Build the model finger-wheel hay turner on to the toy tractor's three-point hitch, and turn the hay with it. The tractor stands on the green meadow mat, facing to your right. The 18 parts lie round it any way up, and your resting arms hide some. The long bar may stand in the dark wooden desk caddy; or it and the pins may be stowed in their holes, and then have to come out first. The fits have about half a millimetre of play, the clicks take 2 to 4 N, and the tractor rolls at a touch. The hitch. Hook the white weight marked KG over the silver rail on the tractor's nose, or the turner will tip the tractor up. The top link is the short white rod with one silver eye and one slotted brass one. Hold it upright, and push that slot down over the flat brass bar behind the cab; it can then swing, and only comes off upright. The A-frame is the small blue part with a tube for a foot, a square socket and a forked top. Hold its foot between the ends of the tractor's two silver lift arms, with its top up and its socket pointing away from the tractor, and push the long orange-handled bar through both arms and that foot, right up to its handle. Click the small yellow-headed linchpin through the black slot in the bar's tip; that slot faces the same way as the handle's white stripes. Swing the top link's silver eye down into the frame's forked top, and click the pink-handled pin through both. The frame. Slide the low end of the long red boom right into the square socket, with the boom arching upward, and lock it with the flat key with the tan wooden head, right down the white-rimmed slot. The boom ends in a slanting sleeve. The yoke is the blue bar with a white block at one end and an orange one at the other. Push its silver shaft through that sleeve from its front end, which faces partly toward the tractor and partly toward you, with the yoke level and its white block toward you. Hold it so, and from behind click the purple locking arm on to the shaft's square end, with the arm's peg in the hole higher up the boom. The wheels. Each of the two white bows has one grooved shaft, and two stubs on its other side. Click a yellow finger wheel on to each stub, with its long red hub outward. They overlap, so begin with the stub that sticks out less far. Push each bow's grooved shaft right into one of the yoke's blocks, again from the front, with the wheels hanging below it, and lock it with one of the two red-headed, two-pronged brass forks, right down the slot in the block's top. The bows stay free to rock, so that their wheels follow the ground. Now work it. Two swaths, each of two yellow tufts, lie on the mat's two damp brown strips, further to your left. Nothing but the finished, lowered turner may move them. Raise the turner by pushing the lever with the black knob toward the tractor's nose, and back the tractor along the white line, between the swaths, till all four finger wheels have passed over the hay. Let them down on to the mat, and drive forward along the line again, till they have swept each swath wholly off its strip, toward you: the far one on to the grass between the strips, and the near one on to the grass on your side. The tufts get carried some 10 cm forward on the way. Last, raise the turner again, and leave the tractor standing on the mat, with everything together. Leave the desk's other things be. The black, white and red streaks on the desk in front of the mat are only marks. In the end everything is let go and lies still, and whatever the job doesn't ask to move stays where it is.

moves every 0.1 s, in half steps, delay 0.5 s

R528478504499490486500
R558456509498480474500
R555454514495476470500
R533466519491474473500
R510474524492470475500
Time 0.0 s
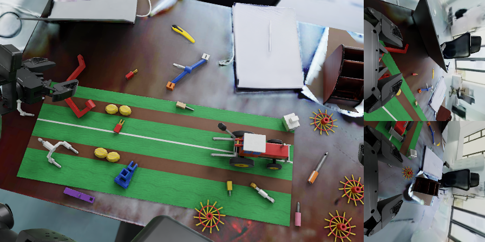C571 R629687305486558580599501516082e610688199 L419689356549559564580499439082e382684249

R500476527492470477500
R488482528491468480460
R484484527489468480460
R476494526487468480460
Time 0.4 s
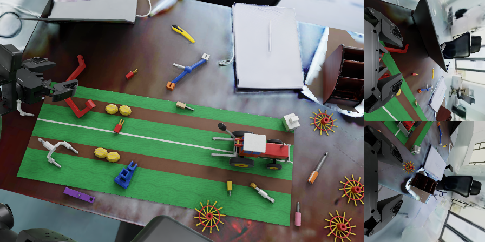C571 R637678308485563576593483533082e617677198 L419689356549559564580499439082e382684249

R469498526488468482470
R465504525488466482486
R462506523488466484494
R454512523488466486500
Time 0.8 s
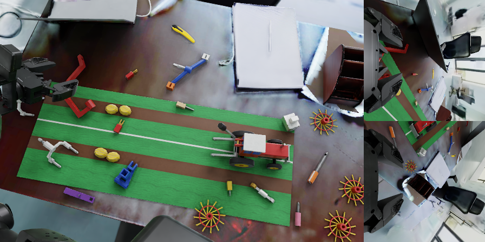C571 R636674312479569569581473552072e622666201 L419689356549559564580499439082e382684249

R450516524488466486500
R446518521487466487500
R445520519487464487500e491482549
R445524518487464487500e490478546
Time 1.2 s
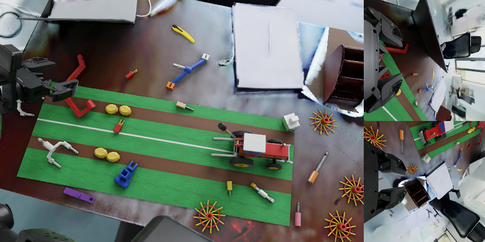C571 R628674318473579555559469574036e623659209 L419689356549559564580499439082e382684249

R448528515485466487500
R443532512483466490500
R443532510485464489500
R444534507485464489500e484480543
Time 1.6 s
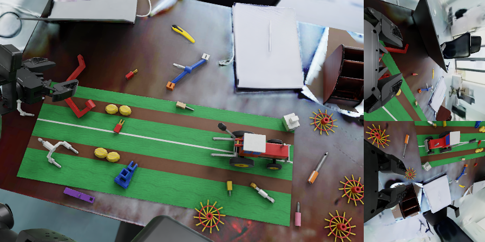C571 R617678322468586540536471589036e621658220 L419689356549559564580499439082e382684249

R443536503484466492500e483476541
R452536499486470491500
R454534499488472493500
R465528498490478494500
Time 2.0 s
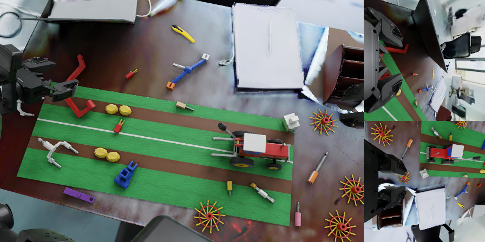C571 R607683324468592524513479597036e618656229 L419689356549559564580499439082e382684249

R481514498493488498500e497480511
R485512497495490497500
R489514498495490495500
R483516498495488497500
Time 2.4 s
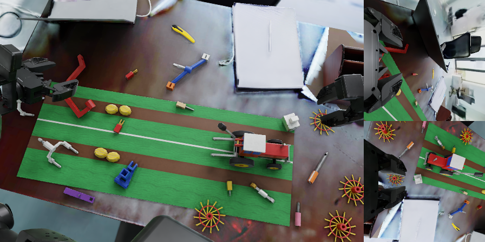C571 R595691324470595506486490599036e614654237 L419689356549559564580499439082e382684249

R485512499496492499500e496478509
R489508498496494499500e499472506
R498508499497494495500
R494508499497494497500
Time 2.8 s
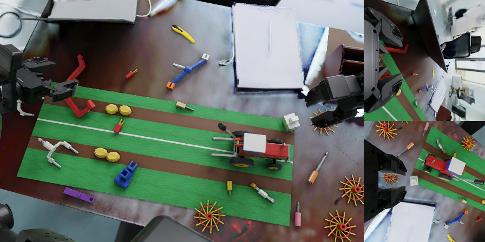C571 R591694323472596499477494597036e612651240 L419689356549559564580499439082e382684249

R490508500498494499500
R492508500498494499500e498478507
R496504499e500476502
R506502499
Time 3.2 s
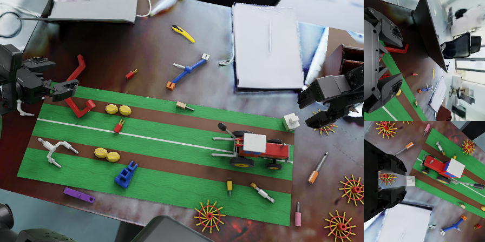C571 R588696323473596495472497596036e611649242 L419689356549559564580499439082e382684249

R504500499
hold
hold
hold
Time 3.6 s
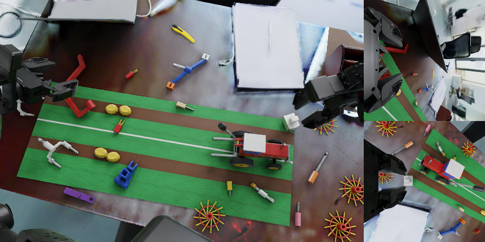C571 R586697323474596492468499595036e611647243 L419689356549559564580499439082e382684249

R498512500
R496524499500502498500
R493528498
R495524497e503488497
R496518499e503484497
R501514498
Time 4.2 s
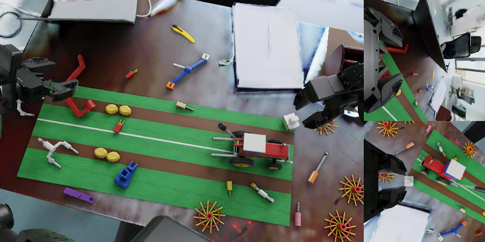C571 R586697323474596493469498595036e611646243 L419689356549559564580499439082e382684249

R497514497
R497514497
R497514497
R498512499e502486500
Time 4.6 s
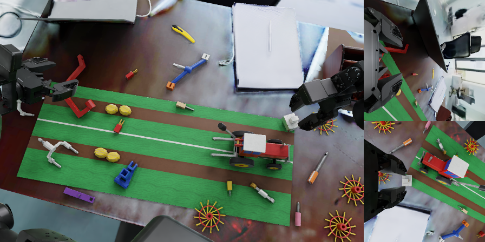C571 R585702323475596493470499595036e611646243 L419689356549559564580499439082e382684249

R500508498e502482500
R506502499499500496465
R502502500500502498465
R500502500500500500474
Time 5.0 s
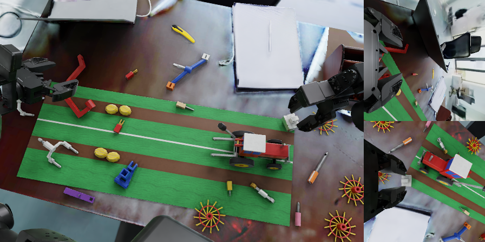C571 R585704323475596493469499595036e611645243 L419689356549559564580499439082e382684249

R500500500500500500487
R500500500500500500487
R500502500500500500487
hold
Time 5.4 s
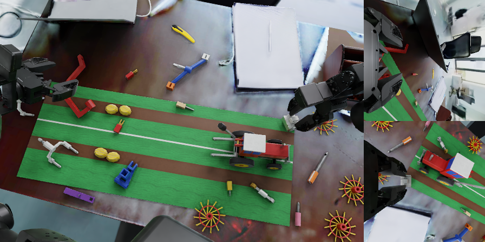C571 R585705323475597492470500595014e611643243 L419689356549559564580499439082e382684249

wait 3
R500472500
R500444500
R496408491502506500490
R493388481502512501490
R491388461502518501490
R488394451504524499490
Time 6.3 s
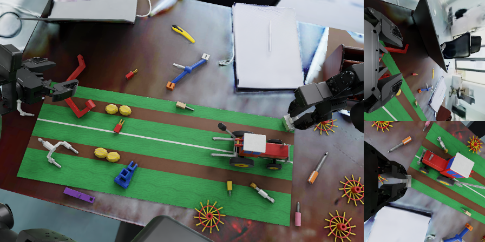C571 R585704322475597492470501595014e612642242 L419689356549559564580499439082e382684249

R485436438504528499490e531460431
R482474432504530501490e531472425
R491498445500520498490
R489518455500516498490
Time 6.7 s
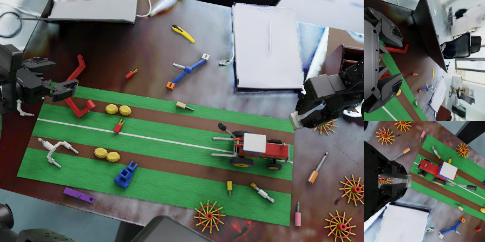C571 R585686318474596493479501598014e615637237 L419689356549559564580499439082e382684249

R491530461502516500490
R492536459500516500490
R492528467500512500490
R493516479500506500490
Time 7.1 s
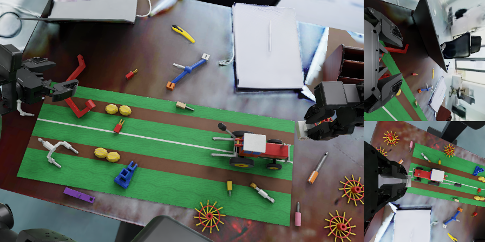C571 R583679307474596499497500600014e620632226 L419689356549559564580499439082e382684249

R496516491
R497518497500502500490
R499518494
R499514496
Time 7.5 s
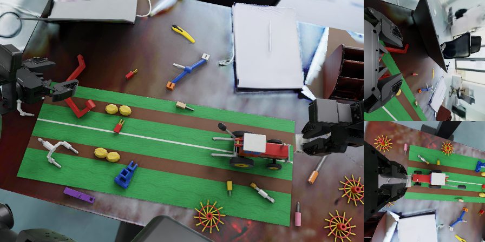C571 R581686299474597503510499600014e622633218 L419689356549559564580499439082e382684249

R499512496
R500510498
R499510496500502500490
R499516496
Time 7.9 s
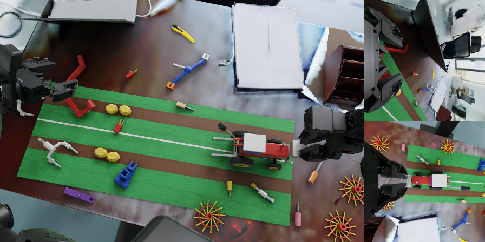C571 R581690297474597503511500599014e623634216 L419689356549559564580499439082e382684249

R499518496
R499516496
R500516492
R500516492
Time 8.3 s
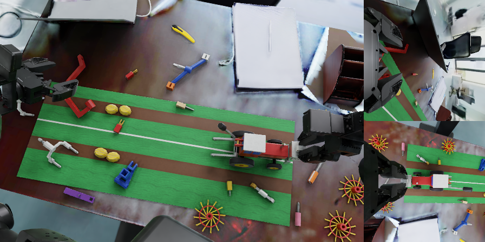C571 R581691297474597504512499599014e623635215 L419689356549559564580499439082e382684249

R500516492
R500516492
R500516492
R500516492
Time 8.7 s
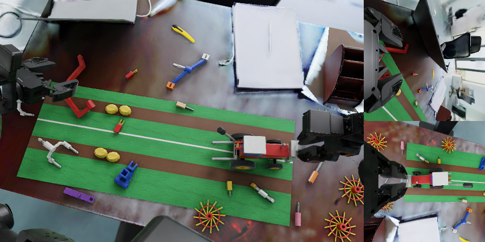C571 R581691298474597506512497599014e623635215 L419689356549559564580499439082e382684249

R500516492
R500522492494498501490
R500526490492496502490
R502530489490496502490
R499532488490494502490
R501534487488494503490
R501534485488494501490
R501530485490498500490
R496510493
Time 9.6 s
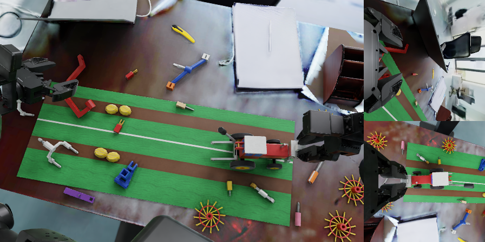C571 R581692298473596504509498600014e623636215 L419689356549559564580499439082e382684249

hold
R499496502
R499496502
R500496502
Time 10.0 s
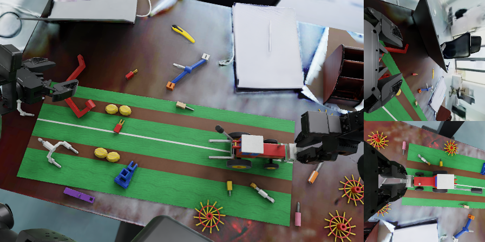C571 R581697296472596498506504600014e623636217 L419689356549559564580499439082e382684249

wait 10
R493492506505502497490
R486484512511504495490
R488488509509502496490
R496496501
hold
hold
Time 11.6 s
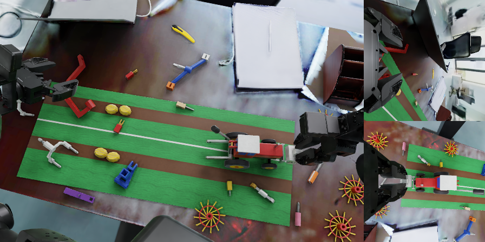C571 R581697296473596499507503600014e623636217 L419689356549559564580499439082e382684249

hold
hold
hold
hold
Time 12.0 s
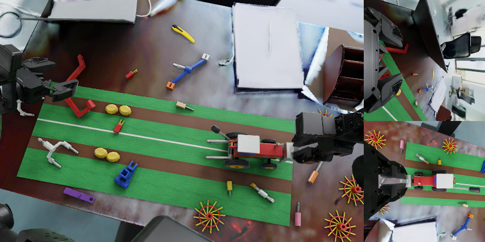C571 R579695297474597502508500600014e623636217 L419689356549559564580499439082e382684249

R496500501498498500490
R490500500
R490500500496498501490
R494500499
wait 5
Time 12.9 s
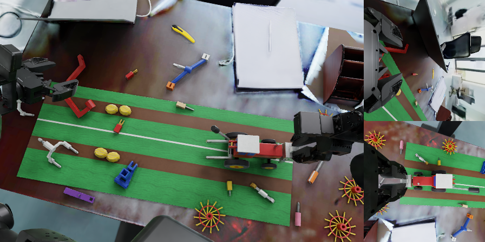C571 R578695297474597501507501600014e623636218 L419689356549559564580499439082e382684249

R494502499
R490502500
R492500500
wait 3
R494500499
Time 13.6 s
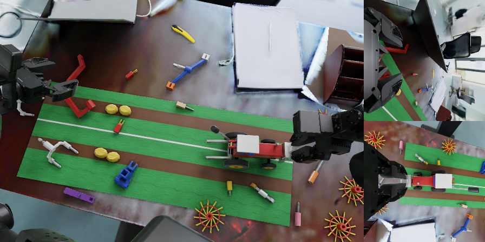C571 R577695297474597501507501600014e623636219 L419689356549559564580499439082e382684249

R490498500
R492498500
R496498499
hold
hold
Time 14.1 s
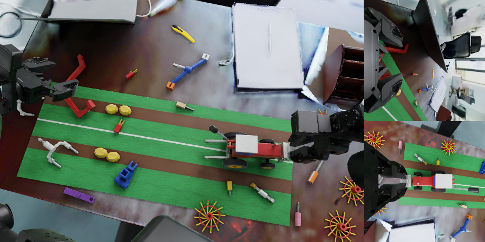C571 R576695297474597500507501600014e622636219 L419689356549559564580499439082e382684249

R500486500499500496490
R500474500499500494490
R494474501
R490482502501500496490
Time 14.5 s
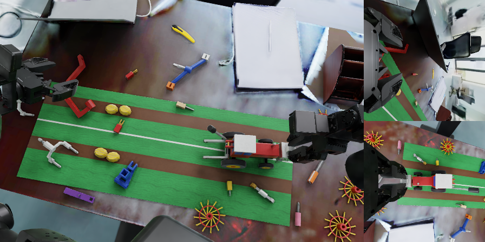C571 R575695297474597501507501600014e622635220 L419689356549559564580499439082e382684249

R492490502
R498496500
hold
hold
R504498501500500502490
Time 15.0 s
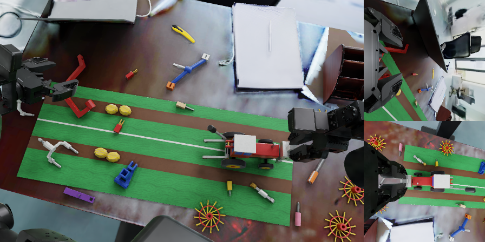C571 R574691297477597500507502600014e622634221 L419689356549559564580499439082e382684249

R506498499501502504490
R506498499
hold
hold
hold
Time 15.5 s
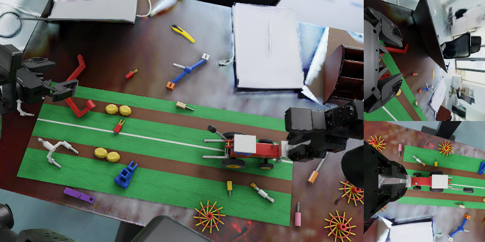C571 R574690297477597500506502600014e621633222 L419689356549559564580499439082e382684249

R500502500
R498502500497502497490
hold
hold
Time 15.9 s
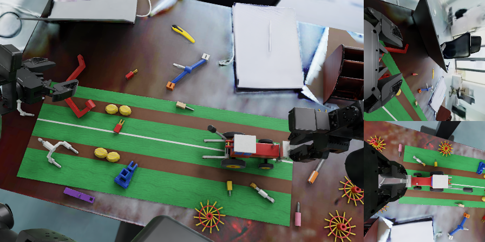C571 R575690297476597500507501600014e622633221 L419689356549559564580499439082e382684249

hold
hold
hold
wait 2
R500502500502500500490
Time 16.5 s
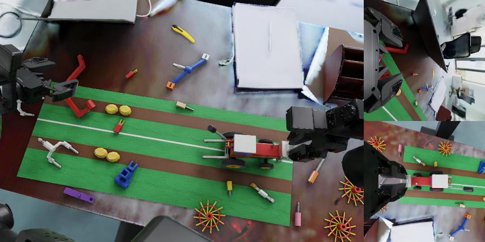C571 R574690297478597499508503600014e621633222 L419689356549559564580499439082e382684249

R500506500
R500510500
R500514500
R500514498
R500516498
R500500500
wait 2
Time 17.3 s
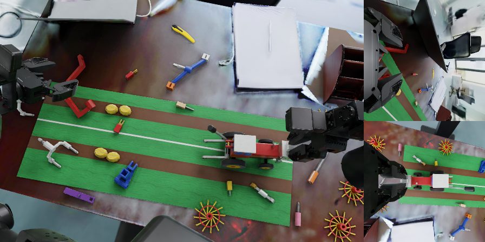C571 R574691297478598500508501600014e621633222 L419689356549559564580499439082e382684249

hold
hold
R500502498
hold
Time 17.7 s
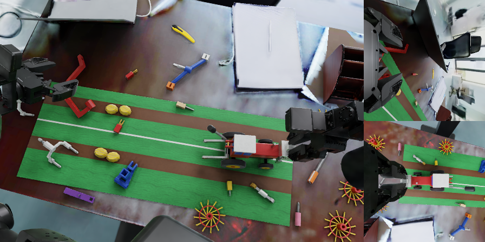C571 R574691297478597500508501600014e622633221 L419689356549559564580499439082e382684249

R500504498
R499504496
R499508496
R497512497
R498514499
R500514498
R500512498
R498512499
R498508500
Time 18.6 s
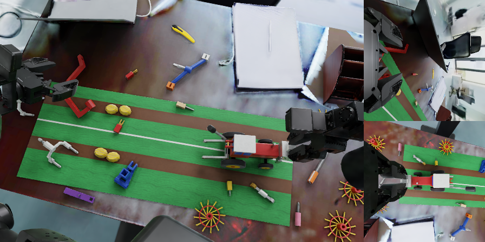C571 R574692297478598501508501600014e622634221 L419689356549559564580499439082e382684249

R500504500
hold
hold
R498504499501500498490
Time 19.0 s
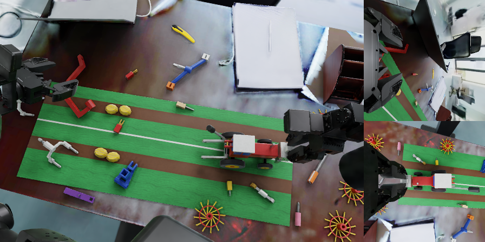C571 R574694297478598500509502600014e622634221 L419689356549559564580499439082e382684249

R496506499501500494490
R494508499500500492490
R492504500500498492490
R496506499
R498510500
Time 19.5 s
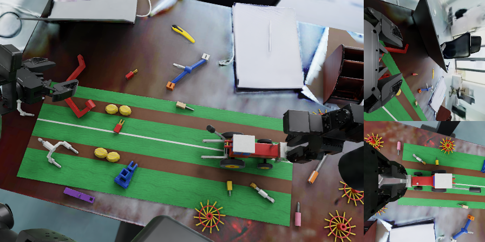C571 R574695297478598501509501600014e621634222 L419689356549559564580499439082e382684249

R500508500
R498510499
R498512500
R500510498
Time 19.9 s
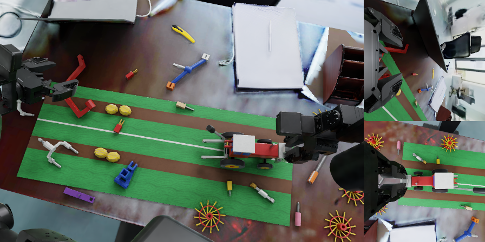C571 R573696297483599500508501600014e621634223 L419689356549559564580499439082e382684249

R500510498
R500512500
R500510500
R500504500
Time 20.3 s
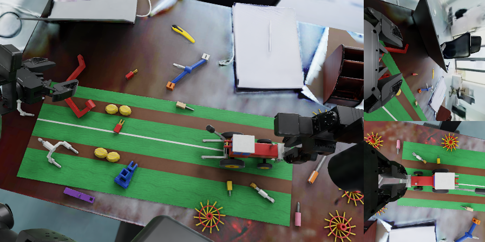C571 R573698297483599500508501600014e621634224 L419689356549559564580499439082e382684249

R500504500
R500504500
R500500500
hold
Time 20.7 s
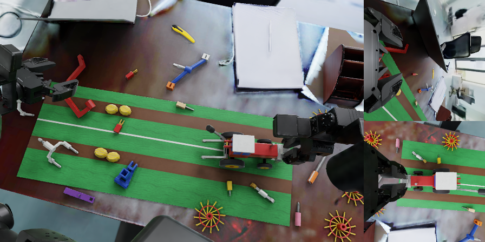C571 R573700297483599500508501600014e621635224 L419689356549559564580499439082e382684249

hold
hold
R500500500500500500514
R500500500500500500513
R500500500500500500512
R500500500500500500505
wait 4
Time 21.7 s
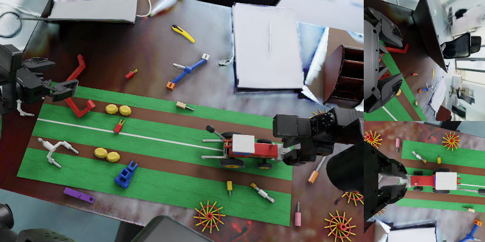C571 R573700297483599501508501600024e621635224 L419689356549559564580499439082e382684249

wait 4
R502482500 L528498487500508500500
R502464500501500504500 L556494474501516498500
R505452503 L570494465501520498500
R505470503 L546500477500514498500
R492490502501500514500 L546500477500514498500
R482502500502500524500 L557496472500518498500
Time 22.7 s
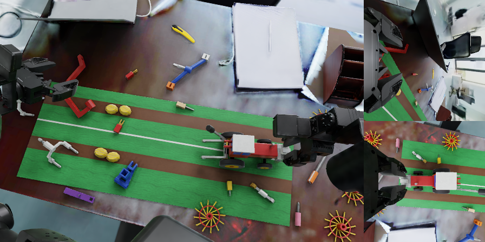C571 R573699297483599500508501600025e621635224 L420689355550559564579499439082e382684249

R482506502502502526500 L572494466501520498500e494492499
R488504501500500516500 L546496479502512500500e491488496
R488506501500500516527 L542498478500514500500
R480506501501500522527 L553496473500516500500
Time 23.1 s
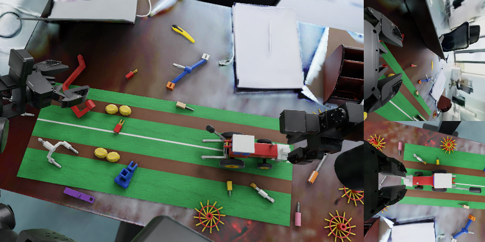C571 R573693297478598501507501600025e621634222 L431688350558558558571498430082e382685249

R480508501502502526522 L570494465501520498500
R488506501502502516509 L546494479501514498500
R490506500502502516500 L544494479501514498460e495490505
R480506501501500522500 L557494472502518500460e494486510
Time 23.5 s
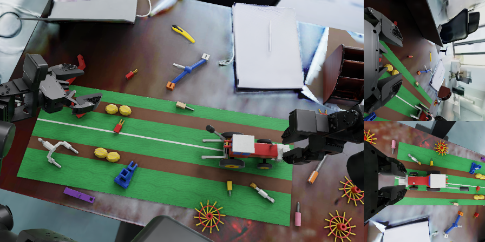C571 R569694298464593502507501600031e623637218 L442687345564557551563498423082e382684249

R482510500500500527500 L568496465500520500460
R487506499500500516500 L544496479500512500467
R490506500502502516500 L544494479502512500485
R480504501503500522500 L557494472501516498493
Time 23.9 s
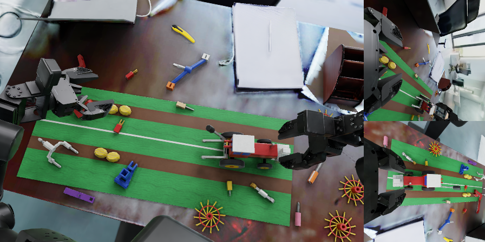C571 R566694298451587504508500600052e624639215 L453685339571555544554498416079e382684250

R484510500500502525500 L570492465501522498500e498484519
R489508498500502516500 L544494479501514498500e492480510
R498508499499502506500 L540496480500512500500
L556496474500516500500
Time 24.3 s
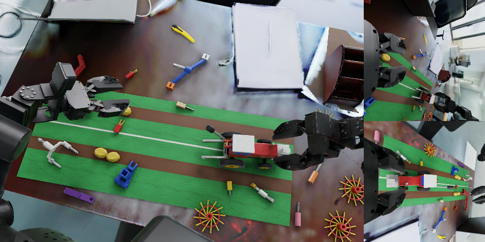C571 R562695298438579505507500600052e624642213 L463685334575555537545498411035e382682253

L568494467501520498500
L546494479501514498500
L546494477501514498500e505488519
L557492472501518498500e509486527
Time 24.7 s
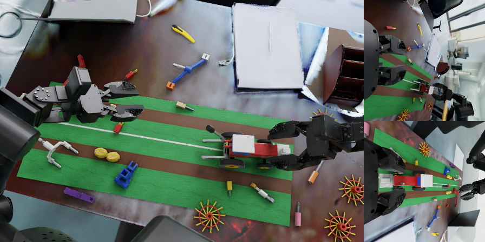C571 R560696299430571506508500600052e624643212 L474683329579554529535498406033e383681256

L566496466500520500500
L544496479500512500500
L546494479501512498500
L557492472501516498500
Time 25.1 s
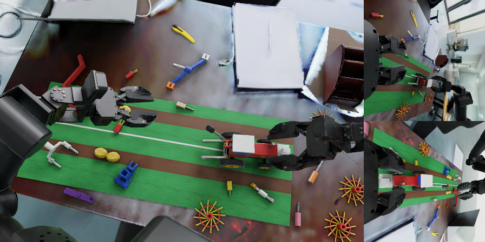C571 R560697298430571506508500600052e625643212 L485682324583552520524499403033e385680261

L564492468501520498500
L544494477502514500500
L537496483502510500500
L535496483502510500500
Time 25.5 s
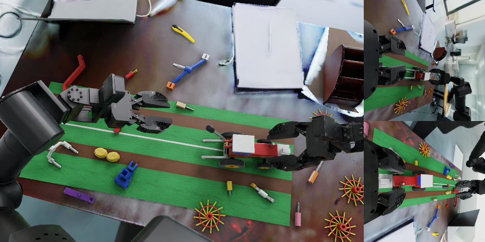C571 R559697298430571506508500600052e625643212 L494682319585552512515499401033e388679266

L533496484500510500500e513492520
L526496488500508500500e508490517
L520498491500506500500
L519498491500506498500
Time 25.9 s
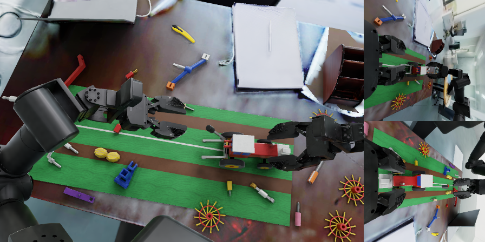C571 R559697298430571506508500600052e625643212 L505680313586551503503500400033e394680272

L515498494
L513500495502504500500
L511500495
L513498493500504500500
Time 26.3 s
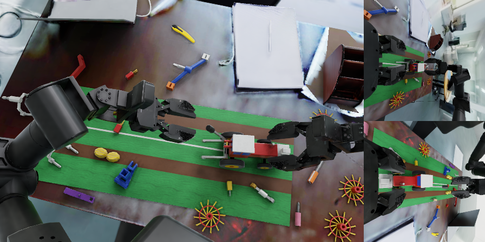C571 R559697298430571506508500600052e625643212 L510680311586551498498500400033e396679275

L513498493
L507498496
hold
hold
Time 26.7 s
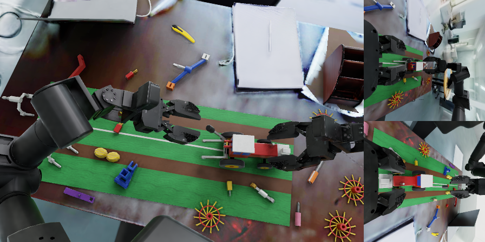C571 R559697298430571506508500600052e625643212 L513680309586550496495500400033e398679276

hold
R492510500 L513508501
R484518500 L521512501
R477520497 L521514501500502498500
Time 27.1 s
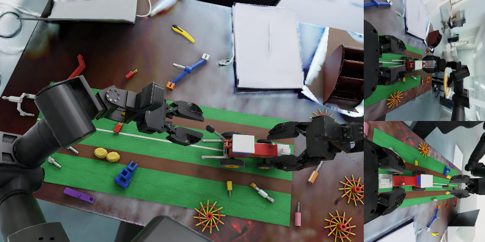C571 R559697298430571506508500600052e625644212 L514679309586550495494500400033e400679277

R481516498 L517510502
R489510498 L510510500
R491508498 L510508498
R489508498 L511506502
R487510499 L511508502
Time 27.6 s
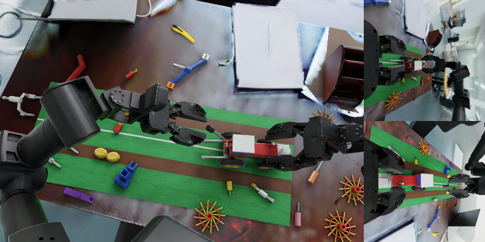C571 R557699299430571507509500600052e624644212 L517681309587549494493500400033e401680278

R489510498 L511506502
R489510498 L510506500
R491508498 L508504500
R494506499 L504504501
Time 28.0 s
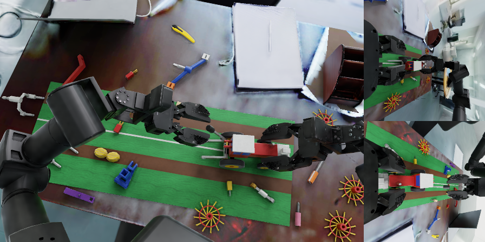C571 R556701299430571506509500600052e624645213 L519682309587549494493500400033e402681278

R498504499498498499460 L502502501500500500467
R498502499500498498460 L500502502500500500467
R500502500500500500460 L500500502500500500475
R500500500500500500465 L500500502500500500485
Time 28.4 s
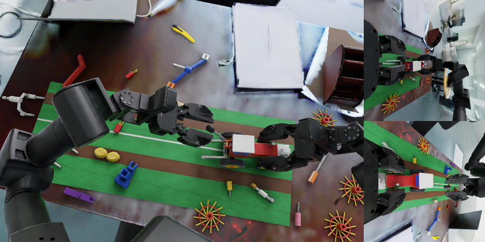C571 R554702299429571506509500600052e624645214 L521683308587549494493500400033e404682278

R500500500500500500465 L500500502500500500485
R500500500500500500465 L500500502502500500485
hold
hold
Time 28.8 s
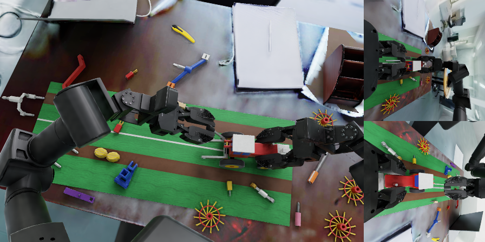C571 R553703299430571505508501600036e624645214 L522684308587549493493500400016e404682279

hold
hold
R512500499 L513500503500502500490
R524500498500504500490 L525500502500506500490
R518500498 L519500504
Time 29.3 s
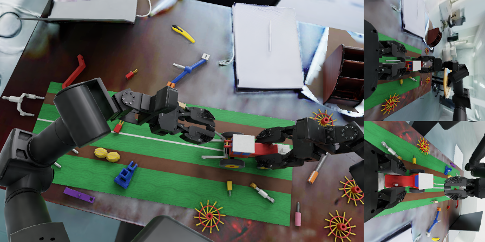C571 R553703299430571506508500600036e624645214 L522684308587549493492500400016e404682279

R514500499500504500490 L515500503
R516500498 L517500502500502500490
R518500498500504498490 L519500502500504500490
R512500497 L511500502
R508500498 L509500502
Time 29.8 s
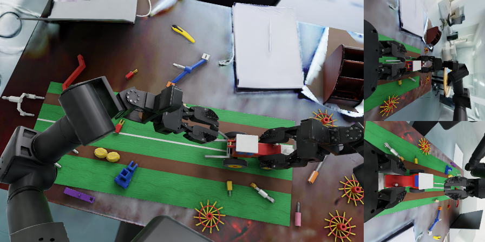C571 R557703299430571507510500599036e624645212 L525684309587549491490500401016e407682280

R510500500 L511500502
R514500499500502500490 L513500501500502500490
R514498499 L513500503
R512498499 L513500503500504500490
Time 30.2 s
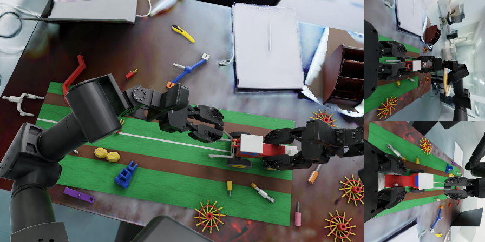C571 R559703298430571508512500599036e625645211 L528684309587549490488501401016e409682282

R508498498 L507500502
R502500500
hold
hold
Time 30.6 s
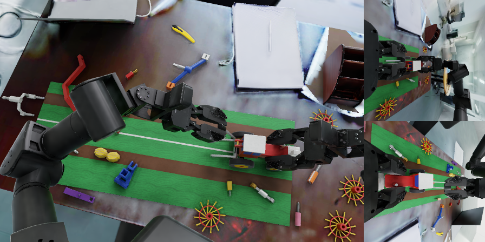C571 R561703298430571509513500599036e625645210 L530684309587549489487501401016e411681283

L510496500499500506490
L522490497501500512490
L528488495503500512490
L527488493502502510490
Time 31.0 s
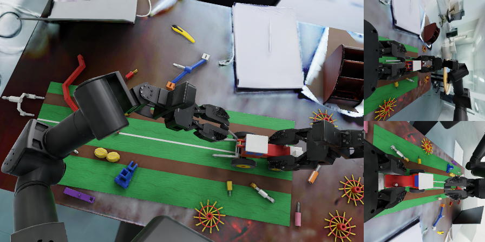C571 R562703298430571509514501599036e625645209 L531684309586549488486501401016e413680285

R496500499 L525488494502502508490
R496500499 L517492496
R494500499 L513494495
R494500499 L515494494500500502490e507476513
R494500499 L519494495501500506490e512468518
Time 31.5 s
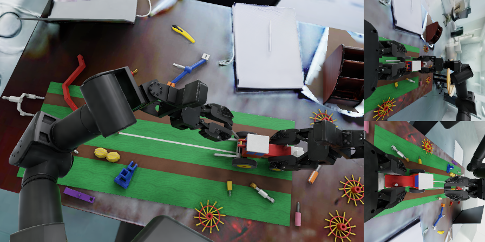C571 R563703298430571509514501599036e625645209 L534683309582556488486500401016e418677289

R494500499 L516494496501502506490
R494498499 L515494494501502506490
R494498499 L511496495
R494500499 L507496496
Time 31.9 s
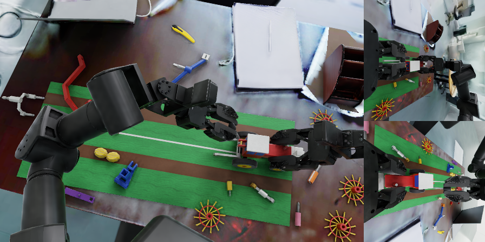C571 R563703298430571509514501599036e625645209 L536682309581558489486500401016e422675291

R494500499 L505496497
R494498499 L505496497
R494498499 L505496497
R494500499 L505496497
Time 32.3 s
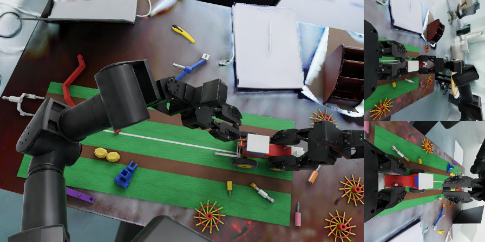C571 R563703298430571509514501599036e625645209 L539681309578562489486500401016e424670294

R494500499 L505496497
R494498499 L505496497
R494498499500500500520 L505496497501502498520
R494500499500500500520 L505496497501502498520
R496498499500500500518 L501498498500500498517
R498498500500500500509 L499502496500500500507
L499502496
L499502496
hold
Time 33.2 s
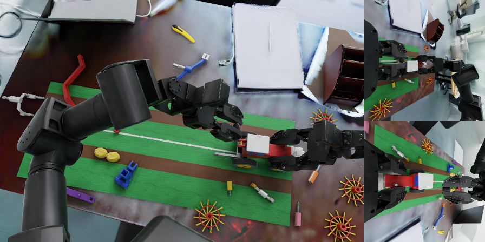C571 R562703298430571509514501599046e625645209 L540680309578561489485501401028e425670294

hold
hold
hold
hold
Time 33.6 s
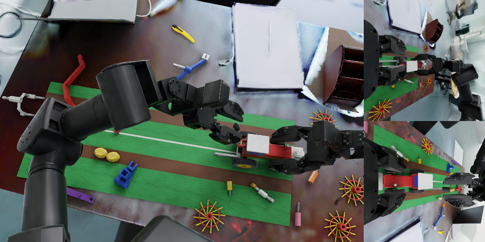C571 R562703298430571509514501599055e625644208 L539681308578561489485501401034e423670294

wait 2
R520480497 L476484504
R538458495 L454466505
R535436500502504500500 L439478504503488497500
R519428502500506500500 L436500497505478497500
R508424500500506498500 L433518487501476498500e444536462
R504454501 L461508493501486496500e451506477
R507466496500514498500 L457510492498482499508
R512468489493526498500 L445518486496474501508
R512464491497524497500 L448514480496478499506e466520471
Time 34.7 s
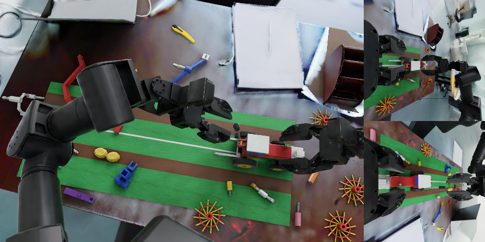C571 R567692297430571510516502599055e625642206 L528679308579561496493503400034e417671291

R510474491497522497500 L446514482494476501500e437492470
R514482490495528495500 L436520483493470506500
R511486493495522497500 L448520482491478506500
R510488491495522497500 L448524480491478506500e415450457
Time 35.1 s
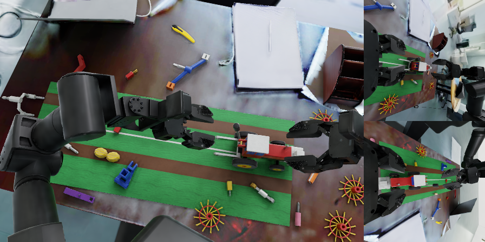C571 R568685296432572514524503597055e625640204 L520681307579561507506503400037e410675286

R514492490495528495500 L441526479492472508500e411440447
R512490491497522497500 L446526482492478510500
R512492491497524497481 L450526479490480509500
R516494490495530495481 L441526479490474511500
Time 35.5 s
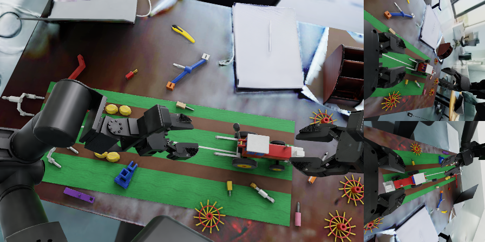C571 R571679295438574524542506590055e626638199 L507685303575563520526499404041e397673278

R512494491495522495484 L453520483492478510500
R513494493495522497493 L452520481492478510500
R513496493495528497500 L443522477490474511500
R513494495497522497500 L452520479492480510500
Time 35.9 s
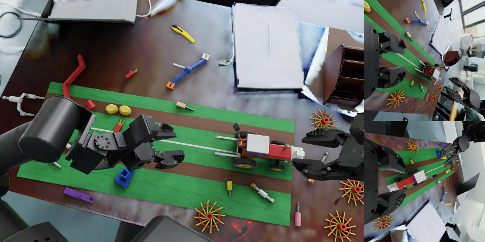C571 R573678293444576531556508582053e626637197 L498689300568568527541496409041e384665271

R515494494497522497500 L450520479493480512500
R517496494495528497500 L442522473489476515500
R516494496495524497500 L449520475491480514500
R516494496495524497500 L451518475491482513500e496398448
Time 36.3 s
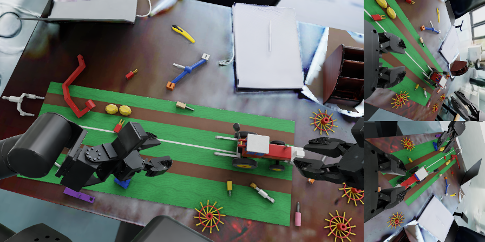C571 R575678291453580538573510568036e625636196 L486693295556575534558493419041e375654260

R517496494495528497500 L443520469489478515500e501408444
R517500496495524497500 L447516476493480514500
R517502494495526497500 L450516473493480514500
R517502492493530498500 L443518469489478515500
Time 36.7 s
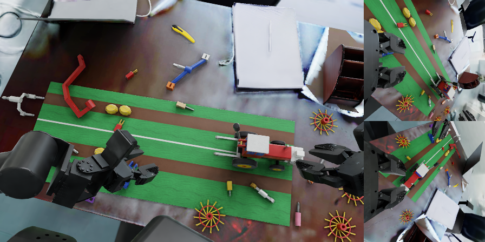C571 R577678289462582543583511554036e625635196 L475697291544582537570495429041e369635250

R517502494493524498500 L450516473491482513500
R517504494493528498500 L475506490498490507500
R519504491493534498500 L496500499e494514499
R520508487491538496500 Le493522504
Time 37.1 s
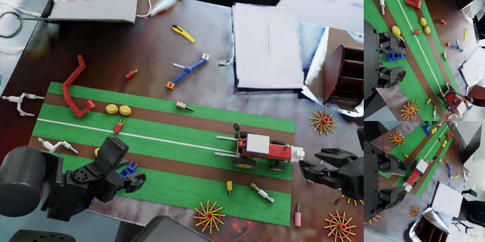C571 R580677287472584546592510538036e625635196 L465701285530588537580498440041e370620241

R517508486491538496500 L504498501
R515510484491538496500 L501498504
R517510484493538496500 L500498502
R517512484493536496500
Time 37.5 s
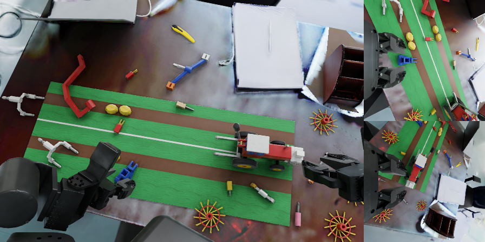C571 R583677286484587547598509517036e625635195 L458703281521591536585501447041e370615236

R515514484491536496500 Le494516501
R514518482491538498500 Le495518503
R514522482491538498500 L505498503
R514534482491536496500 L503498503
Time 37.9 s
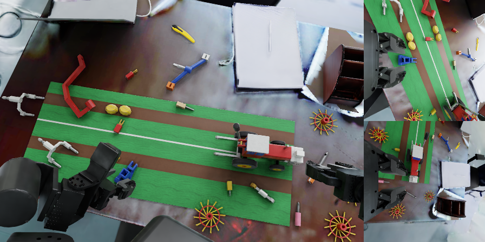C571 R587678283500590544599506489036e625637192 L458703281522591536585501447041e370618237

R514544482489536497500
R511562485491528498500
R507570488493520496500
R502572489493514498500
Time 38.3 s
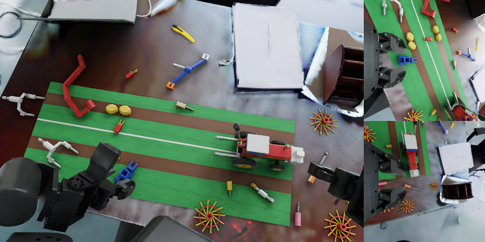C571 R591680280514592537593502462036e625638190 L458703281522591536585501447041e369619237

R498548492494508501500 Le496514501
R501538494 Le496516501
R501538498
R501542496498504500500
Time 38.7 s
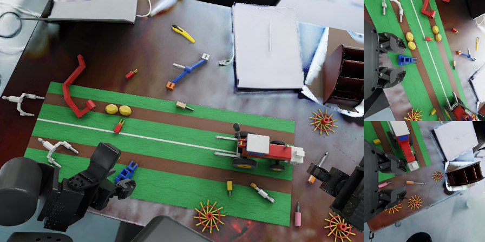C571 R593690278523593530583498444036e625639190 L459703281522591536585500447041e369620237

R501534496
R499528496
R499522496
R500518498
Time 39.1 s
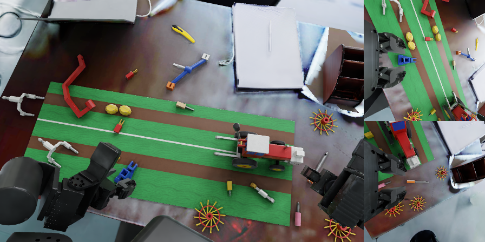C571 R593699278524593528581497442036e625640190 L459703281522591536585500447041e369621238

R501516498 Le496514501
R501516498 Le496516501
R501516498
R501516498
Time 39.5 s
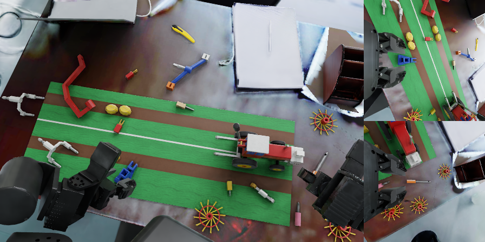C571 R593704277524593527581496441036e625641190 L459703281522591536585500447041e368622238

R501512498
R501506498
hold
hold
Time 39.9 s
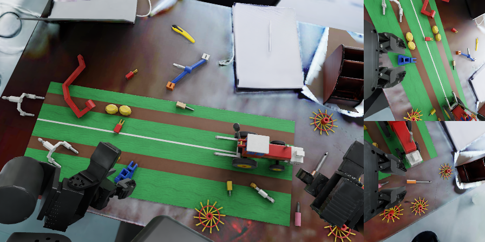C571 R593706277524593527581496441036e625641190 L459703281522591536585500447041e368623238

hold
hold
hold
hold
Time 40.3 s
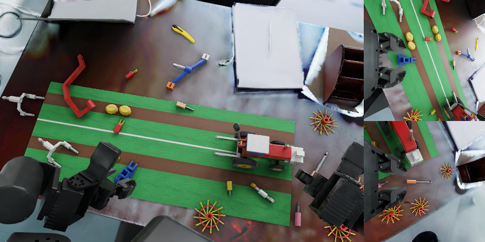C571 R593708277524593527580496441036e625642190 L459703281522591536585500447041e368624238

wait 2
R505514505502502500500 L501512504
R508524508506504499500 L501520506501500498500
R509528504 L501524506
R505524503502502500500 L500520502
R505514503 L502514500
R502512501 L502512501
R503512503 L503512503
R503512503 L503512503
R503512503 L503512503
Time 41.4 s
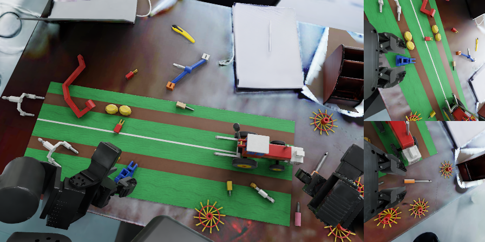C571 R595712279525592529579498439036e625642189 L459707283523590537585500447041e368625239

R503510503 L503512503
R501508504 L502508501
R501506504 L500506502
R500504502500500500464 L500504502500500500460e499514502
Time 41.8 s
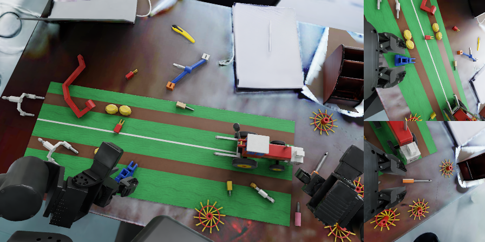C571 R596715279525592529579498439036e625643189 L459709283523590536585500447041e368627241

R500502500500500500464 L500502500500500500460e498512500
R500500500500500500473 L502500500500502500467
R500500500500500500486 L500500500500502500479
R500500500500500500486 L500500502500500500479
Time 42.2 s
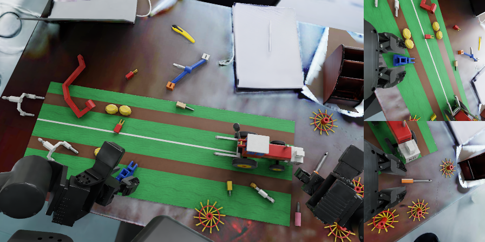C571 R596716280525592529579498439036e625643190 L460710284523590536585500447041e368629243

R500500500500500500486 L500500500502500500479
hold
hold
hold
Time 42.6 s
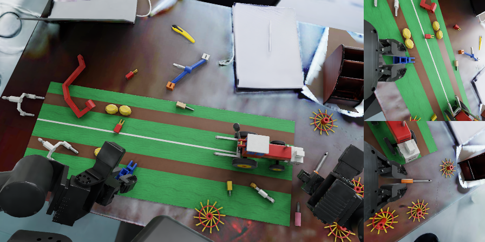C571 R596716280525592529579498439015e625643190 L460711284523590536584500446022e368630243

hold
R496472499
R492444500500498502490
R467460502504496507490
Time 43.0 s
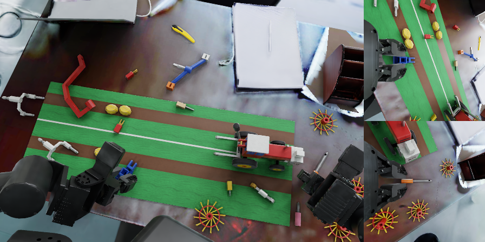C571 R596716280525592529579498439015e625643190 L460711284523590537585500447022e368630243

R446494499505496511490
R476504494505512511490
R522498497506530507490
R547492509509540504490
R547494517511538503490
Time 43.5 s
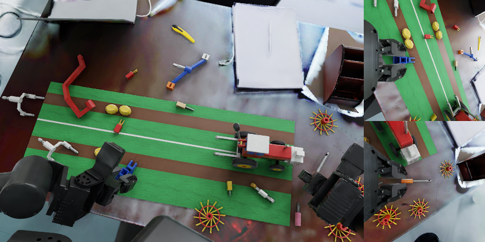C571 R594710280523593530579500439015e625642189 L460711284523590537584500446022e368630243

R544492537515530504490
R540490554521522503490
R531492550519516502490
R507482548517508504490 Le499512502
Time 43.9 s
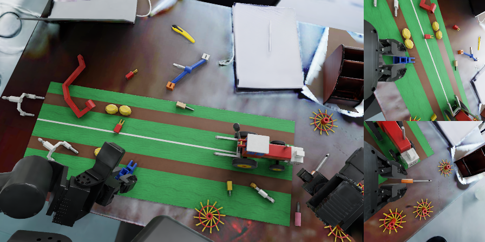C571 R595710280523592531567508426015e625642187 L460711284523590537584500446022e368630243

R493466555519500504490 Le499512502
R487454565521498503490
R494468543513500503490
R476470528509494504490
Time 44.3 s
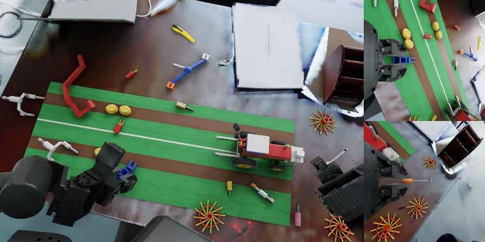C571 R603708289527588538553520418015e625643188 L460711284523590537584500446022e368630243

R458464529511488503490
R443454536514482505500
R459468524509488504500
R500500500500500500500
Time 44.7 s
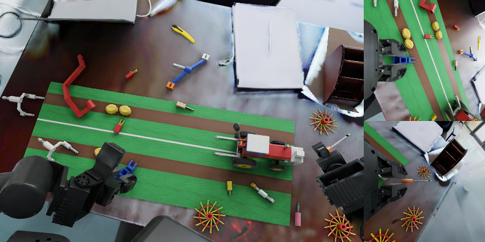C571 R601703298524585548552530420014e625642191 L460711284523590537584500446022e367631243

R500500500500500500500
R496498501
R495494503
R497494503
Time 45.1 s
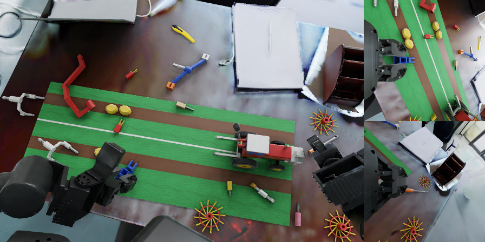C571 R593696304517581556557538427000e626642193 L460711284523590537584500446022e367631243

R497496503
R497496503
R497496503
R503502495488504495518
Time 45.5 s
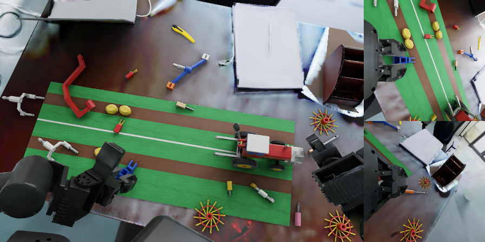C571 R594697303518582555557537427000e626642195 L460711284523590537584500446022e367631243

R507510488475510490518
R510510489470512489529
R510510489470512489520
R512516491472512488513
R510522491470512489505
R507526496480508495500
R509518504493504496500
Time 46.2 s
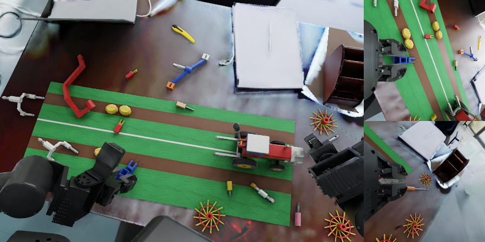C571 R595699301525588541555522419018e625641202 L460711284523590537584500446022e367631243

R507518502
R502516501
R502516501498502499500e497484511
R500514502e495480514
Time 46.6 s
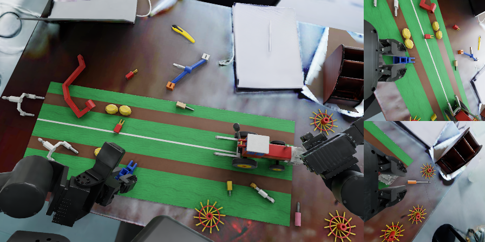C571 R596703299533591524550505413030e624640213 L460711284523590537584500446022e367631243

R502510501498500499500
R502512501
R500508502
R500504500
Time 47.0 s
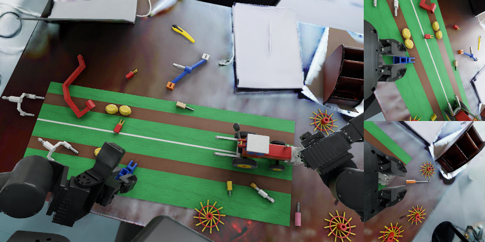C571 R597707300534592521548502413030e624638216 L460711284523590537584500446022e367631243

Re497488505
Re497488505
hold
hold
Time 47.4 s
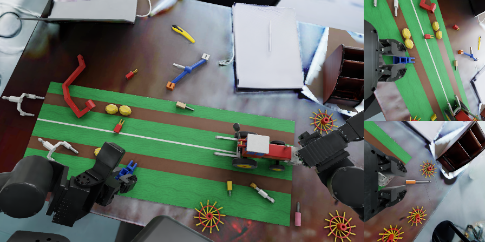C571 R597708300535592520548501412030e623636217 L460711284523590537584500446022e367631243

hold
hold
R504514501498502499500
R509524502
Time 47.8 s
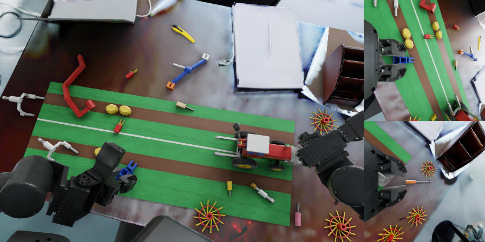C571 R597709300535592520548501412030e623635218 L460711284523590537584500446022e367631243

R513528501
R512524499
R508516500
R506512501e497484505
R506512501e497482505
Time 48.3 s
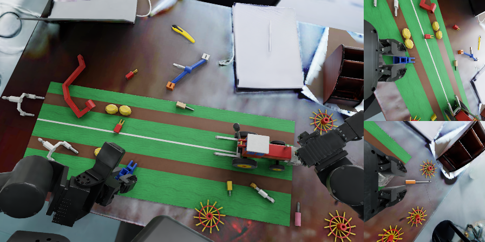C571 R598711300535592519548500412030e623635218 L460711284523590537584500446022e367631243

R511510502
R509512502
R507510502
R504508501
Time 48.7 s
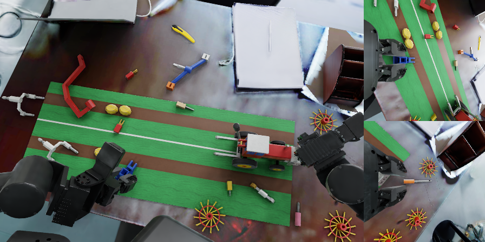C571 R599714301535592519548500412030e623636219 L460711284523590537584500446022e367631243

R504508499
R502506500500500500470e497488505
R502504500500500500470e497486505
R503502497498500499478
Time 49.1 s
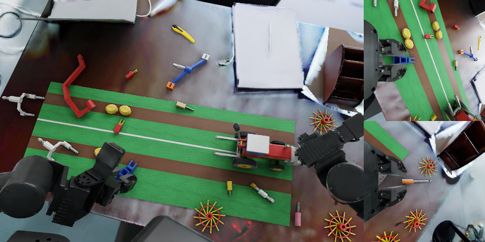C571 R600716301535592519548500412030e622634220 L460711284523590537584500446022e367631243

R501504496498500500487
R501504496498500500487
R501504496498500500487
R501504496
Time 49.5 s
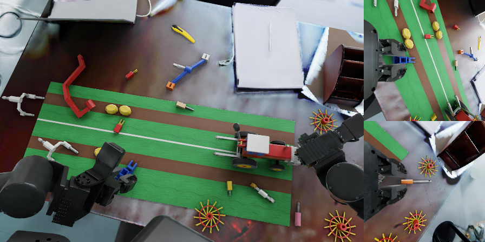C571 R600716302536591519548500412015e622633220 L460711284523590537584500446022e367631243

R501504496
R501504496
R501504496
R501504496
R501504496
R501504496
R501504496
R500474498
R500444500
R498420511
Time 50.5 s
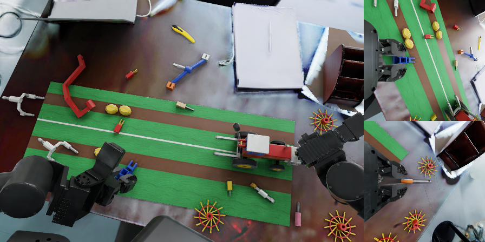C571 R600716302536591519548500412015e622632220 L460711284523590537584500446022e367631243

R497416511
R498416507
R498442507
R493442506506496501490
R489434497504494501490
R485418499507494502490
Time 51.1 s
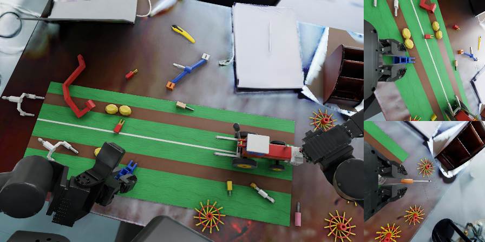C571 R600705301535592517547498412015e622629218 L460711284523590537584500446022e367631243

R488444503504496501490
R472456496507490502490
R453458483508484506490
R443450479510480508490e503488468
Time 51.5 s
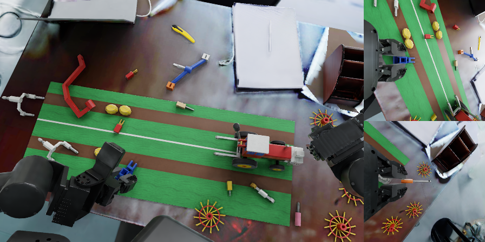C571 R599693300534592519549499413015e622626216 L460711284523590537584500446022e367631243

R462466489507486504490e499486480
R459478485507486504490
R445488476508480506490
R431484471510476508490
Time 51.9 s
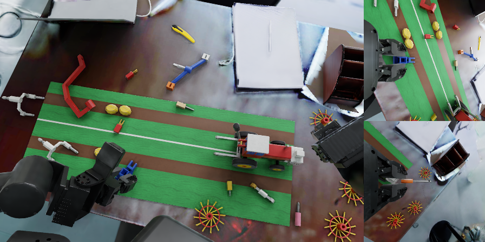C571 R594685299531592522554502416015e622625213 L460711284523590537584500446022e367631243

R455486482508484506490
R455490484508484506490 L502482500
R443492479508480508490 L502464501e499506496
R431490471510476508490 L503450512
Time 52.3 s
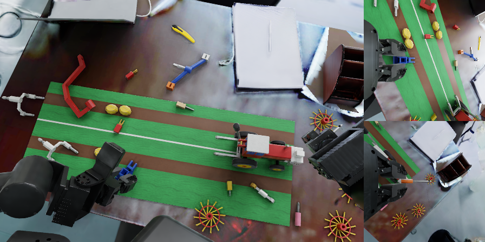C571 R583680294522593531564510424015e623624208 L460711284523590537584500446022e367631243

R457490484507484504490 L503464514
R454496480506484507490 L523478517505512497490
R442498475508480508490 L542486521505522495490
R431498469510476508490 L551486523504524493490
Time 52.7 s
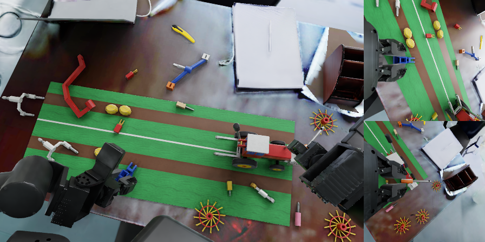C571 R572678289512592537573517433015e624626204 L460708282523591535584500446022e367632243

R456498482505486505490 L533490517503514495490
R456500482506486507490 L533490517503514495490
R443502477508480508490 L542490519503518495490
R433504469509476510490 L551488523504522493490
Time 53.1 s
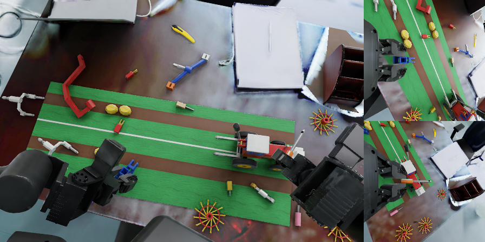C571 R561678285502591542579524444015e625631203 L464703284527590534580499439022e368636247

R456500480506484507490 L535490516503514495490
R458504479505486505490 L533492517503514495490
R445508476508482506490 L541492517503520495490
R433512471510476508490 L550490521504522493490
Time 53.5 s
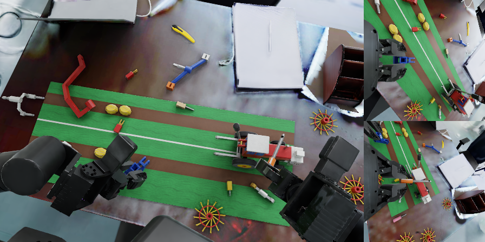C571 R550678280492588546584531456015e625636202 L471702287534589531571498429022e372646257

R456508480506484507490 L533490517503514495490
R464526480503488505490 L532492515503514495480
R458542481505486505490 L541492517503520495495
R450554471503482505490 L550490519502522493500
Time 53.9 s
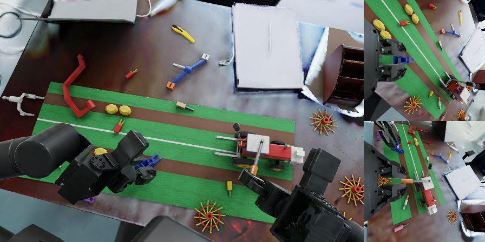C571 R539679275481586548587537468015e626638202 L479701289541587527560497420022e378654266

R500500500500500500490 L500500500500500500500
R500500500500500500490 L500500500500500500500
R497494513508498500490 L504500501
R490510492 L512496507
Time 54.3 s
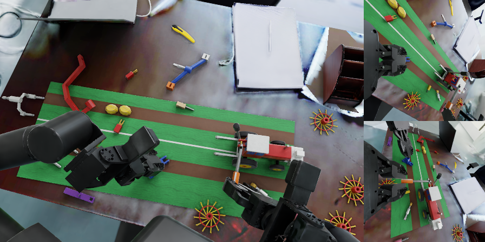C571 R530684272472582550588542480015e626640202 L486700292547585523549496413000e383659272

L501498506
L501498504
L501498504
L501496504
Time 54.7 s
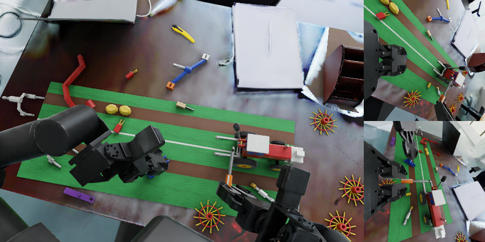C571 R528685271470581550589543483015e626641203 L488700291548585521545496411000e386661275

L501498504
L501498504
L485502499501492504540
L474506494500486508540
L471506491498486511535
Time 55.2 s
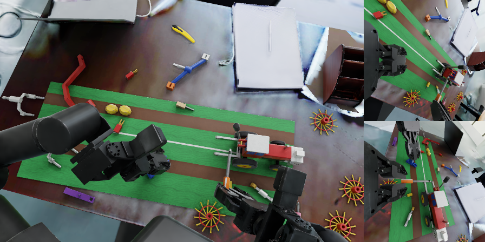C571 R528686271469582549589543484015e626641203 L489700292548585520545496411000e387661276

L485504496499492506517
L489502497501494504506
L485502497501494504500
L485502497499494504500
L488502501501492504500
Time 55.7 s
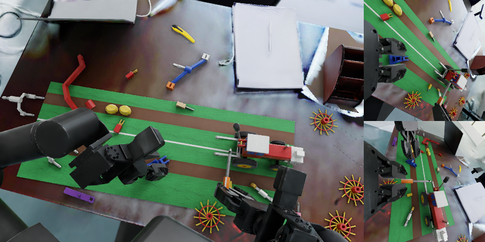C571 R528686271469581549589543484015e626641203 L485701290543587523551498414036e385659274

L489502498501492504500
L489502497501494504500e490480494
L487502499501494504500e490478494
L493498504
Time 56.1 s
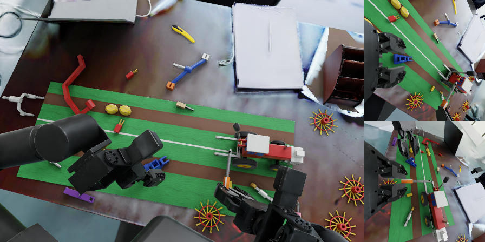C571 R528686271469581549589543484015e626641203 L482702289539589524554499416041e384658273

L497498505
L501498504
L501498504
L501498504
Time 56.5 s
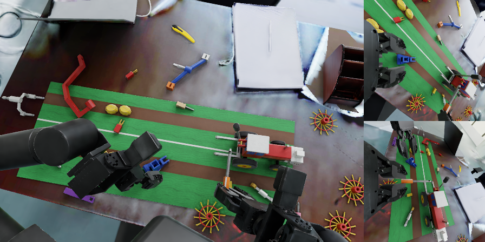C571 R528686271469581549589543484015e626641203 L480703288536590525557500418041e383656273

L501498504
L501498504
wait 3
L503510503
L506520507498500500500
L507526502
L506522501
L506518499
L506516501
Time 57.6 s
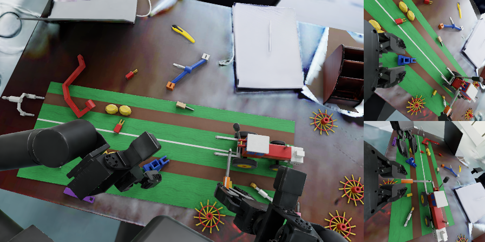C571 R528686271469581549589543484015e626641203 L479703289535590527558502419041e382655272

L504516501
L504516499e500496500
L503514497e498494500
L500508502
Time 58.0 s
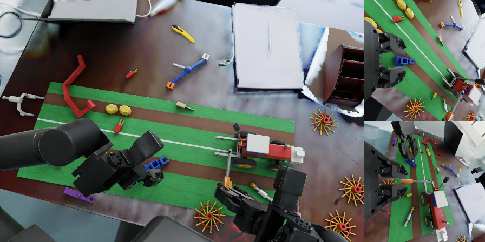C571 R528686271469581549589543484015e626641203 L481707290535590526558501419041e383657273

L502506500
L500504500500502500460
L500502498500502500460
L500502498500500500467
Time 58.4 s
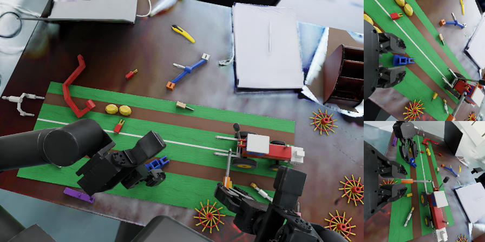C571 R528686271469581549589543484015e626641203 L482710290535590525558501419041e384658273

L500502500500500500479
L500502500498500500479
L500502500498500500479
hold
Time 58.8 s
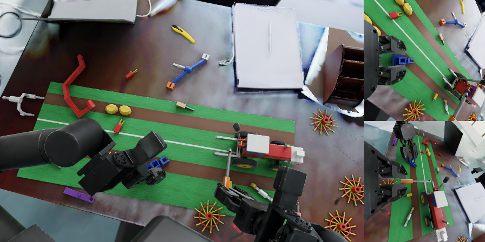C571 R528686271469581549589543484015e626641203 L482710290535590525557501418027e384657273

hold
hold
hold
R486466495502498501490 L500474500
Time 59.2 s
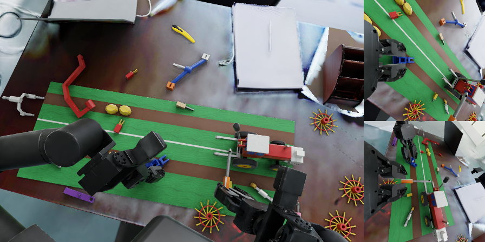C571 R528686271469581549589543484015e626641203 L482710290535590525557500418022e384657273

R475432490503496503490 L502446501
R479474497507496502490 L519452510504508491490
R489536505506498501490 L532472513506514484490
R491574488 L530482515506516482490
R492580485496500501490e494596499 L534486512504518485490
R493550487e495578497 L519492510502510491490
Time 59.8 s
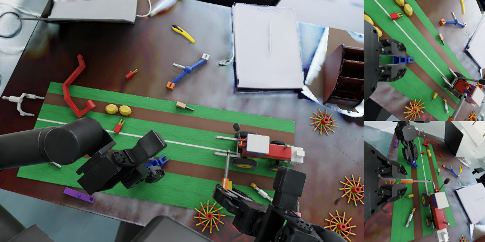C571 R526683269468582548588544484015e625641205 L482707290535591524558500418022e384657274

R496526491e496548491 L507498502
R498512492e501508487
R501502496e504488491
R501502496e502484493
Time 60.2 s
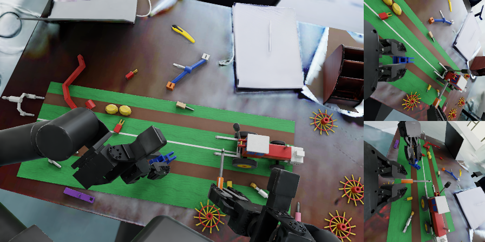C571 R524687270467580550589545488015e625644207 L488701292546586523549497413022e385656275

Re504480493
Re504480493
R501502496e504480493
Re504480493
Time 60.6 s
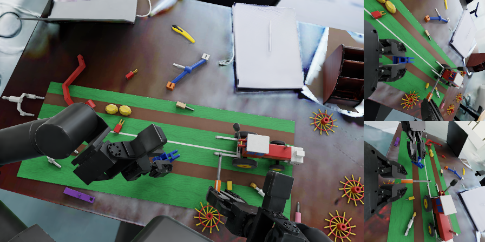C571 R523692269466580549588545487015e624655207 L489701293549584522546496411022e385657275

Re504480493
Re504480493
R498512500500500500490
R498522500500500502490
R497530495
R499532496499500502490
R497532497
R499534496499502502490
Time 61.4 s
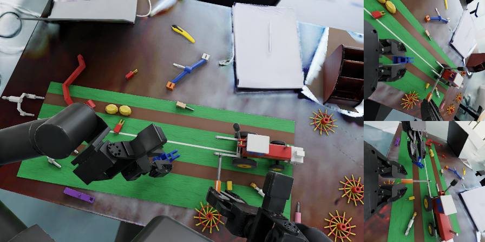C571 R523692270466580550588545488015e624656207 L489701293549584522546496411022e385657275

R498532499 L529494509501514498490
R497532497499502502490 L558488519503528495490
R498520499 L552486518505522495490
R501522496 L552484518505524495490
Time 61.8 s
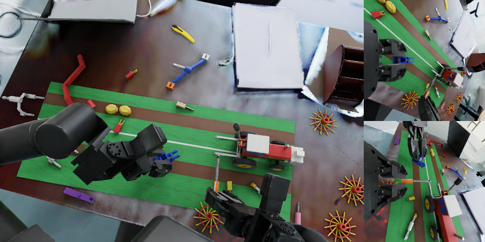C571 R522697269464579550588547489015e624657205 L489701293549584522546496411022e386657276

R500524502500500502490 L562482520504532493490
R500522500 L552484518502522493490e542500531
R504512499e497510488 L549484517502522493490e542498527
R502504500e498510492 L557484523505530495490
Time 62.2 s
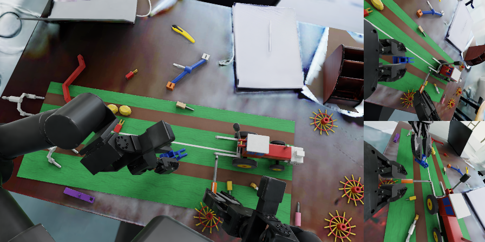C571 R521702269464578550587548488015e624659203 L495700295553583517536497407022e392660281

L551484516505524495490
L548486513502520493490e535504516
L546488513503522495490e518482514
L545488516505522497490
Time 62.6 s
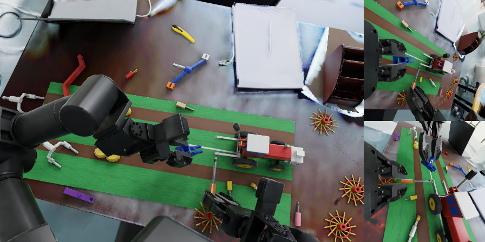C571 R521706269463578550587549488015e623660201 L506698299558581507516497401022e403663288

L531494509503516497490
L524502505504508499490
L521506501502504500490e500468508
L522506499502506500490e498464507
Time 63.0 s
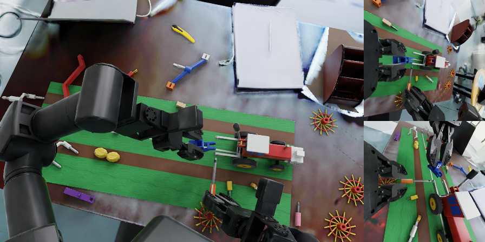C571 R521706269463578550586549488015e623661200 L515695302562579498500498400022e411665292

L513506503
L513506501
L514504499500502500490
L515504501e499478504
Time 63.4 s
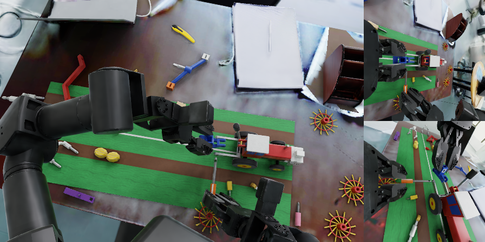C571 R521706269463578550586549488015e623661200 L523695303564577494490500400022e413661294

L514502499500504498490e499474504
L509502502
L502502501
hold
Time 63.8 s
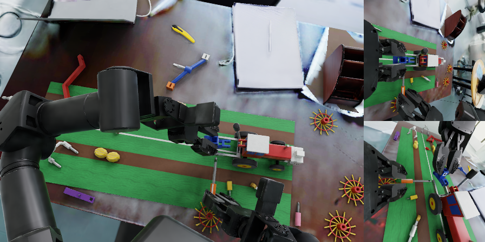C571 R521706269463578550586549488015e623661200 L525696304563577493489500401022e414657295

hold
hold
L505502497
L509504494500504500490
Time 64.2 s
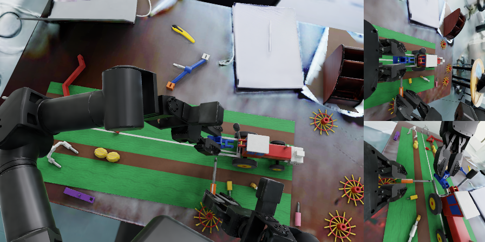C571 R521706269463578550586549488015e623661200 L527696304563577492488500401022e414655295

L507502494
L504502499
hold
hold
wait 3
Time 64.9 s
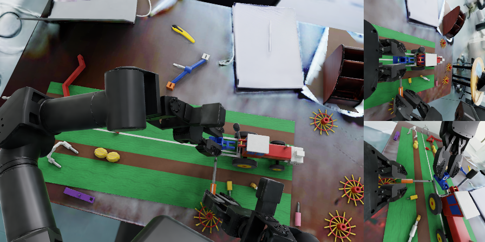C571 R521706269463578550586549488015e623661200 L528697303563577491486500401022e414655295

hold
L502500500
L506502499501500498490
L510504498
L510508498
L508508498
L508508498e503490503
L510508498e505490503
L506506499
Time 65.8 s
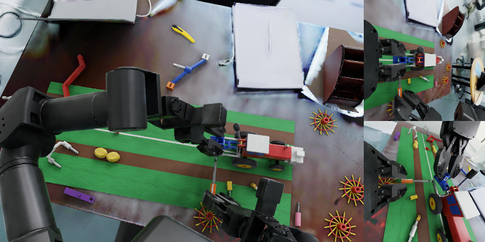C571 R521706269463578550586549488015e623661200 L529697303564576492486501401022e415655296

L508506500
L510506500
L508506500
L504506499
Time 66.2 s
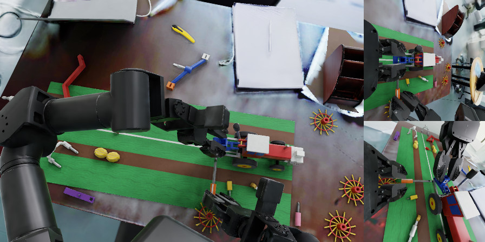C571 R521706269463578550586549488015e623661200 L531698302564576492486501401022e416655296

L502504500
hold
hold
hold
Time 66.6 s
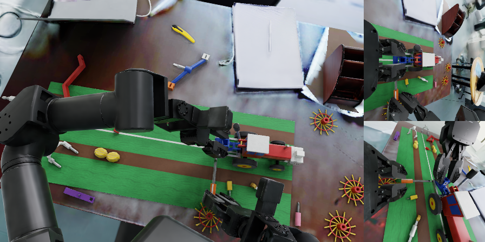C571 R521706269463578550586549488015e623661200 L533699302564576491486501401022e417655296

hold
hold
hold
hold
L498502500
L498502500498500500490
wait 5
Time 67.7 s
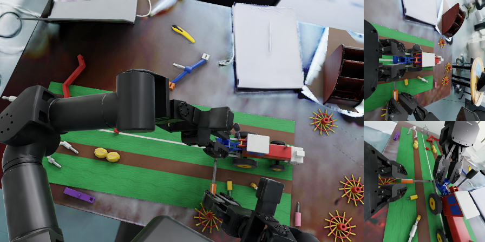C571 R521706269463578550586549488015e623661200 L533699302564576491486501401022e418655296

hold
R501502504
R502504508500502500490
R501502506
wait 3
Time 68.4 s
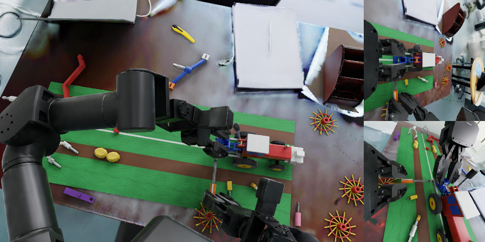C571 R521706269463578550586549488015e623661201 L533699302564576491486500401022e418655296

R500500502
R501500506
R500500510
R501498512
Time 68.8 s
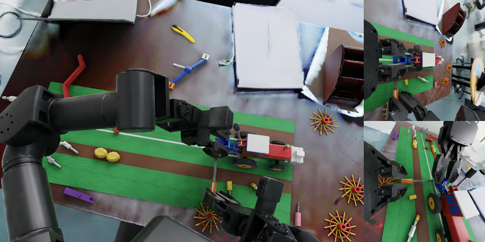C571 R522707270463578551586549487015e623662201 L533700302564576491486500401022e418655296

R503498514
R502498510
R503498512
R503498514
R504500516
R502500510
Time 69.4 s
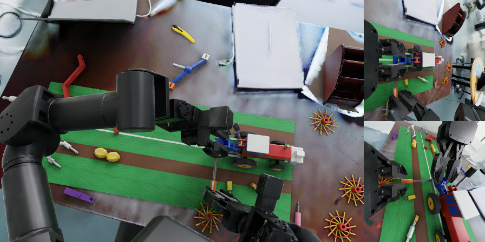C571 R522707272463578550586549487015e623663202 L533700302564576491486500401022e418655296

R502500508
R503498512
R503498514
R502500510
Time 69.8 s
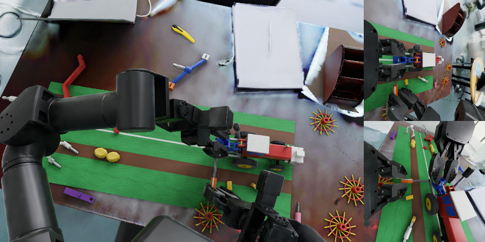C571 R522707274463578551586549487015e623663203 L533700302564576491486500401022e418655296

R502500510e496514501
R503500512e495514503
R503498514
R502498508
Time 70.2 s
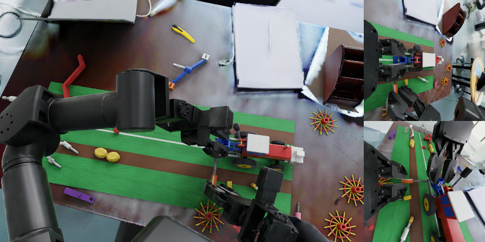C571 R522707275463578550586549487015e622664204 L533700302564576491486500401022e418655296

R501500506
R502500501
hold
hold
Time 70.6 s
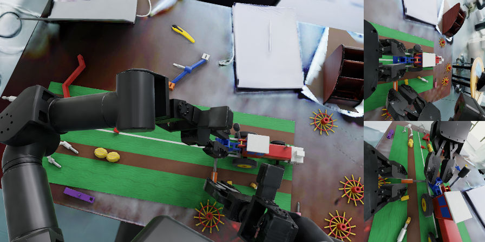C571 R522707277463578551586549487015e622666205 L533700302564576491486500401022e418655296

hold
L500500500500500500514
hold
hold
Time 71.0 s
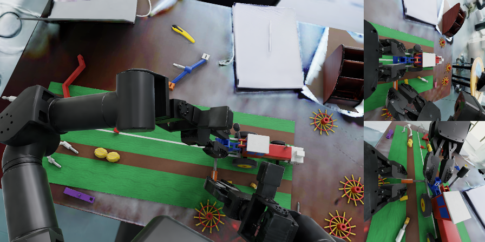C571 R523707278463578551586549487015e622666205 L533700302564576491486500401022e418655296

L498500500500500500495
L498500500500500500491
L500500500500500500492
hold
hold
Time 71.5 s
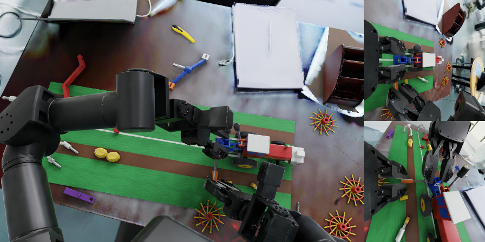C571 R523707278463578551586549487015e622666205 L533699302564576491486500401033e418655296

hold
hold
hold
hold
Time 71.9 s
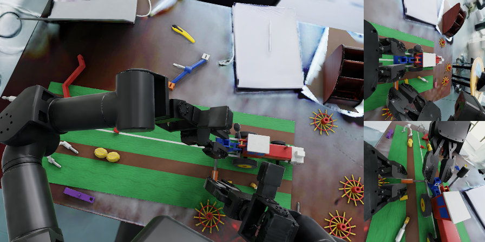C571 R523707278463578551586549487015e622666205 L533700302564576491486500401025e417655296

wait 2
R499498504
R499498506
R498498511
R499500513
R501500514
R500500510
R501498512
R499498513
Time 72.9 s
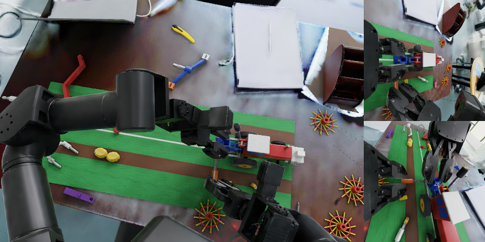C571 R523707279464578550586549487015e621666206 L533699302564576491486500401025e418655296

R499498515
R500500510
R500500510
R499500513
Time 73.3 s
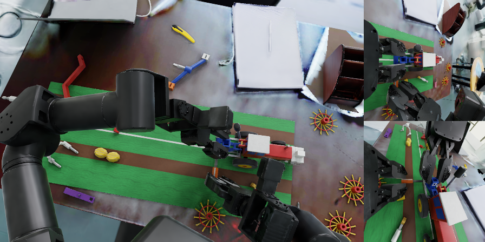C571 R523707281464578551586549487015e621667207 L533699302564576491486500401025e418655296

R499498515e494516508
R500500510
R500500510
R499500513
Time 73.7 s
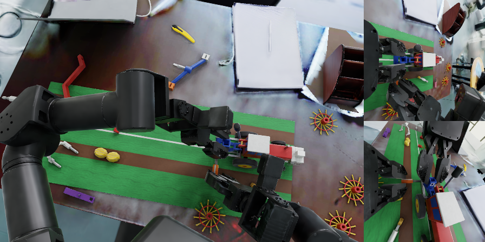C571 R524707283464578551587549487015e621668208 L533699302564576491486500401025e418655296

R499498515
R500498510
R500500510
R501500512
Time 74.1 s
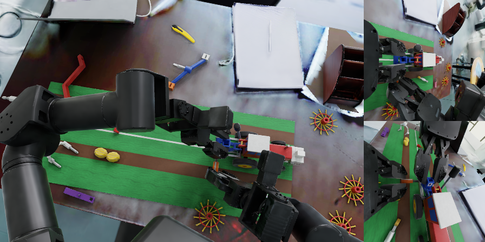C571 R524707285464578551587548487015e620669209 L533699302564576491486500401025e418655296

R499500515
R498498511
R500500510
R501500512
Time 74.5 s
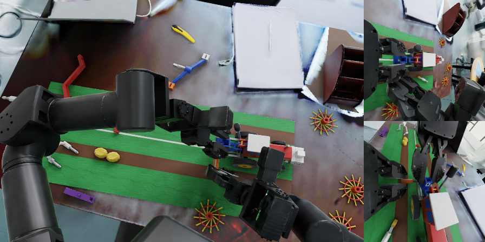C571 R524707287464578551587548487015e620670210 L533699302564576491486500401025e418655296

R499500515
R498500511
R499500504
hold
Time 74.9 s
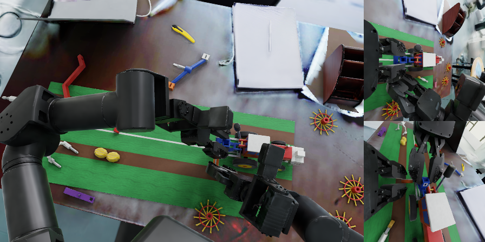C571 R524707289464578551586549487015e619670211 L533699302564576491486500401025e418655296

hold
hold
hold
hold
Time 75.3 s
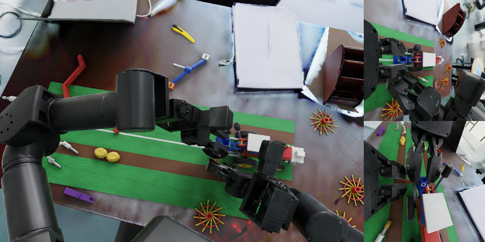C571 R524707290463578551587549487015e619670212 L533699302564576491486500401025e418655296

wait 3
R500500502498500500514 L500500500500500500504
R500500502498500500508
R500500502500500500507
R497500497
R497500497
R497500497
R497500497
R499500496
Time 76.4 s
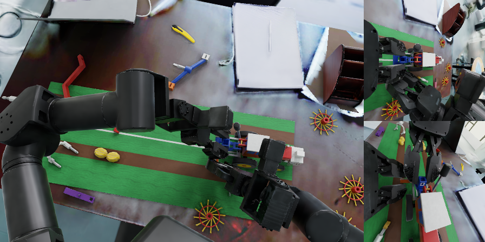C571 R525707291463578550586549487021e619670213 L533699302564576491486500401027e418655296

R499500496
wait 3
L480478501
L462456503498500499500
R512480483 L457452502487492489500
R523458468497500497500 L464464496477484481500
R526470461494494483500 L463478492471480480500
R523492459491486471500 L465480492471480480500
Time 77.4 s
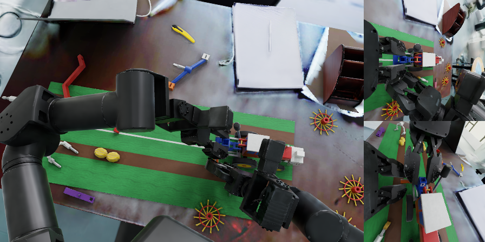C571 R524706291463578550586549487022e619669212 L532699302564576491486500401028e415655296

R516506457488484468495 L462478495471478480500
R515510459488484468495 L458478496471478482500
R515512459486484468500 L451478502472476484500
R517512459486484466500e501430557 L448478504474474486500
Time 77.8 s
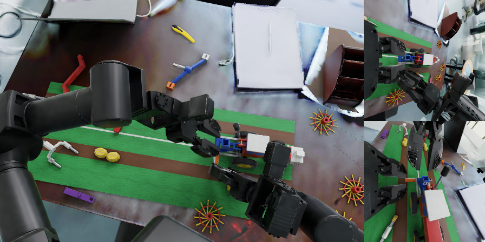C571 R528702285467582547589544486022e620666212 L524690301572567486493487401028e405655291

R519514458486484466500e504388561 L444478507474472488500
R525514457485486464500 L440478508472472488500
R517508475492492477500 L440480508473470492500
R505502497500496492500 L442480508474470494500
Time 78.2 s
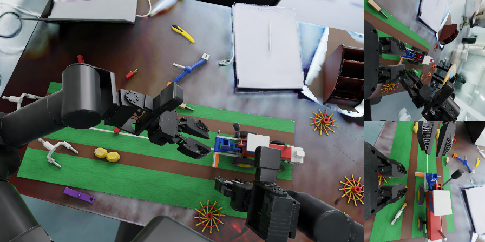C571 R532705275483592535598521494018e619662220 L516685299583554485505467406028e391657281

Re500464502 L447482502473472498500
Re500458502 L451486502472472503500
R504498501 L467488490471474509500
L475492483470476513500
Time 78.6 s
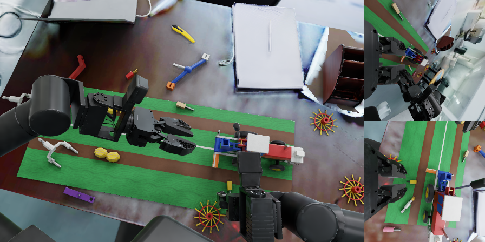C571 R535707267499597525600500502018e619648229 L505679301589544493519448416028e379652268

L498500467471484515500
Re498470500 L513510462471488517500
Re498464500 L515506470481496509500
R504500501 L515508476487500507500
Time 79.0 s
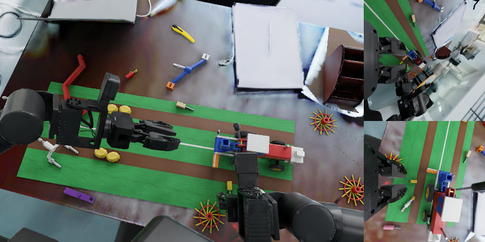C571 R535707268499597526600500503018e618642231 L497676301590544501533435432028e372646258

L516512480490500509500
L521510476489500507500
Re496474501 L516510482491500504500
Re496468501 L513508485493502504500
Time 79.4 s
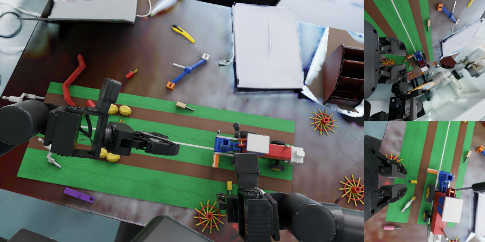C571 R535707268499597526600500503018e618639230 L497676294584554500547427451028e372646258

L509508487495500503500
L508506492497500503500
L506506490497500503500e506516509
L508506490495500503500
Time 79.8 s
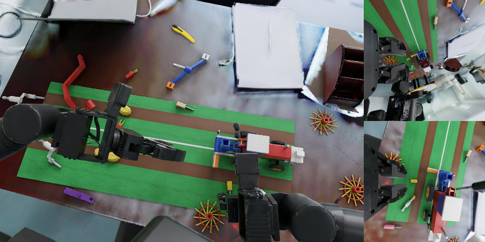C571 R535707267499597525600500503018e618637230 L500678290582558497551426456028e374649262

Re496476501 L508506490
Re494472501 L504504493
R504500501 L501502498
R502500501
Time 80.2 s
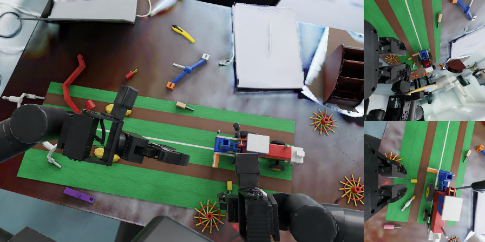C571 R536707267500597526600500503018e618633230 L502680288580559495552426458028e375650264

hold
hold
hold
R499514504500504500500
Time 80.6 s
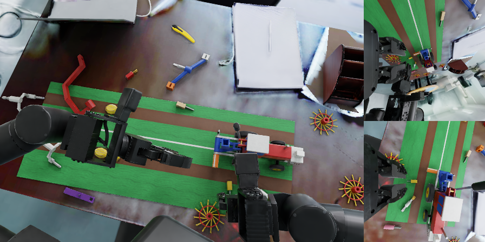C571 R536707267500597526600500503018e618630230 L503680287580560494553425460028e376652265

R498524509500506500500
R499528504500506502500
R499524504500506502500
R500516500e495492505
R500512500e494486508
R503510503
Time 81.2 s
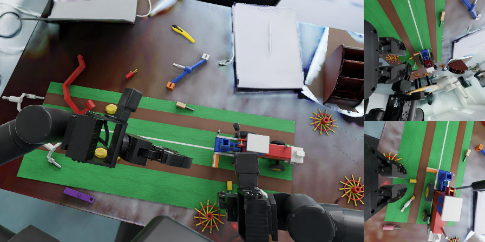C571 R535709268500597526600500501018e617631231 L503680287580560494553426460028e377652265

R501512504
R501512504
R500512502
R500510502e496490507
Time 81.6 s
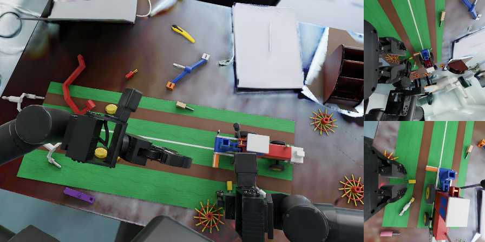C571 R535712269500597526600501498018e617632232 L503680287580560494553426460028e377652265

R500508502e493486506
R503502503500502498483
R500500502500500500483
R500500502500500500489
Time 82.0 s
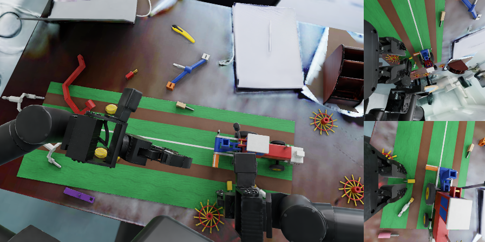C571 R535715270500596526600500498018e616631233 L503680287580560494553426460028e377652265

hold
hold
hold
hold
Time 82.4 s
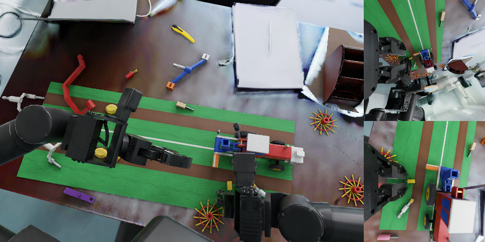C571 R535716270500597526600500498002e616629234 L503680287580560494553426460028e377652265

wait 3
R500472502
R499444502502498500499
R488444517516486506499
R478460520523476511499
R474474512521472511499
R473476515524472513499
R475476514524472513499
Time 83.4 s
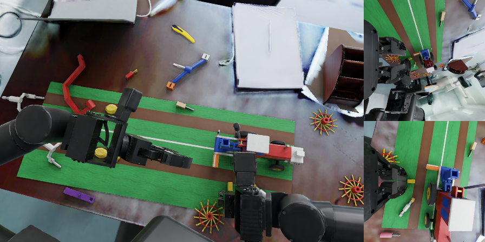C571 R535713269500597524600500498002e616628233 L503680287580560494553426460028e377652265

R476478512521472511499
R477478514521472511499
R475478514521472511499
R475478514523472511499
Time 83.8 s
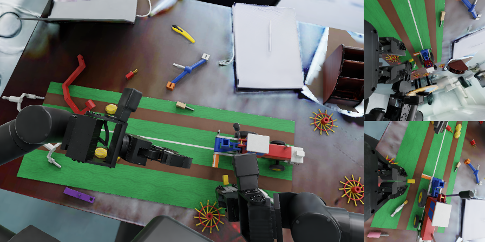C571 R530704274486591539598507517002e619627226 L503680287580560494553426460028e377652265

R476478512523472511499e514528464
R476480510521474511499
R474480510522474513499
R476482510519472512499
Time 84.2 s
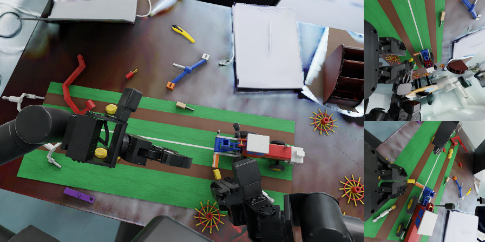C571 R525700277470582549592511538002e622630218 L503680287580560494553426460028e377652265

R478482510519472512499
R479480515521474511499
R477482514521474511499
R487492505510486508499
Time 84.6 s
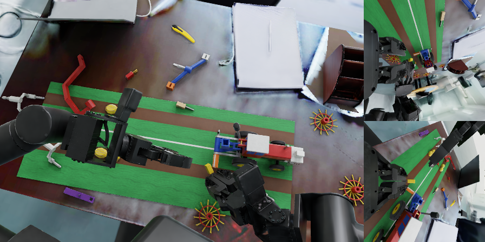C571 R520695280453569554581511557002e624634211 L503680287580560494553426460028e377652265

hold
hold
hold
hold
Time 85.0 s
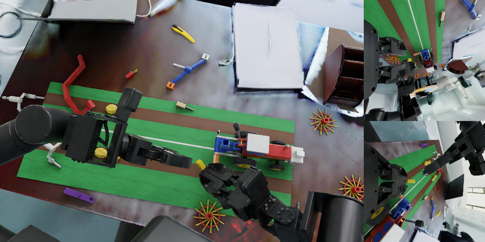C571 R514690283436556553567506574002e625637206 L503680287580560494553426460028e377652265

L512510499497502503500
L522520499497502505500
L520514497
L516514498498502500500
L516516500499502502500
L518516498
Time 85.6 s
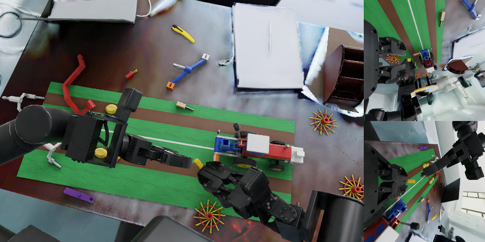C571 R514691283435555552566507575002e625638205 L504681287579561494554426460028e377653266

L512510497498502500500
L508508498
L508510500
L512510497
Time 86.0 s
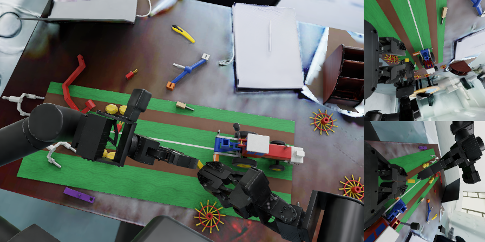C571 R514691283435555552566507575002e625638205 L508684287578562491554426461028e381657270

L510512498
L508510498
L505506497
L503506497
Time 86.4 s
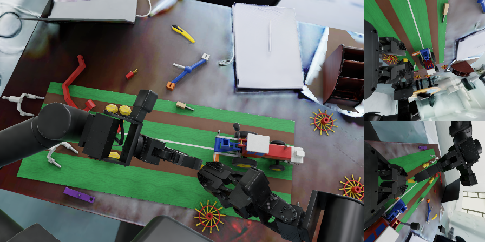C571 R514691283435555552566507575002e625638205 L510686287578562490554426461028e383659272

L501506498500500502472
L501504498500500502472
L501500498500500500480
L500502500500500500488
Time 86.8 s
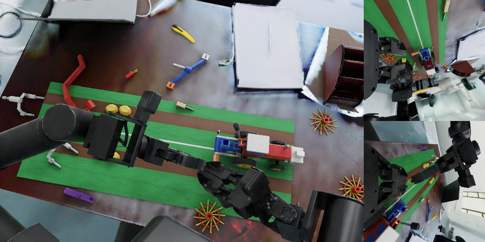C571 R514691283435555552566507575002e625638205 L512687287578562490554426461028e384660273

L500502500500500500488
L500502500500500500488
hold
hold
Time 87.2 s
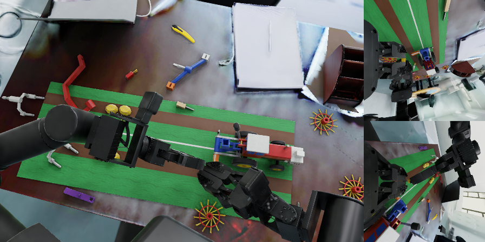C571 R514691283435555552566507575002e625638205 L512687286578562490555426461012e384661273

hold
hold
R500498502502500500516
R500498502502500500516
R500500500500500500513
R500502500500500500506
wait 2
R501504498
R501504498
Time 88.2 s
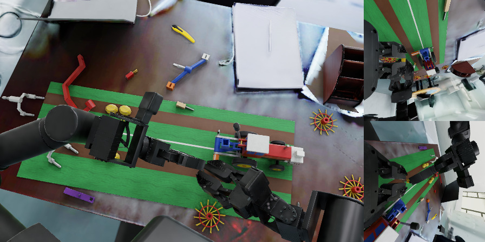C571 R514690283435555552566506575015e625638205 L512688286578562490555426461012e384661273

R501504498
R501504498
R501504498
R502504500
R502504500
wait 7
R519484485498502500500
R539470472498506500500
R530476487494518499500 L503502512514510497490
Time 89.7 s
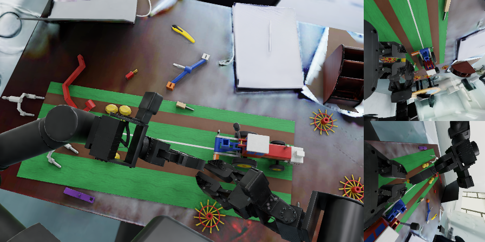C571 R514691283435555552566506575017e625638203 L512688286578562490555426461012e384661273

R515498501485528499500 L506506523525518494490
R506510507482532500500 L508504531529520493490
R504512509482534500500 L509502531529520491490
R503516505482532500517 L510502533531520491490
R505516503482532500517 L509504531531520492490
R505516503480532501513 L509504531529520493490
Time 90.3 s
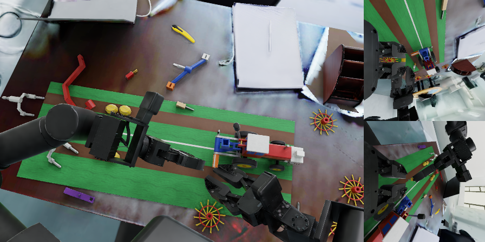C571 R520688280440558555573511567017e626639197 L512688288578562490552428454012e385661274

R503516503480532501505 L509502531529520491490
R505518505482534500500e489508558 L508502531531520491490
R505518505482532500500e487512559 L507504529531520491490
R501516504480532503500 L509506529529520491490
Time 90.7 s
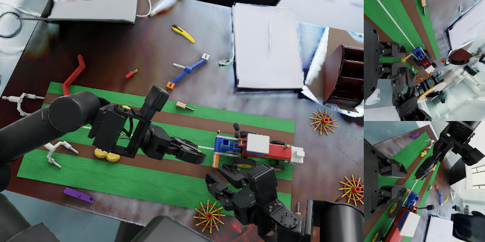C571 R523692283457567561589519541028e625637207 L514690294580559492537439430012e389663277

R504514507480534501500 L509506529529520493490
R506514507480534501500 L510506526529520493490
R506514509482534500500 L510504526531520491490
R501508506490520500500 L510506526531520491490
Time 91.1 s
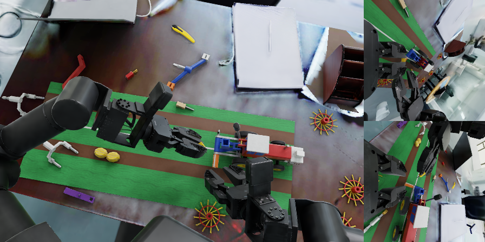C571 R524695284471575560596523518032e623636217 L515691300583556491524452416012e392666279

L508510525529520493490e503514497
L508510525527520493490e505514497
L510508522525518494490
L506508515517512496490
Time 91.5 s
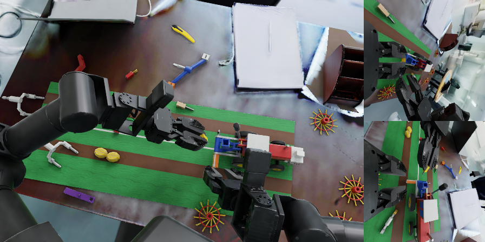C571 R526699285486584552596524487032e619637228 L517692307585552491506473404012e393668279

L510510506508506498490
L513510503504504499490
L514508499503504497490
Re500486498 L512506499
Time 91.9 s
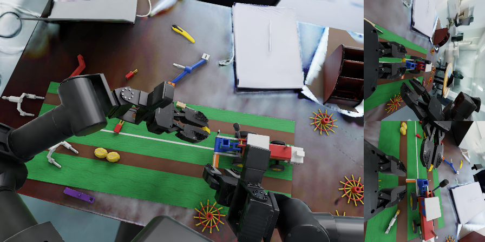C571 R526699285487585552596524485032e618637232 L518693312586550489491493401012e394670278

Re500484498 L512508499502502500490
L513508501504502499490
L513504501504504499490
L508502500
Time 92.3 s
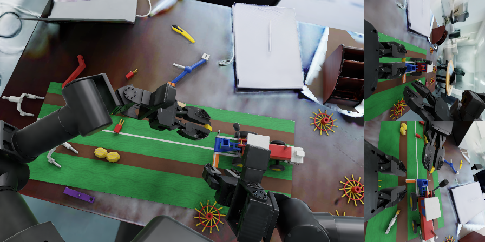C571 R526699285487585552596524485032e618637232 L520695313586550488488498401012e395671279

L506500499
hold
hold
hold
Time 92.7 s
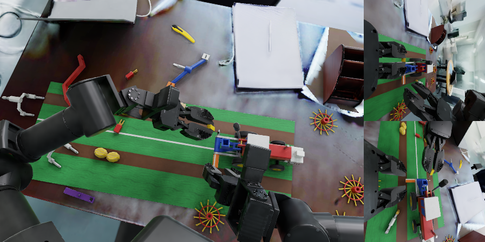C571 R526699286488585552596524484032e617635232 L522697314586549488486501401012e396672279

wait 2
R498512507
R495522514
R497526515500500502500
R499522513
R501516506
R499512506
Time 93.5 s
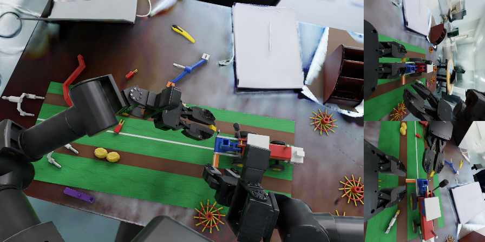C571 R526699286487584552596524485032e617635232 L523697313586549488485501401013e397672280

R500512508
R500512508
R500512508
R500512508
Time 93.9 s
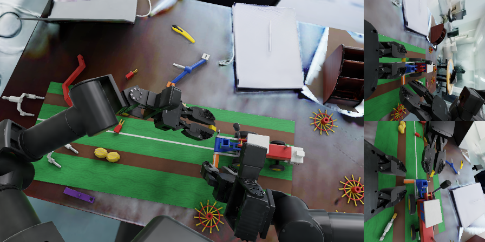C571 R525703288486584552596525485032e617637234 L523697313586549488485501401013e397672280

R501510506
R501508504
R501504504500500500468
R500502502500500500468
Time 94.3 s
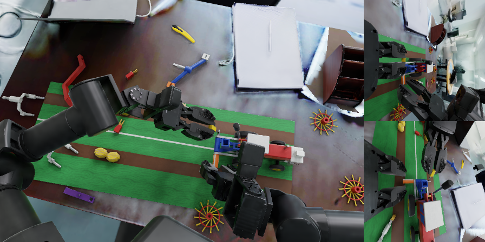C571 R524705289486584552596525486032e616638235 L523697313586549488485501401013e397672280

R502500501500500500476
R502500501500502500487
R502500501500502500487
R502502501500500500487
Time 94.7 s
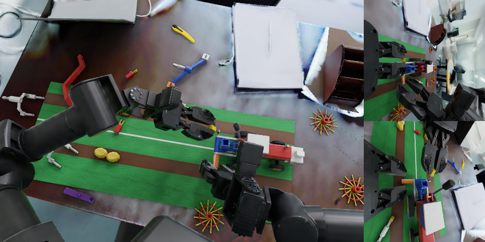C571 R524707290486584552596525486025e616638236 L523697313586549488485501401013e397672280

hold
hold
hold
hold
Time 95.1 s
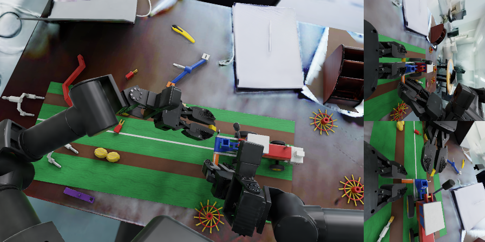C571 R524707290486584552596525485015e616638236 L523697313586549488485501401013e397672280

L502504501500500498490
L504510501499500496490
L504516499497500495490
L503514497
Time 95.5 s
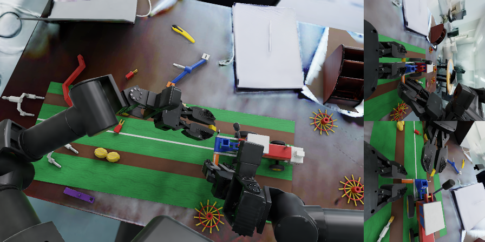C571 R524707290486584552596525486015e616639235 L523697313586549488485501401013e397672280

L499508496
L499502496
hold
hold
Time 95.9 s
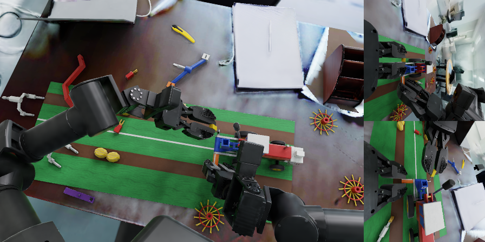C571 R524707290486584552596525486015e616639235 L524697314588547488486501401013e397673279

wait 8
L498500500
hold
hold
hold
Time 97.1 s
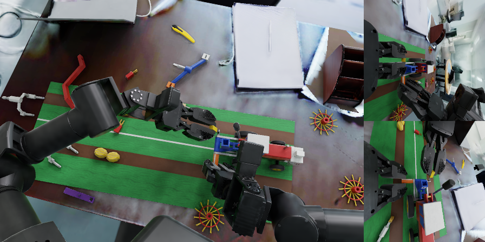C571 R524707290486584552596525486015e616639235 L524698314588546487485500401013e397674279

hold
L502500500501498498490
hold
hold
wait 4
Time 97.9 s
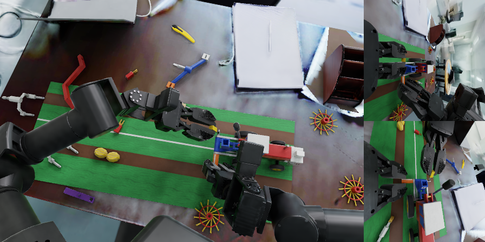C571 R524707290486584552596525486015e616639235 L524699313588546488486501401013e396674278

L502502500500500498490
L502504500
L502510501
L504512501
L508514498
L507514496
L505518497
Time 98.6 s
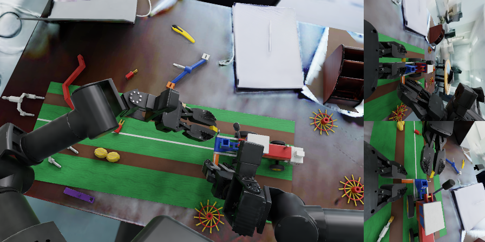C571 R524707290486584552596525486015e616639235 L524699313589545488486501401013e396675278

L504520499
L504520501
L504522501
L504520501
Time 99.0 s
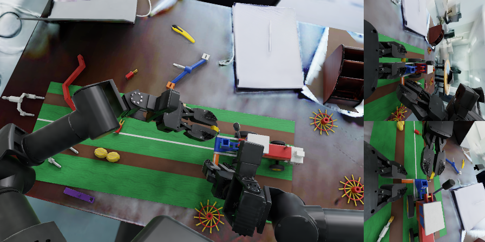C571 R524707290486584552596525486015e616639235 L525699313589544488486502401013e397675278

L504520499
L500516500
L498512500
L498512500
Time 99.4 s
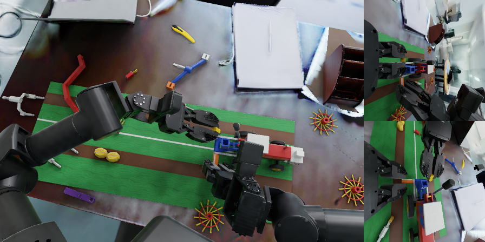C571 R524707290486584552596525486015e616639235 L527701313589544488486501401013e398676278

L498512500
L498512500
L498510500
L498510500
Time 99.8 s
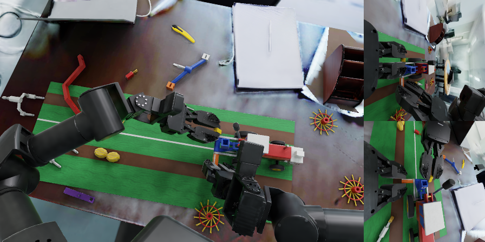C571 R524707290486584552596525486015e616639235 L527702313589544488486501401013e399677278

L498510500
L500514500
L502518500
L504520499
R496496501 L504522499
R496496499 L502520500
R494494499 L498518500
R492494500 L496516501
R492494500 L496516501
R492494500 L496516501
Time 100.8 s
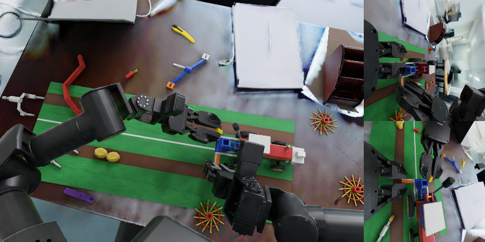C571 R525707290487585552596524485015e616639235 L528703313589544488486502401013e399678278

R492494500 L496516501
R492494500 L496516501
R492494500 L496516499
R494496499 L492508500
R494496499 L486498501
R494496499 L482490502
R499496502 L483482504
R503498503 L485476506
R507498502 L485472506
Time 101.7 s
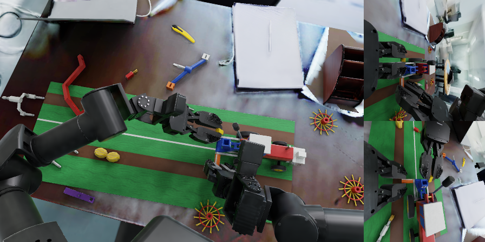C571 R525708290487585552596524484015e616639235 L529703313589543488486502401012e399678278

R507498502 L491480504
R507500502 L497488503
R505500503 L500492500
R505500503 L500492500
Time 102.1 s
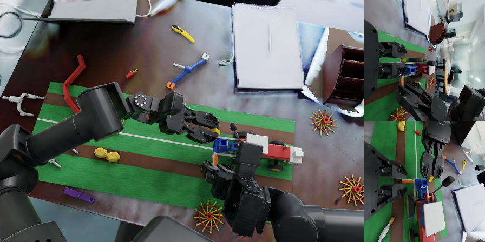C571 R524707290485584552596526486015e616639236 L526701313589545488486500401012e398676278

R505500503 L500494500
R505500503 L502496500
R505500503 L502496500
R505500503
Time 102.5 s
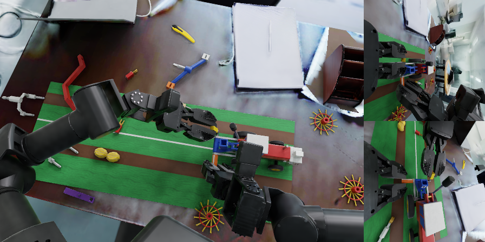C571 R524707290485584552596526486015e616639236 L524699314588545488487501401012e397675278

R505500503
hold
hold
hold
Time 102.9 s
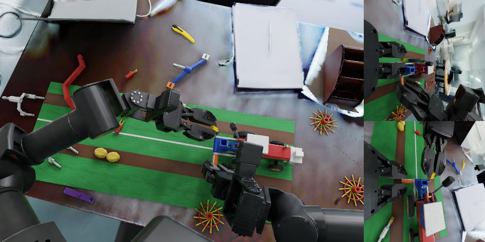C571 R524707290486584552596525486015e616639236 L524699314588545488486501401012e397675278

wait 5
L498504499500500498490
L495508497
L493512498
L496508499
L496504501
L496504501
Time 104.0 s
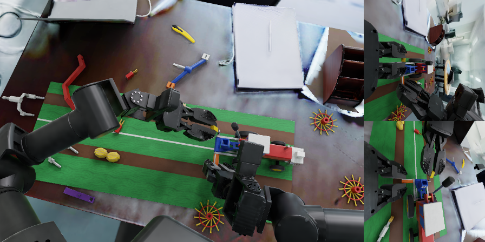C571 R525707290486584552596525485015e616639235 L525698314589544488486501401012e397675278

hold
hold
hold
hold
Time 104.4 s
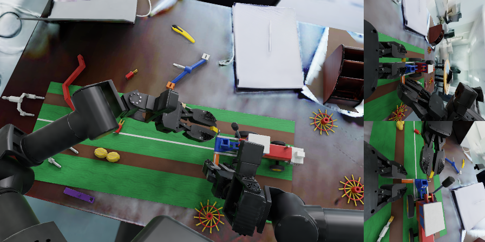C571 R525707290486584552596525485015e616639235 L524699313589544488486501401012e396675277

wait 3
L502502500498500500490
L504506501
L506506501
L506506499
L504506499
L502504500
hold
hold
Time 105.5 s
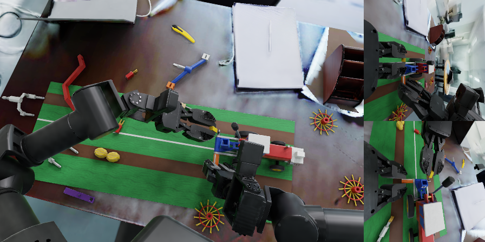C571 R525707290486584552596525485015e616639235 L524700313589544488487500401012e396675277

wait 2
L504504499498502500490
L504506499
L504506499
L506508499
L506510499
L506510499
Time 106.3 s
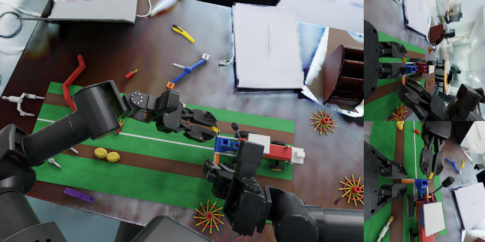C571 R525707290486584552596525485015e616639235 L525701313589544487486499401012e397676277

L506510499
L506510499
L508510498
L506510499
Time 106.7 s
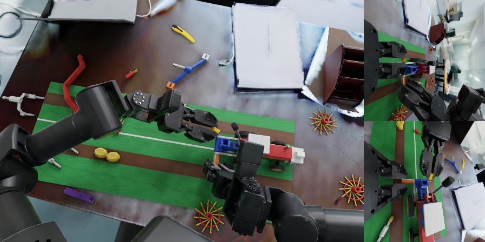C571 R525707290486584552596525485015e616639235 L526702313589544487485499401012e398677278

L504508499
R496498499 L501508498
R496498499 L501508498
R496498499 L501508498
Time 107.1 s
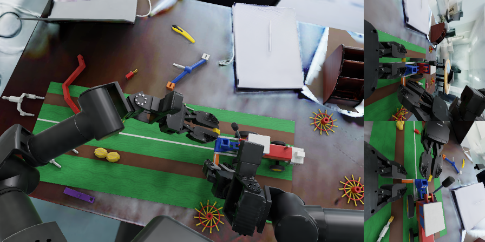C571 R525707290486584552596525485015e616639235 L527703313589544487485499401012e398677278

R496498499 L501508498
R496498499 L501508498
R498498499 L501508498
R496498499 L501508498
R496498499500500500514 L501508498499500502514
R496498499500500500510 L501508498499500502510
R498498499500498500509 L500506498500500502508
R503506495
R505508495
R505508495
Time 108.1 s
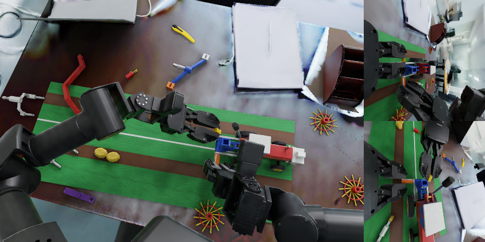C571 R525707290487584552596525484015e616639235 L527704313589544487485500401013e399678278

R505508495
R505508495
R505508495
R503506497
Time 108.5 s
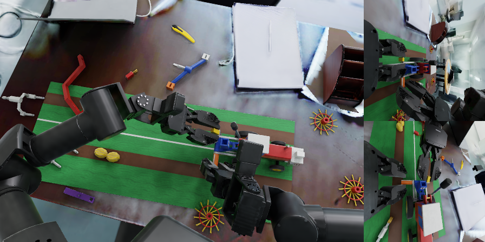C571 R524706291486583553596525486024e616638236 L527704313589544486485499401021e399678278

R503504497
R501504498
R501504498
hold
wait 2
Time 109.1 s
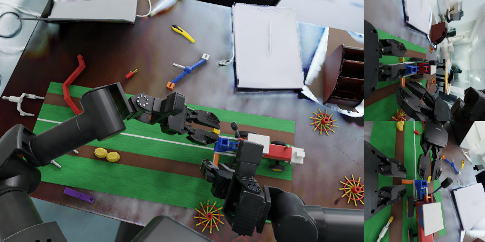C571 R524706290486584552596525486024e616638236 L527704313588545487485500401021e399677278

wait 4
R505478486 L478488503
R508454473 L456478506
R515420476503488497500 L469446499501500512500
R524404482505478495500 L493426487504502524500
R532404494509476494500 L515422484508504523518
R533416498507476494500 L517444486508502523518
R528432497505480495500 L515464484505502519515
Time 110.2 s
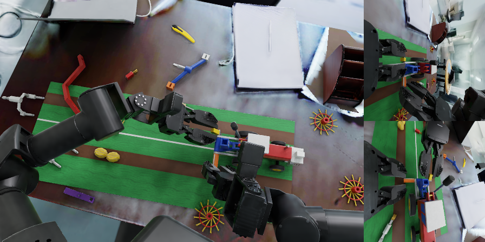C571 R526704287487585551596524484024e617636232 L523703314588545487486500401021e398675279

R534440496506476492500 L518476481506504523506
R540448486506468490500 L518490479507502529500
R546462487506468492509 L523500474508504531500
R546474487504468493509 L521510474506504532500
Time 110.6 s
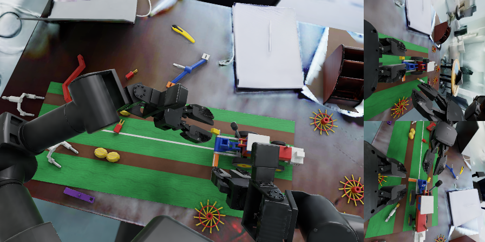C571 R531688282482586548598520501024e621630220 L522693311578561488486499401034e402667286

R548486484504468493507 L521514476506502534500
R548490486506466492500 L521510476506502534500
R547498482506466492500 L516502482503504520500e541430517
R547502482504468493500 L503496495501502506500
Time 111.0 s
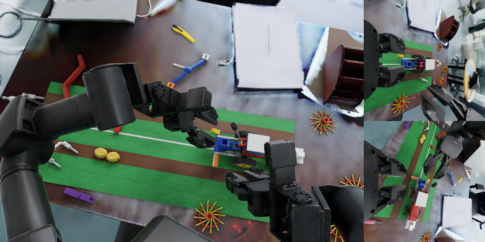C571 R538679278477586546596514523026e623629210 L525692308564576491486500401039e416659294

R547508480504468493500
R547510480506466492500 Le487474499
R528504487518442479500 L503498495e487466499
R509498494531418466500
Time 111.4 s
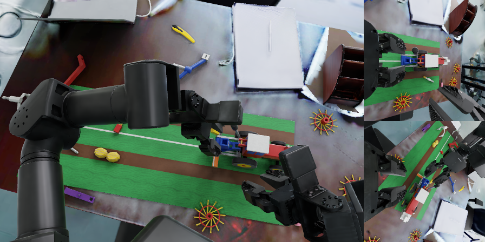C571 R547678274470586541588508547032e625630203 L528694304547588493484500401039e429651300

R498496492541400455500
R502496489547382446500e494538399
R501498479550364434500e484546376 L501498498e489466498
R503504462555348421500e479544369 Le487458497
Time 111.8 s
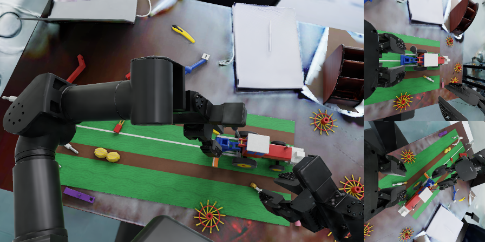C571 R555681272466586537573499569032e625632197 L528694304547588493484501401039e429646300

R511518444557334406500e475534379 L497500503
R522536431561326393500e479522404
R534552426563326384500e486510442 Le495476497
R545564431564330384500e496502483 Le493468496
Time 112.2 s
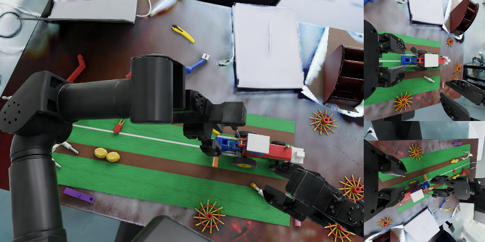C571 R554678278461581544544475586032e625635189 L528694303548588492484500401039e428642300

R551566440565332386500e505498519 L497500503
R554564450566334391500
R552558461566334398500e515490579
R548552470565338404500e515486597 Le497480497
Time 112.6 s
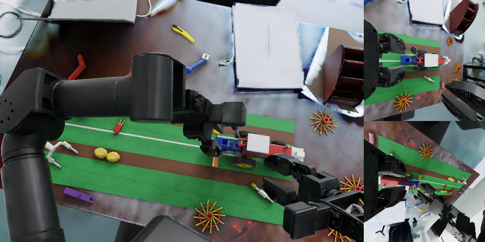C571 R549672278454577544481443580032e623639180 L528694303547588492484500401039e426638299

R546542479563344411500e510480602 Le497476497
R543532483556352418500e507476595
R548548484535398442500e502488541
R548564484517444467500e498500482
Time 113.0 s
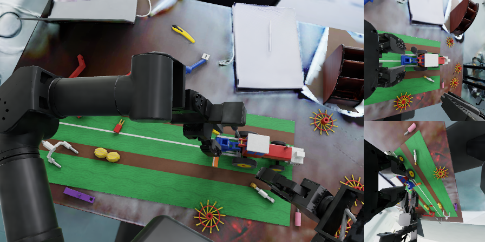C571 R550675273459582540419447524032e624638184 L528694304547588493484501401039e425634299

R531562484505474486500
R516560482501484496500
R511560487502486500500 Le499484496
R510558483502488500500 Le499482496
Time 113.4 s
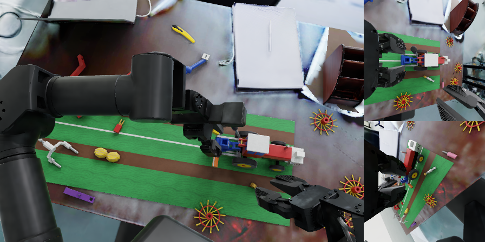C571 R554682271463585538419491442032e625636193 L528694304547588493484501401039e424632299

R503536487500494500500
R502528489500494500500
R505528497502494500500
R504530491500494498500
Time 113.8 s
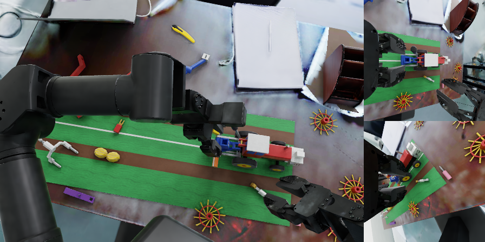C571 R560694270463586536428498430032e625637187 L528694304547588492484500401039e424631298

R502524491e497490486
R501518496500496500500e497488486
R503514497
R501512498500496500500
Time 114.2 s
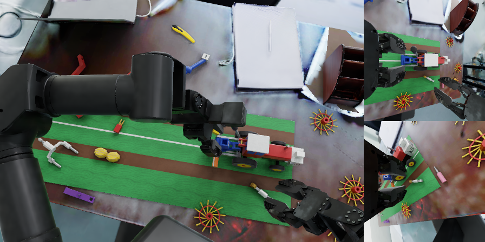C571 R561700268462586535431499427032e624638181 L528694304547588493484501401039e424629298

R504510499 Le500488498
R501512498 Le500488498
R501512498502498500500
R501508498
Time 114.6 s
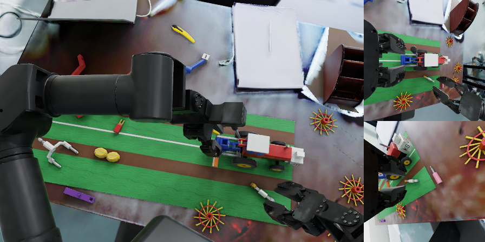C571 R562705267462586533434499425032e623637178 L528694304547588493484500401039e424629298

hold
hold
hold
hold
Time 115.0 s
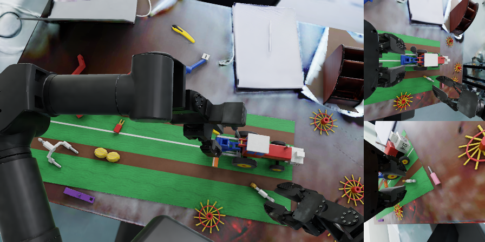C571 R563707267461586533435500424032e623637177 L528694304547588493484500401039e424628298

R494510508 L508510500
R488520511 L515520501
R486522512500502502500 L514526497498500500500
R490520509 L510522498
R493512506 L508514498
R495510503 L507512496
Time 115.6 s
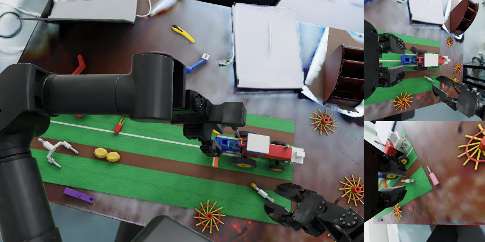C571 R563708267461586533435501424032e623637177 L528694304547588493485501401039e424628298

R495510505 L507514496
R495510505 L505516497
R496510507 L505514497
R498510507 L506512499
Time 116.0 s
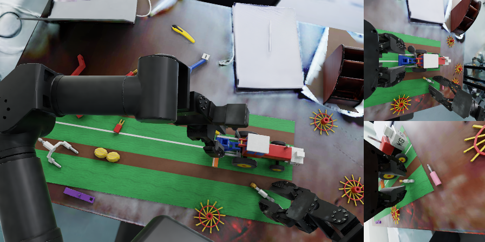C571 R560712269461586534435500424032e623638181 L530698304547588493485500401039e426630299

R499508504 L505510497
R499504504 L503510497
R499502504500500500468 L503506497499500502461
R500500502500500500468 L501504498499500502461
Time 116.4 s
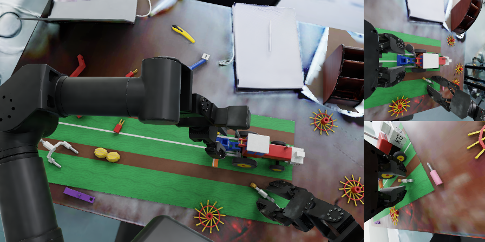C571 R559714270461586534435500424032e624639182 L531700304547588493485500401039e427631299

R502500501500500500476 L500502498500500500469
R502500501500500500489 L500502500500500500479
R500500502500500500489 L500502500500500500479
R500500502500502500489 L500502500500500500479
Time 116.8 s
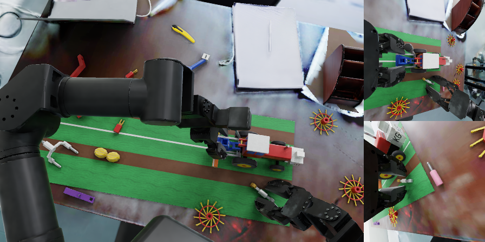C571 R559715270461586534435500424024e624639183 L532701304547588493485500401031e428632299

hold
hold
hold
hold
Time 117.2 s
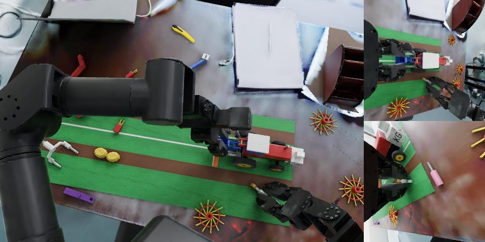C571 R559715270461586534435500424012e624639184 L532701303547588492485499401022e428632299

hold
hold
R500472500
R500444502
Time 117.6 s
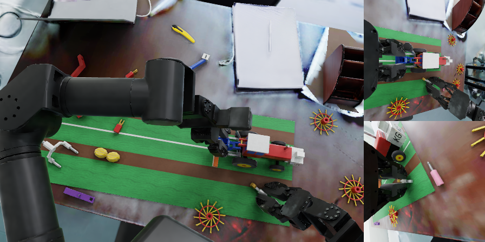C571 R559715270461586534435500424012e624639184 L532701303547588492485500401022e428632299

R497412515493510504490
R495398522483520508490
R500388535483524508490
R502388534482526511490
R502394533480528511490
R502402533478530511490
R501420529476530512490
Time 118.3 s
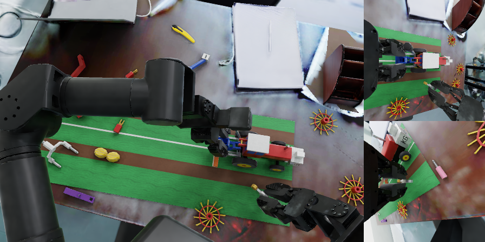C571 R557702269460587528430490430012e625638191 L532701303547588492485500401022e428632299

R501436529476528510490
R500452525476528510490
R497462521476530510490
R496472519474530512490
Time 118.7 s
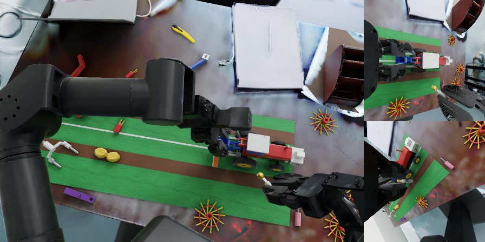C571 R555681273457588521420474446012e625635207 L532701303547588492485500401022e428632299

R495478520474528512490
R496486519474528510490
R494490518474526510490
R494494518476526510490e499510506
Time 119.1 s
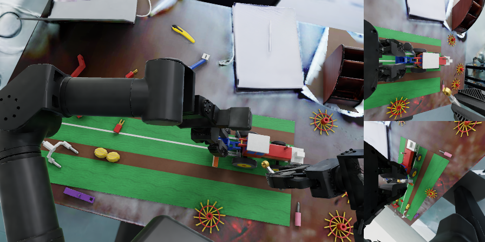C571 R554669277453587514414459469012e623630214 L532701303547588492485500401022e428632299

R492496518476528512490e501514504
R490496517474528512490
R491498514474528512490
R494500516474526512490
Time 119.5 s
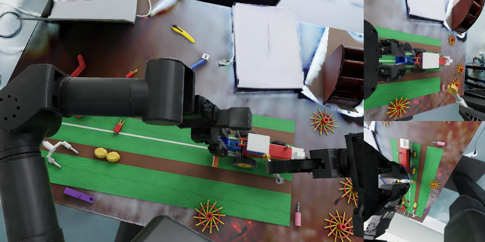C571 R552665280448585507415448495012e623629215 L532701303547588492485500401022e428632299

R493500514474526512490
R494502516474528510490
R492504516474528510490
R491504514474526510490
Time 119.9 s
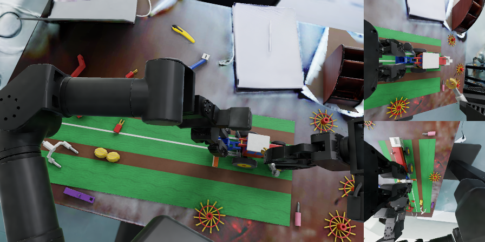C571 R550664284441581503421442521012e623630216 L532701303547588492485500401022e428632299

R491502514474526512490
R491504514474526512490
R492506516474528512490
R492508516474528512490
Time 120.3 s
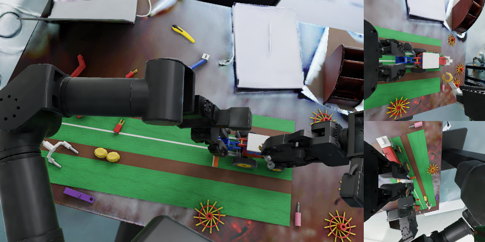C571 R549664287435576500433442546012e623631215 L532701303547588492485500401022e428632299

R493508514474526512490
R491508514474526510490
R491510514476526510490
R491510514476526512490e502514493
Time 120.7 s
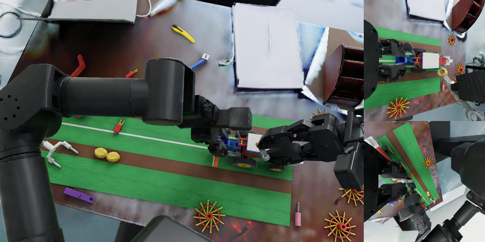C571 R547665291428570499449448568012e623631214 L532701303547588492485500401022e428632299

R491510514474528512490e502516493
R491510514474526512490
R491512514474526512490
R492516516474526510490
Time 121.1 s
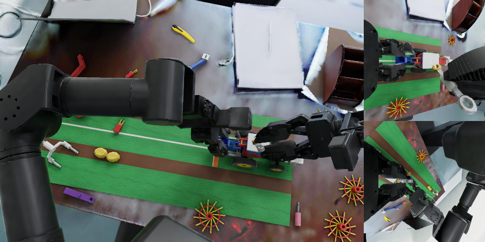C571 R545666294423563501468459585012e623632213 L532701303547588492485500401022e428632299

R491520514474526510490
R491518514474526512490
R491520514474526510490
R498514507485516506490
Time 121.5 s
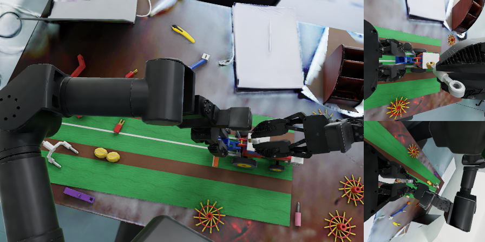C571 R543668298418556506489474596012e624634213 L532701303547588492485500401022e428632299

R498514500494506501490
R499516502495506503490
R499518502495506503490
R498516500494504501490
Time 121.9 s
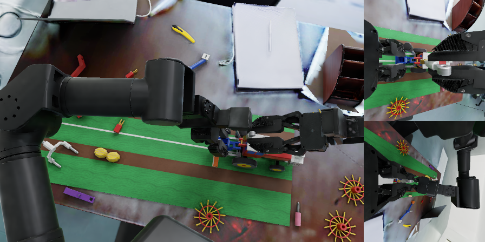C571 R541671301415551512509492599012e624635212 L532701303547588492485500401022e428632299

R498514500494504501490
R499514502496504501490
R498516500496504501490
R498510500
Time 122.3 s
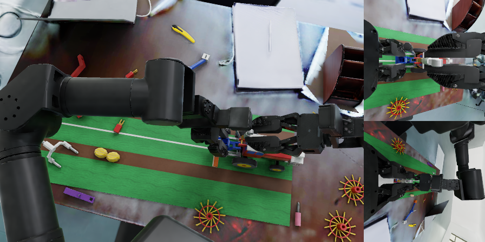C571 R541674302414550514513496599012e624635212 L532701303547588492485500401022e428632299

R500504498
hold
hold
hold
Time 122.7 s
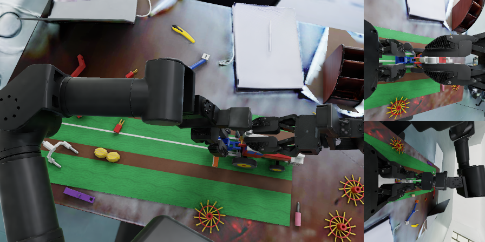C571 R541676302414549515516499599013e624636212 L532701303547588492485500401022e428632299

R501506498
R501510498498502499490
R501514498
R501514498
R502510500
R502504500
hold
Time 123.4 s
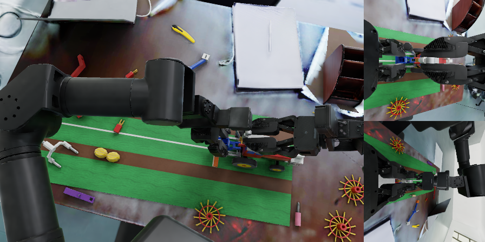C571 R541678302414550515517500599013e624636212 L532701303547588492485500401022e428632299

hold
R500502500501500498490
R500502502503500497490
hold
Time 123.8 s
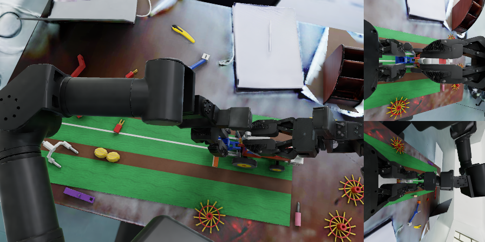C571 R541679302415550514517501599013e624636212 L532701303547588492485500401022e428632299

hold
hold
hold
R500502500
R500504498
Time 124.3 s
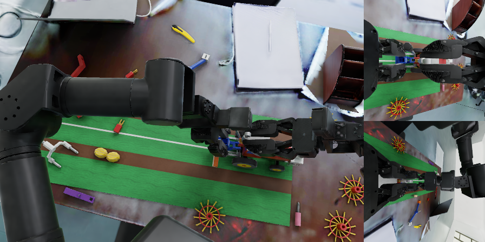C571 R541680302415551515517500599013e624636212 L532701303547588492485500401022e428632299

R500510498
R500514498
R502516500
R502516500
R500516500
R500516500
R500510500
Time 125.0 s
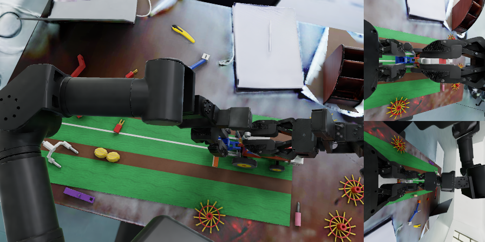C571 R541681302415551515517498599013e624637212 L532701303547588492485500401022e428632299

R500506500
R502504500
R502504500
R500504500
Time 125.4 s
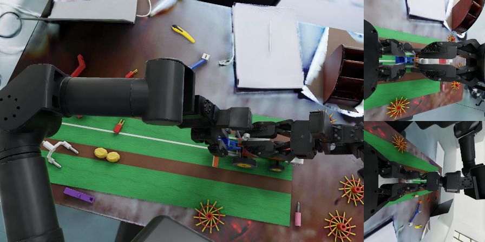C571 R541683302415551515517498599013e624637212 L532701303547588492485500401022e428632299

R500504500
R500504500
R502504500
R502504500 L500500500500500500508
R500504500
R500504500
R502504500
R502504500
R500504500
R500504500
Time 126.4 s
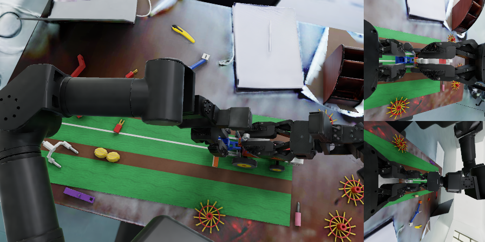C571 R541683302415551515517498599013e624637212 L532701303547588492485500401022e426633299

R502504500
R502504500
R500504500
R500504500
R502504500
R502504500
R500504500
R500504500
R502504500
R502504500
R500504500 L492496502499500486500
R500504500 L484492502495500472500
R502504500 L476494504494500466500
R502504500 L474496504494500466500
R502504500 L472502505494498466500
R502506500 L472506505494498466500
R502506500 L480506503495498481500
R502506500 L482512502494498485500
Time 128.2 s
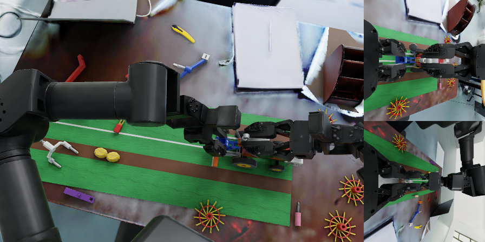C571 R541683302415551515517498599013e624637212 L531700304560579490484500401022e416638296

R502506500 L486510501495500481500
R502504500 L482512502495500481500
R502504500 L486512501498500490500
R502504500 L488512503498498492500
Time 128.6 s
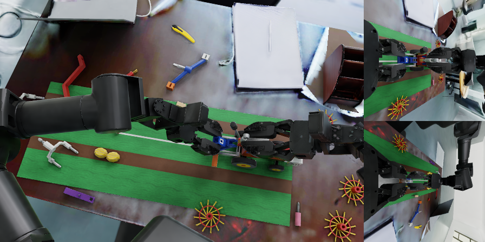C571 R541683302415550515517498599013e624637212 L526700304576564488485500401022e400647289

R502504500 L490512502497500486500
R502504500 L486516501496500483500e477534475
R502504500 L486516501494498485500e482532476
R502504500 L488514503497498495500
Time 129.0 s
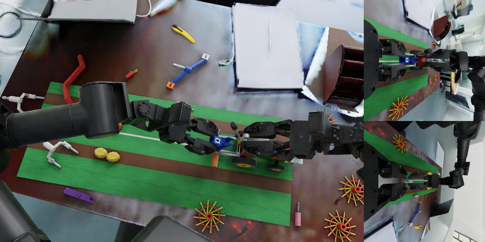C571 R541683302415550515517498599013e624637212 L525700305583554487484500401022e394651284

R502504500 L494510501
R502504500
R502504500
R502504500
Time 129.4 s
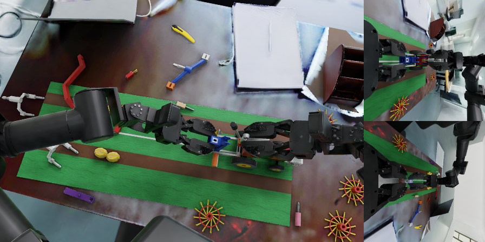C571 R541683302415550515517498599013e624637212 L524701305588545486484501401022e390655281

R502504500
R502504500
R502504500
R502504500 L496506501
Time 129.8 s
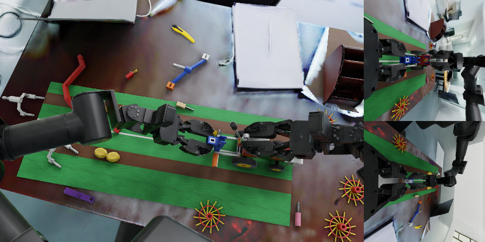C571 R541683302415550515517498599013e624637212 L523703305589543486485500401022e389657279

R502504500 L494510501
R502504500 L492512502
R502504500 L494508501
R502504500 L496504501
R502504500
R502504500
R502504500
R502504500
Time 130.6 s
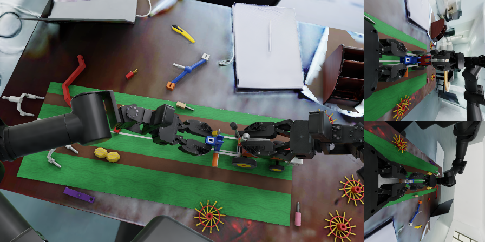C571 R541683302415550515517498599013e624637212 L522704305589544486485500401022e389657279

R502504500
R502504500
R502504500
R502504500
R502504500 L502500500500500500490
R502504500
R502504500
R502504500
R502504500
R502504500
R502504500
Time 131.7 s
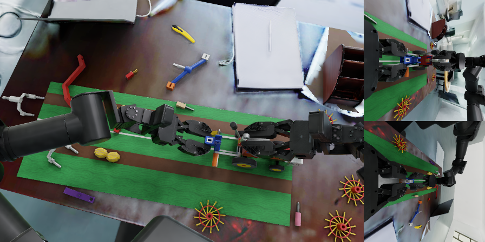C571 R541683302415550515517498599013e624637212 L521704305589544486485500401022e389657279

R502504500
R502504500
R502504500
R502504500
R502504500
R502504500
L500500500499500496490
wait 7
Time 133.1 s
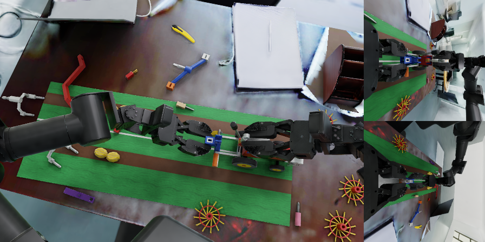C571 R541683302415550515517498599012e624637212 L522704305589542486485500401022e389657279

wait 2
R498502500497502488490
R494500501497500478490
R492500502497498472490
R492500502497498470490
R492500500497500470490
R492502500497500472490
R496500501500500484490
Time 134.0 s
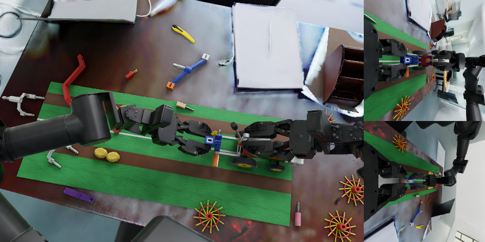C571 R541683302419556515517499598012e624635214 L522705305590542486485500401022e389657279

R498500500501498494490
hold
hold
hold
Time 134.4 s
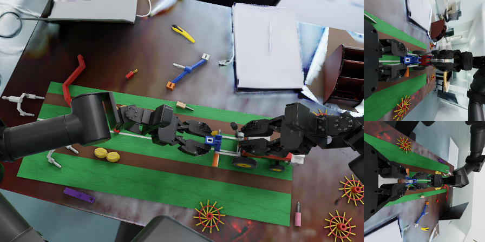C571 R539683302430570513517499599012e622630218 L522705305590542486485500401022e389657279

R500500500502500500514
R500500500502500500511
R500498500500500500509
R498496499
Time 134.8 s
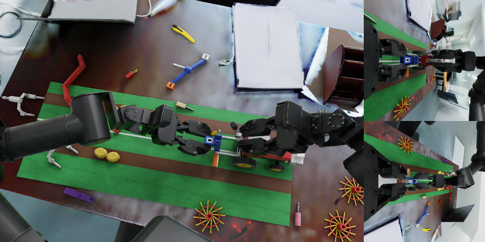C571 R539684302433574512516498599013e621628221 L522705305590542486485500401022e389657279

R498496499
R496494499
R496494499
R496494499
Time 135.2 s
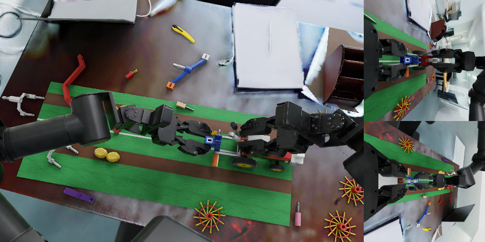C571 R539684302434574513517498599020e621628220 L522705305590542486485500401022e389657279

R496494499
R496494499
R498496500
R498496500
R498496500
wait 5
R519480493
R538462487
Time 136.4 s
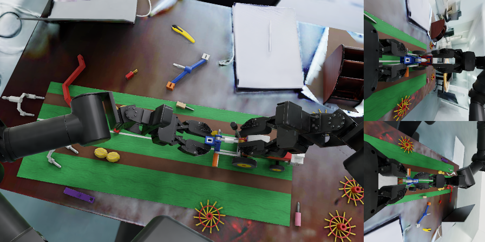C571 R539684302434574512517498599022e621628220 L522705305590542486485500401022e389657279

R533474467505494495500
R517498442506488490500
R504512425504484491500
R503510452502492493500
R503510454502490493500
R506514441506484490500
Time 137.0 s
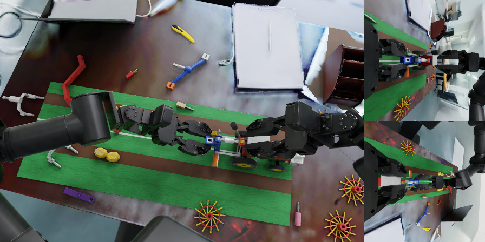C571 R543680299434574512515498599022e622628217 L522705305590542486485500401022e389657279

R505518427506482490500
R503512452502490493500
R505512453504486491500
R515518441507480488500
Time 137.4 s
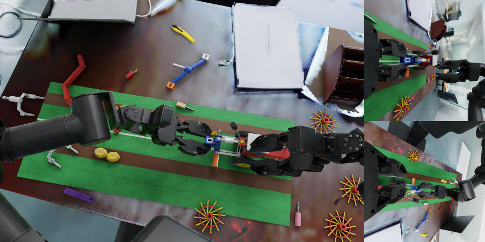C571 R545680287438578508505494600022e624630207 L522705305590542486485500401022e389657279

R510518438507480488500
R512520438507478488500
R517522432509474486500
R513518450505482488500
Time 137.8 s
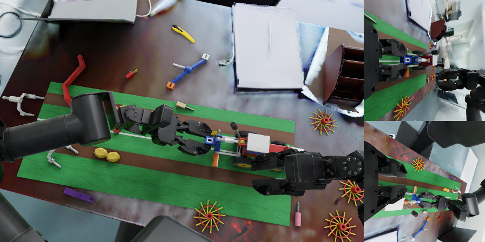C571 R546683277442581505496490599022e625633200 L522705305590542486485500401022e389657279

R513520450505480488512
R521524441508472484512
R512518458504482491510
R514518464506482490505
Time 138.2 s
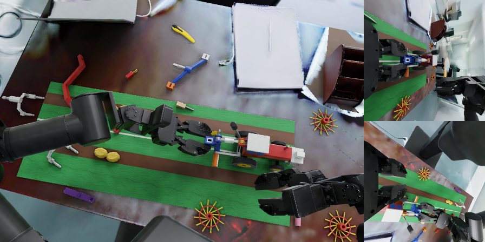C571 R549686265449586502479486597022e625638191 L522705305590542486485500401022e389657279

R526524455508474484500
R527526450508470482500e486504452
R529526458510468483500e485496456
R535526467510470481500
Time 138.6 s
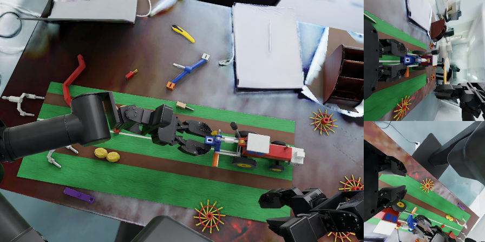C571 R552690254458591499461483591032e624644182 L522705305590542486485500401022e389657279

R537526473508470482500
R537526481510470481500
R538528487510470483500
R539526493508470484500
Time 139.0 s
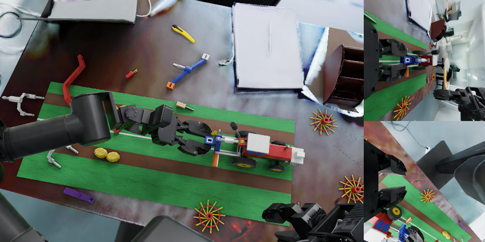C571 R558695245471596499441483579034e622646174 L522705305590542486485500401022e389657279

R543526498508470482500e499486496
R546526512508470482500e504482507
R544524520508474484500
R531516517506484490500
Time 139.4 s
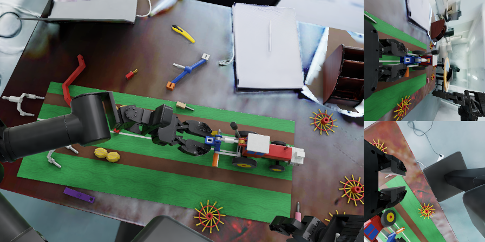C571 R565699242483599501424486564034e620646170 L522705305590542486485500401022e389657279

R522512515502488493500
R521510518502490493500
R519510518501492496500
R514508515501494496500
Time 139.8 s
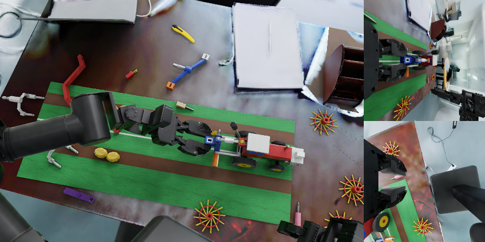C571 R574704243496600506411493545034e620645170 L522705305590542486485500401022e389657279

R511508512501494496500
R508508508
R510508508500496498500
R510506508501496498500
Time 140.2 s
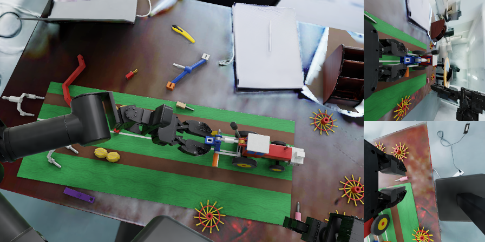C571 R579706247501600509406498535034e621644173 L522705305590542486485500401022e389657279

R508506506
R508506506500498498500
R505504503
R502504500
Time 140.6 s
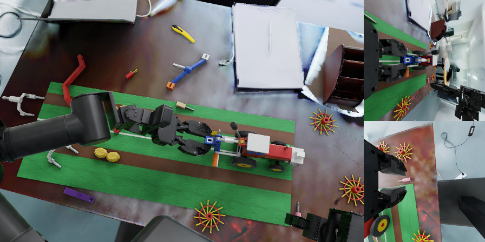C571 R581707250503599510405499532034e622644176 L522705305590542486485500401022e389657279

R501504498
R501504498
R501504498
hold
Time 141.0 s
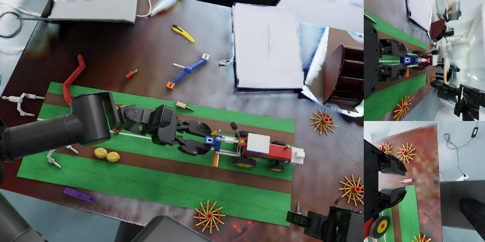C571 R582707251504599511404501530034e623643177 L522705305590542486485500401022e389657279

hold
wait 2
R502510501510490500500
R502522501518482498500
R498524499518480498500
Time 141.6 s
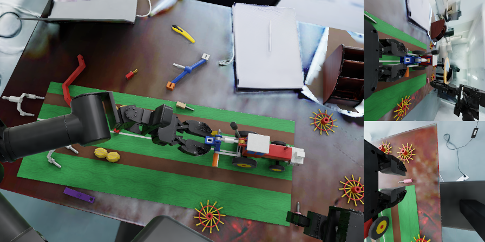C571 R582708251504599511405501530034e622644176 L522705305590542486485500401022e389657279

R496522499516482498500
R496516499512486497500
R496510499504494499500
R497510503
R499510504
R499510504
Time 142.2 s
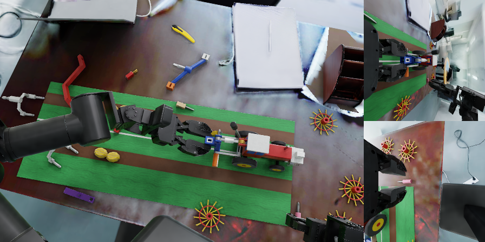C571 R583713252504597524402500517034e620645171 L522705305590542486485500401022e389657279

R499510504
R500508502
R500506502
R500502502500500500466
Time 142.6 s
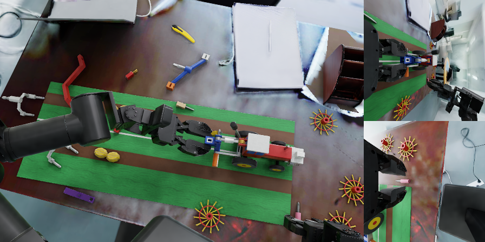C571 R583715252504596526401500515034e620646169 L522705305590542486485500401022e389657279

R499500502500500500466
R504502501501500498474
R511502502501500496488
R510502500499500496488
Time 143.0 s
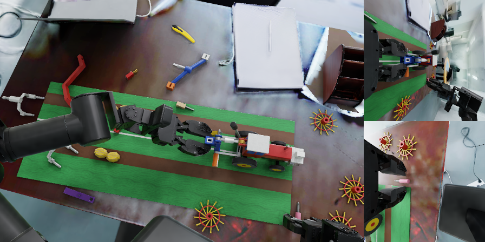C571 R583717252504597526401500515034e620646169 L522705305590542486485500401022e389657279

R510502500499502496488
R510502500
R508502500
R508502500
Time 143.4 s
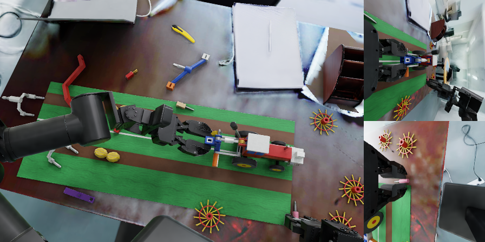C571 R581716252502596526401498514013e620646169 L522705305590542486485500401022e389657279

R508502500
R508502500
R508502500
R506502501
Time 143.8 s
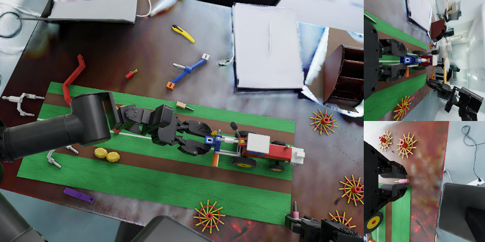C571 R582716252502596526401499514013e620646169 L522705305590542486485500401022e389657279

R506502501
R506502501
R504502501
hold
R502474501
R500446502
R477446522504504507490
R453464536506510515490
R443474536505512519490
R439478535505510519490
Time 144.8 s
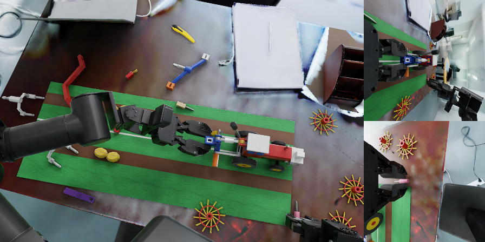C571 R582715252503597525401499515013e620646170 L522705305590542486485500401022e389657279

R439480537504508517490
R435480536505508519490
R460486520503504512490
R462488520503502512490
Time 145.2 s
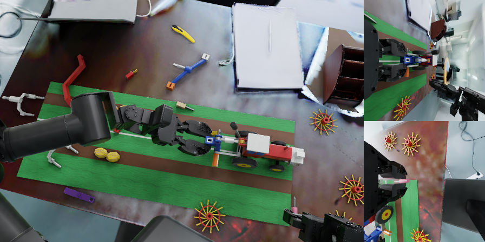C571 R576707256497596526402492520013e621645173 L522705305590542486485500401022e389657279

R445484530504502516490
R434480534506502517490
R460486520504500509490
R460488520503498512490
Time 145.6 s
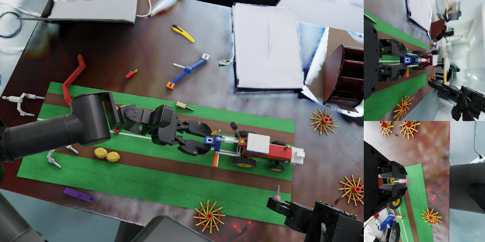C571 R564703263486594530406478526013e624643180 L522705305590542486485500401022e389657279

R445482530505498519490
R439480535507498521490
R464488521505498511490
R464490521503496514490
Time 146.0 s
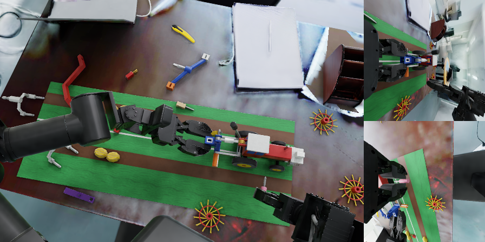C571 R554700268477592533409468526013e625642186 L522705305590542486485500401022e389657279

R448484531505496521490
R442484534507496521490
R447486529507494521490
R455488525505492521490
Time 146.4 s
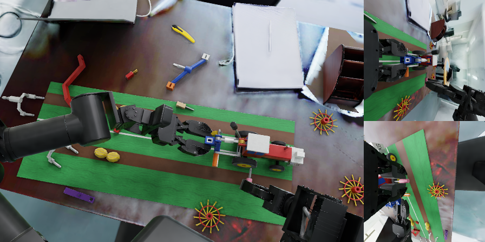C571 R545697274467587536413457524013e625641192 L522705305590542486485500401022e389657279

R464490521502494518490
R471492517501496514490e499512523
R484496510501498506490e499512513
R489498513503498505490
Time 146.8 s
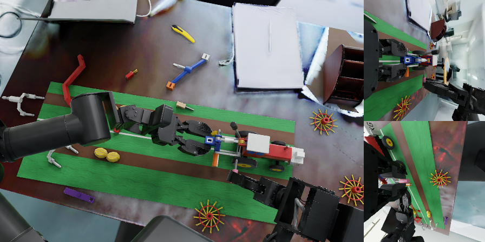C571 R533694280452579538420442517013e626640198 L522705305590542486485500401022e389657279

R487498515501498506490
R490500517501498506490
R491500513
R494502510501498504490
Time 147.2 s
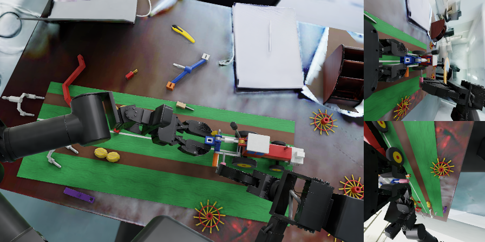C571 R527692283443573537426435514013e626640202 L522705305590542486485500401022e389657279

R492500510
R495502512499500504490
R492500510
R496502507
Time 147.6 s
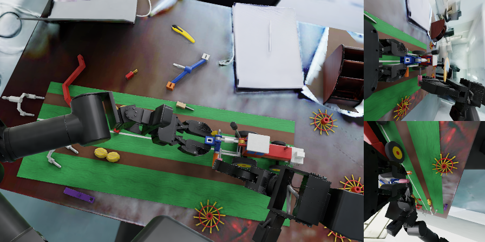C571 R525692286440570538428432512013e625641205 L522705305590542486485500401022e389657279

R497500503
hold
hold
hold
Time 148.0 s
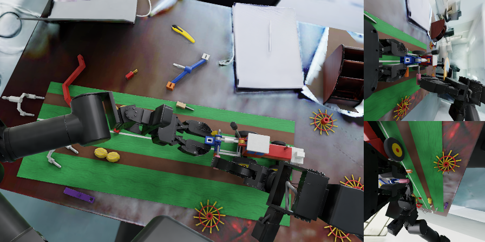C571 R524692288438569538430430512013e625642207 L522705305590542486485500401022e389657279

R497500503499502502490
R498500507496504501490
R499500504
R499500502
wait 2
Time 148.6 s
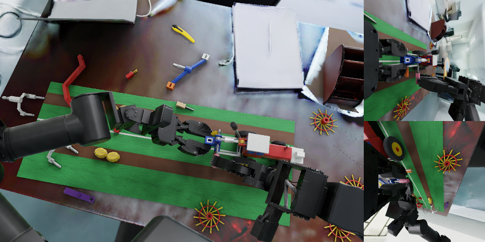C571 R523692289438568538430430512013e625642208 L522705305590542486485500401022e389657279

hold
hold
R500498502
R501496506498502500490
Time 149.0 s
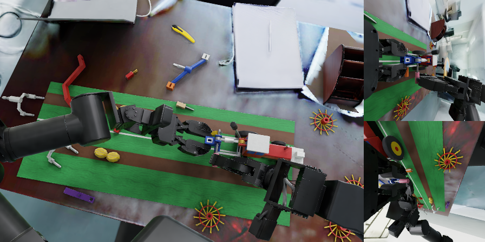C571 R523693289438569537430430514013e625642209 L522705305590542486485500401022e389657279

R502498510
R503498514
R503498512
R503498512
R503498514
R505498513
R505498511
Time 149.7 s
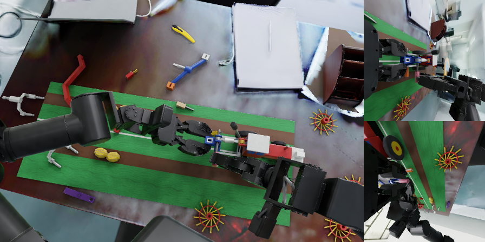C571 R523693290438569537430430516013e625642209 L522705305590542486485500401022e389657279

R505498513
R505498513
R503498514
R504498516
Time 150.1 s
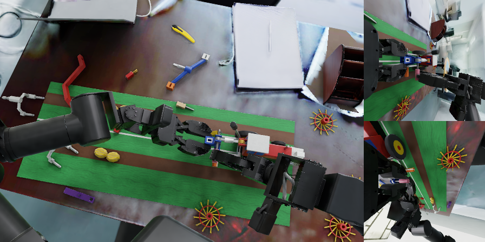C571 R523692292438569537431430515013e625641211 L522705305590542486485500401022e389657279

R505498511
R505498511
R503498514
R504498516
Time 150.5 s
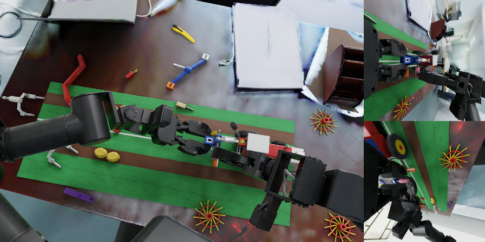C571 R524692294438569537431430515013e624641212 L522705305590542486485500401022e389657279

R505498513
R506498515
R505498513
R505498511
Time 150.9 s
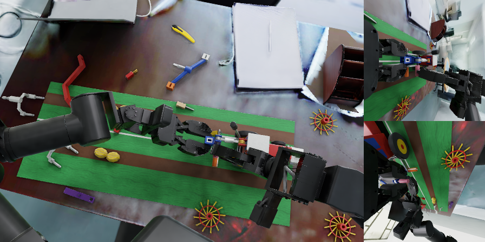C571 R524692296438569537430430515013e624641214 L522705305590542486485500401022e389657279

R500500500500500500490
hold
hold
hold
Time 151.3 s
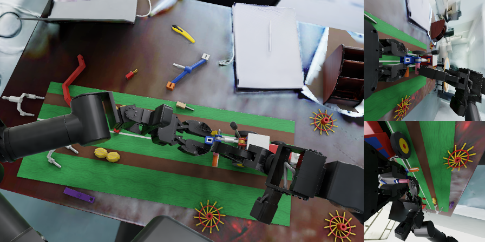C571 R524692297438569536430430515013e624641215 L521705305590542486485500401022e389657279

R500500502500500500514 L500500500500500498514
R500500502500500500514 L500500500500500498513
R500500500500500500512 L500502500500500500511
R500500500500500500506
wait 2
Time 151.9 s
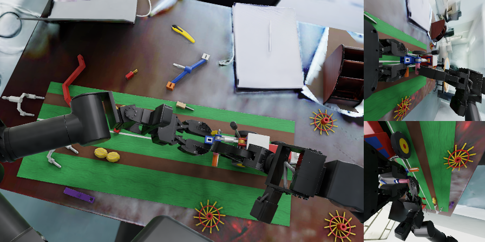C571 R524692297438569536430430515014e624641215 L522704305590542486485500401023e389657279

hold
hold
hold
hold
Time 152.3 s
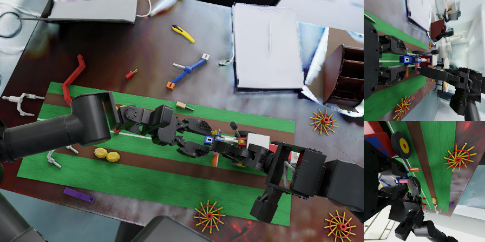C571 R524692298438569536430430515026e624641214 L522705305590542486485500401034e388657278

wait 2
R518478489 L474488504
R536458479 L449476508
R540426470489512505500 L434452518496484499500
R531410459478522510500 L434432524491470498500
R528410462476524510500 L434426524489464497500
R528422464475524508500 L434426526489464497500
R528442471475522508500 L438438523489466498500
R525456475478522510500 L442446522492468500500
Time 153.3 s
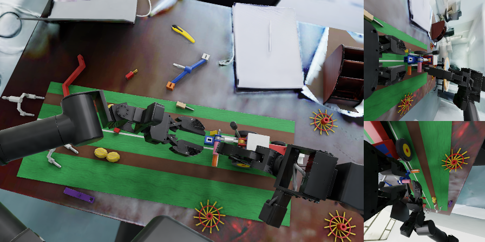C571 R528687294438570535431430519026e625640210 L515702306590542487487499401034e384655274

R520474487485516506500 L460464514494478499500
R521482487483516506527 L457470517494476499500
R527484483475520508527 L445470519489468498500
R520488491485514506521 L460476514494478499500
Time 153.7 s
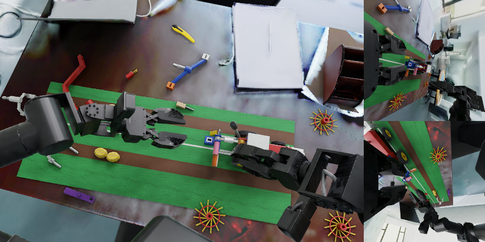C571 R535670285438573530443432546026e626637200 L500687312591541509514489402034e373647260

R519490495485514506509 L460482514494480499500
R529492491476522510500 L447482519491470498500
R539494499472526511500 L432482525489462498500
R540498505472526511500 L435484522489464498500
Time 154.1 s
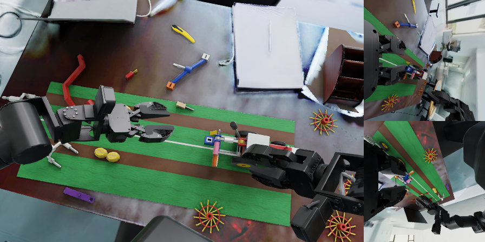C571 R540666282438574527454438564044e625637195 L490681316588542524534482407034e369643250

R543502514471526509500 L435488522489464498500e495470444
R544504518471526509500 L433490522487464499500e498468447
R543512525472526511500 L433500520485464499500
R543522527472526511500 L435500522487464499500
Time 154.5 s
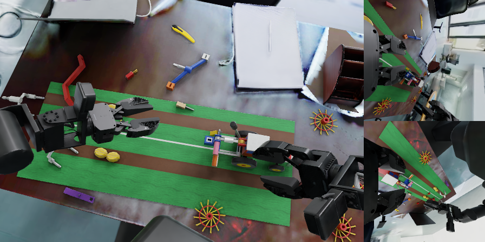C571 R545665280437574523467448579052e625637192 L480678319582543538551477417034e366639239

R542542527472524511500 L439500519489466498500
R540554529474522510500 L445500518490468500500
R530546522479516507500 L460500512492478500500
R526548521483514506500 L467498510494482499500
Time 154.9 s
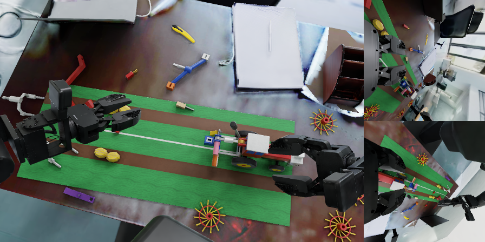C571 R553666283435574520486463592052e625637193 L466677324570547554570469436034e365635229

R524556523485514506500 L460502514494478499500
R528570524481514507500 L458502514494476499500
R520550516487510505500 L473502507494484499500
R518548516489510505500 L475504506494486499500
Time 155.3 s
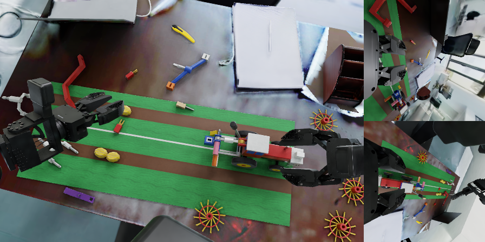C571 R561674289433573516502480598052e626638196 L456677328557551564582465454034e365633223

R519556520487510505500 L464504513494482499500
R524570523485512506500e498524527 L456506515493476498500
R518550516489510505500e500522516 L469504509496484499500e502486493
R510520508494506501500 L462512511492478500500e503484497
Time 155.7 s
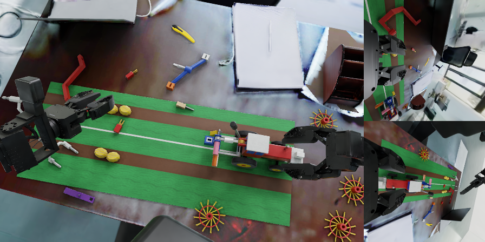C571 R565685293432572514511491599052e626640200 L448678331548554570587463468034e365632220

R503502503 L445518518487468499500
L437528519487466499500
L437534519487466499500
L461526509491478498500
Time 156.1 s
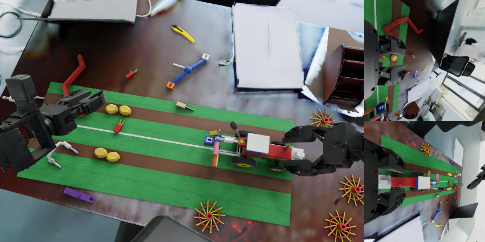C571 R569696296431571513518500598052e626642203 L441678333539556573590462481034e366631220

L467530510491480498500
L454542513489474498500
L461540509491478498500
L463544509492478500500
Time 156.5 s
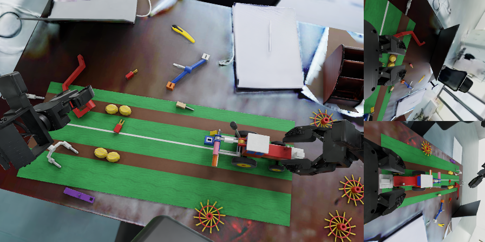C571 R569696297431571513519500598052e625643204 L429683337521562576592461506034e366630220

L460552512492476500500
L462554511491478498500
L476536504494488499500
L480528503494490499500
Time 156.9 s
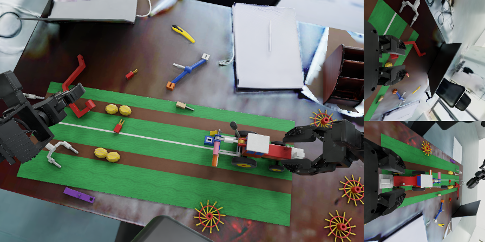C571 R569696297431571513519500598052e625643204 L421689340511566575589461522034e365631223

L479528505494488499500
L479530505496488499500
L484526504496490499500
L486520501496492501500
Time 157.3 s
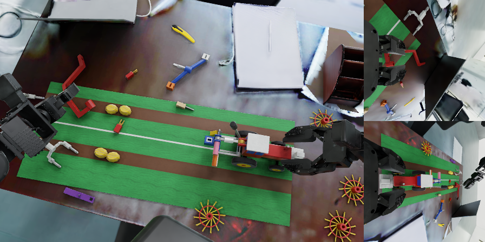C571 R569696297431571513519500598052e625643204 L415697342501569573585462535034e365632227

L490516500498494500500
L490514500
L490514500498496499500
L492512502498494499500
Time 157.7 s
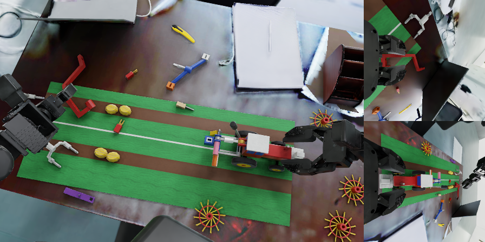C571 R569696297431571513519500598052e625643204 L410702343495571570582463543034e365634230

L494512501
L494512499498496500500
L496506499
L500504500
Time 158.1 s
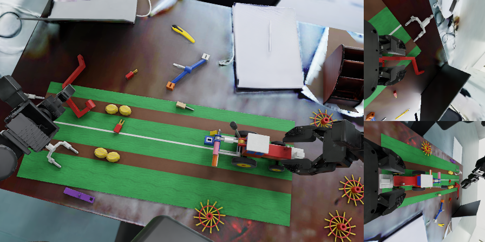C571 R569696297431571513519500598052e625643204 L409704344493572569581463546034e365635231

hold
hold
hold
hold
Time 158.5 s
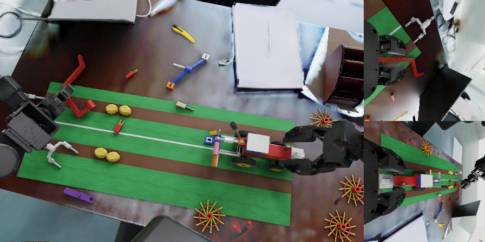C571 R569696297431571513519500598052e625643204 L407706344491572569579463549034e365635232

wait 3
R490510500 L499510506497502503500
R482518502 L500518510495502505500
R480522501 L503518512495502505500
R484520500498498500500 L502516510495502503500
R489514498 L501510506
R491510498 L499506506
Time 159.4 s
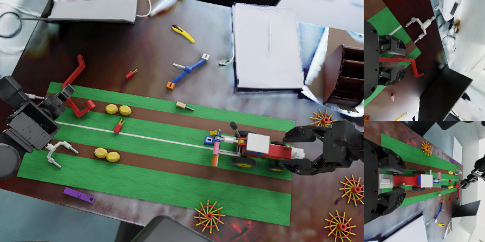C571 R569697297431571514519500598052e625643204 L407707344491573568580465549034e365636234

R492510500 L500508508
R490512500 L500510508
R492512500 L502510508
R491510498 L499508506
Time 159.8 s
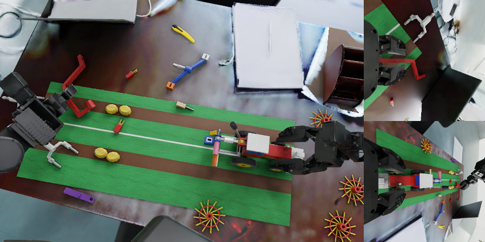C571 R565700298431571513518500598052e625644206 L407710346489575565581468550034e366638237

R493508498 L501506506
R495506497 L501506504
R498504499500500500460 L502504501500502500466
R498502499500500500460 L500502500500502500466
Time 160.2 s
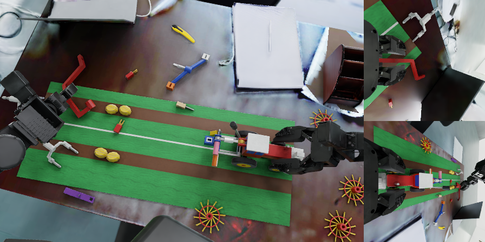C571 R564702298431571513518500598052e625644207 L407712348489575565581469550034e366638239

R500502498500500500460 L502500500500500500475
R500502500500500500466 L500500500500500500488
R500502500500500500465 L502500500500500500488
R502502500500500500465 L502500500500502500488
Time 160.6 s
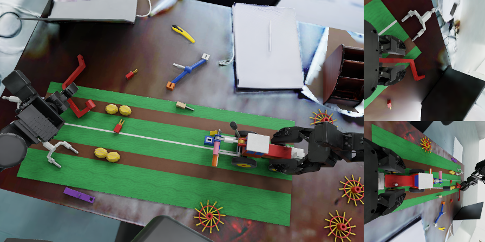C571 R563702298431571513518500598045e625644207 L407713349489575565581469549026e366639240

hold
hold
hold
hold
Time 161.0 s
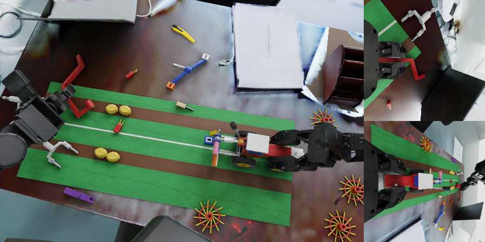C571 R563702298431571513518500598036e625644207 L407713349489575565581469549013e366639240

R510500498 L500472500
R519500495 L500442500
R528500495 L509422502507504504490
R528500495 L516420500513510509490
R526498496 L529428491518518516490
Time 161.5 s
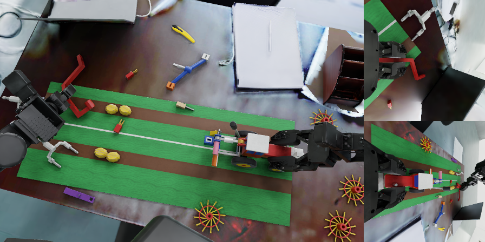C571 R563702298431571513518500598036e625644207 L407713349490575565581469549013e366638239

R526498496 L535432490524522521490
R516498496 L541440484524524521490
R508498498 L541442484526522521490
L541448484526522523490
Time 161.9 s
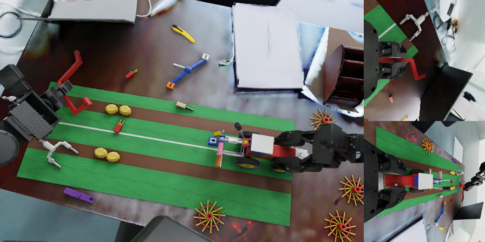C571 R567702297431571513518500598036e625644205 L409702348490573567584471545013e366636236

L543458481524524523490
L540468480522524522490
L538472480522522522490
L538478480522522522490e502482491
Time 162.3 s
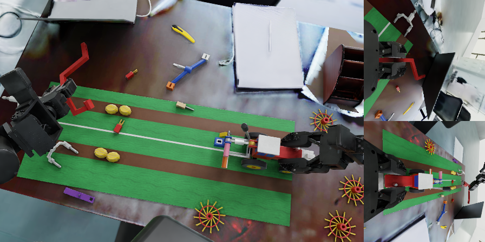C571 R570702297431571513518500598036e625644204 L416689345491559580594478527013e365634231

L540482480522522522490e502482493
L540488480522522522490
L542490479522524522490
L540494480522524522490
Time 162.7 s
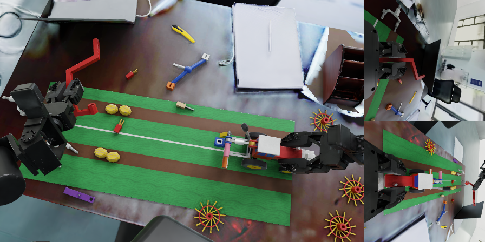C571 R570702297431571513518500598036e625644204 L424681342496543590599492508013e365631227

L538496480522522522490
L540500480522522522490
L542500479522522522490
L540500480522522522490
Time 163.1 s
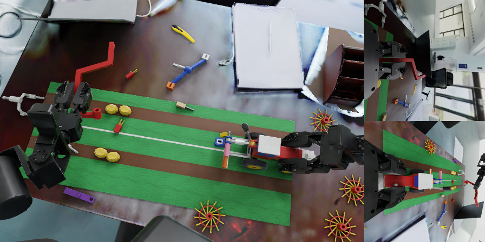C571 R570702297431571513518500598036e625644204 L432677338506528596599508491013e366629226

L540500480522522522490
L540502480522524522490
L540504480520524522490
L538504480522522522490
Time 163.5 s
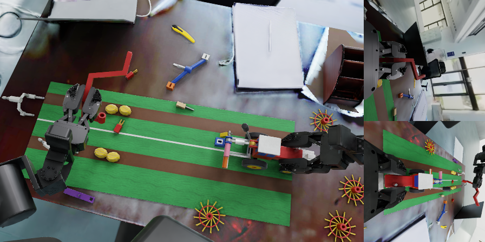C571 R570702297431571513518500598036e625644204 L440675335519513597594527479013e366629227

L541504482522522522490
L541506482522522522490
L540506480522522522490
L540508480522524522490
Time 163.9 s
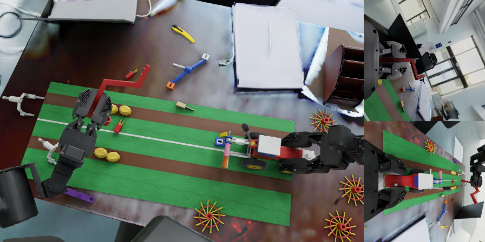C571 R570702297431571513518500598036e625644204 L448675331533502594584546470013e366631229

L538508480522524522490
L539506482524522521490
L543502481524522521490e501504522
L542504479524524523490e503502520
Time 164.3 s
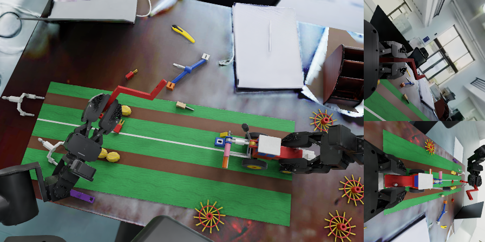C571 R570702297431571513518500598036e625644204 L455675327546494588572561467013e365632231

L540504480522524523490
L539504482522522522490
L541500482524522521490
L541502482524524521490
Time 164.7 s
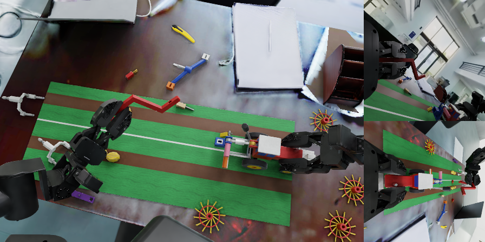C571 R570702297431571513518500598036e625644204 L464677323563489577553579468013e366634235

L541500482524524521490
L541498482526524521490
L542496479526524521490
L541498482524522521490
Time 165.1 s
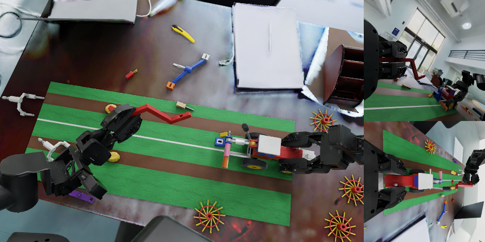C571 R570702297431571513518500598036e625644204 L472678319575489565536589473013e366635238

L537496485523520519490
L524494490515514513490
L519498493510508506490
L519502495505506503490
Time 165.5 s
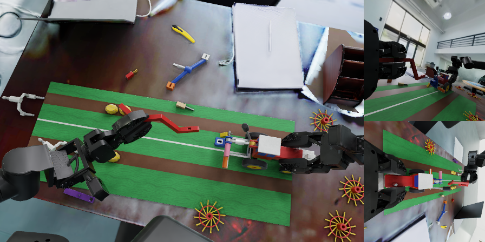C571 R570702297431571513518500598036e625644204 L480679315587493550517597484013e366637240

L519504495
L516502496504502501490
L513502495
L515504492502504501490
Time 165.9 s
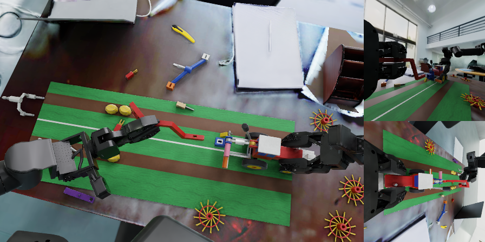C571 R570702297431571513518500598036e625644204 L486680312592498538504600496013e367640243

L513506493
L513504495502504501490
L508502498
L504500499
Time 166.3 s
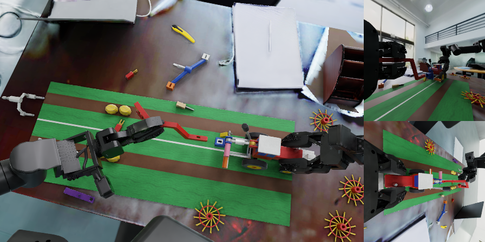C571 R570702297431571513518500598036e625644204 L489681312593498537503600498013e367641245

hold
L501498498
hold
hold
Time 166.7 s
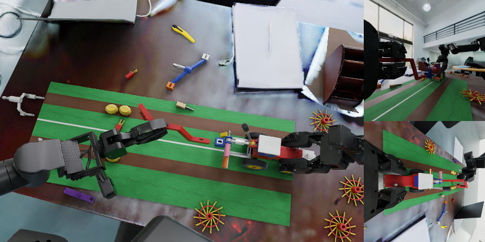C571 R570702297431571513518500598036e625644204 L491682311594499535501600499013e367643246

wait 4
R500502500 L506498501
L511498502
L515500503501500498490
L513500503
L506500501
hold
hold
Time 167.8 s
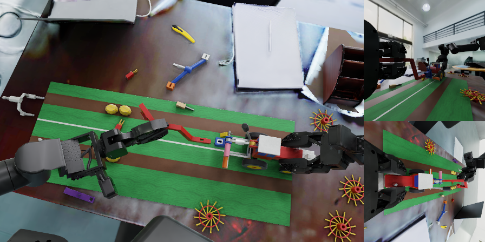C571 R570702297431571513518500598036e625644204 L492682311594499535501600499013e368644247

hold
L504504501499502502490
L509504502
L511498503
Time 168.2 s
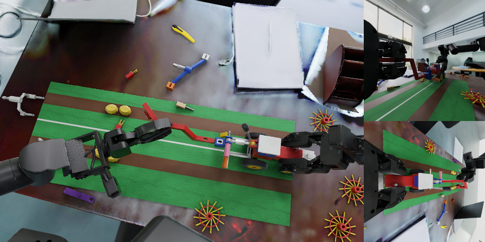C571 R570702297431571513518500598036e625644204 L494681311594497535503600500013e368645248

L513496501
L514496499
L517494494
L500500500500500500490
R496502501 L500500500
R496502501
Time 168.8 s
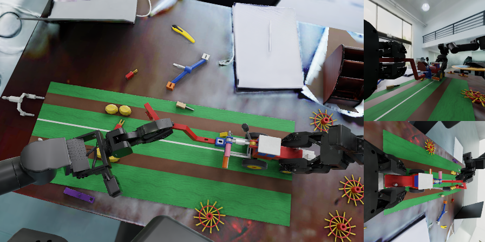C571 R570702296431571513518500598036e625644204 L495683312594499534501600499013e368646249

hold
hold
hold
L501494496
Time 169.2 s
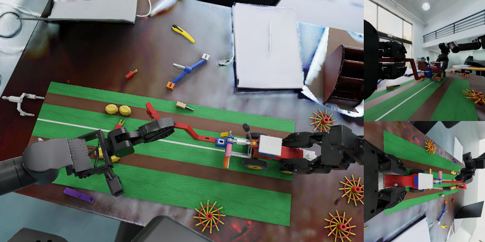C571 R571702296431571513518500598036e625644204 L495683312594500535501600499013e369646249

L499490494502500501490
L498486492
L498484492
L501488494
L501494496
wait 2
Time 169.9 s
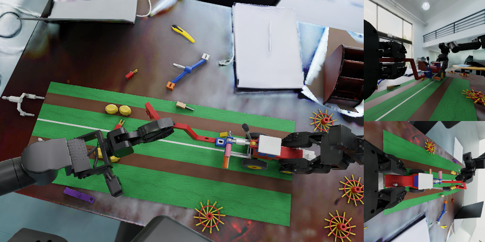C571 R570702296431571513518500598036e625644204 L495682312594500535500600500013e368646249

hold
hold
hold
hold
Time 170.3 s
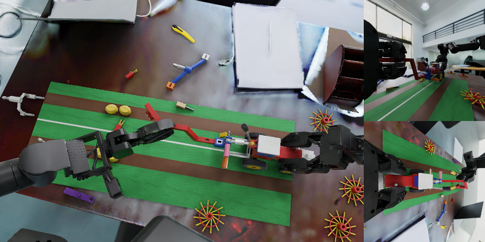C571 R570702297431571513518500598036e625644204 L495681311594500535500600500013e368645248

hold
L502500501
L504502501501502498490
L510502500
L512502499
L512502497
L514502497
L514502497
L514502497
L514502497
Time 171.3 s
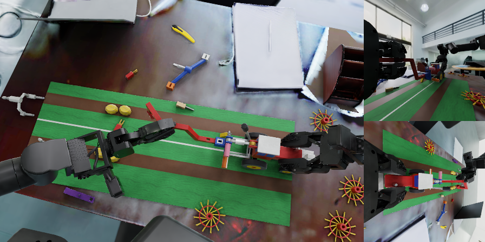C571 R570702297431571513518500598036e625644204 L497681311594499534501600501013e369646249

L514502497
L514502497
L514500497
L515500494
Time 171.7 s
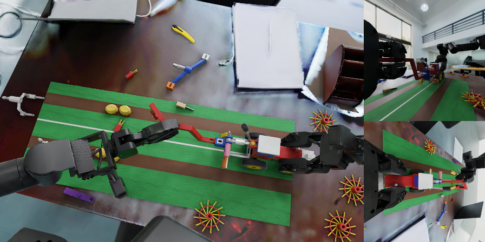C571 R570702297431571513518500598036e625644204 L499681311594499534501600501013e369648251

L515502494
L515502494
L513502495
L513500495
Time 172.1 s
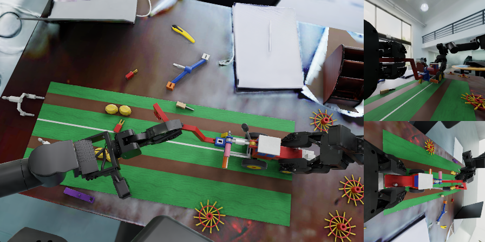C571 R570702297431571513518500598036e625644204 L501681310594499534501600501013e370649252

L509500496
L505502497
L503500497
L503500497
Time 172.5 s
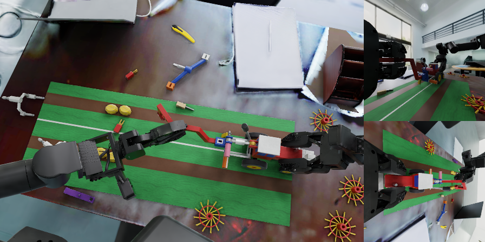C571 R570702297431571513518500598036e625644204 L504681310594499534501600501013e370651253

L503502497
L503500497
L503500497
L503502497
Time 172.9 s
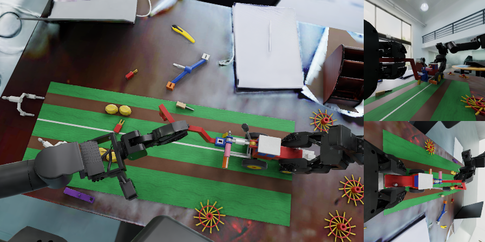C571 R570702296431571513518500598036e625644204 L505681310594499534501600501013e371651254

L503502497498500500537
L503500497498500500537
L501502498500500500532
L500502500500500500514
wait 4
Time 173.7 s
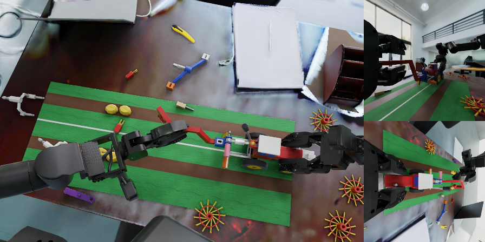C571 R570702296431571513518500598036e625644204 L505680309594499534501600501045e371651254

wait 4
L473502490
L446502482
L432512500511496510500
L432520516523494519500
L449516520518496516500
L450518522518496516500
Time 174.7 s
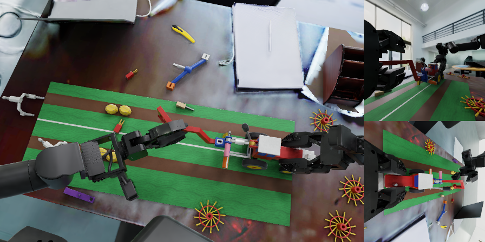C571 R570702296431571513518500598036e625644204 L504680309594499534501600501048e370650253

L443516526525496519500
L452512524520496514500
L454512523520498516500
L448514525528500522500
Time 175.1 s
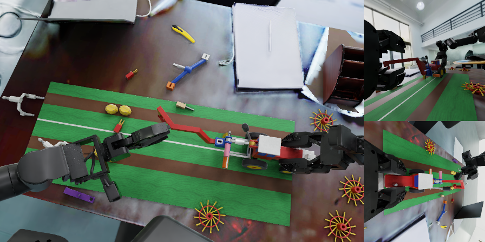C571 R570702296431571513518500598036e625644204 L492683310593503536494599510048e367642245

L442512531533502525500
L447504529532504523500
L456500529530508524500
L459498526531510525500
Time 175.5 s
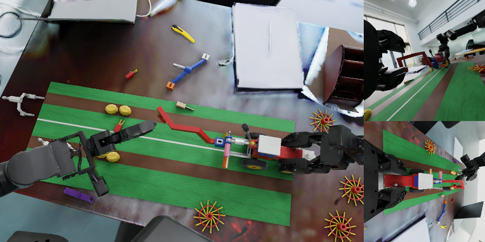C571 R570702296431571513518500598036e625644204 L482686314592508539481595525048e366637241

L463492525531512525486e502480500
L467492524528512524486e502482501
L475496523528514524488
L478496522528518522495
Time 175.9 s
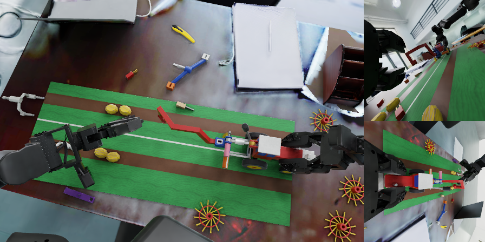C571 R570702296431571513518500598036e625644204 L471689319591516538467583545048e366634238

L487494522528520522500
L492494525528520522500
L499494523526522521500
L506494523523524519500
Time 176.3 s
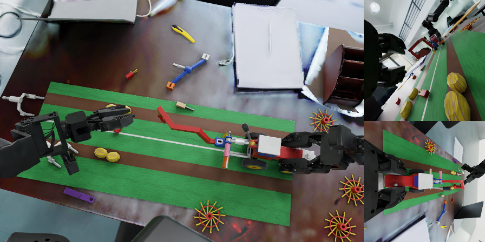C571 R570702296431571513518500598036e625644204 L465689324591525534459565564035e366632239

L514494523523526519500
L518496524523526519500
L525498525523528517500
L528498524520530516500
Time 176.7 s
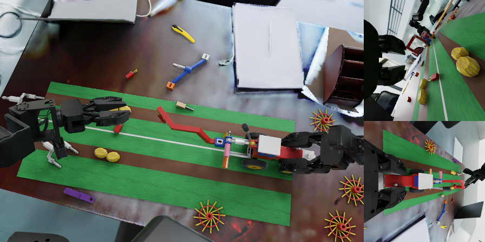C571 R570702296431571513518500598036e625644204 L463689327591534525461546580034e367635242

L532500523520530516500
L535502525520530516500
L539508524518530514500
L541512523518532514500
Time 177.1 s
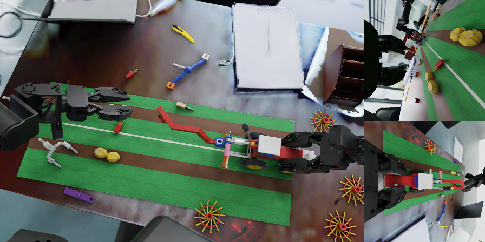C571 R570702296431571513518500598036e625644204 L466691331589544513472529592034e369642251

L544520522518532514500
L546528522515532513500
L547534517513532511500
L543534514511528510500
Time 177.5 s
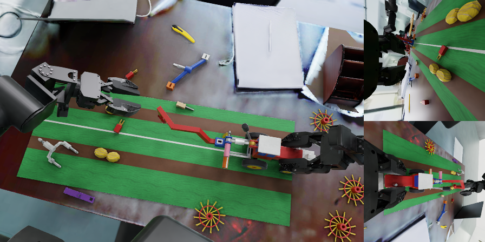C571 R570702296431571513518500598036e625644204 L472693335585553499491515598034e375652262

L535528510508522508500
L520514507505512503500
L516510506503510503500
L514514507503510505500
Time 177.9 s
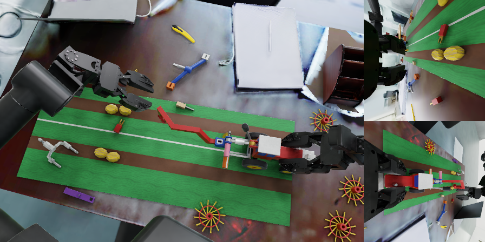C571 R570702296431571513518500598036e625644204 L481699338577562487514505599034e385659274

L518514506505510503500
L514512505504508501500
L511508503503508503500
L509506504503508503500
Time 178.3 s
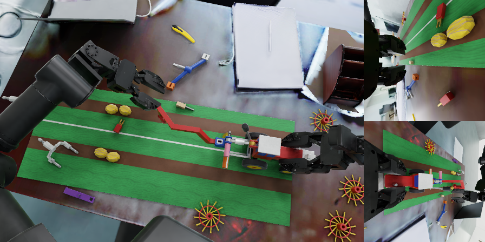C571 R570702296431571513518500598036e625644204 L486704340573565480525502597034e392662280

L510506506502506501500
L507508504502506501500
L509506502502506501500
L505502503
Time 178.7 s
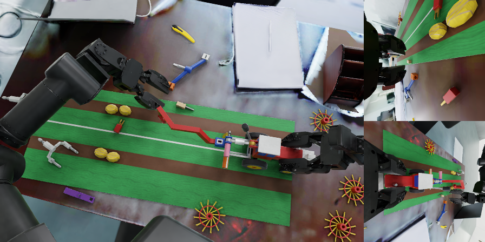C571 R570702296431571513518500598036e625644204 L489707340570567477531501595034e396663283

Le501488506
Le499486504
L499498502
hold
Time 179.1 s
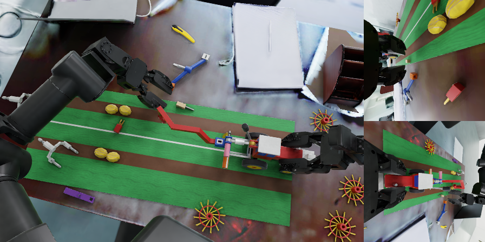C571 R570702296431571513518500598036e625644204 L491709341569568475535500594034e399664285

hold
L499496502
L499496502
hold
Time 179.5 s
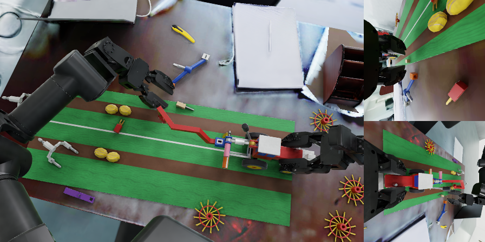C571 R570702296431571513518500598036e625644204 L491709341568568474535500594034e399663286

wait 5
L510510498502502501500
L518518498505502503500
L523520494505502503500
L519518493503502503500
L509514496
L507512496
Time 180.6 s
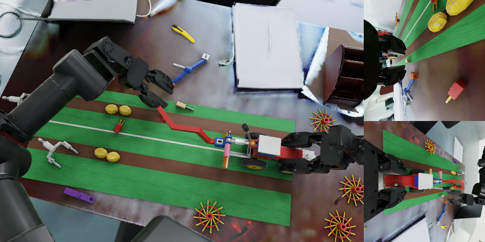C571 R570702296431571513518500598036e625644204 L491709341568569475535499594034e399663286

L507512496
L509514496e503494503
L509514494e503494503
L505508497
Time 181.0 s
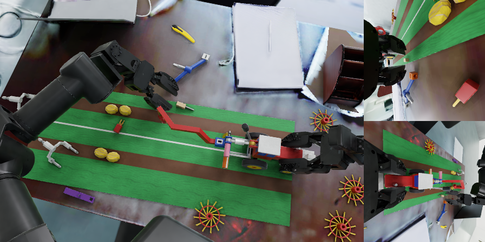C571 R570702296431571513518500598036e625644204 L495712340567571476536497593034e401663286

L504506499
L504506499
L504504499500500500466
L502504500500500500466
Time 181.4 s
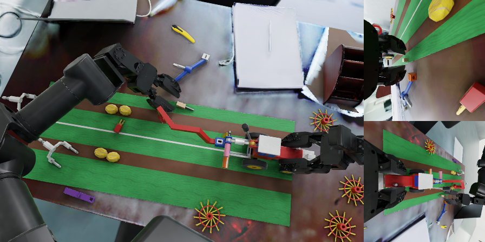C571 R570702296431571513518500598036e625644204 L497714340567571476536497593034e401663287

L501504498500500500474
L501504498500500500487
L500504498500500500487
L498504499498500500487
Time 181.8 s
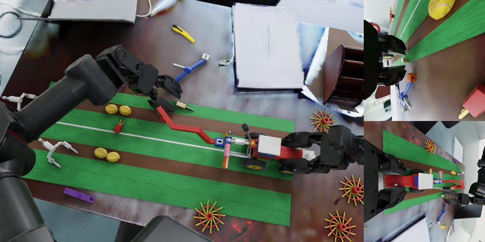C571 R570702296431571513518500598036e625644204 L497714340567571476536497593026e401663287

L500504498
L500504498
hold
hold
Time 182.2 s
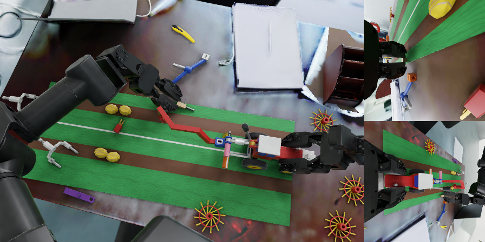C571 R570702296431571513518500598036e625644204 L497714340567570476536497593013e401662287

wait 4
L500474500
L500444500
L500400508
L495378514
L494368516
L494368516
L499418513e500454508
L502466508e499474502
L497500503
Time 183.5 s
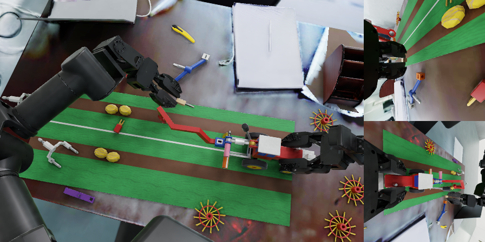C571 R570702296431571513518500598036e625644204 L497703339566571475537499593013e401659288

L497498503
L499496502
L499496502
hold
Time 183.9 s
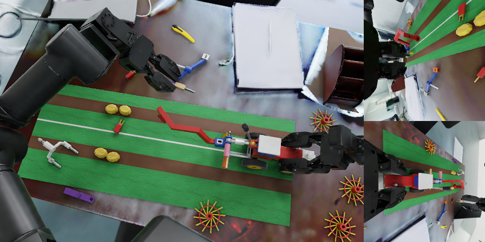C571 R570702296431571513518500598036e625644204 L496683341567570475537498593013e402650290

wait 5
L504484483491500488490
L508466463479500474490
L508460457474500469490
L510462456474500469490
L510464456473498472490
L508466457471498472490e477510481
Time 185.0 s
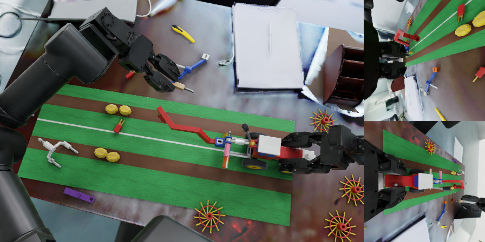C571 R570702296431571513518500598036e625644204 L496682341568569475537498593013e401650290

L511468458468494477490e474506479
L509476461467490481490
L511482460466488486490
L510484463464488488490
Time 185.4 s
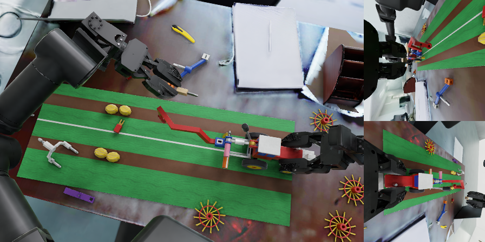C571 R570702296431571513518500598036e625644204 L498674333580548465537507593013e397653287

L510486465465486490490
L510488467465484492490
L509492467464484494490
L511494469462484497490
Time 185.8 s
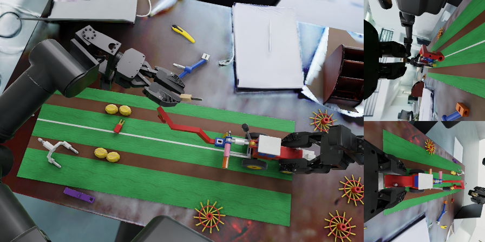C571 R570702296431571513518500598036e625644204 L501667325588526461534522592013e392655282

L509496471463484499490
L509496471465484500490
L510498475466484502490
L510498475466484502490
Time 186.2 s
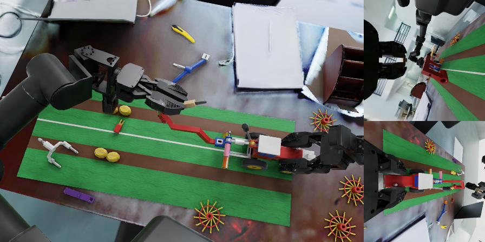C571 R570702296431571513518500598036e625644204 L503664318594510467526543587013e387656277

L511500477464482505490
L511502477464482505490
L511502479465482507490
L512504481465482508490
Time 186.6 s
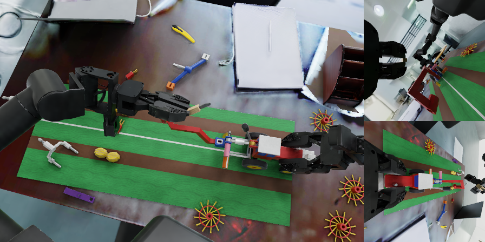C571 R570702296431571513518500598036e625644204 L506663313598502479514566574013e381656271

L510504483465484508490
L510506483465484510490
L513504485466482512490
L513504485466482512490
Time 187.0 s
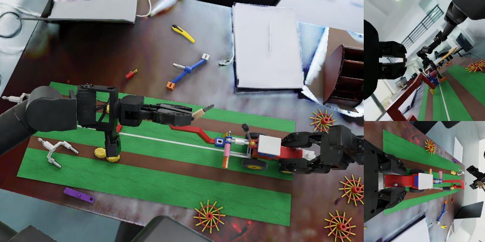C571 R570702296431571513518500598036e625644204 L508662310600502493502583556013e377654266

L513504485468484512490
L511504487468484514490
L512502489468484514490
L512500491468484514490
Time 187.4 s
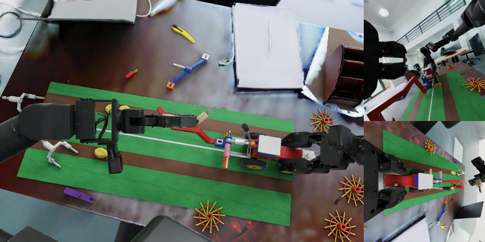C571 R570702296431571513518500598036e625644204 L510663307599510505489594533013e375651262

L514500490468484514490
L516500490470486513490
L516500490471486515490
L515498492471484515490
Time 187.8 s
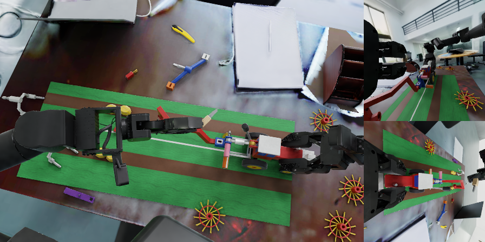C571 R570702296431571513518500598036e625644204 L512665306597522514477597508013e374650261

L517498492470486513490e528522539
L517500492468486512490e536526545
L517502492468484512490
L517502492468486512490
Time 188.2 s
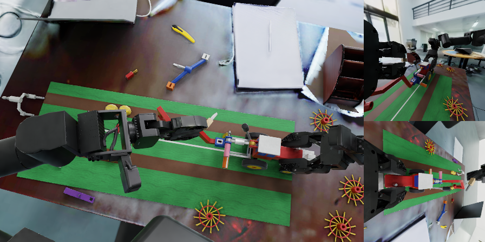C571 R570702296431571513518500598036e625644204 L514666305592535518467593485013e375650263

L517500494470486511490
L516502498468484512490
L517502496467484510490
L518504498467486510490
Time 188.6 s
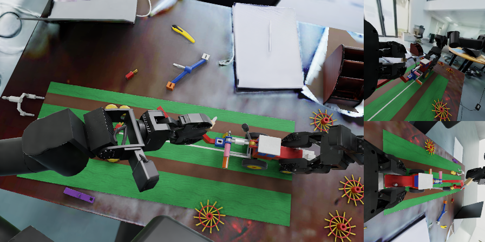C571 R570702296431571513518500598036e625644204 L516668304585550519461582459013e381653271

L516506500467486510490
L517508502467484510490
L517510502467484508490
L517510502467484508490
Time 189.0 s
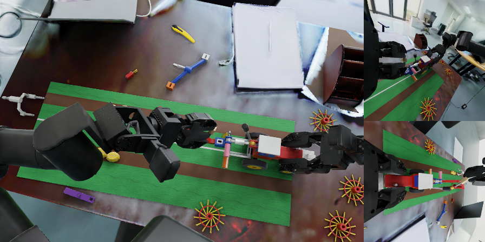C571 R570702296431571513518500598036e625644204 L519671303576563514460563433013e393655283

L517510504467484508490
L519510504466484506490
L517512504465482507490
L517514502465482508490
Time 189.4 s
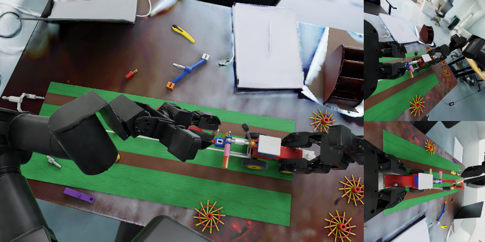C571 R570702296431571513518500598036e625644204 L522674303570571506465542416013e405655291

L513514501477490506490
L508514500488496501490e502494501
L504516499494498499490e487488499
L500516502496498501490
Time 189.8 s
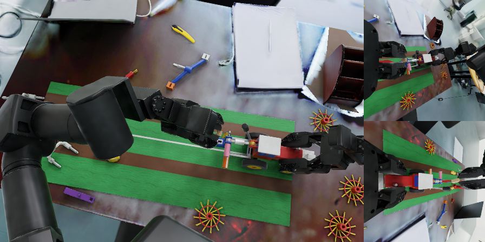C571 R570702296431571513518500598036e625644204 L524677304565576496474517405013e416656296

L502514501496498501490
L502514501496498501490
L504516499494498501490e492486500
L504512499e488476501
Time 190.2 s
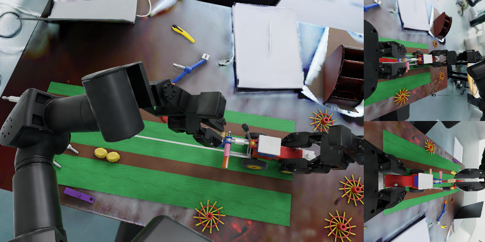C571 R570702296431571513518500598036e625644204 L526679304564577490478506403013e421657297

L499502504
hold
hold
hold
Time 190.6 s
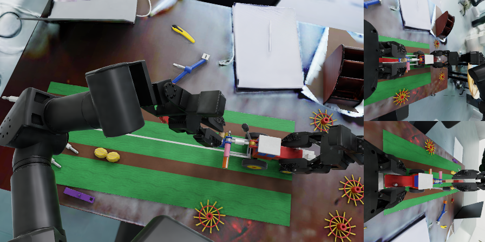C571 R570702296431571513518500598036e625644204 L527683304563577489480502402013e420656297

hold
L500504502499496496490
L500508502498494490490
L500506500496496493490
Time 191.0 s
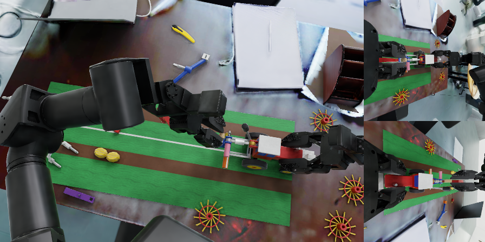C571 R570702296431571513518500598036e625644204 L526683304563577489480502402013e418655297

Le489496497
Le494490499
hold
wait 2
L500502500501500506490
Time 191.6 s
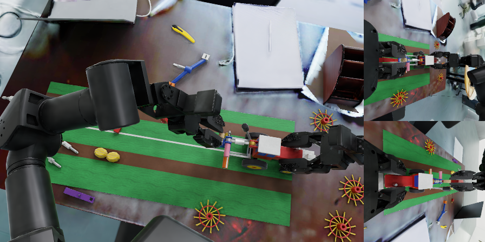C571 R570702296431571513518500598036e625644204 L527684304566574489483501402013e417657296

L500504500503502514490
L504504499502502510490
L504506499e492472502
L500514500e479474497
L497514503
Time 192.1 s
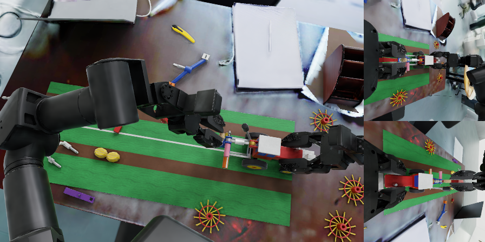C571 R570702296431571513518500598036e625644204 L526684305566575489483501401013e416656296

L498510500
L500510500
L500514500e487488497
L500512500e485484497
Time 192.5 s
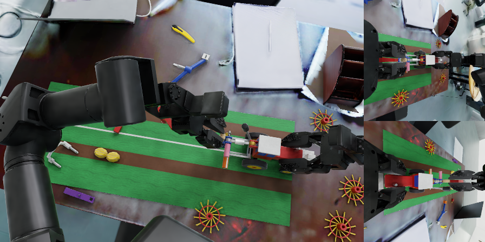C571 R570702296431571513518500598036e625644204 L527685305562578490482501402013e418651297

L497510503
L499512502
L498512500
L498514500
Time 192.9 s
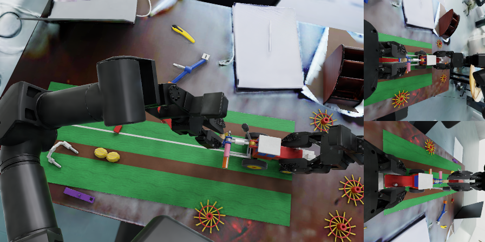C571 R570702296431571513518500598036e625644204 L527688304562578490482501402013e416650297

L498516500e491496496
L498512500e489492497
L498510500
L498512500
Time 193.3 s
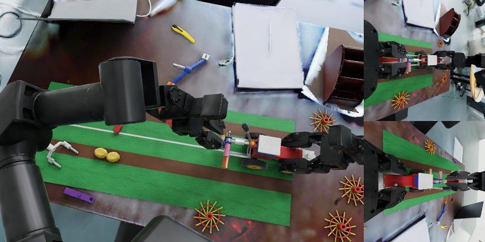C571 R570702296431571513518500598036e625644204 L527689305562578490482501402013e415648296

L498510500
L498508500
L500506500
L500506500
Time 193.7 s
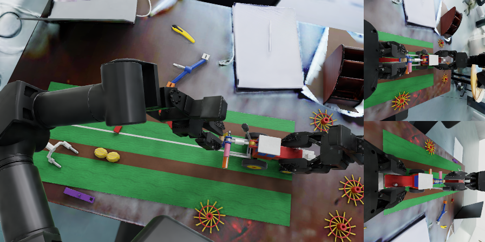C571 R570702296431571513518500598036e625644204 L527691305562578489482501402013e414648296

L498506500
L498506500
L498506500
L498506500
L498506500
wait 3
R500500500500500500514 L500502500500500500514
R500500500500500500512 L500502500500500500513
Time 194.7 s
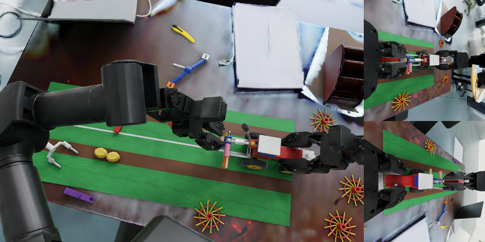C571 R570702297431571513518500598036e625644204 L527692305562578490482501402013e414648296

R498500500500500500511 L500502500500500500512
R498498499500500500505 L502496500500500500505
L502496500
L501496498
L503494497
L503494497
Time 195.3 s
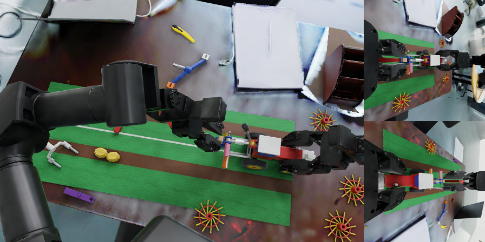C571 R571703297431571513518499598045e625644204 L527693305562578490482501402024e414648296

L504494499
L504494499
L504494499
L501494498
L501494498
L501496498
L502496500
L502496500
L502496500
L502496500
L502496500
L502496500
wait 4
R517480496 L482476502
R537460491 L465454507
R516426488505506511500 L473424533503490495500
R481406480508510523500 L490406552502482491500
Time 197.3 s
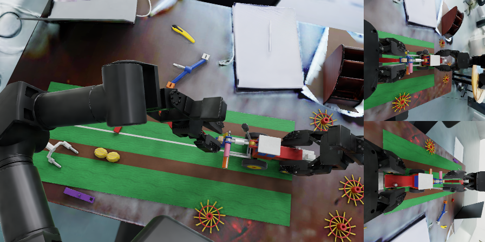C571 R570703296431571513518499598046e626644203 L527693305562578490482501402025e413647296

R459410483509512529500 L497402571503474487500
R451422491509512531500 L496408577503470487500
R455446501509512529500 L489438575500470490507
R461460509508512525500 L484462572500472492507e488478493
R467474508505510521500 L482480562501474494506e484480492
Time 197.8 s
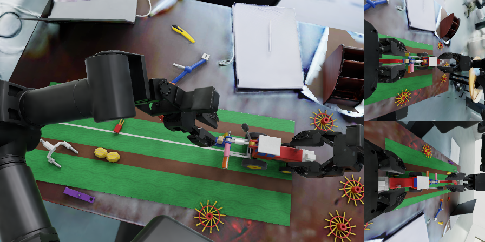C571 R572689293425565517522500598046e626642198 L522679310564576493488501401025e411643295

R465478510505510521488 L472490564501472496500
R463480515506512523488 L468500565499472496500
R464484513505510519490 L469504561497474497500
R466484512503510520495 L466512556497476497500
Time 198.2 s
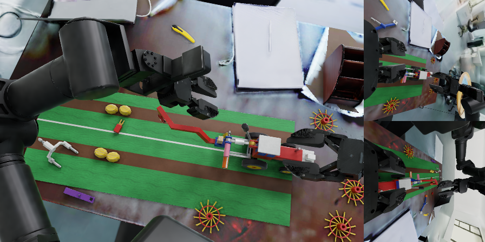C571 R563675293416546528531499595046e625641190 L521666324570571507508502400030e410639295

R465478519503510522500 L460518557498474499500
R465480519501510522500 L456522558498472499500e476502487
R464478521499510523500 L462538546498478499500e474508486
R464476523499510523500 L460556540499480502500
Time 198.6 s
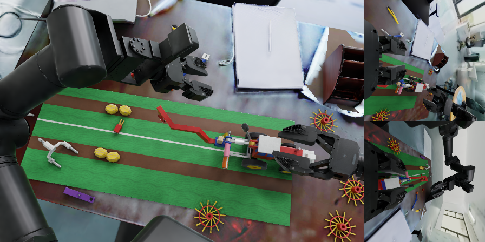C571 R556670296412531537539500592036e625642189 L516664337570569521527502404032e407638293

R463474525499508521500 L461568536499482502500
R475486514499504513500 L478546518498490500500
R475482516497504515500 L479552515499490502500
R474472529495508520500 L479562515499490502500
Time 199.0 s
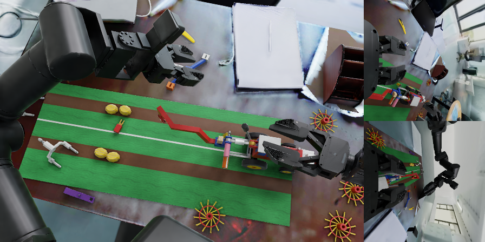C571 R549664301412516544546505589035e625642189 L509667348567567532543500410032e404640291

R464468531495508522500 L473582517497490503500
R476480520497504513500 L482558511499494502500
R477480522495502514500 L481558509499494502500
R475470535492506518500 L480564511499492502500
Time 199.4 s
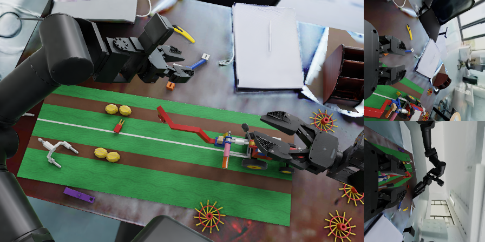C571 R544659305413506549549511586035e625643193 L504676354563567538552500414032e400644289

R470460538493508522500 L474584512497490503500
R481472525495504514500 L483558506497494503500e496532491
R479474524495502514500 L481558507499494502500e496534491
R478466538492506518500e496520536 L482562512500492500500
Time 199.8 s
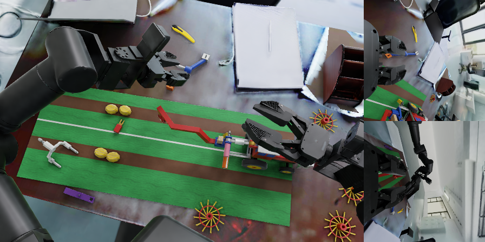C571 R539653311415497552551521584035e626644198 L501687357561568541556500417032e398649287

R473460543493506520500e494522545 L476580512499490502500
R484476527495504514500 L483558506497494503500
R486476534491504514500 L490530500
R481468548488506519500 L496508501
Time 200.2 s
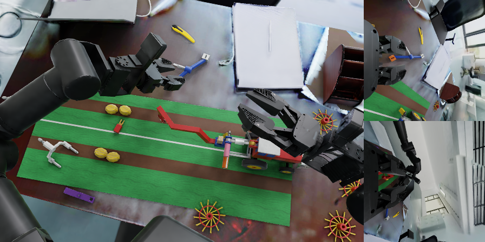C571 R534647317418489556550532580035e625646205 L497699359558568543560500420032e396654286

R477464549490506519500 L498504499
R489478531495504512500 L498504499
R496484528494504508500 L498504499
R498486533492504508500 L498504499
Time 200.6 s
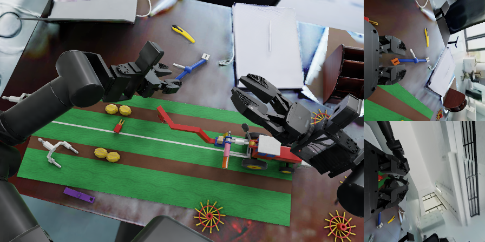C571 R530640324422482560549543576035e624648212 L494709361556569545563499423032e395658284

R495484530494502508500 L500504498
R498490527493502506500 L500504498
R499492523495502505500 L500504498
R498494519 L498504499
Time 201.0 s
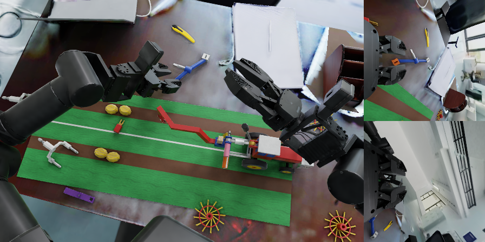C571 R527635331426479563546552572035e622649219 L494709361556569545563499423032e395658284

R500494516497502503500 L500504498
R501494514497502503500 L498504499
R499494513497502503500
R497496515497502503500
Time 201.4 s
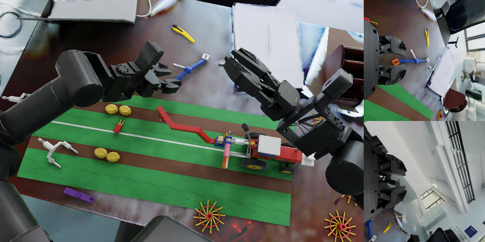C571 R526632336427478565544558569035e621649223 L494709361556569545563499423032e395658284

R499496513e494510510
R500498508e497510505
R503504503
R500504502
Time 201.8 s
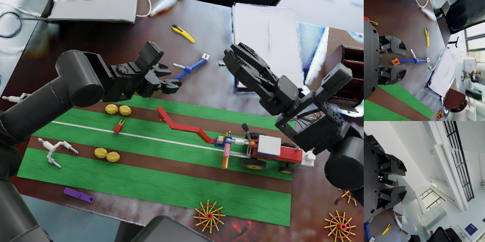C571 R525631338428478566543560568035e620649225 L494709361556570545563499423032e395658284

R500504502
R500504502
R500504502
R500504502
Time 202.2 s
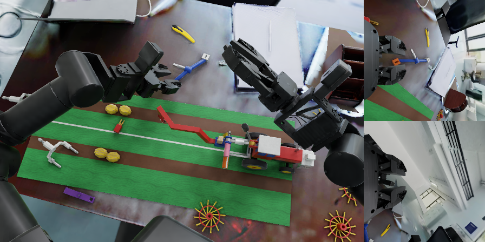C571 R525630340429478566543561567035e620650226 L494709360556570545563499423032e395658284

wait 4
L507510504
L514518509
L518522506
L515518504
L511514503
L509512504
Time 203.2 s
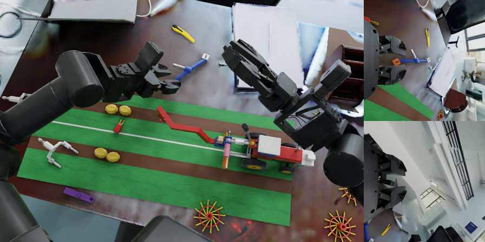C571 R525631340429478566543561567035e620651227 L494709361556570545563500423032e396658284

L510510506
L512510505
L509508502
L506506501
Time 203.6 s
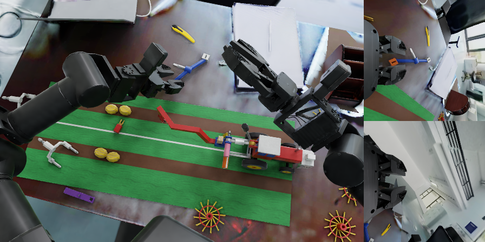C571 R525631340429478566543561567035e620651227 L497713362556570545564500423032e398660286

L504504501
L506502501498500500468
L504500499498500500468
L502498500500500500476
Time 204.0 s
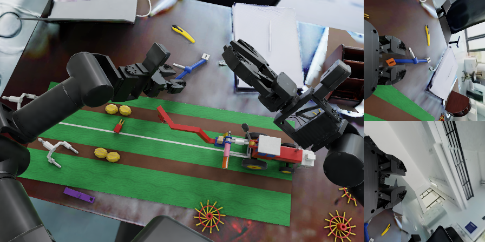C571 R525631340429478566543561567035e620651227 L498715364556570545564500423032e399661286

L502496501500500500489
L502496500500500500489
L502496501500500498489
L502496500
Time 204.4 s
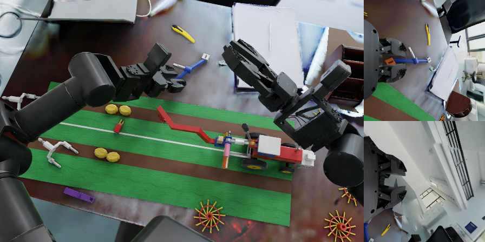C571 R525631340429478566543561567035e620651227 L499716364555570545564499423012e400661287

hold
hold
hold
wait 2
L502468500
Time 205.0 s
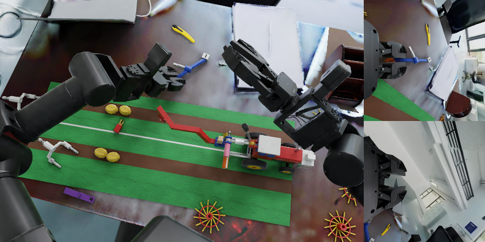C571 R525631340429478566543561567035e620651227 L498716364555570545564499423012e400661287

L502440500
L502398500511498495490
L502380491518498489490
L502376481521498487490
L499378480523498486490
L501398471529498483490e458504463
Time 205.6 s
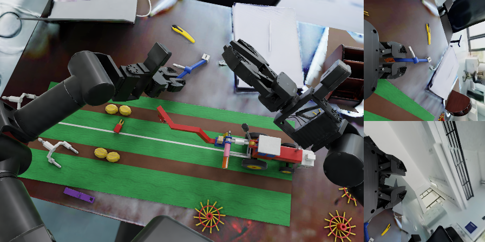C571 R525631340429478566543561567035e620651227 L499711363556571544563498423012e399659286

L500416467532498480490e451516452
L500452459532498480490
L498466459532496480490
L500468457530496480490
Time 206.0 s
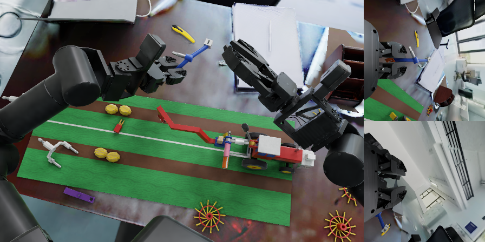C571 R525631340429478566543561567035e620651227 L499688359560559553565503424012e393656282

L500458457532498480490
L500446457532498480490
L500444457532498480490
L502434456532498480490
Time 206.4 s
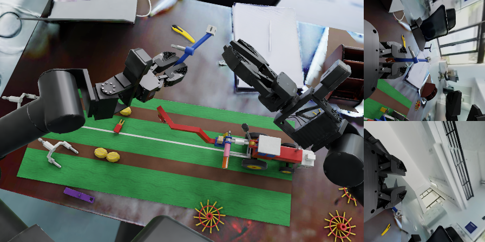C571 R525631340429478566543561567035e620651227 L500673353566534566567511427012e384657273

L502428458530496480490
L510460467518498488490
L515494478505500497490
L515506486
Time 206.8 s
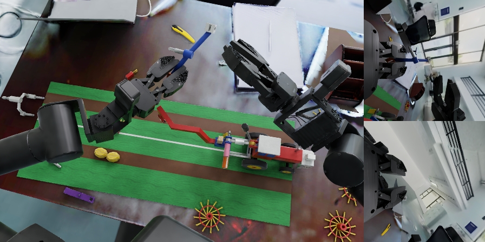C571 R525631340429478566543561567035e620651227 L500661345568506573571518432012e378657265

L512502489
L510500489
L510500489501500498490
L510498489e507518502
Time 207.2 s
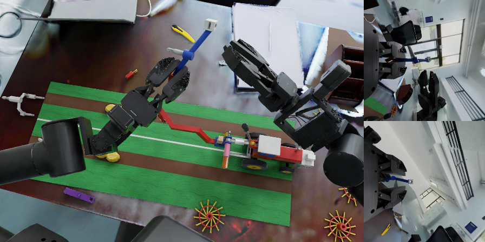C571 R525631340429478566543561567035e620651227 L502652338567490573574520435012e377658263

L510502491
L505500497
hold
hold
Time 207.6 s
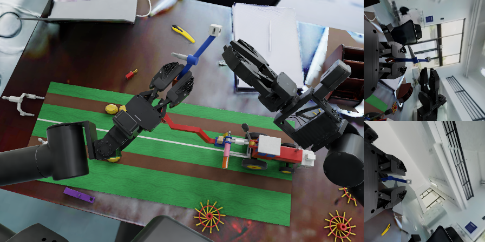C571 R525631340429478566543561567035e620651227 L504652336567490573574520436012e378660264

hold
hold
hold
R488498511498500500500
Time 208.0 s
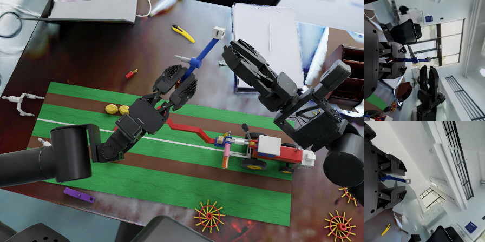C571 R525631340429478566543561567035e619651227 L505652335567490573573520435012e379662264

R478494520
R482492512
R488494511498502500500
R487494515
R482492512
R492494510
R494496508
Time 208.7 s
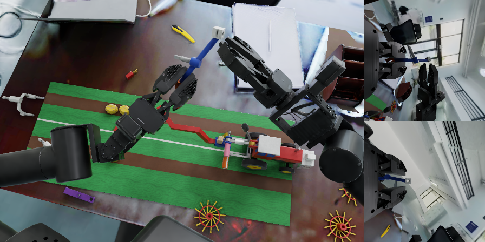C571 R522631342429478567543561566035e618651230 L505652335567489573574520435012e379662265

R494496508
R492494508
R492494510
R492494508
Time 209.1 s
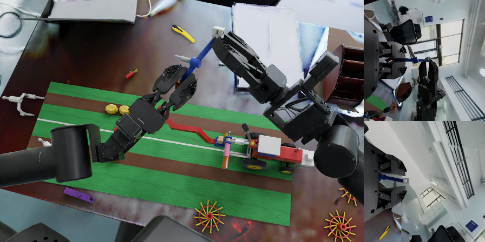C571 R520630345429479567543562565035e617651233 L505652335567489573574520435012e379662265

R495496505
R497496503
R499496502498500500466
R500496500498500500466
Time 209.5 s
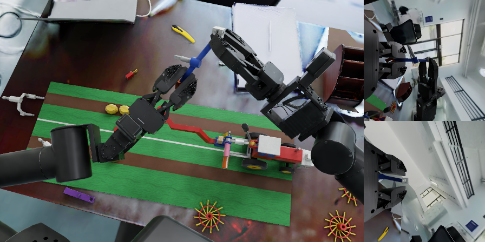C571 R518629347429479568543562565035e616651235 L505652335567489573574520435012e379662265

R500496500500500500475
R500496498502500500481
R500496498502500500481
R500496498500500500481
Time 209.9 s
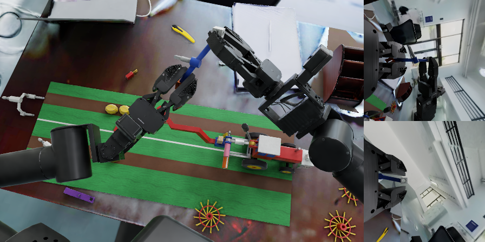C571 R517629348429479568543563565030e615651236 L505652335567489573574520435012e379662265

hold
hold
hold
hold
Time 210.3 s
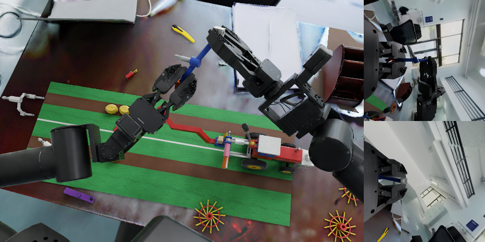C571 R517629348430479568544563564020e615651236 L505652335567489573574520436012e379662265

hold
L500500498502500500519
L500500498502500500519
L500502500500500500517
L500504500499500502508
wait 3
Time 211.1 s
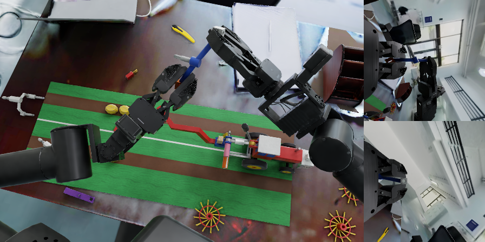C571 R517629348430480568544563564020e615651236 L505652335567488573574520436023e379662265

hold
hold
hold
hold
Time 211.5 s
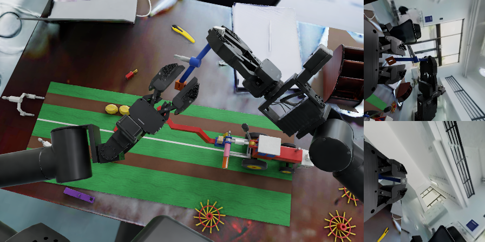C571 R517629348430479568544563564020e615651236 L505652334567489573574520435030e378661263

hold
L478504478
L459508458
L450526454497506511500
L450542456493512520500
L448546463491512523500
L448546463491512523500
L448546463489512523500
L448544465491512523500
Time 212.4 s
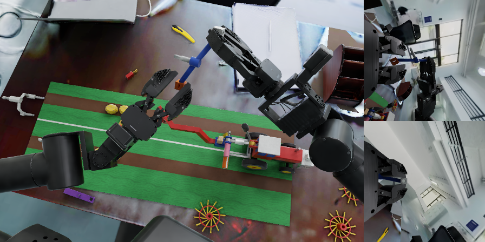C571 R517629348430479568544563564020e615651236 L500652329568489572573521435030e374654258

R483508479509496494490 L448544465491512523500
R465516457520492489490 L446546464491514523500
R457524449520490489490 L446542466493512522500
R458528446518492489490 L445542468493512522500e527430458
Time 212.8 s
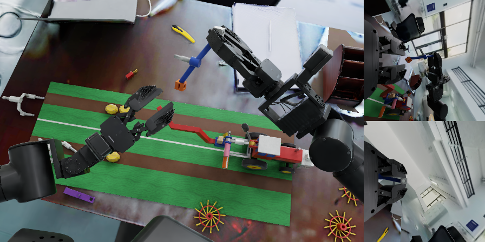C571 R517629348430479568544563564020e615651236 L490660321576504565562528427030e368633244

R459520442520492489490 L446540466493514522500e529438466
R461520441520490491490 L446542466493514520500
R463518441520490491490e500528490 L446542466493514520500
R465518439520492491490e500530490 L446542466491514523500
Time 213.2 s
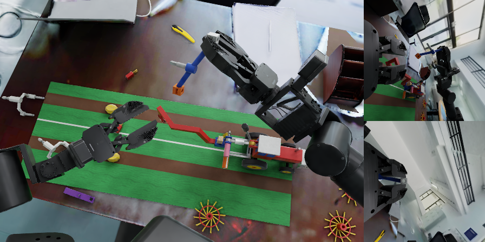C571 R513629342426477563544554572020e615652235 L481668313581520556548532419030e370615231

R464512437521492493490 L446540466493514522500
R466510436521492495490 L467524481520520524500
R468512434523490492490 L486512495545528526500
R469514433521490493490 L499500502555530524500
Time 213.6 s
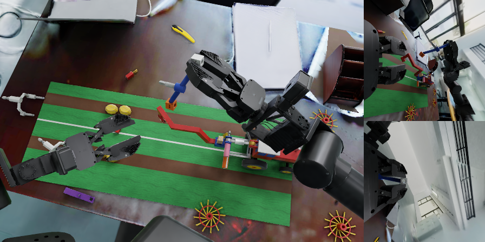C571 R505633330420474554543538582020e616654234 L471676305582534545534535413030e375604224

R472520437525494492490 L499498504562534526500
R472530435528496489490 L500498502569538531500
R481526455519498491490 L501496504553530522500
R484528459520500491490e499526486 L501494504558532525500
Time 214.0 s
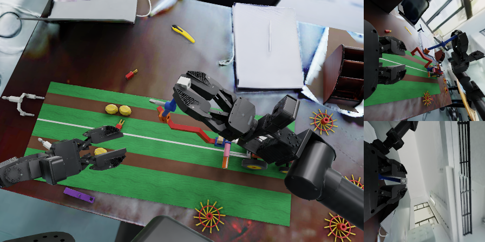C571 R498634317416470545540521589020e616659232 L463682299581546537514546412030e377600220

R482536451530504489490e498530484 L501496504576542533500
R481542449532504486490 L502496501585546537500
R482542451532504486490 L502496501585548537500
R484542452532506486490 L502496500583548538500
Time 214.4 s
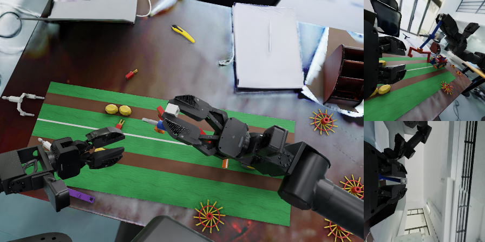C571 R492639304411469535537499593020e616662229 L463682299581546537480580444030e374606217

R484544452532506486490 L502496500583546538500
R485544454531506484490 L504496499583546538500
R485546456531506484490 L504498499583548536500
R486546458531506484490e501518477 L501498498583548536500
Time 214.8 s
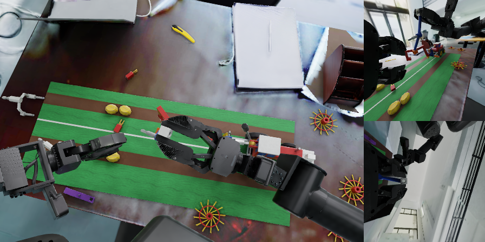C571 R488646294409471530538472588020e616665227 L463682300581546537449586506030e372611214

R486546460531508484490e501518477 L501500498581546538500
R489544464531510484490 L503500497581546538500e497516488
R490544465529508483490 L503502495581546538500e497514497
R491544469527508483490 L480520478542536527500
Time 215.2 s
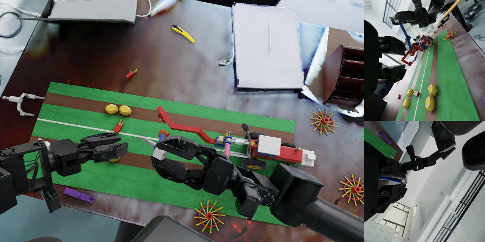C571 R485653286407474528537450578020e617667224 L463681300581546538441553561030e371615210

R491540471525508484490 L457536465505524519500
R492530477516506488490 L455534474495514514500
R493530481516506488490 L456534472493514514500
R495536481523508484490 L452540462492518518500e508476500
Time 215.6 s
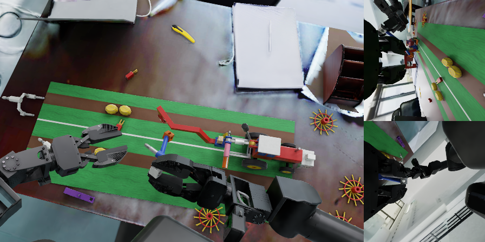C571 R483664277406480528533425558020e617669220 L464681300581545538468481593030e371619207

R496530483518506488490 L458534471494514516500e509476502
R496530483516506488490 L458534469492514516500
R498536484521508485490 L452538462492518516500
R498530484516506488490 L458532471493514514500
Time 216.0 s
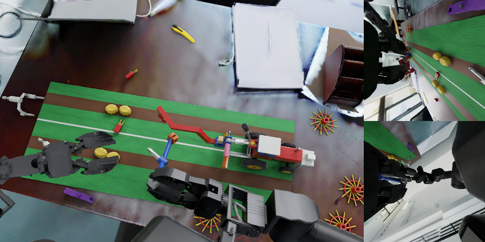C571 R481671273406486530526414543020e618669217 L456686293580554526484477596030e371618205

R499530486516506488490e499514480 L458534469493514514500
R499538486519508483490e499516478 L452538462492518516500
R500532490513508487490 L456534470491514514500
R500532490515506486490 L458532469491516514500
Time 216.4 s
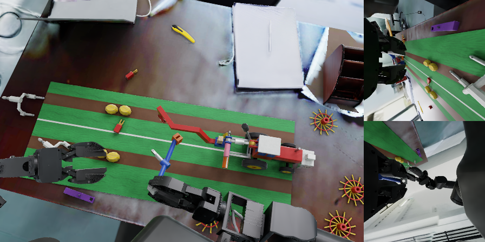C571 R481678271406492534518405527020e619670214 L447693286576564514499480598030e373615205

R502538489520506481490 L454538462491520514500
R502534491513506485490 L459532469493516512500e501488520
R504524509508504490490 L459532467491516513500e499486523
R509522529510504489490 L451538460489520515500
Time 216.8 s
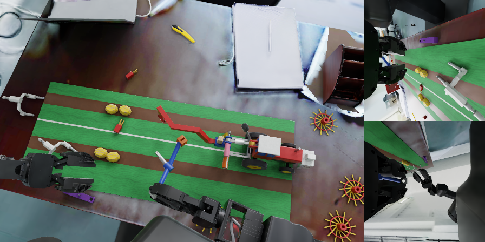C571 R481683269407497537510402515020e619672211 L440699281570571504510484598030e373614206

R509518531510504491490 L459532469493516512500
R508506543505502497490 L482518484495506505500
R509502553 L494506491
R512498557 L497504495
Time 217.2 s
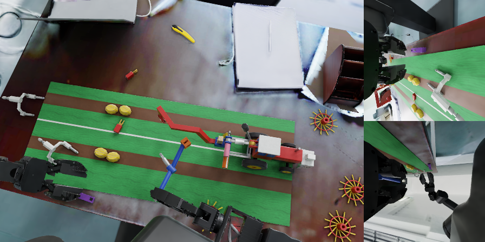C571 R482690269409503541499400504020e618673209 L432705275564577493523491597030e372613208

R507500539 L497504497
R506498532 L497504497
R502498526 L497504497
R504498524e495508505 L497504497
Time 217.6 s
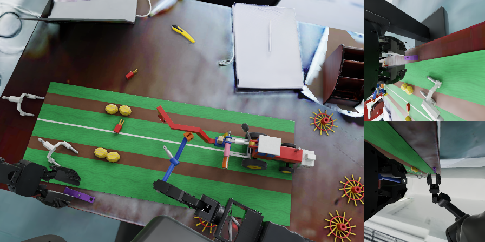C571 R483692276410505543494400500020e618673212 L426709270558580485531496595030e372613211

R502500518e495510503 L499504494
R502502516 L499502496
R501502512
R501500512
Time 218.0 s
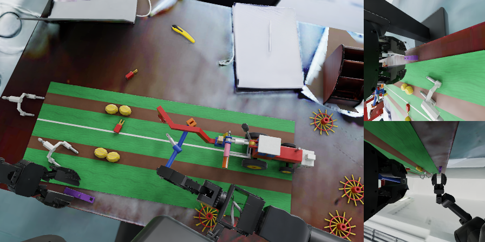C571 R485692284410505543494400499020e617673215 L426709270558580485531496595030e372613211

R501500512
R501500512
R499500506
hold
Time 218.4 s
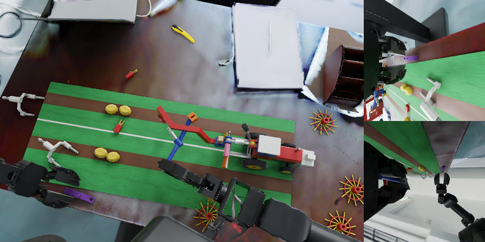C571 R486692288410505543494400499020e617673217 L426709270558580484531496595030e372613211

hold
hold
hold
hold
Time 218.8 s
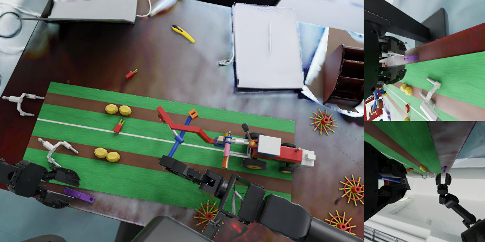C571 R486692290410505544494400499020e616673218 L426709270558580484531496595030e372613211

hold
R501498504498500500490
R499494506495498503490
R496496509
R495498512
R495500512
R496500509
R494502510
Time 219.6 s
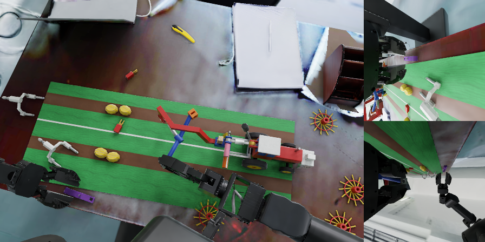C571 R486692290410504543495400501020e616673218 L426709270558580484531497595030e372613211

R494502510
R495502512
R495502512
R495500512
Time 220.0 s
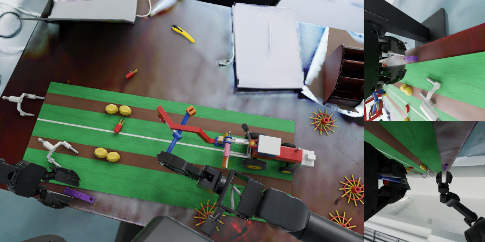C571 R485691292409504542496400501020e615674220 L426709270558580484531497595030e372613211

R495500512
R495500514
R497502511
R497502511
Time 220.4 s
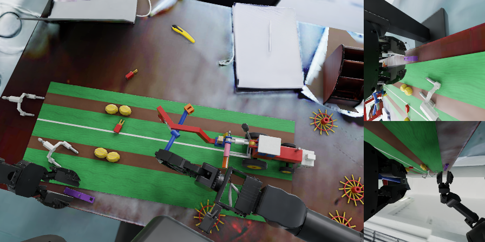C571 R483692294409504542496400501020e614675222 L426709270558580484531497595030e372613211

R495502512
R493502512
R495502512
R497500511
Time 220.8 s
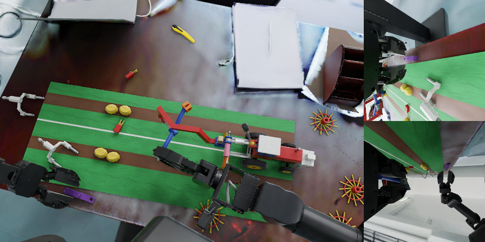C571 R482691296409504542496400501020e613676224 L426709270558580484531497595030e372613211

R495500512
R495502512
R497502511
R497502511
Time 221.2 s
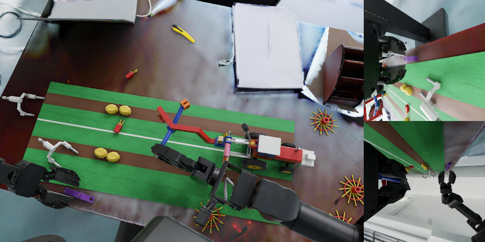C571 R481692297409504542496400501020e612676226 L426709270558580484531497595030e372613211

R495500512
R493500512
R495502512
R498502507
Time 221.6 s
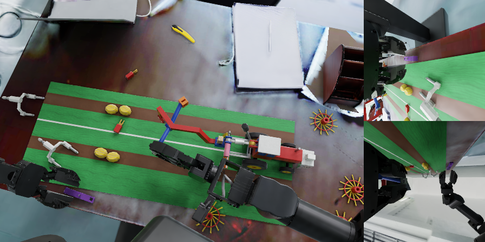C571 R479692300409504542496400501020e610677228 L426709270558580484531497595030e372613211

hold
hold
hold
L499502494500502500500
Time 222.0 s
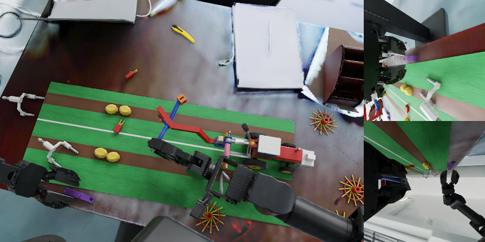C571 R478692302409504542496400501020e609678229 L426709270558580484531497595030e372613211

L497504486
L503512489
L511516493
L514516497
L512512497
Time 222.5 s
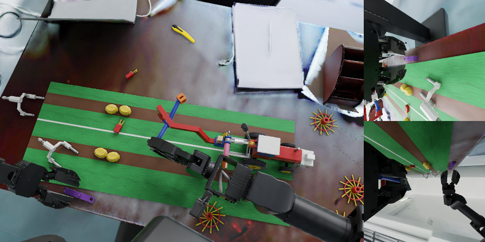C571 R478692302409504542496400501020e609678230 L426710269557580484531497595030e372613211

L510512500
L510512500
L510510498
L508510498
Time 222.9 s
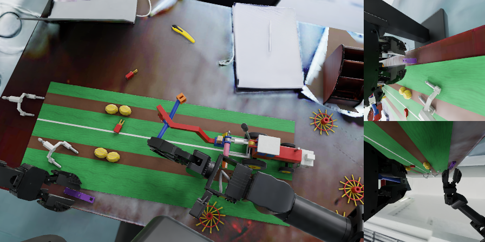C571 R478692302409504542496400501020e609678230 L426712268557580484532497595030e372613211

L506508499
L506506501
L504502501500500500470
L502500501500502500470
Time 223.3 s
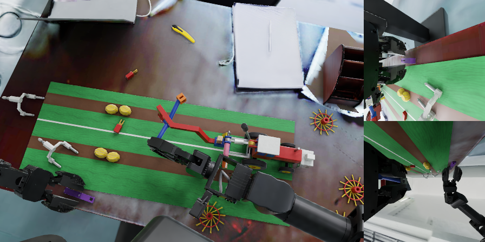C571 R478692302409504542496400501020e609678230 L428714267557580483532497595030e371614212

L502500501500502500478
L500500502500500500484
L500500502500500500484
L500500502500500500484
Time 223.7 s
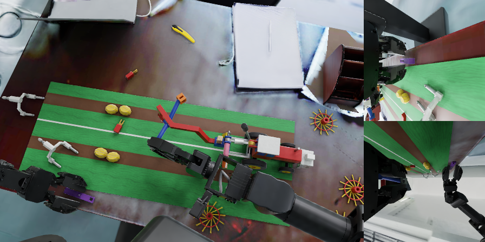C571 R478692302409504542496400501020e609678230 L429716267557580483532497595023e371614213

hold
hold
hold
hold
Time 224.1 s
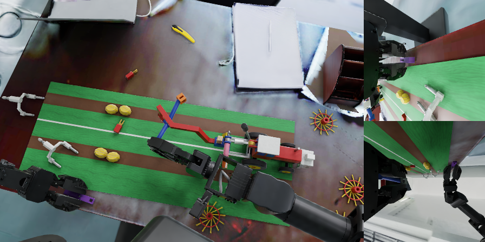C571 R478692302410504542496400501020e609678230 L429716267557580483533497595017e372614212

L500472502
L502442501500502502490
L518426531512506514490
L534422558522512523490
L545426567525516527490e512468518
L546434569525516529490e507472537
L544452563523516527490
L543464560521516526490
L531478542514512517490
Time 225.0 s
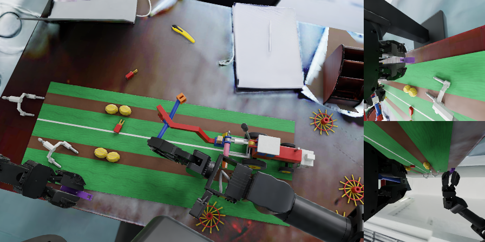C571 R478692302410504542496400501020e609678230 L432703272549586485536496593017e373610211

L533484541516512517490e503492563
L535486553518512524490e509488586
L532490540514510517490
L534494539514512517490
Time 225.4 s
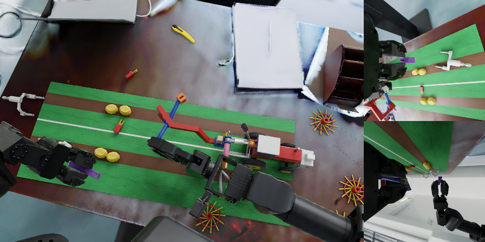C571 R478692302410504542496400501020e609678230 L440693285530595496546490588017e374606220

L535496553518512524490
L532496538512512518490
L532500538512512518490e561442557
L534500556518512524490e591420562
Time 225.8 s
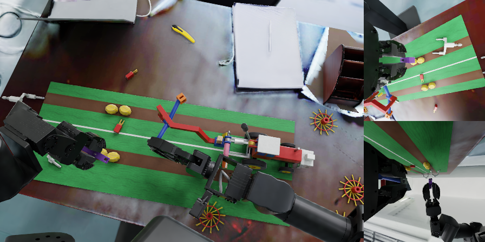C571 R478692302410504542496400501020e609678230 L446691294517598505553487584017e375605234

L526502539513510520490
L529506536511510518490
L535506551516512523490
L530504540515510519490
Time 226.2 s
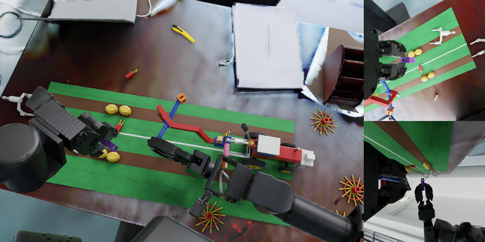C571 R478692302410504542496400501020e609678230 L451690303505599515560485579017e383599248

L530506538513510520490e589466536
L535506551516512523490
L529504542512510518490
L530502540512510518490
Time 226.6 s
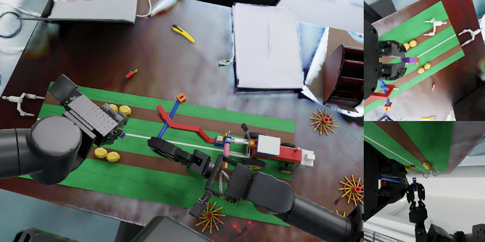C571 R478692302410504542496400501020e609678230 L457690314491596526567487573017e399589258

L535496553518512522490
L533498541515510519490
L524498533512508516490
L523492534512508514490
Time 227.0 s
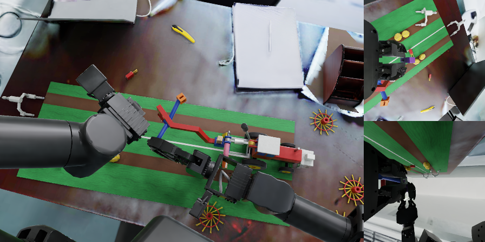C571 R478692302410504542496400501020e609678230 L463691322480591536574490567017e418583266

L524490533510508514490
L519494526507506513490
L515496519506504509490e515514519
L513500511506504507490e506520523
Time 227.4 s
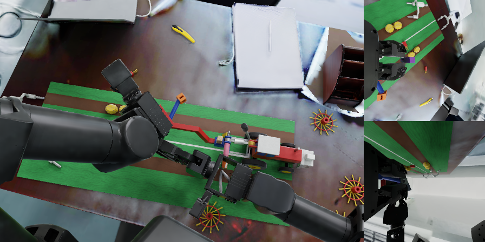C571 R478692302410504542496400501020e609678230 L468690330471584546578493562017e432582270

L516506506503504505490
L515506503503504505490
L514504505503502505490
L514504505503502505490e505520521
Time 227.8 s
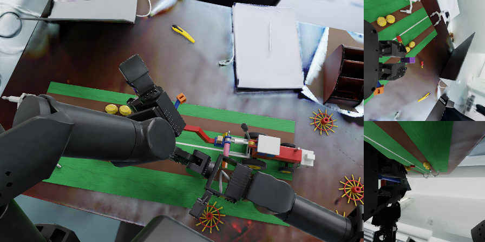C571 R478692302410504542496400501020e609678230 L471688336466578553581496558017e440582272

L514504505503504505490e500522525
L513508501
L506504499
hold
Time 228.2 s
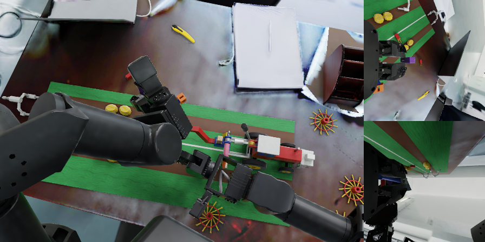C571 R478692302410504542496400501020e609678230 L473689337464576555582497557017e443585275

hold
hold
L507500496502500500490
L510500491
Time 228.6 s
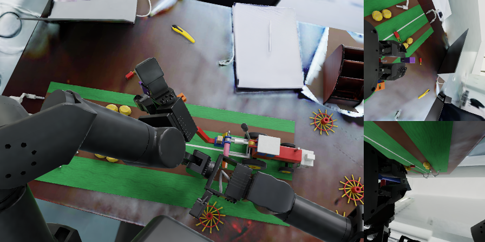C571 R478692302410504542496400501020e609678230 L475690338463574557583499556017e444588278

L509502487500498500490
L508502490e496516515
L510502489e493520520
L509506487501498498490
L506504492
L503502495
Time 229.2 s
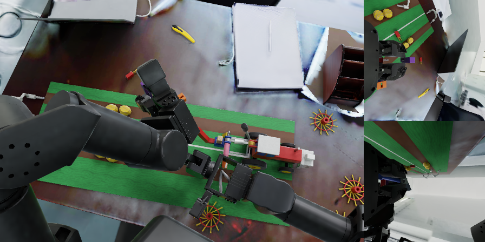C571 R478692302410504542496400501020e609678230 L476690337463573557583498556017e445588278

hold
hold
hold
L501502496
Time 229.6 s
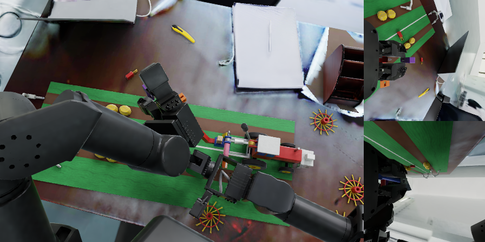C571 R478692302410504542496400501020e609678230 L478690335463573558582497557017e444591280

L501502496498500500490
L504502493
L506500490
L506500490e498510511
L505502488e498512511
L507504488
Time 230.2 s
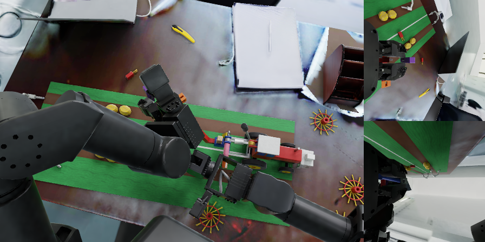C571 R478692302410504542496400501020e609678230 L478690335463573557582497557017e445591281

L508502490
L507500488
L507500488
L507502488
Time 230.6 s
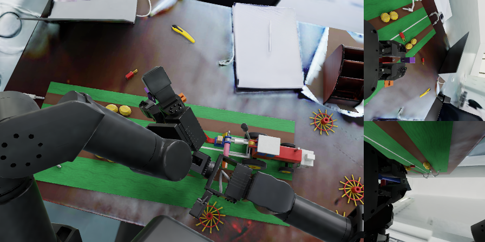C571 R478692302410504542496400501020e609678230 L479690333462573557582497558017e445591281

L502502493
L499502496
hold
hold
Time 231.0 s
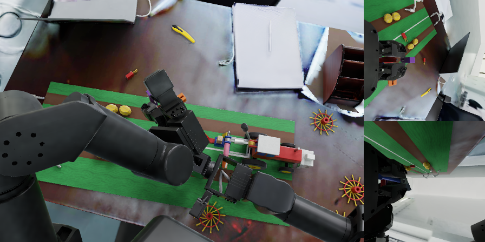C571 R478692302410504542496400501020e609678230 L481690331463573557582497557017e446592282

L501500496
L502500493
L506500492
L506500490
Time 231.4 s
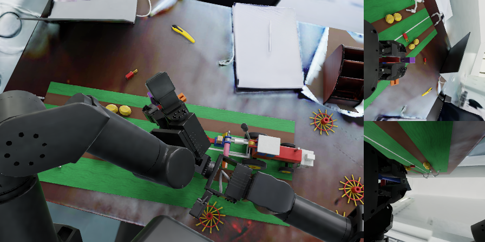C571 R478692302410504542496400501020e609678230 L481690330463573557582497557017e446592282

L507500488
L507500488
L510502489e506510509
L510502489e504510509
L510502489
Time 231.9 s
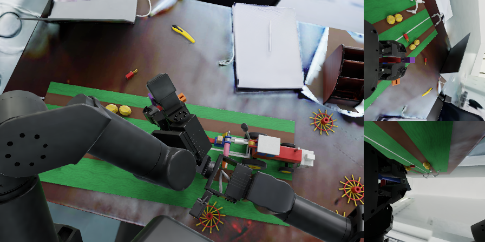C571 R478692302410504542496400501020e609678230 L482690329462573557582497558017e447592282

L507500488
L507500488
L509500487
L511502487
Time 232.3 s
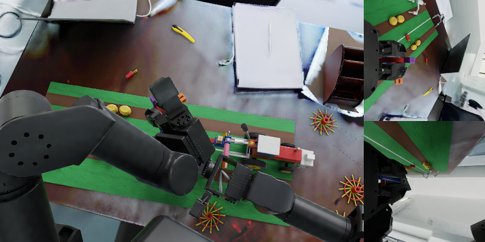C571 R478692302409504542496400501020e609678230 L484690327462573557582497558017e448593282

R503502503 L513502485
R503502503 L500500500500500500490
R503502505 L500500500
R503502505
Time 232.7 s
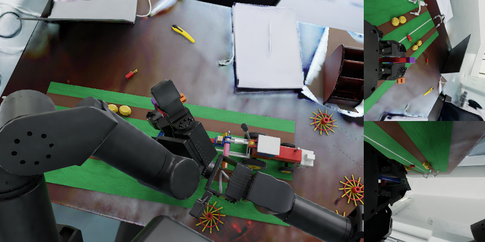C571 R478692302409504542496400501020e609678230 L484689325462573557581497558017e449593282

R503502505
R503502505
R503502505500502500519 L500500500500500500519
R503502505500502500519 L500500500500500500519
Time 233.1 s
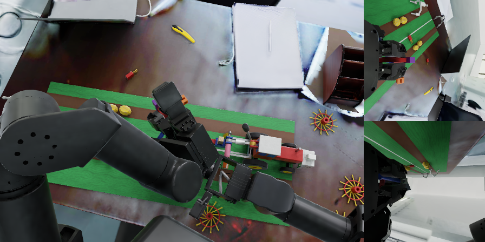C571 R478692301409504542496400501020e609678230 L485689325462573557581497558017e450593282

R503502503500502500517 L500500500500500500517
R499500496500498500508 L500500500500500500508
R497500495
R497498495
R497498497
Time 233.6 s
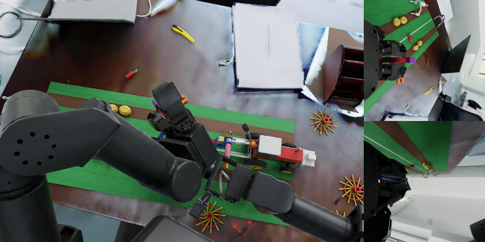C571 R478692302410504542496400501025e609678230 L485689325462573557581497558022e450593282

R497498497
R497498495
R497496495
R497498495
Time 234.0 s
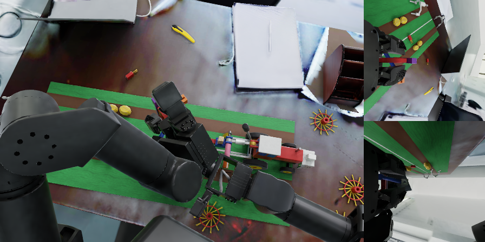C571 R478692303410504543496400501037e609678230 L485689325462573557581497558035e450593282

R497498495
R497496495
R497496495
R497498495
R497498495
R497498495
R497498495
R497498495
R497498495
R499498496
R499498496
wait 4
R522500490 L492472510
R545500481 L484446518
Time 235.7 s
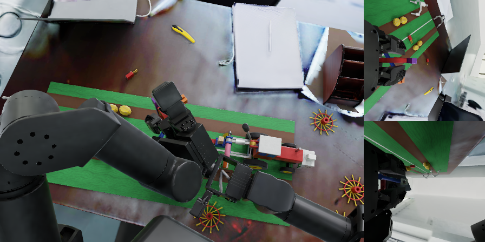C571 R478692302409504542496400501037e610677229 L485689325462573557581497558035e449592281

R541500484 L485446522
R545502481490506494500 L485450522
R558504476483512490500 L480448521
R562504475483512490500 L479446524
R557504472483512490500 L459474518499492494500
R561506473481512488500 L435498514495486489500e440492484
R561504471481512488500 L424512508493484487500e435496485
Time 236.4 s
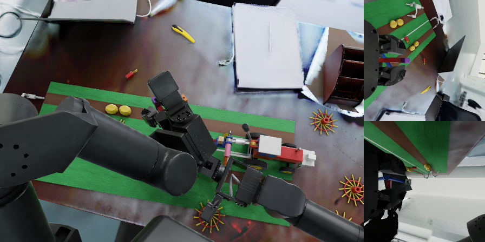C571 R487692299410507543494400504037e615673222 L483681327462573557582498558035e443588278

R562504475483512488500 L424512508493484489500
R560502475483514488500 L424516508491486490500
R562504477483514488500 L425516506491486488500
R559502473483512488500 L426516508493484487500
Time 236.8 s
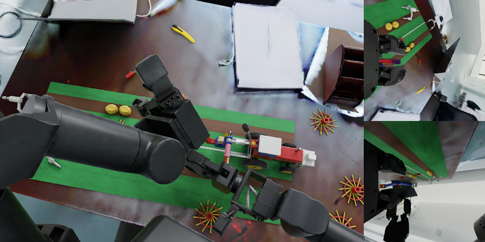C571 R500694293416521550487403518037e621664210 L475675331463576554579495561035e433585274

R562504475483512488500 L426516508495484487500e438508474
R562502475483512488500 L424516508493486489500e441506469
R562504475483512488500 L421514507493484489500
R562504475483512488500 L424516508493484487500
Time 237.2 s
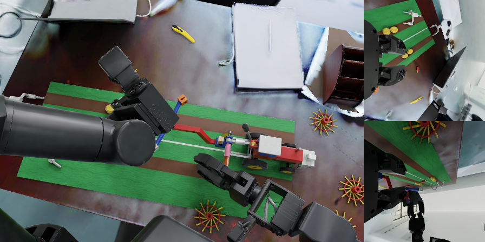C571 R513696288423535554481407533037e625653198 L461678332464581545572493569035e419586271

R562504475483512488500 L426516508493484487500
R562504477483514488500 L424516508493484487500
R562504477483514488500e481444455 L424516508493484487500e455514466
R564504474483512488500e478444460 L423516506493484487500e463512466
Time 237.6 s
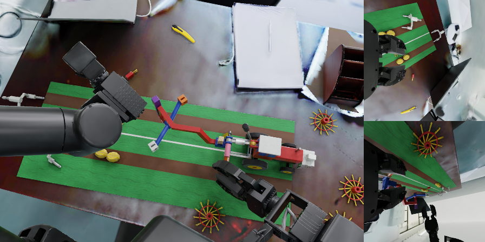C571 R526697283432549554477415547037e624642186 L446681333467586538564491576035e406589266

R563508472480512486500 L421514507493484489500
R564508476481512488500 L423516506493484489500
R565504478483512488500 L423516506493484487500
R569504477482514486500 L424516508493484487500
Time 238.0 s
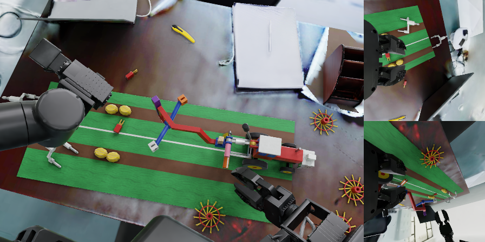C571 R539698277442561553476424560037e621633175 L432685334472591530555490583035e395594261

R567504478482514486500 L424518508491484488500e483510481
R567504480483514488500 L423518506491484490500e490504486
R569504479483514488500 L421516507493484489500
R569506477483514488500 L423518506493484487500
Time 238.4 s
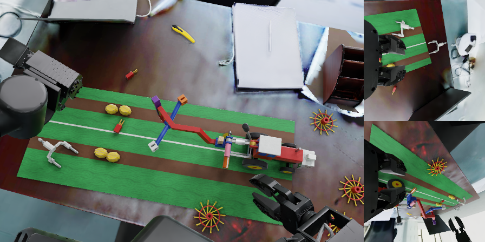C571 R551700271451573548475436573037e617624168 L418688336477595522546490588035e388597255

R569504477483514488500e482470492 L423518504493484487500
R569506477482514486500e485470496 L423518506493484489500e488518501
R568508475480514486500 L425518506491484490500e491518506
R566506476481514488500 L423520504491484490500
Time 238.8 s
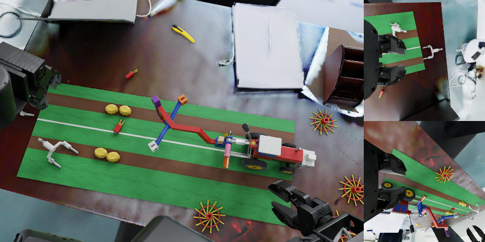C571 R564702266463583541477449583037e613619163 L403691337483597515536492593035e383601252

R571506477481514488500 L424522502491484488500
R568506475481514488500 L424522502491484488500
R568506475483516488500 L425522504491484488500
R570506473480516486500 L455516503494490493500e505510519
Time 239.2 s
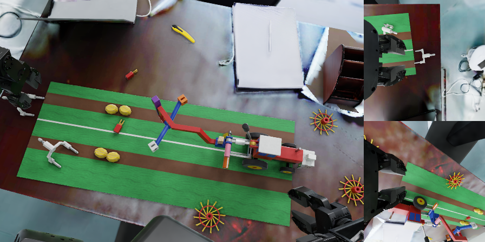C571 R577703261474591532481463591037e610614161 L389693339490599509526494596035e379606251

R570506473480514486500 L486508501e509490512
R561504479483512490500
R538504487490508494500 L495506497
R531504491492508494500 L498504499
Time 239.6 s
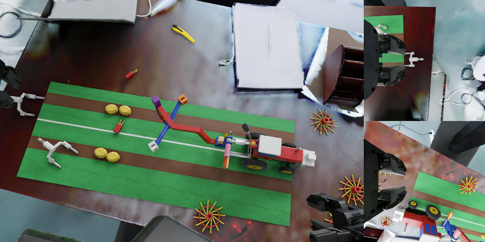C571 R589704256483596523486475596037e609612162 L376696339497600503517498599035e377611253

R532504486490508494500 L498504499
R532502488490506494500 L498504499
R527502491493504496500 L498502499
R521502495495504495500 L498502499e507488504
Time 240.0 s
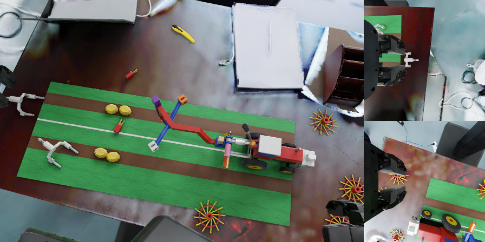C571 R602706251493599511494488599037e609610163 L372697340499600501514499599035e378612256

R519502493495504497500 L498502499e509488504
R515502494495504497500 L495504497
R513502495 L495506497
R512500497498502499500 L496504499
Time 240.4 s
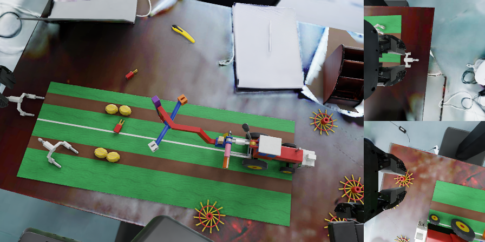C571 R607706248497600505497495600037e610610165 L372697340499600501514499599035e378612256

R513500495496504499500 L498504499
R511502495 L498504499
R506502499
hold
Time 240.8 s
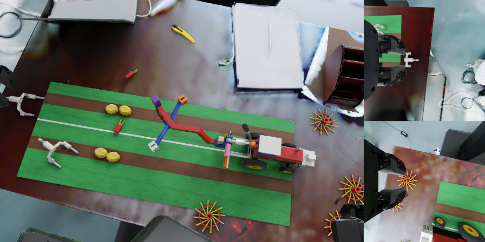C571 R610706247500600503499497600037e610610166 L372697340499600501514499599035e379610256

hold
hold
hold
hold
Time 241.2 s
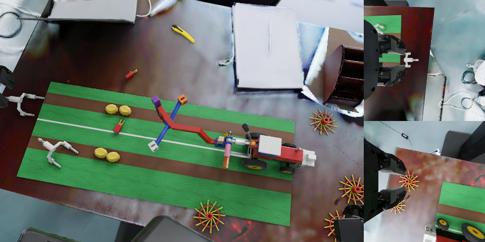C571 R612707246500600501501499600037e611610166 L372697340499600501514499599035e379611257

R500514500 L498516499500502498500
R500526502498498499500 L498526499498502499500
R500528500 L497530497
R498522500 L500522500498502499500
R500514500 L500512500
R500512500 L500510500
R500512500 L500510500
R500512500 L500512500
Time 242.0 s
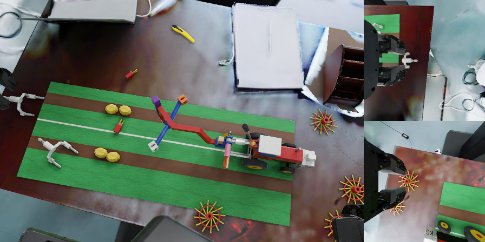C571 R612710247501600500500500600037e612611168 L372702339499600500514500599035e378613257

R500512500 L500512500e505496505
R500512500 L500510500e505496505
R500508500 L500506498
R500506500 L500506498
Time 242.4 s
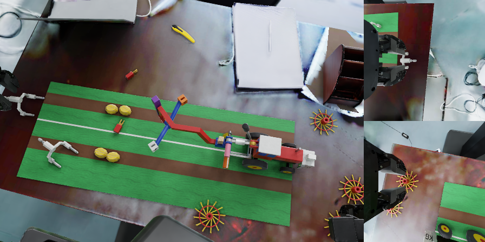C571 R612713247501600500500500600037e613612169 L372704339500600499515501599035e378614258

R500504500500500500463 L500504500500500500465
R500502500500500500463 L500502500500500500465
R500500502502500500472 L500500500500500500474
R500500502502500500483 L500500500500500500485
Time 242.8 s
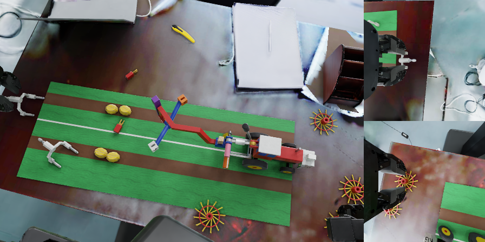C571 R612715247501600500500500600037e613612170 L372706340500600500515500599035e379614259

R500500500500500500483 L500500500500500500485
R500500500500500500483 L500500500500500500485
hold
hold
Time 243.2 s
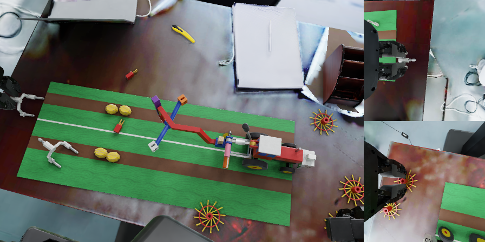C571 R612716247501600500500500600019e614613170 L372707339500600500515500599015e379614259

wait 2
R500472500 L500472498
R498444500 L501444498
R478444510508498506490 L515432484502502500490
R456462515514496515490 L527438469501504498490
R444474514515496519490 L531444458
R469484508509498512490 L517464475e513462476
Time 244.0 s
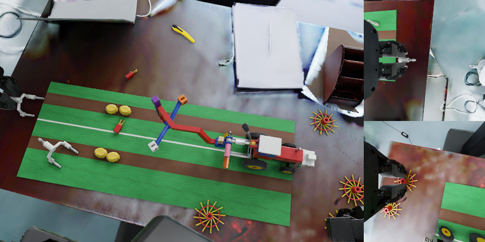C571 R612714246500600499500501600019e613612169 L371706339500600499515501599015e379613258

R466486506509498512490 L522466472500502498490e517460477
R453482509512498518490 L532462461497502497490
R443478510515496519490 L539452456499504496490
R465486507509498512490 L522468472
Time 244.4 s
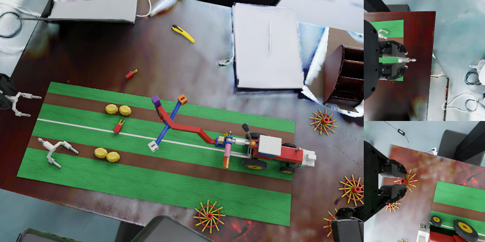C571 R605706248491599506499494600019e610610164 L376694334501600499517500599015e380606253

R465486507509498512490 L528476473499502496490
R451480510512496518490 L544478463
R443478510515496521490 L556470458499504496490e529456466
R465486507509498512490 L535480473e524466480
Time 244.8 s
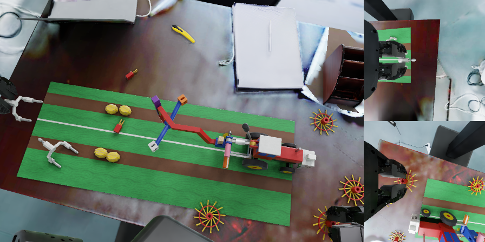C571 R596702250480597514498486599019e608610161 L382686327504600499519501598015e382599246

R465486507509498512490 L535488475498502499490
R451482510512498518490 L552492467497502495490
R443480510513496521490 L565488464499504494490
R464486505507498513490 L540490478
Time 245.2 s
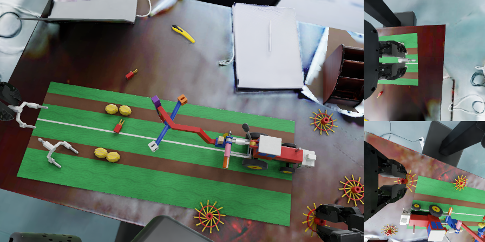C571 R588700251470594519497479598019e606611158 L389683322506600498520501598015e384595241

R465486507509498512490 L540492478501504498490
R451480510512498518490 L555494472499504496490
R440478508513496521490 L568492465499506494490
R462486505509498512490 L542494479
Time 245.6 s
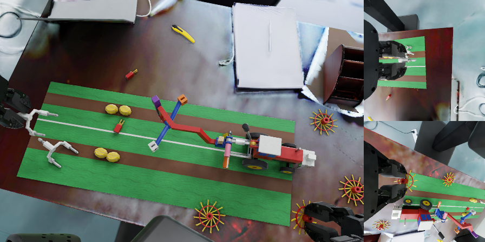C571 R579696253460588526499471596019e605612156 L398680315509600496522502598015e387589237

R462486505509498512490 L540494480499504496490e521480487
R451480510512496518490 L555494472e527476485
R443478510513496521490 L565494464499504496490
R462486505508498515490 L541494476
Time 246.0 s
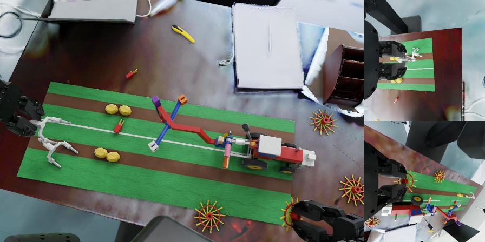C571 R569693255448579532501463593019e605614154 L410679309512599495525502597015e390586233

R462486505510498514490 L542494478499504496490
R451480510512496518490 L555494472499504496490
R440478508513494520490 L568494467499506494490
R462486505509496512490 L540494480
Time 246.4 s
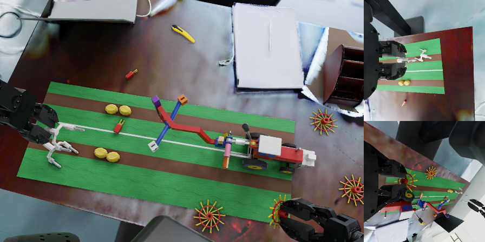C571 R560689257439570537503456590019e605616154 L420679304514599494527502596015e394583230

R462486503510498514490 L542496479500504498490e523484492
R450480508512498518490 L556496474499504496490e529480493
R438478509513496521490 L568498467499506496490
R462486505507496513490e514504517 L542500479
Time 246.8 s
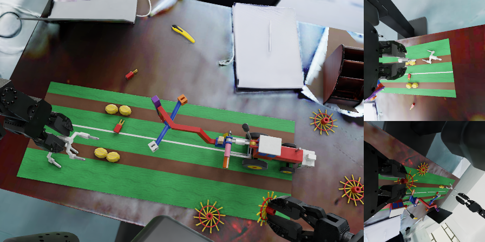C571 R551686258431560541507450586019e607619154 L430678298517598492530502595015e396581227

R468498506504498507490e515502521 L543500481498504499490
R466504512503498505490 L559500480497502495490
R458508512503498505490 L572502472497504495490
R473506509 L543502481
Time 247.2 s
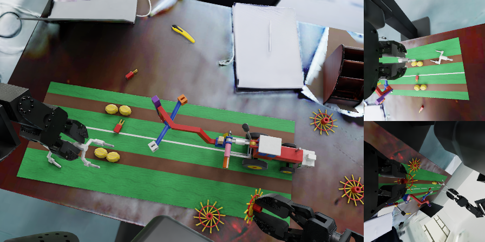C571 R542683260424548544512444582019e609621156 L440677294520598491532502595015e400578226

R490502500 L543504483500504498490
L559504482499504496490
L570506475497506497490
L544504485
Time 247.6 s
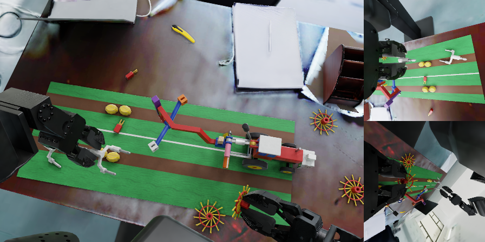C571 R536683262422543545513442580019e613623160 L451677289523597489534502594015e403576227

L543504483500504498490
L559504482499504494490
L571506477497506495490
L544506485
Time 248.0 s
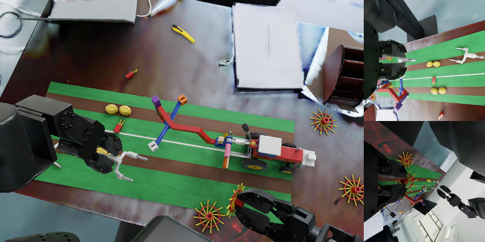C571 R535683262421543544513442580019e614624162 L461677287525596488536502593015e407574228

L543506483498504499490
L559504482499504496490
L572506476499506494490e524496529
L545504483497506497490e506502525
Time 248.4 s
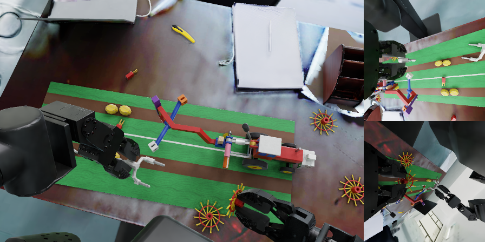C571 R535683262421543544513442580019e614624162 L473678283528595487539501592016e412572231

L546504485497506497490
L560504485
L571506481499504496490
L546504487e508504533
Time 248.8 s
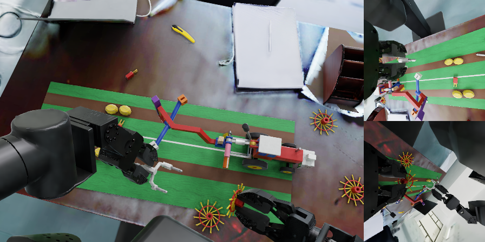C571 R535683262421543544513442580019e614624162 L484679280531594485541501591016e418571235

L546506493497504497490e505508544
Re501490506 L565506495497506495490
Re501490506 L570508493497506495490
L548506493
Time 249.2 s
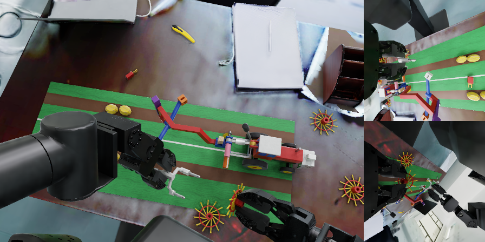C571 R535683262421543544513442580019e614624162 L494679277532593484543501590016e422570239

L537506499500504498490e507512539
L536504506e503516547
L538504503497502497490
L532504503
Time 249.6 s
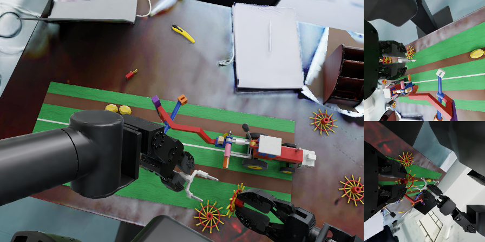C571 R534683262421543544513442580019e614623162 L507681276535592481546501589016e427571247

L523504503
L519502502500502498490e498512527
L516502500e491516531
L516502500
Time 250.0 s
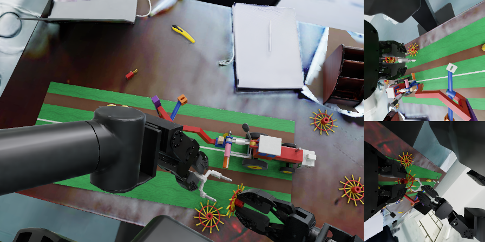C571 R535683262421543544513442580019e614623162 L514681277536591480547500588015e430573253

L515502501
L513502501
L513502501500502500490e497512523
L508502500e493512522
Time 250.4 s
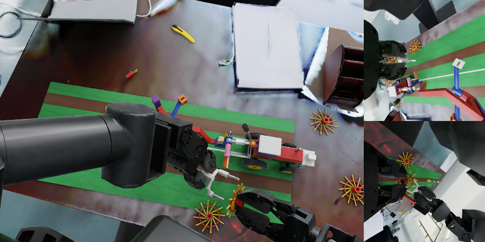C571 R535683262421543544513442580019e614623162 L517682278537591480548501588015e432574257

L506500499
hold
hold
hold
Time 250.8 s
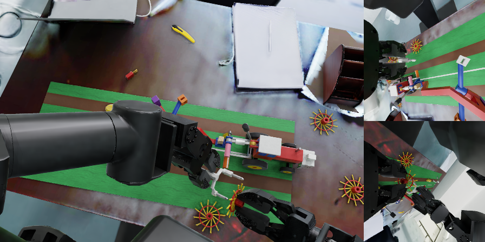C571 R535683262421543544513442580019e614623162 L520682278536591480548500588016e432576260

hold
R494502501
R490502500
R485504497
R485504497
R491504498
R495502497
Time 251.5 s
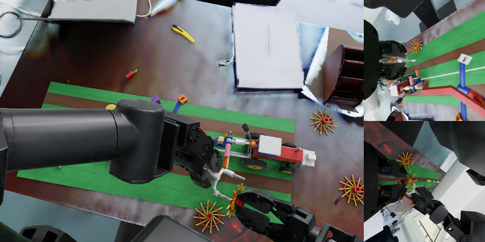C571 R535683263421543545514442580019e614623162 L520682278537591479549500587016e431577262

hold
hold
hold
hold
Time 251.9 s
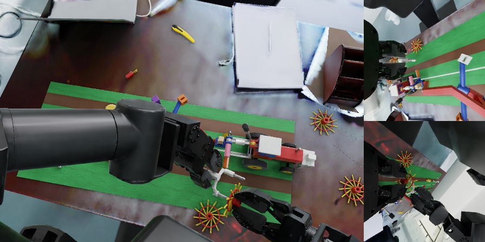C571 R533684263421543545514442580019e614624163 L520682278537591479549500587016e431577262

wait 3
R498504500500500498490
R494504501
R491504504
R491504504
R491504504
R489504507
R493504504
R495504503
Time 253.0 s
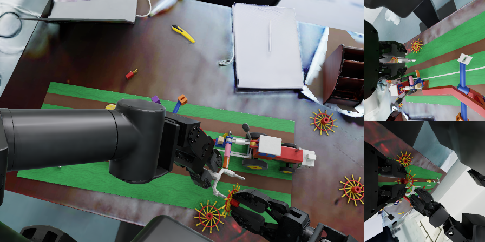C571 R532685263422544544513442580019e615624164 L520682278537591479549500587016e431577262

R493504504
R491506504
R491506504
R493504504
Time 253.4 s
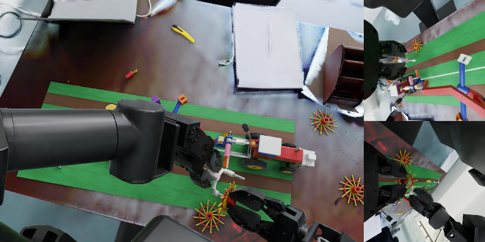C571 R530686264422543544513442580019e616626166 L520682278537591479549500587016e431577262

R493504504
R491504504
R491506504
R491506504
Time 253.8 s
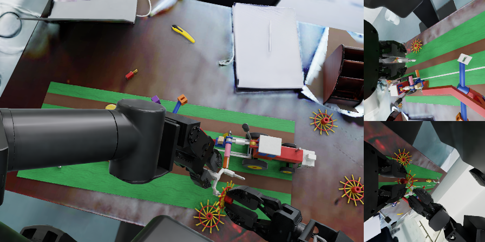C571 R528687265422543545513442580019e617627167 L520682278537591479549500587016e431577262

R495504503
R495504503
R491504504
R491506506
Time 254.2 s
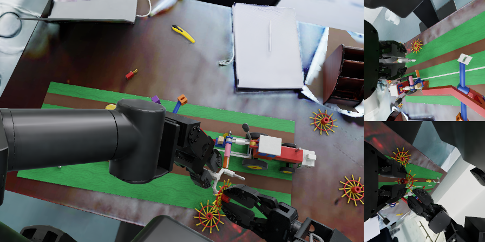C571 R526687266422543545513442580019e619629169 L520682278537591479549500587016e431577262

R491506504
R493504504e505498513 L505498495
R500500500 L507496494
R500500500 L506496492
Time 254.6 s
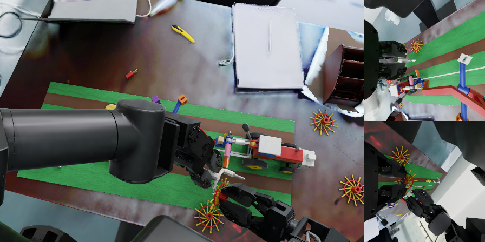C571 R525688266422543544513442580019e620630171 L520682278537591479549500587016e431577262

L506496492
L507496494
L507496494
L507496494
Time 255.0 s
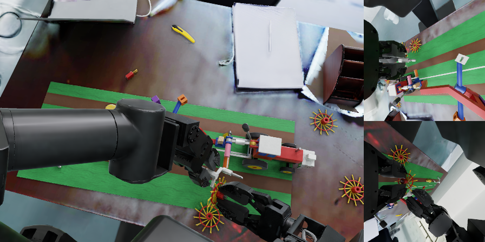C571 R524689267422544545513442580019e621631173 L519683279536591480548500588015e431577262

R500500500500500500514 L507496494
R500500500500500500512 L507496494
R500500500500500500511 L507496494
R500498502500500500505 L504496493
L504496493
L505496495
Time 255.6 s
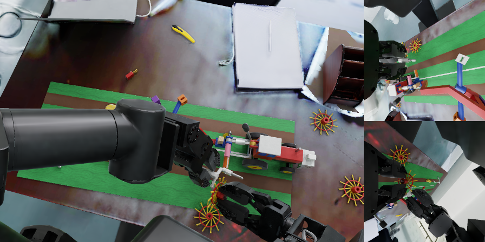C571 R524689267422544544513442580019e621630173 L519683279536591480548500588015e431577262

L505496495
L505496495
L505498495
L505498495
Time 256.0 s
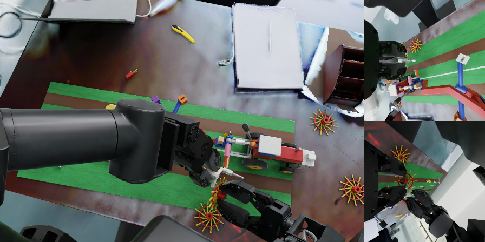C571 R524689267422544544513442580030e620630173 L520683279536591480548500588015e431577262

L505496495
L505496495
L505498495
L503498495
L503496495
L505496495
R524488488 L505498495
R548476476 L503498495
R569490489494504491500 L498500499
R577508504488508482500
R579510510487508480500
R556506509492504485500
R556508511492504485500
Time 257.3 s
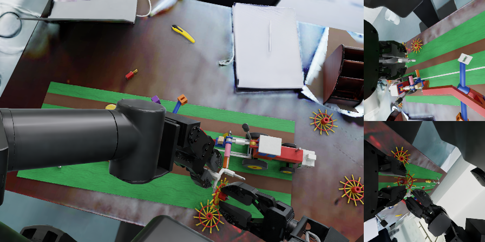C571 R528687264421544544513442580030e618627170 L521682278537590479549500587015e431577262

R566510509488506482500
R579512512487508480500e489474498
R556506509492506485500e494480501
R555510507490504486509
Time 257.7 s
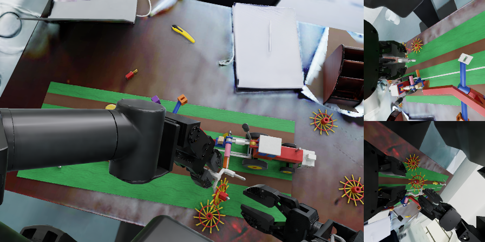C571 R540689264428555542510448585030e614620164 L521682278537590479549500587015e431577262

R565512507488504482509
R577512512487508480507
R554506510491506488500
R553506508491504488500
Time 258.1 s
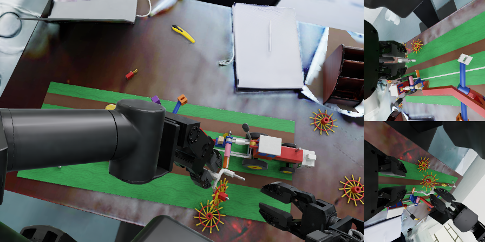C571 R554691266437567540508455589030e612617163 L520682278537591479549500587015e431577262

R565510507488504482500
R577512510487506479500
R554506510492504485500
R553506508491506488500
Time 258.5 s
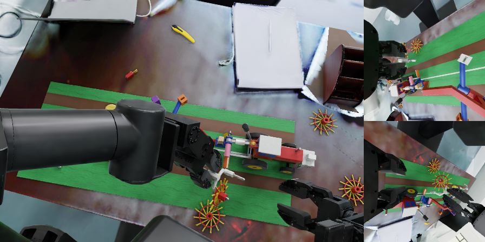C571 R566694267446576535506462592038e613616165 L520682278537591479549500587015e431577262

R565512507488506484500
R577512510487506480500
R553506508490504486500
R551506508491504488500
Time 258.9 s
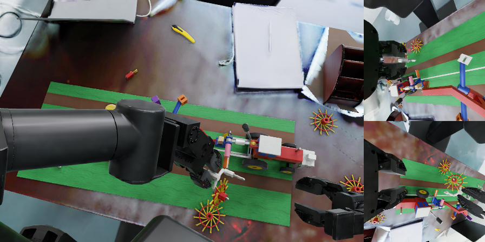C571 R578696268456585530505469595038e614616167 L520682278537591479549500587015e431577262

R563510507488506484500
R577512510487508480500
R551506508490504486500
R551506506491504488500
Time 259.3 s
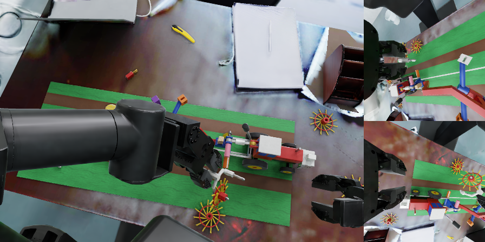C571 R590699268467591524505477597038e616617171 L520682278537591479549500587015e431577262

R565510507488506484500
R572512509488508482500
R549506509491504488500
R541504507491504490500
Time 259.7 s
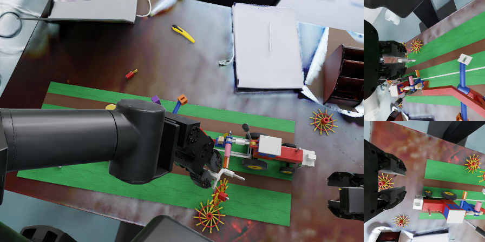C571 R601701269477596517506484599038e618619175 L520682278537591479549500587015e431577262

R540504505493504489500
R536504506494504491500
R532504505494504493500
R524502505497502495500
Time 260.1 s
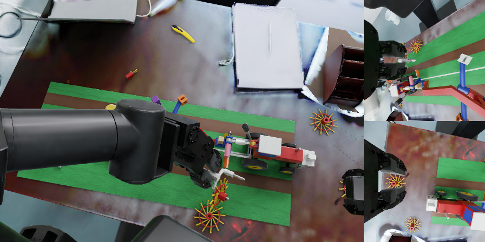C571 R614704270489599508508493599038e621624180 L520682278537591479549500587015e431577262

R519500504497502497500
R515500503497502497500
R515502503
R515500501497502497500
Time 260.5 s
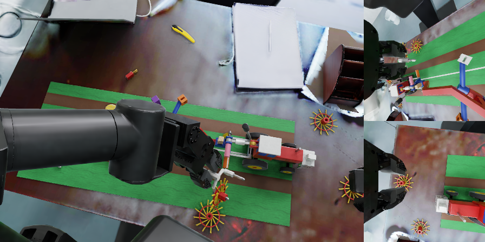C571 R622705271496600503510497599038e623628183 L520682278537591479549500587015e431577262

R515500501
R511500503500502498500
R509498502
R504498501
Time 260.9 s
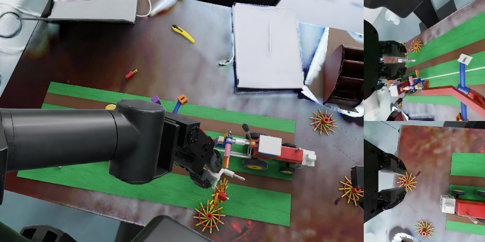C571 R625706271499600501511499599038e624630185 L520682278537591479549500587015e431577262

hold
hold
hold
hold
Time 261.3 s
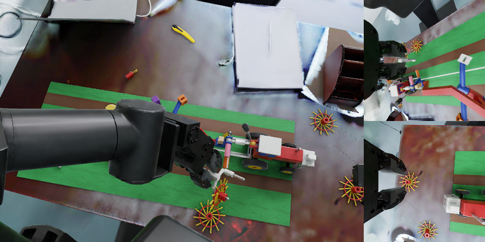C571 R627706271501600500512500599038e624631186 L520682278537591479549500587015e431577262

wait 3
R499514502
R499526504498498500500
R499532504
R499526502
R500518500
R500514500
R500514500
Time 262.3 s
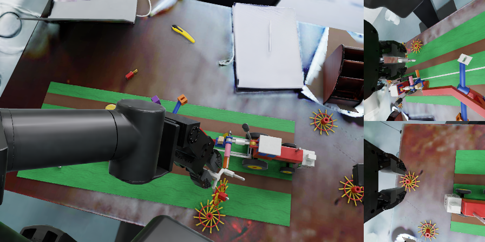C571 R627708272501600500511500599038e624633186 L520682278537591479549500587016e431577262

R500516500
R501516498
R501514498
R500510498
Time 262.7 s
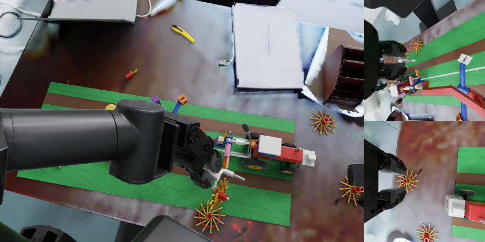C571 R627712272501600500511500599038e625635187 L520682278537591479549500587016e431577262

R500508500
R500506500500500502462
R500504500500500502462
R501502498500500500471
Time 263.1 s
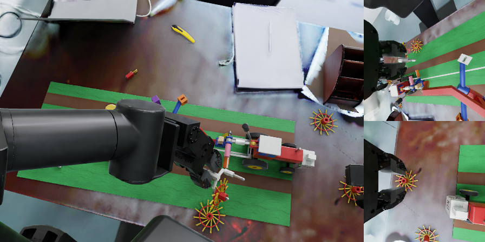C571 R627714272500600500511500599038e625636188 L520682278537591479549500587016e431577262

R500502498500500500483
R500502498500500500483
R498502499500500500483
hold
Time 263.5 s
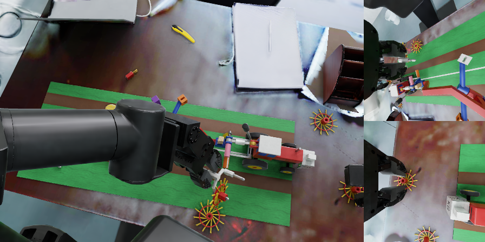C571 R627715272500600500511500599018e625636188 L520682278537591479549500587016e431577262

hold
hold
hold
R498472499
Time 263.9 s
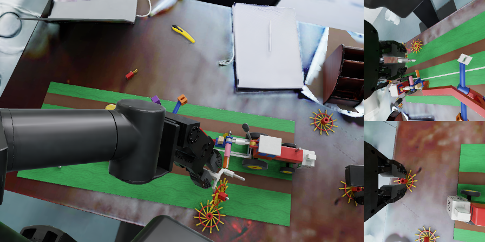C571 R627715272500600500511500599018e625635187 L520682278537591479549500587016e431577262

R496444499
R472438505505492505490
R448452506509486510490
R437462503509484512490
R459476500506490507490
R457476500506490507490
R440474500507488513490
R432468500509486512490
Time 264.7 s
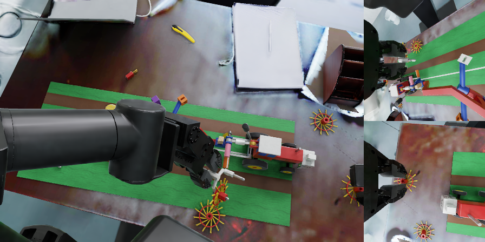C571 R621706272495600502507499600018e624632186 L520682278537591479549500587016e431577262

R456478498506490507490
R454480497508490508490
R439478496510488514490
R431474494510486516490
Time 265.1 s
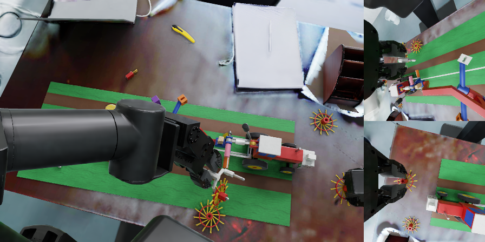C571 R610701272487599505499494600018e623627183 L520682278537591479549500587016e431577262

R456482496507492511490
R455486494509494512490
R438484492511492518490
R427484489511490518490
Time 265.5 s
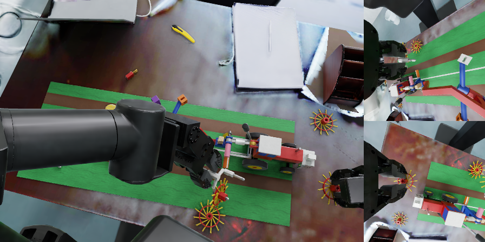C571 R599696271479597510492489599018e621624180 L520682278537591479549500587016e431577262

R455490492507492511490
R452492489510494514490
R438490490513494520490
R432490483511492522490
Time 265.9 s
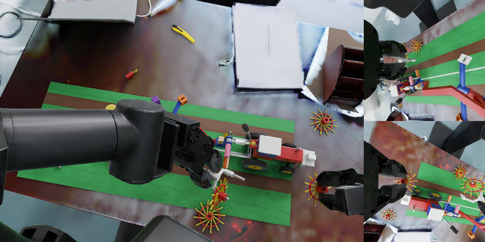C571 R588693270467593514489481598018e619621176 L520682278537591479549500587016e431577262

R431492486512494524490
R429494486514496525490
R443496487511496522490
R446500488514498525490
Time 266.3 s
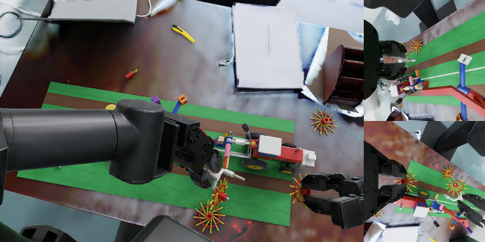C571 R576691268456588519487472595018e618619173 L520682278537591479549500587016e431577262

R441502494520502530490
R447508494518506533490
R459506500518508533490
R466478514518508531490
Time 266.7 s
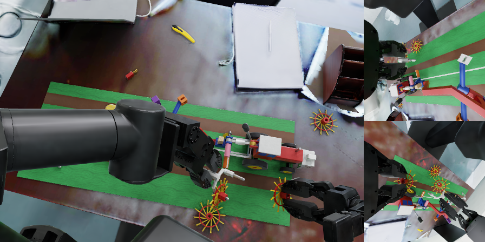C571 R563689266441577525489462592018e616619169 L520682278537591479549500587016e431577262

R472452529518508531490
R478460528513506520490
R484486518506502507490
R484494512
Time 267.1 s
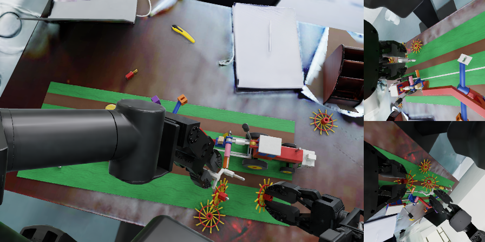C571 R552690266428558538503447585018e615620167 L520682278537591479549500587016e431577262

R486494512
R488494511502500501490
R490494509
R490494509
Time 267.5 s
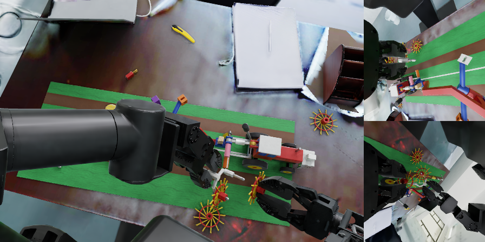C571 R548684271422544545514442580018e617623168 L520682278537591479549500587016e431577262

R488492509502500501490
R491494506
R497496503
hold
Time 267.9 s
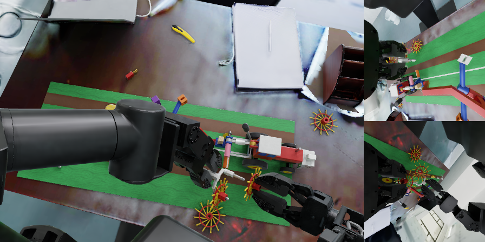C571 R546684272422543546515442580018e618624169 L520682278537591479549500587016e431577262

hold
hold
hold
hold
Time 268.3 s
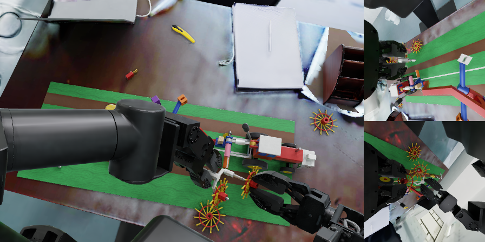C571 R544683273422542546515441580018e618625170 L520682278537591479549500587016e431577262

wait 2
R498500500500498502490
R494500501501496504490
R490504502
R490508502
R490510502
R488508503
R488506503
R488506503
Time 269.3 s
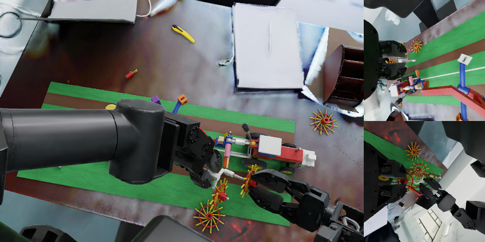C571 R543682274420540545514440579018e619627171 L520682278537591479549500587016e431577262

R488506503
R489506505
R489506505
R491504504
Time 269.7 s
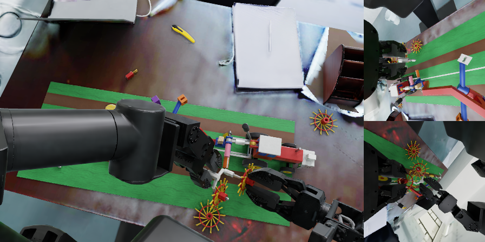C571 R542684275420541545515441579018e620628173 L520682278537591479549500587016e431577262

R491504504
R489506505
R489506505
R489506505
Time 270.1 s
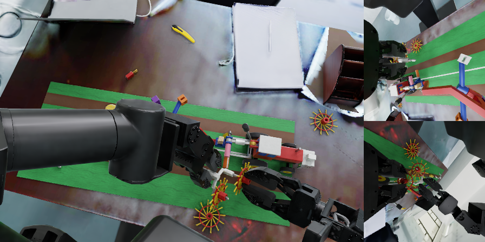C571 R540685276420540545514441579018e621629174 L520682278537591479549500587016e431577262

R491506504
R491504504
R491506504
R489506505
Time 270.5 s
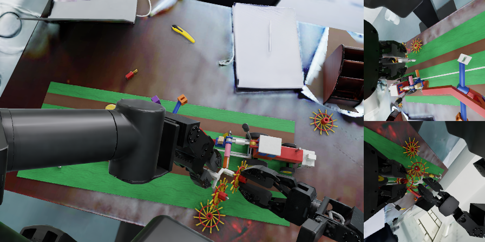C571 R538686277420541545514441579018e622631176 L520682278537591479549500587016e431577262

R489506505
R491504504
R492502502 L503498497
R500500500 L505498497
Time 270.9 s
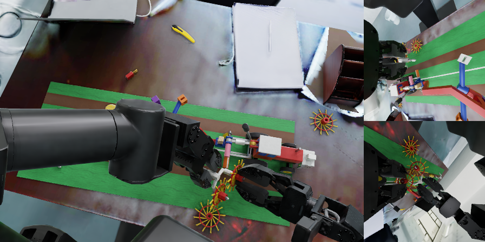C571 R536687278420541545514441579018e622633178 L520682278537591479549500587016e431577262

R500500500 L507498496
L507496496
L505498497
L505498495
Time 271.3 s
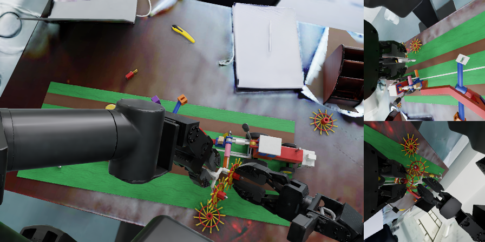C571 R535687279420541545514441579018e623634179 L519683279536591480548500588015e431577262

R498500500500500500514 L505498495
R498500500500500500513 L505498495
R498500500500500500511 L505498497
R500500498500500500505 L504498499
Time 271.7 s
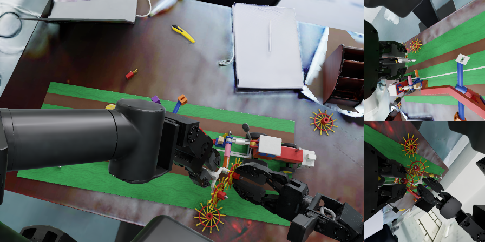C571 R535687279420541545514441579018e623634179 L520683279536591480548500588015e431577262

hold
hold
hold
hold
hold
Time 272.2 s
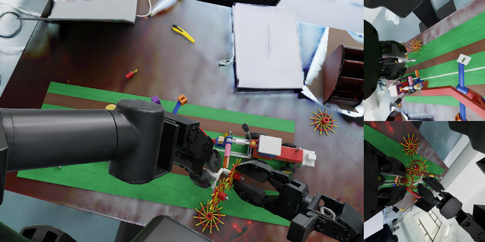C571 R535687279420541545514441579029e623634179 L520682278537591479548500587015e431577262

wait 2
R521488487
R545476473
R539486482 L497502505
R521496493 L488474509e477502497
R513496493 L479446513e461498485
R517496494 L479426517504502499490
R512498497 L487454513
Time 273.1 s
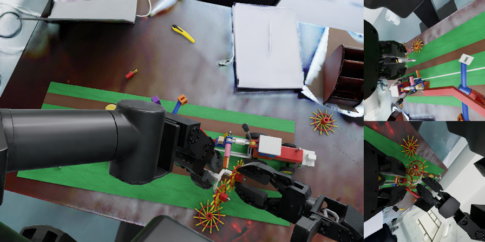C571 R537685277420540544514440579030e622632177 L521682278537590479549500587015e431577262

R504502499 L488454519
L480444521503502503490
R500502502 L480428529507502502490
L488456519
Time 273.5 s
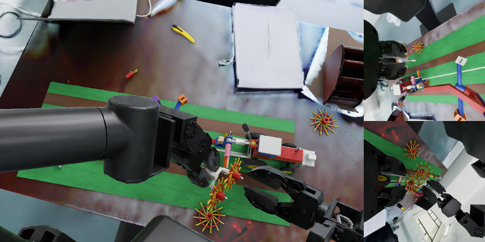C571 R542683275420540545514440579030e620628173 L517674278536591478550501587015e427576260

R485504508506502499500 L495462532505504503490
R473506515511504495500 L493456547506510507490
R462506513511504495500 L496448561510510506490
R463506515511504495500 L501464565510512508490
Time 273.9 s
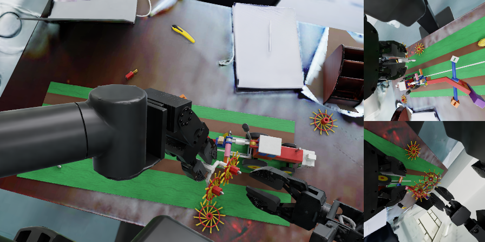C571 R542683275420541545514441579030e620628172 L515665281535591478551501586015e423575256

R461506516514502497500 L507476572511514510490
R461504516514502497500 L508484576511516510490
R477504506506502499500 L503492549506508507490
R477506506505502497500 L506502550506508507490
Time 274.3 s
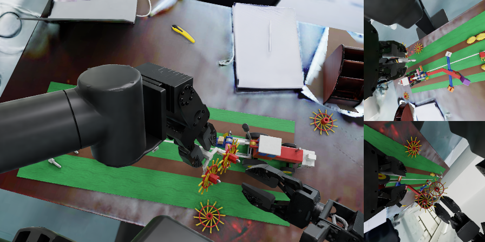C571 R538684278423540550515435575030e621629174 L513654289530593481557499582015e425575256

R472510513511504495500 L509506564509514510490
R460508514512502497500 L511508580511516512490
R475506506 L506506550506508507490e522522538
R477506506505502497500 L507514548506508507490e520526538
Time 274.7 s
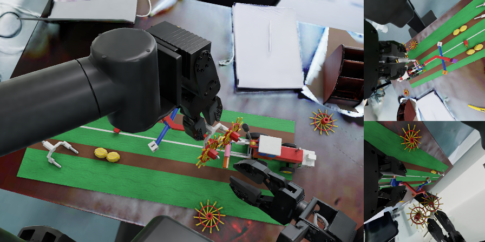C571 R531685281425537555515429569030e622633178 L515649301523596484565497576015e432576261

R472508513511504495500 L514520558508514508490
R460506512512504497500 L517528570511516510490
R475508506 L511520545506508507490
R475508506506502499500 L507532537503506505490
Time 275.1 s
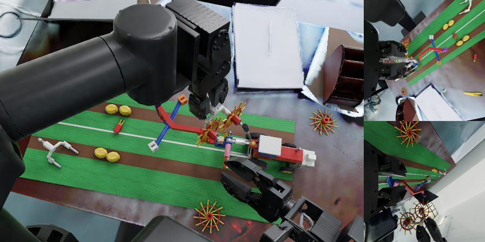C571 R526686283427535559515424563030e624637182 L517650312516598488572497569015e440579267

R471510515511504495500 L509546545506508507490
R462510511511502495500 L510558551506510509490
R460510512511504495500 L511566536505506505490e517540537
R461510516512504497500 L508574523505502503490e506536532
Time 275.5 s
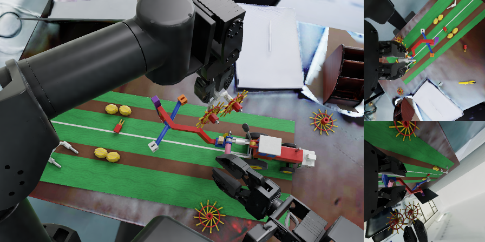C571 R521687286430532563514419557030e625643188 L520654322510599492578497562015e446585274

R461510509510502498500 L506568509500502502490
R464512513509504496500 L505566503
R460514514509504496500 L504572501
R462514511508504498500e470576536 L500572498
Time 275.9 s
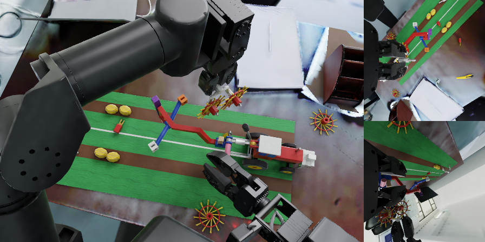C571 R515688290433528569512413548030e625653195 L522663330505600496582498557015e451590279

R480514503e480546513 L488562493e484522520
R496514499 L482548492e474520519
R502506501 L485538489
R502504501 L490526492
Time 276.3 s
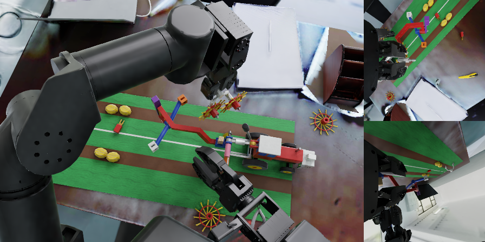C571 R508688294436524573511409540030e622664203 L524675331505600496583498556015e452595283

R502504501 L484516494
R502504501 L479512497e471510509
R502504501 L479506499e470512511
R502504501 L486506495
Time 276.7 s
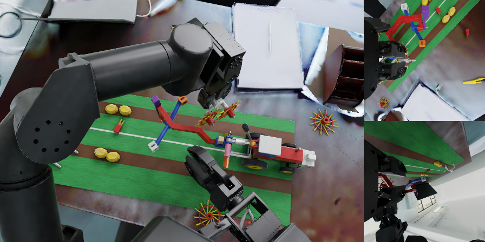C571 R504689294436522574512408537030e619672207 L522687329505600496583498556015e449599287

R502504501 L488506493
R502504501 L487504497
R502504501 L488502501
L486504501e481510507
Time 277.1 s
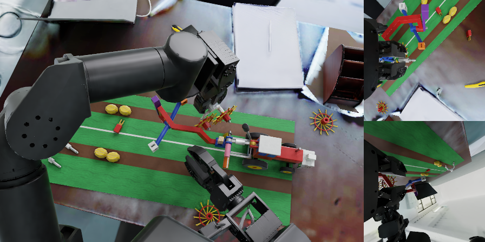C571 R504689294436522574512408537030e619672207 L520689328504600496583498556015e446599287

L488504503e481512509
L496502501
Re498508492
Re498508492 L497502503
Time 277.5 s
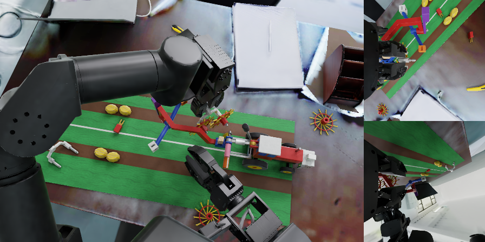C571 R505690295437522574511408538030e619672207 L518690325505600495583499556016e443600288

L497502505
L497502505
R498498499 L497502505
L497500505
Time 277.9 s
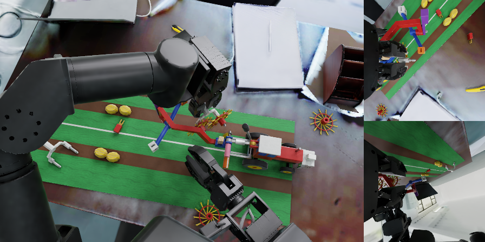C571 R505690295437523574511408538030e619672207 L517691325505600496583498556016e441601289

L497500505
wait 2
R472504513511502495500 L489504498
R446508525523506492500 L482506492500498502490
R453518511511504495500 L486504495
R458524512507504496500 L486500495
R458512522515506494500 L484500494
R457518517511504495500 L486500493
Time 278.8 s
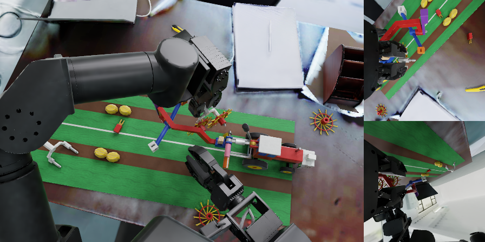C571 R504689296438520576510406533030e616676209 L516691325504600496583499556016e440601289

R470518520505502497500e463532519 L488500495
R479512524e474522512 L488502495e484504502
R485506524 L489500497e484506504
R488502519 L493500496
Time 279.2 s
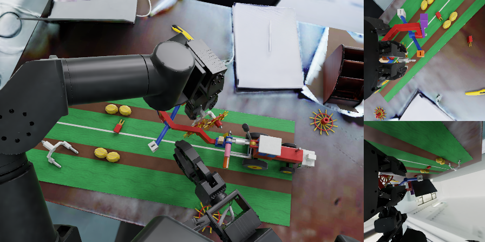C571 R494690300442513580508403521030e607688217 L513692324504600496583499556016e438600288

R491502513 L497500497
R492502510 L495500497
R492502510 L495500497
R493502512 L496500499
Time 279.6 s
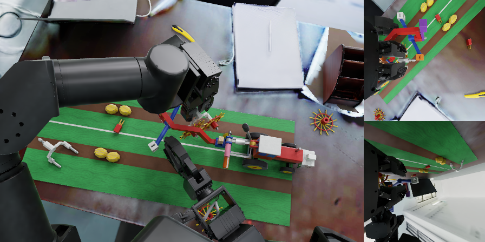C571 R489693304443511581507402519030e601693222 L511692323504600496582499557016e435600288

R493500512 L496500499
R494500510 L494498501
R496500507 L496498501
R498502507
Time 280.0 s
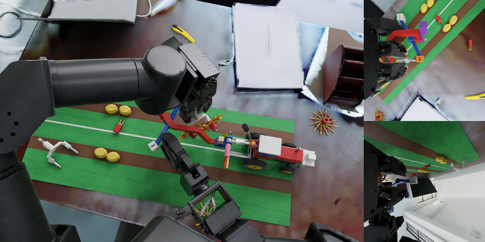C571 R487693306443511581507402519030e599694224 L510692322504600496583499556016e434601288

R497500505500500498470
R499498502500500498470
R500498500502500500479
R500500500500500500490
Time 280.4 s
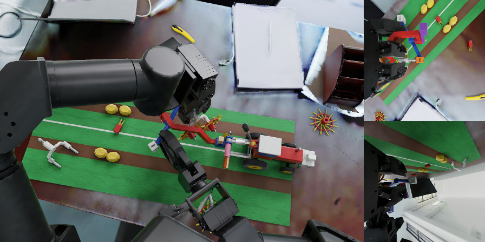C571 R486693308443511581507402519030e597695225 L509692321504600496583499556016e433600288

R500500500500500500489
R500500500500500500489
hold
hold
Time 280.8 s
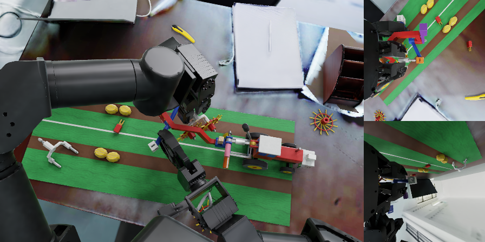C571 R485693309443512581506402519012e597695226 L509692321504600496583499556016e433600288

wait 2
L499502504500498502490
L498504507
L494502508
L492502508
L492502508
L494502508
L492502510
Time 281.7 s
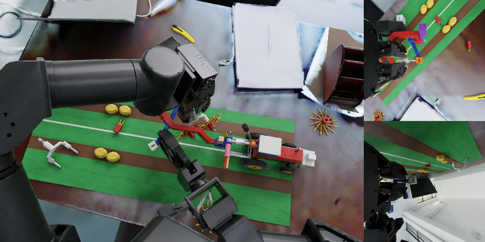C571 R485693309443512581506402519012e597695226 L509692322503600497582499557016e433600288

L492502510
L492502510
L492502510
L492502508
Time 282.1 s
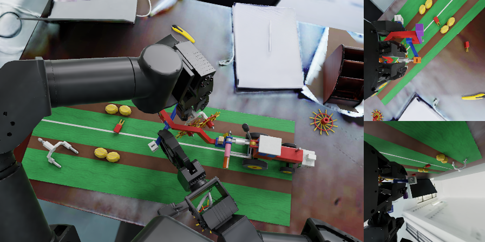C571 R486693309443512581506402519012e597695226 L508692324503600497582499557016e433601288

L492502508
L492502510
L492502510
L492502510
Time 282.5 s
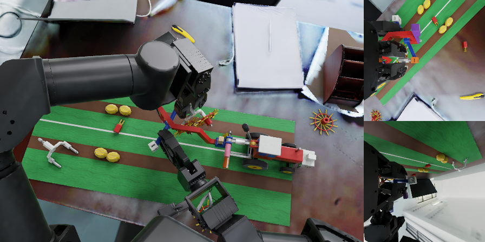C571 R486693309443512581506402519012e597695226 L507692326503600497582499557016e432601288

L492502510
L492502510
L492502510
L500500500500500500490
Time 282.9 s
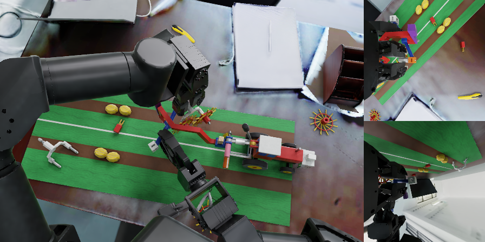C571 R486693309443512581506402519012e597695226 L505692327503600497582499557016e432602289

hold
hold
hold
L500500500500500500514
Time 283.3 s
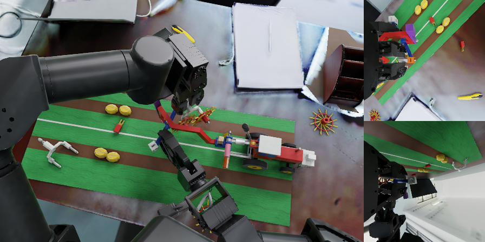C571 R486693309443512581506402519012e597695226 L505692328503600496582499557015e431602289

L500500500500500500509
L500500500500500500508
hold
hold
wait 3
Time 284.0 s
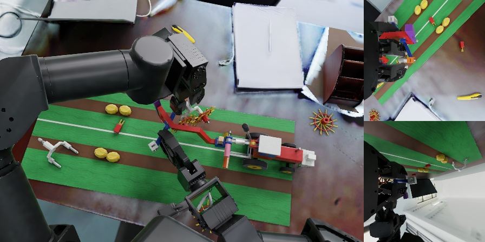C571 R486693309443512581506402519012e597695226 L505692328503600496582499557023e431602289

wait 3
L499472502
L499442502
L491426504502490493500
L482430500503480489500
L470442495503470485500e449462459
L468446493504466483500e444464454
L459454493503464485500
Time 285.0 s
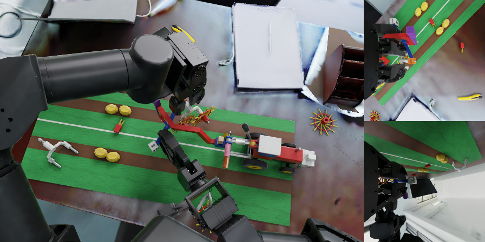C571 R486693309443512581506402519012e597695226 L504688328503600495582501557024e429601287

L461458493502464483500
L463466492502464483500
L461470493504464483500
L463476490504464483500
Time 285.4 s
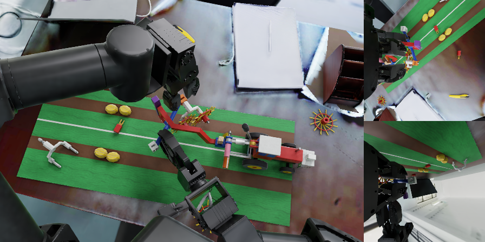C571 R486693309443512581506402519012e597695226 L500676327513599498570492571024e421596281

L463480490502464483500
L463484490502466483509
L461486493502466483509
L461490491502464483507e451510460
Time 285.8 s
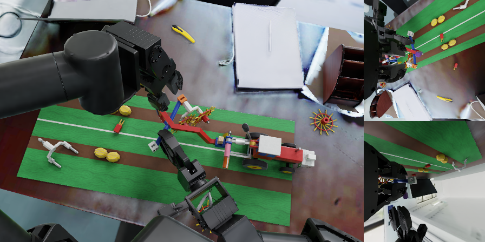C571 R486693309443512581506402519012e597695226 L492669325525597504548484586024e409594274

L463492490502464483500e453512460
L460492489502464483500
L461494491502464483500
L463498490502466483500
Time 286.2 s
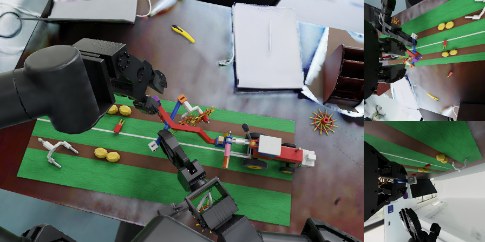C571 R486693309443512581506402519012e597695226 L485666323534593513523479595030e398596267

L463498490502466483500
L462500489500464484500
L462502489500464484500
L462508489502466483500
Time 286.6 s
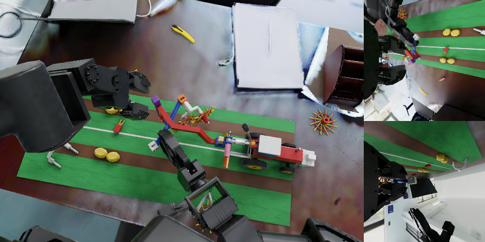C571 R486693309443512581506402519012e597695226 L478665321541588524494476597032e388600260

L462510489502466483500
L464520488500466482500
L464528488500466482500
L464546486500466482500
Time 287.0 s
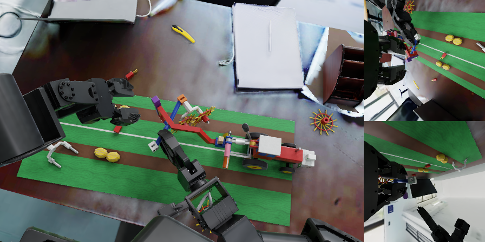C571 R486693309443512581506402519012e597695226 L471665320543584534471477593032e380608256

L468556485500466482500
L478566485498472484500
L484570485499480486500
L483572488499480488500
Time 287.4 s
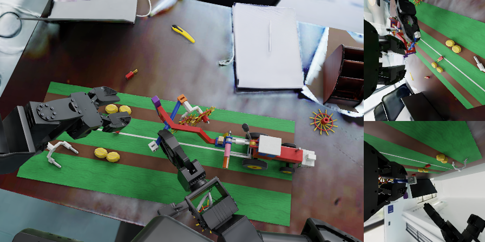C571 R486693309443512581506402519012e597695226 L462669318542577548443481580032e372627252

L481572490499480488500
L480572493500482490500
L482568492500482492500
L488548495501488494500
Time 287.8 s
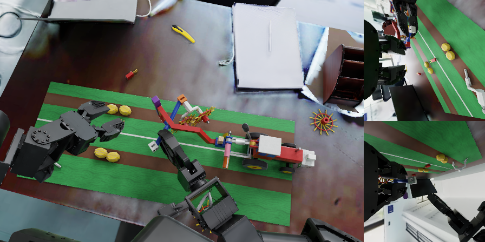C571 R486693309443512581506402519012e597695226 L455681317538572558425487565032e371657249

L490540494499490494500
L489536497499490496500e515530453
L491534496499492496500e511522452
L491528496501492496500
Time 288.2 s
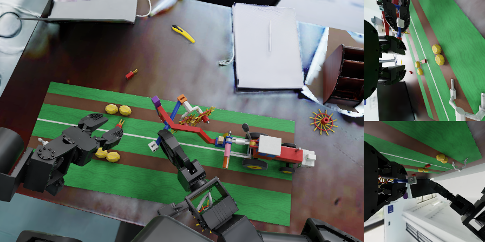C571 R486693309443512581506402519012e597695226 L451695315535569563417493555032e376679240

L491524498501492498500
L495518497e501502471
L498514499500496498500e489488472
L493514498
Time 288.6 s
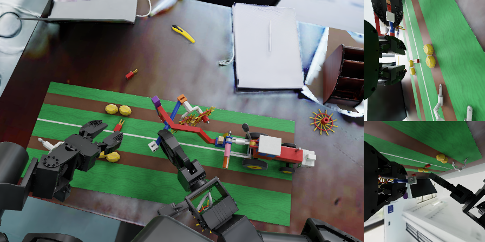C571 R486693309443512581506402519012e597695226 L450702315534568565413496549032e381689232

L495516497500496498500
L496514499e496494474
L498510499e486482477
L495508497
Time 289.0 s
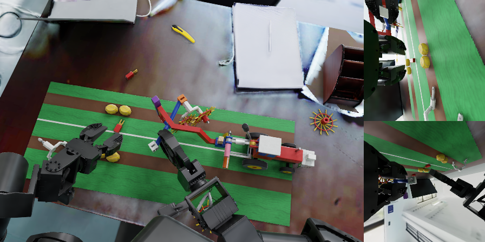C571 R486693309443512581506402519012e597695226 L449706315532567567411497546032e383692225

L498504499
hold
hold
L506510507500498498500
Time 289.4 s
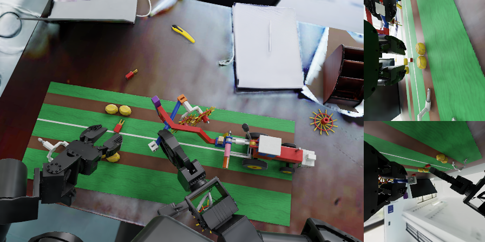C571 R486693309443512581506402519012e597695226 L448708314532567567410498544032e383691222

L510518514497498497500
L513520513e493490504
L511516512499500496500e488484501
L508516506
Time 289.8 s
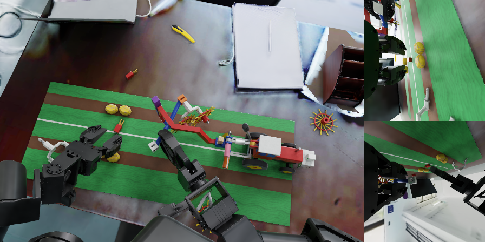C571 R486693309443512581506402519012e597695226 L448709314532567567410498544032e382690221

L505514505
L504512507
L506508509e492492510
L506506507e490490511
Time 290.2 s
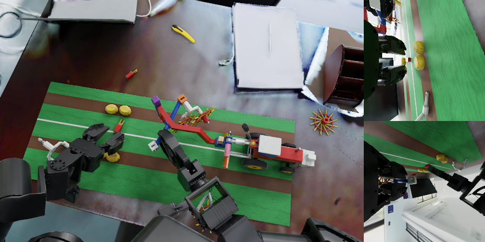C571 R486693309443512581506402519012e597695226 L449711317532567567410500543032e382690221

L503508503
L503508503
L502504501498500500467
L502500501500500500467
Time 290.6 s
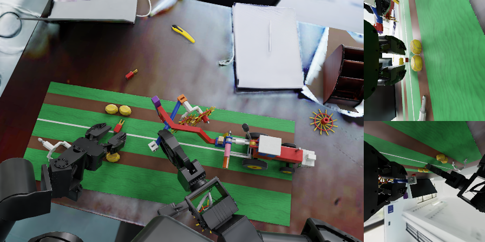C571 R486693309443512581506402519012e597695226 L450714319533567567410501543032e381689221

L500498502500500500476
L502500500500500500485
L500500500500500500485
L500500502500500500485
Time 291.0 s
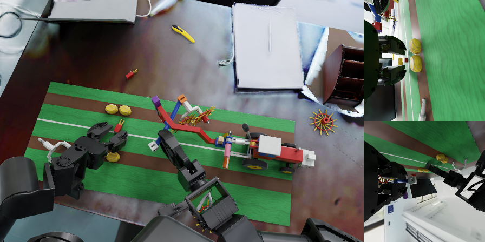C571 R486693309443512581506402519012e597695226 L451715319533567567410501543028e380688222

hold
hold
hold
hold
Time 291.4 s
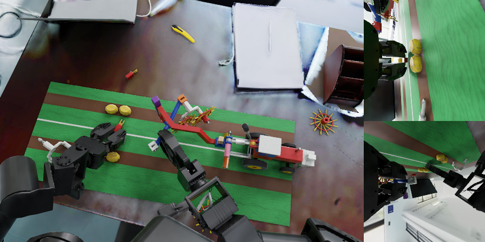C571 R486693309443512581506402519012e597695226 L451715319532567566410501543016e380687223

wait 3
L499472494
L498444490
L502412500496496501490
L509400504490494500490
L514392509485494499490
L517388510484492500490
L520384514484490500490
L520384514484490500490
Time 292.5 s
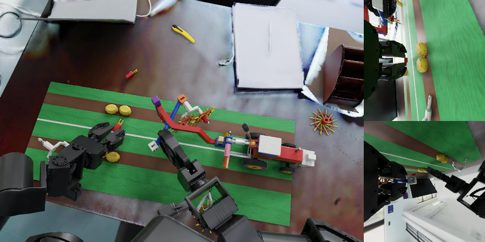C571 R486693309443512581506402519012e597695226 L451705317532569565409503542016e376679229

L522384513482490500490
L524384513479488499490
L530398515475486498490
L535414516471484499490
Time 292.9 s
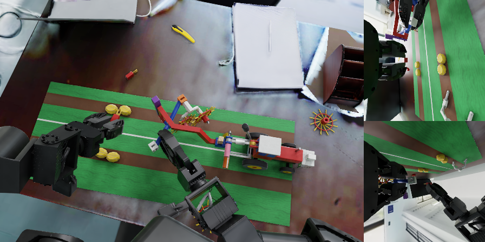C571 R486693309443512581506402519012e597695226 L455684318529577557407509536016e369654245

L537442516469482499490
L537464516467482498490
L537482516465484498490
L537492516465484498490
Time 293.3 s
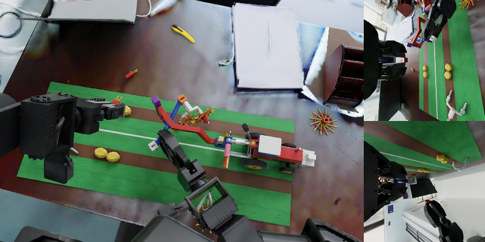C571 R486693309443512581506402519012e597695226 L459665320526584547405515527016e372629255

L538500513465482498490
L536502514465482498490
L536504514465482498490
L539508515465482498490
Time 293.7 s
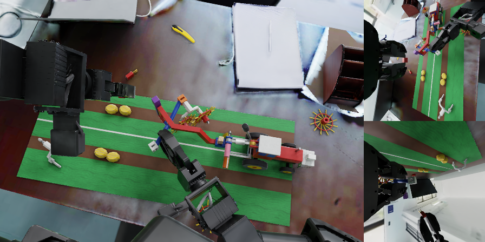C571 R486693309443512581506402519012e597695226 L468653323523594527403522509016e385607263

L539510515465484498490
L538512513464484496490
L540514513464482496490
L540518513464482496490
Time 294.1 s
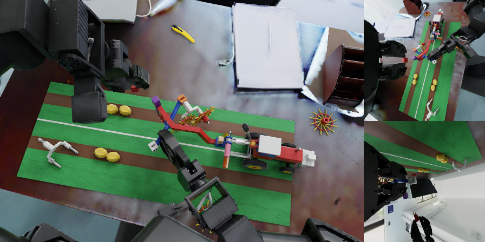C571 R486693309443512581506402519012e597695226 L475652325523597506403523491016e398600271

L542526512464484496490
L540534513465484498490
L540548513465484498490e555532540
L542556512464484496490e553540539
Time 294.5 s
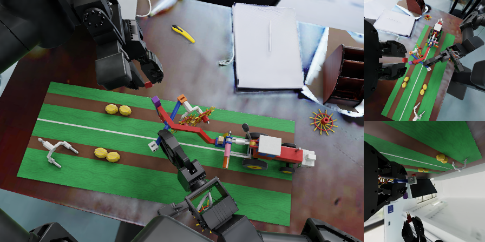C571 R486693309443512581506402519012e597695226 L483653328526595484406521473016e409601280

L532566513469484499490
L527564510473486500490
L522554507477490499490
L515536504485494499490
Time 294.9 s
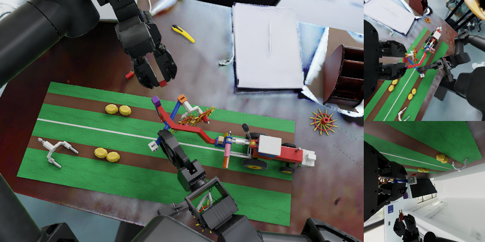C571 R486693309443512581506402519012e597695226 L490657330530589466410515460016e418605287

L511528502491496498490
L511524502493496498490
L511526502493496498490
L509522502494498499490
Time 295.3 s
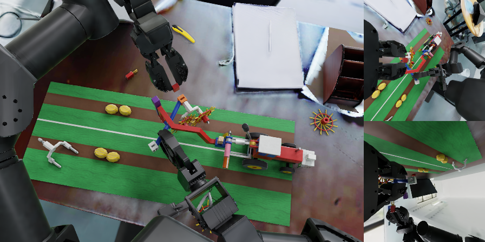C571 R486693309443512581506402519012e597695226 L497669333536580451415506447016e427614294

L506518501494498499490
L506514501
L506514501496498499490
L506514501
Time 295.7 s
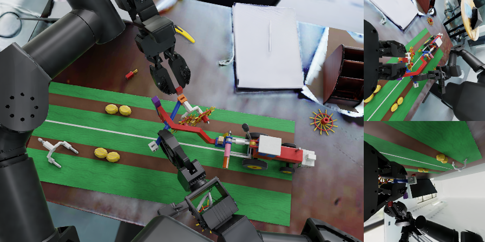C571 R486693309443512581506402519012e597695226 L499675333538577448417504445016e429619296

L506514499496498499490
L504508499
L504504499
hold
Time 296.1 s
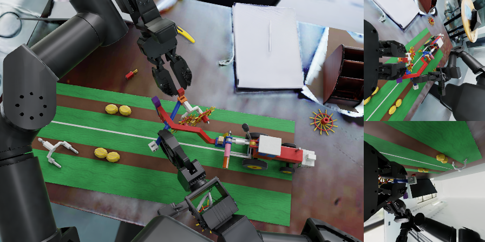C571 R486693309443512581506402519012e597695226 L500677334539575447417502444016e430621297

hold
hold
hold
hold
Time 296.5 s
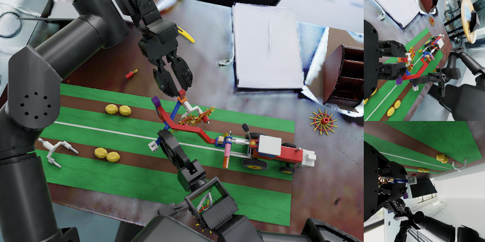C571 R486693309443512581506402519012e597695226 L500679334539574445418501443016e431623298

hold
hold
hold
L500502502
L499504504
L499506504
L499506502500500502490
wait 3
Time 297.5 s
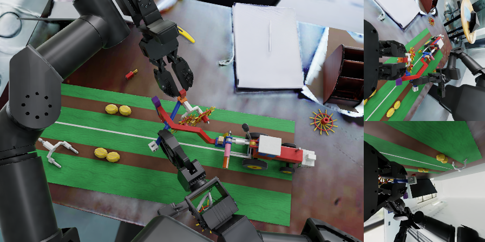C571 R486693309443512581506402519012e597695226 L501680334540574445418502442016e431623298

hold
hold
hold
hold
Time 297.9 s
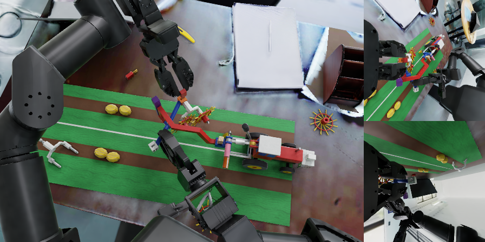C571 R486693309443512581506402519012e597695226 L501680334540574446418501442016e432624298

L500502500
L500506500498500500490
L500510500
L500514500
L500510500
L500512500
L500514500
L500512500
L500512500
L500514500
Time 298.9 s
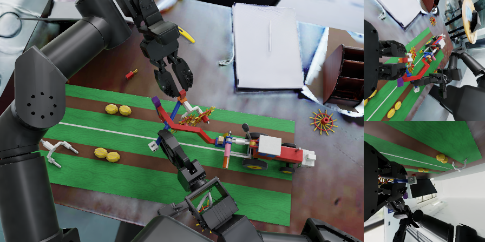C571 R486693309443512581506402519012e597695226 L500682334539574445418501442016e432625299

L500512500
L500512500
L500514500
L500512500
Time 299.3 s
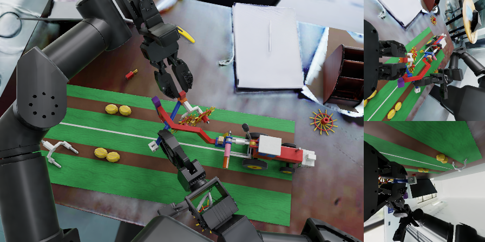C571 R486693309443512581506402519012e597695226 L500684334539574445418501443016e432626299

L500512500
L500516500
L500516500
L500512500
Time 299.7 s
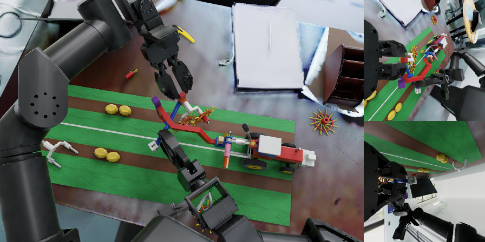C571 R486693309443512581506402519012e597695226 L500686334539574445418501443016e432626299

L500510500
L498508500
L498508500
L498508500
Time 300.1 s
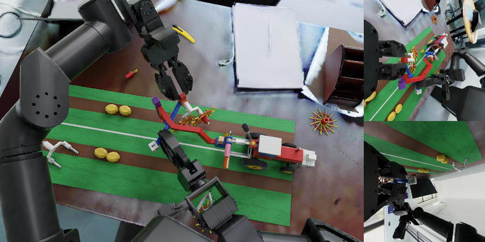C571 R486694309443512581506402519012e597695226 L501687334540574445418501443016e432627299

L498508500
L498508500
L498508500
R500498498500500500514 L498508500500498500514
R500498498500500500514 L498508500500498500513
R500502500500500500512 L498506500498500500511
R502510501498500499505 L498502500498500500505
R502514501
R503514503
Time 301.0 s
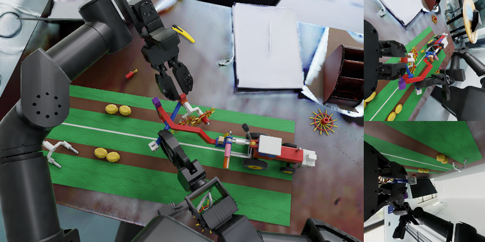C571 R486693309443512581506402518013e597695226 L501688334540574445418501442017e433627299

R505514503
R505514503
R505514503
R505514503
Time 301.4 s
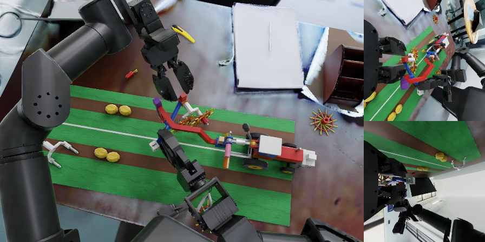C571 R485691308442510581507402517024e597695226 L500688335539574445418500442028e433628299

R505514503
R503510503
R502506501
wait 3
R517498477 L489476515
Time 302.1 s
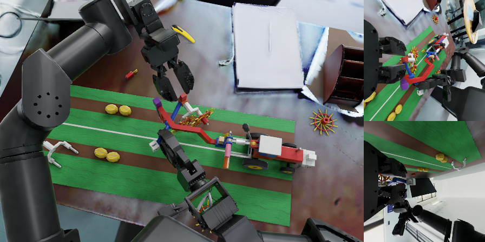C571 R485693309442511581506402518024e597694226 L500688334539573445418500442028e433628299

R534494455499500502500 L480454529
R539492449492494508500 L492436518
R535488459485490514500 L509434494
R540478468488490517500 L513424485
R526480479495494512500 L506446490
R528484481492494510500 L510460475506506501500
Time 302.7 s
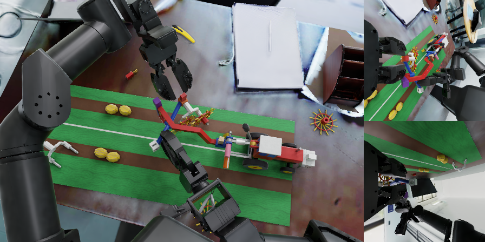C571 R489692305443512581506402518024e601692222 L498684337539573444418500442028e433627299

R532484472487488515500 L515462453509510502500
R543478473487490515500 L519454444511512502500
R528482487494494510500e524458461 L509470467506508501500
R523484484494494510500 L510490463509510502515
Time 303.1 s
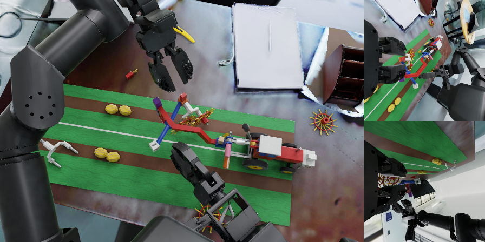C571 R496691298437514576513405528024e612683211 L499672335540573445418500442028e432621297

R531490476487490513500 L515502445511516503515
R541488476487490513500 L520498429513520503511
R530490489492494508500 L512498454509512502505
R530492487492494510505 L510500454509512502518
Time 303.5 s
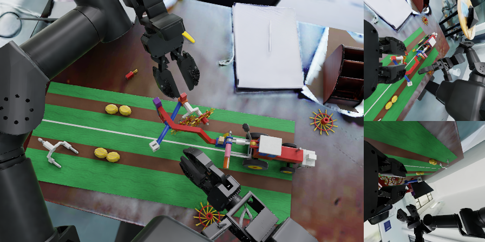C571 R502688293430513570520409537024e620671202 L503665326535576445415502448028e429612294

R534488477489492515505 L515504445513516503517
R543492475487492513500 L518504432513520503514e508456473
R529494485490494509500 L513500454509514502506
R529494485490494509500 L510508454509512504500
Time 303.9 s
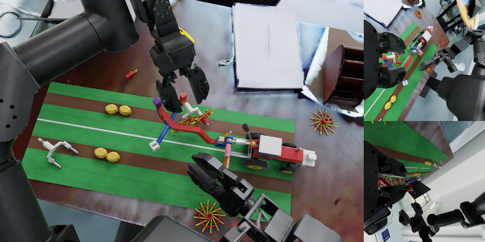C571 R507687288425513565525415546024e623661196 L506666316529580447410504457042e428607291

R533490476487490513500 L515514445513514503500
R541492476485490514500 L518516432513520503500
R529498485490494509500 L514508455509514502500
R529498483490494511500 L512516458511514502500
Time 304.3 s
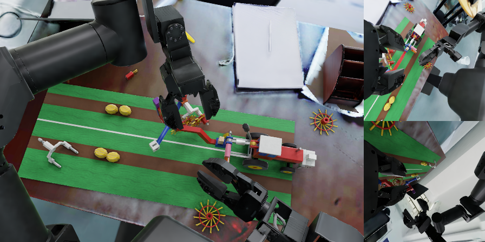C571 R514684283420511559530422555028e625650190 L509666304521584450405505468059e428600287

R533492476487490515500 L514526449513516501500
R543494475483490514500 L517532434513520503500
R531498482488494509500 L511520458509514502500
R538496477486492512500 L504506485504506501500e502502501
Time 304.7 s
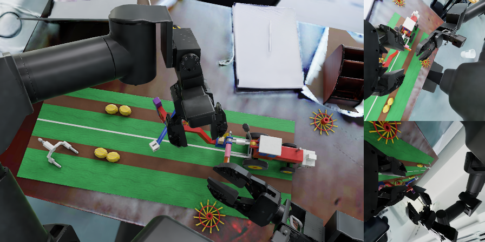C571 R520682279416509553533430563028e625644187 L512669294516587453403505477060e430596284

R549488464480486521500 Le493508506
R541496476485492514500
R541498474485492514500
R548486462480486521500
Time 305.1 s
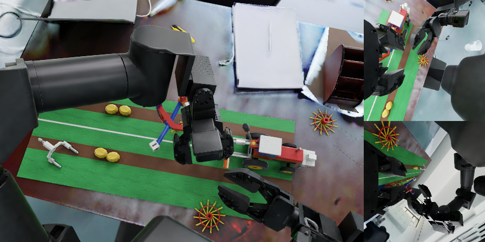C571 R526680274412505546534439572028e625640185 L515674282509591459401505490060e432593282

R539496476485490514500
R536498477486492512505
R538490470485490516505
R540494472485490514500
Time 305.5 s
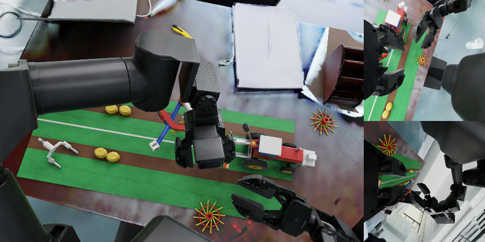C571 R534677268408498538534452581028e624639184 L515674282509591459401505490060e432593282

R523500484489494507500
R517500486493496506500
R519496485492496508500
R519498485492496508500
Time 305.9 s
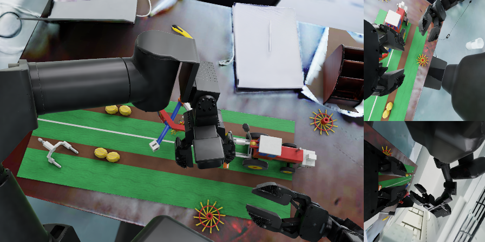C571 R543674262405491531532466588031e624638184 L515674283509591459401505490060e432593282

R516498488493496506500
R512498491495496505500
R510498491495498503500 Le495508505
R510500491495498503500 Le494508508
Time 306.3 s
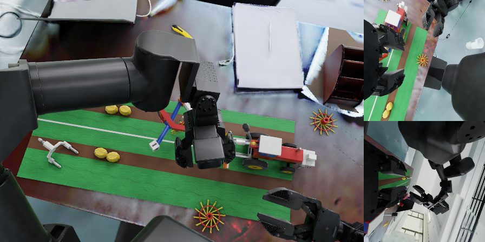C571 R547673258405487528530474592033e624637183 L515674283509591459401505490060e432593282

R510498491495498505500
R508498492497498505500
R505500495
hold
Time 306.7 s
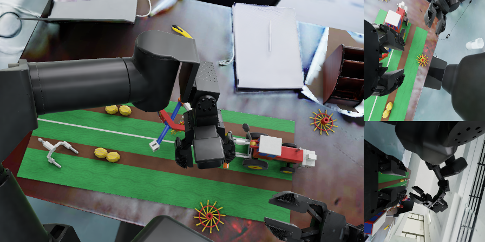C571 R550672257405485526529478593033e624636183 L515674283509591460401505490060e432593282

hold
hold
hold
L505520478504506501500
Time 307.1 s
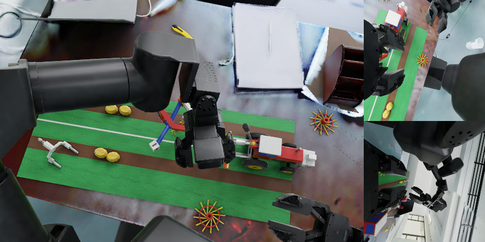C571 R551672255405483524528481594033e624636183 L515674283509591459401505490060e432594283

L512540456509514502500
L515546441511518503500
L509528461509512502500
L508530463509512502514
L512540458511514502514e526506506
L514550445511518503512e535510510
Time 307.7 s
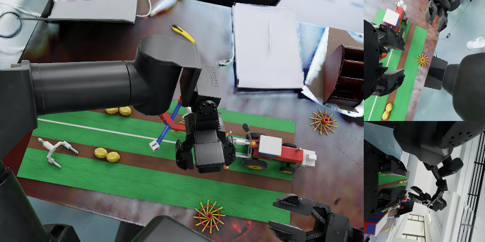C571 R552672255405483525528481594033e624636183 L516678279507592462400505494060e433593283

L513534460504512501505
L510536463504512501500
L510546465506510501500
L506550457507512502500e534520512
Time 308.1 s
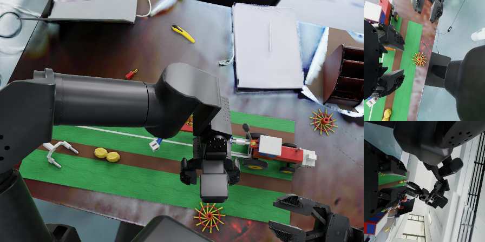C571 R552672255405483525528481594033e624636183 L518686270502595468400503504069e439592282

L503536470504508501500e519526520
L503532477
L503532487
L500530490
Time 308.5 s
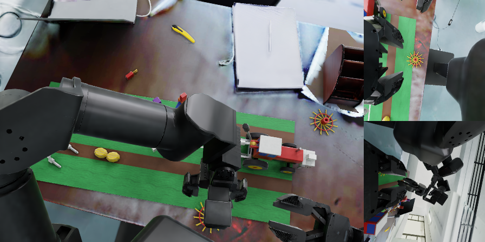C571 R552672255405483525528481594033e624636183 L520694262499596472401502512074e445594283

L498524492e501532522
L499520494e498538525
L500516492
L500514492
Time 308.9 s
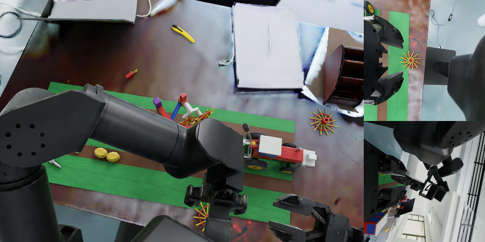C571 R552672255405483525528481594033e624636183 L521701258498597474401502516074e448598286

L501512494500502500500
L499514496e500528516
L499514496e497534521
L501508494
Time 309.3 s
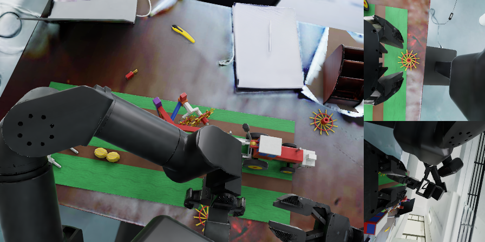C571 R552672255405483525528481594033e624636183 L520705257497597474401501516074e449602289

L501502496
hold
hold
L499512496
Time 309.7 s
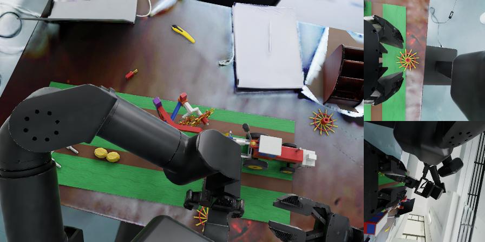C571 R552672255405483525528481594033e624636183 L520708256497597475401501517074e449605290

L498522492
L498526490
L496522493e500532516
L497518495e496538517
L500514492
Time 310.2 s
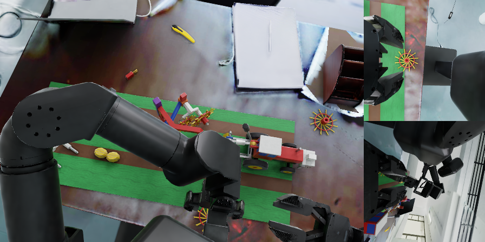C571 R552672255405483525528481594033e624636183 L521708256497597475401501517074e449607292

L501512494
L501514496
L499512496e498526511
L497510497e495530512
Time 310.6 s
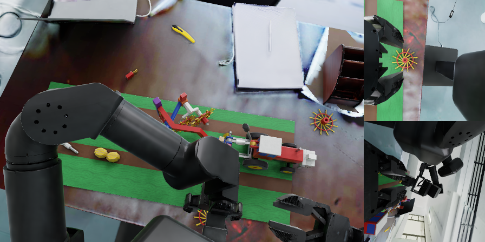C571 R552672255405483525528481594033e624636183 L520713255497597475401501517074e450610293

L501506494
L501502498498500500460
L500500500498500500460
L502500500500500500460
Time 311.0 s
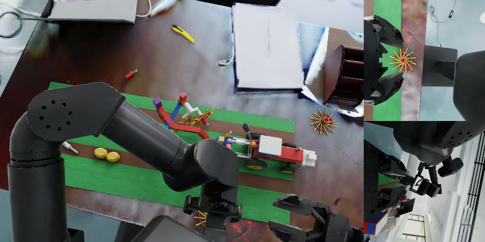C571 R552672255405483525528481594033e624636183 L520715254497597475401501517074e450614295

L500502500500500500460
L500500500500500500460
L500500500500500500460
hold
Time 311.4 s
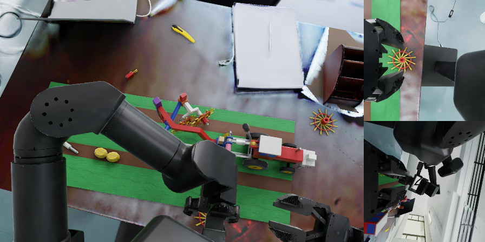C571 R552672255405483525528481594033e624636183 L520716253497597474401501517058e449617296

hold
hold
hold
L500470500
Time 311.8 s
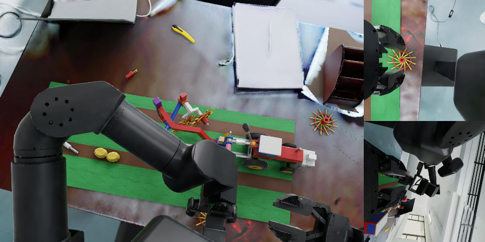C571 R552672255405483525528481594033e624636183 L520716253497597474401501517058e449617296

L500440500
L511432502497498486490
L515440504491496473490
L515452504486494466490e409524508
L518460506485494463490e409536508
L517464502485494463490
L517464504485494463490
L517464504485494463490
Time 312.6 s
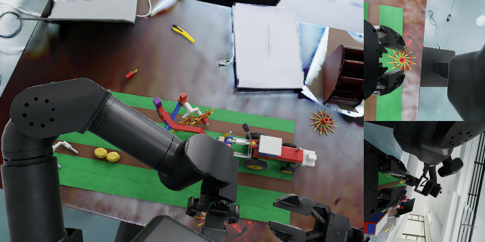C571 R552672255405483525528481594033e624636183 L521706253502596472401507516058e443614295

L515466504485492463490
L515464503485492463490
L515464504485494463490
L515466504485494463490
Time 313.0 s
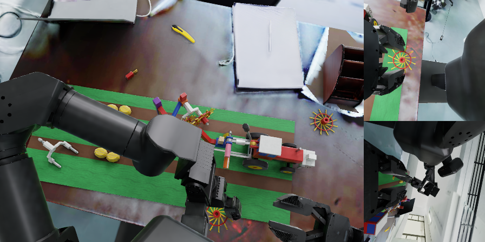C571 R552672255405483525528481594033e624636183 L525698254528589463406533510058e426620296

L516466506483492465490
L514466507483494465490
L514466507485494463490
L514468507485492463490
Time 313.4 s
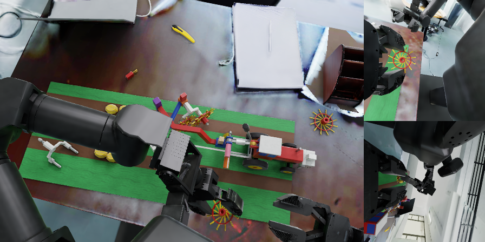C571 R552672255405483525528481594033e624636183 L529689255555571456421561500058e410629293

L516466506483492465490
L522466505483494465490
L526468504485494464490
L525480500490496474490
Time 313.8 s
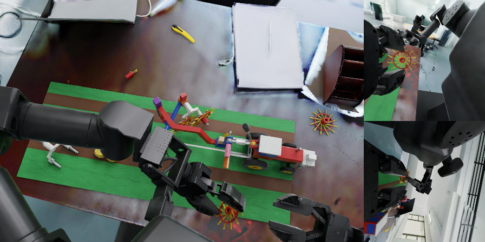C571 R552672255405483525528481594033e624636183 L532681256573548452440579489058e403638291

L520490497492498485490
L518492498496498491490
L516492498498498492490
L514494499498498492490
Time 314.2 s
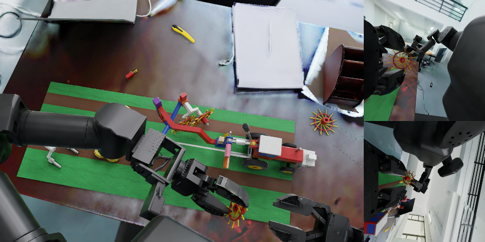C571 R552672255405483525528481594033e624636183 L537674257585522452464590477058e400645289

L512494499496500493490
L512496499497500495490
L512494499499498494490
L508496500
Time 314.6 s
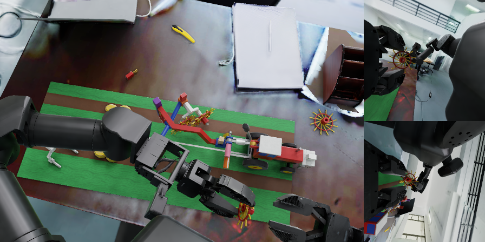C571 R552672255405483525528481594033e624636183 L540672256587513452472592474058e402649290

hold
hold
hold
R484496502500500500496
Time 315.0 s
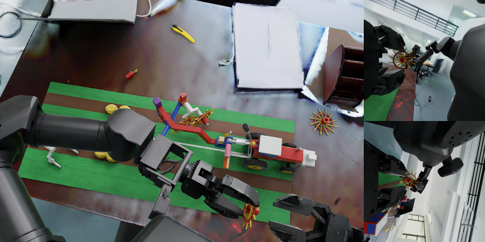C571 R552672255405483525528481594033e624636183 L543671256588508453476593472058e404650291

R470494503
R466492504500498498500
R472492505
R480492503
R484494502
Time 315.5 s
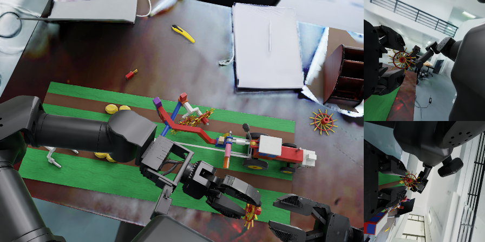C571 R551672255405483525528481594032e624636183 L543670256588508453477593472058e404650291

R484496504
R484494504
R486494503
R486494503
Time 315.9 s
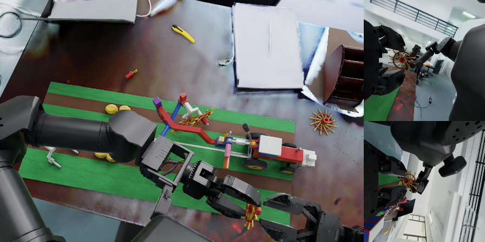C571 R546671256404484525528482594030e624636183 L543670256588508453477593472058e404650291

R488496503
R490496502
R492496502
R494496501502500500471
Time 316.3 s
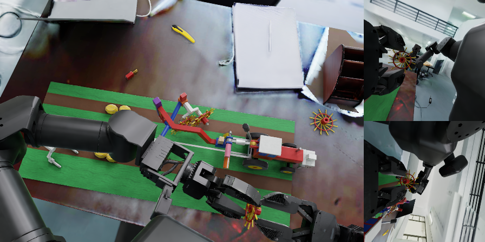C571 R543671256404484525528482594030e624636183 L543670256588508453477593472058e404650291

R496498501502500500471
R498498500500498500479
R498498500500498500483
R498498500502500501483
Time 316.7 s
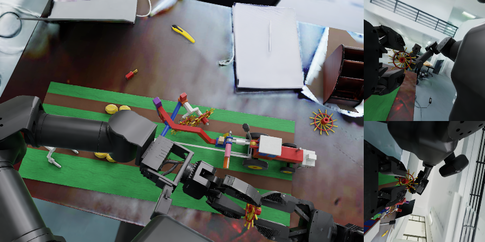C571 R542671257404484525528482594029e624636183 L543670256588508453477593472058e404650291

R498498499502500501483
hold
hold
hold
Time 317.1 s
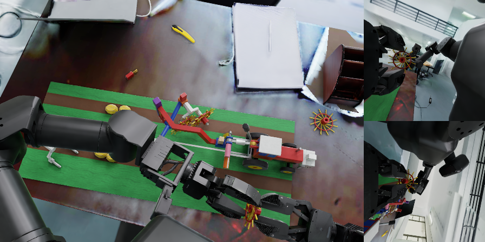C571 R541671257404484525527482594018e624636183 L543670256588507453477593471058e404651291

hold
hold
L500500500500500500518
L500500500500500500518
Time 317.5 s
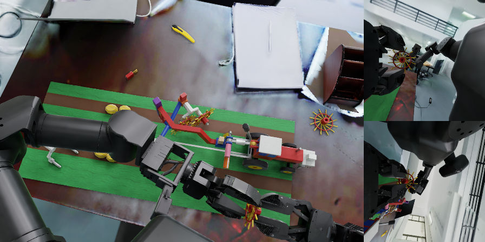C571 R541671257404484525528481594018e624637183 L543670256588508453477593472058e404651291

L500500500500500500516
L500500500500500500508
hold
hold
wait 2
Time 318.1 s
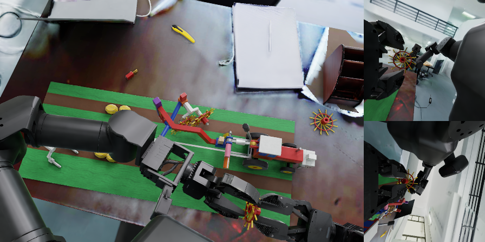C571 R541670257404483524527481594018e624637183 L543670256588508453477593472073e404651291

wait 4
L473498515
L447498529
L435506538501492506500
L433514531501486512500
L429514523501486514500
L452510516502490510500
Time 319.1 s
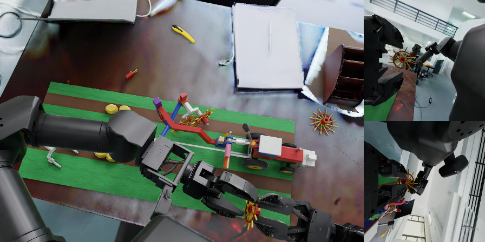C571 R541670257404483524527481594018e624637183 L541670256588507452477593472075e401650290

L455510517502490510500
L441514518501488514500
L430514527502484516500
L452508516500490510500
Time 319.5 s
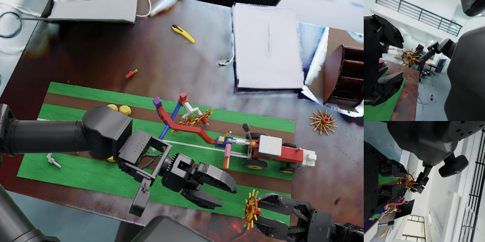C571 R541670257404483524527481594018e624637183 L529672262590512458474592471075e391648282

L454508515500490510500
L441512518499488515500
L430512525500484516500
L453508518500490510500
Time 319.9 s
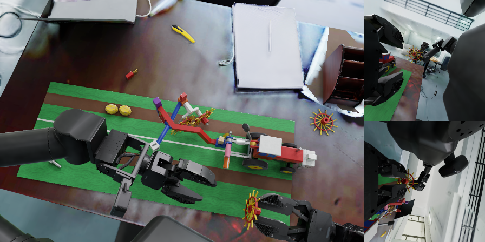C571 R541670257404483524527481594018e624637183 L516675267592523467467589469075e379646270

L455508517498490511488
L441512520497488515488
L432512527498486517490
L455506517501490512495
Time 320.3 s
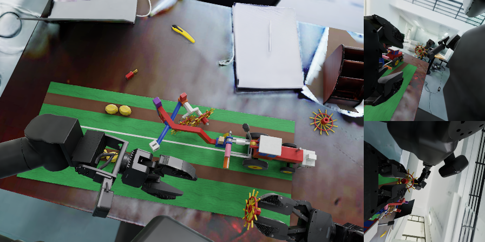C571 R541670257404483524527481594018e624637183 L505677271591532474461586466075e372646257

L453506518501490512472
L441510520498488517473
L430512527498484519478
L453506520499490513491e496512458
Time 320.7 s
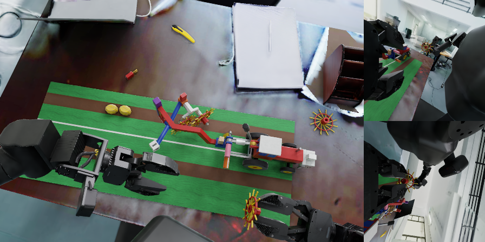C571 R541670257404483524527481594018e624637183 L494680274589540480455581462064e367646245

L453506520497490513500e498514466
L442510522496488515500
L431514529496486519500
L452508522499490513500
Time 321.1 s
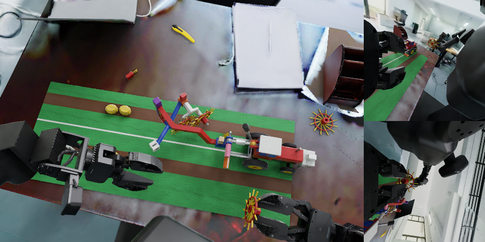C571 R541670257404483524527481594018e624637183 L484682277586549486450576458042e365646235

L453508520497490513500
L439512521494488518500
L430514525493486520500
L453508518495490514500
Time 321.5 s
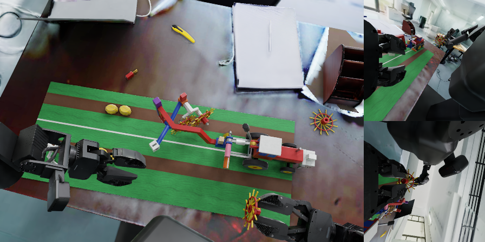C571 R541670257404483524527481594018e624637183 L471685282580560491444567451037e365648227

L453508518495492514500
L439512521494490518500
L430514525493486520500
L456508515495492514500
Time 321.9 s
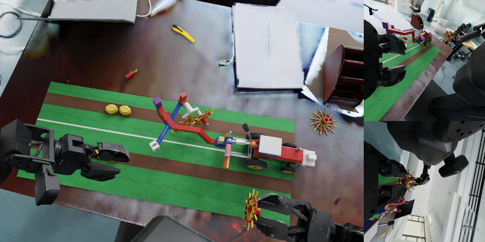C571 R541670257404483524527481594018e624637183 L460687286573569495441559445037e365648222

L456508515495492514500e500508502
L441514520492490518500e499508506
L430514527491488521500
L457508517495492514500
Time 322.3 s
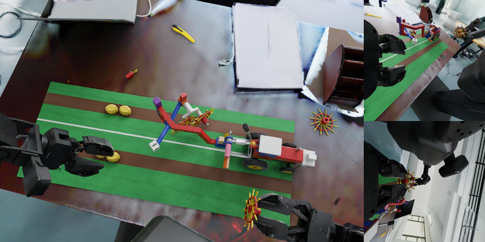C571 R541670257404483524527481594018e624637183 L448689290564577496438549438037e365647221

L457508517495492514500
L441514518490492519500
L430514525489488521500
L457508517495492514500
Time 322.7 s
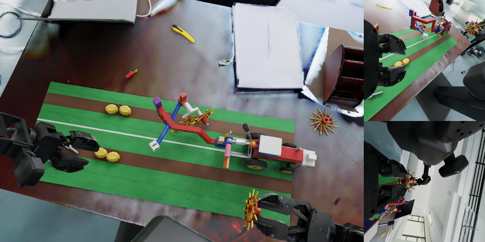C571 R541670257404483524527481594018e624637183 L439691293556583496437539433037e365647221

L456510515493494514500
L441514518490492519500
L435514522490490519500
L458508514493494512500
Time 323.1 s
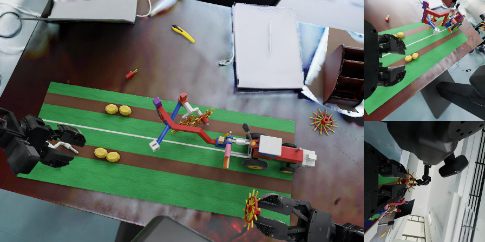C571 R541670257404483524527481594018e624637183 L427694297545589494438526426037e365646224

L466506512495494512500
L465508510495494512500
L465508510494496510500e501482514
L471506509494496508500e501482514
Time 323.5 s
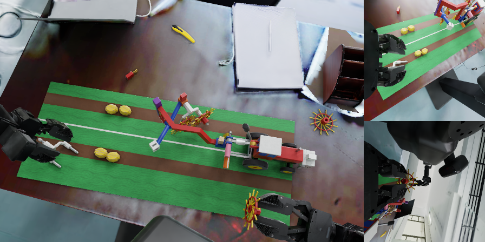C571 R541670257404483524527481594018e624637183 L416696300535593491440515422037e365645227

L479506507496496507500
L483506504496498507500
L484504504497498505500
L487502505497498505500
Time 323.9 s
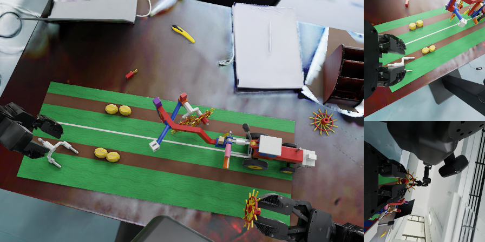C571 R541670257404483524527481594018e624637183 L409697302529595488442507419037e365644230

L484504504
L486504503499498504500
L488504503e501484504
L494502501e501484504
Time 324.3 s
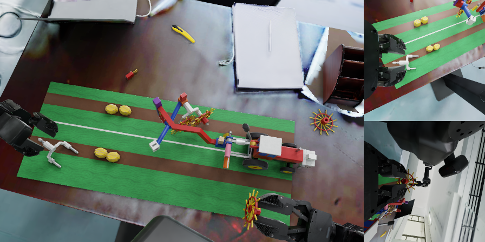C571 R541670257404483524527481594018e624637183 L406698304525596486443503418037e365643232

L496502499
hold
hold
hold
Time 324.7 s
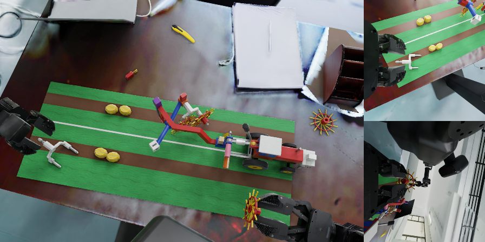C571 R541670257404483524527481594018e624637183 L403698304523596486444501417037e365642232

L501512496
L502522491
L501528487
L500524490499500502500
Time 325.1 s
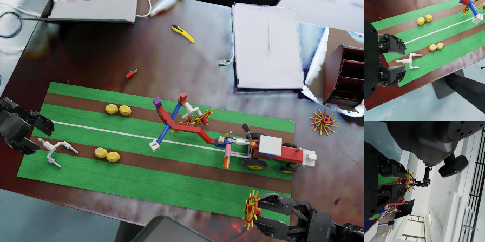C571 R541670257404483524527481594018e624637183 L403699304523596485444500417037e365640232

L501518494
L503516495
L503516495
L501516496e500486500
L501512496e500484500
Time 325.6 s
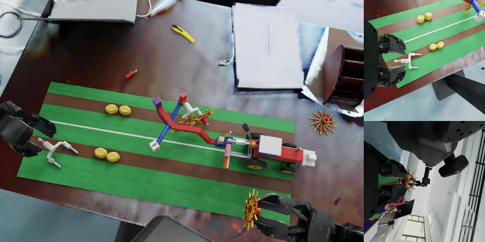C571 R541670257404483524527481594018e624637183 L403702303523596486444501417037e365640231

L499508496
L500506498
L500504498500500500463
L500502498500500500463
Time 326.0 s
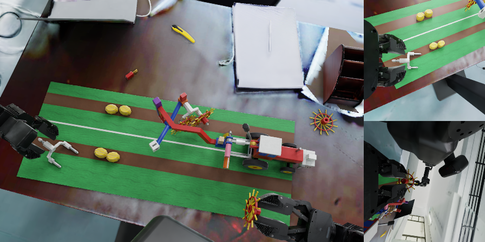C571 R541670257404483524527481594018e624637183 L404705303522596486444501417037e365640231

L500502498500500500472
L500502498500500500485
L500502498500500500485
L501502498498500500485
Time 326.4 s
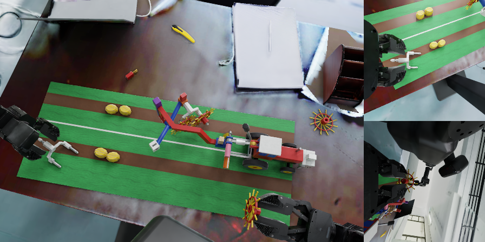C571 R541670257404483524527481594018e624637183 L404706302522596486444500417028e365638231

hold
hold
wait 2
R499508502503504485490 L500474500
R498516507507508469490 L500446500
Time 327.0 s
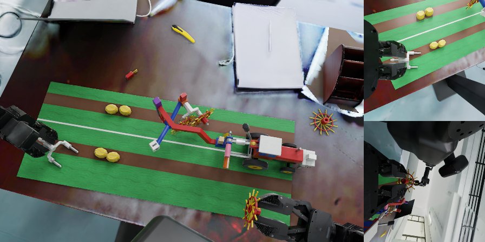C571 R541670257404483524527481594018e624636183 L404706302522596486445500417015e365638231

R497514505509508467490 L524448490501498498490
R497510503506506474490 L549464472501498496490
R497510503505506478490 L555474462499500494490
R495510503507506478490 L555478464499500494490
R495510503506504476490 L558480466499498494490
R497510503505504476490 L559482465499498494490
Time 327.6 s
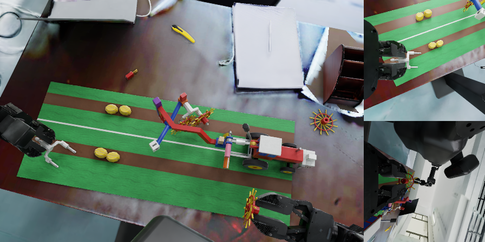C571 R541673258404498529528473592018e623630181 L406699301523596484445499416015e365638230

R496504501503502487490 L535488481e502484491
R496504499505504486490 L537488481499500496490e501484496
R496510501505506480490 L551488473497498495490
R496512501505506476490 L564488466497498495490
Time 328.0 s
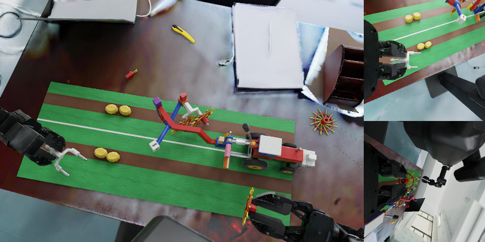C571 R541676259406511533527466590018e620622179 L416696294526595482446499416015e365637227

R494506501503502487490 L539492482
R494504501503502487490 L540492486501500496490
R497510503505504480490 L555490481501500494490
R494510501506504476490 L567488471499500494490
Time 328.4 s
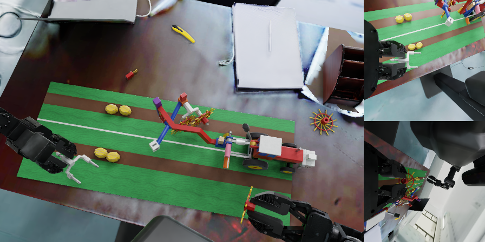C571 R541678260410524537526459588018e617616176 L427693287531593480447499415016e365635226

R494504499503502485490 L542492486
R484506504502500491490 L542492488499500496490
R476514512502502493490 L558490486499498494490
R468516512502500493490 L571488479498500492490
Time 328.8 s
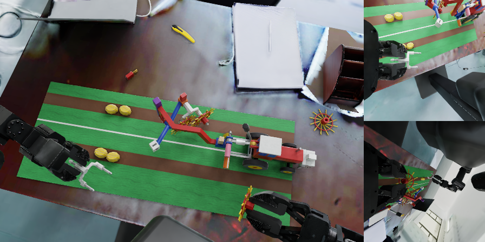C571 R540680260416534541523453586018e614610173 L437692282534592478447499415016e365635227

R479510505 L543492490
R490502500 L544494494501500496490
L560492494499498494490
L573490487499500494490
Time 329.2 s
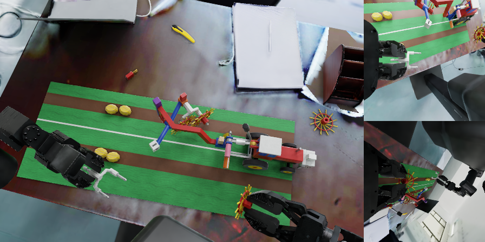C571 R539682262420541544521450584018e612607172 L446691279536590476448498414016e365636231

L544492494
L545492497501502496490
L562490501499498494490
Re497490505 L573490497498500492490
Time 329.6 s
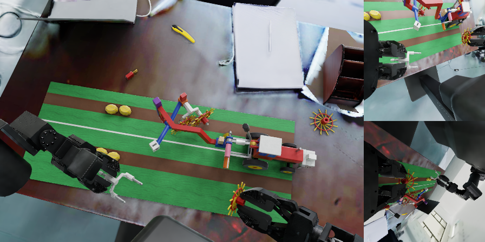C571 R536683263421542544519449584018e613609173 L457690276540588475449499414016e366638239

Re497490505 L546492501
L544492504499500496490
L562490508499498494490
L575490504498500492490
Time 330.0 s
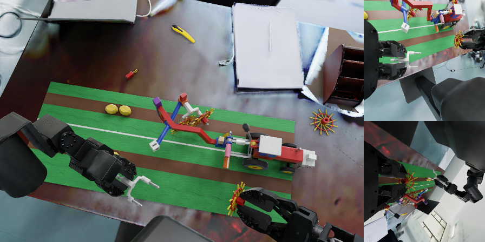C571 R536683263421542544519449584018e613608173 L470689274543586473450498414016e370640253

L546492503
L545492506499498496490e532492540
L562490512499496494490e545490551
L572490509497500495490
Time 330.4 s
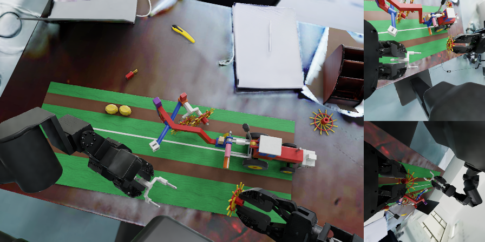C571 R535683263420542543519449584018e613608174 L481688273546584472450499413016e376641265

L543494506
L545492508499498496490
L561490514499498494490
L569488512496500493490
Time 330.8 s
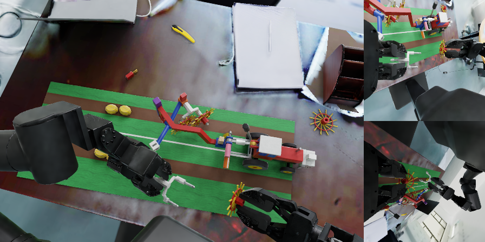C571 R536683263420542544519449584018e613608174 L493686274550582471451499413016e384642276

L544494510
L535498508
L535496510499498496490
L535494510
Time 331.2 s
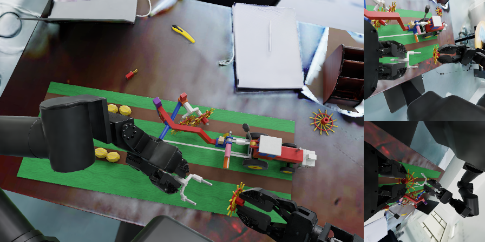C571 R536683263420542544519449584018e613608174 L504685275553579470451499413016e393642284

L527496510
L522498507500498498490
Re497490505 L518498508
Re497490505 L514498505
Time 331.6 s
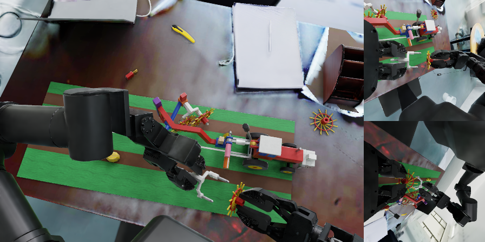C571 R536683263420542544519449584018e613608174 L513684277555578469451499413016e401642290

L514498505
L514498505500500498490
L514498507
L512498507e505492503
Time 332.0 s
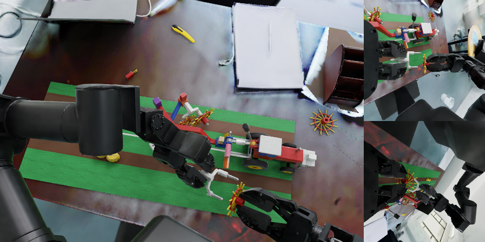C571 R536683263420542544519449584018e613607174 L517683278556577468452499412016e405643292

L507500504e502490501
L503498505
L501498504
L501498504
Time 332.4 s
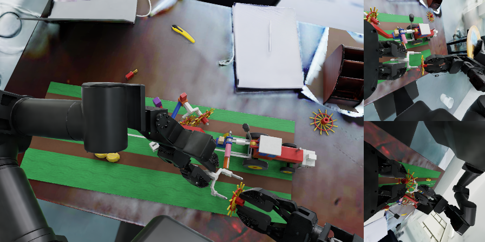C571 R536683263420542544519449584018e613607175 L520683279557576468452499412016e407643293

L501498504
L501498504
L501498504
hold
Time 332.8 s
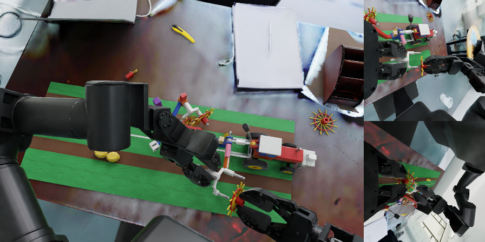C571 R536683263420542544519449584018e612607174 L520683279556576468452499413016e408642294

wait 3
R496502499500502498490
R492504500
R485504499
R485504499
R489502498
R495500497
hold
hold
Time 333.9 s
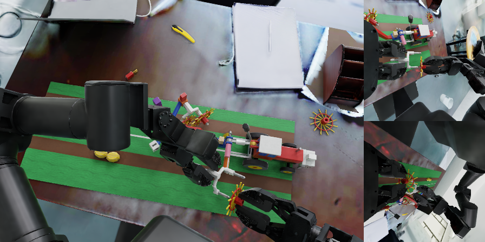C571 R535684263421543544520449584018e612606174 L520683279557576468452499412016e408642294

R494500499
R492502500500500498490
R491504504
R489504505
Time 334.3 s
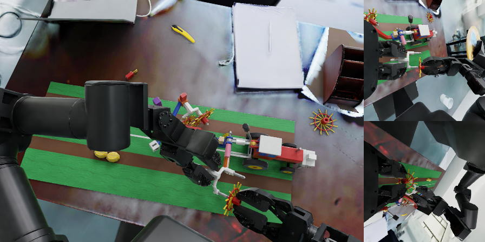C571 R534684263421543544519449584018e613607175 L520683279557576468452499412016e408642294

R489504505
R489504505
R491504504
R491504504
R491506504
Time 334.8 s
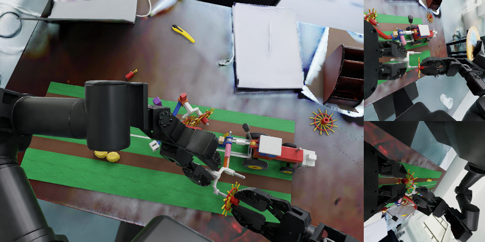C571 R532685264422544544519449584018e613607175 L520683279557576468452499412016e408642294

R489506505
R489506505
R490504502
R492504502e503500512
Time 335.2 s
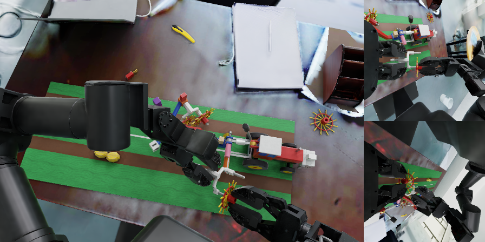C571 R531686265422544544519449584018e615609177 L520683279557576468452499412016e408642294

R491506504e505502513
R489506505
R489506505
R490504502
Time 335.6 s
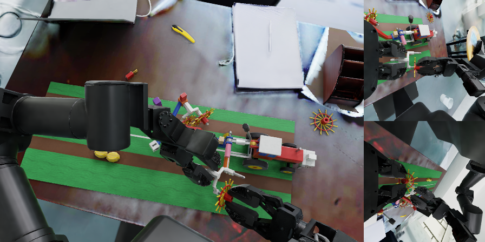C571 R529687265422544544519449584018e616611178 L520683279557576468452499412016e408642294

R490504502
R491506504
R489506505
R489506505
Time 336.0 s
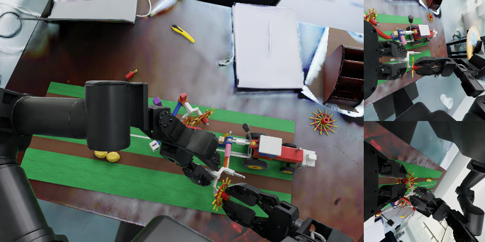C571 R527688267422544544519449584018e617613180 L520683279557576468452499412016e408642294

R490504500 L503498495
R500500500 L502496493
R500500500 L504496493
L502496493
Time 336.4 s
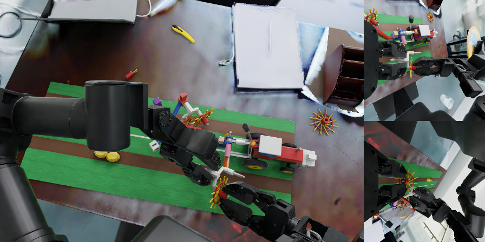C571 R526689267422544545519449584018e618615181 L520683279556576468452499412016e408642294

L502498493
L502498493
L502496493
R498500500500500500514 L502496493
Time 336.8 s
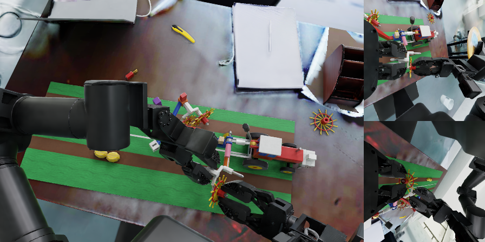C571 R526689268422544544519449584018e619616182 L520683280557576469453499412016e407642294

R498500500500500500513 L502498493
R498500499500500500511 L502498493
R500500498500500500505 L499502496
L499502496
L499502496
hold
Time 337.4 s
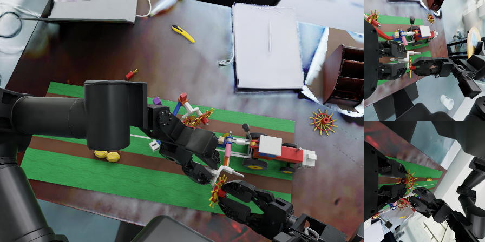C571 R526689268422544544519449584025e619617182 L521683280557576469452500412016e407642294

hold
hold
hold
hold
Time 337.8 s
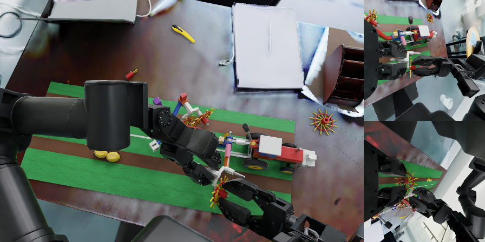C571 R525689268422544544519449584030e617613180 L521683279557576468452499412016e408642294

hold
R521486487
R545474475
R571460479492502483500
R580450483484502469500
R576458506488498466500
R570478526489498472500
R566486534490500476500
R566490535488500476509
R567494537488498476509
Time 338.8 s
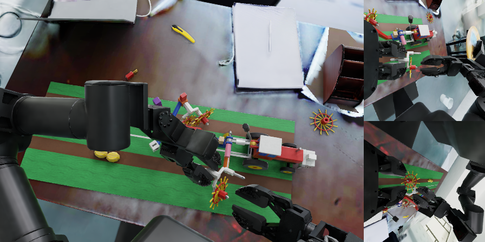C571 R535683263425551542516452586030e610602176 L521683279557576468452499412016e408642294

R568494541488498474507
R542496529494500483500
R541496531494500485500
R552500535489500482500
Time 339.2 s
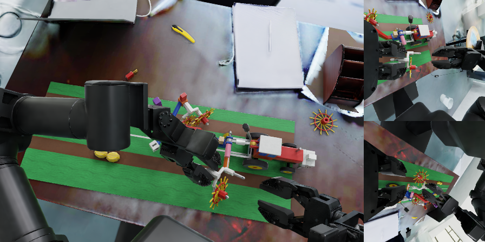C571 R549678267436568536507458591031e599590174 L521683279557576468452499412016e408642294

R565498546489500478500e507494548
R543498533492500485500e508500533
R540498538495500487500
R549502542490500484500
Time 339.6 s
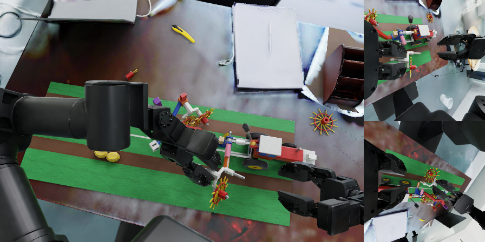C571 R560677273446579530500464593038e598586181 L521683279557576468452499412016e408642294

R559502549489500480500
R541502535493500487500
R540504538493500487500e506506544
R550506544492500483500
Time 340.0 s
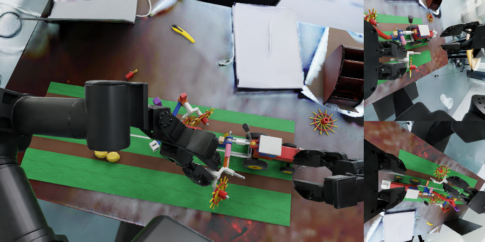C571 R570677280456586525496471596038e598585188 L521683279557576468452499412016e408642294

R554504555491500481500
R538504538493500487500
R538508538493500487500
R548512544492498485500
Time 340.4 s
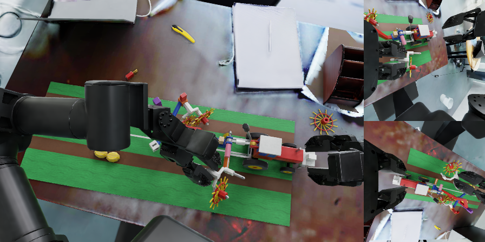C571 R581678288467593518493479597038e598584200 L521683279557576468452499412016e408642294

R554514553492498483500e502522567
R536512537493500489500
R530520538494500491500
R537530544493500487500
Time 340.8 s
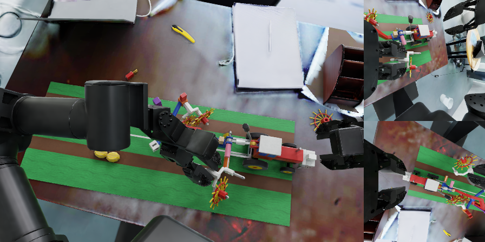C571 R589679296476596513491484598038e598584209 L521683279557576468452499412016e408642294

R545538549492500485500
R529526534496500491500
R524534531497500495500
R525546537496500493500
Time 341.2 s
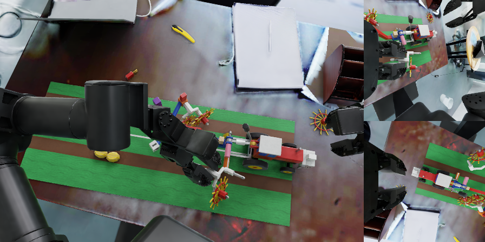C571 R598682305486599508489491599038e597588222 L521683279557576468452499412016e408642294

R526556539494500493500
R517540529e507540537
R516534523497500497500e509536527
R514532523
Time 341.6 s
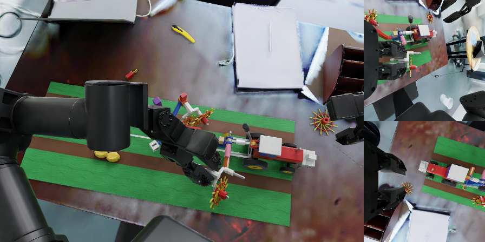C571 R605688312494600504488495599038e596593233 L521683279557576468452499412016e408642294

R511532520497500497500
R510526516
R505520513
R505516511
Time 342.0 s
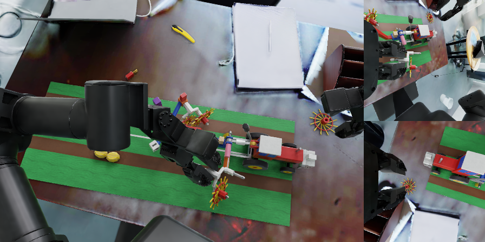C571 R610697318498600501488498599038e596600241 L521683279557576468452499412016e408642294

R502512510500500498500
R502510508
R504510507
R506512507
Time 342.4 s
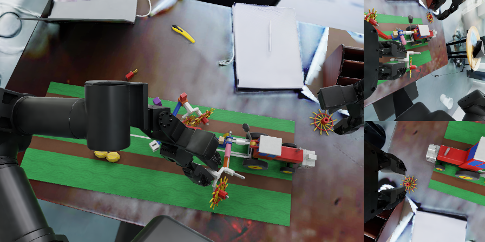C571 R612702322499600500488500599038e596604245 L521683279557576468452499412016e408642294

R504512507500500498500
R501508506
R499502504
hold
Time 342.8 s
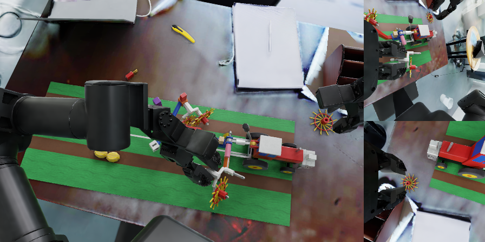C571 R613704323500600500488500599038e596607247 L521683279557576468452499412016e408642294

hold
hold
hold
hold
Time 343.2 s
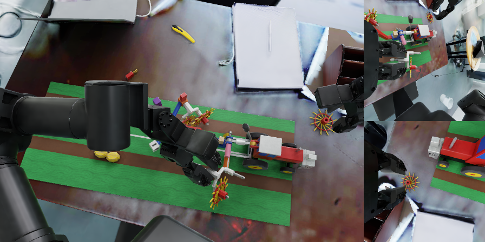C571 R613705324501600499487501599038e596608248 L521683279557576468452499412016e408642294

hold
R499516502
R499528504500500502500
R499532504499498504500
R501526504
R502520501
R500514500
R500512500
R500512500
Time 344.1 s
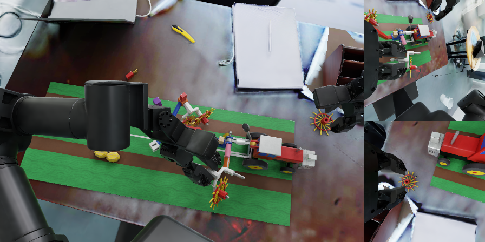C571 R613709325500600499487501599038e596610249 L521683279557576468452499412016e408642294

R500514500
R500512500
R500508500
R500506502
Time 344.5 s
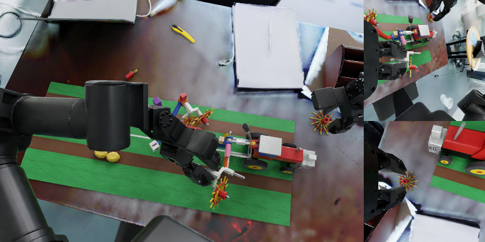C571 R613713325499600499487501599038e596613251 L521683279557576468452499412016e408642294

R500504502502500500462
R500502500502500500462
R500500498500500500471
R502498500500500500482
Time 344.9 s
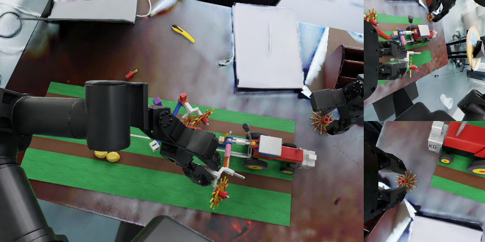C571 R613715325499600499487501599038e596614251 L521683279557576468452499412016e408642294

R504500499500500500482
R501500498500500500482
hold
hold
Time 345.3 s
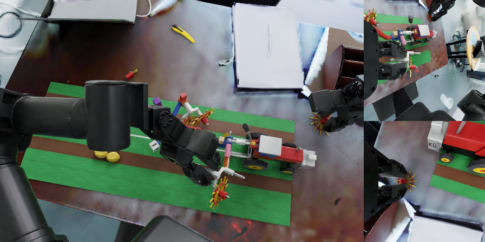C571 R613715325499600500487500599019e596614251 L521683279557576468452499412016e408642294

hold
hold
R502472500
R501444498
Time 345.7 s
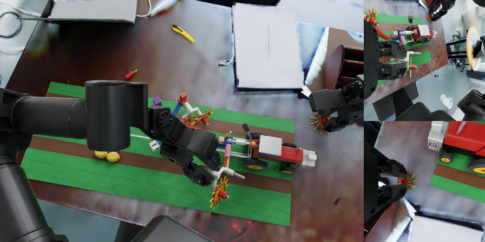C571 R613715325499600500487500599019e596613251 L521683279557576468452499412016e408642294

R488416482503500505490
R474406461504500509490
R467402448507500511490
R465404447507500511490
R454416437510498514490e528450396
R447426433512498518490e536464384
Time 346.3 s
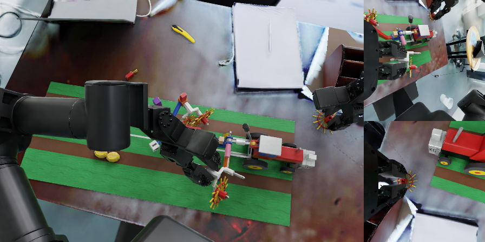C571 R613708324499600500487500599019e596610248 L521683279557576468452499412016e408642294

R439448436513498521490
R443464444513498520490
R450478444511500520490
R469484466507500513490
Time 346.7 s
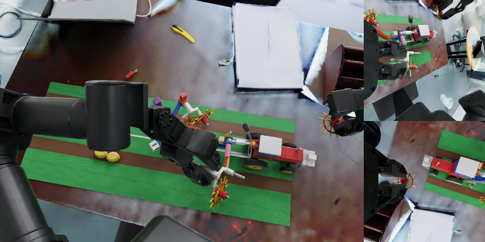C571 R606688313491599505487493599019e600596230 L521683279557576468452499412016e408642294

R467490467507500513490
R455492457511500518490
R446492445513498521490e530534412
R465494465507498513490e521528443
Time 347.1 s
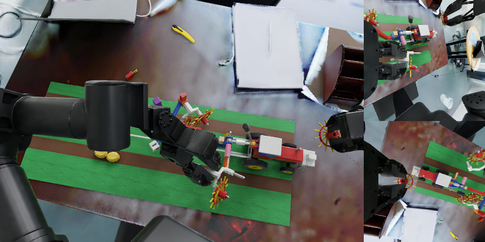C571 R595680301477596514488483598019e606593211 L521683279557576468452499412016e408642294

R461496466508498515490
R453494458513500520490
R447498451513500521490
R444498454514498523490
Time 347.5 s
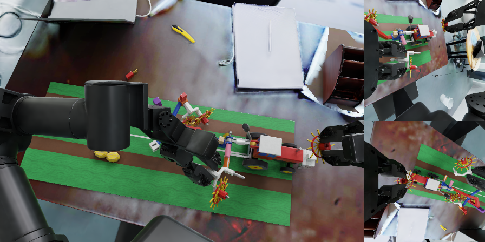C571 R587678293466592521490475596019e609596198 L521683279557576468452499412016e408642294

R441500452516498525490
R451502460513498521490
R449504461511498522490
R443506460515500527490
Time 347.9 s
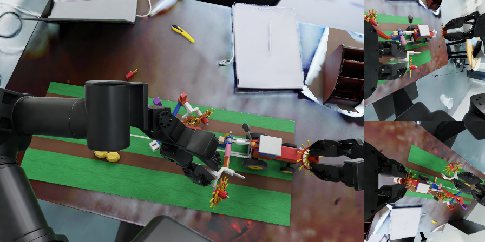C571 R579677285455585528494466594019e612601186 L521683279557576468452499412016e408642294

R455506466511500520490
R454508470511500522490
R443506470517498527490e505528476
R457508473509498520490
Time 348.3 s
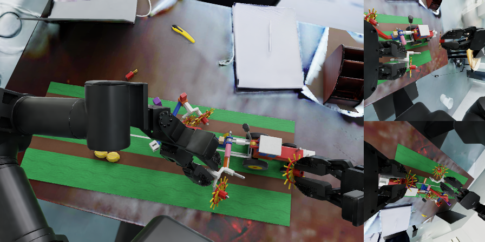C571 R568677278442573536499456590019e611604175 L521683279557576468452499412016e408642294

R461508491509500520490
R460508504514500523490
R461512501511498522490
R473510507507500513490
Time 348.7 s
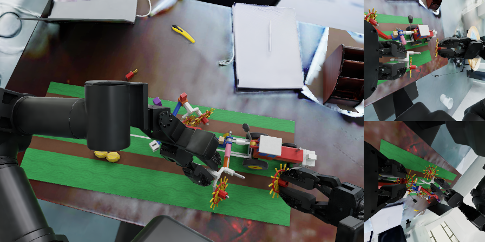C571 R557679272431558542506446584019e611607170 L521683279557576468452499412015e408642294

R482508511503500505490
R484508510
R486506510
R489504507500500502490
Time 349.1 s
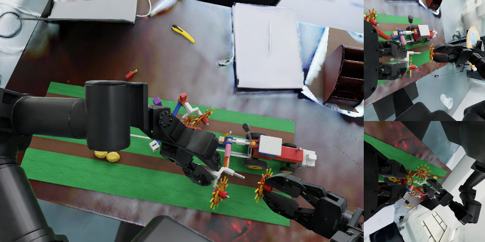C571 R551680271424546546513442580019e614613170 L521683279557576468452499412015e408642294

R489504505
R489506505500500502490
R489504507
R491504506
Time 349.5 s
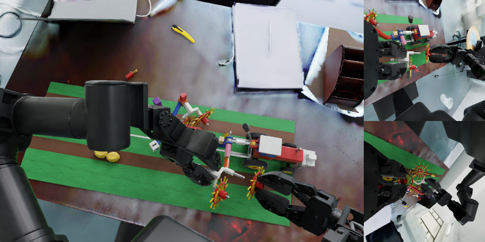C571 R547682273422542547515440579019e617618172 L521683279557576468452499412015e408642294

R494502501
R498500499
hold
hold
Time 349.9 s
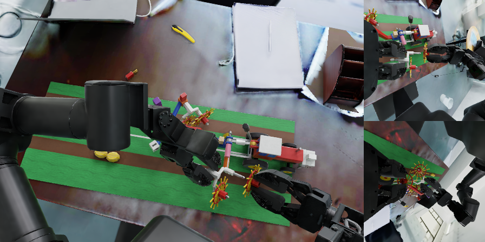C571 R545683275422541547516440578019e618620173 L521683279557576468452499412015e408642294

R496500501501496504490
R490502502499494506490
R493504504
hold
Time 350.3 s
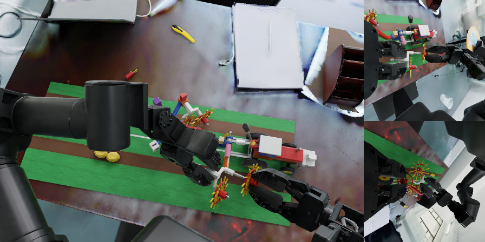C571 R544683275422541547516440578019e619621174 L521683279557576468452499412015e408642294

hold
hold
hold
R499502502
R497504503
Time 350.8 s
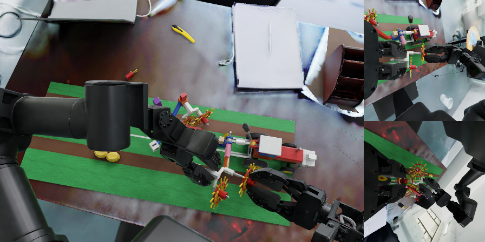C571 R543683275420539545516441579019e620623176 L521683279557576468452499412015e408642294

R493504504
R491504504
R489504505
R489504505
R492504502
R490504502
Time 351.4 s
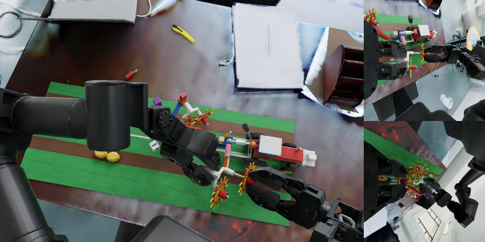C571 R542684276420539545516441579019e620624176 L521683279557576468452499412015e408642294

R489504505
R489506505
R489506505
R492504502
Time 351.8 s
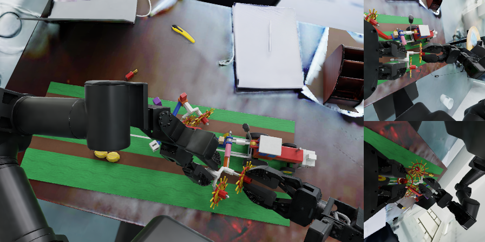C571 R541685277420539545516441579019e621626177 L520683279557576468452499412015e408642294

R492504502
R491504504
R489506505
R489506505
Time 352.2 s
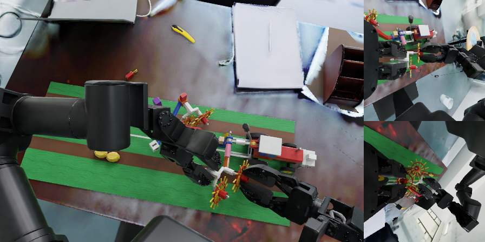C571 R539685278420539545516441579019e622627178 L520683279557576468452499412015e408642294

R493504504
R493504504
R491504504
R491504504
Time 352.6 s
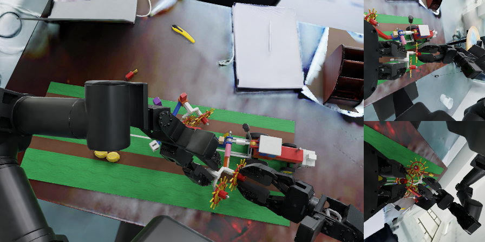C571 R537686279420539545516441579019e622629180 L521683279557576468452499412015e408642294

R489504505
R490502502 L501498498
R494500499 L503496495
R500500500 L505494495
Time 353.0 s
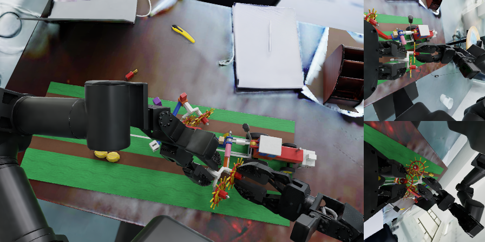C571 R535687279420539545516441579019e623631181 L520683279557576468452499412015e408642294

L505494495
L505494495
L504496493
L504496493
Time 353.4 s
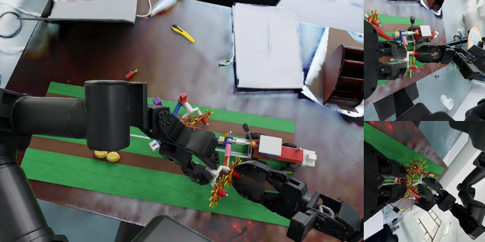C571 R535688280420539545516441579019e623632182 L520683280556577469453499412016e407642294

R498500500500500500514 L505494495
R498500499500500500512 L504494493
R498500499500500500511 L504496493
R498500499500500500505 L503496497
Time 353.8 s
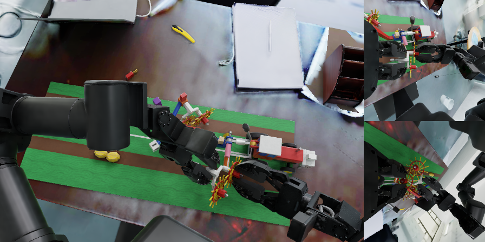C571 R535688281420539545516441579019e623632182 L520683280556577469453499412016e407642294

L503496497
L503496497
L503496497
L503496497
L503496497
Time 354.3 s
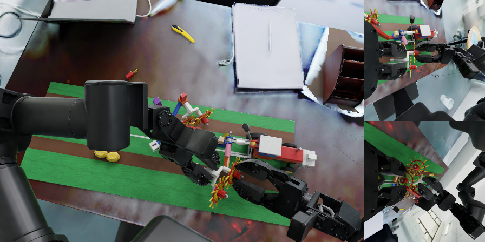C571 R535688281420539545516441579029e623632182 L520683280556576469453499412016e407642294

L503496497
L503496497
L503496497
L503496497
L503496497
L503496497
L503496497
L477484499504512507490
L451474503510524516490
R522490490 L437472511513528521490
R544478477 L437478519515526521490
R529458493494502499500 L445492518513522520490
R499442513487502499500 L452506516512520518490
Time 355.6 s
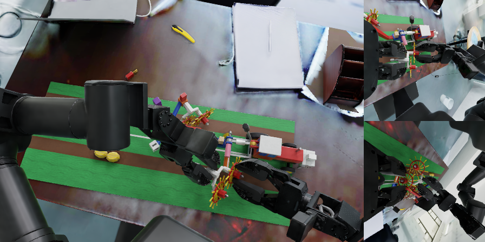C571 R534688280420539545516441579030e623631181 L519682279554577467449498414016e407640293

R481434517492498500500 L458512512510518514490
R474436521490498500500 L457526510510516514490
R470438528485498499500 L455538511510516516490
R465438527487498499500 L455544509510518516490
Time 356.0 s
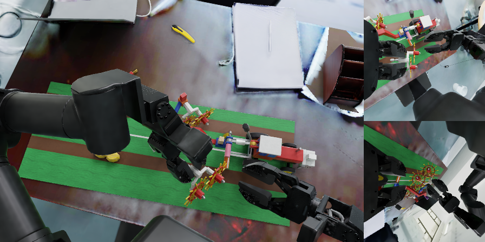C571 R540684278420540545517443581030e622627179 L506678280535587464433497426016e406632292

R461450536484498500500 L459542518507512511490
R453464542478498501500 L463542525504508507490
R460466540484500502500 L471536524501504506490
R459478543482500502500 L484520512
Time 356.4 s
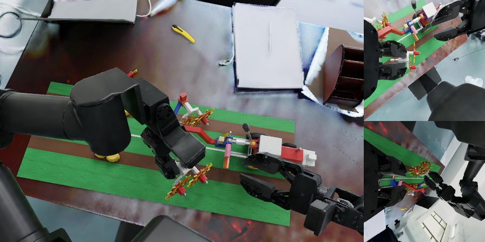C571 R535672283420544540518453587030e622630182 L498682282521592466424494436016e404630291

R454492548476500504500 L493506504e495490495
R458498539480498503500 L497502503e495488495
R465512535480498501500e466528590 L499500506
R462528540478500501500 L499500506
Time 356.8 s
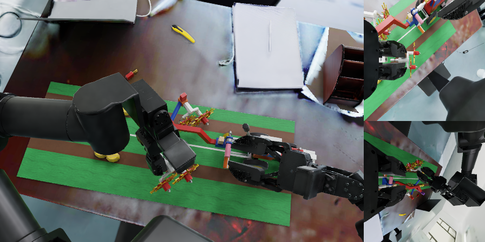C571 R527666290419549533517467593030e624647200 L491690285512594469419491442016e402631290

R460532538478500503500 L499500504
R479518524488500501500
R487520515492500500500
R489524515492500500500
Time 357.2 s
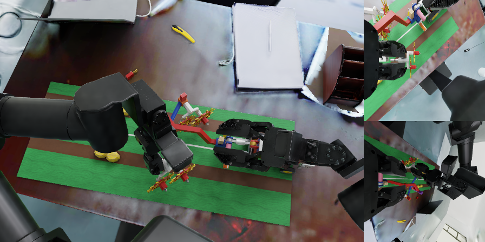C571 R519666298419553525517482597030e620659222 L490691285512594468419491442016e401631289

R486528512490500500500
R488522511492500502500
R490518511
R492514508496500501500
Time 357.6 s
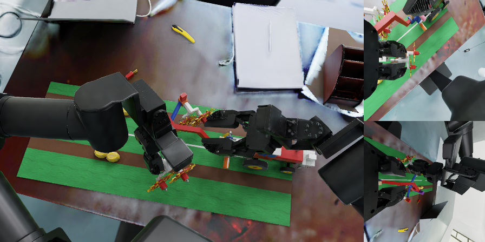C571 R514671304418554519518492598030e614662233 L490691285512594468419491442016e401631289

R493512506496500499500
R495512505496500499500
R496510507
R495510505496500501500
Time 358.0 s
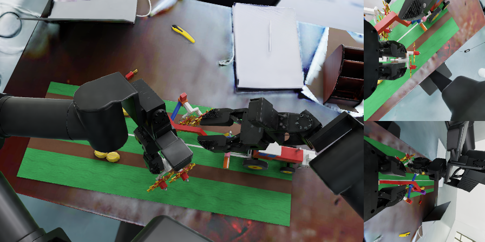C571 R511676306418554516518497598030e612664236 L490691286512594468419491442016e401631289

R495508503 Le499490496
R496504501 Le499490496
hold
hold
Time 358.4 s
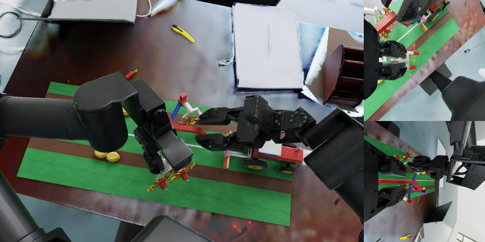C571 R510678307418555515518500598030e611665237 L490691286512594468419491442016e401630289

hold
hold
hold
R490510502 L503498503
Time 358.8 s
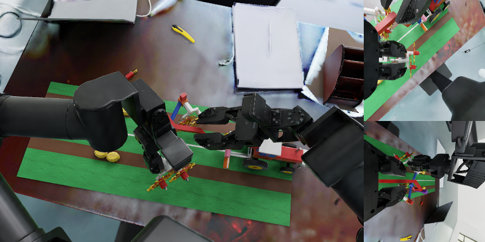C571 R510679307418555514518501598030e610665238 L490691286512594469419491441016e401629289

R483516504 L503498505500500498490
R480518503 L503498505
R486512503 L503500503
R488510503
R489508505
R488508503
R490506502
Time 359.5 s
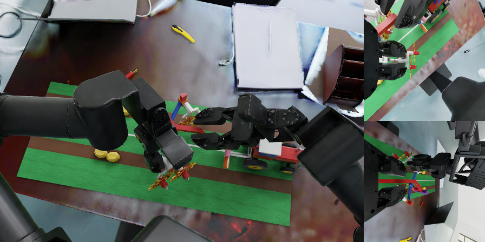C571 R507681308418555514518501598030e609666239 L490690287513594469419491442016e401629289

R492506502
R494506501
R496504501
R499502502500500500470
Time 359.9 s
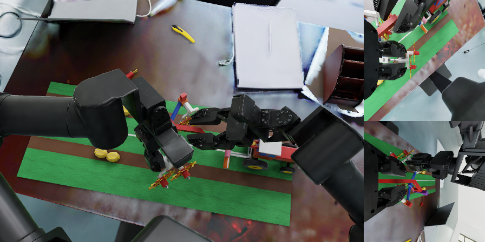C571 R505683308417555514518501598030e607668240 L491690287513594468419491441016e401629289

R500502502500502500470
R500500500500500500478
R500500500500500500488
R500500500500500500488
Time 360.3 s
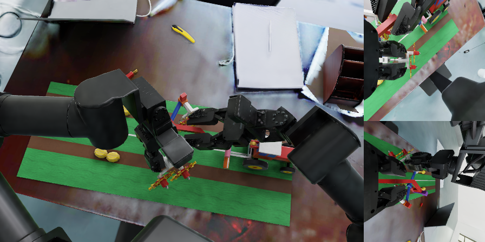C571 R503684308417555514517501598030e607668241 L491691287513594468419491442016e401629289

R500500500500500500488
hold
hold
hold
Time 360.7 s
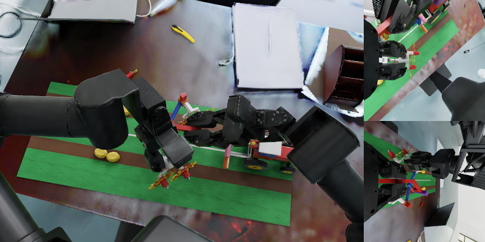C571 R503684309417555514518501598013e607668241 L491691287513594468419491442016e401630289

hold
L499500502498502499490
L495500505
L492500510
L492502510
L492502508
L492502508
L492502510
L492504510
L492502510
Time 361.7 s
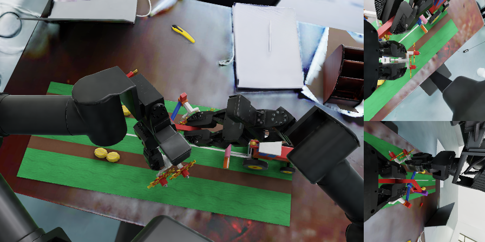C571 R503684309417555514518501598013e607668241 L490690289513594468419492443016e400630289

L490502511
L492502510
L492502510e494488493
L492502510e494488493
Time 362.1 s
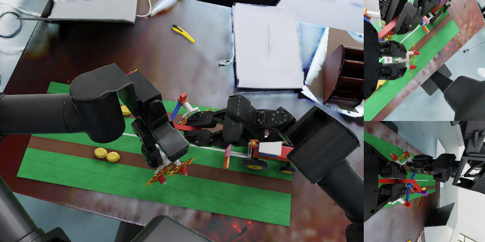C571 R503684309417555514518501598013e607668241 L488690290513594467419491443016e400631288

L493500512
L493502512
L491502513
L493500512
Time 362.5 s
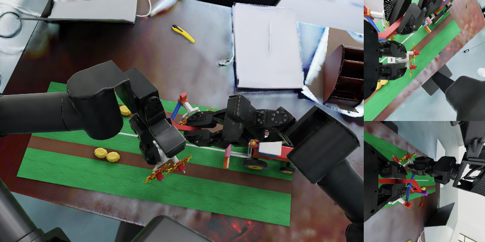C571 R503684309417555514518501598013e607668241 L487691292513594467418491443016e399631288

L496500509
L498502507
L499502506
L499502506
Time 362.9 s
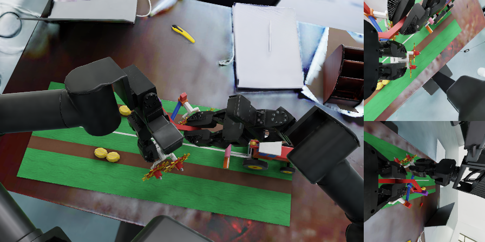C571 R503684309417555514518501598013e607668241 L486691293513593467418491443016e398630287

L499502506
L499502506
L499502506
L500500500500500500490
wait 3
L498506500
L498510500
L498512499
L498514499
L498514500
L498512500
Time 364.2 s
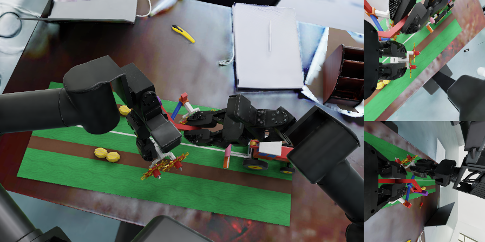C571 R503684309418555515518501598013e607668241 L485691294513593466418491443016e398630287

L498508500
L498504500
hold
hold
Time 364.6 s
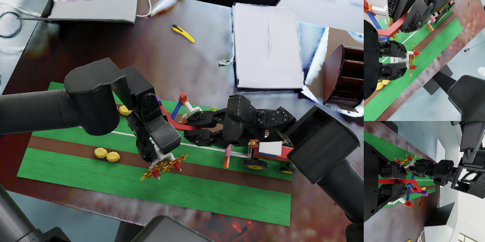C571 R503684309418555515518501598013e607668241 L485693293513593466418491443016e397631287

hold
hold
hold
hold
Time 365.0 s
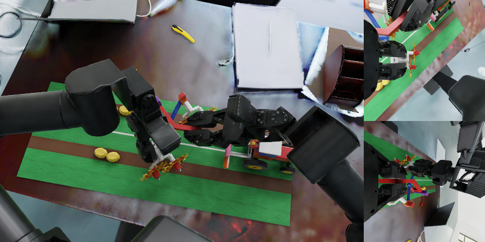C571 R503684309418555515518501598013e607668241 L485694293513593467418491443016e397631286

hold
L499502502500500500514
L499502502500500500509
L498502500500500500507
L501500496
L501500496
L501500496
L501500496
L501498496
L501498496
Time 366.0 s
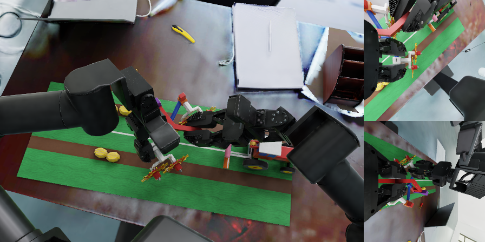C571 R503684309417555514518501598013e607668241 L484694294513594467419491443023e397631286

L501500496
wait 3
L499480504
L497462511
L496448519
L496448519
L469458516
L443468510e458484463
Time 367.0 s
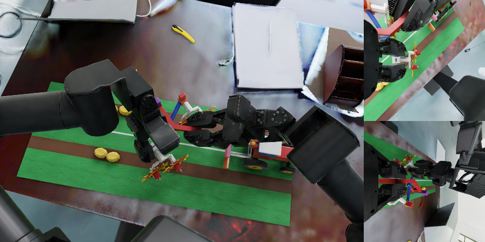C571 R503684309417555514518501598013e607668241 L484694294512593466418490443023e397631286

L442478508e458484461
L450494508510510500500
L453506511518524498500
L460514514519530495500
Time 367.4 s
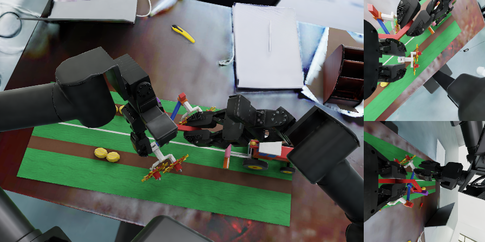C571 R503684309417555514518501598013e607668241 L481685297512593466418490444023e395628284

L471518515521530495500
L473520517521530495500
L474516521521532495500
L476512528521530495500e485498481
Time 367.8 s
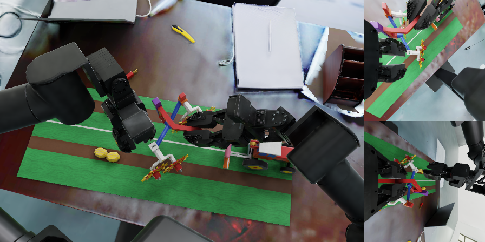C571 R503684309417555514518501598013e607668241 L471683299511595472414495450023e388628278

L479510532521530495500e488494482
L476506539524530496508
L479504540524530496508
L480504544523530494507
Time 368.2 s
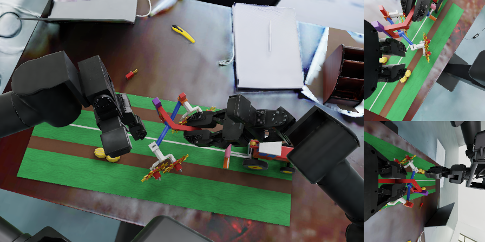C571 R503684309417555514518501598013e607668241 L465687302510598484404505471023e383631274

L481506548523530494500
L483506556521530495500
L485506559521532495500
L485508565524530496500
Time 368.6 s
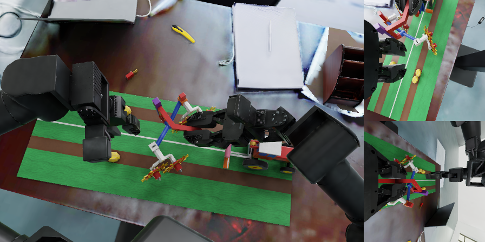C571 R503684309417555514518501598013e607668241 L461688309511599498401511495029e381631271

L486508569524530496500
L489510573521530495500
L489512575521530495500
L491508549514518499500
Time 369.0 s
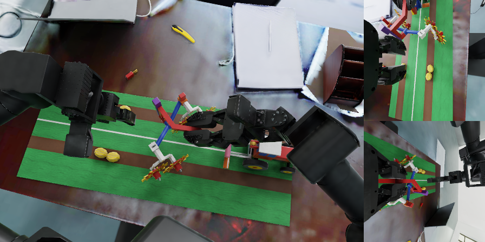C571 R503684309417555514518501598013e607668241 L458690318516598509403514517031e381632271

L493512547514516499500
L498520558517522496500
L490520554514518499500e506500507
L496522550512518499500e506500507
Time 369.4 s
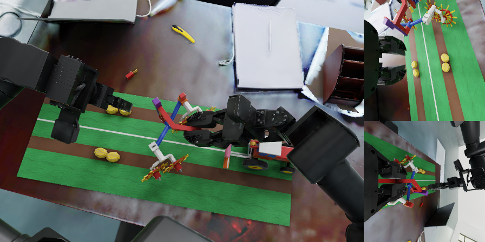C571 R503684309417555514518501598013e607668241 L456693334524594522411513544032e383633274

L496528559516520498500
L494532561516518498500
L496520536510510498500
L498518527508510498500
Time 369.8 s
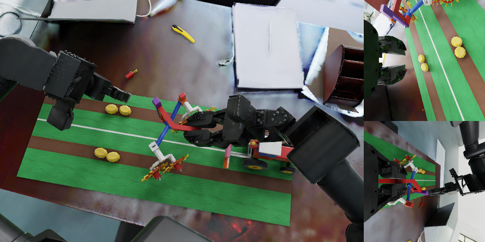C571 R503684309417555514518501598013e607668241 L455696343529592527417510555032e384634276

L499518529508510498500
L495520530506508501500
L498516525506508499500
L499514521504506499500
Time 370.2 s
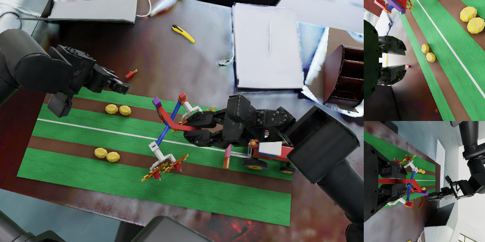C571 R503684309417555514518501598013e607668241 L454702354534589532425505566032e385636277

L497512515504504499500
L499510513
L498510511502504501500
L497508513502504501500
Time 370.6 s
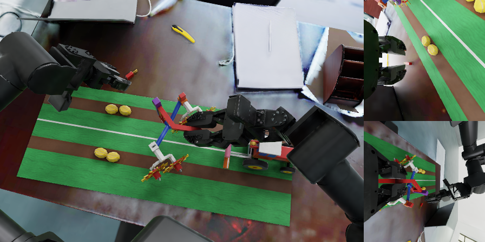C571 R503684309417555514518501598013e607668241 L454705359538586533430503571032e385637277

L499508513504504499500
L498508511
L497506505
hold
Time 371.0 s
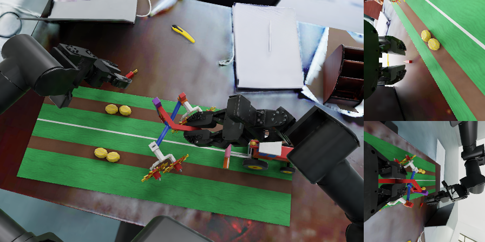C571 R503684309417555514518501598013e607668241 L454707362539586534432502573032e386638278

hold
hold
hold
hold
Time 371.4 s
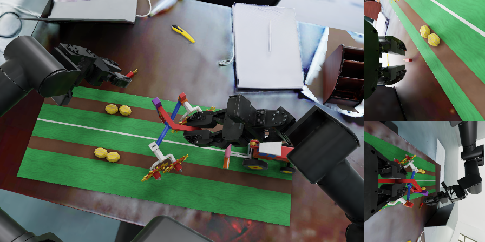C571 R503684309417555514518501598013e607668241 L454709363540585534434501575032e386639278

L507512502
L511520503
L509526502
L507520502
L505516503
L505512505
L503512505
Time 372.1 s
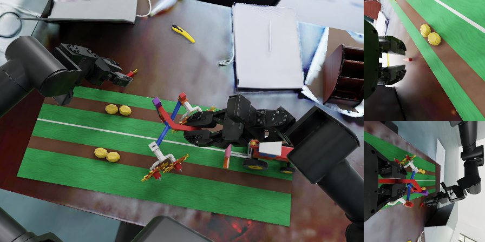C571 R503684309417555514518501598013e607668241 L455710364540585535434501575032e386639278

L503512505
L503512503
L500508502
L500506502
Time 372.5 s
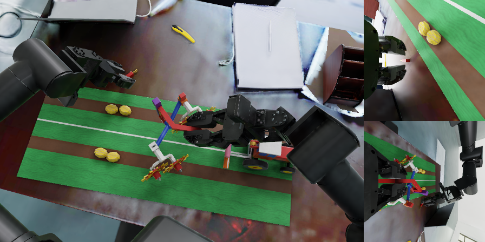C571 R503684309417555514518501598013e607668241 L456714365540585534434501575032e387640279

L500502502500500502468
L500502502500500502468
L499500502500500500477
L496500501502500500489
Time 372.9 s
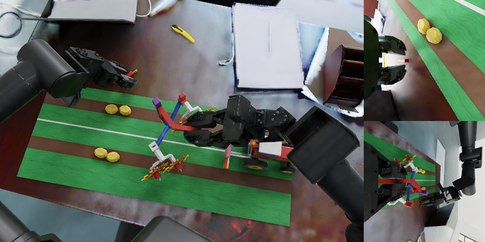C571 R503684309417555514518501598013e607668241 L457716365540585534434501575032e388641280

L498500500502500500489
L498502499500500500489
hold
hold
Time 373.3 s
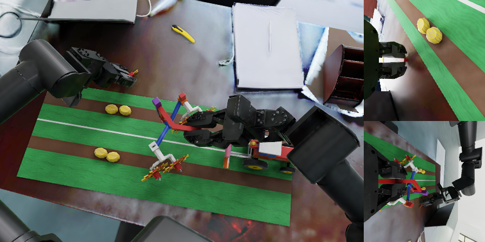C571 R503684309417555514518501598013e607668241 L458716365540585534434501575011e389641281

hold
hold
L498472500
L500442498
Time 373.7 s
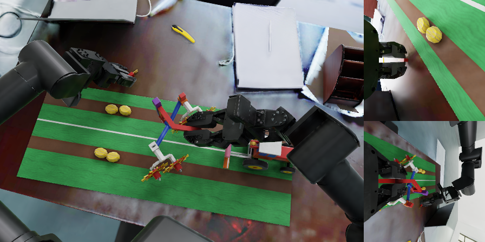C571 R503684309417555514518501598013e607668241 L457716365540585535434501575011e388641280

L506430482492488492490
L511440460484476483490
L507452451479472482490
L504454450479474482490
L507454451479474480490
L505458452479472480490
L505464453479472482490
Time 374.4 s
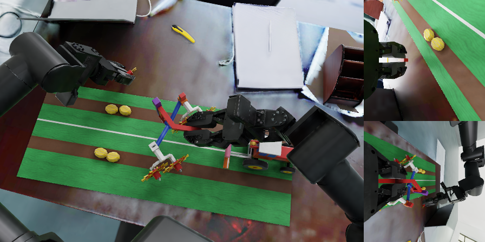C571 R503684309417555514518501598013e607668241 L458707360541585532428509569011e387638279

L507470451479474482490
L507476453477474483490
L505480453477474483490
L507482453477474483490
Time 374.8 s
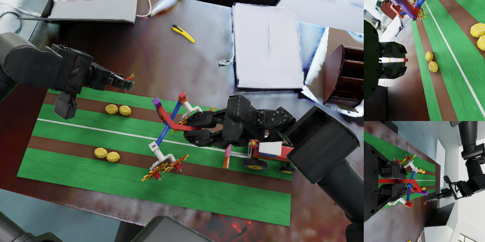C571 R503684309417555514518501598013e607668241 L459699350547584527419529550011e383638275

L507484453477474483490
L508488455479474482490
L508490455479474482490
L508494455477474483490
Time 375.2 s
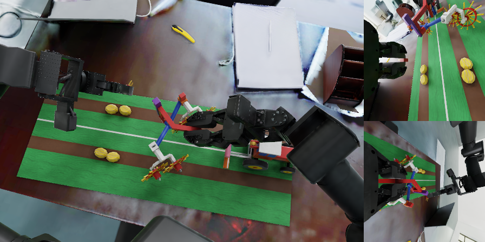C571 R503684309417555514518501598013e607668241 L460694340552582523416546528011e378639268

L508494455475474483490
L508496457475474483490
L509496459477474483490
L509496459477474483490
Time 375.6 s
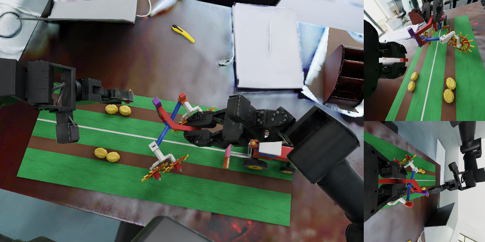C571 R503684309417555514518501598013e607668241 L462691332558578521419559504011e373641259

L509496459477474483490
L510496463477474483490
L512494464477474483490
L512492466477474483490
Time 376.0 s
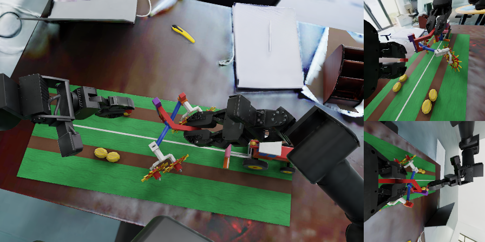C571 R503684309417555514518501598013e607668241 L464689324564574520429567479011e369643249

L512492466477474483490e495520456
L513492468477474483490e496522458
L516488472477474481490
L516488473477474481490
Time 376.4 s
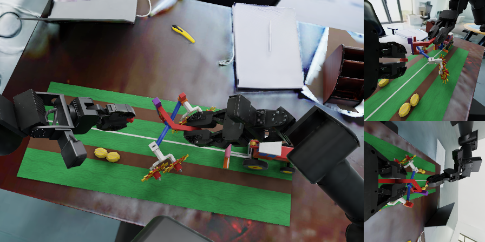C571 R503684309417555514518501598013e607668241 L466688317569569522444570455011e366645239

L514488474477474483490
L515488476479476482490
L516484480479476482490
L514486480479474482490
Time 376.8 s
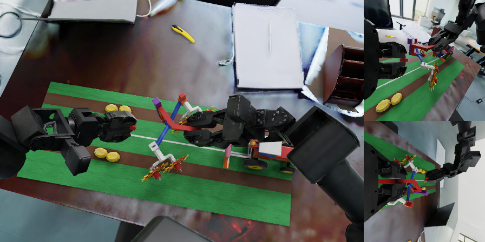C571 R503684309417555514518501598013e607668241 L468687312572565524461567437011e365648232

L516484480479474482490
L516484482479474482490
L516484482480474484490
L515484484480474484490
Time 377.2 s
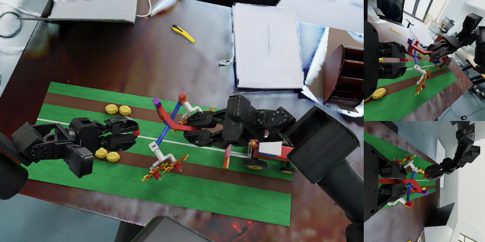C571 R503684309417555514518501598013e607668241 L470685307576559528483559421011e365650225

L517482484479476482490
L515482486479476482490
L516482488479474482490
L518480489480474484490
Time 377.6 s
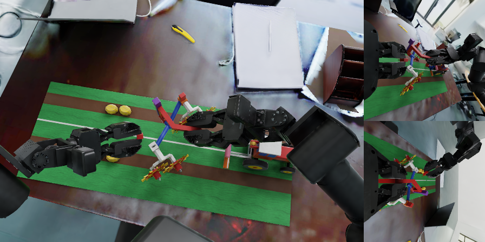C571 R503684309417555514518501598013e607668241 L473683304577555534507545411011e365651221

L518480489480476484490
L519480491480476484490
L519482491479476482490
L515492492487484487490
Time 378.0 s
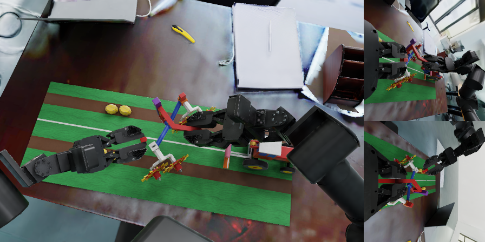C571 R503684309417555514518501598013e607668241 L476681301576551541532526409011e365652221

L509504496492492494490
L507514494493494496490
L507514494493494496490
L506512492493496496490
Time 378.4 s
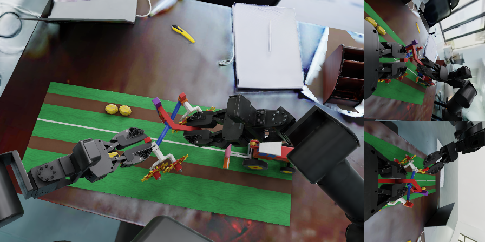C571 R503684309417555514518501598013e607668241 L480677299573549548551507414011e365652223

L505506495
L503502495
Le502510500
hold
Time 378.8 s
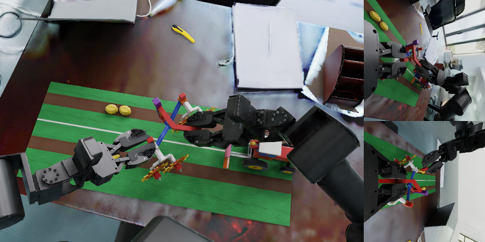C571 R503684309417555514518501598013e607668241 L481679299572548550556501417012e365651224

hold
hold
hold
hold
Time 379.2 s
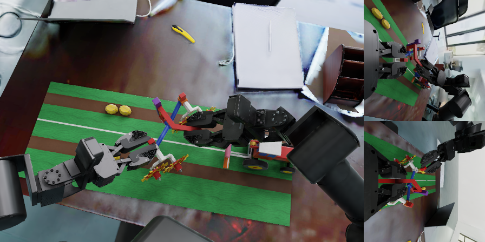C571 R503684309417555514518501598013e607668241 L481680298572548549557499418012e365652224

hold
L499504502502498500490
L499510502
L499512502
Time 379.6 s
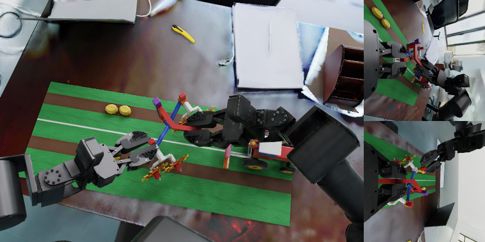C571 R503684309417555514518501598013e607668241 L482679298573548549557499418012e365653224

L500508500
hold
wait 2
L500506500
L500510500
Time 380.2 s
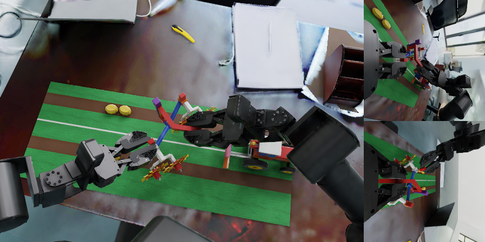C571 R503684309417555514518501598013e607668241 L481681299572547551558499418012e365653223

L500510498
L501510498500500502490
L502512500
L500510500
L500510500501500498490
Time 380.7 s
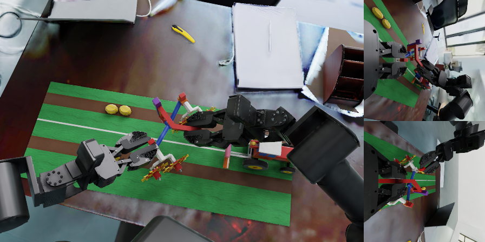C571 R503684309417555514518501598013e607668241 L481682299572547551558500418012e365653223

L500512498
L498514499501498498490
R497500497 L500512498503500497490
L500512498503500495490
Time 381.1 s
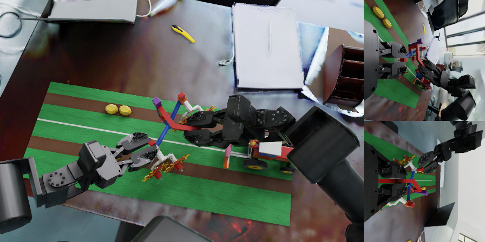C571 R503684309418555514518501598013e607668241 L481684299572548551558500418012e366654222

L500512498
L500514498
L500512498501500498490
L500512498
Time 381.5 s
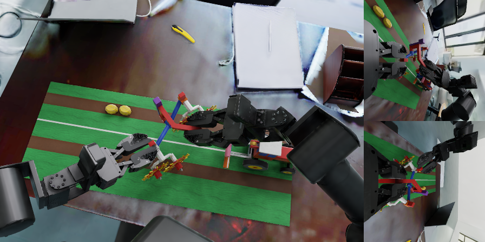C571 R503684309418555515518501598013e607668241 L481686299573545552558501418012e366655219

L500514498
L500510498
L500508498
L498506500
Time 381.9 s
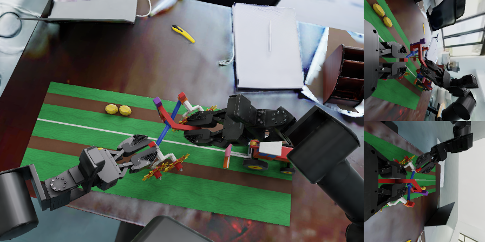C571 R503684309418555515518501598013e607668241 L481688299573543553558501419012e366656216

L498504500
L498504500
L498504500
L498504500
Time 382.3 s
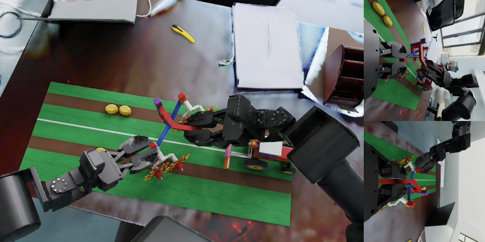C571 R504684309418555515518501598013e607668241 L481689299574542553558501419012e367656214

L498504500
R500498498500500500514 L498504500500500500514
R500498498500500500513 L498504500500500500513
R500498500500500500511 L498504500500500500511
R508502508500502498505 L500502500500500500505
R509504510
R511504512
R511506512
R511506512
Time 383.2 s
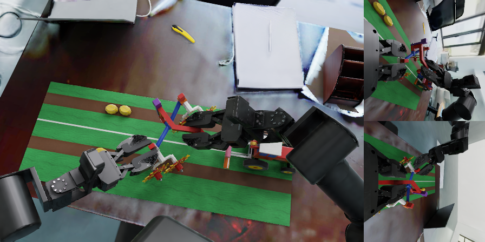C571 R502684307417554513517502599023e606669241 L481690299574542553558501418022e367656214

R511506512
R511506512
R508504508
R507502504
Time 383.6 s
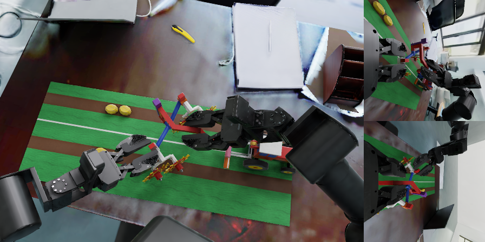C571 R502683307417554512516502599025e606668242 L481690299574542553558501418023e367656214

R505502503
hold
hold
hold
R524484498
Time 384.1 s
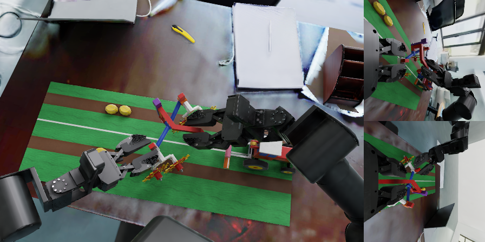C571 R503684308417555513517502599025e606668241 L481690299574542553558501418023e367656214

R546470493
R568442490501502498500
R575426486501500496500
R585424488502500493500
R591434486502502491500
R585456488500502492528
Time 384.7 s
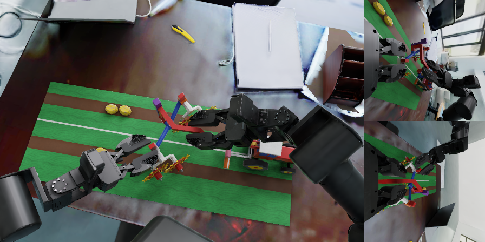C571 R508682308418555513518503598025e609665239 L481690299574542553558501418023e367656214

R576472490501502494528e520482464
R571482489501502496522e518490465
R542488494501500498509
R544496494499500496500
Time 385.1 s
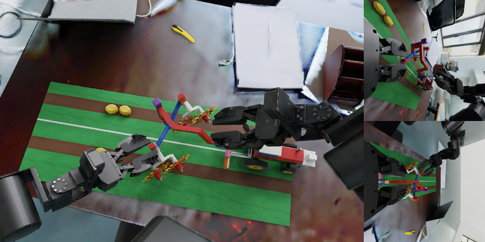C571 R524669304420559513518502598025e615657233 L481690299574542553558501418023e367656214

R556500486499500496500
R575500488501502494500
R546500493
R542508494499500496500
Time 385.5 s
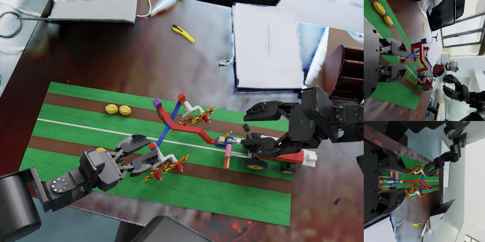C571 R538664302423562514519501598051e620653225 L481690299574542553558501418023e367656214

R555518489499500496500
R571524487499502494500
R543516492
R534528494
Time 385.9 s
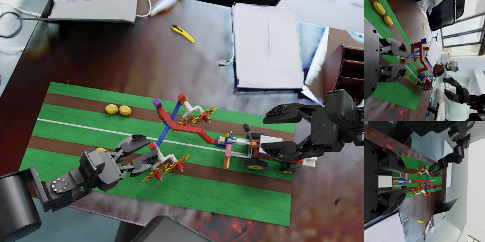C571 R548664300425565514519500598052e622651219 L481690299574542553558501418023e367656214

R539546491498500499500
R553560489497502495500
R529538493
R523542492
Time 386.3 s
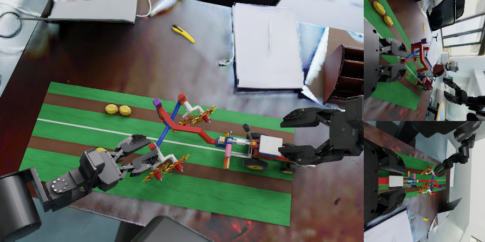C571 R560667298428567514519500598052e624649212 L481690299574542553558501418023e367656214

R525556492
R533566492498502499500
R521546495
R516536496498500499500e499512494
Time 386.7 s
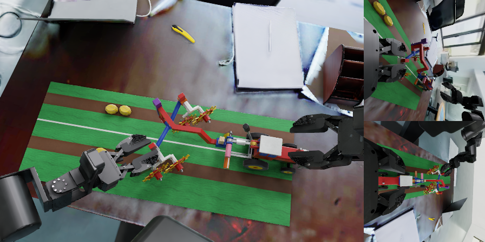C571 R567675297429569514519500598052e625649207 L481690299574542553558501418023e367656214

R516536496e499512494
R513532495
R512526497
R510522498500500498500
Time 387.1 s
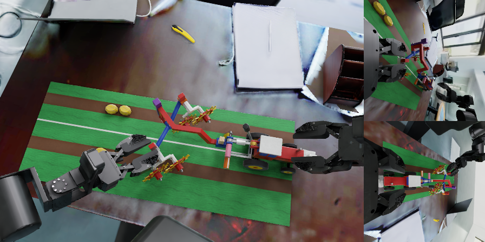C571 R573686296430570514520500598052e625650203 L481690299574542553558501418023e367656214

R508520498
R508516498
R506514499
R506514499
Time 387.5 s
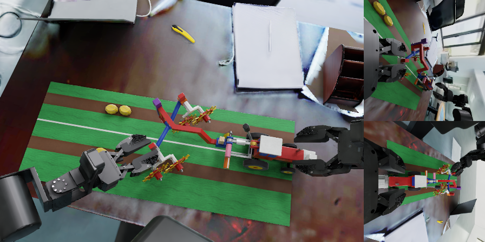C571 R575691295430570514519500598052e625651201 L481690299574542553558501418023e367656214

R506514499
R505514497
R503508497
hold
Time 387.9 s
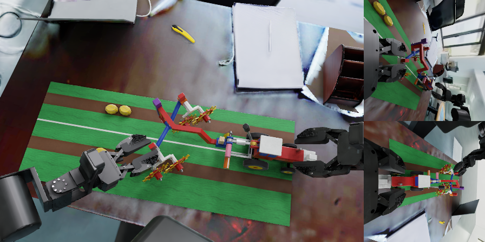C571 R577694295431571514519500598052e625651201 L481690299574542553558501418023e367656214

hold
hold
L485476489
L470454476500502500500
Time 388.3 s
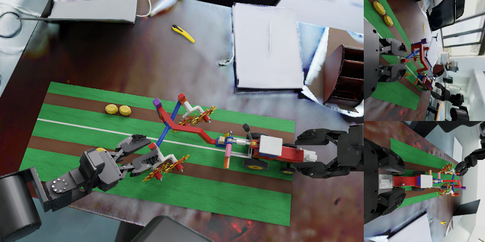C571 R578696295431571514519500598052e625651200 L481690299574542553558501418023e367656214

L496426493501514506500
L530412513502524510500
L557426523504530509500
L565456523504528509500
L566476517500526508500
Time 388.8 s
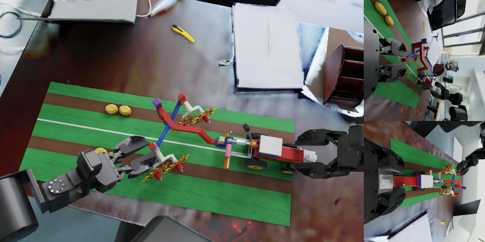C571 R578697295431571514519500598052e625651200 L479686295575543551557499418023e367655216

L568482517500526508500
L570486516500526508500
L572488516500526508500
L544492510501516504500
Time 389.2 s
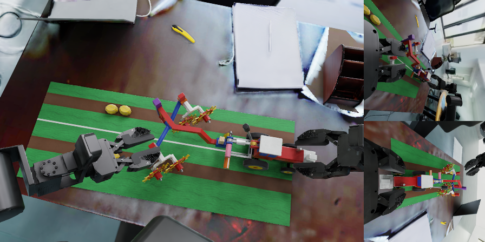C571 R578697295431571514519500598052e625651200 L488674298580548537541501409023e366647234

L542498512501516504500
L557504513499520506500
L572508516498524509500
L547506509497516505500
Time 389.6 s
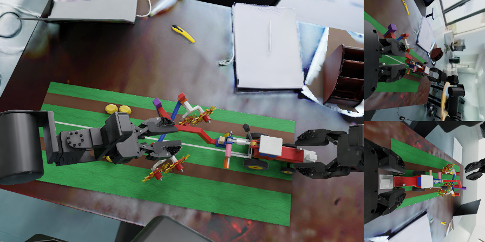C571 R578697295431571514519500598052e625651200 L502671301582552521524502403023e372638257

L546510512499514504509
L559514515499518506509e563470555
L567514515498522507507e574466558
L546510513499516506500
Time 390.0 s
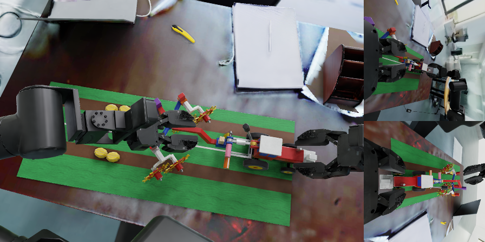C571 R578697295431571514519500598052e625651200 L511671304583555512513503401023e380633270

L538508513501512504500
L537506510501512504500
L535508508499510504500
L528506506499508504500
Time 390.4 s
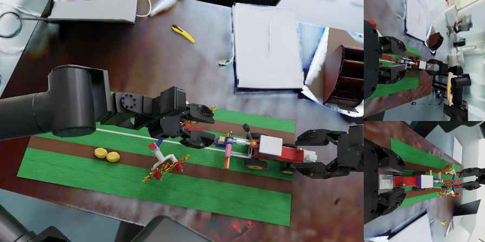C571 R578697295431571514519500598052e625651200 L524674306581559499498501400031e392628282

L522506505500508502500
L517506504500506502500
L514506505499504502500
L511504503500504502500
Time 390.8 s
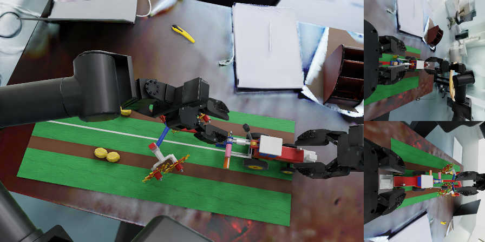C571 R578697295431571514519500598052e625651200 L531675308579561492490501401032e402625288

L511504503500504502500
L513504501498506500500
L511502503
L505502503
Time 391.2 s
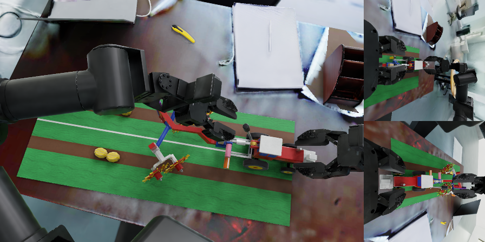C571 R578697295431571514519500598052e625651200 L535676309578562489486500401032e407624291

hold
hold
hold
R491510504 L512510497500502502500
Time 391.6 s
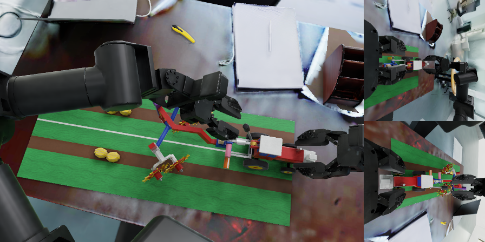C571 R578697295431571514519500598052e625651200 L538676310577562486483500401032e410624293

R483516506500500498500 L519516495
R479520505 L519518495
R480514503 L516514500502498501500
R488508503 L511510502
R490508502 L508508498
R490510502 L508508500
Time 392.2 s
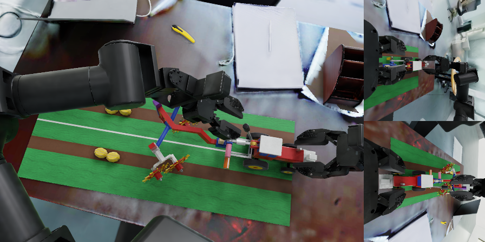C571 R576698295431571514520500598052e625652201 L540678309576563486482500402032e412624293

R490510500 L510508498
R490510500 L508508500
R490510502 L508508500
R492508502 L506506501
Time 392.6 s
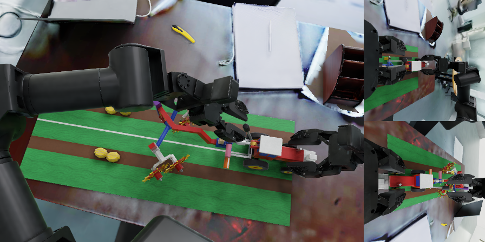C571 R574700296431571514520500598052e625653202 L542680309576564487483501402032e415625295

R494506499 L504504499
R496504501500500498460 L502502501500500500468
R496502501500500498460 L500502502500500500468
R496500501500498500460 L500502500500500500476
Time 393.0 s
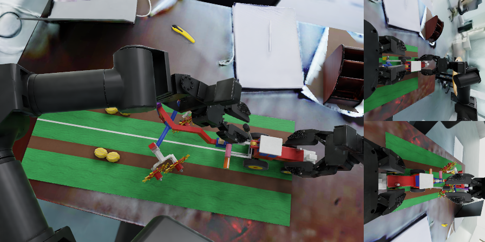C571 R573702296431571514519500598052e625654202 L544681309576564487482501402032e417625295

R496498501500498500465 L499502502500500500484
R496498501500498500465 L499502502500500500484
R496498501500500500465 L499502502500500500484
hold
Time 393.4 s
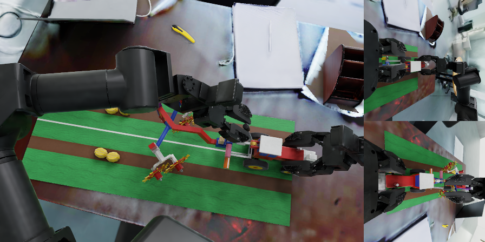C571 R572703296432572513520501598036e625654202 L545682309576564486482500402016e417625296

hold
hold
hold
hold
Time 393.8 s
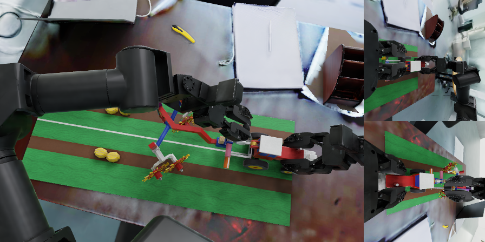C571 R572703296432572513519501598036e625655203 L545682309576564486482500402016e418625296

hold
L510498498501500506490
L521494495503500512490
L530494495505500513490
R496498501 L534492494505500513490
R494498501 L534494494503500514490
R494498501 L535494493503502514490
R494498501 L535496493505502511490
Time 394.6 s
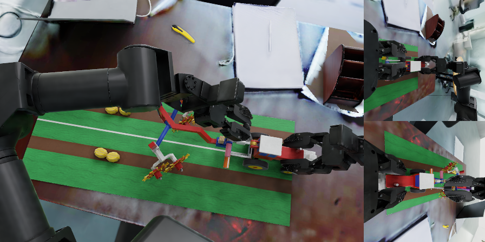C571 R572703296432572513520501598036e625654203 L546682308573567486482499402016e421623296

R494498501 L534498494505500511490
R494498501 L531500492503500512490
R494498501 L527500493502500510490
R494498501 L521502495504500507490
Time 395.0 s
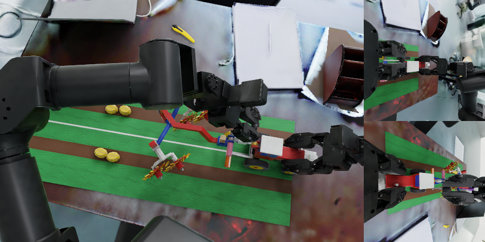C571 R572703296432572513520501598036e625654203 L551681308567573488482499402016e430619296

R494498501 L514500497
R494498501 L514502497501500504490
R494498501 L514502497501500506490
R494498501 L516502496501502506490
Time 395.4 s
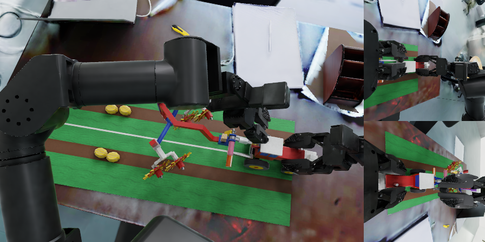C571 R572703296432572513520501598036e625654203 L557681307560579489482500402016e441614296

R494498501 L516504496501502506490
R494498501 L514504497
R494498501 L508502498
R494498501
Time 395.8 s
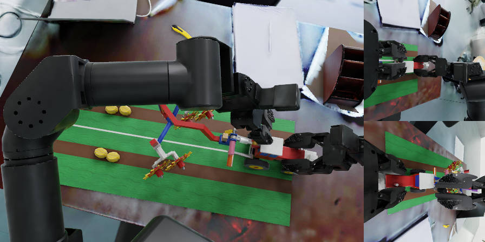C571 R572703296432572513520501598036e625654203 L559681306557581490483500402016e446613295

R494498501
R494498501
R494498501
R494498501
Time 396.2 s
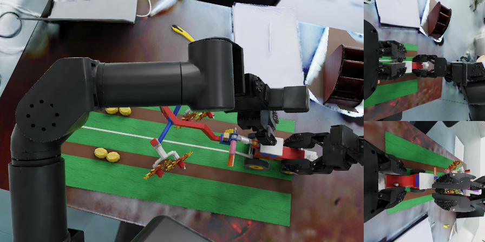C571 R572703296432572513520501598036e625654203 L561682306555583490482500402016e450612294

R494498501
R494498501
R468498506 L472500505500500500516
R443500512500500500490 L445502509500500500516
R447500511 L445502509500500500515
R453500509 L445496509500500500507
R445500511 L436494509500500498500
R447500511 L444494514
R449500510 L443494512501500496500
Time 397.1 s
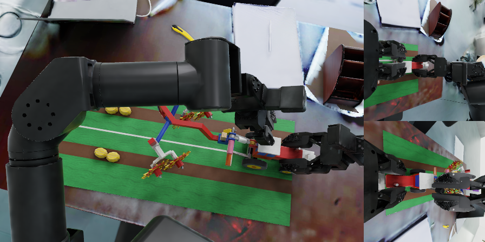C571 R567703297432572513520501598036e624656204 L556682307555583490482500402025e446612294

R443502512500498498490 L437494511
R449502510 L444496514
R451502510 L445494509500498498500
R443502512 L436494509499500496500
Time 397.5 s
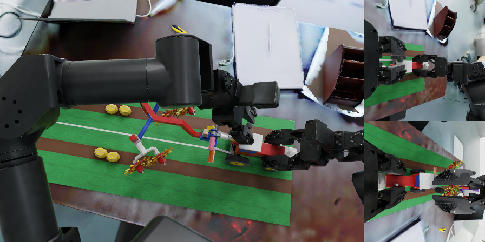C571 R556703299432572513520501598036e623659210 L544682309556582490483499402031e434612294

R449502510 L444494514
R451502510e478528536 L443496512501498498500
R443502512e473530543 L436494509501500496500
R449502510 L443494512
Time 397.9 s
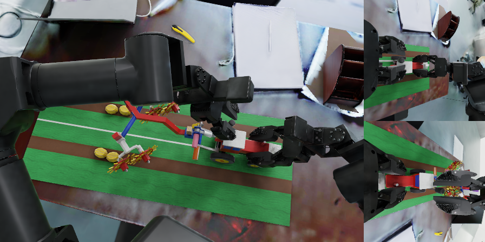C571 R546703301432572513519501598036e620663217 L533682311557581489482500402031e422614293

R451502510 L445496511
R439502511 L436496509
R451502510 L449496510
R453502509 L449496510
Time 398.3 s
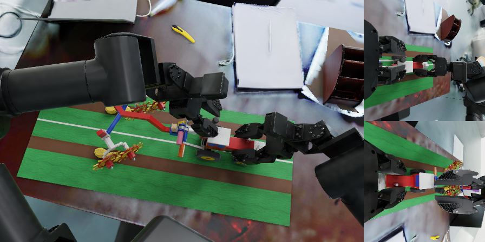C571 R534703304432572512519501598036e616667225 L521681313559580490483500402031e410616290

R441502512 L438496509
R449502510 L449498510
R453502509 L450496508
R441502510 L438496509
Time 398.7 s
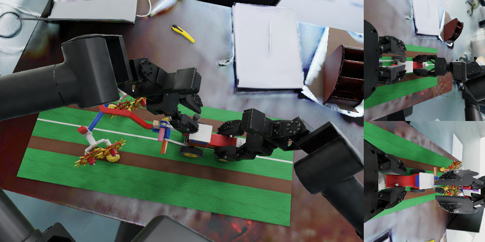C571 R523703306432572513519501598036e611671233 L509681316560580490483500401031e400619285

R449502510 L449496512
R451502510 L451498510
R441504510 L438496509
R450504508 L449496510
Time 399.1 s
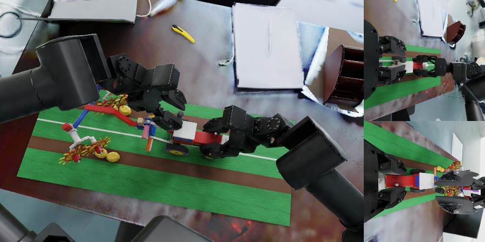C571 R513703307432572513519501598036e604673241 L499681317559580489482500402031e393621280

R457504508 L455496509
R451504510 L450496508
R449504508 L449498510
R474504504 L473496507
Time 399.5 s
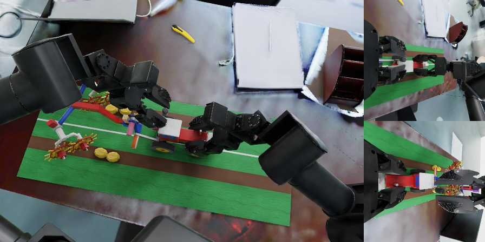C571 R501703310432572513519500598036e597675248 L487681319559580489482500402031e386624275

R480504503 L479496505
R478504503 L474496504
R476504504 L473496507
R480504503 L479496505
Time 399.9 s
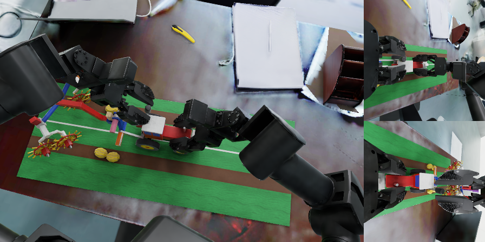C571 R491703312432572513519500598036e589676253 L477681321559580489482500402031e381628270

R484504502 L484496504
R488504501e496488509 L486496503
R488504501e498486509 L488496503
R490504500 L486496503
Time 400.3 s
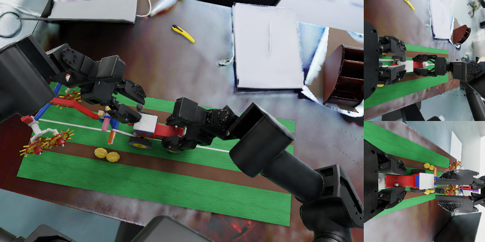C571 R487703312432572513519500598036e585676256 L472681322559580490483500402031e379630268

R488504501 L486496503
R492504500 L491496504
R496504499 L496496501
L498496500
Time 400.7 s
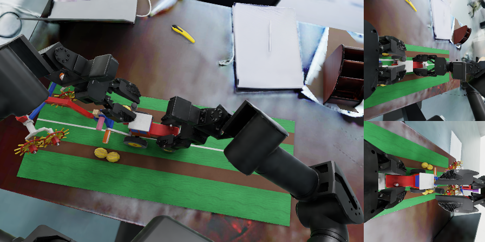C571 R484703313432572513519500598036e583676258 L470681322559580490483500402031e378631266

hold
hold
hold
hold
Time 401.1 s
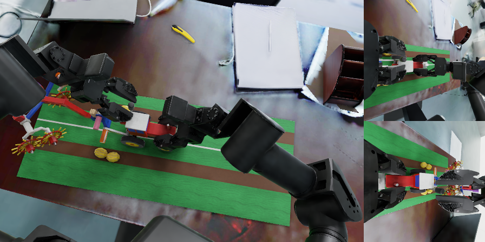C571 R482703313432572513519500598036e582675259 L468681323560580490483500402031e377631265

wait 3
L501500504
L502498508500502500500
L501500506500502500468
Re504492501 L500502502500502500468
Re504492501 L500504500500500500477
L501504504500498502485
L501504504500498502485
L501504504502500501485
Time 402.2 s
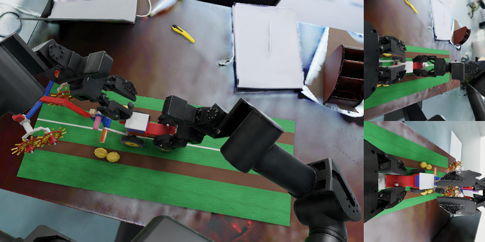C571 R482703313432572513519500598036e582675259 L468680324560580490482501402023e377631266

R500504500 L489502507501498494490
R500504502 L475500508499498488490
R500504502500498500490 L467500510497496486490
R504504501 L465502510497496488490
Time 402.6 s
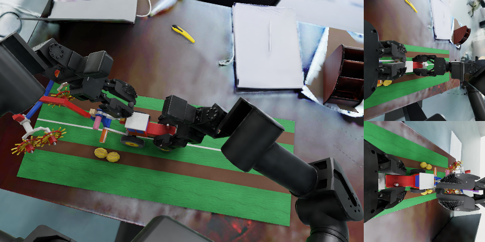C571 R482703313432572513519501598036e582674259 L468680323559580489482500402016e377631265

R507504502 L465504510499496486490
R507504502500498498490e511482503 L464506511499496486490
R507504502e511480503 L464508511497496486490
R507504502 L465510510497496488490
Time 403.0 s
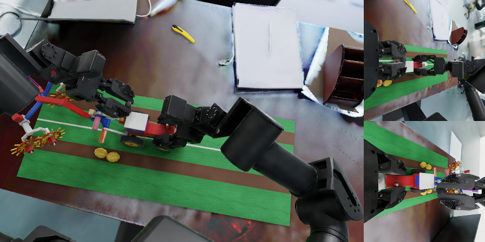C571 R481703314432572512518500598036e582674259 L465680324565575488482500402016e375634263

R507504502 L465514510497494488490
R507504502500498498490 L465516510497494486490
R516504500 L473518509497496486490
R524504498 L483522508497496488490
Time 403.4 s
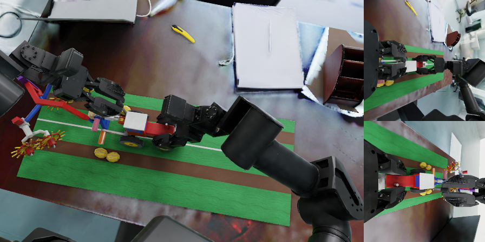C571 R481703314431572512517500599036e583672259 L460680324571569488482501402016e372638258

R528502497 L489524507498496490490
R526502498 L491524506498496490490
R522502499 L491522506498496492490
R514502499 L493518506
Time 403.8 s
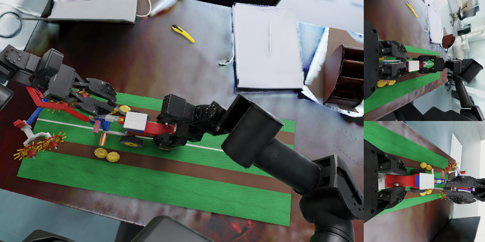C571 R482703314432572511515500599036e585671259 L454681325579560487483501401016e371641255

R514502499 L493520506498496499490
R518502498 L492524508498496499490
R518502498 L492526508497496497490
R518502498 L491526506497496497490
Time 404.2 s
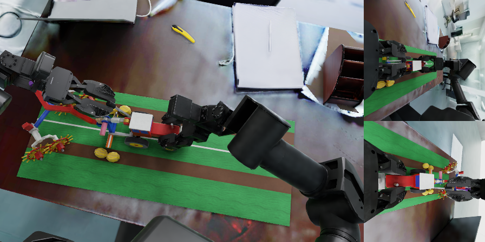C571 R486703313432572510515500599036e587670258 L454683325584553487483502401016e370643254

R512502499 L491522506
R508502500 L492518508
R504502501e508492498 L493514506
R504502501 L493514506
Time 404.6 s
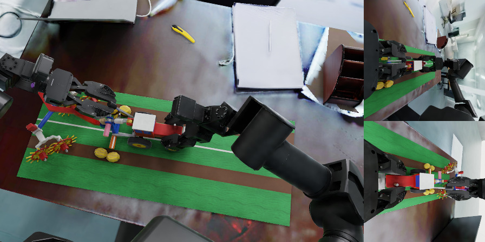C571 R488703313432573511515500599036e589670257 L454684325586550486483502401016e370643254

R504502501 L493514506
R504502501 L493514506
R504502501 L493514506
R504502501 L493514506
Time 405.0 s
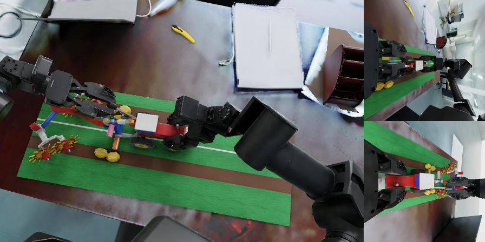C571 R489703313432573510515500599036e590670256 L454685325587548486484501401016e370644254

R504502501 L493514506
R526502496500504500490 L519514504499500502516
R547502489500506500490 L544514502499502502516
R558502486500508500490 L560510500499502504514
R556502484500506500490 L564502493499504504507
R556502484500506500490 L566500492499506504500
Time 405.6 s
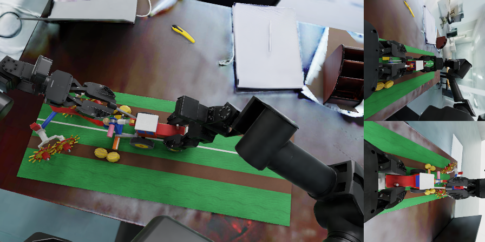C571 R489703313432572510515500599036e592669255 L454685325587548486484501401016e370643255

R555502482 L566498492499506504500
R555500482500504500490 L566500490
R555500482 L563500489499502504500
R555500482500502500490 L563502487499502506500
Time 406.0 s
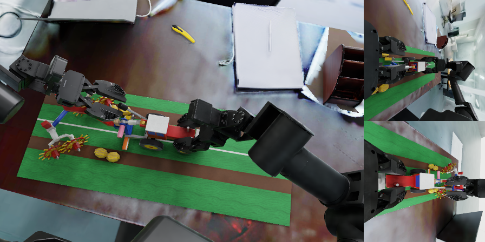C571 R498703311432572513519500598036e597669251 L462687325585550485483500401030e372642258

R555500481 L565498488
R553500481 L563496487
R553500481e528498454 L561498487
R553500483e526498453 L558502486
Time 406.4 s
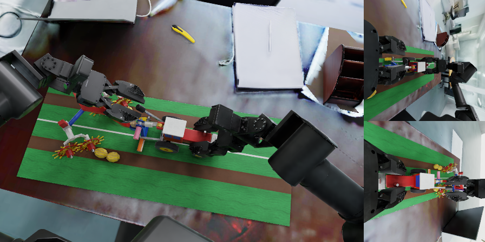C571 R511703308433573516523500597036e607668241 L476687324583553483480499402031e376638265

R553500483 L560502483
R553500483 L560502483
R553500483 L560500483500500500500
R554500485500498500490 L558500484500498502500
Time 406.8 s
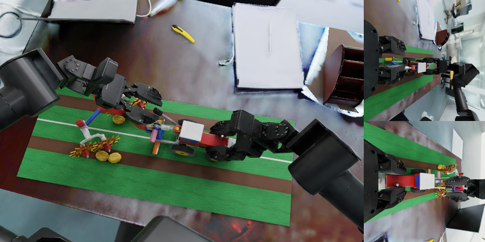C571 R522703305433573516523500597036e613665232 L488687322582555483480499402031e380635270

R554500485500496500490 L557500482500496500500
R554500487500494500490 L557500482
R555498489 L558500484498496500500e531480525
R555498491500496500490 L558500486e533480527
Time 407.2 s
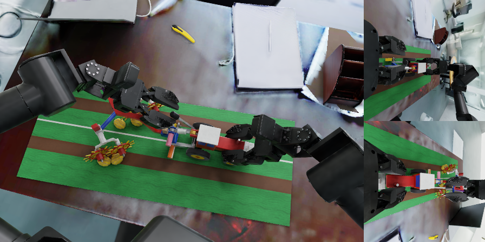C571 R532703303433573516523500597036e618664224 L498687320582555483480499402031e384633275

R555498491500494500490 L557500488500496500500
R555498491 L557500490
R555498491 L557500490
R534498494 L536500495
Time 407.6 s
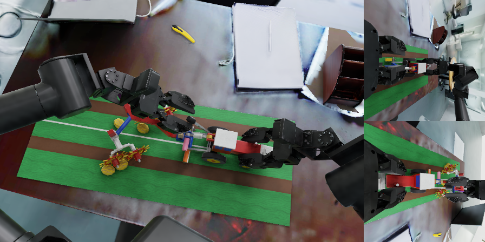C571 R545704300433573514521500598036e622659215 L511687316582555485483499401032e389631280

R530498495 L531500499
R532498494 L534502498
R535498493e502500483 L539500499
R520498497e500504492 L523500501
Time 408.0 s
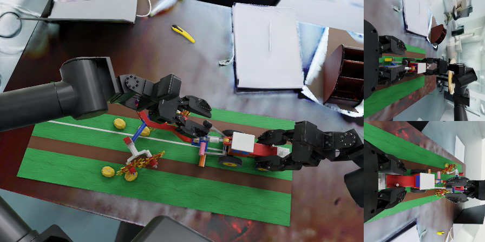C571 R557703298432573512518500598036e623656209 L522687313583555486485498401032e396628285

R516498496 L519500502
R517498496 L519500502
R518498498 L519500502
R514498499 L515500503
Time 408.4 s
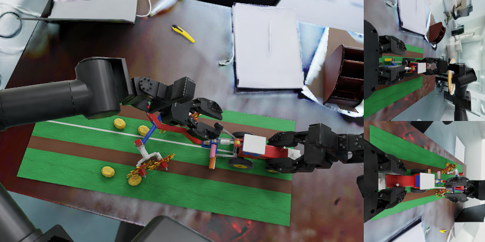C571 R563703297432573512518500598036e624655206 L529688312583555486484498401032e401627288

R514498497 L515500503
R514498497 L515500503
R512498497 L515500504
R512498497 L514500505
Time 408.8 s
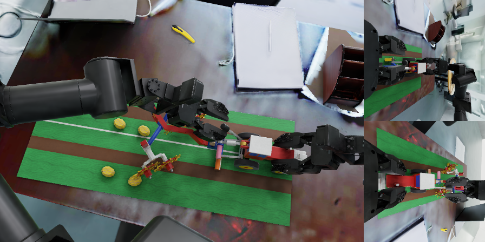C571 R566703296432573512518500598036e624655204 L532688312582555486484498401032e404627290

R506498499 L509500504
L503500505
L501500506
L501500506
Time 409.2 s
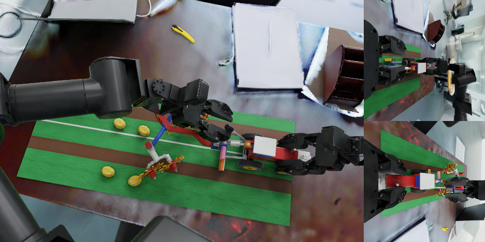C571 R569703296432573512518500598036e625654203 L535688311582555486484498401032e406627291

L501500506
L501500506
L501500506
L501500506
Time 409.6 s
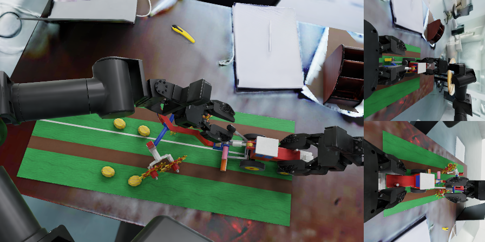C571 R570703295433573512518500598036e625654203 L536688311583555486484498401033e406626291

L503490497504500499500
L505478486505502497500
L503480489503502497467
L502490493500502500467
L501498496500500500476
L501498504502498500484
L501498504502500500484
L501498504502500500484
L511492503503500505490
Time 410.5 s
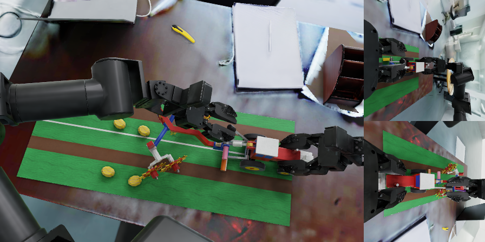C571 R570703295433573512518500598036e625654203 L536685309583554486483500401016e406626291

L521486501503500512490
L531480499506500515490
L534480498505500513490
R494500501 L536480497505500511490
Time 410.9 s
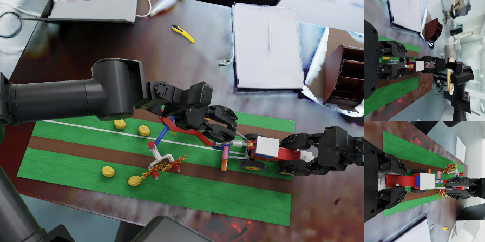C571 R570703295433573512518500598036e625654203 L536685309583554486483500401016e407625291

R494500501 L538480497505500511490
R492500502 L540482496505500513490
R492500502 L540484496505500513490
R492500502 L538486497505500513490
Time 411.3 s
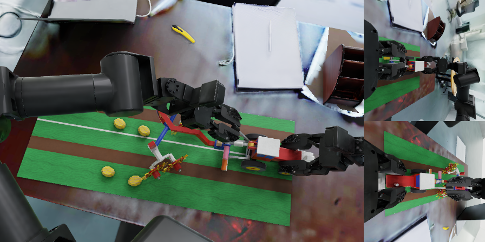C571 R571703295433573513519500598036e625653203 L540684308577563486483499401016e414620292

R492500500 L538488497505500511490
R492500500 L540492496505500511490
R492500500 L540496496505500513490
R492500500 L536498497505500513490
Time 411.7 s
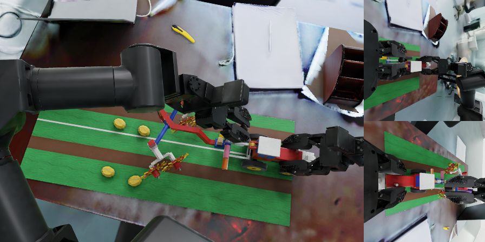C571 R571703295433573513519500598036e625653203 L545682308571570487484499401016e423614293

R492500500 L529500499504500509490
R492500500 L523500501504500507490
R492500500 L515500501
R492500500 L513502501503500503490
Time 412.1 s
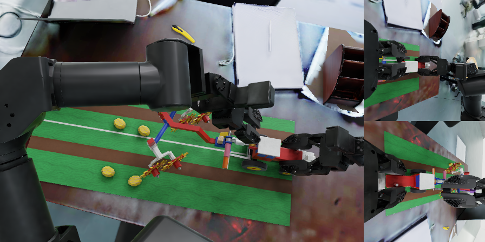C571 R571703295433573513519500598036e625653203 L552681306563577489484499401016e436608292

R492500500 L515502501503500503490
R492500500 L517504502503500505490e527508502
R492500500 L515504503501500506490e527510502
R492500500 L516504500501500506490
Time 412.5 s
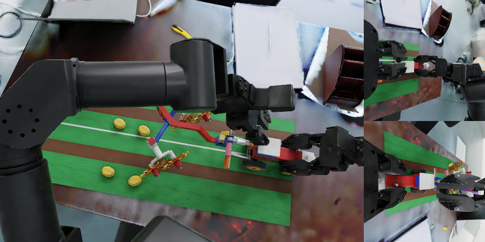C571 R571703295433573513519500598036e625653203 L556681306558581490484500401016e445605291

R492500500 L511504502
R492500500 L505502503
R492500500 L503502503
R492500500 L503502503
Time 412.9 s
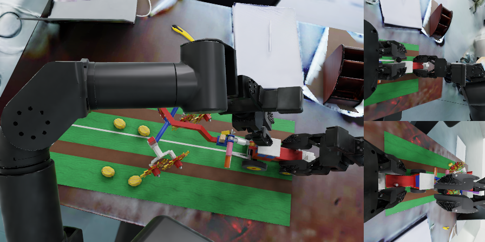C571 R571703295433573513519500598036e625653203 L558681305555583491484500401016e448605291

R492500500 L501502504
R492500500 L501502504
R492500500 L501502504
R492500500 L501502504
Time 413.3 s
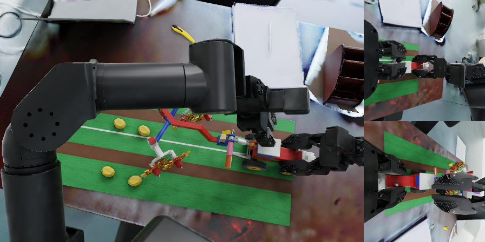C571 R571703295433573513519500598036e625653203 L560682305553584491484500401016e452605291

R492500500 L507504502
R492500500 L511506503
R492500500 L515506503
R492500500 L509506502502500500520
R492500500 L505504503502500500520e499510506
R494500499 L503504503502500500518e498510507
L501500496498502499508
hold
L499502496
L501502494
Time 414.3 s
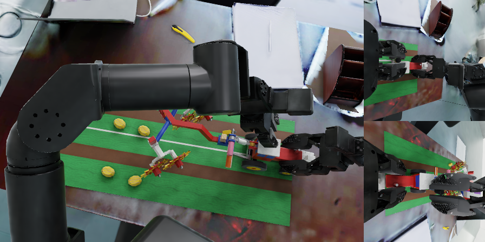C571 R570703295433573513519500598036e625653203 L561682305553584492484500401022e453606291

L501502494
L501500496
L501500494
L499502494
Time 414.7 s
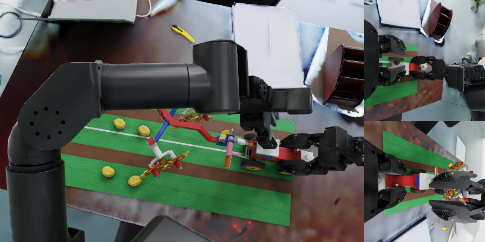C571 R570703296433573513518500598036e625654203 L562682306554584492484501401035e453607291

L499502494
L501502494
L501502496
L501502496
L501500496
L501502494
L501502494
L501502494
L501502494
L501502494
L501502494
L499502494
L499500496
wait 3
R500500500499500502521 L492486502
R498500500499500502521 L484472504
R500500500500500500519 L477454506
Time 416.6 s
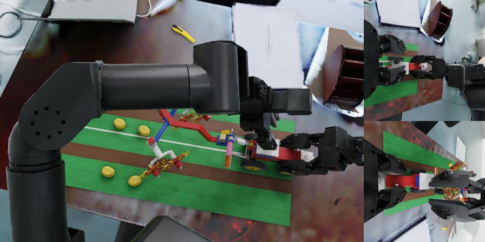C571 R570703296433573513518500598036e625654203 L562683305554584491483500401035e452607291

R507504504501502498510 L474446504
R509504504 L474440504
R511504503 L475440506
R517498502 L479448505
R521490503 L483454506e484490494
R535470502 L491472504e492500500
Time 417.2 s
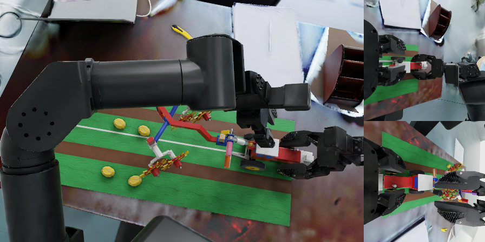C571 R568703295431572511517501599054e625654203 L558677306554584491483500401035e450604290

R546456501 L499488502
R543462506
R532468507
R528472504
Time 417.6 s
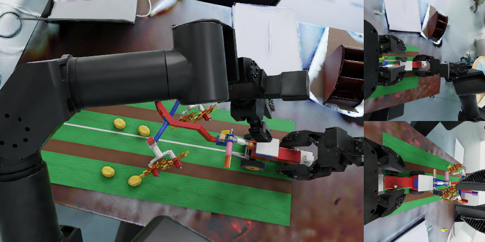C571 R569702294431572511516501599056e625653202 L553666307553584491483500401035e446600288

R528472506
R524480505
R522484505
R520486505
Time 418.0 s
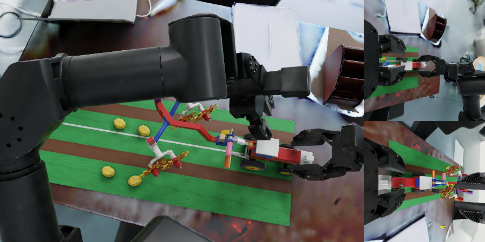C571 R575695293431572511516501599056e625651201 L553664307554584491483500401035e445600288

R518488506
R518488506
R517490504
R518490506
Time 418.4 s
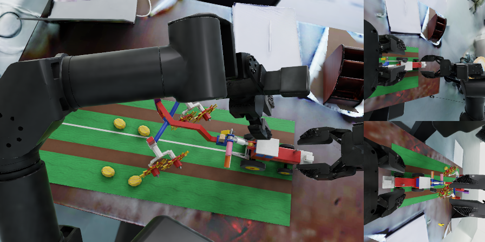C571 R577690293431572511516501599056e625649201 L553664307554584491483500401035e445600288

R515492504 Le499510506
R514496507 Le499510506
R512500505
R512500505
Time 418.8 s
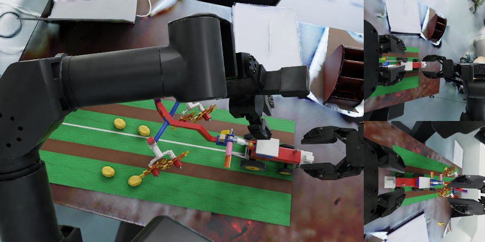C571 R579688293431572511516500599056e625649201 L553664307554584491483500401035e445600288

R512500505
R512500505
R510500506
R510500506
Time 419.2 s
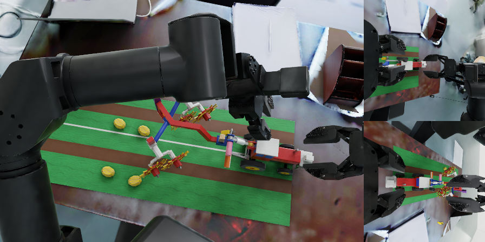C571 R579687293431572511516500599056e625648201 L553664306554584491483500401035e445601289

R510500506
R510500506
R510500506
R510502506
R507502502
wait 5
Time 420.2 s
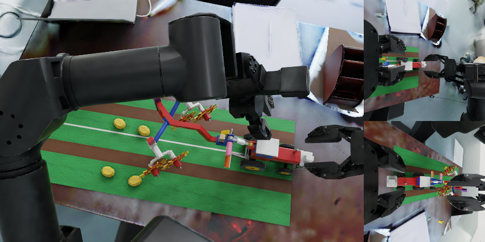C571 R580687293432572512518500598056e625648201 L553664307554584491483500401035e445601289

hold
hold
hold
hold
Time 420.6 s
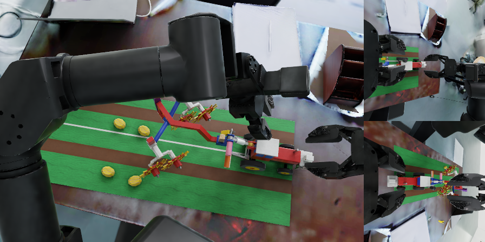C571 R581687293432572512518500598056e625648200 L553664307554584491483500401035e445601289

hold
hold
hold
hold
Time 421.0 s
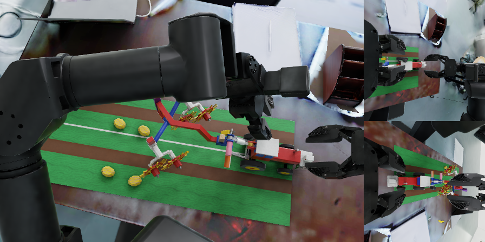C571 R581687293432572512518500598056e625648200 L553664307554584491483500401035e445601289

hold
hold
hold
hold
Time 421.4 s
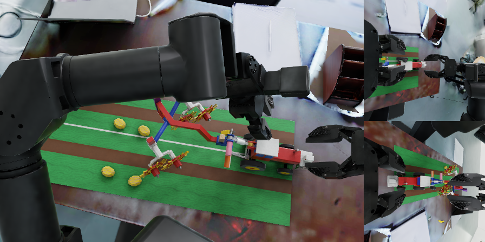C571 R581687293432572512518500598056e625648200 L553664307554584491483500401035e445601289

done
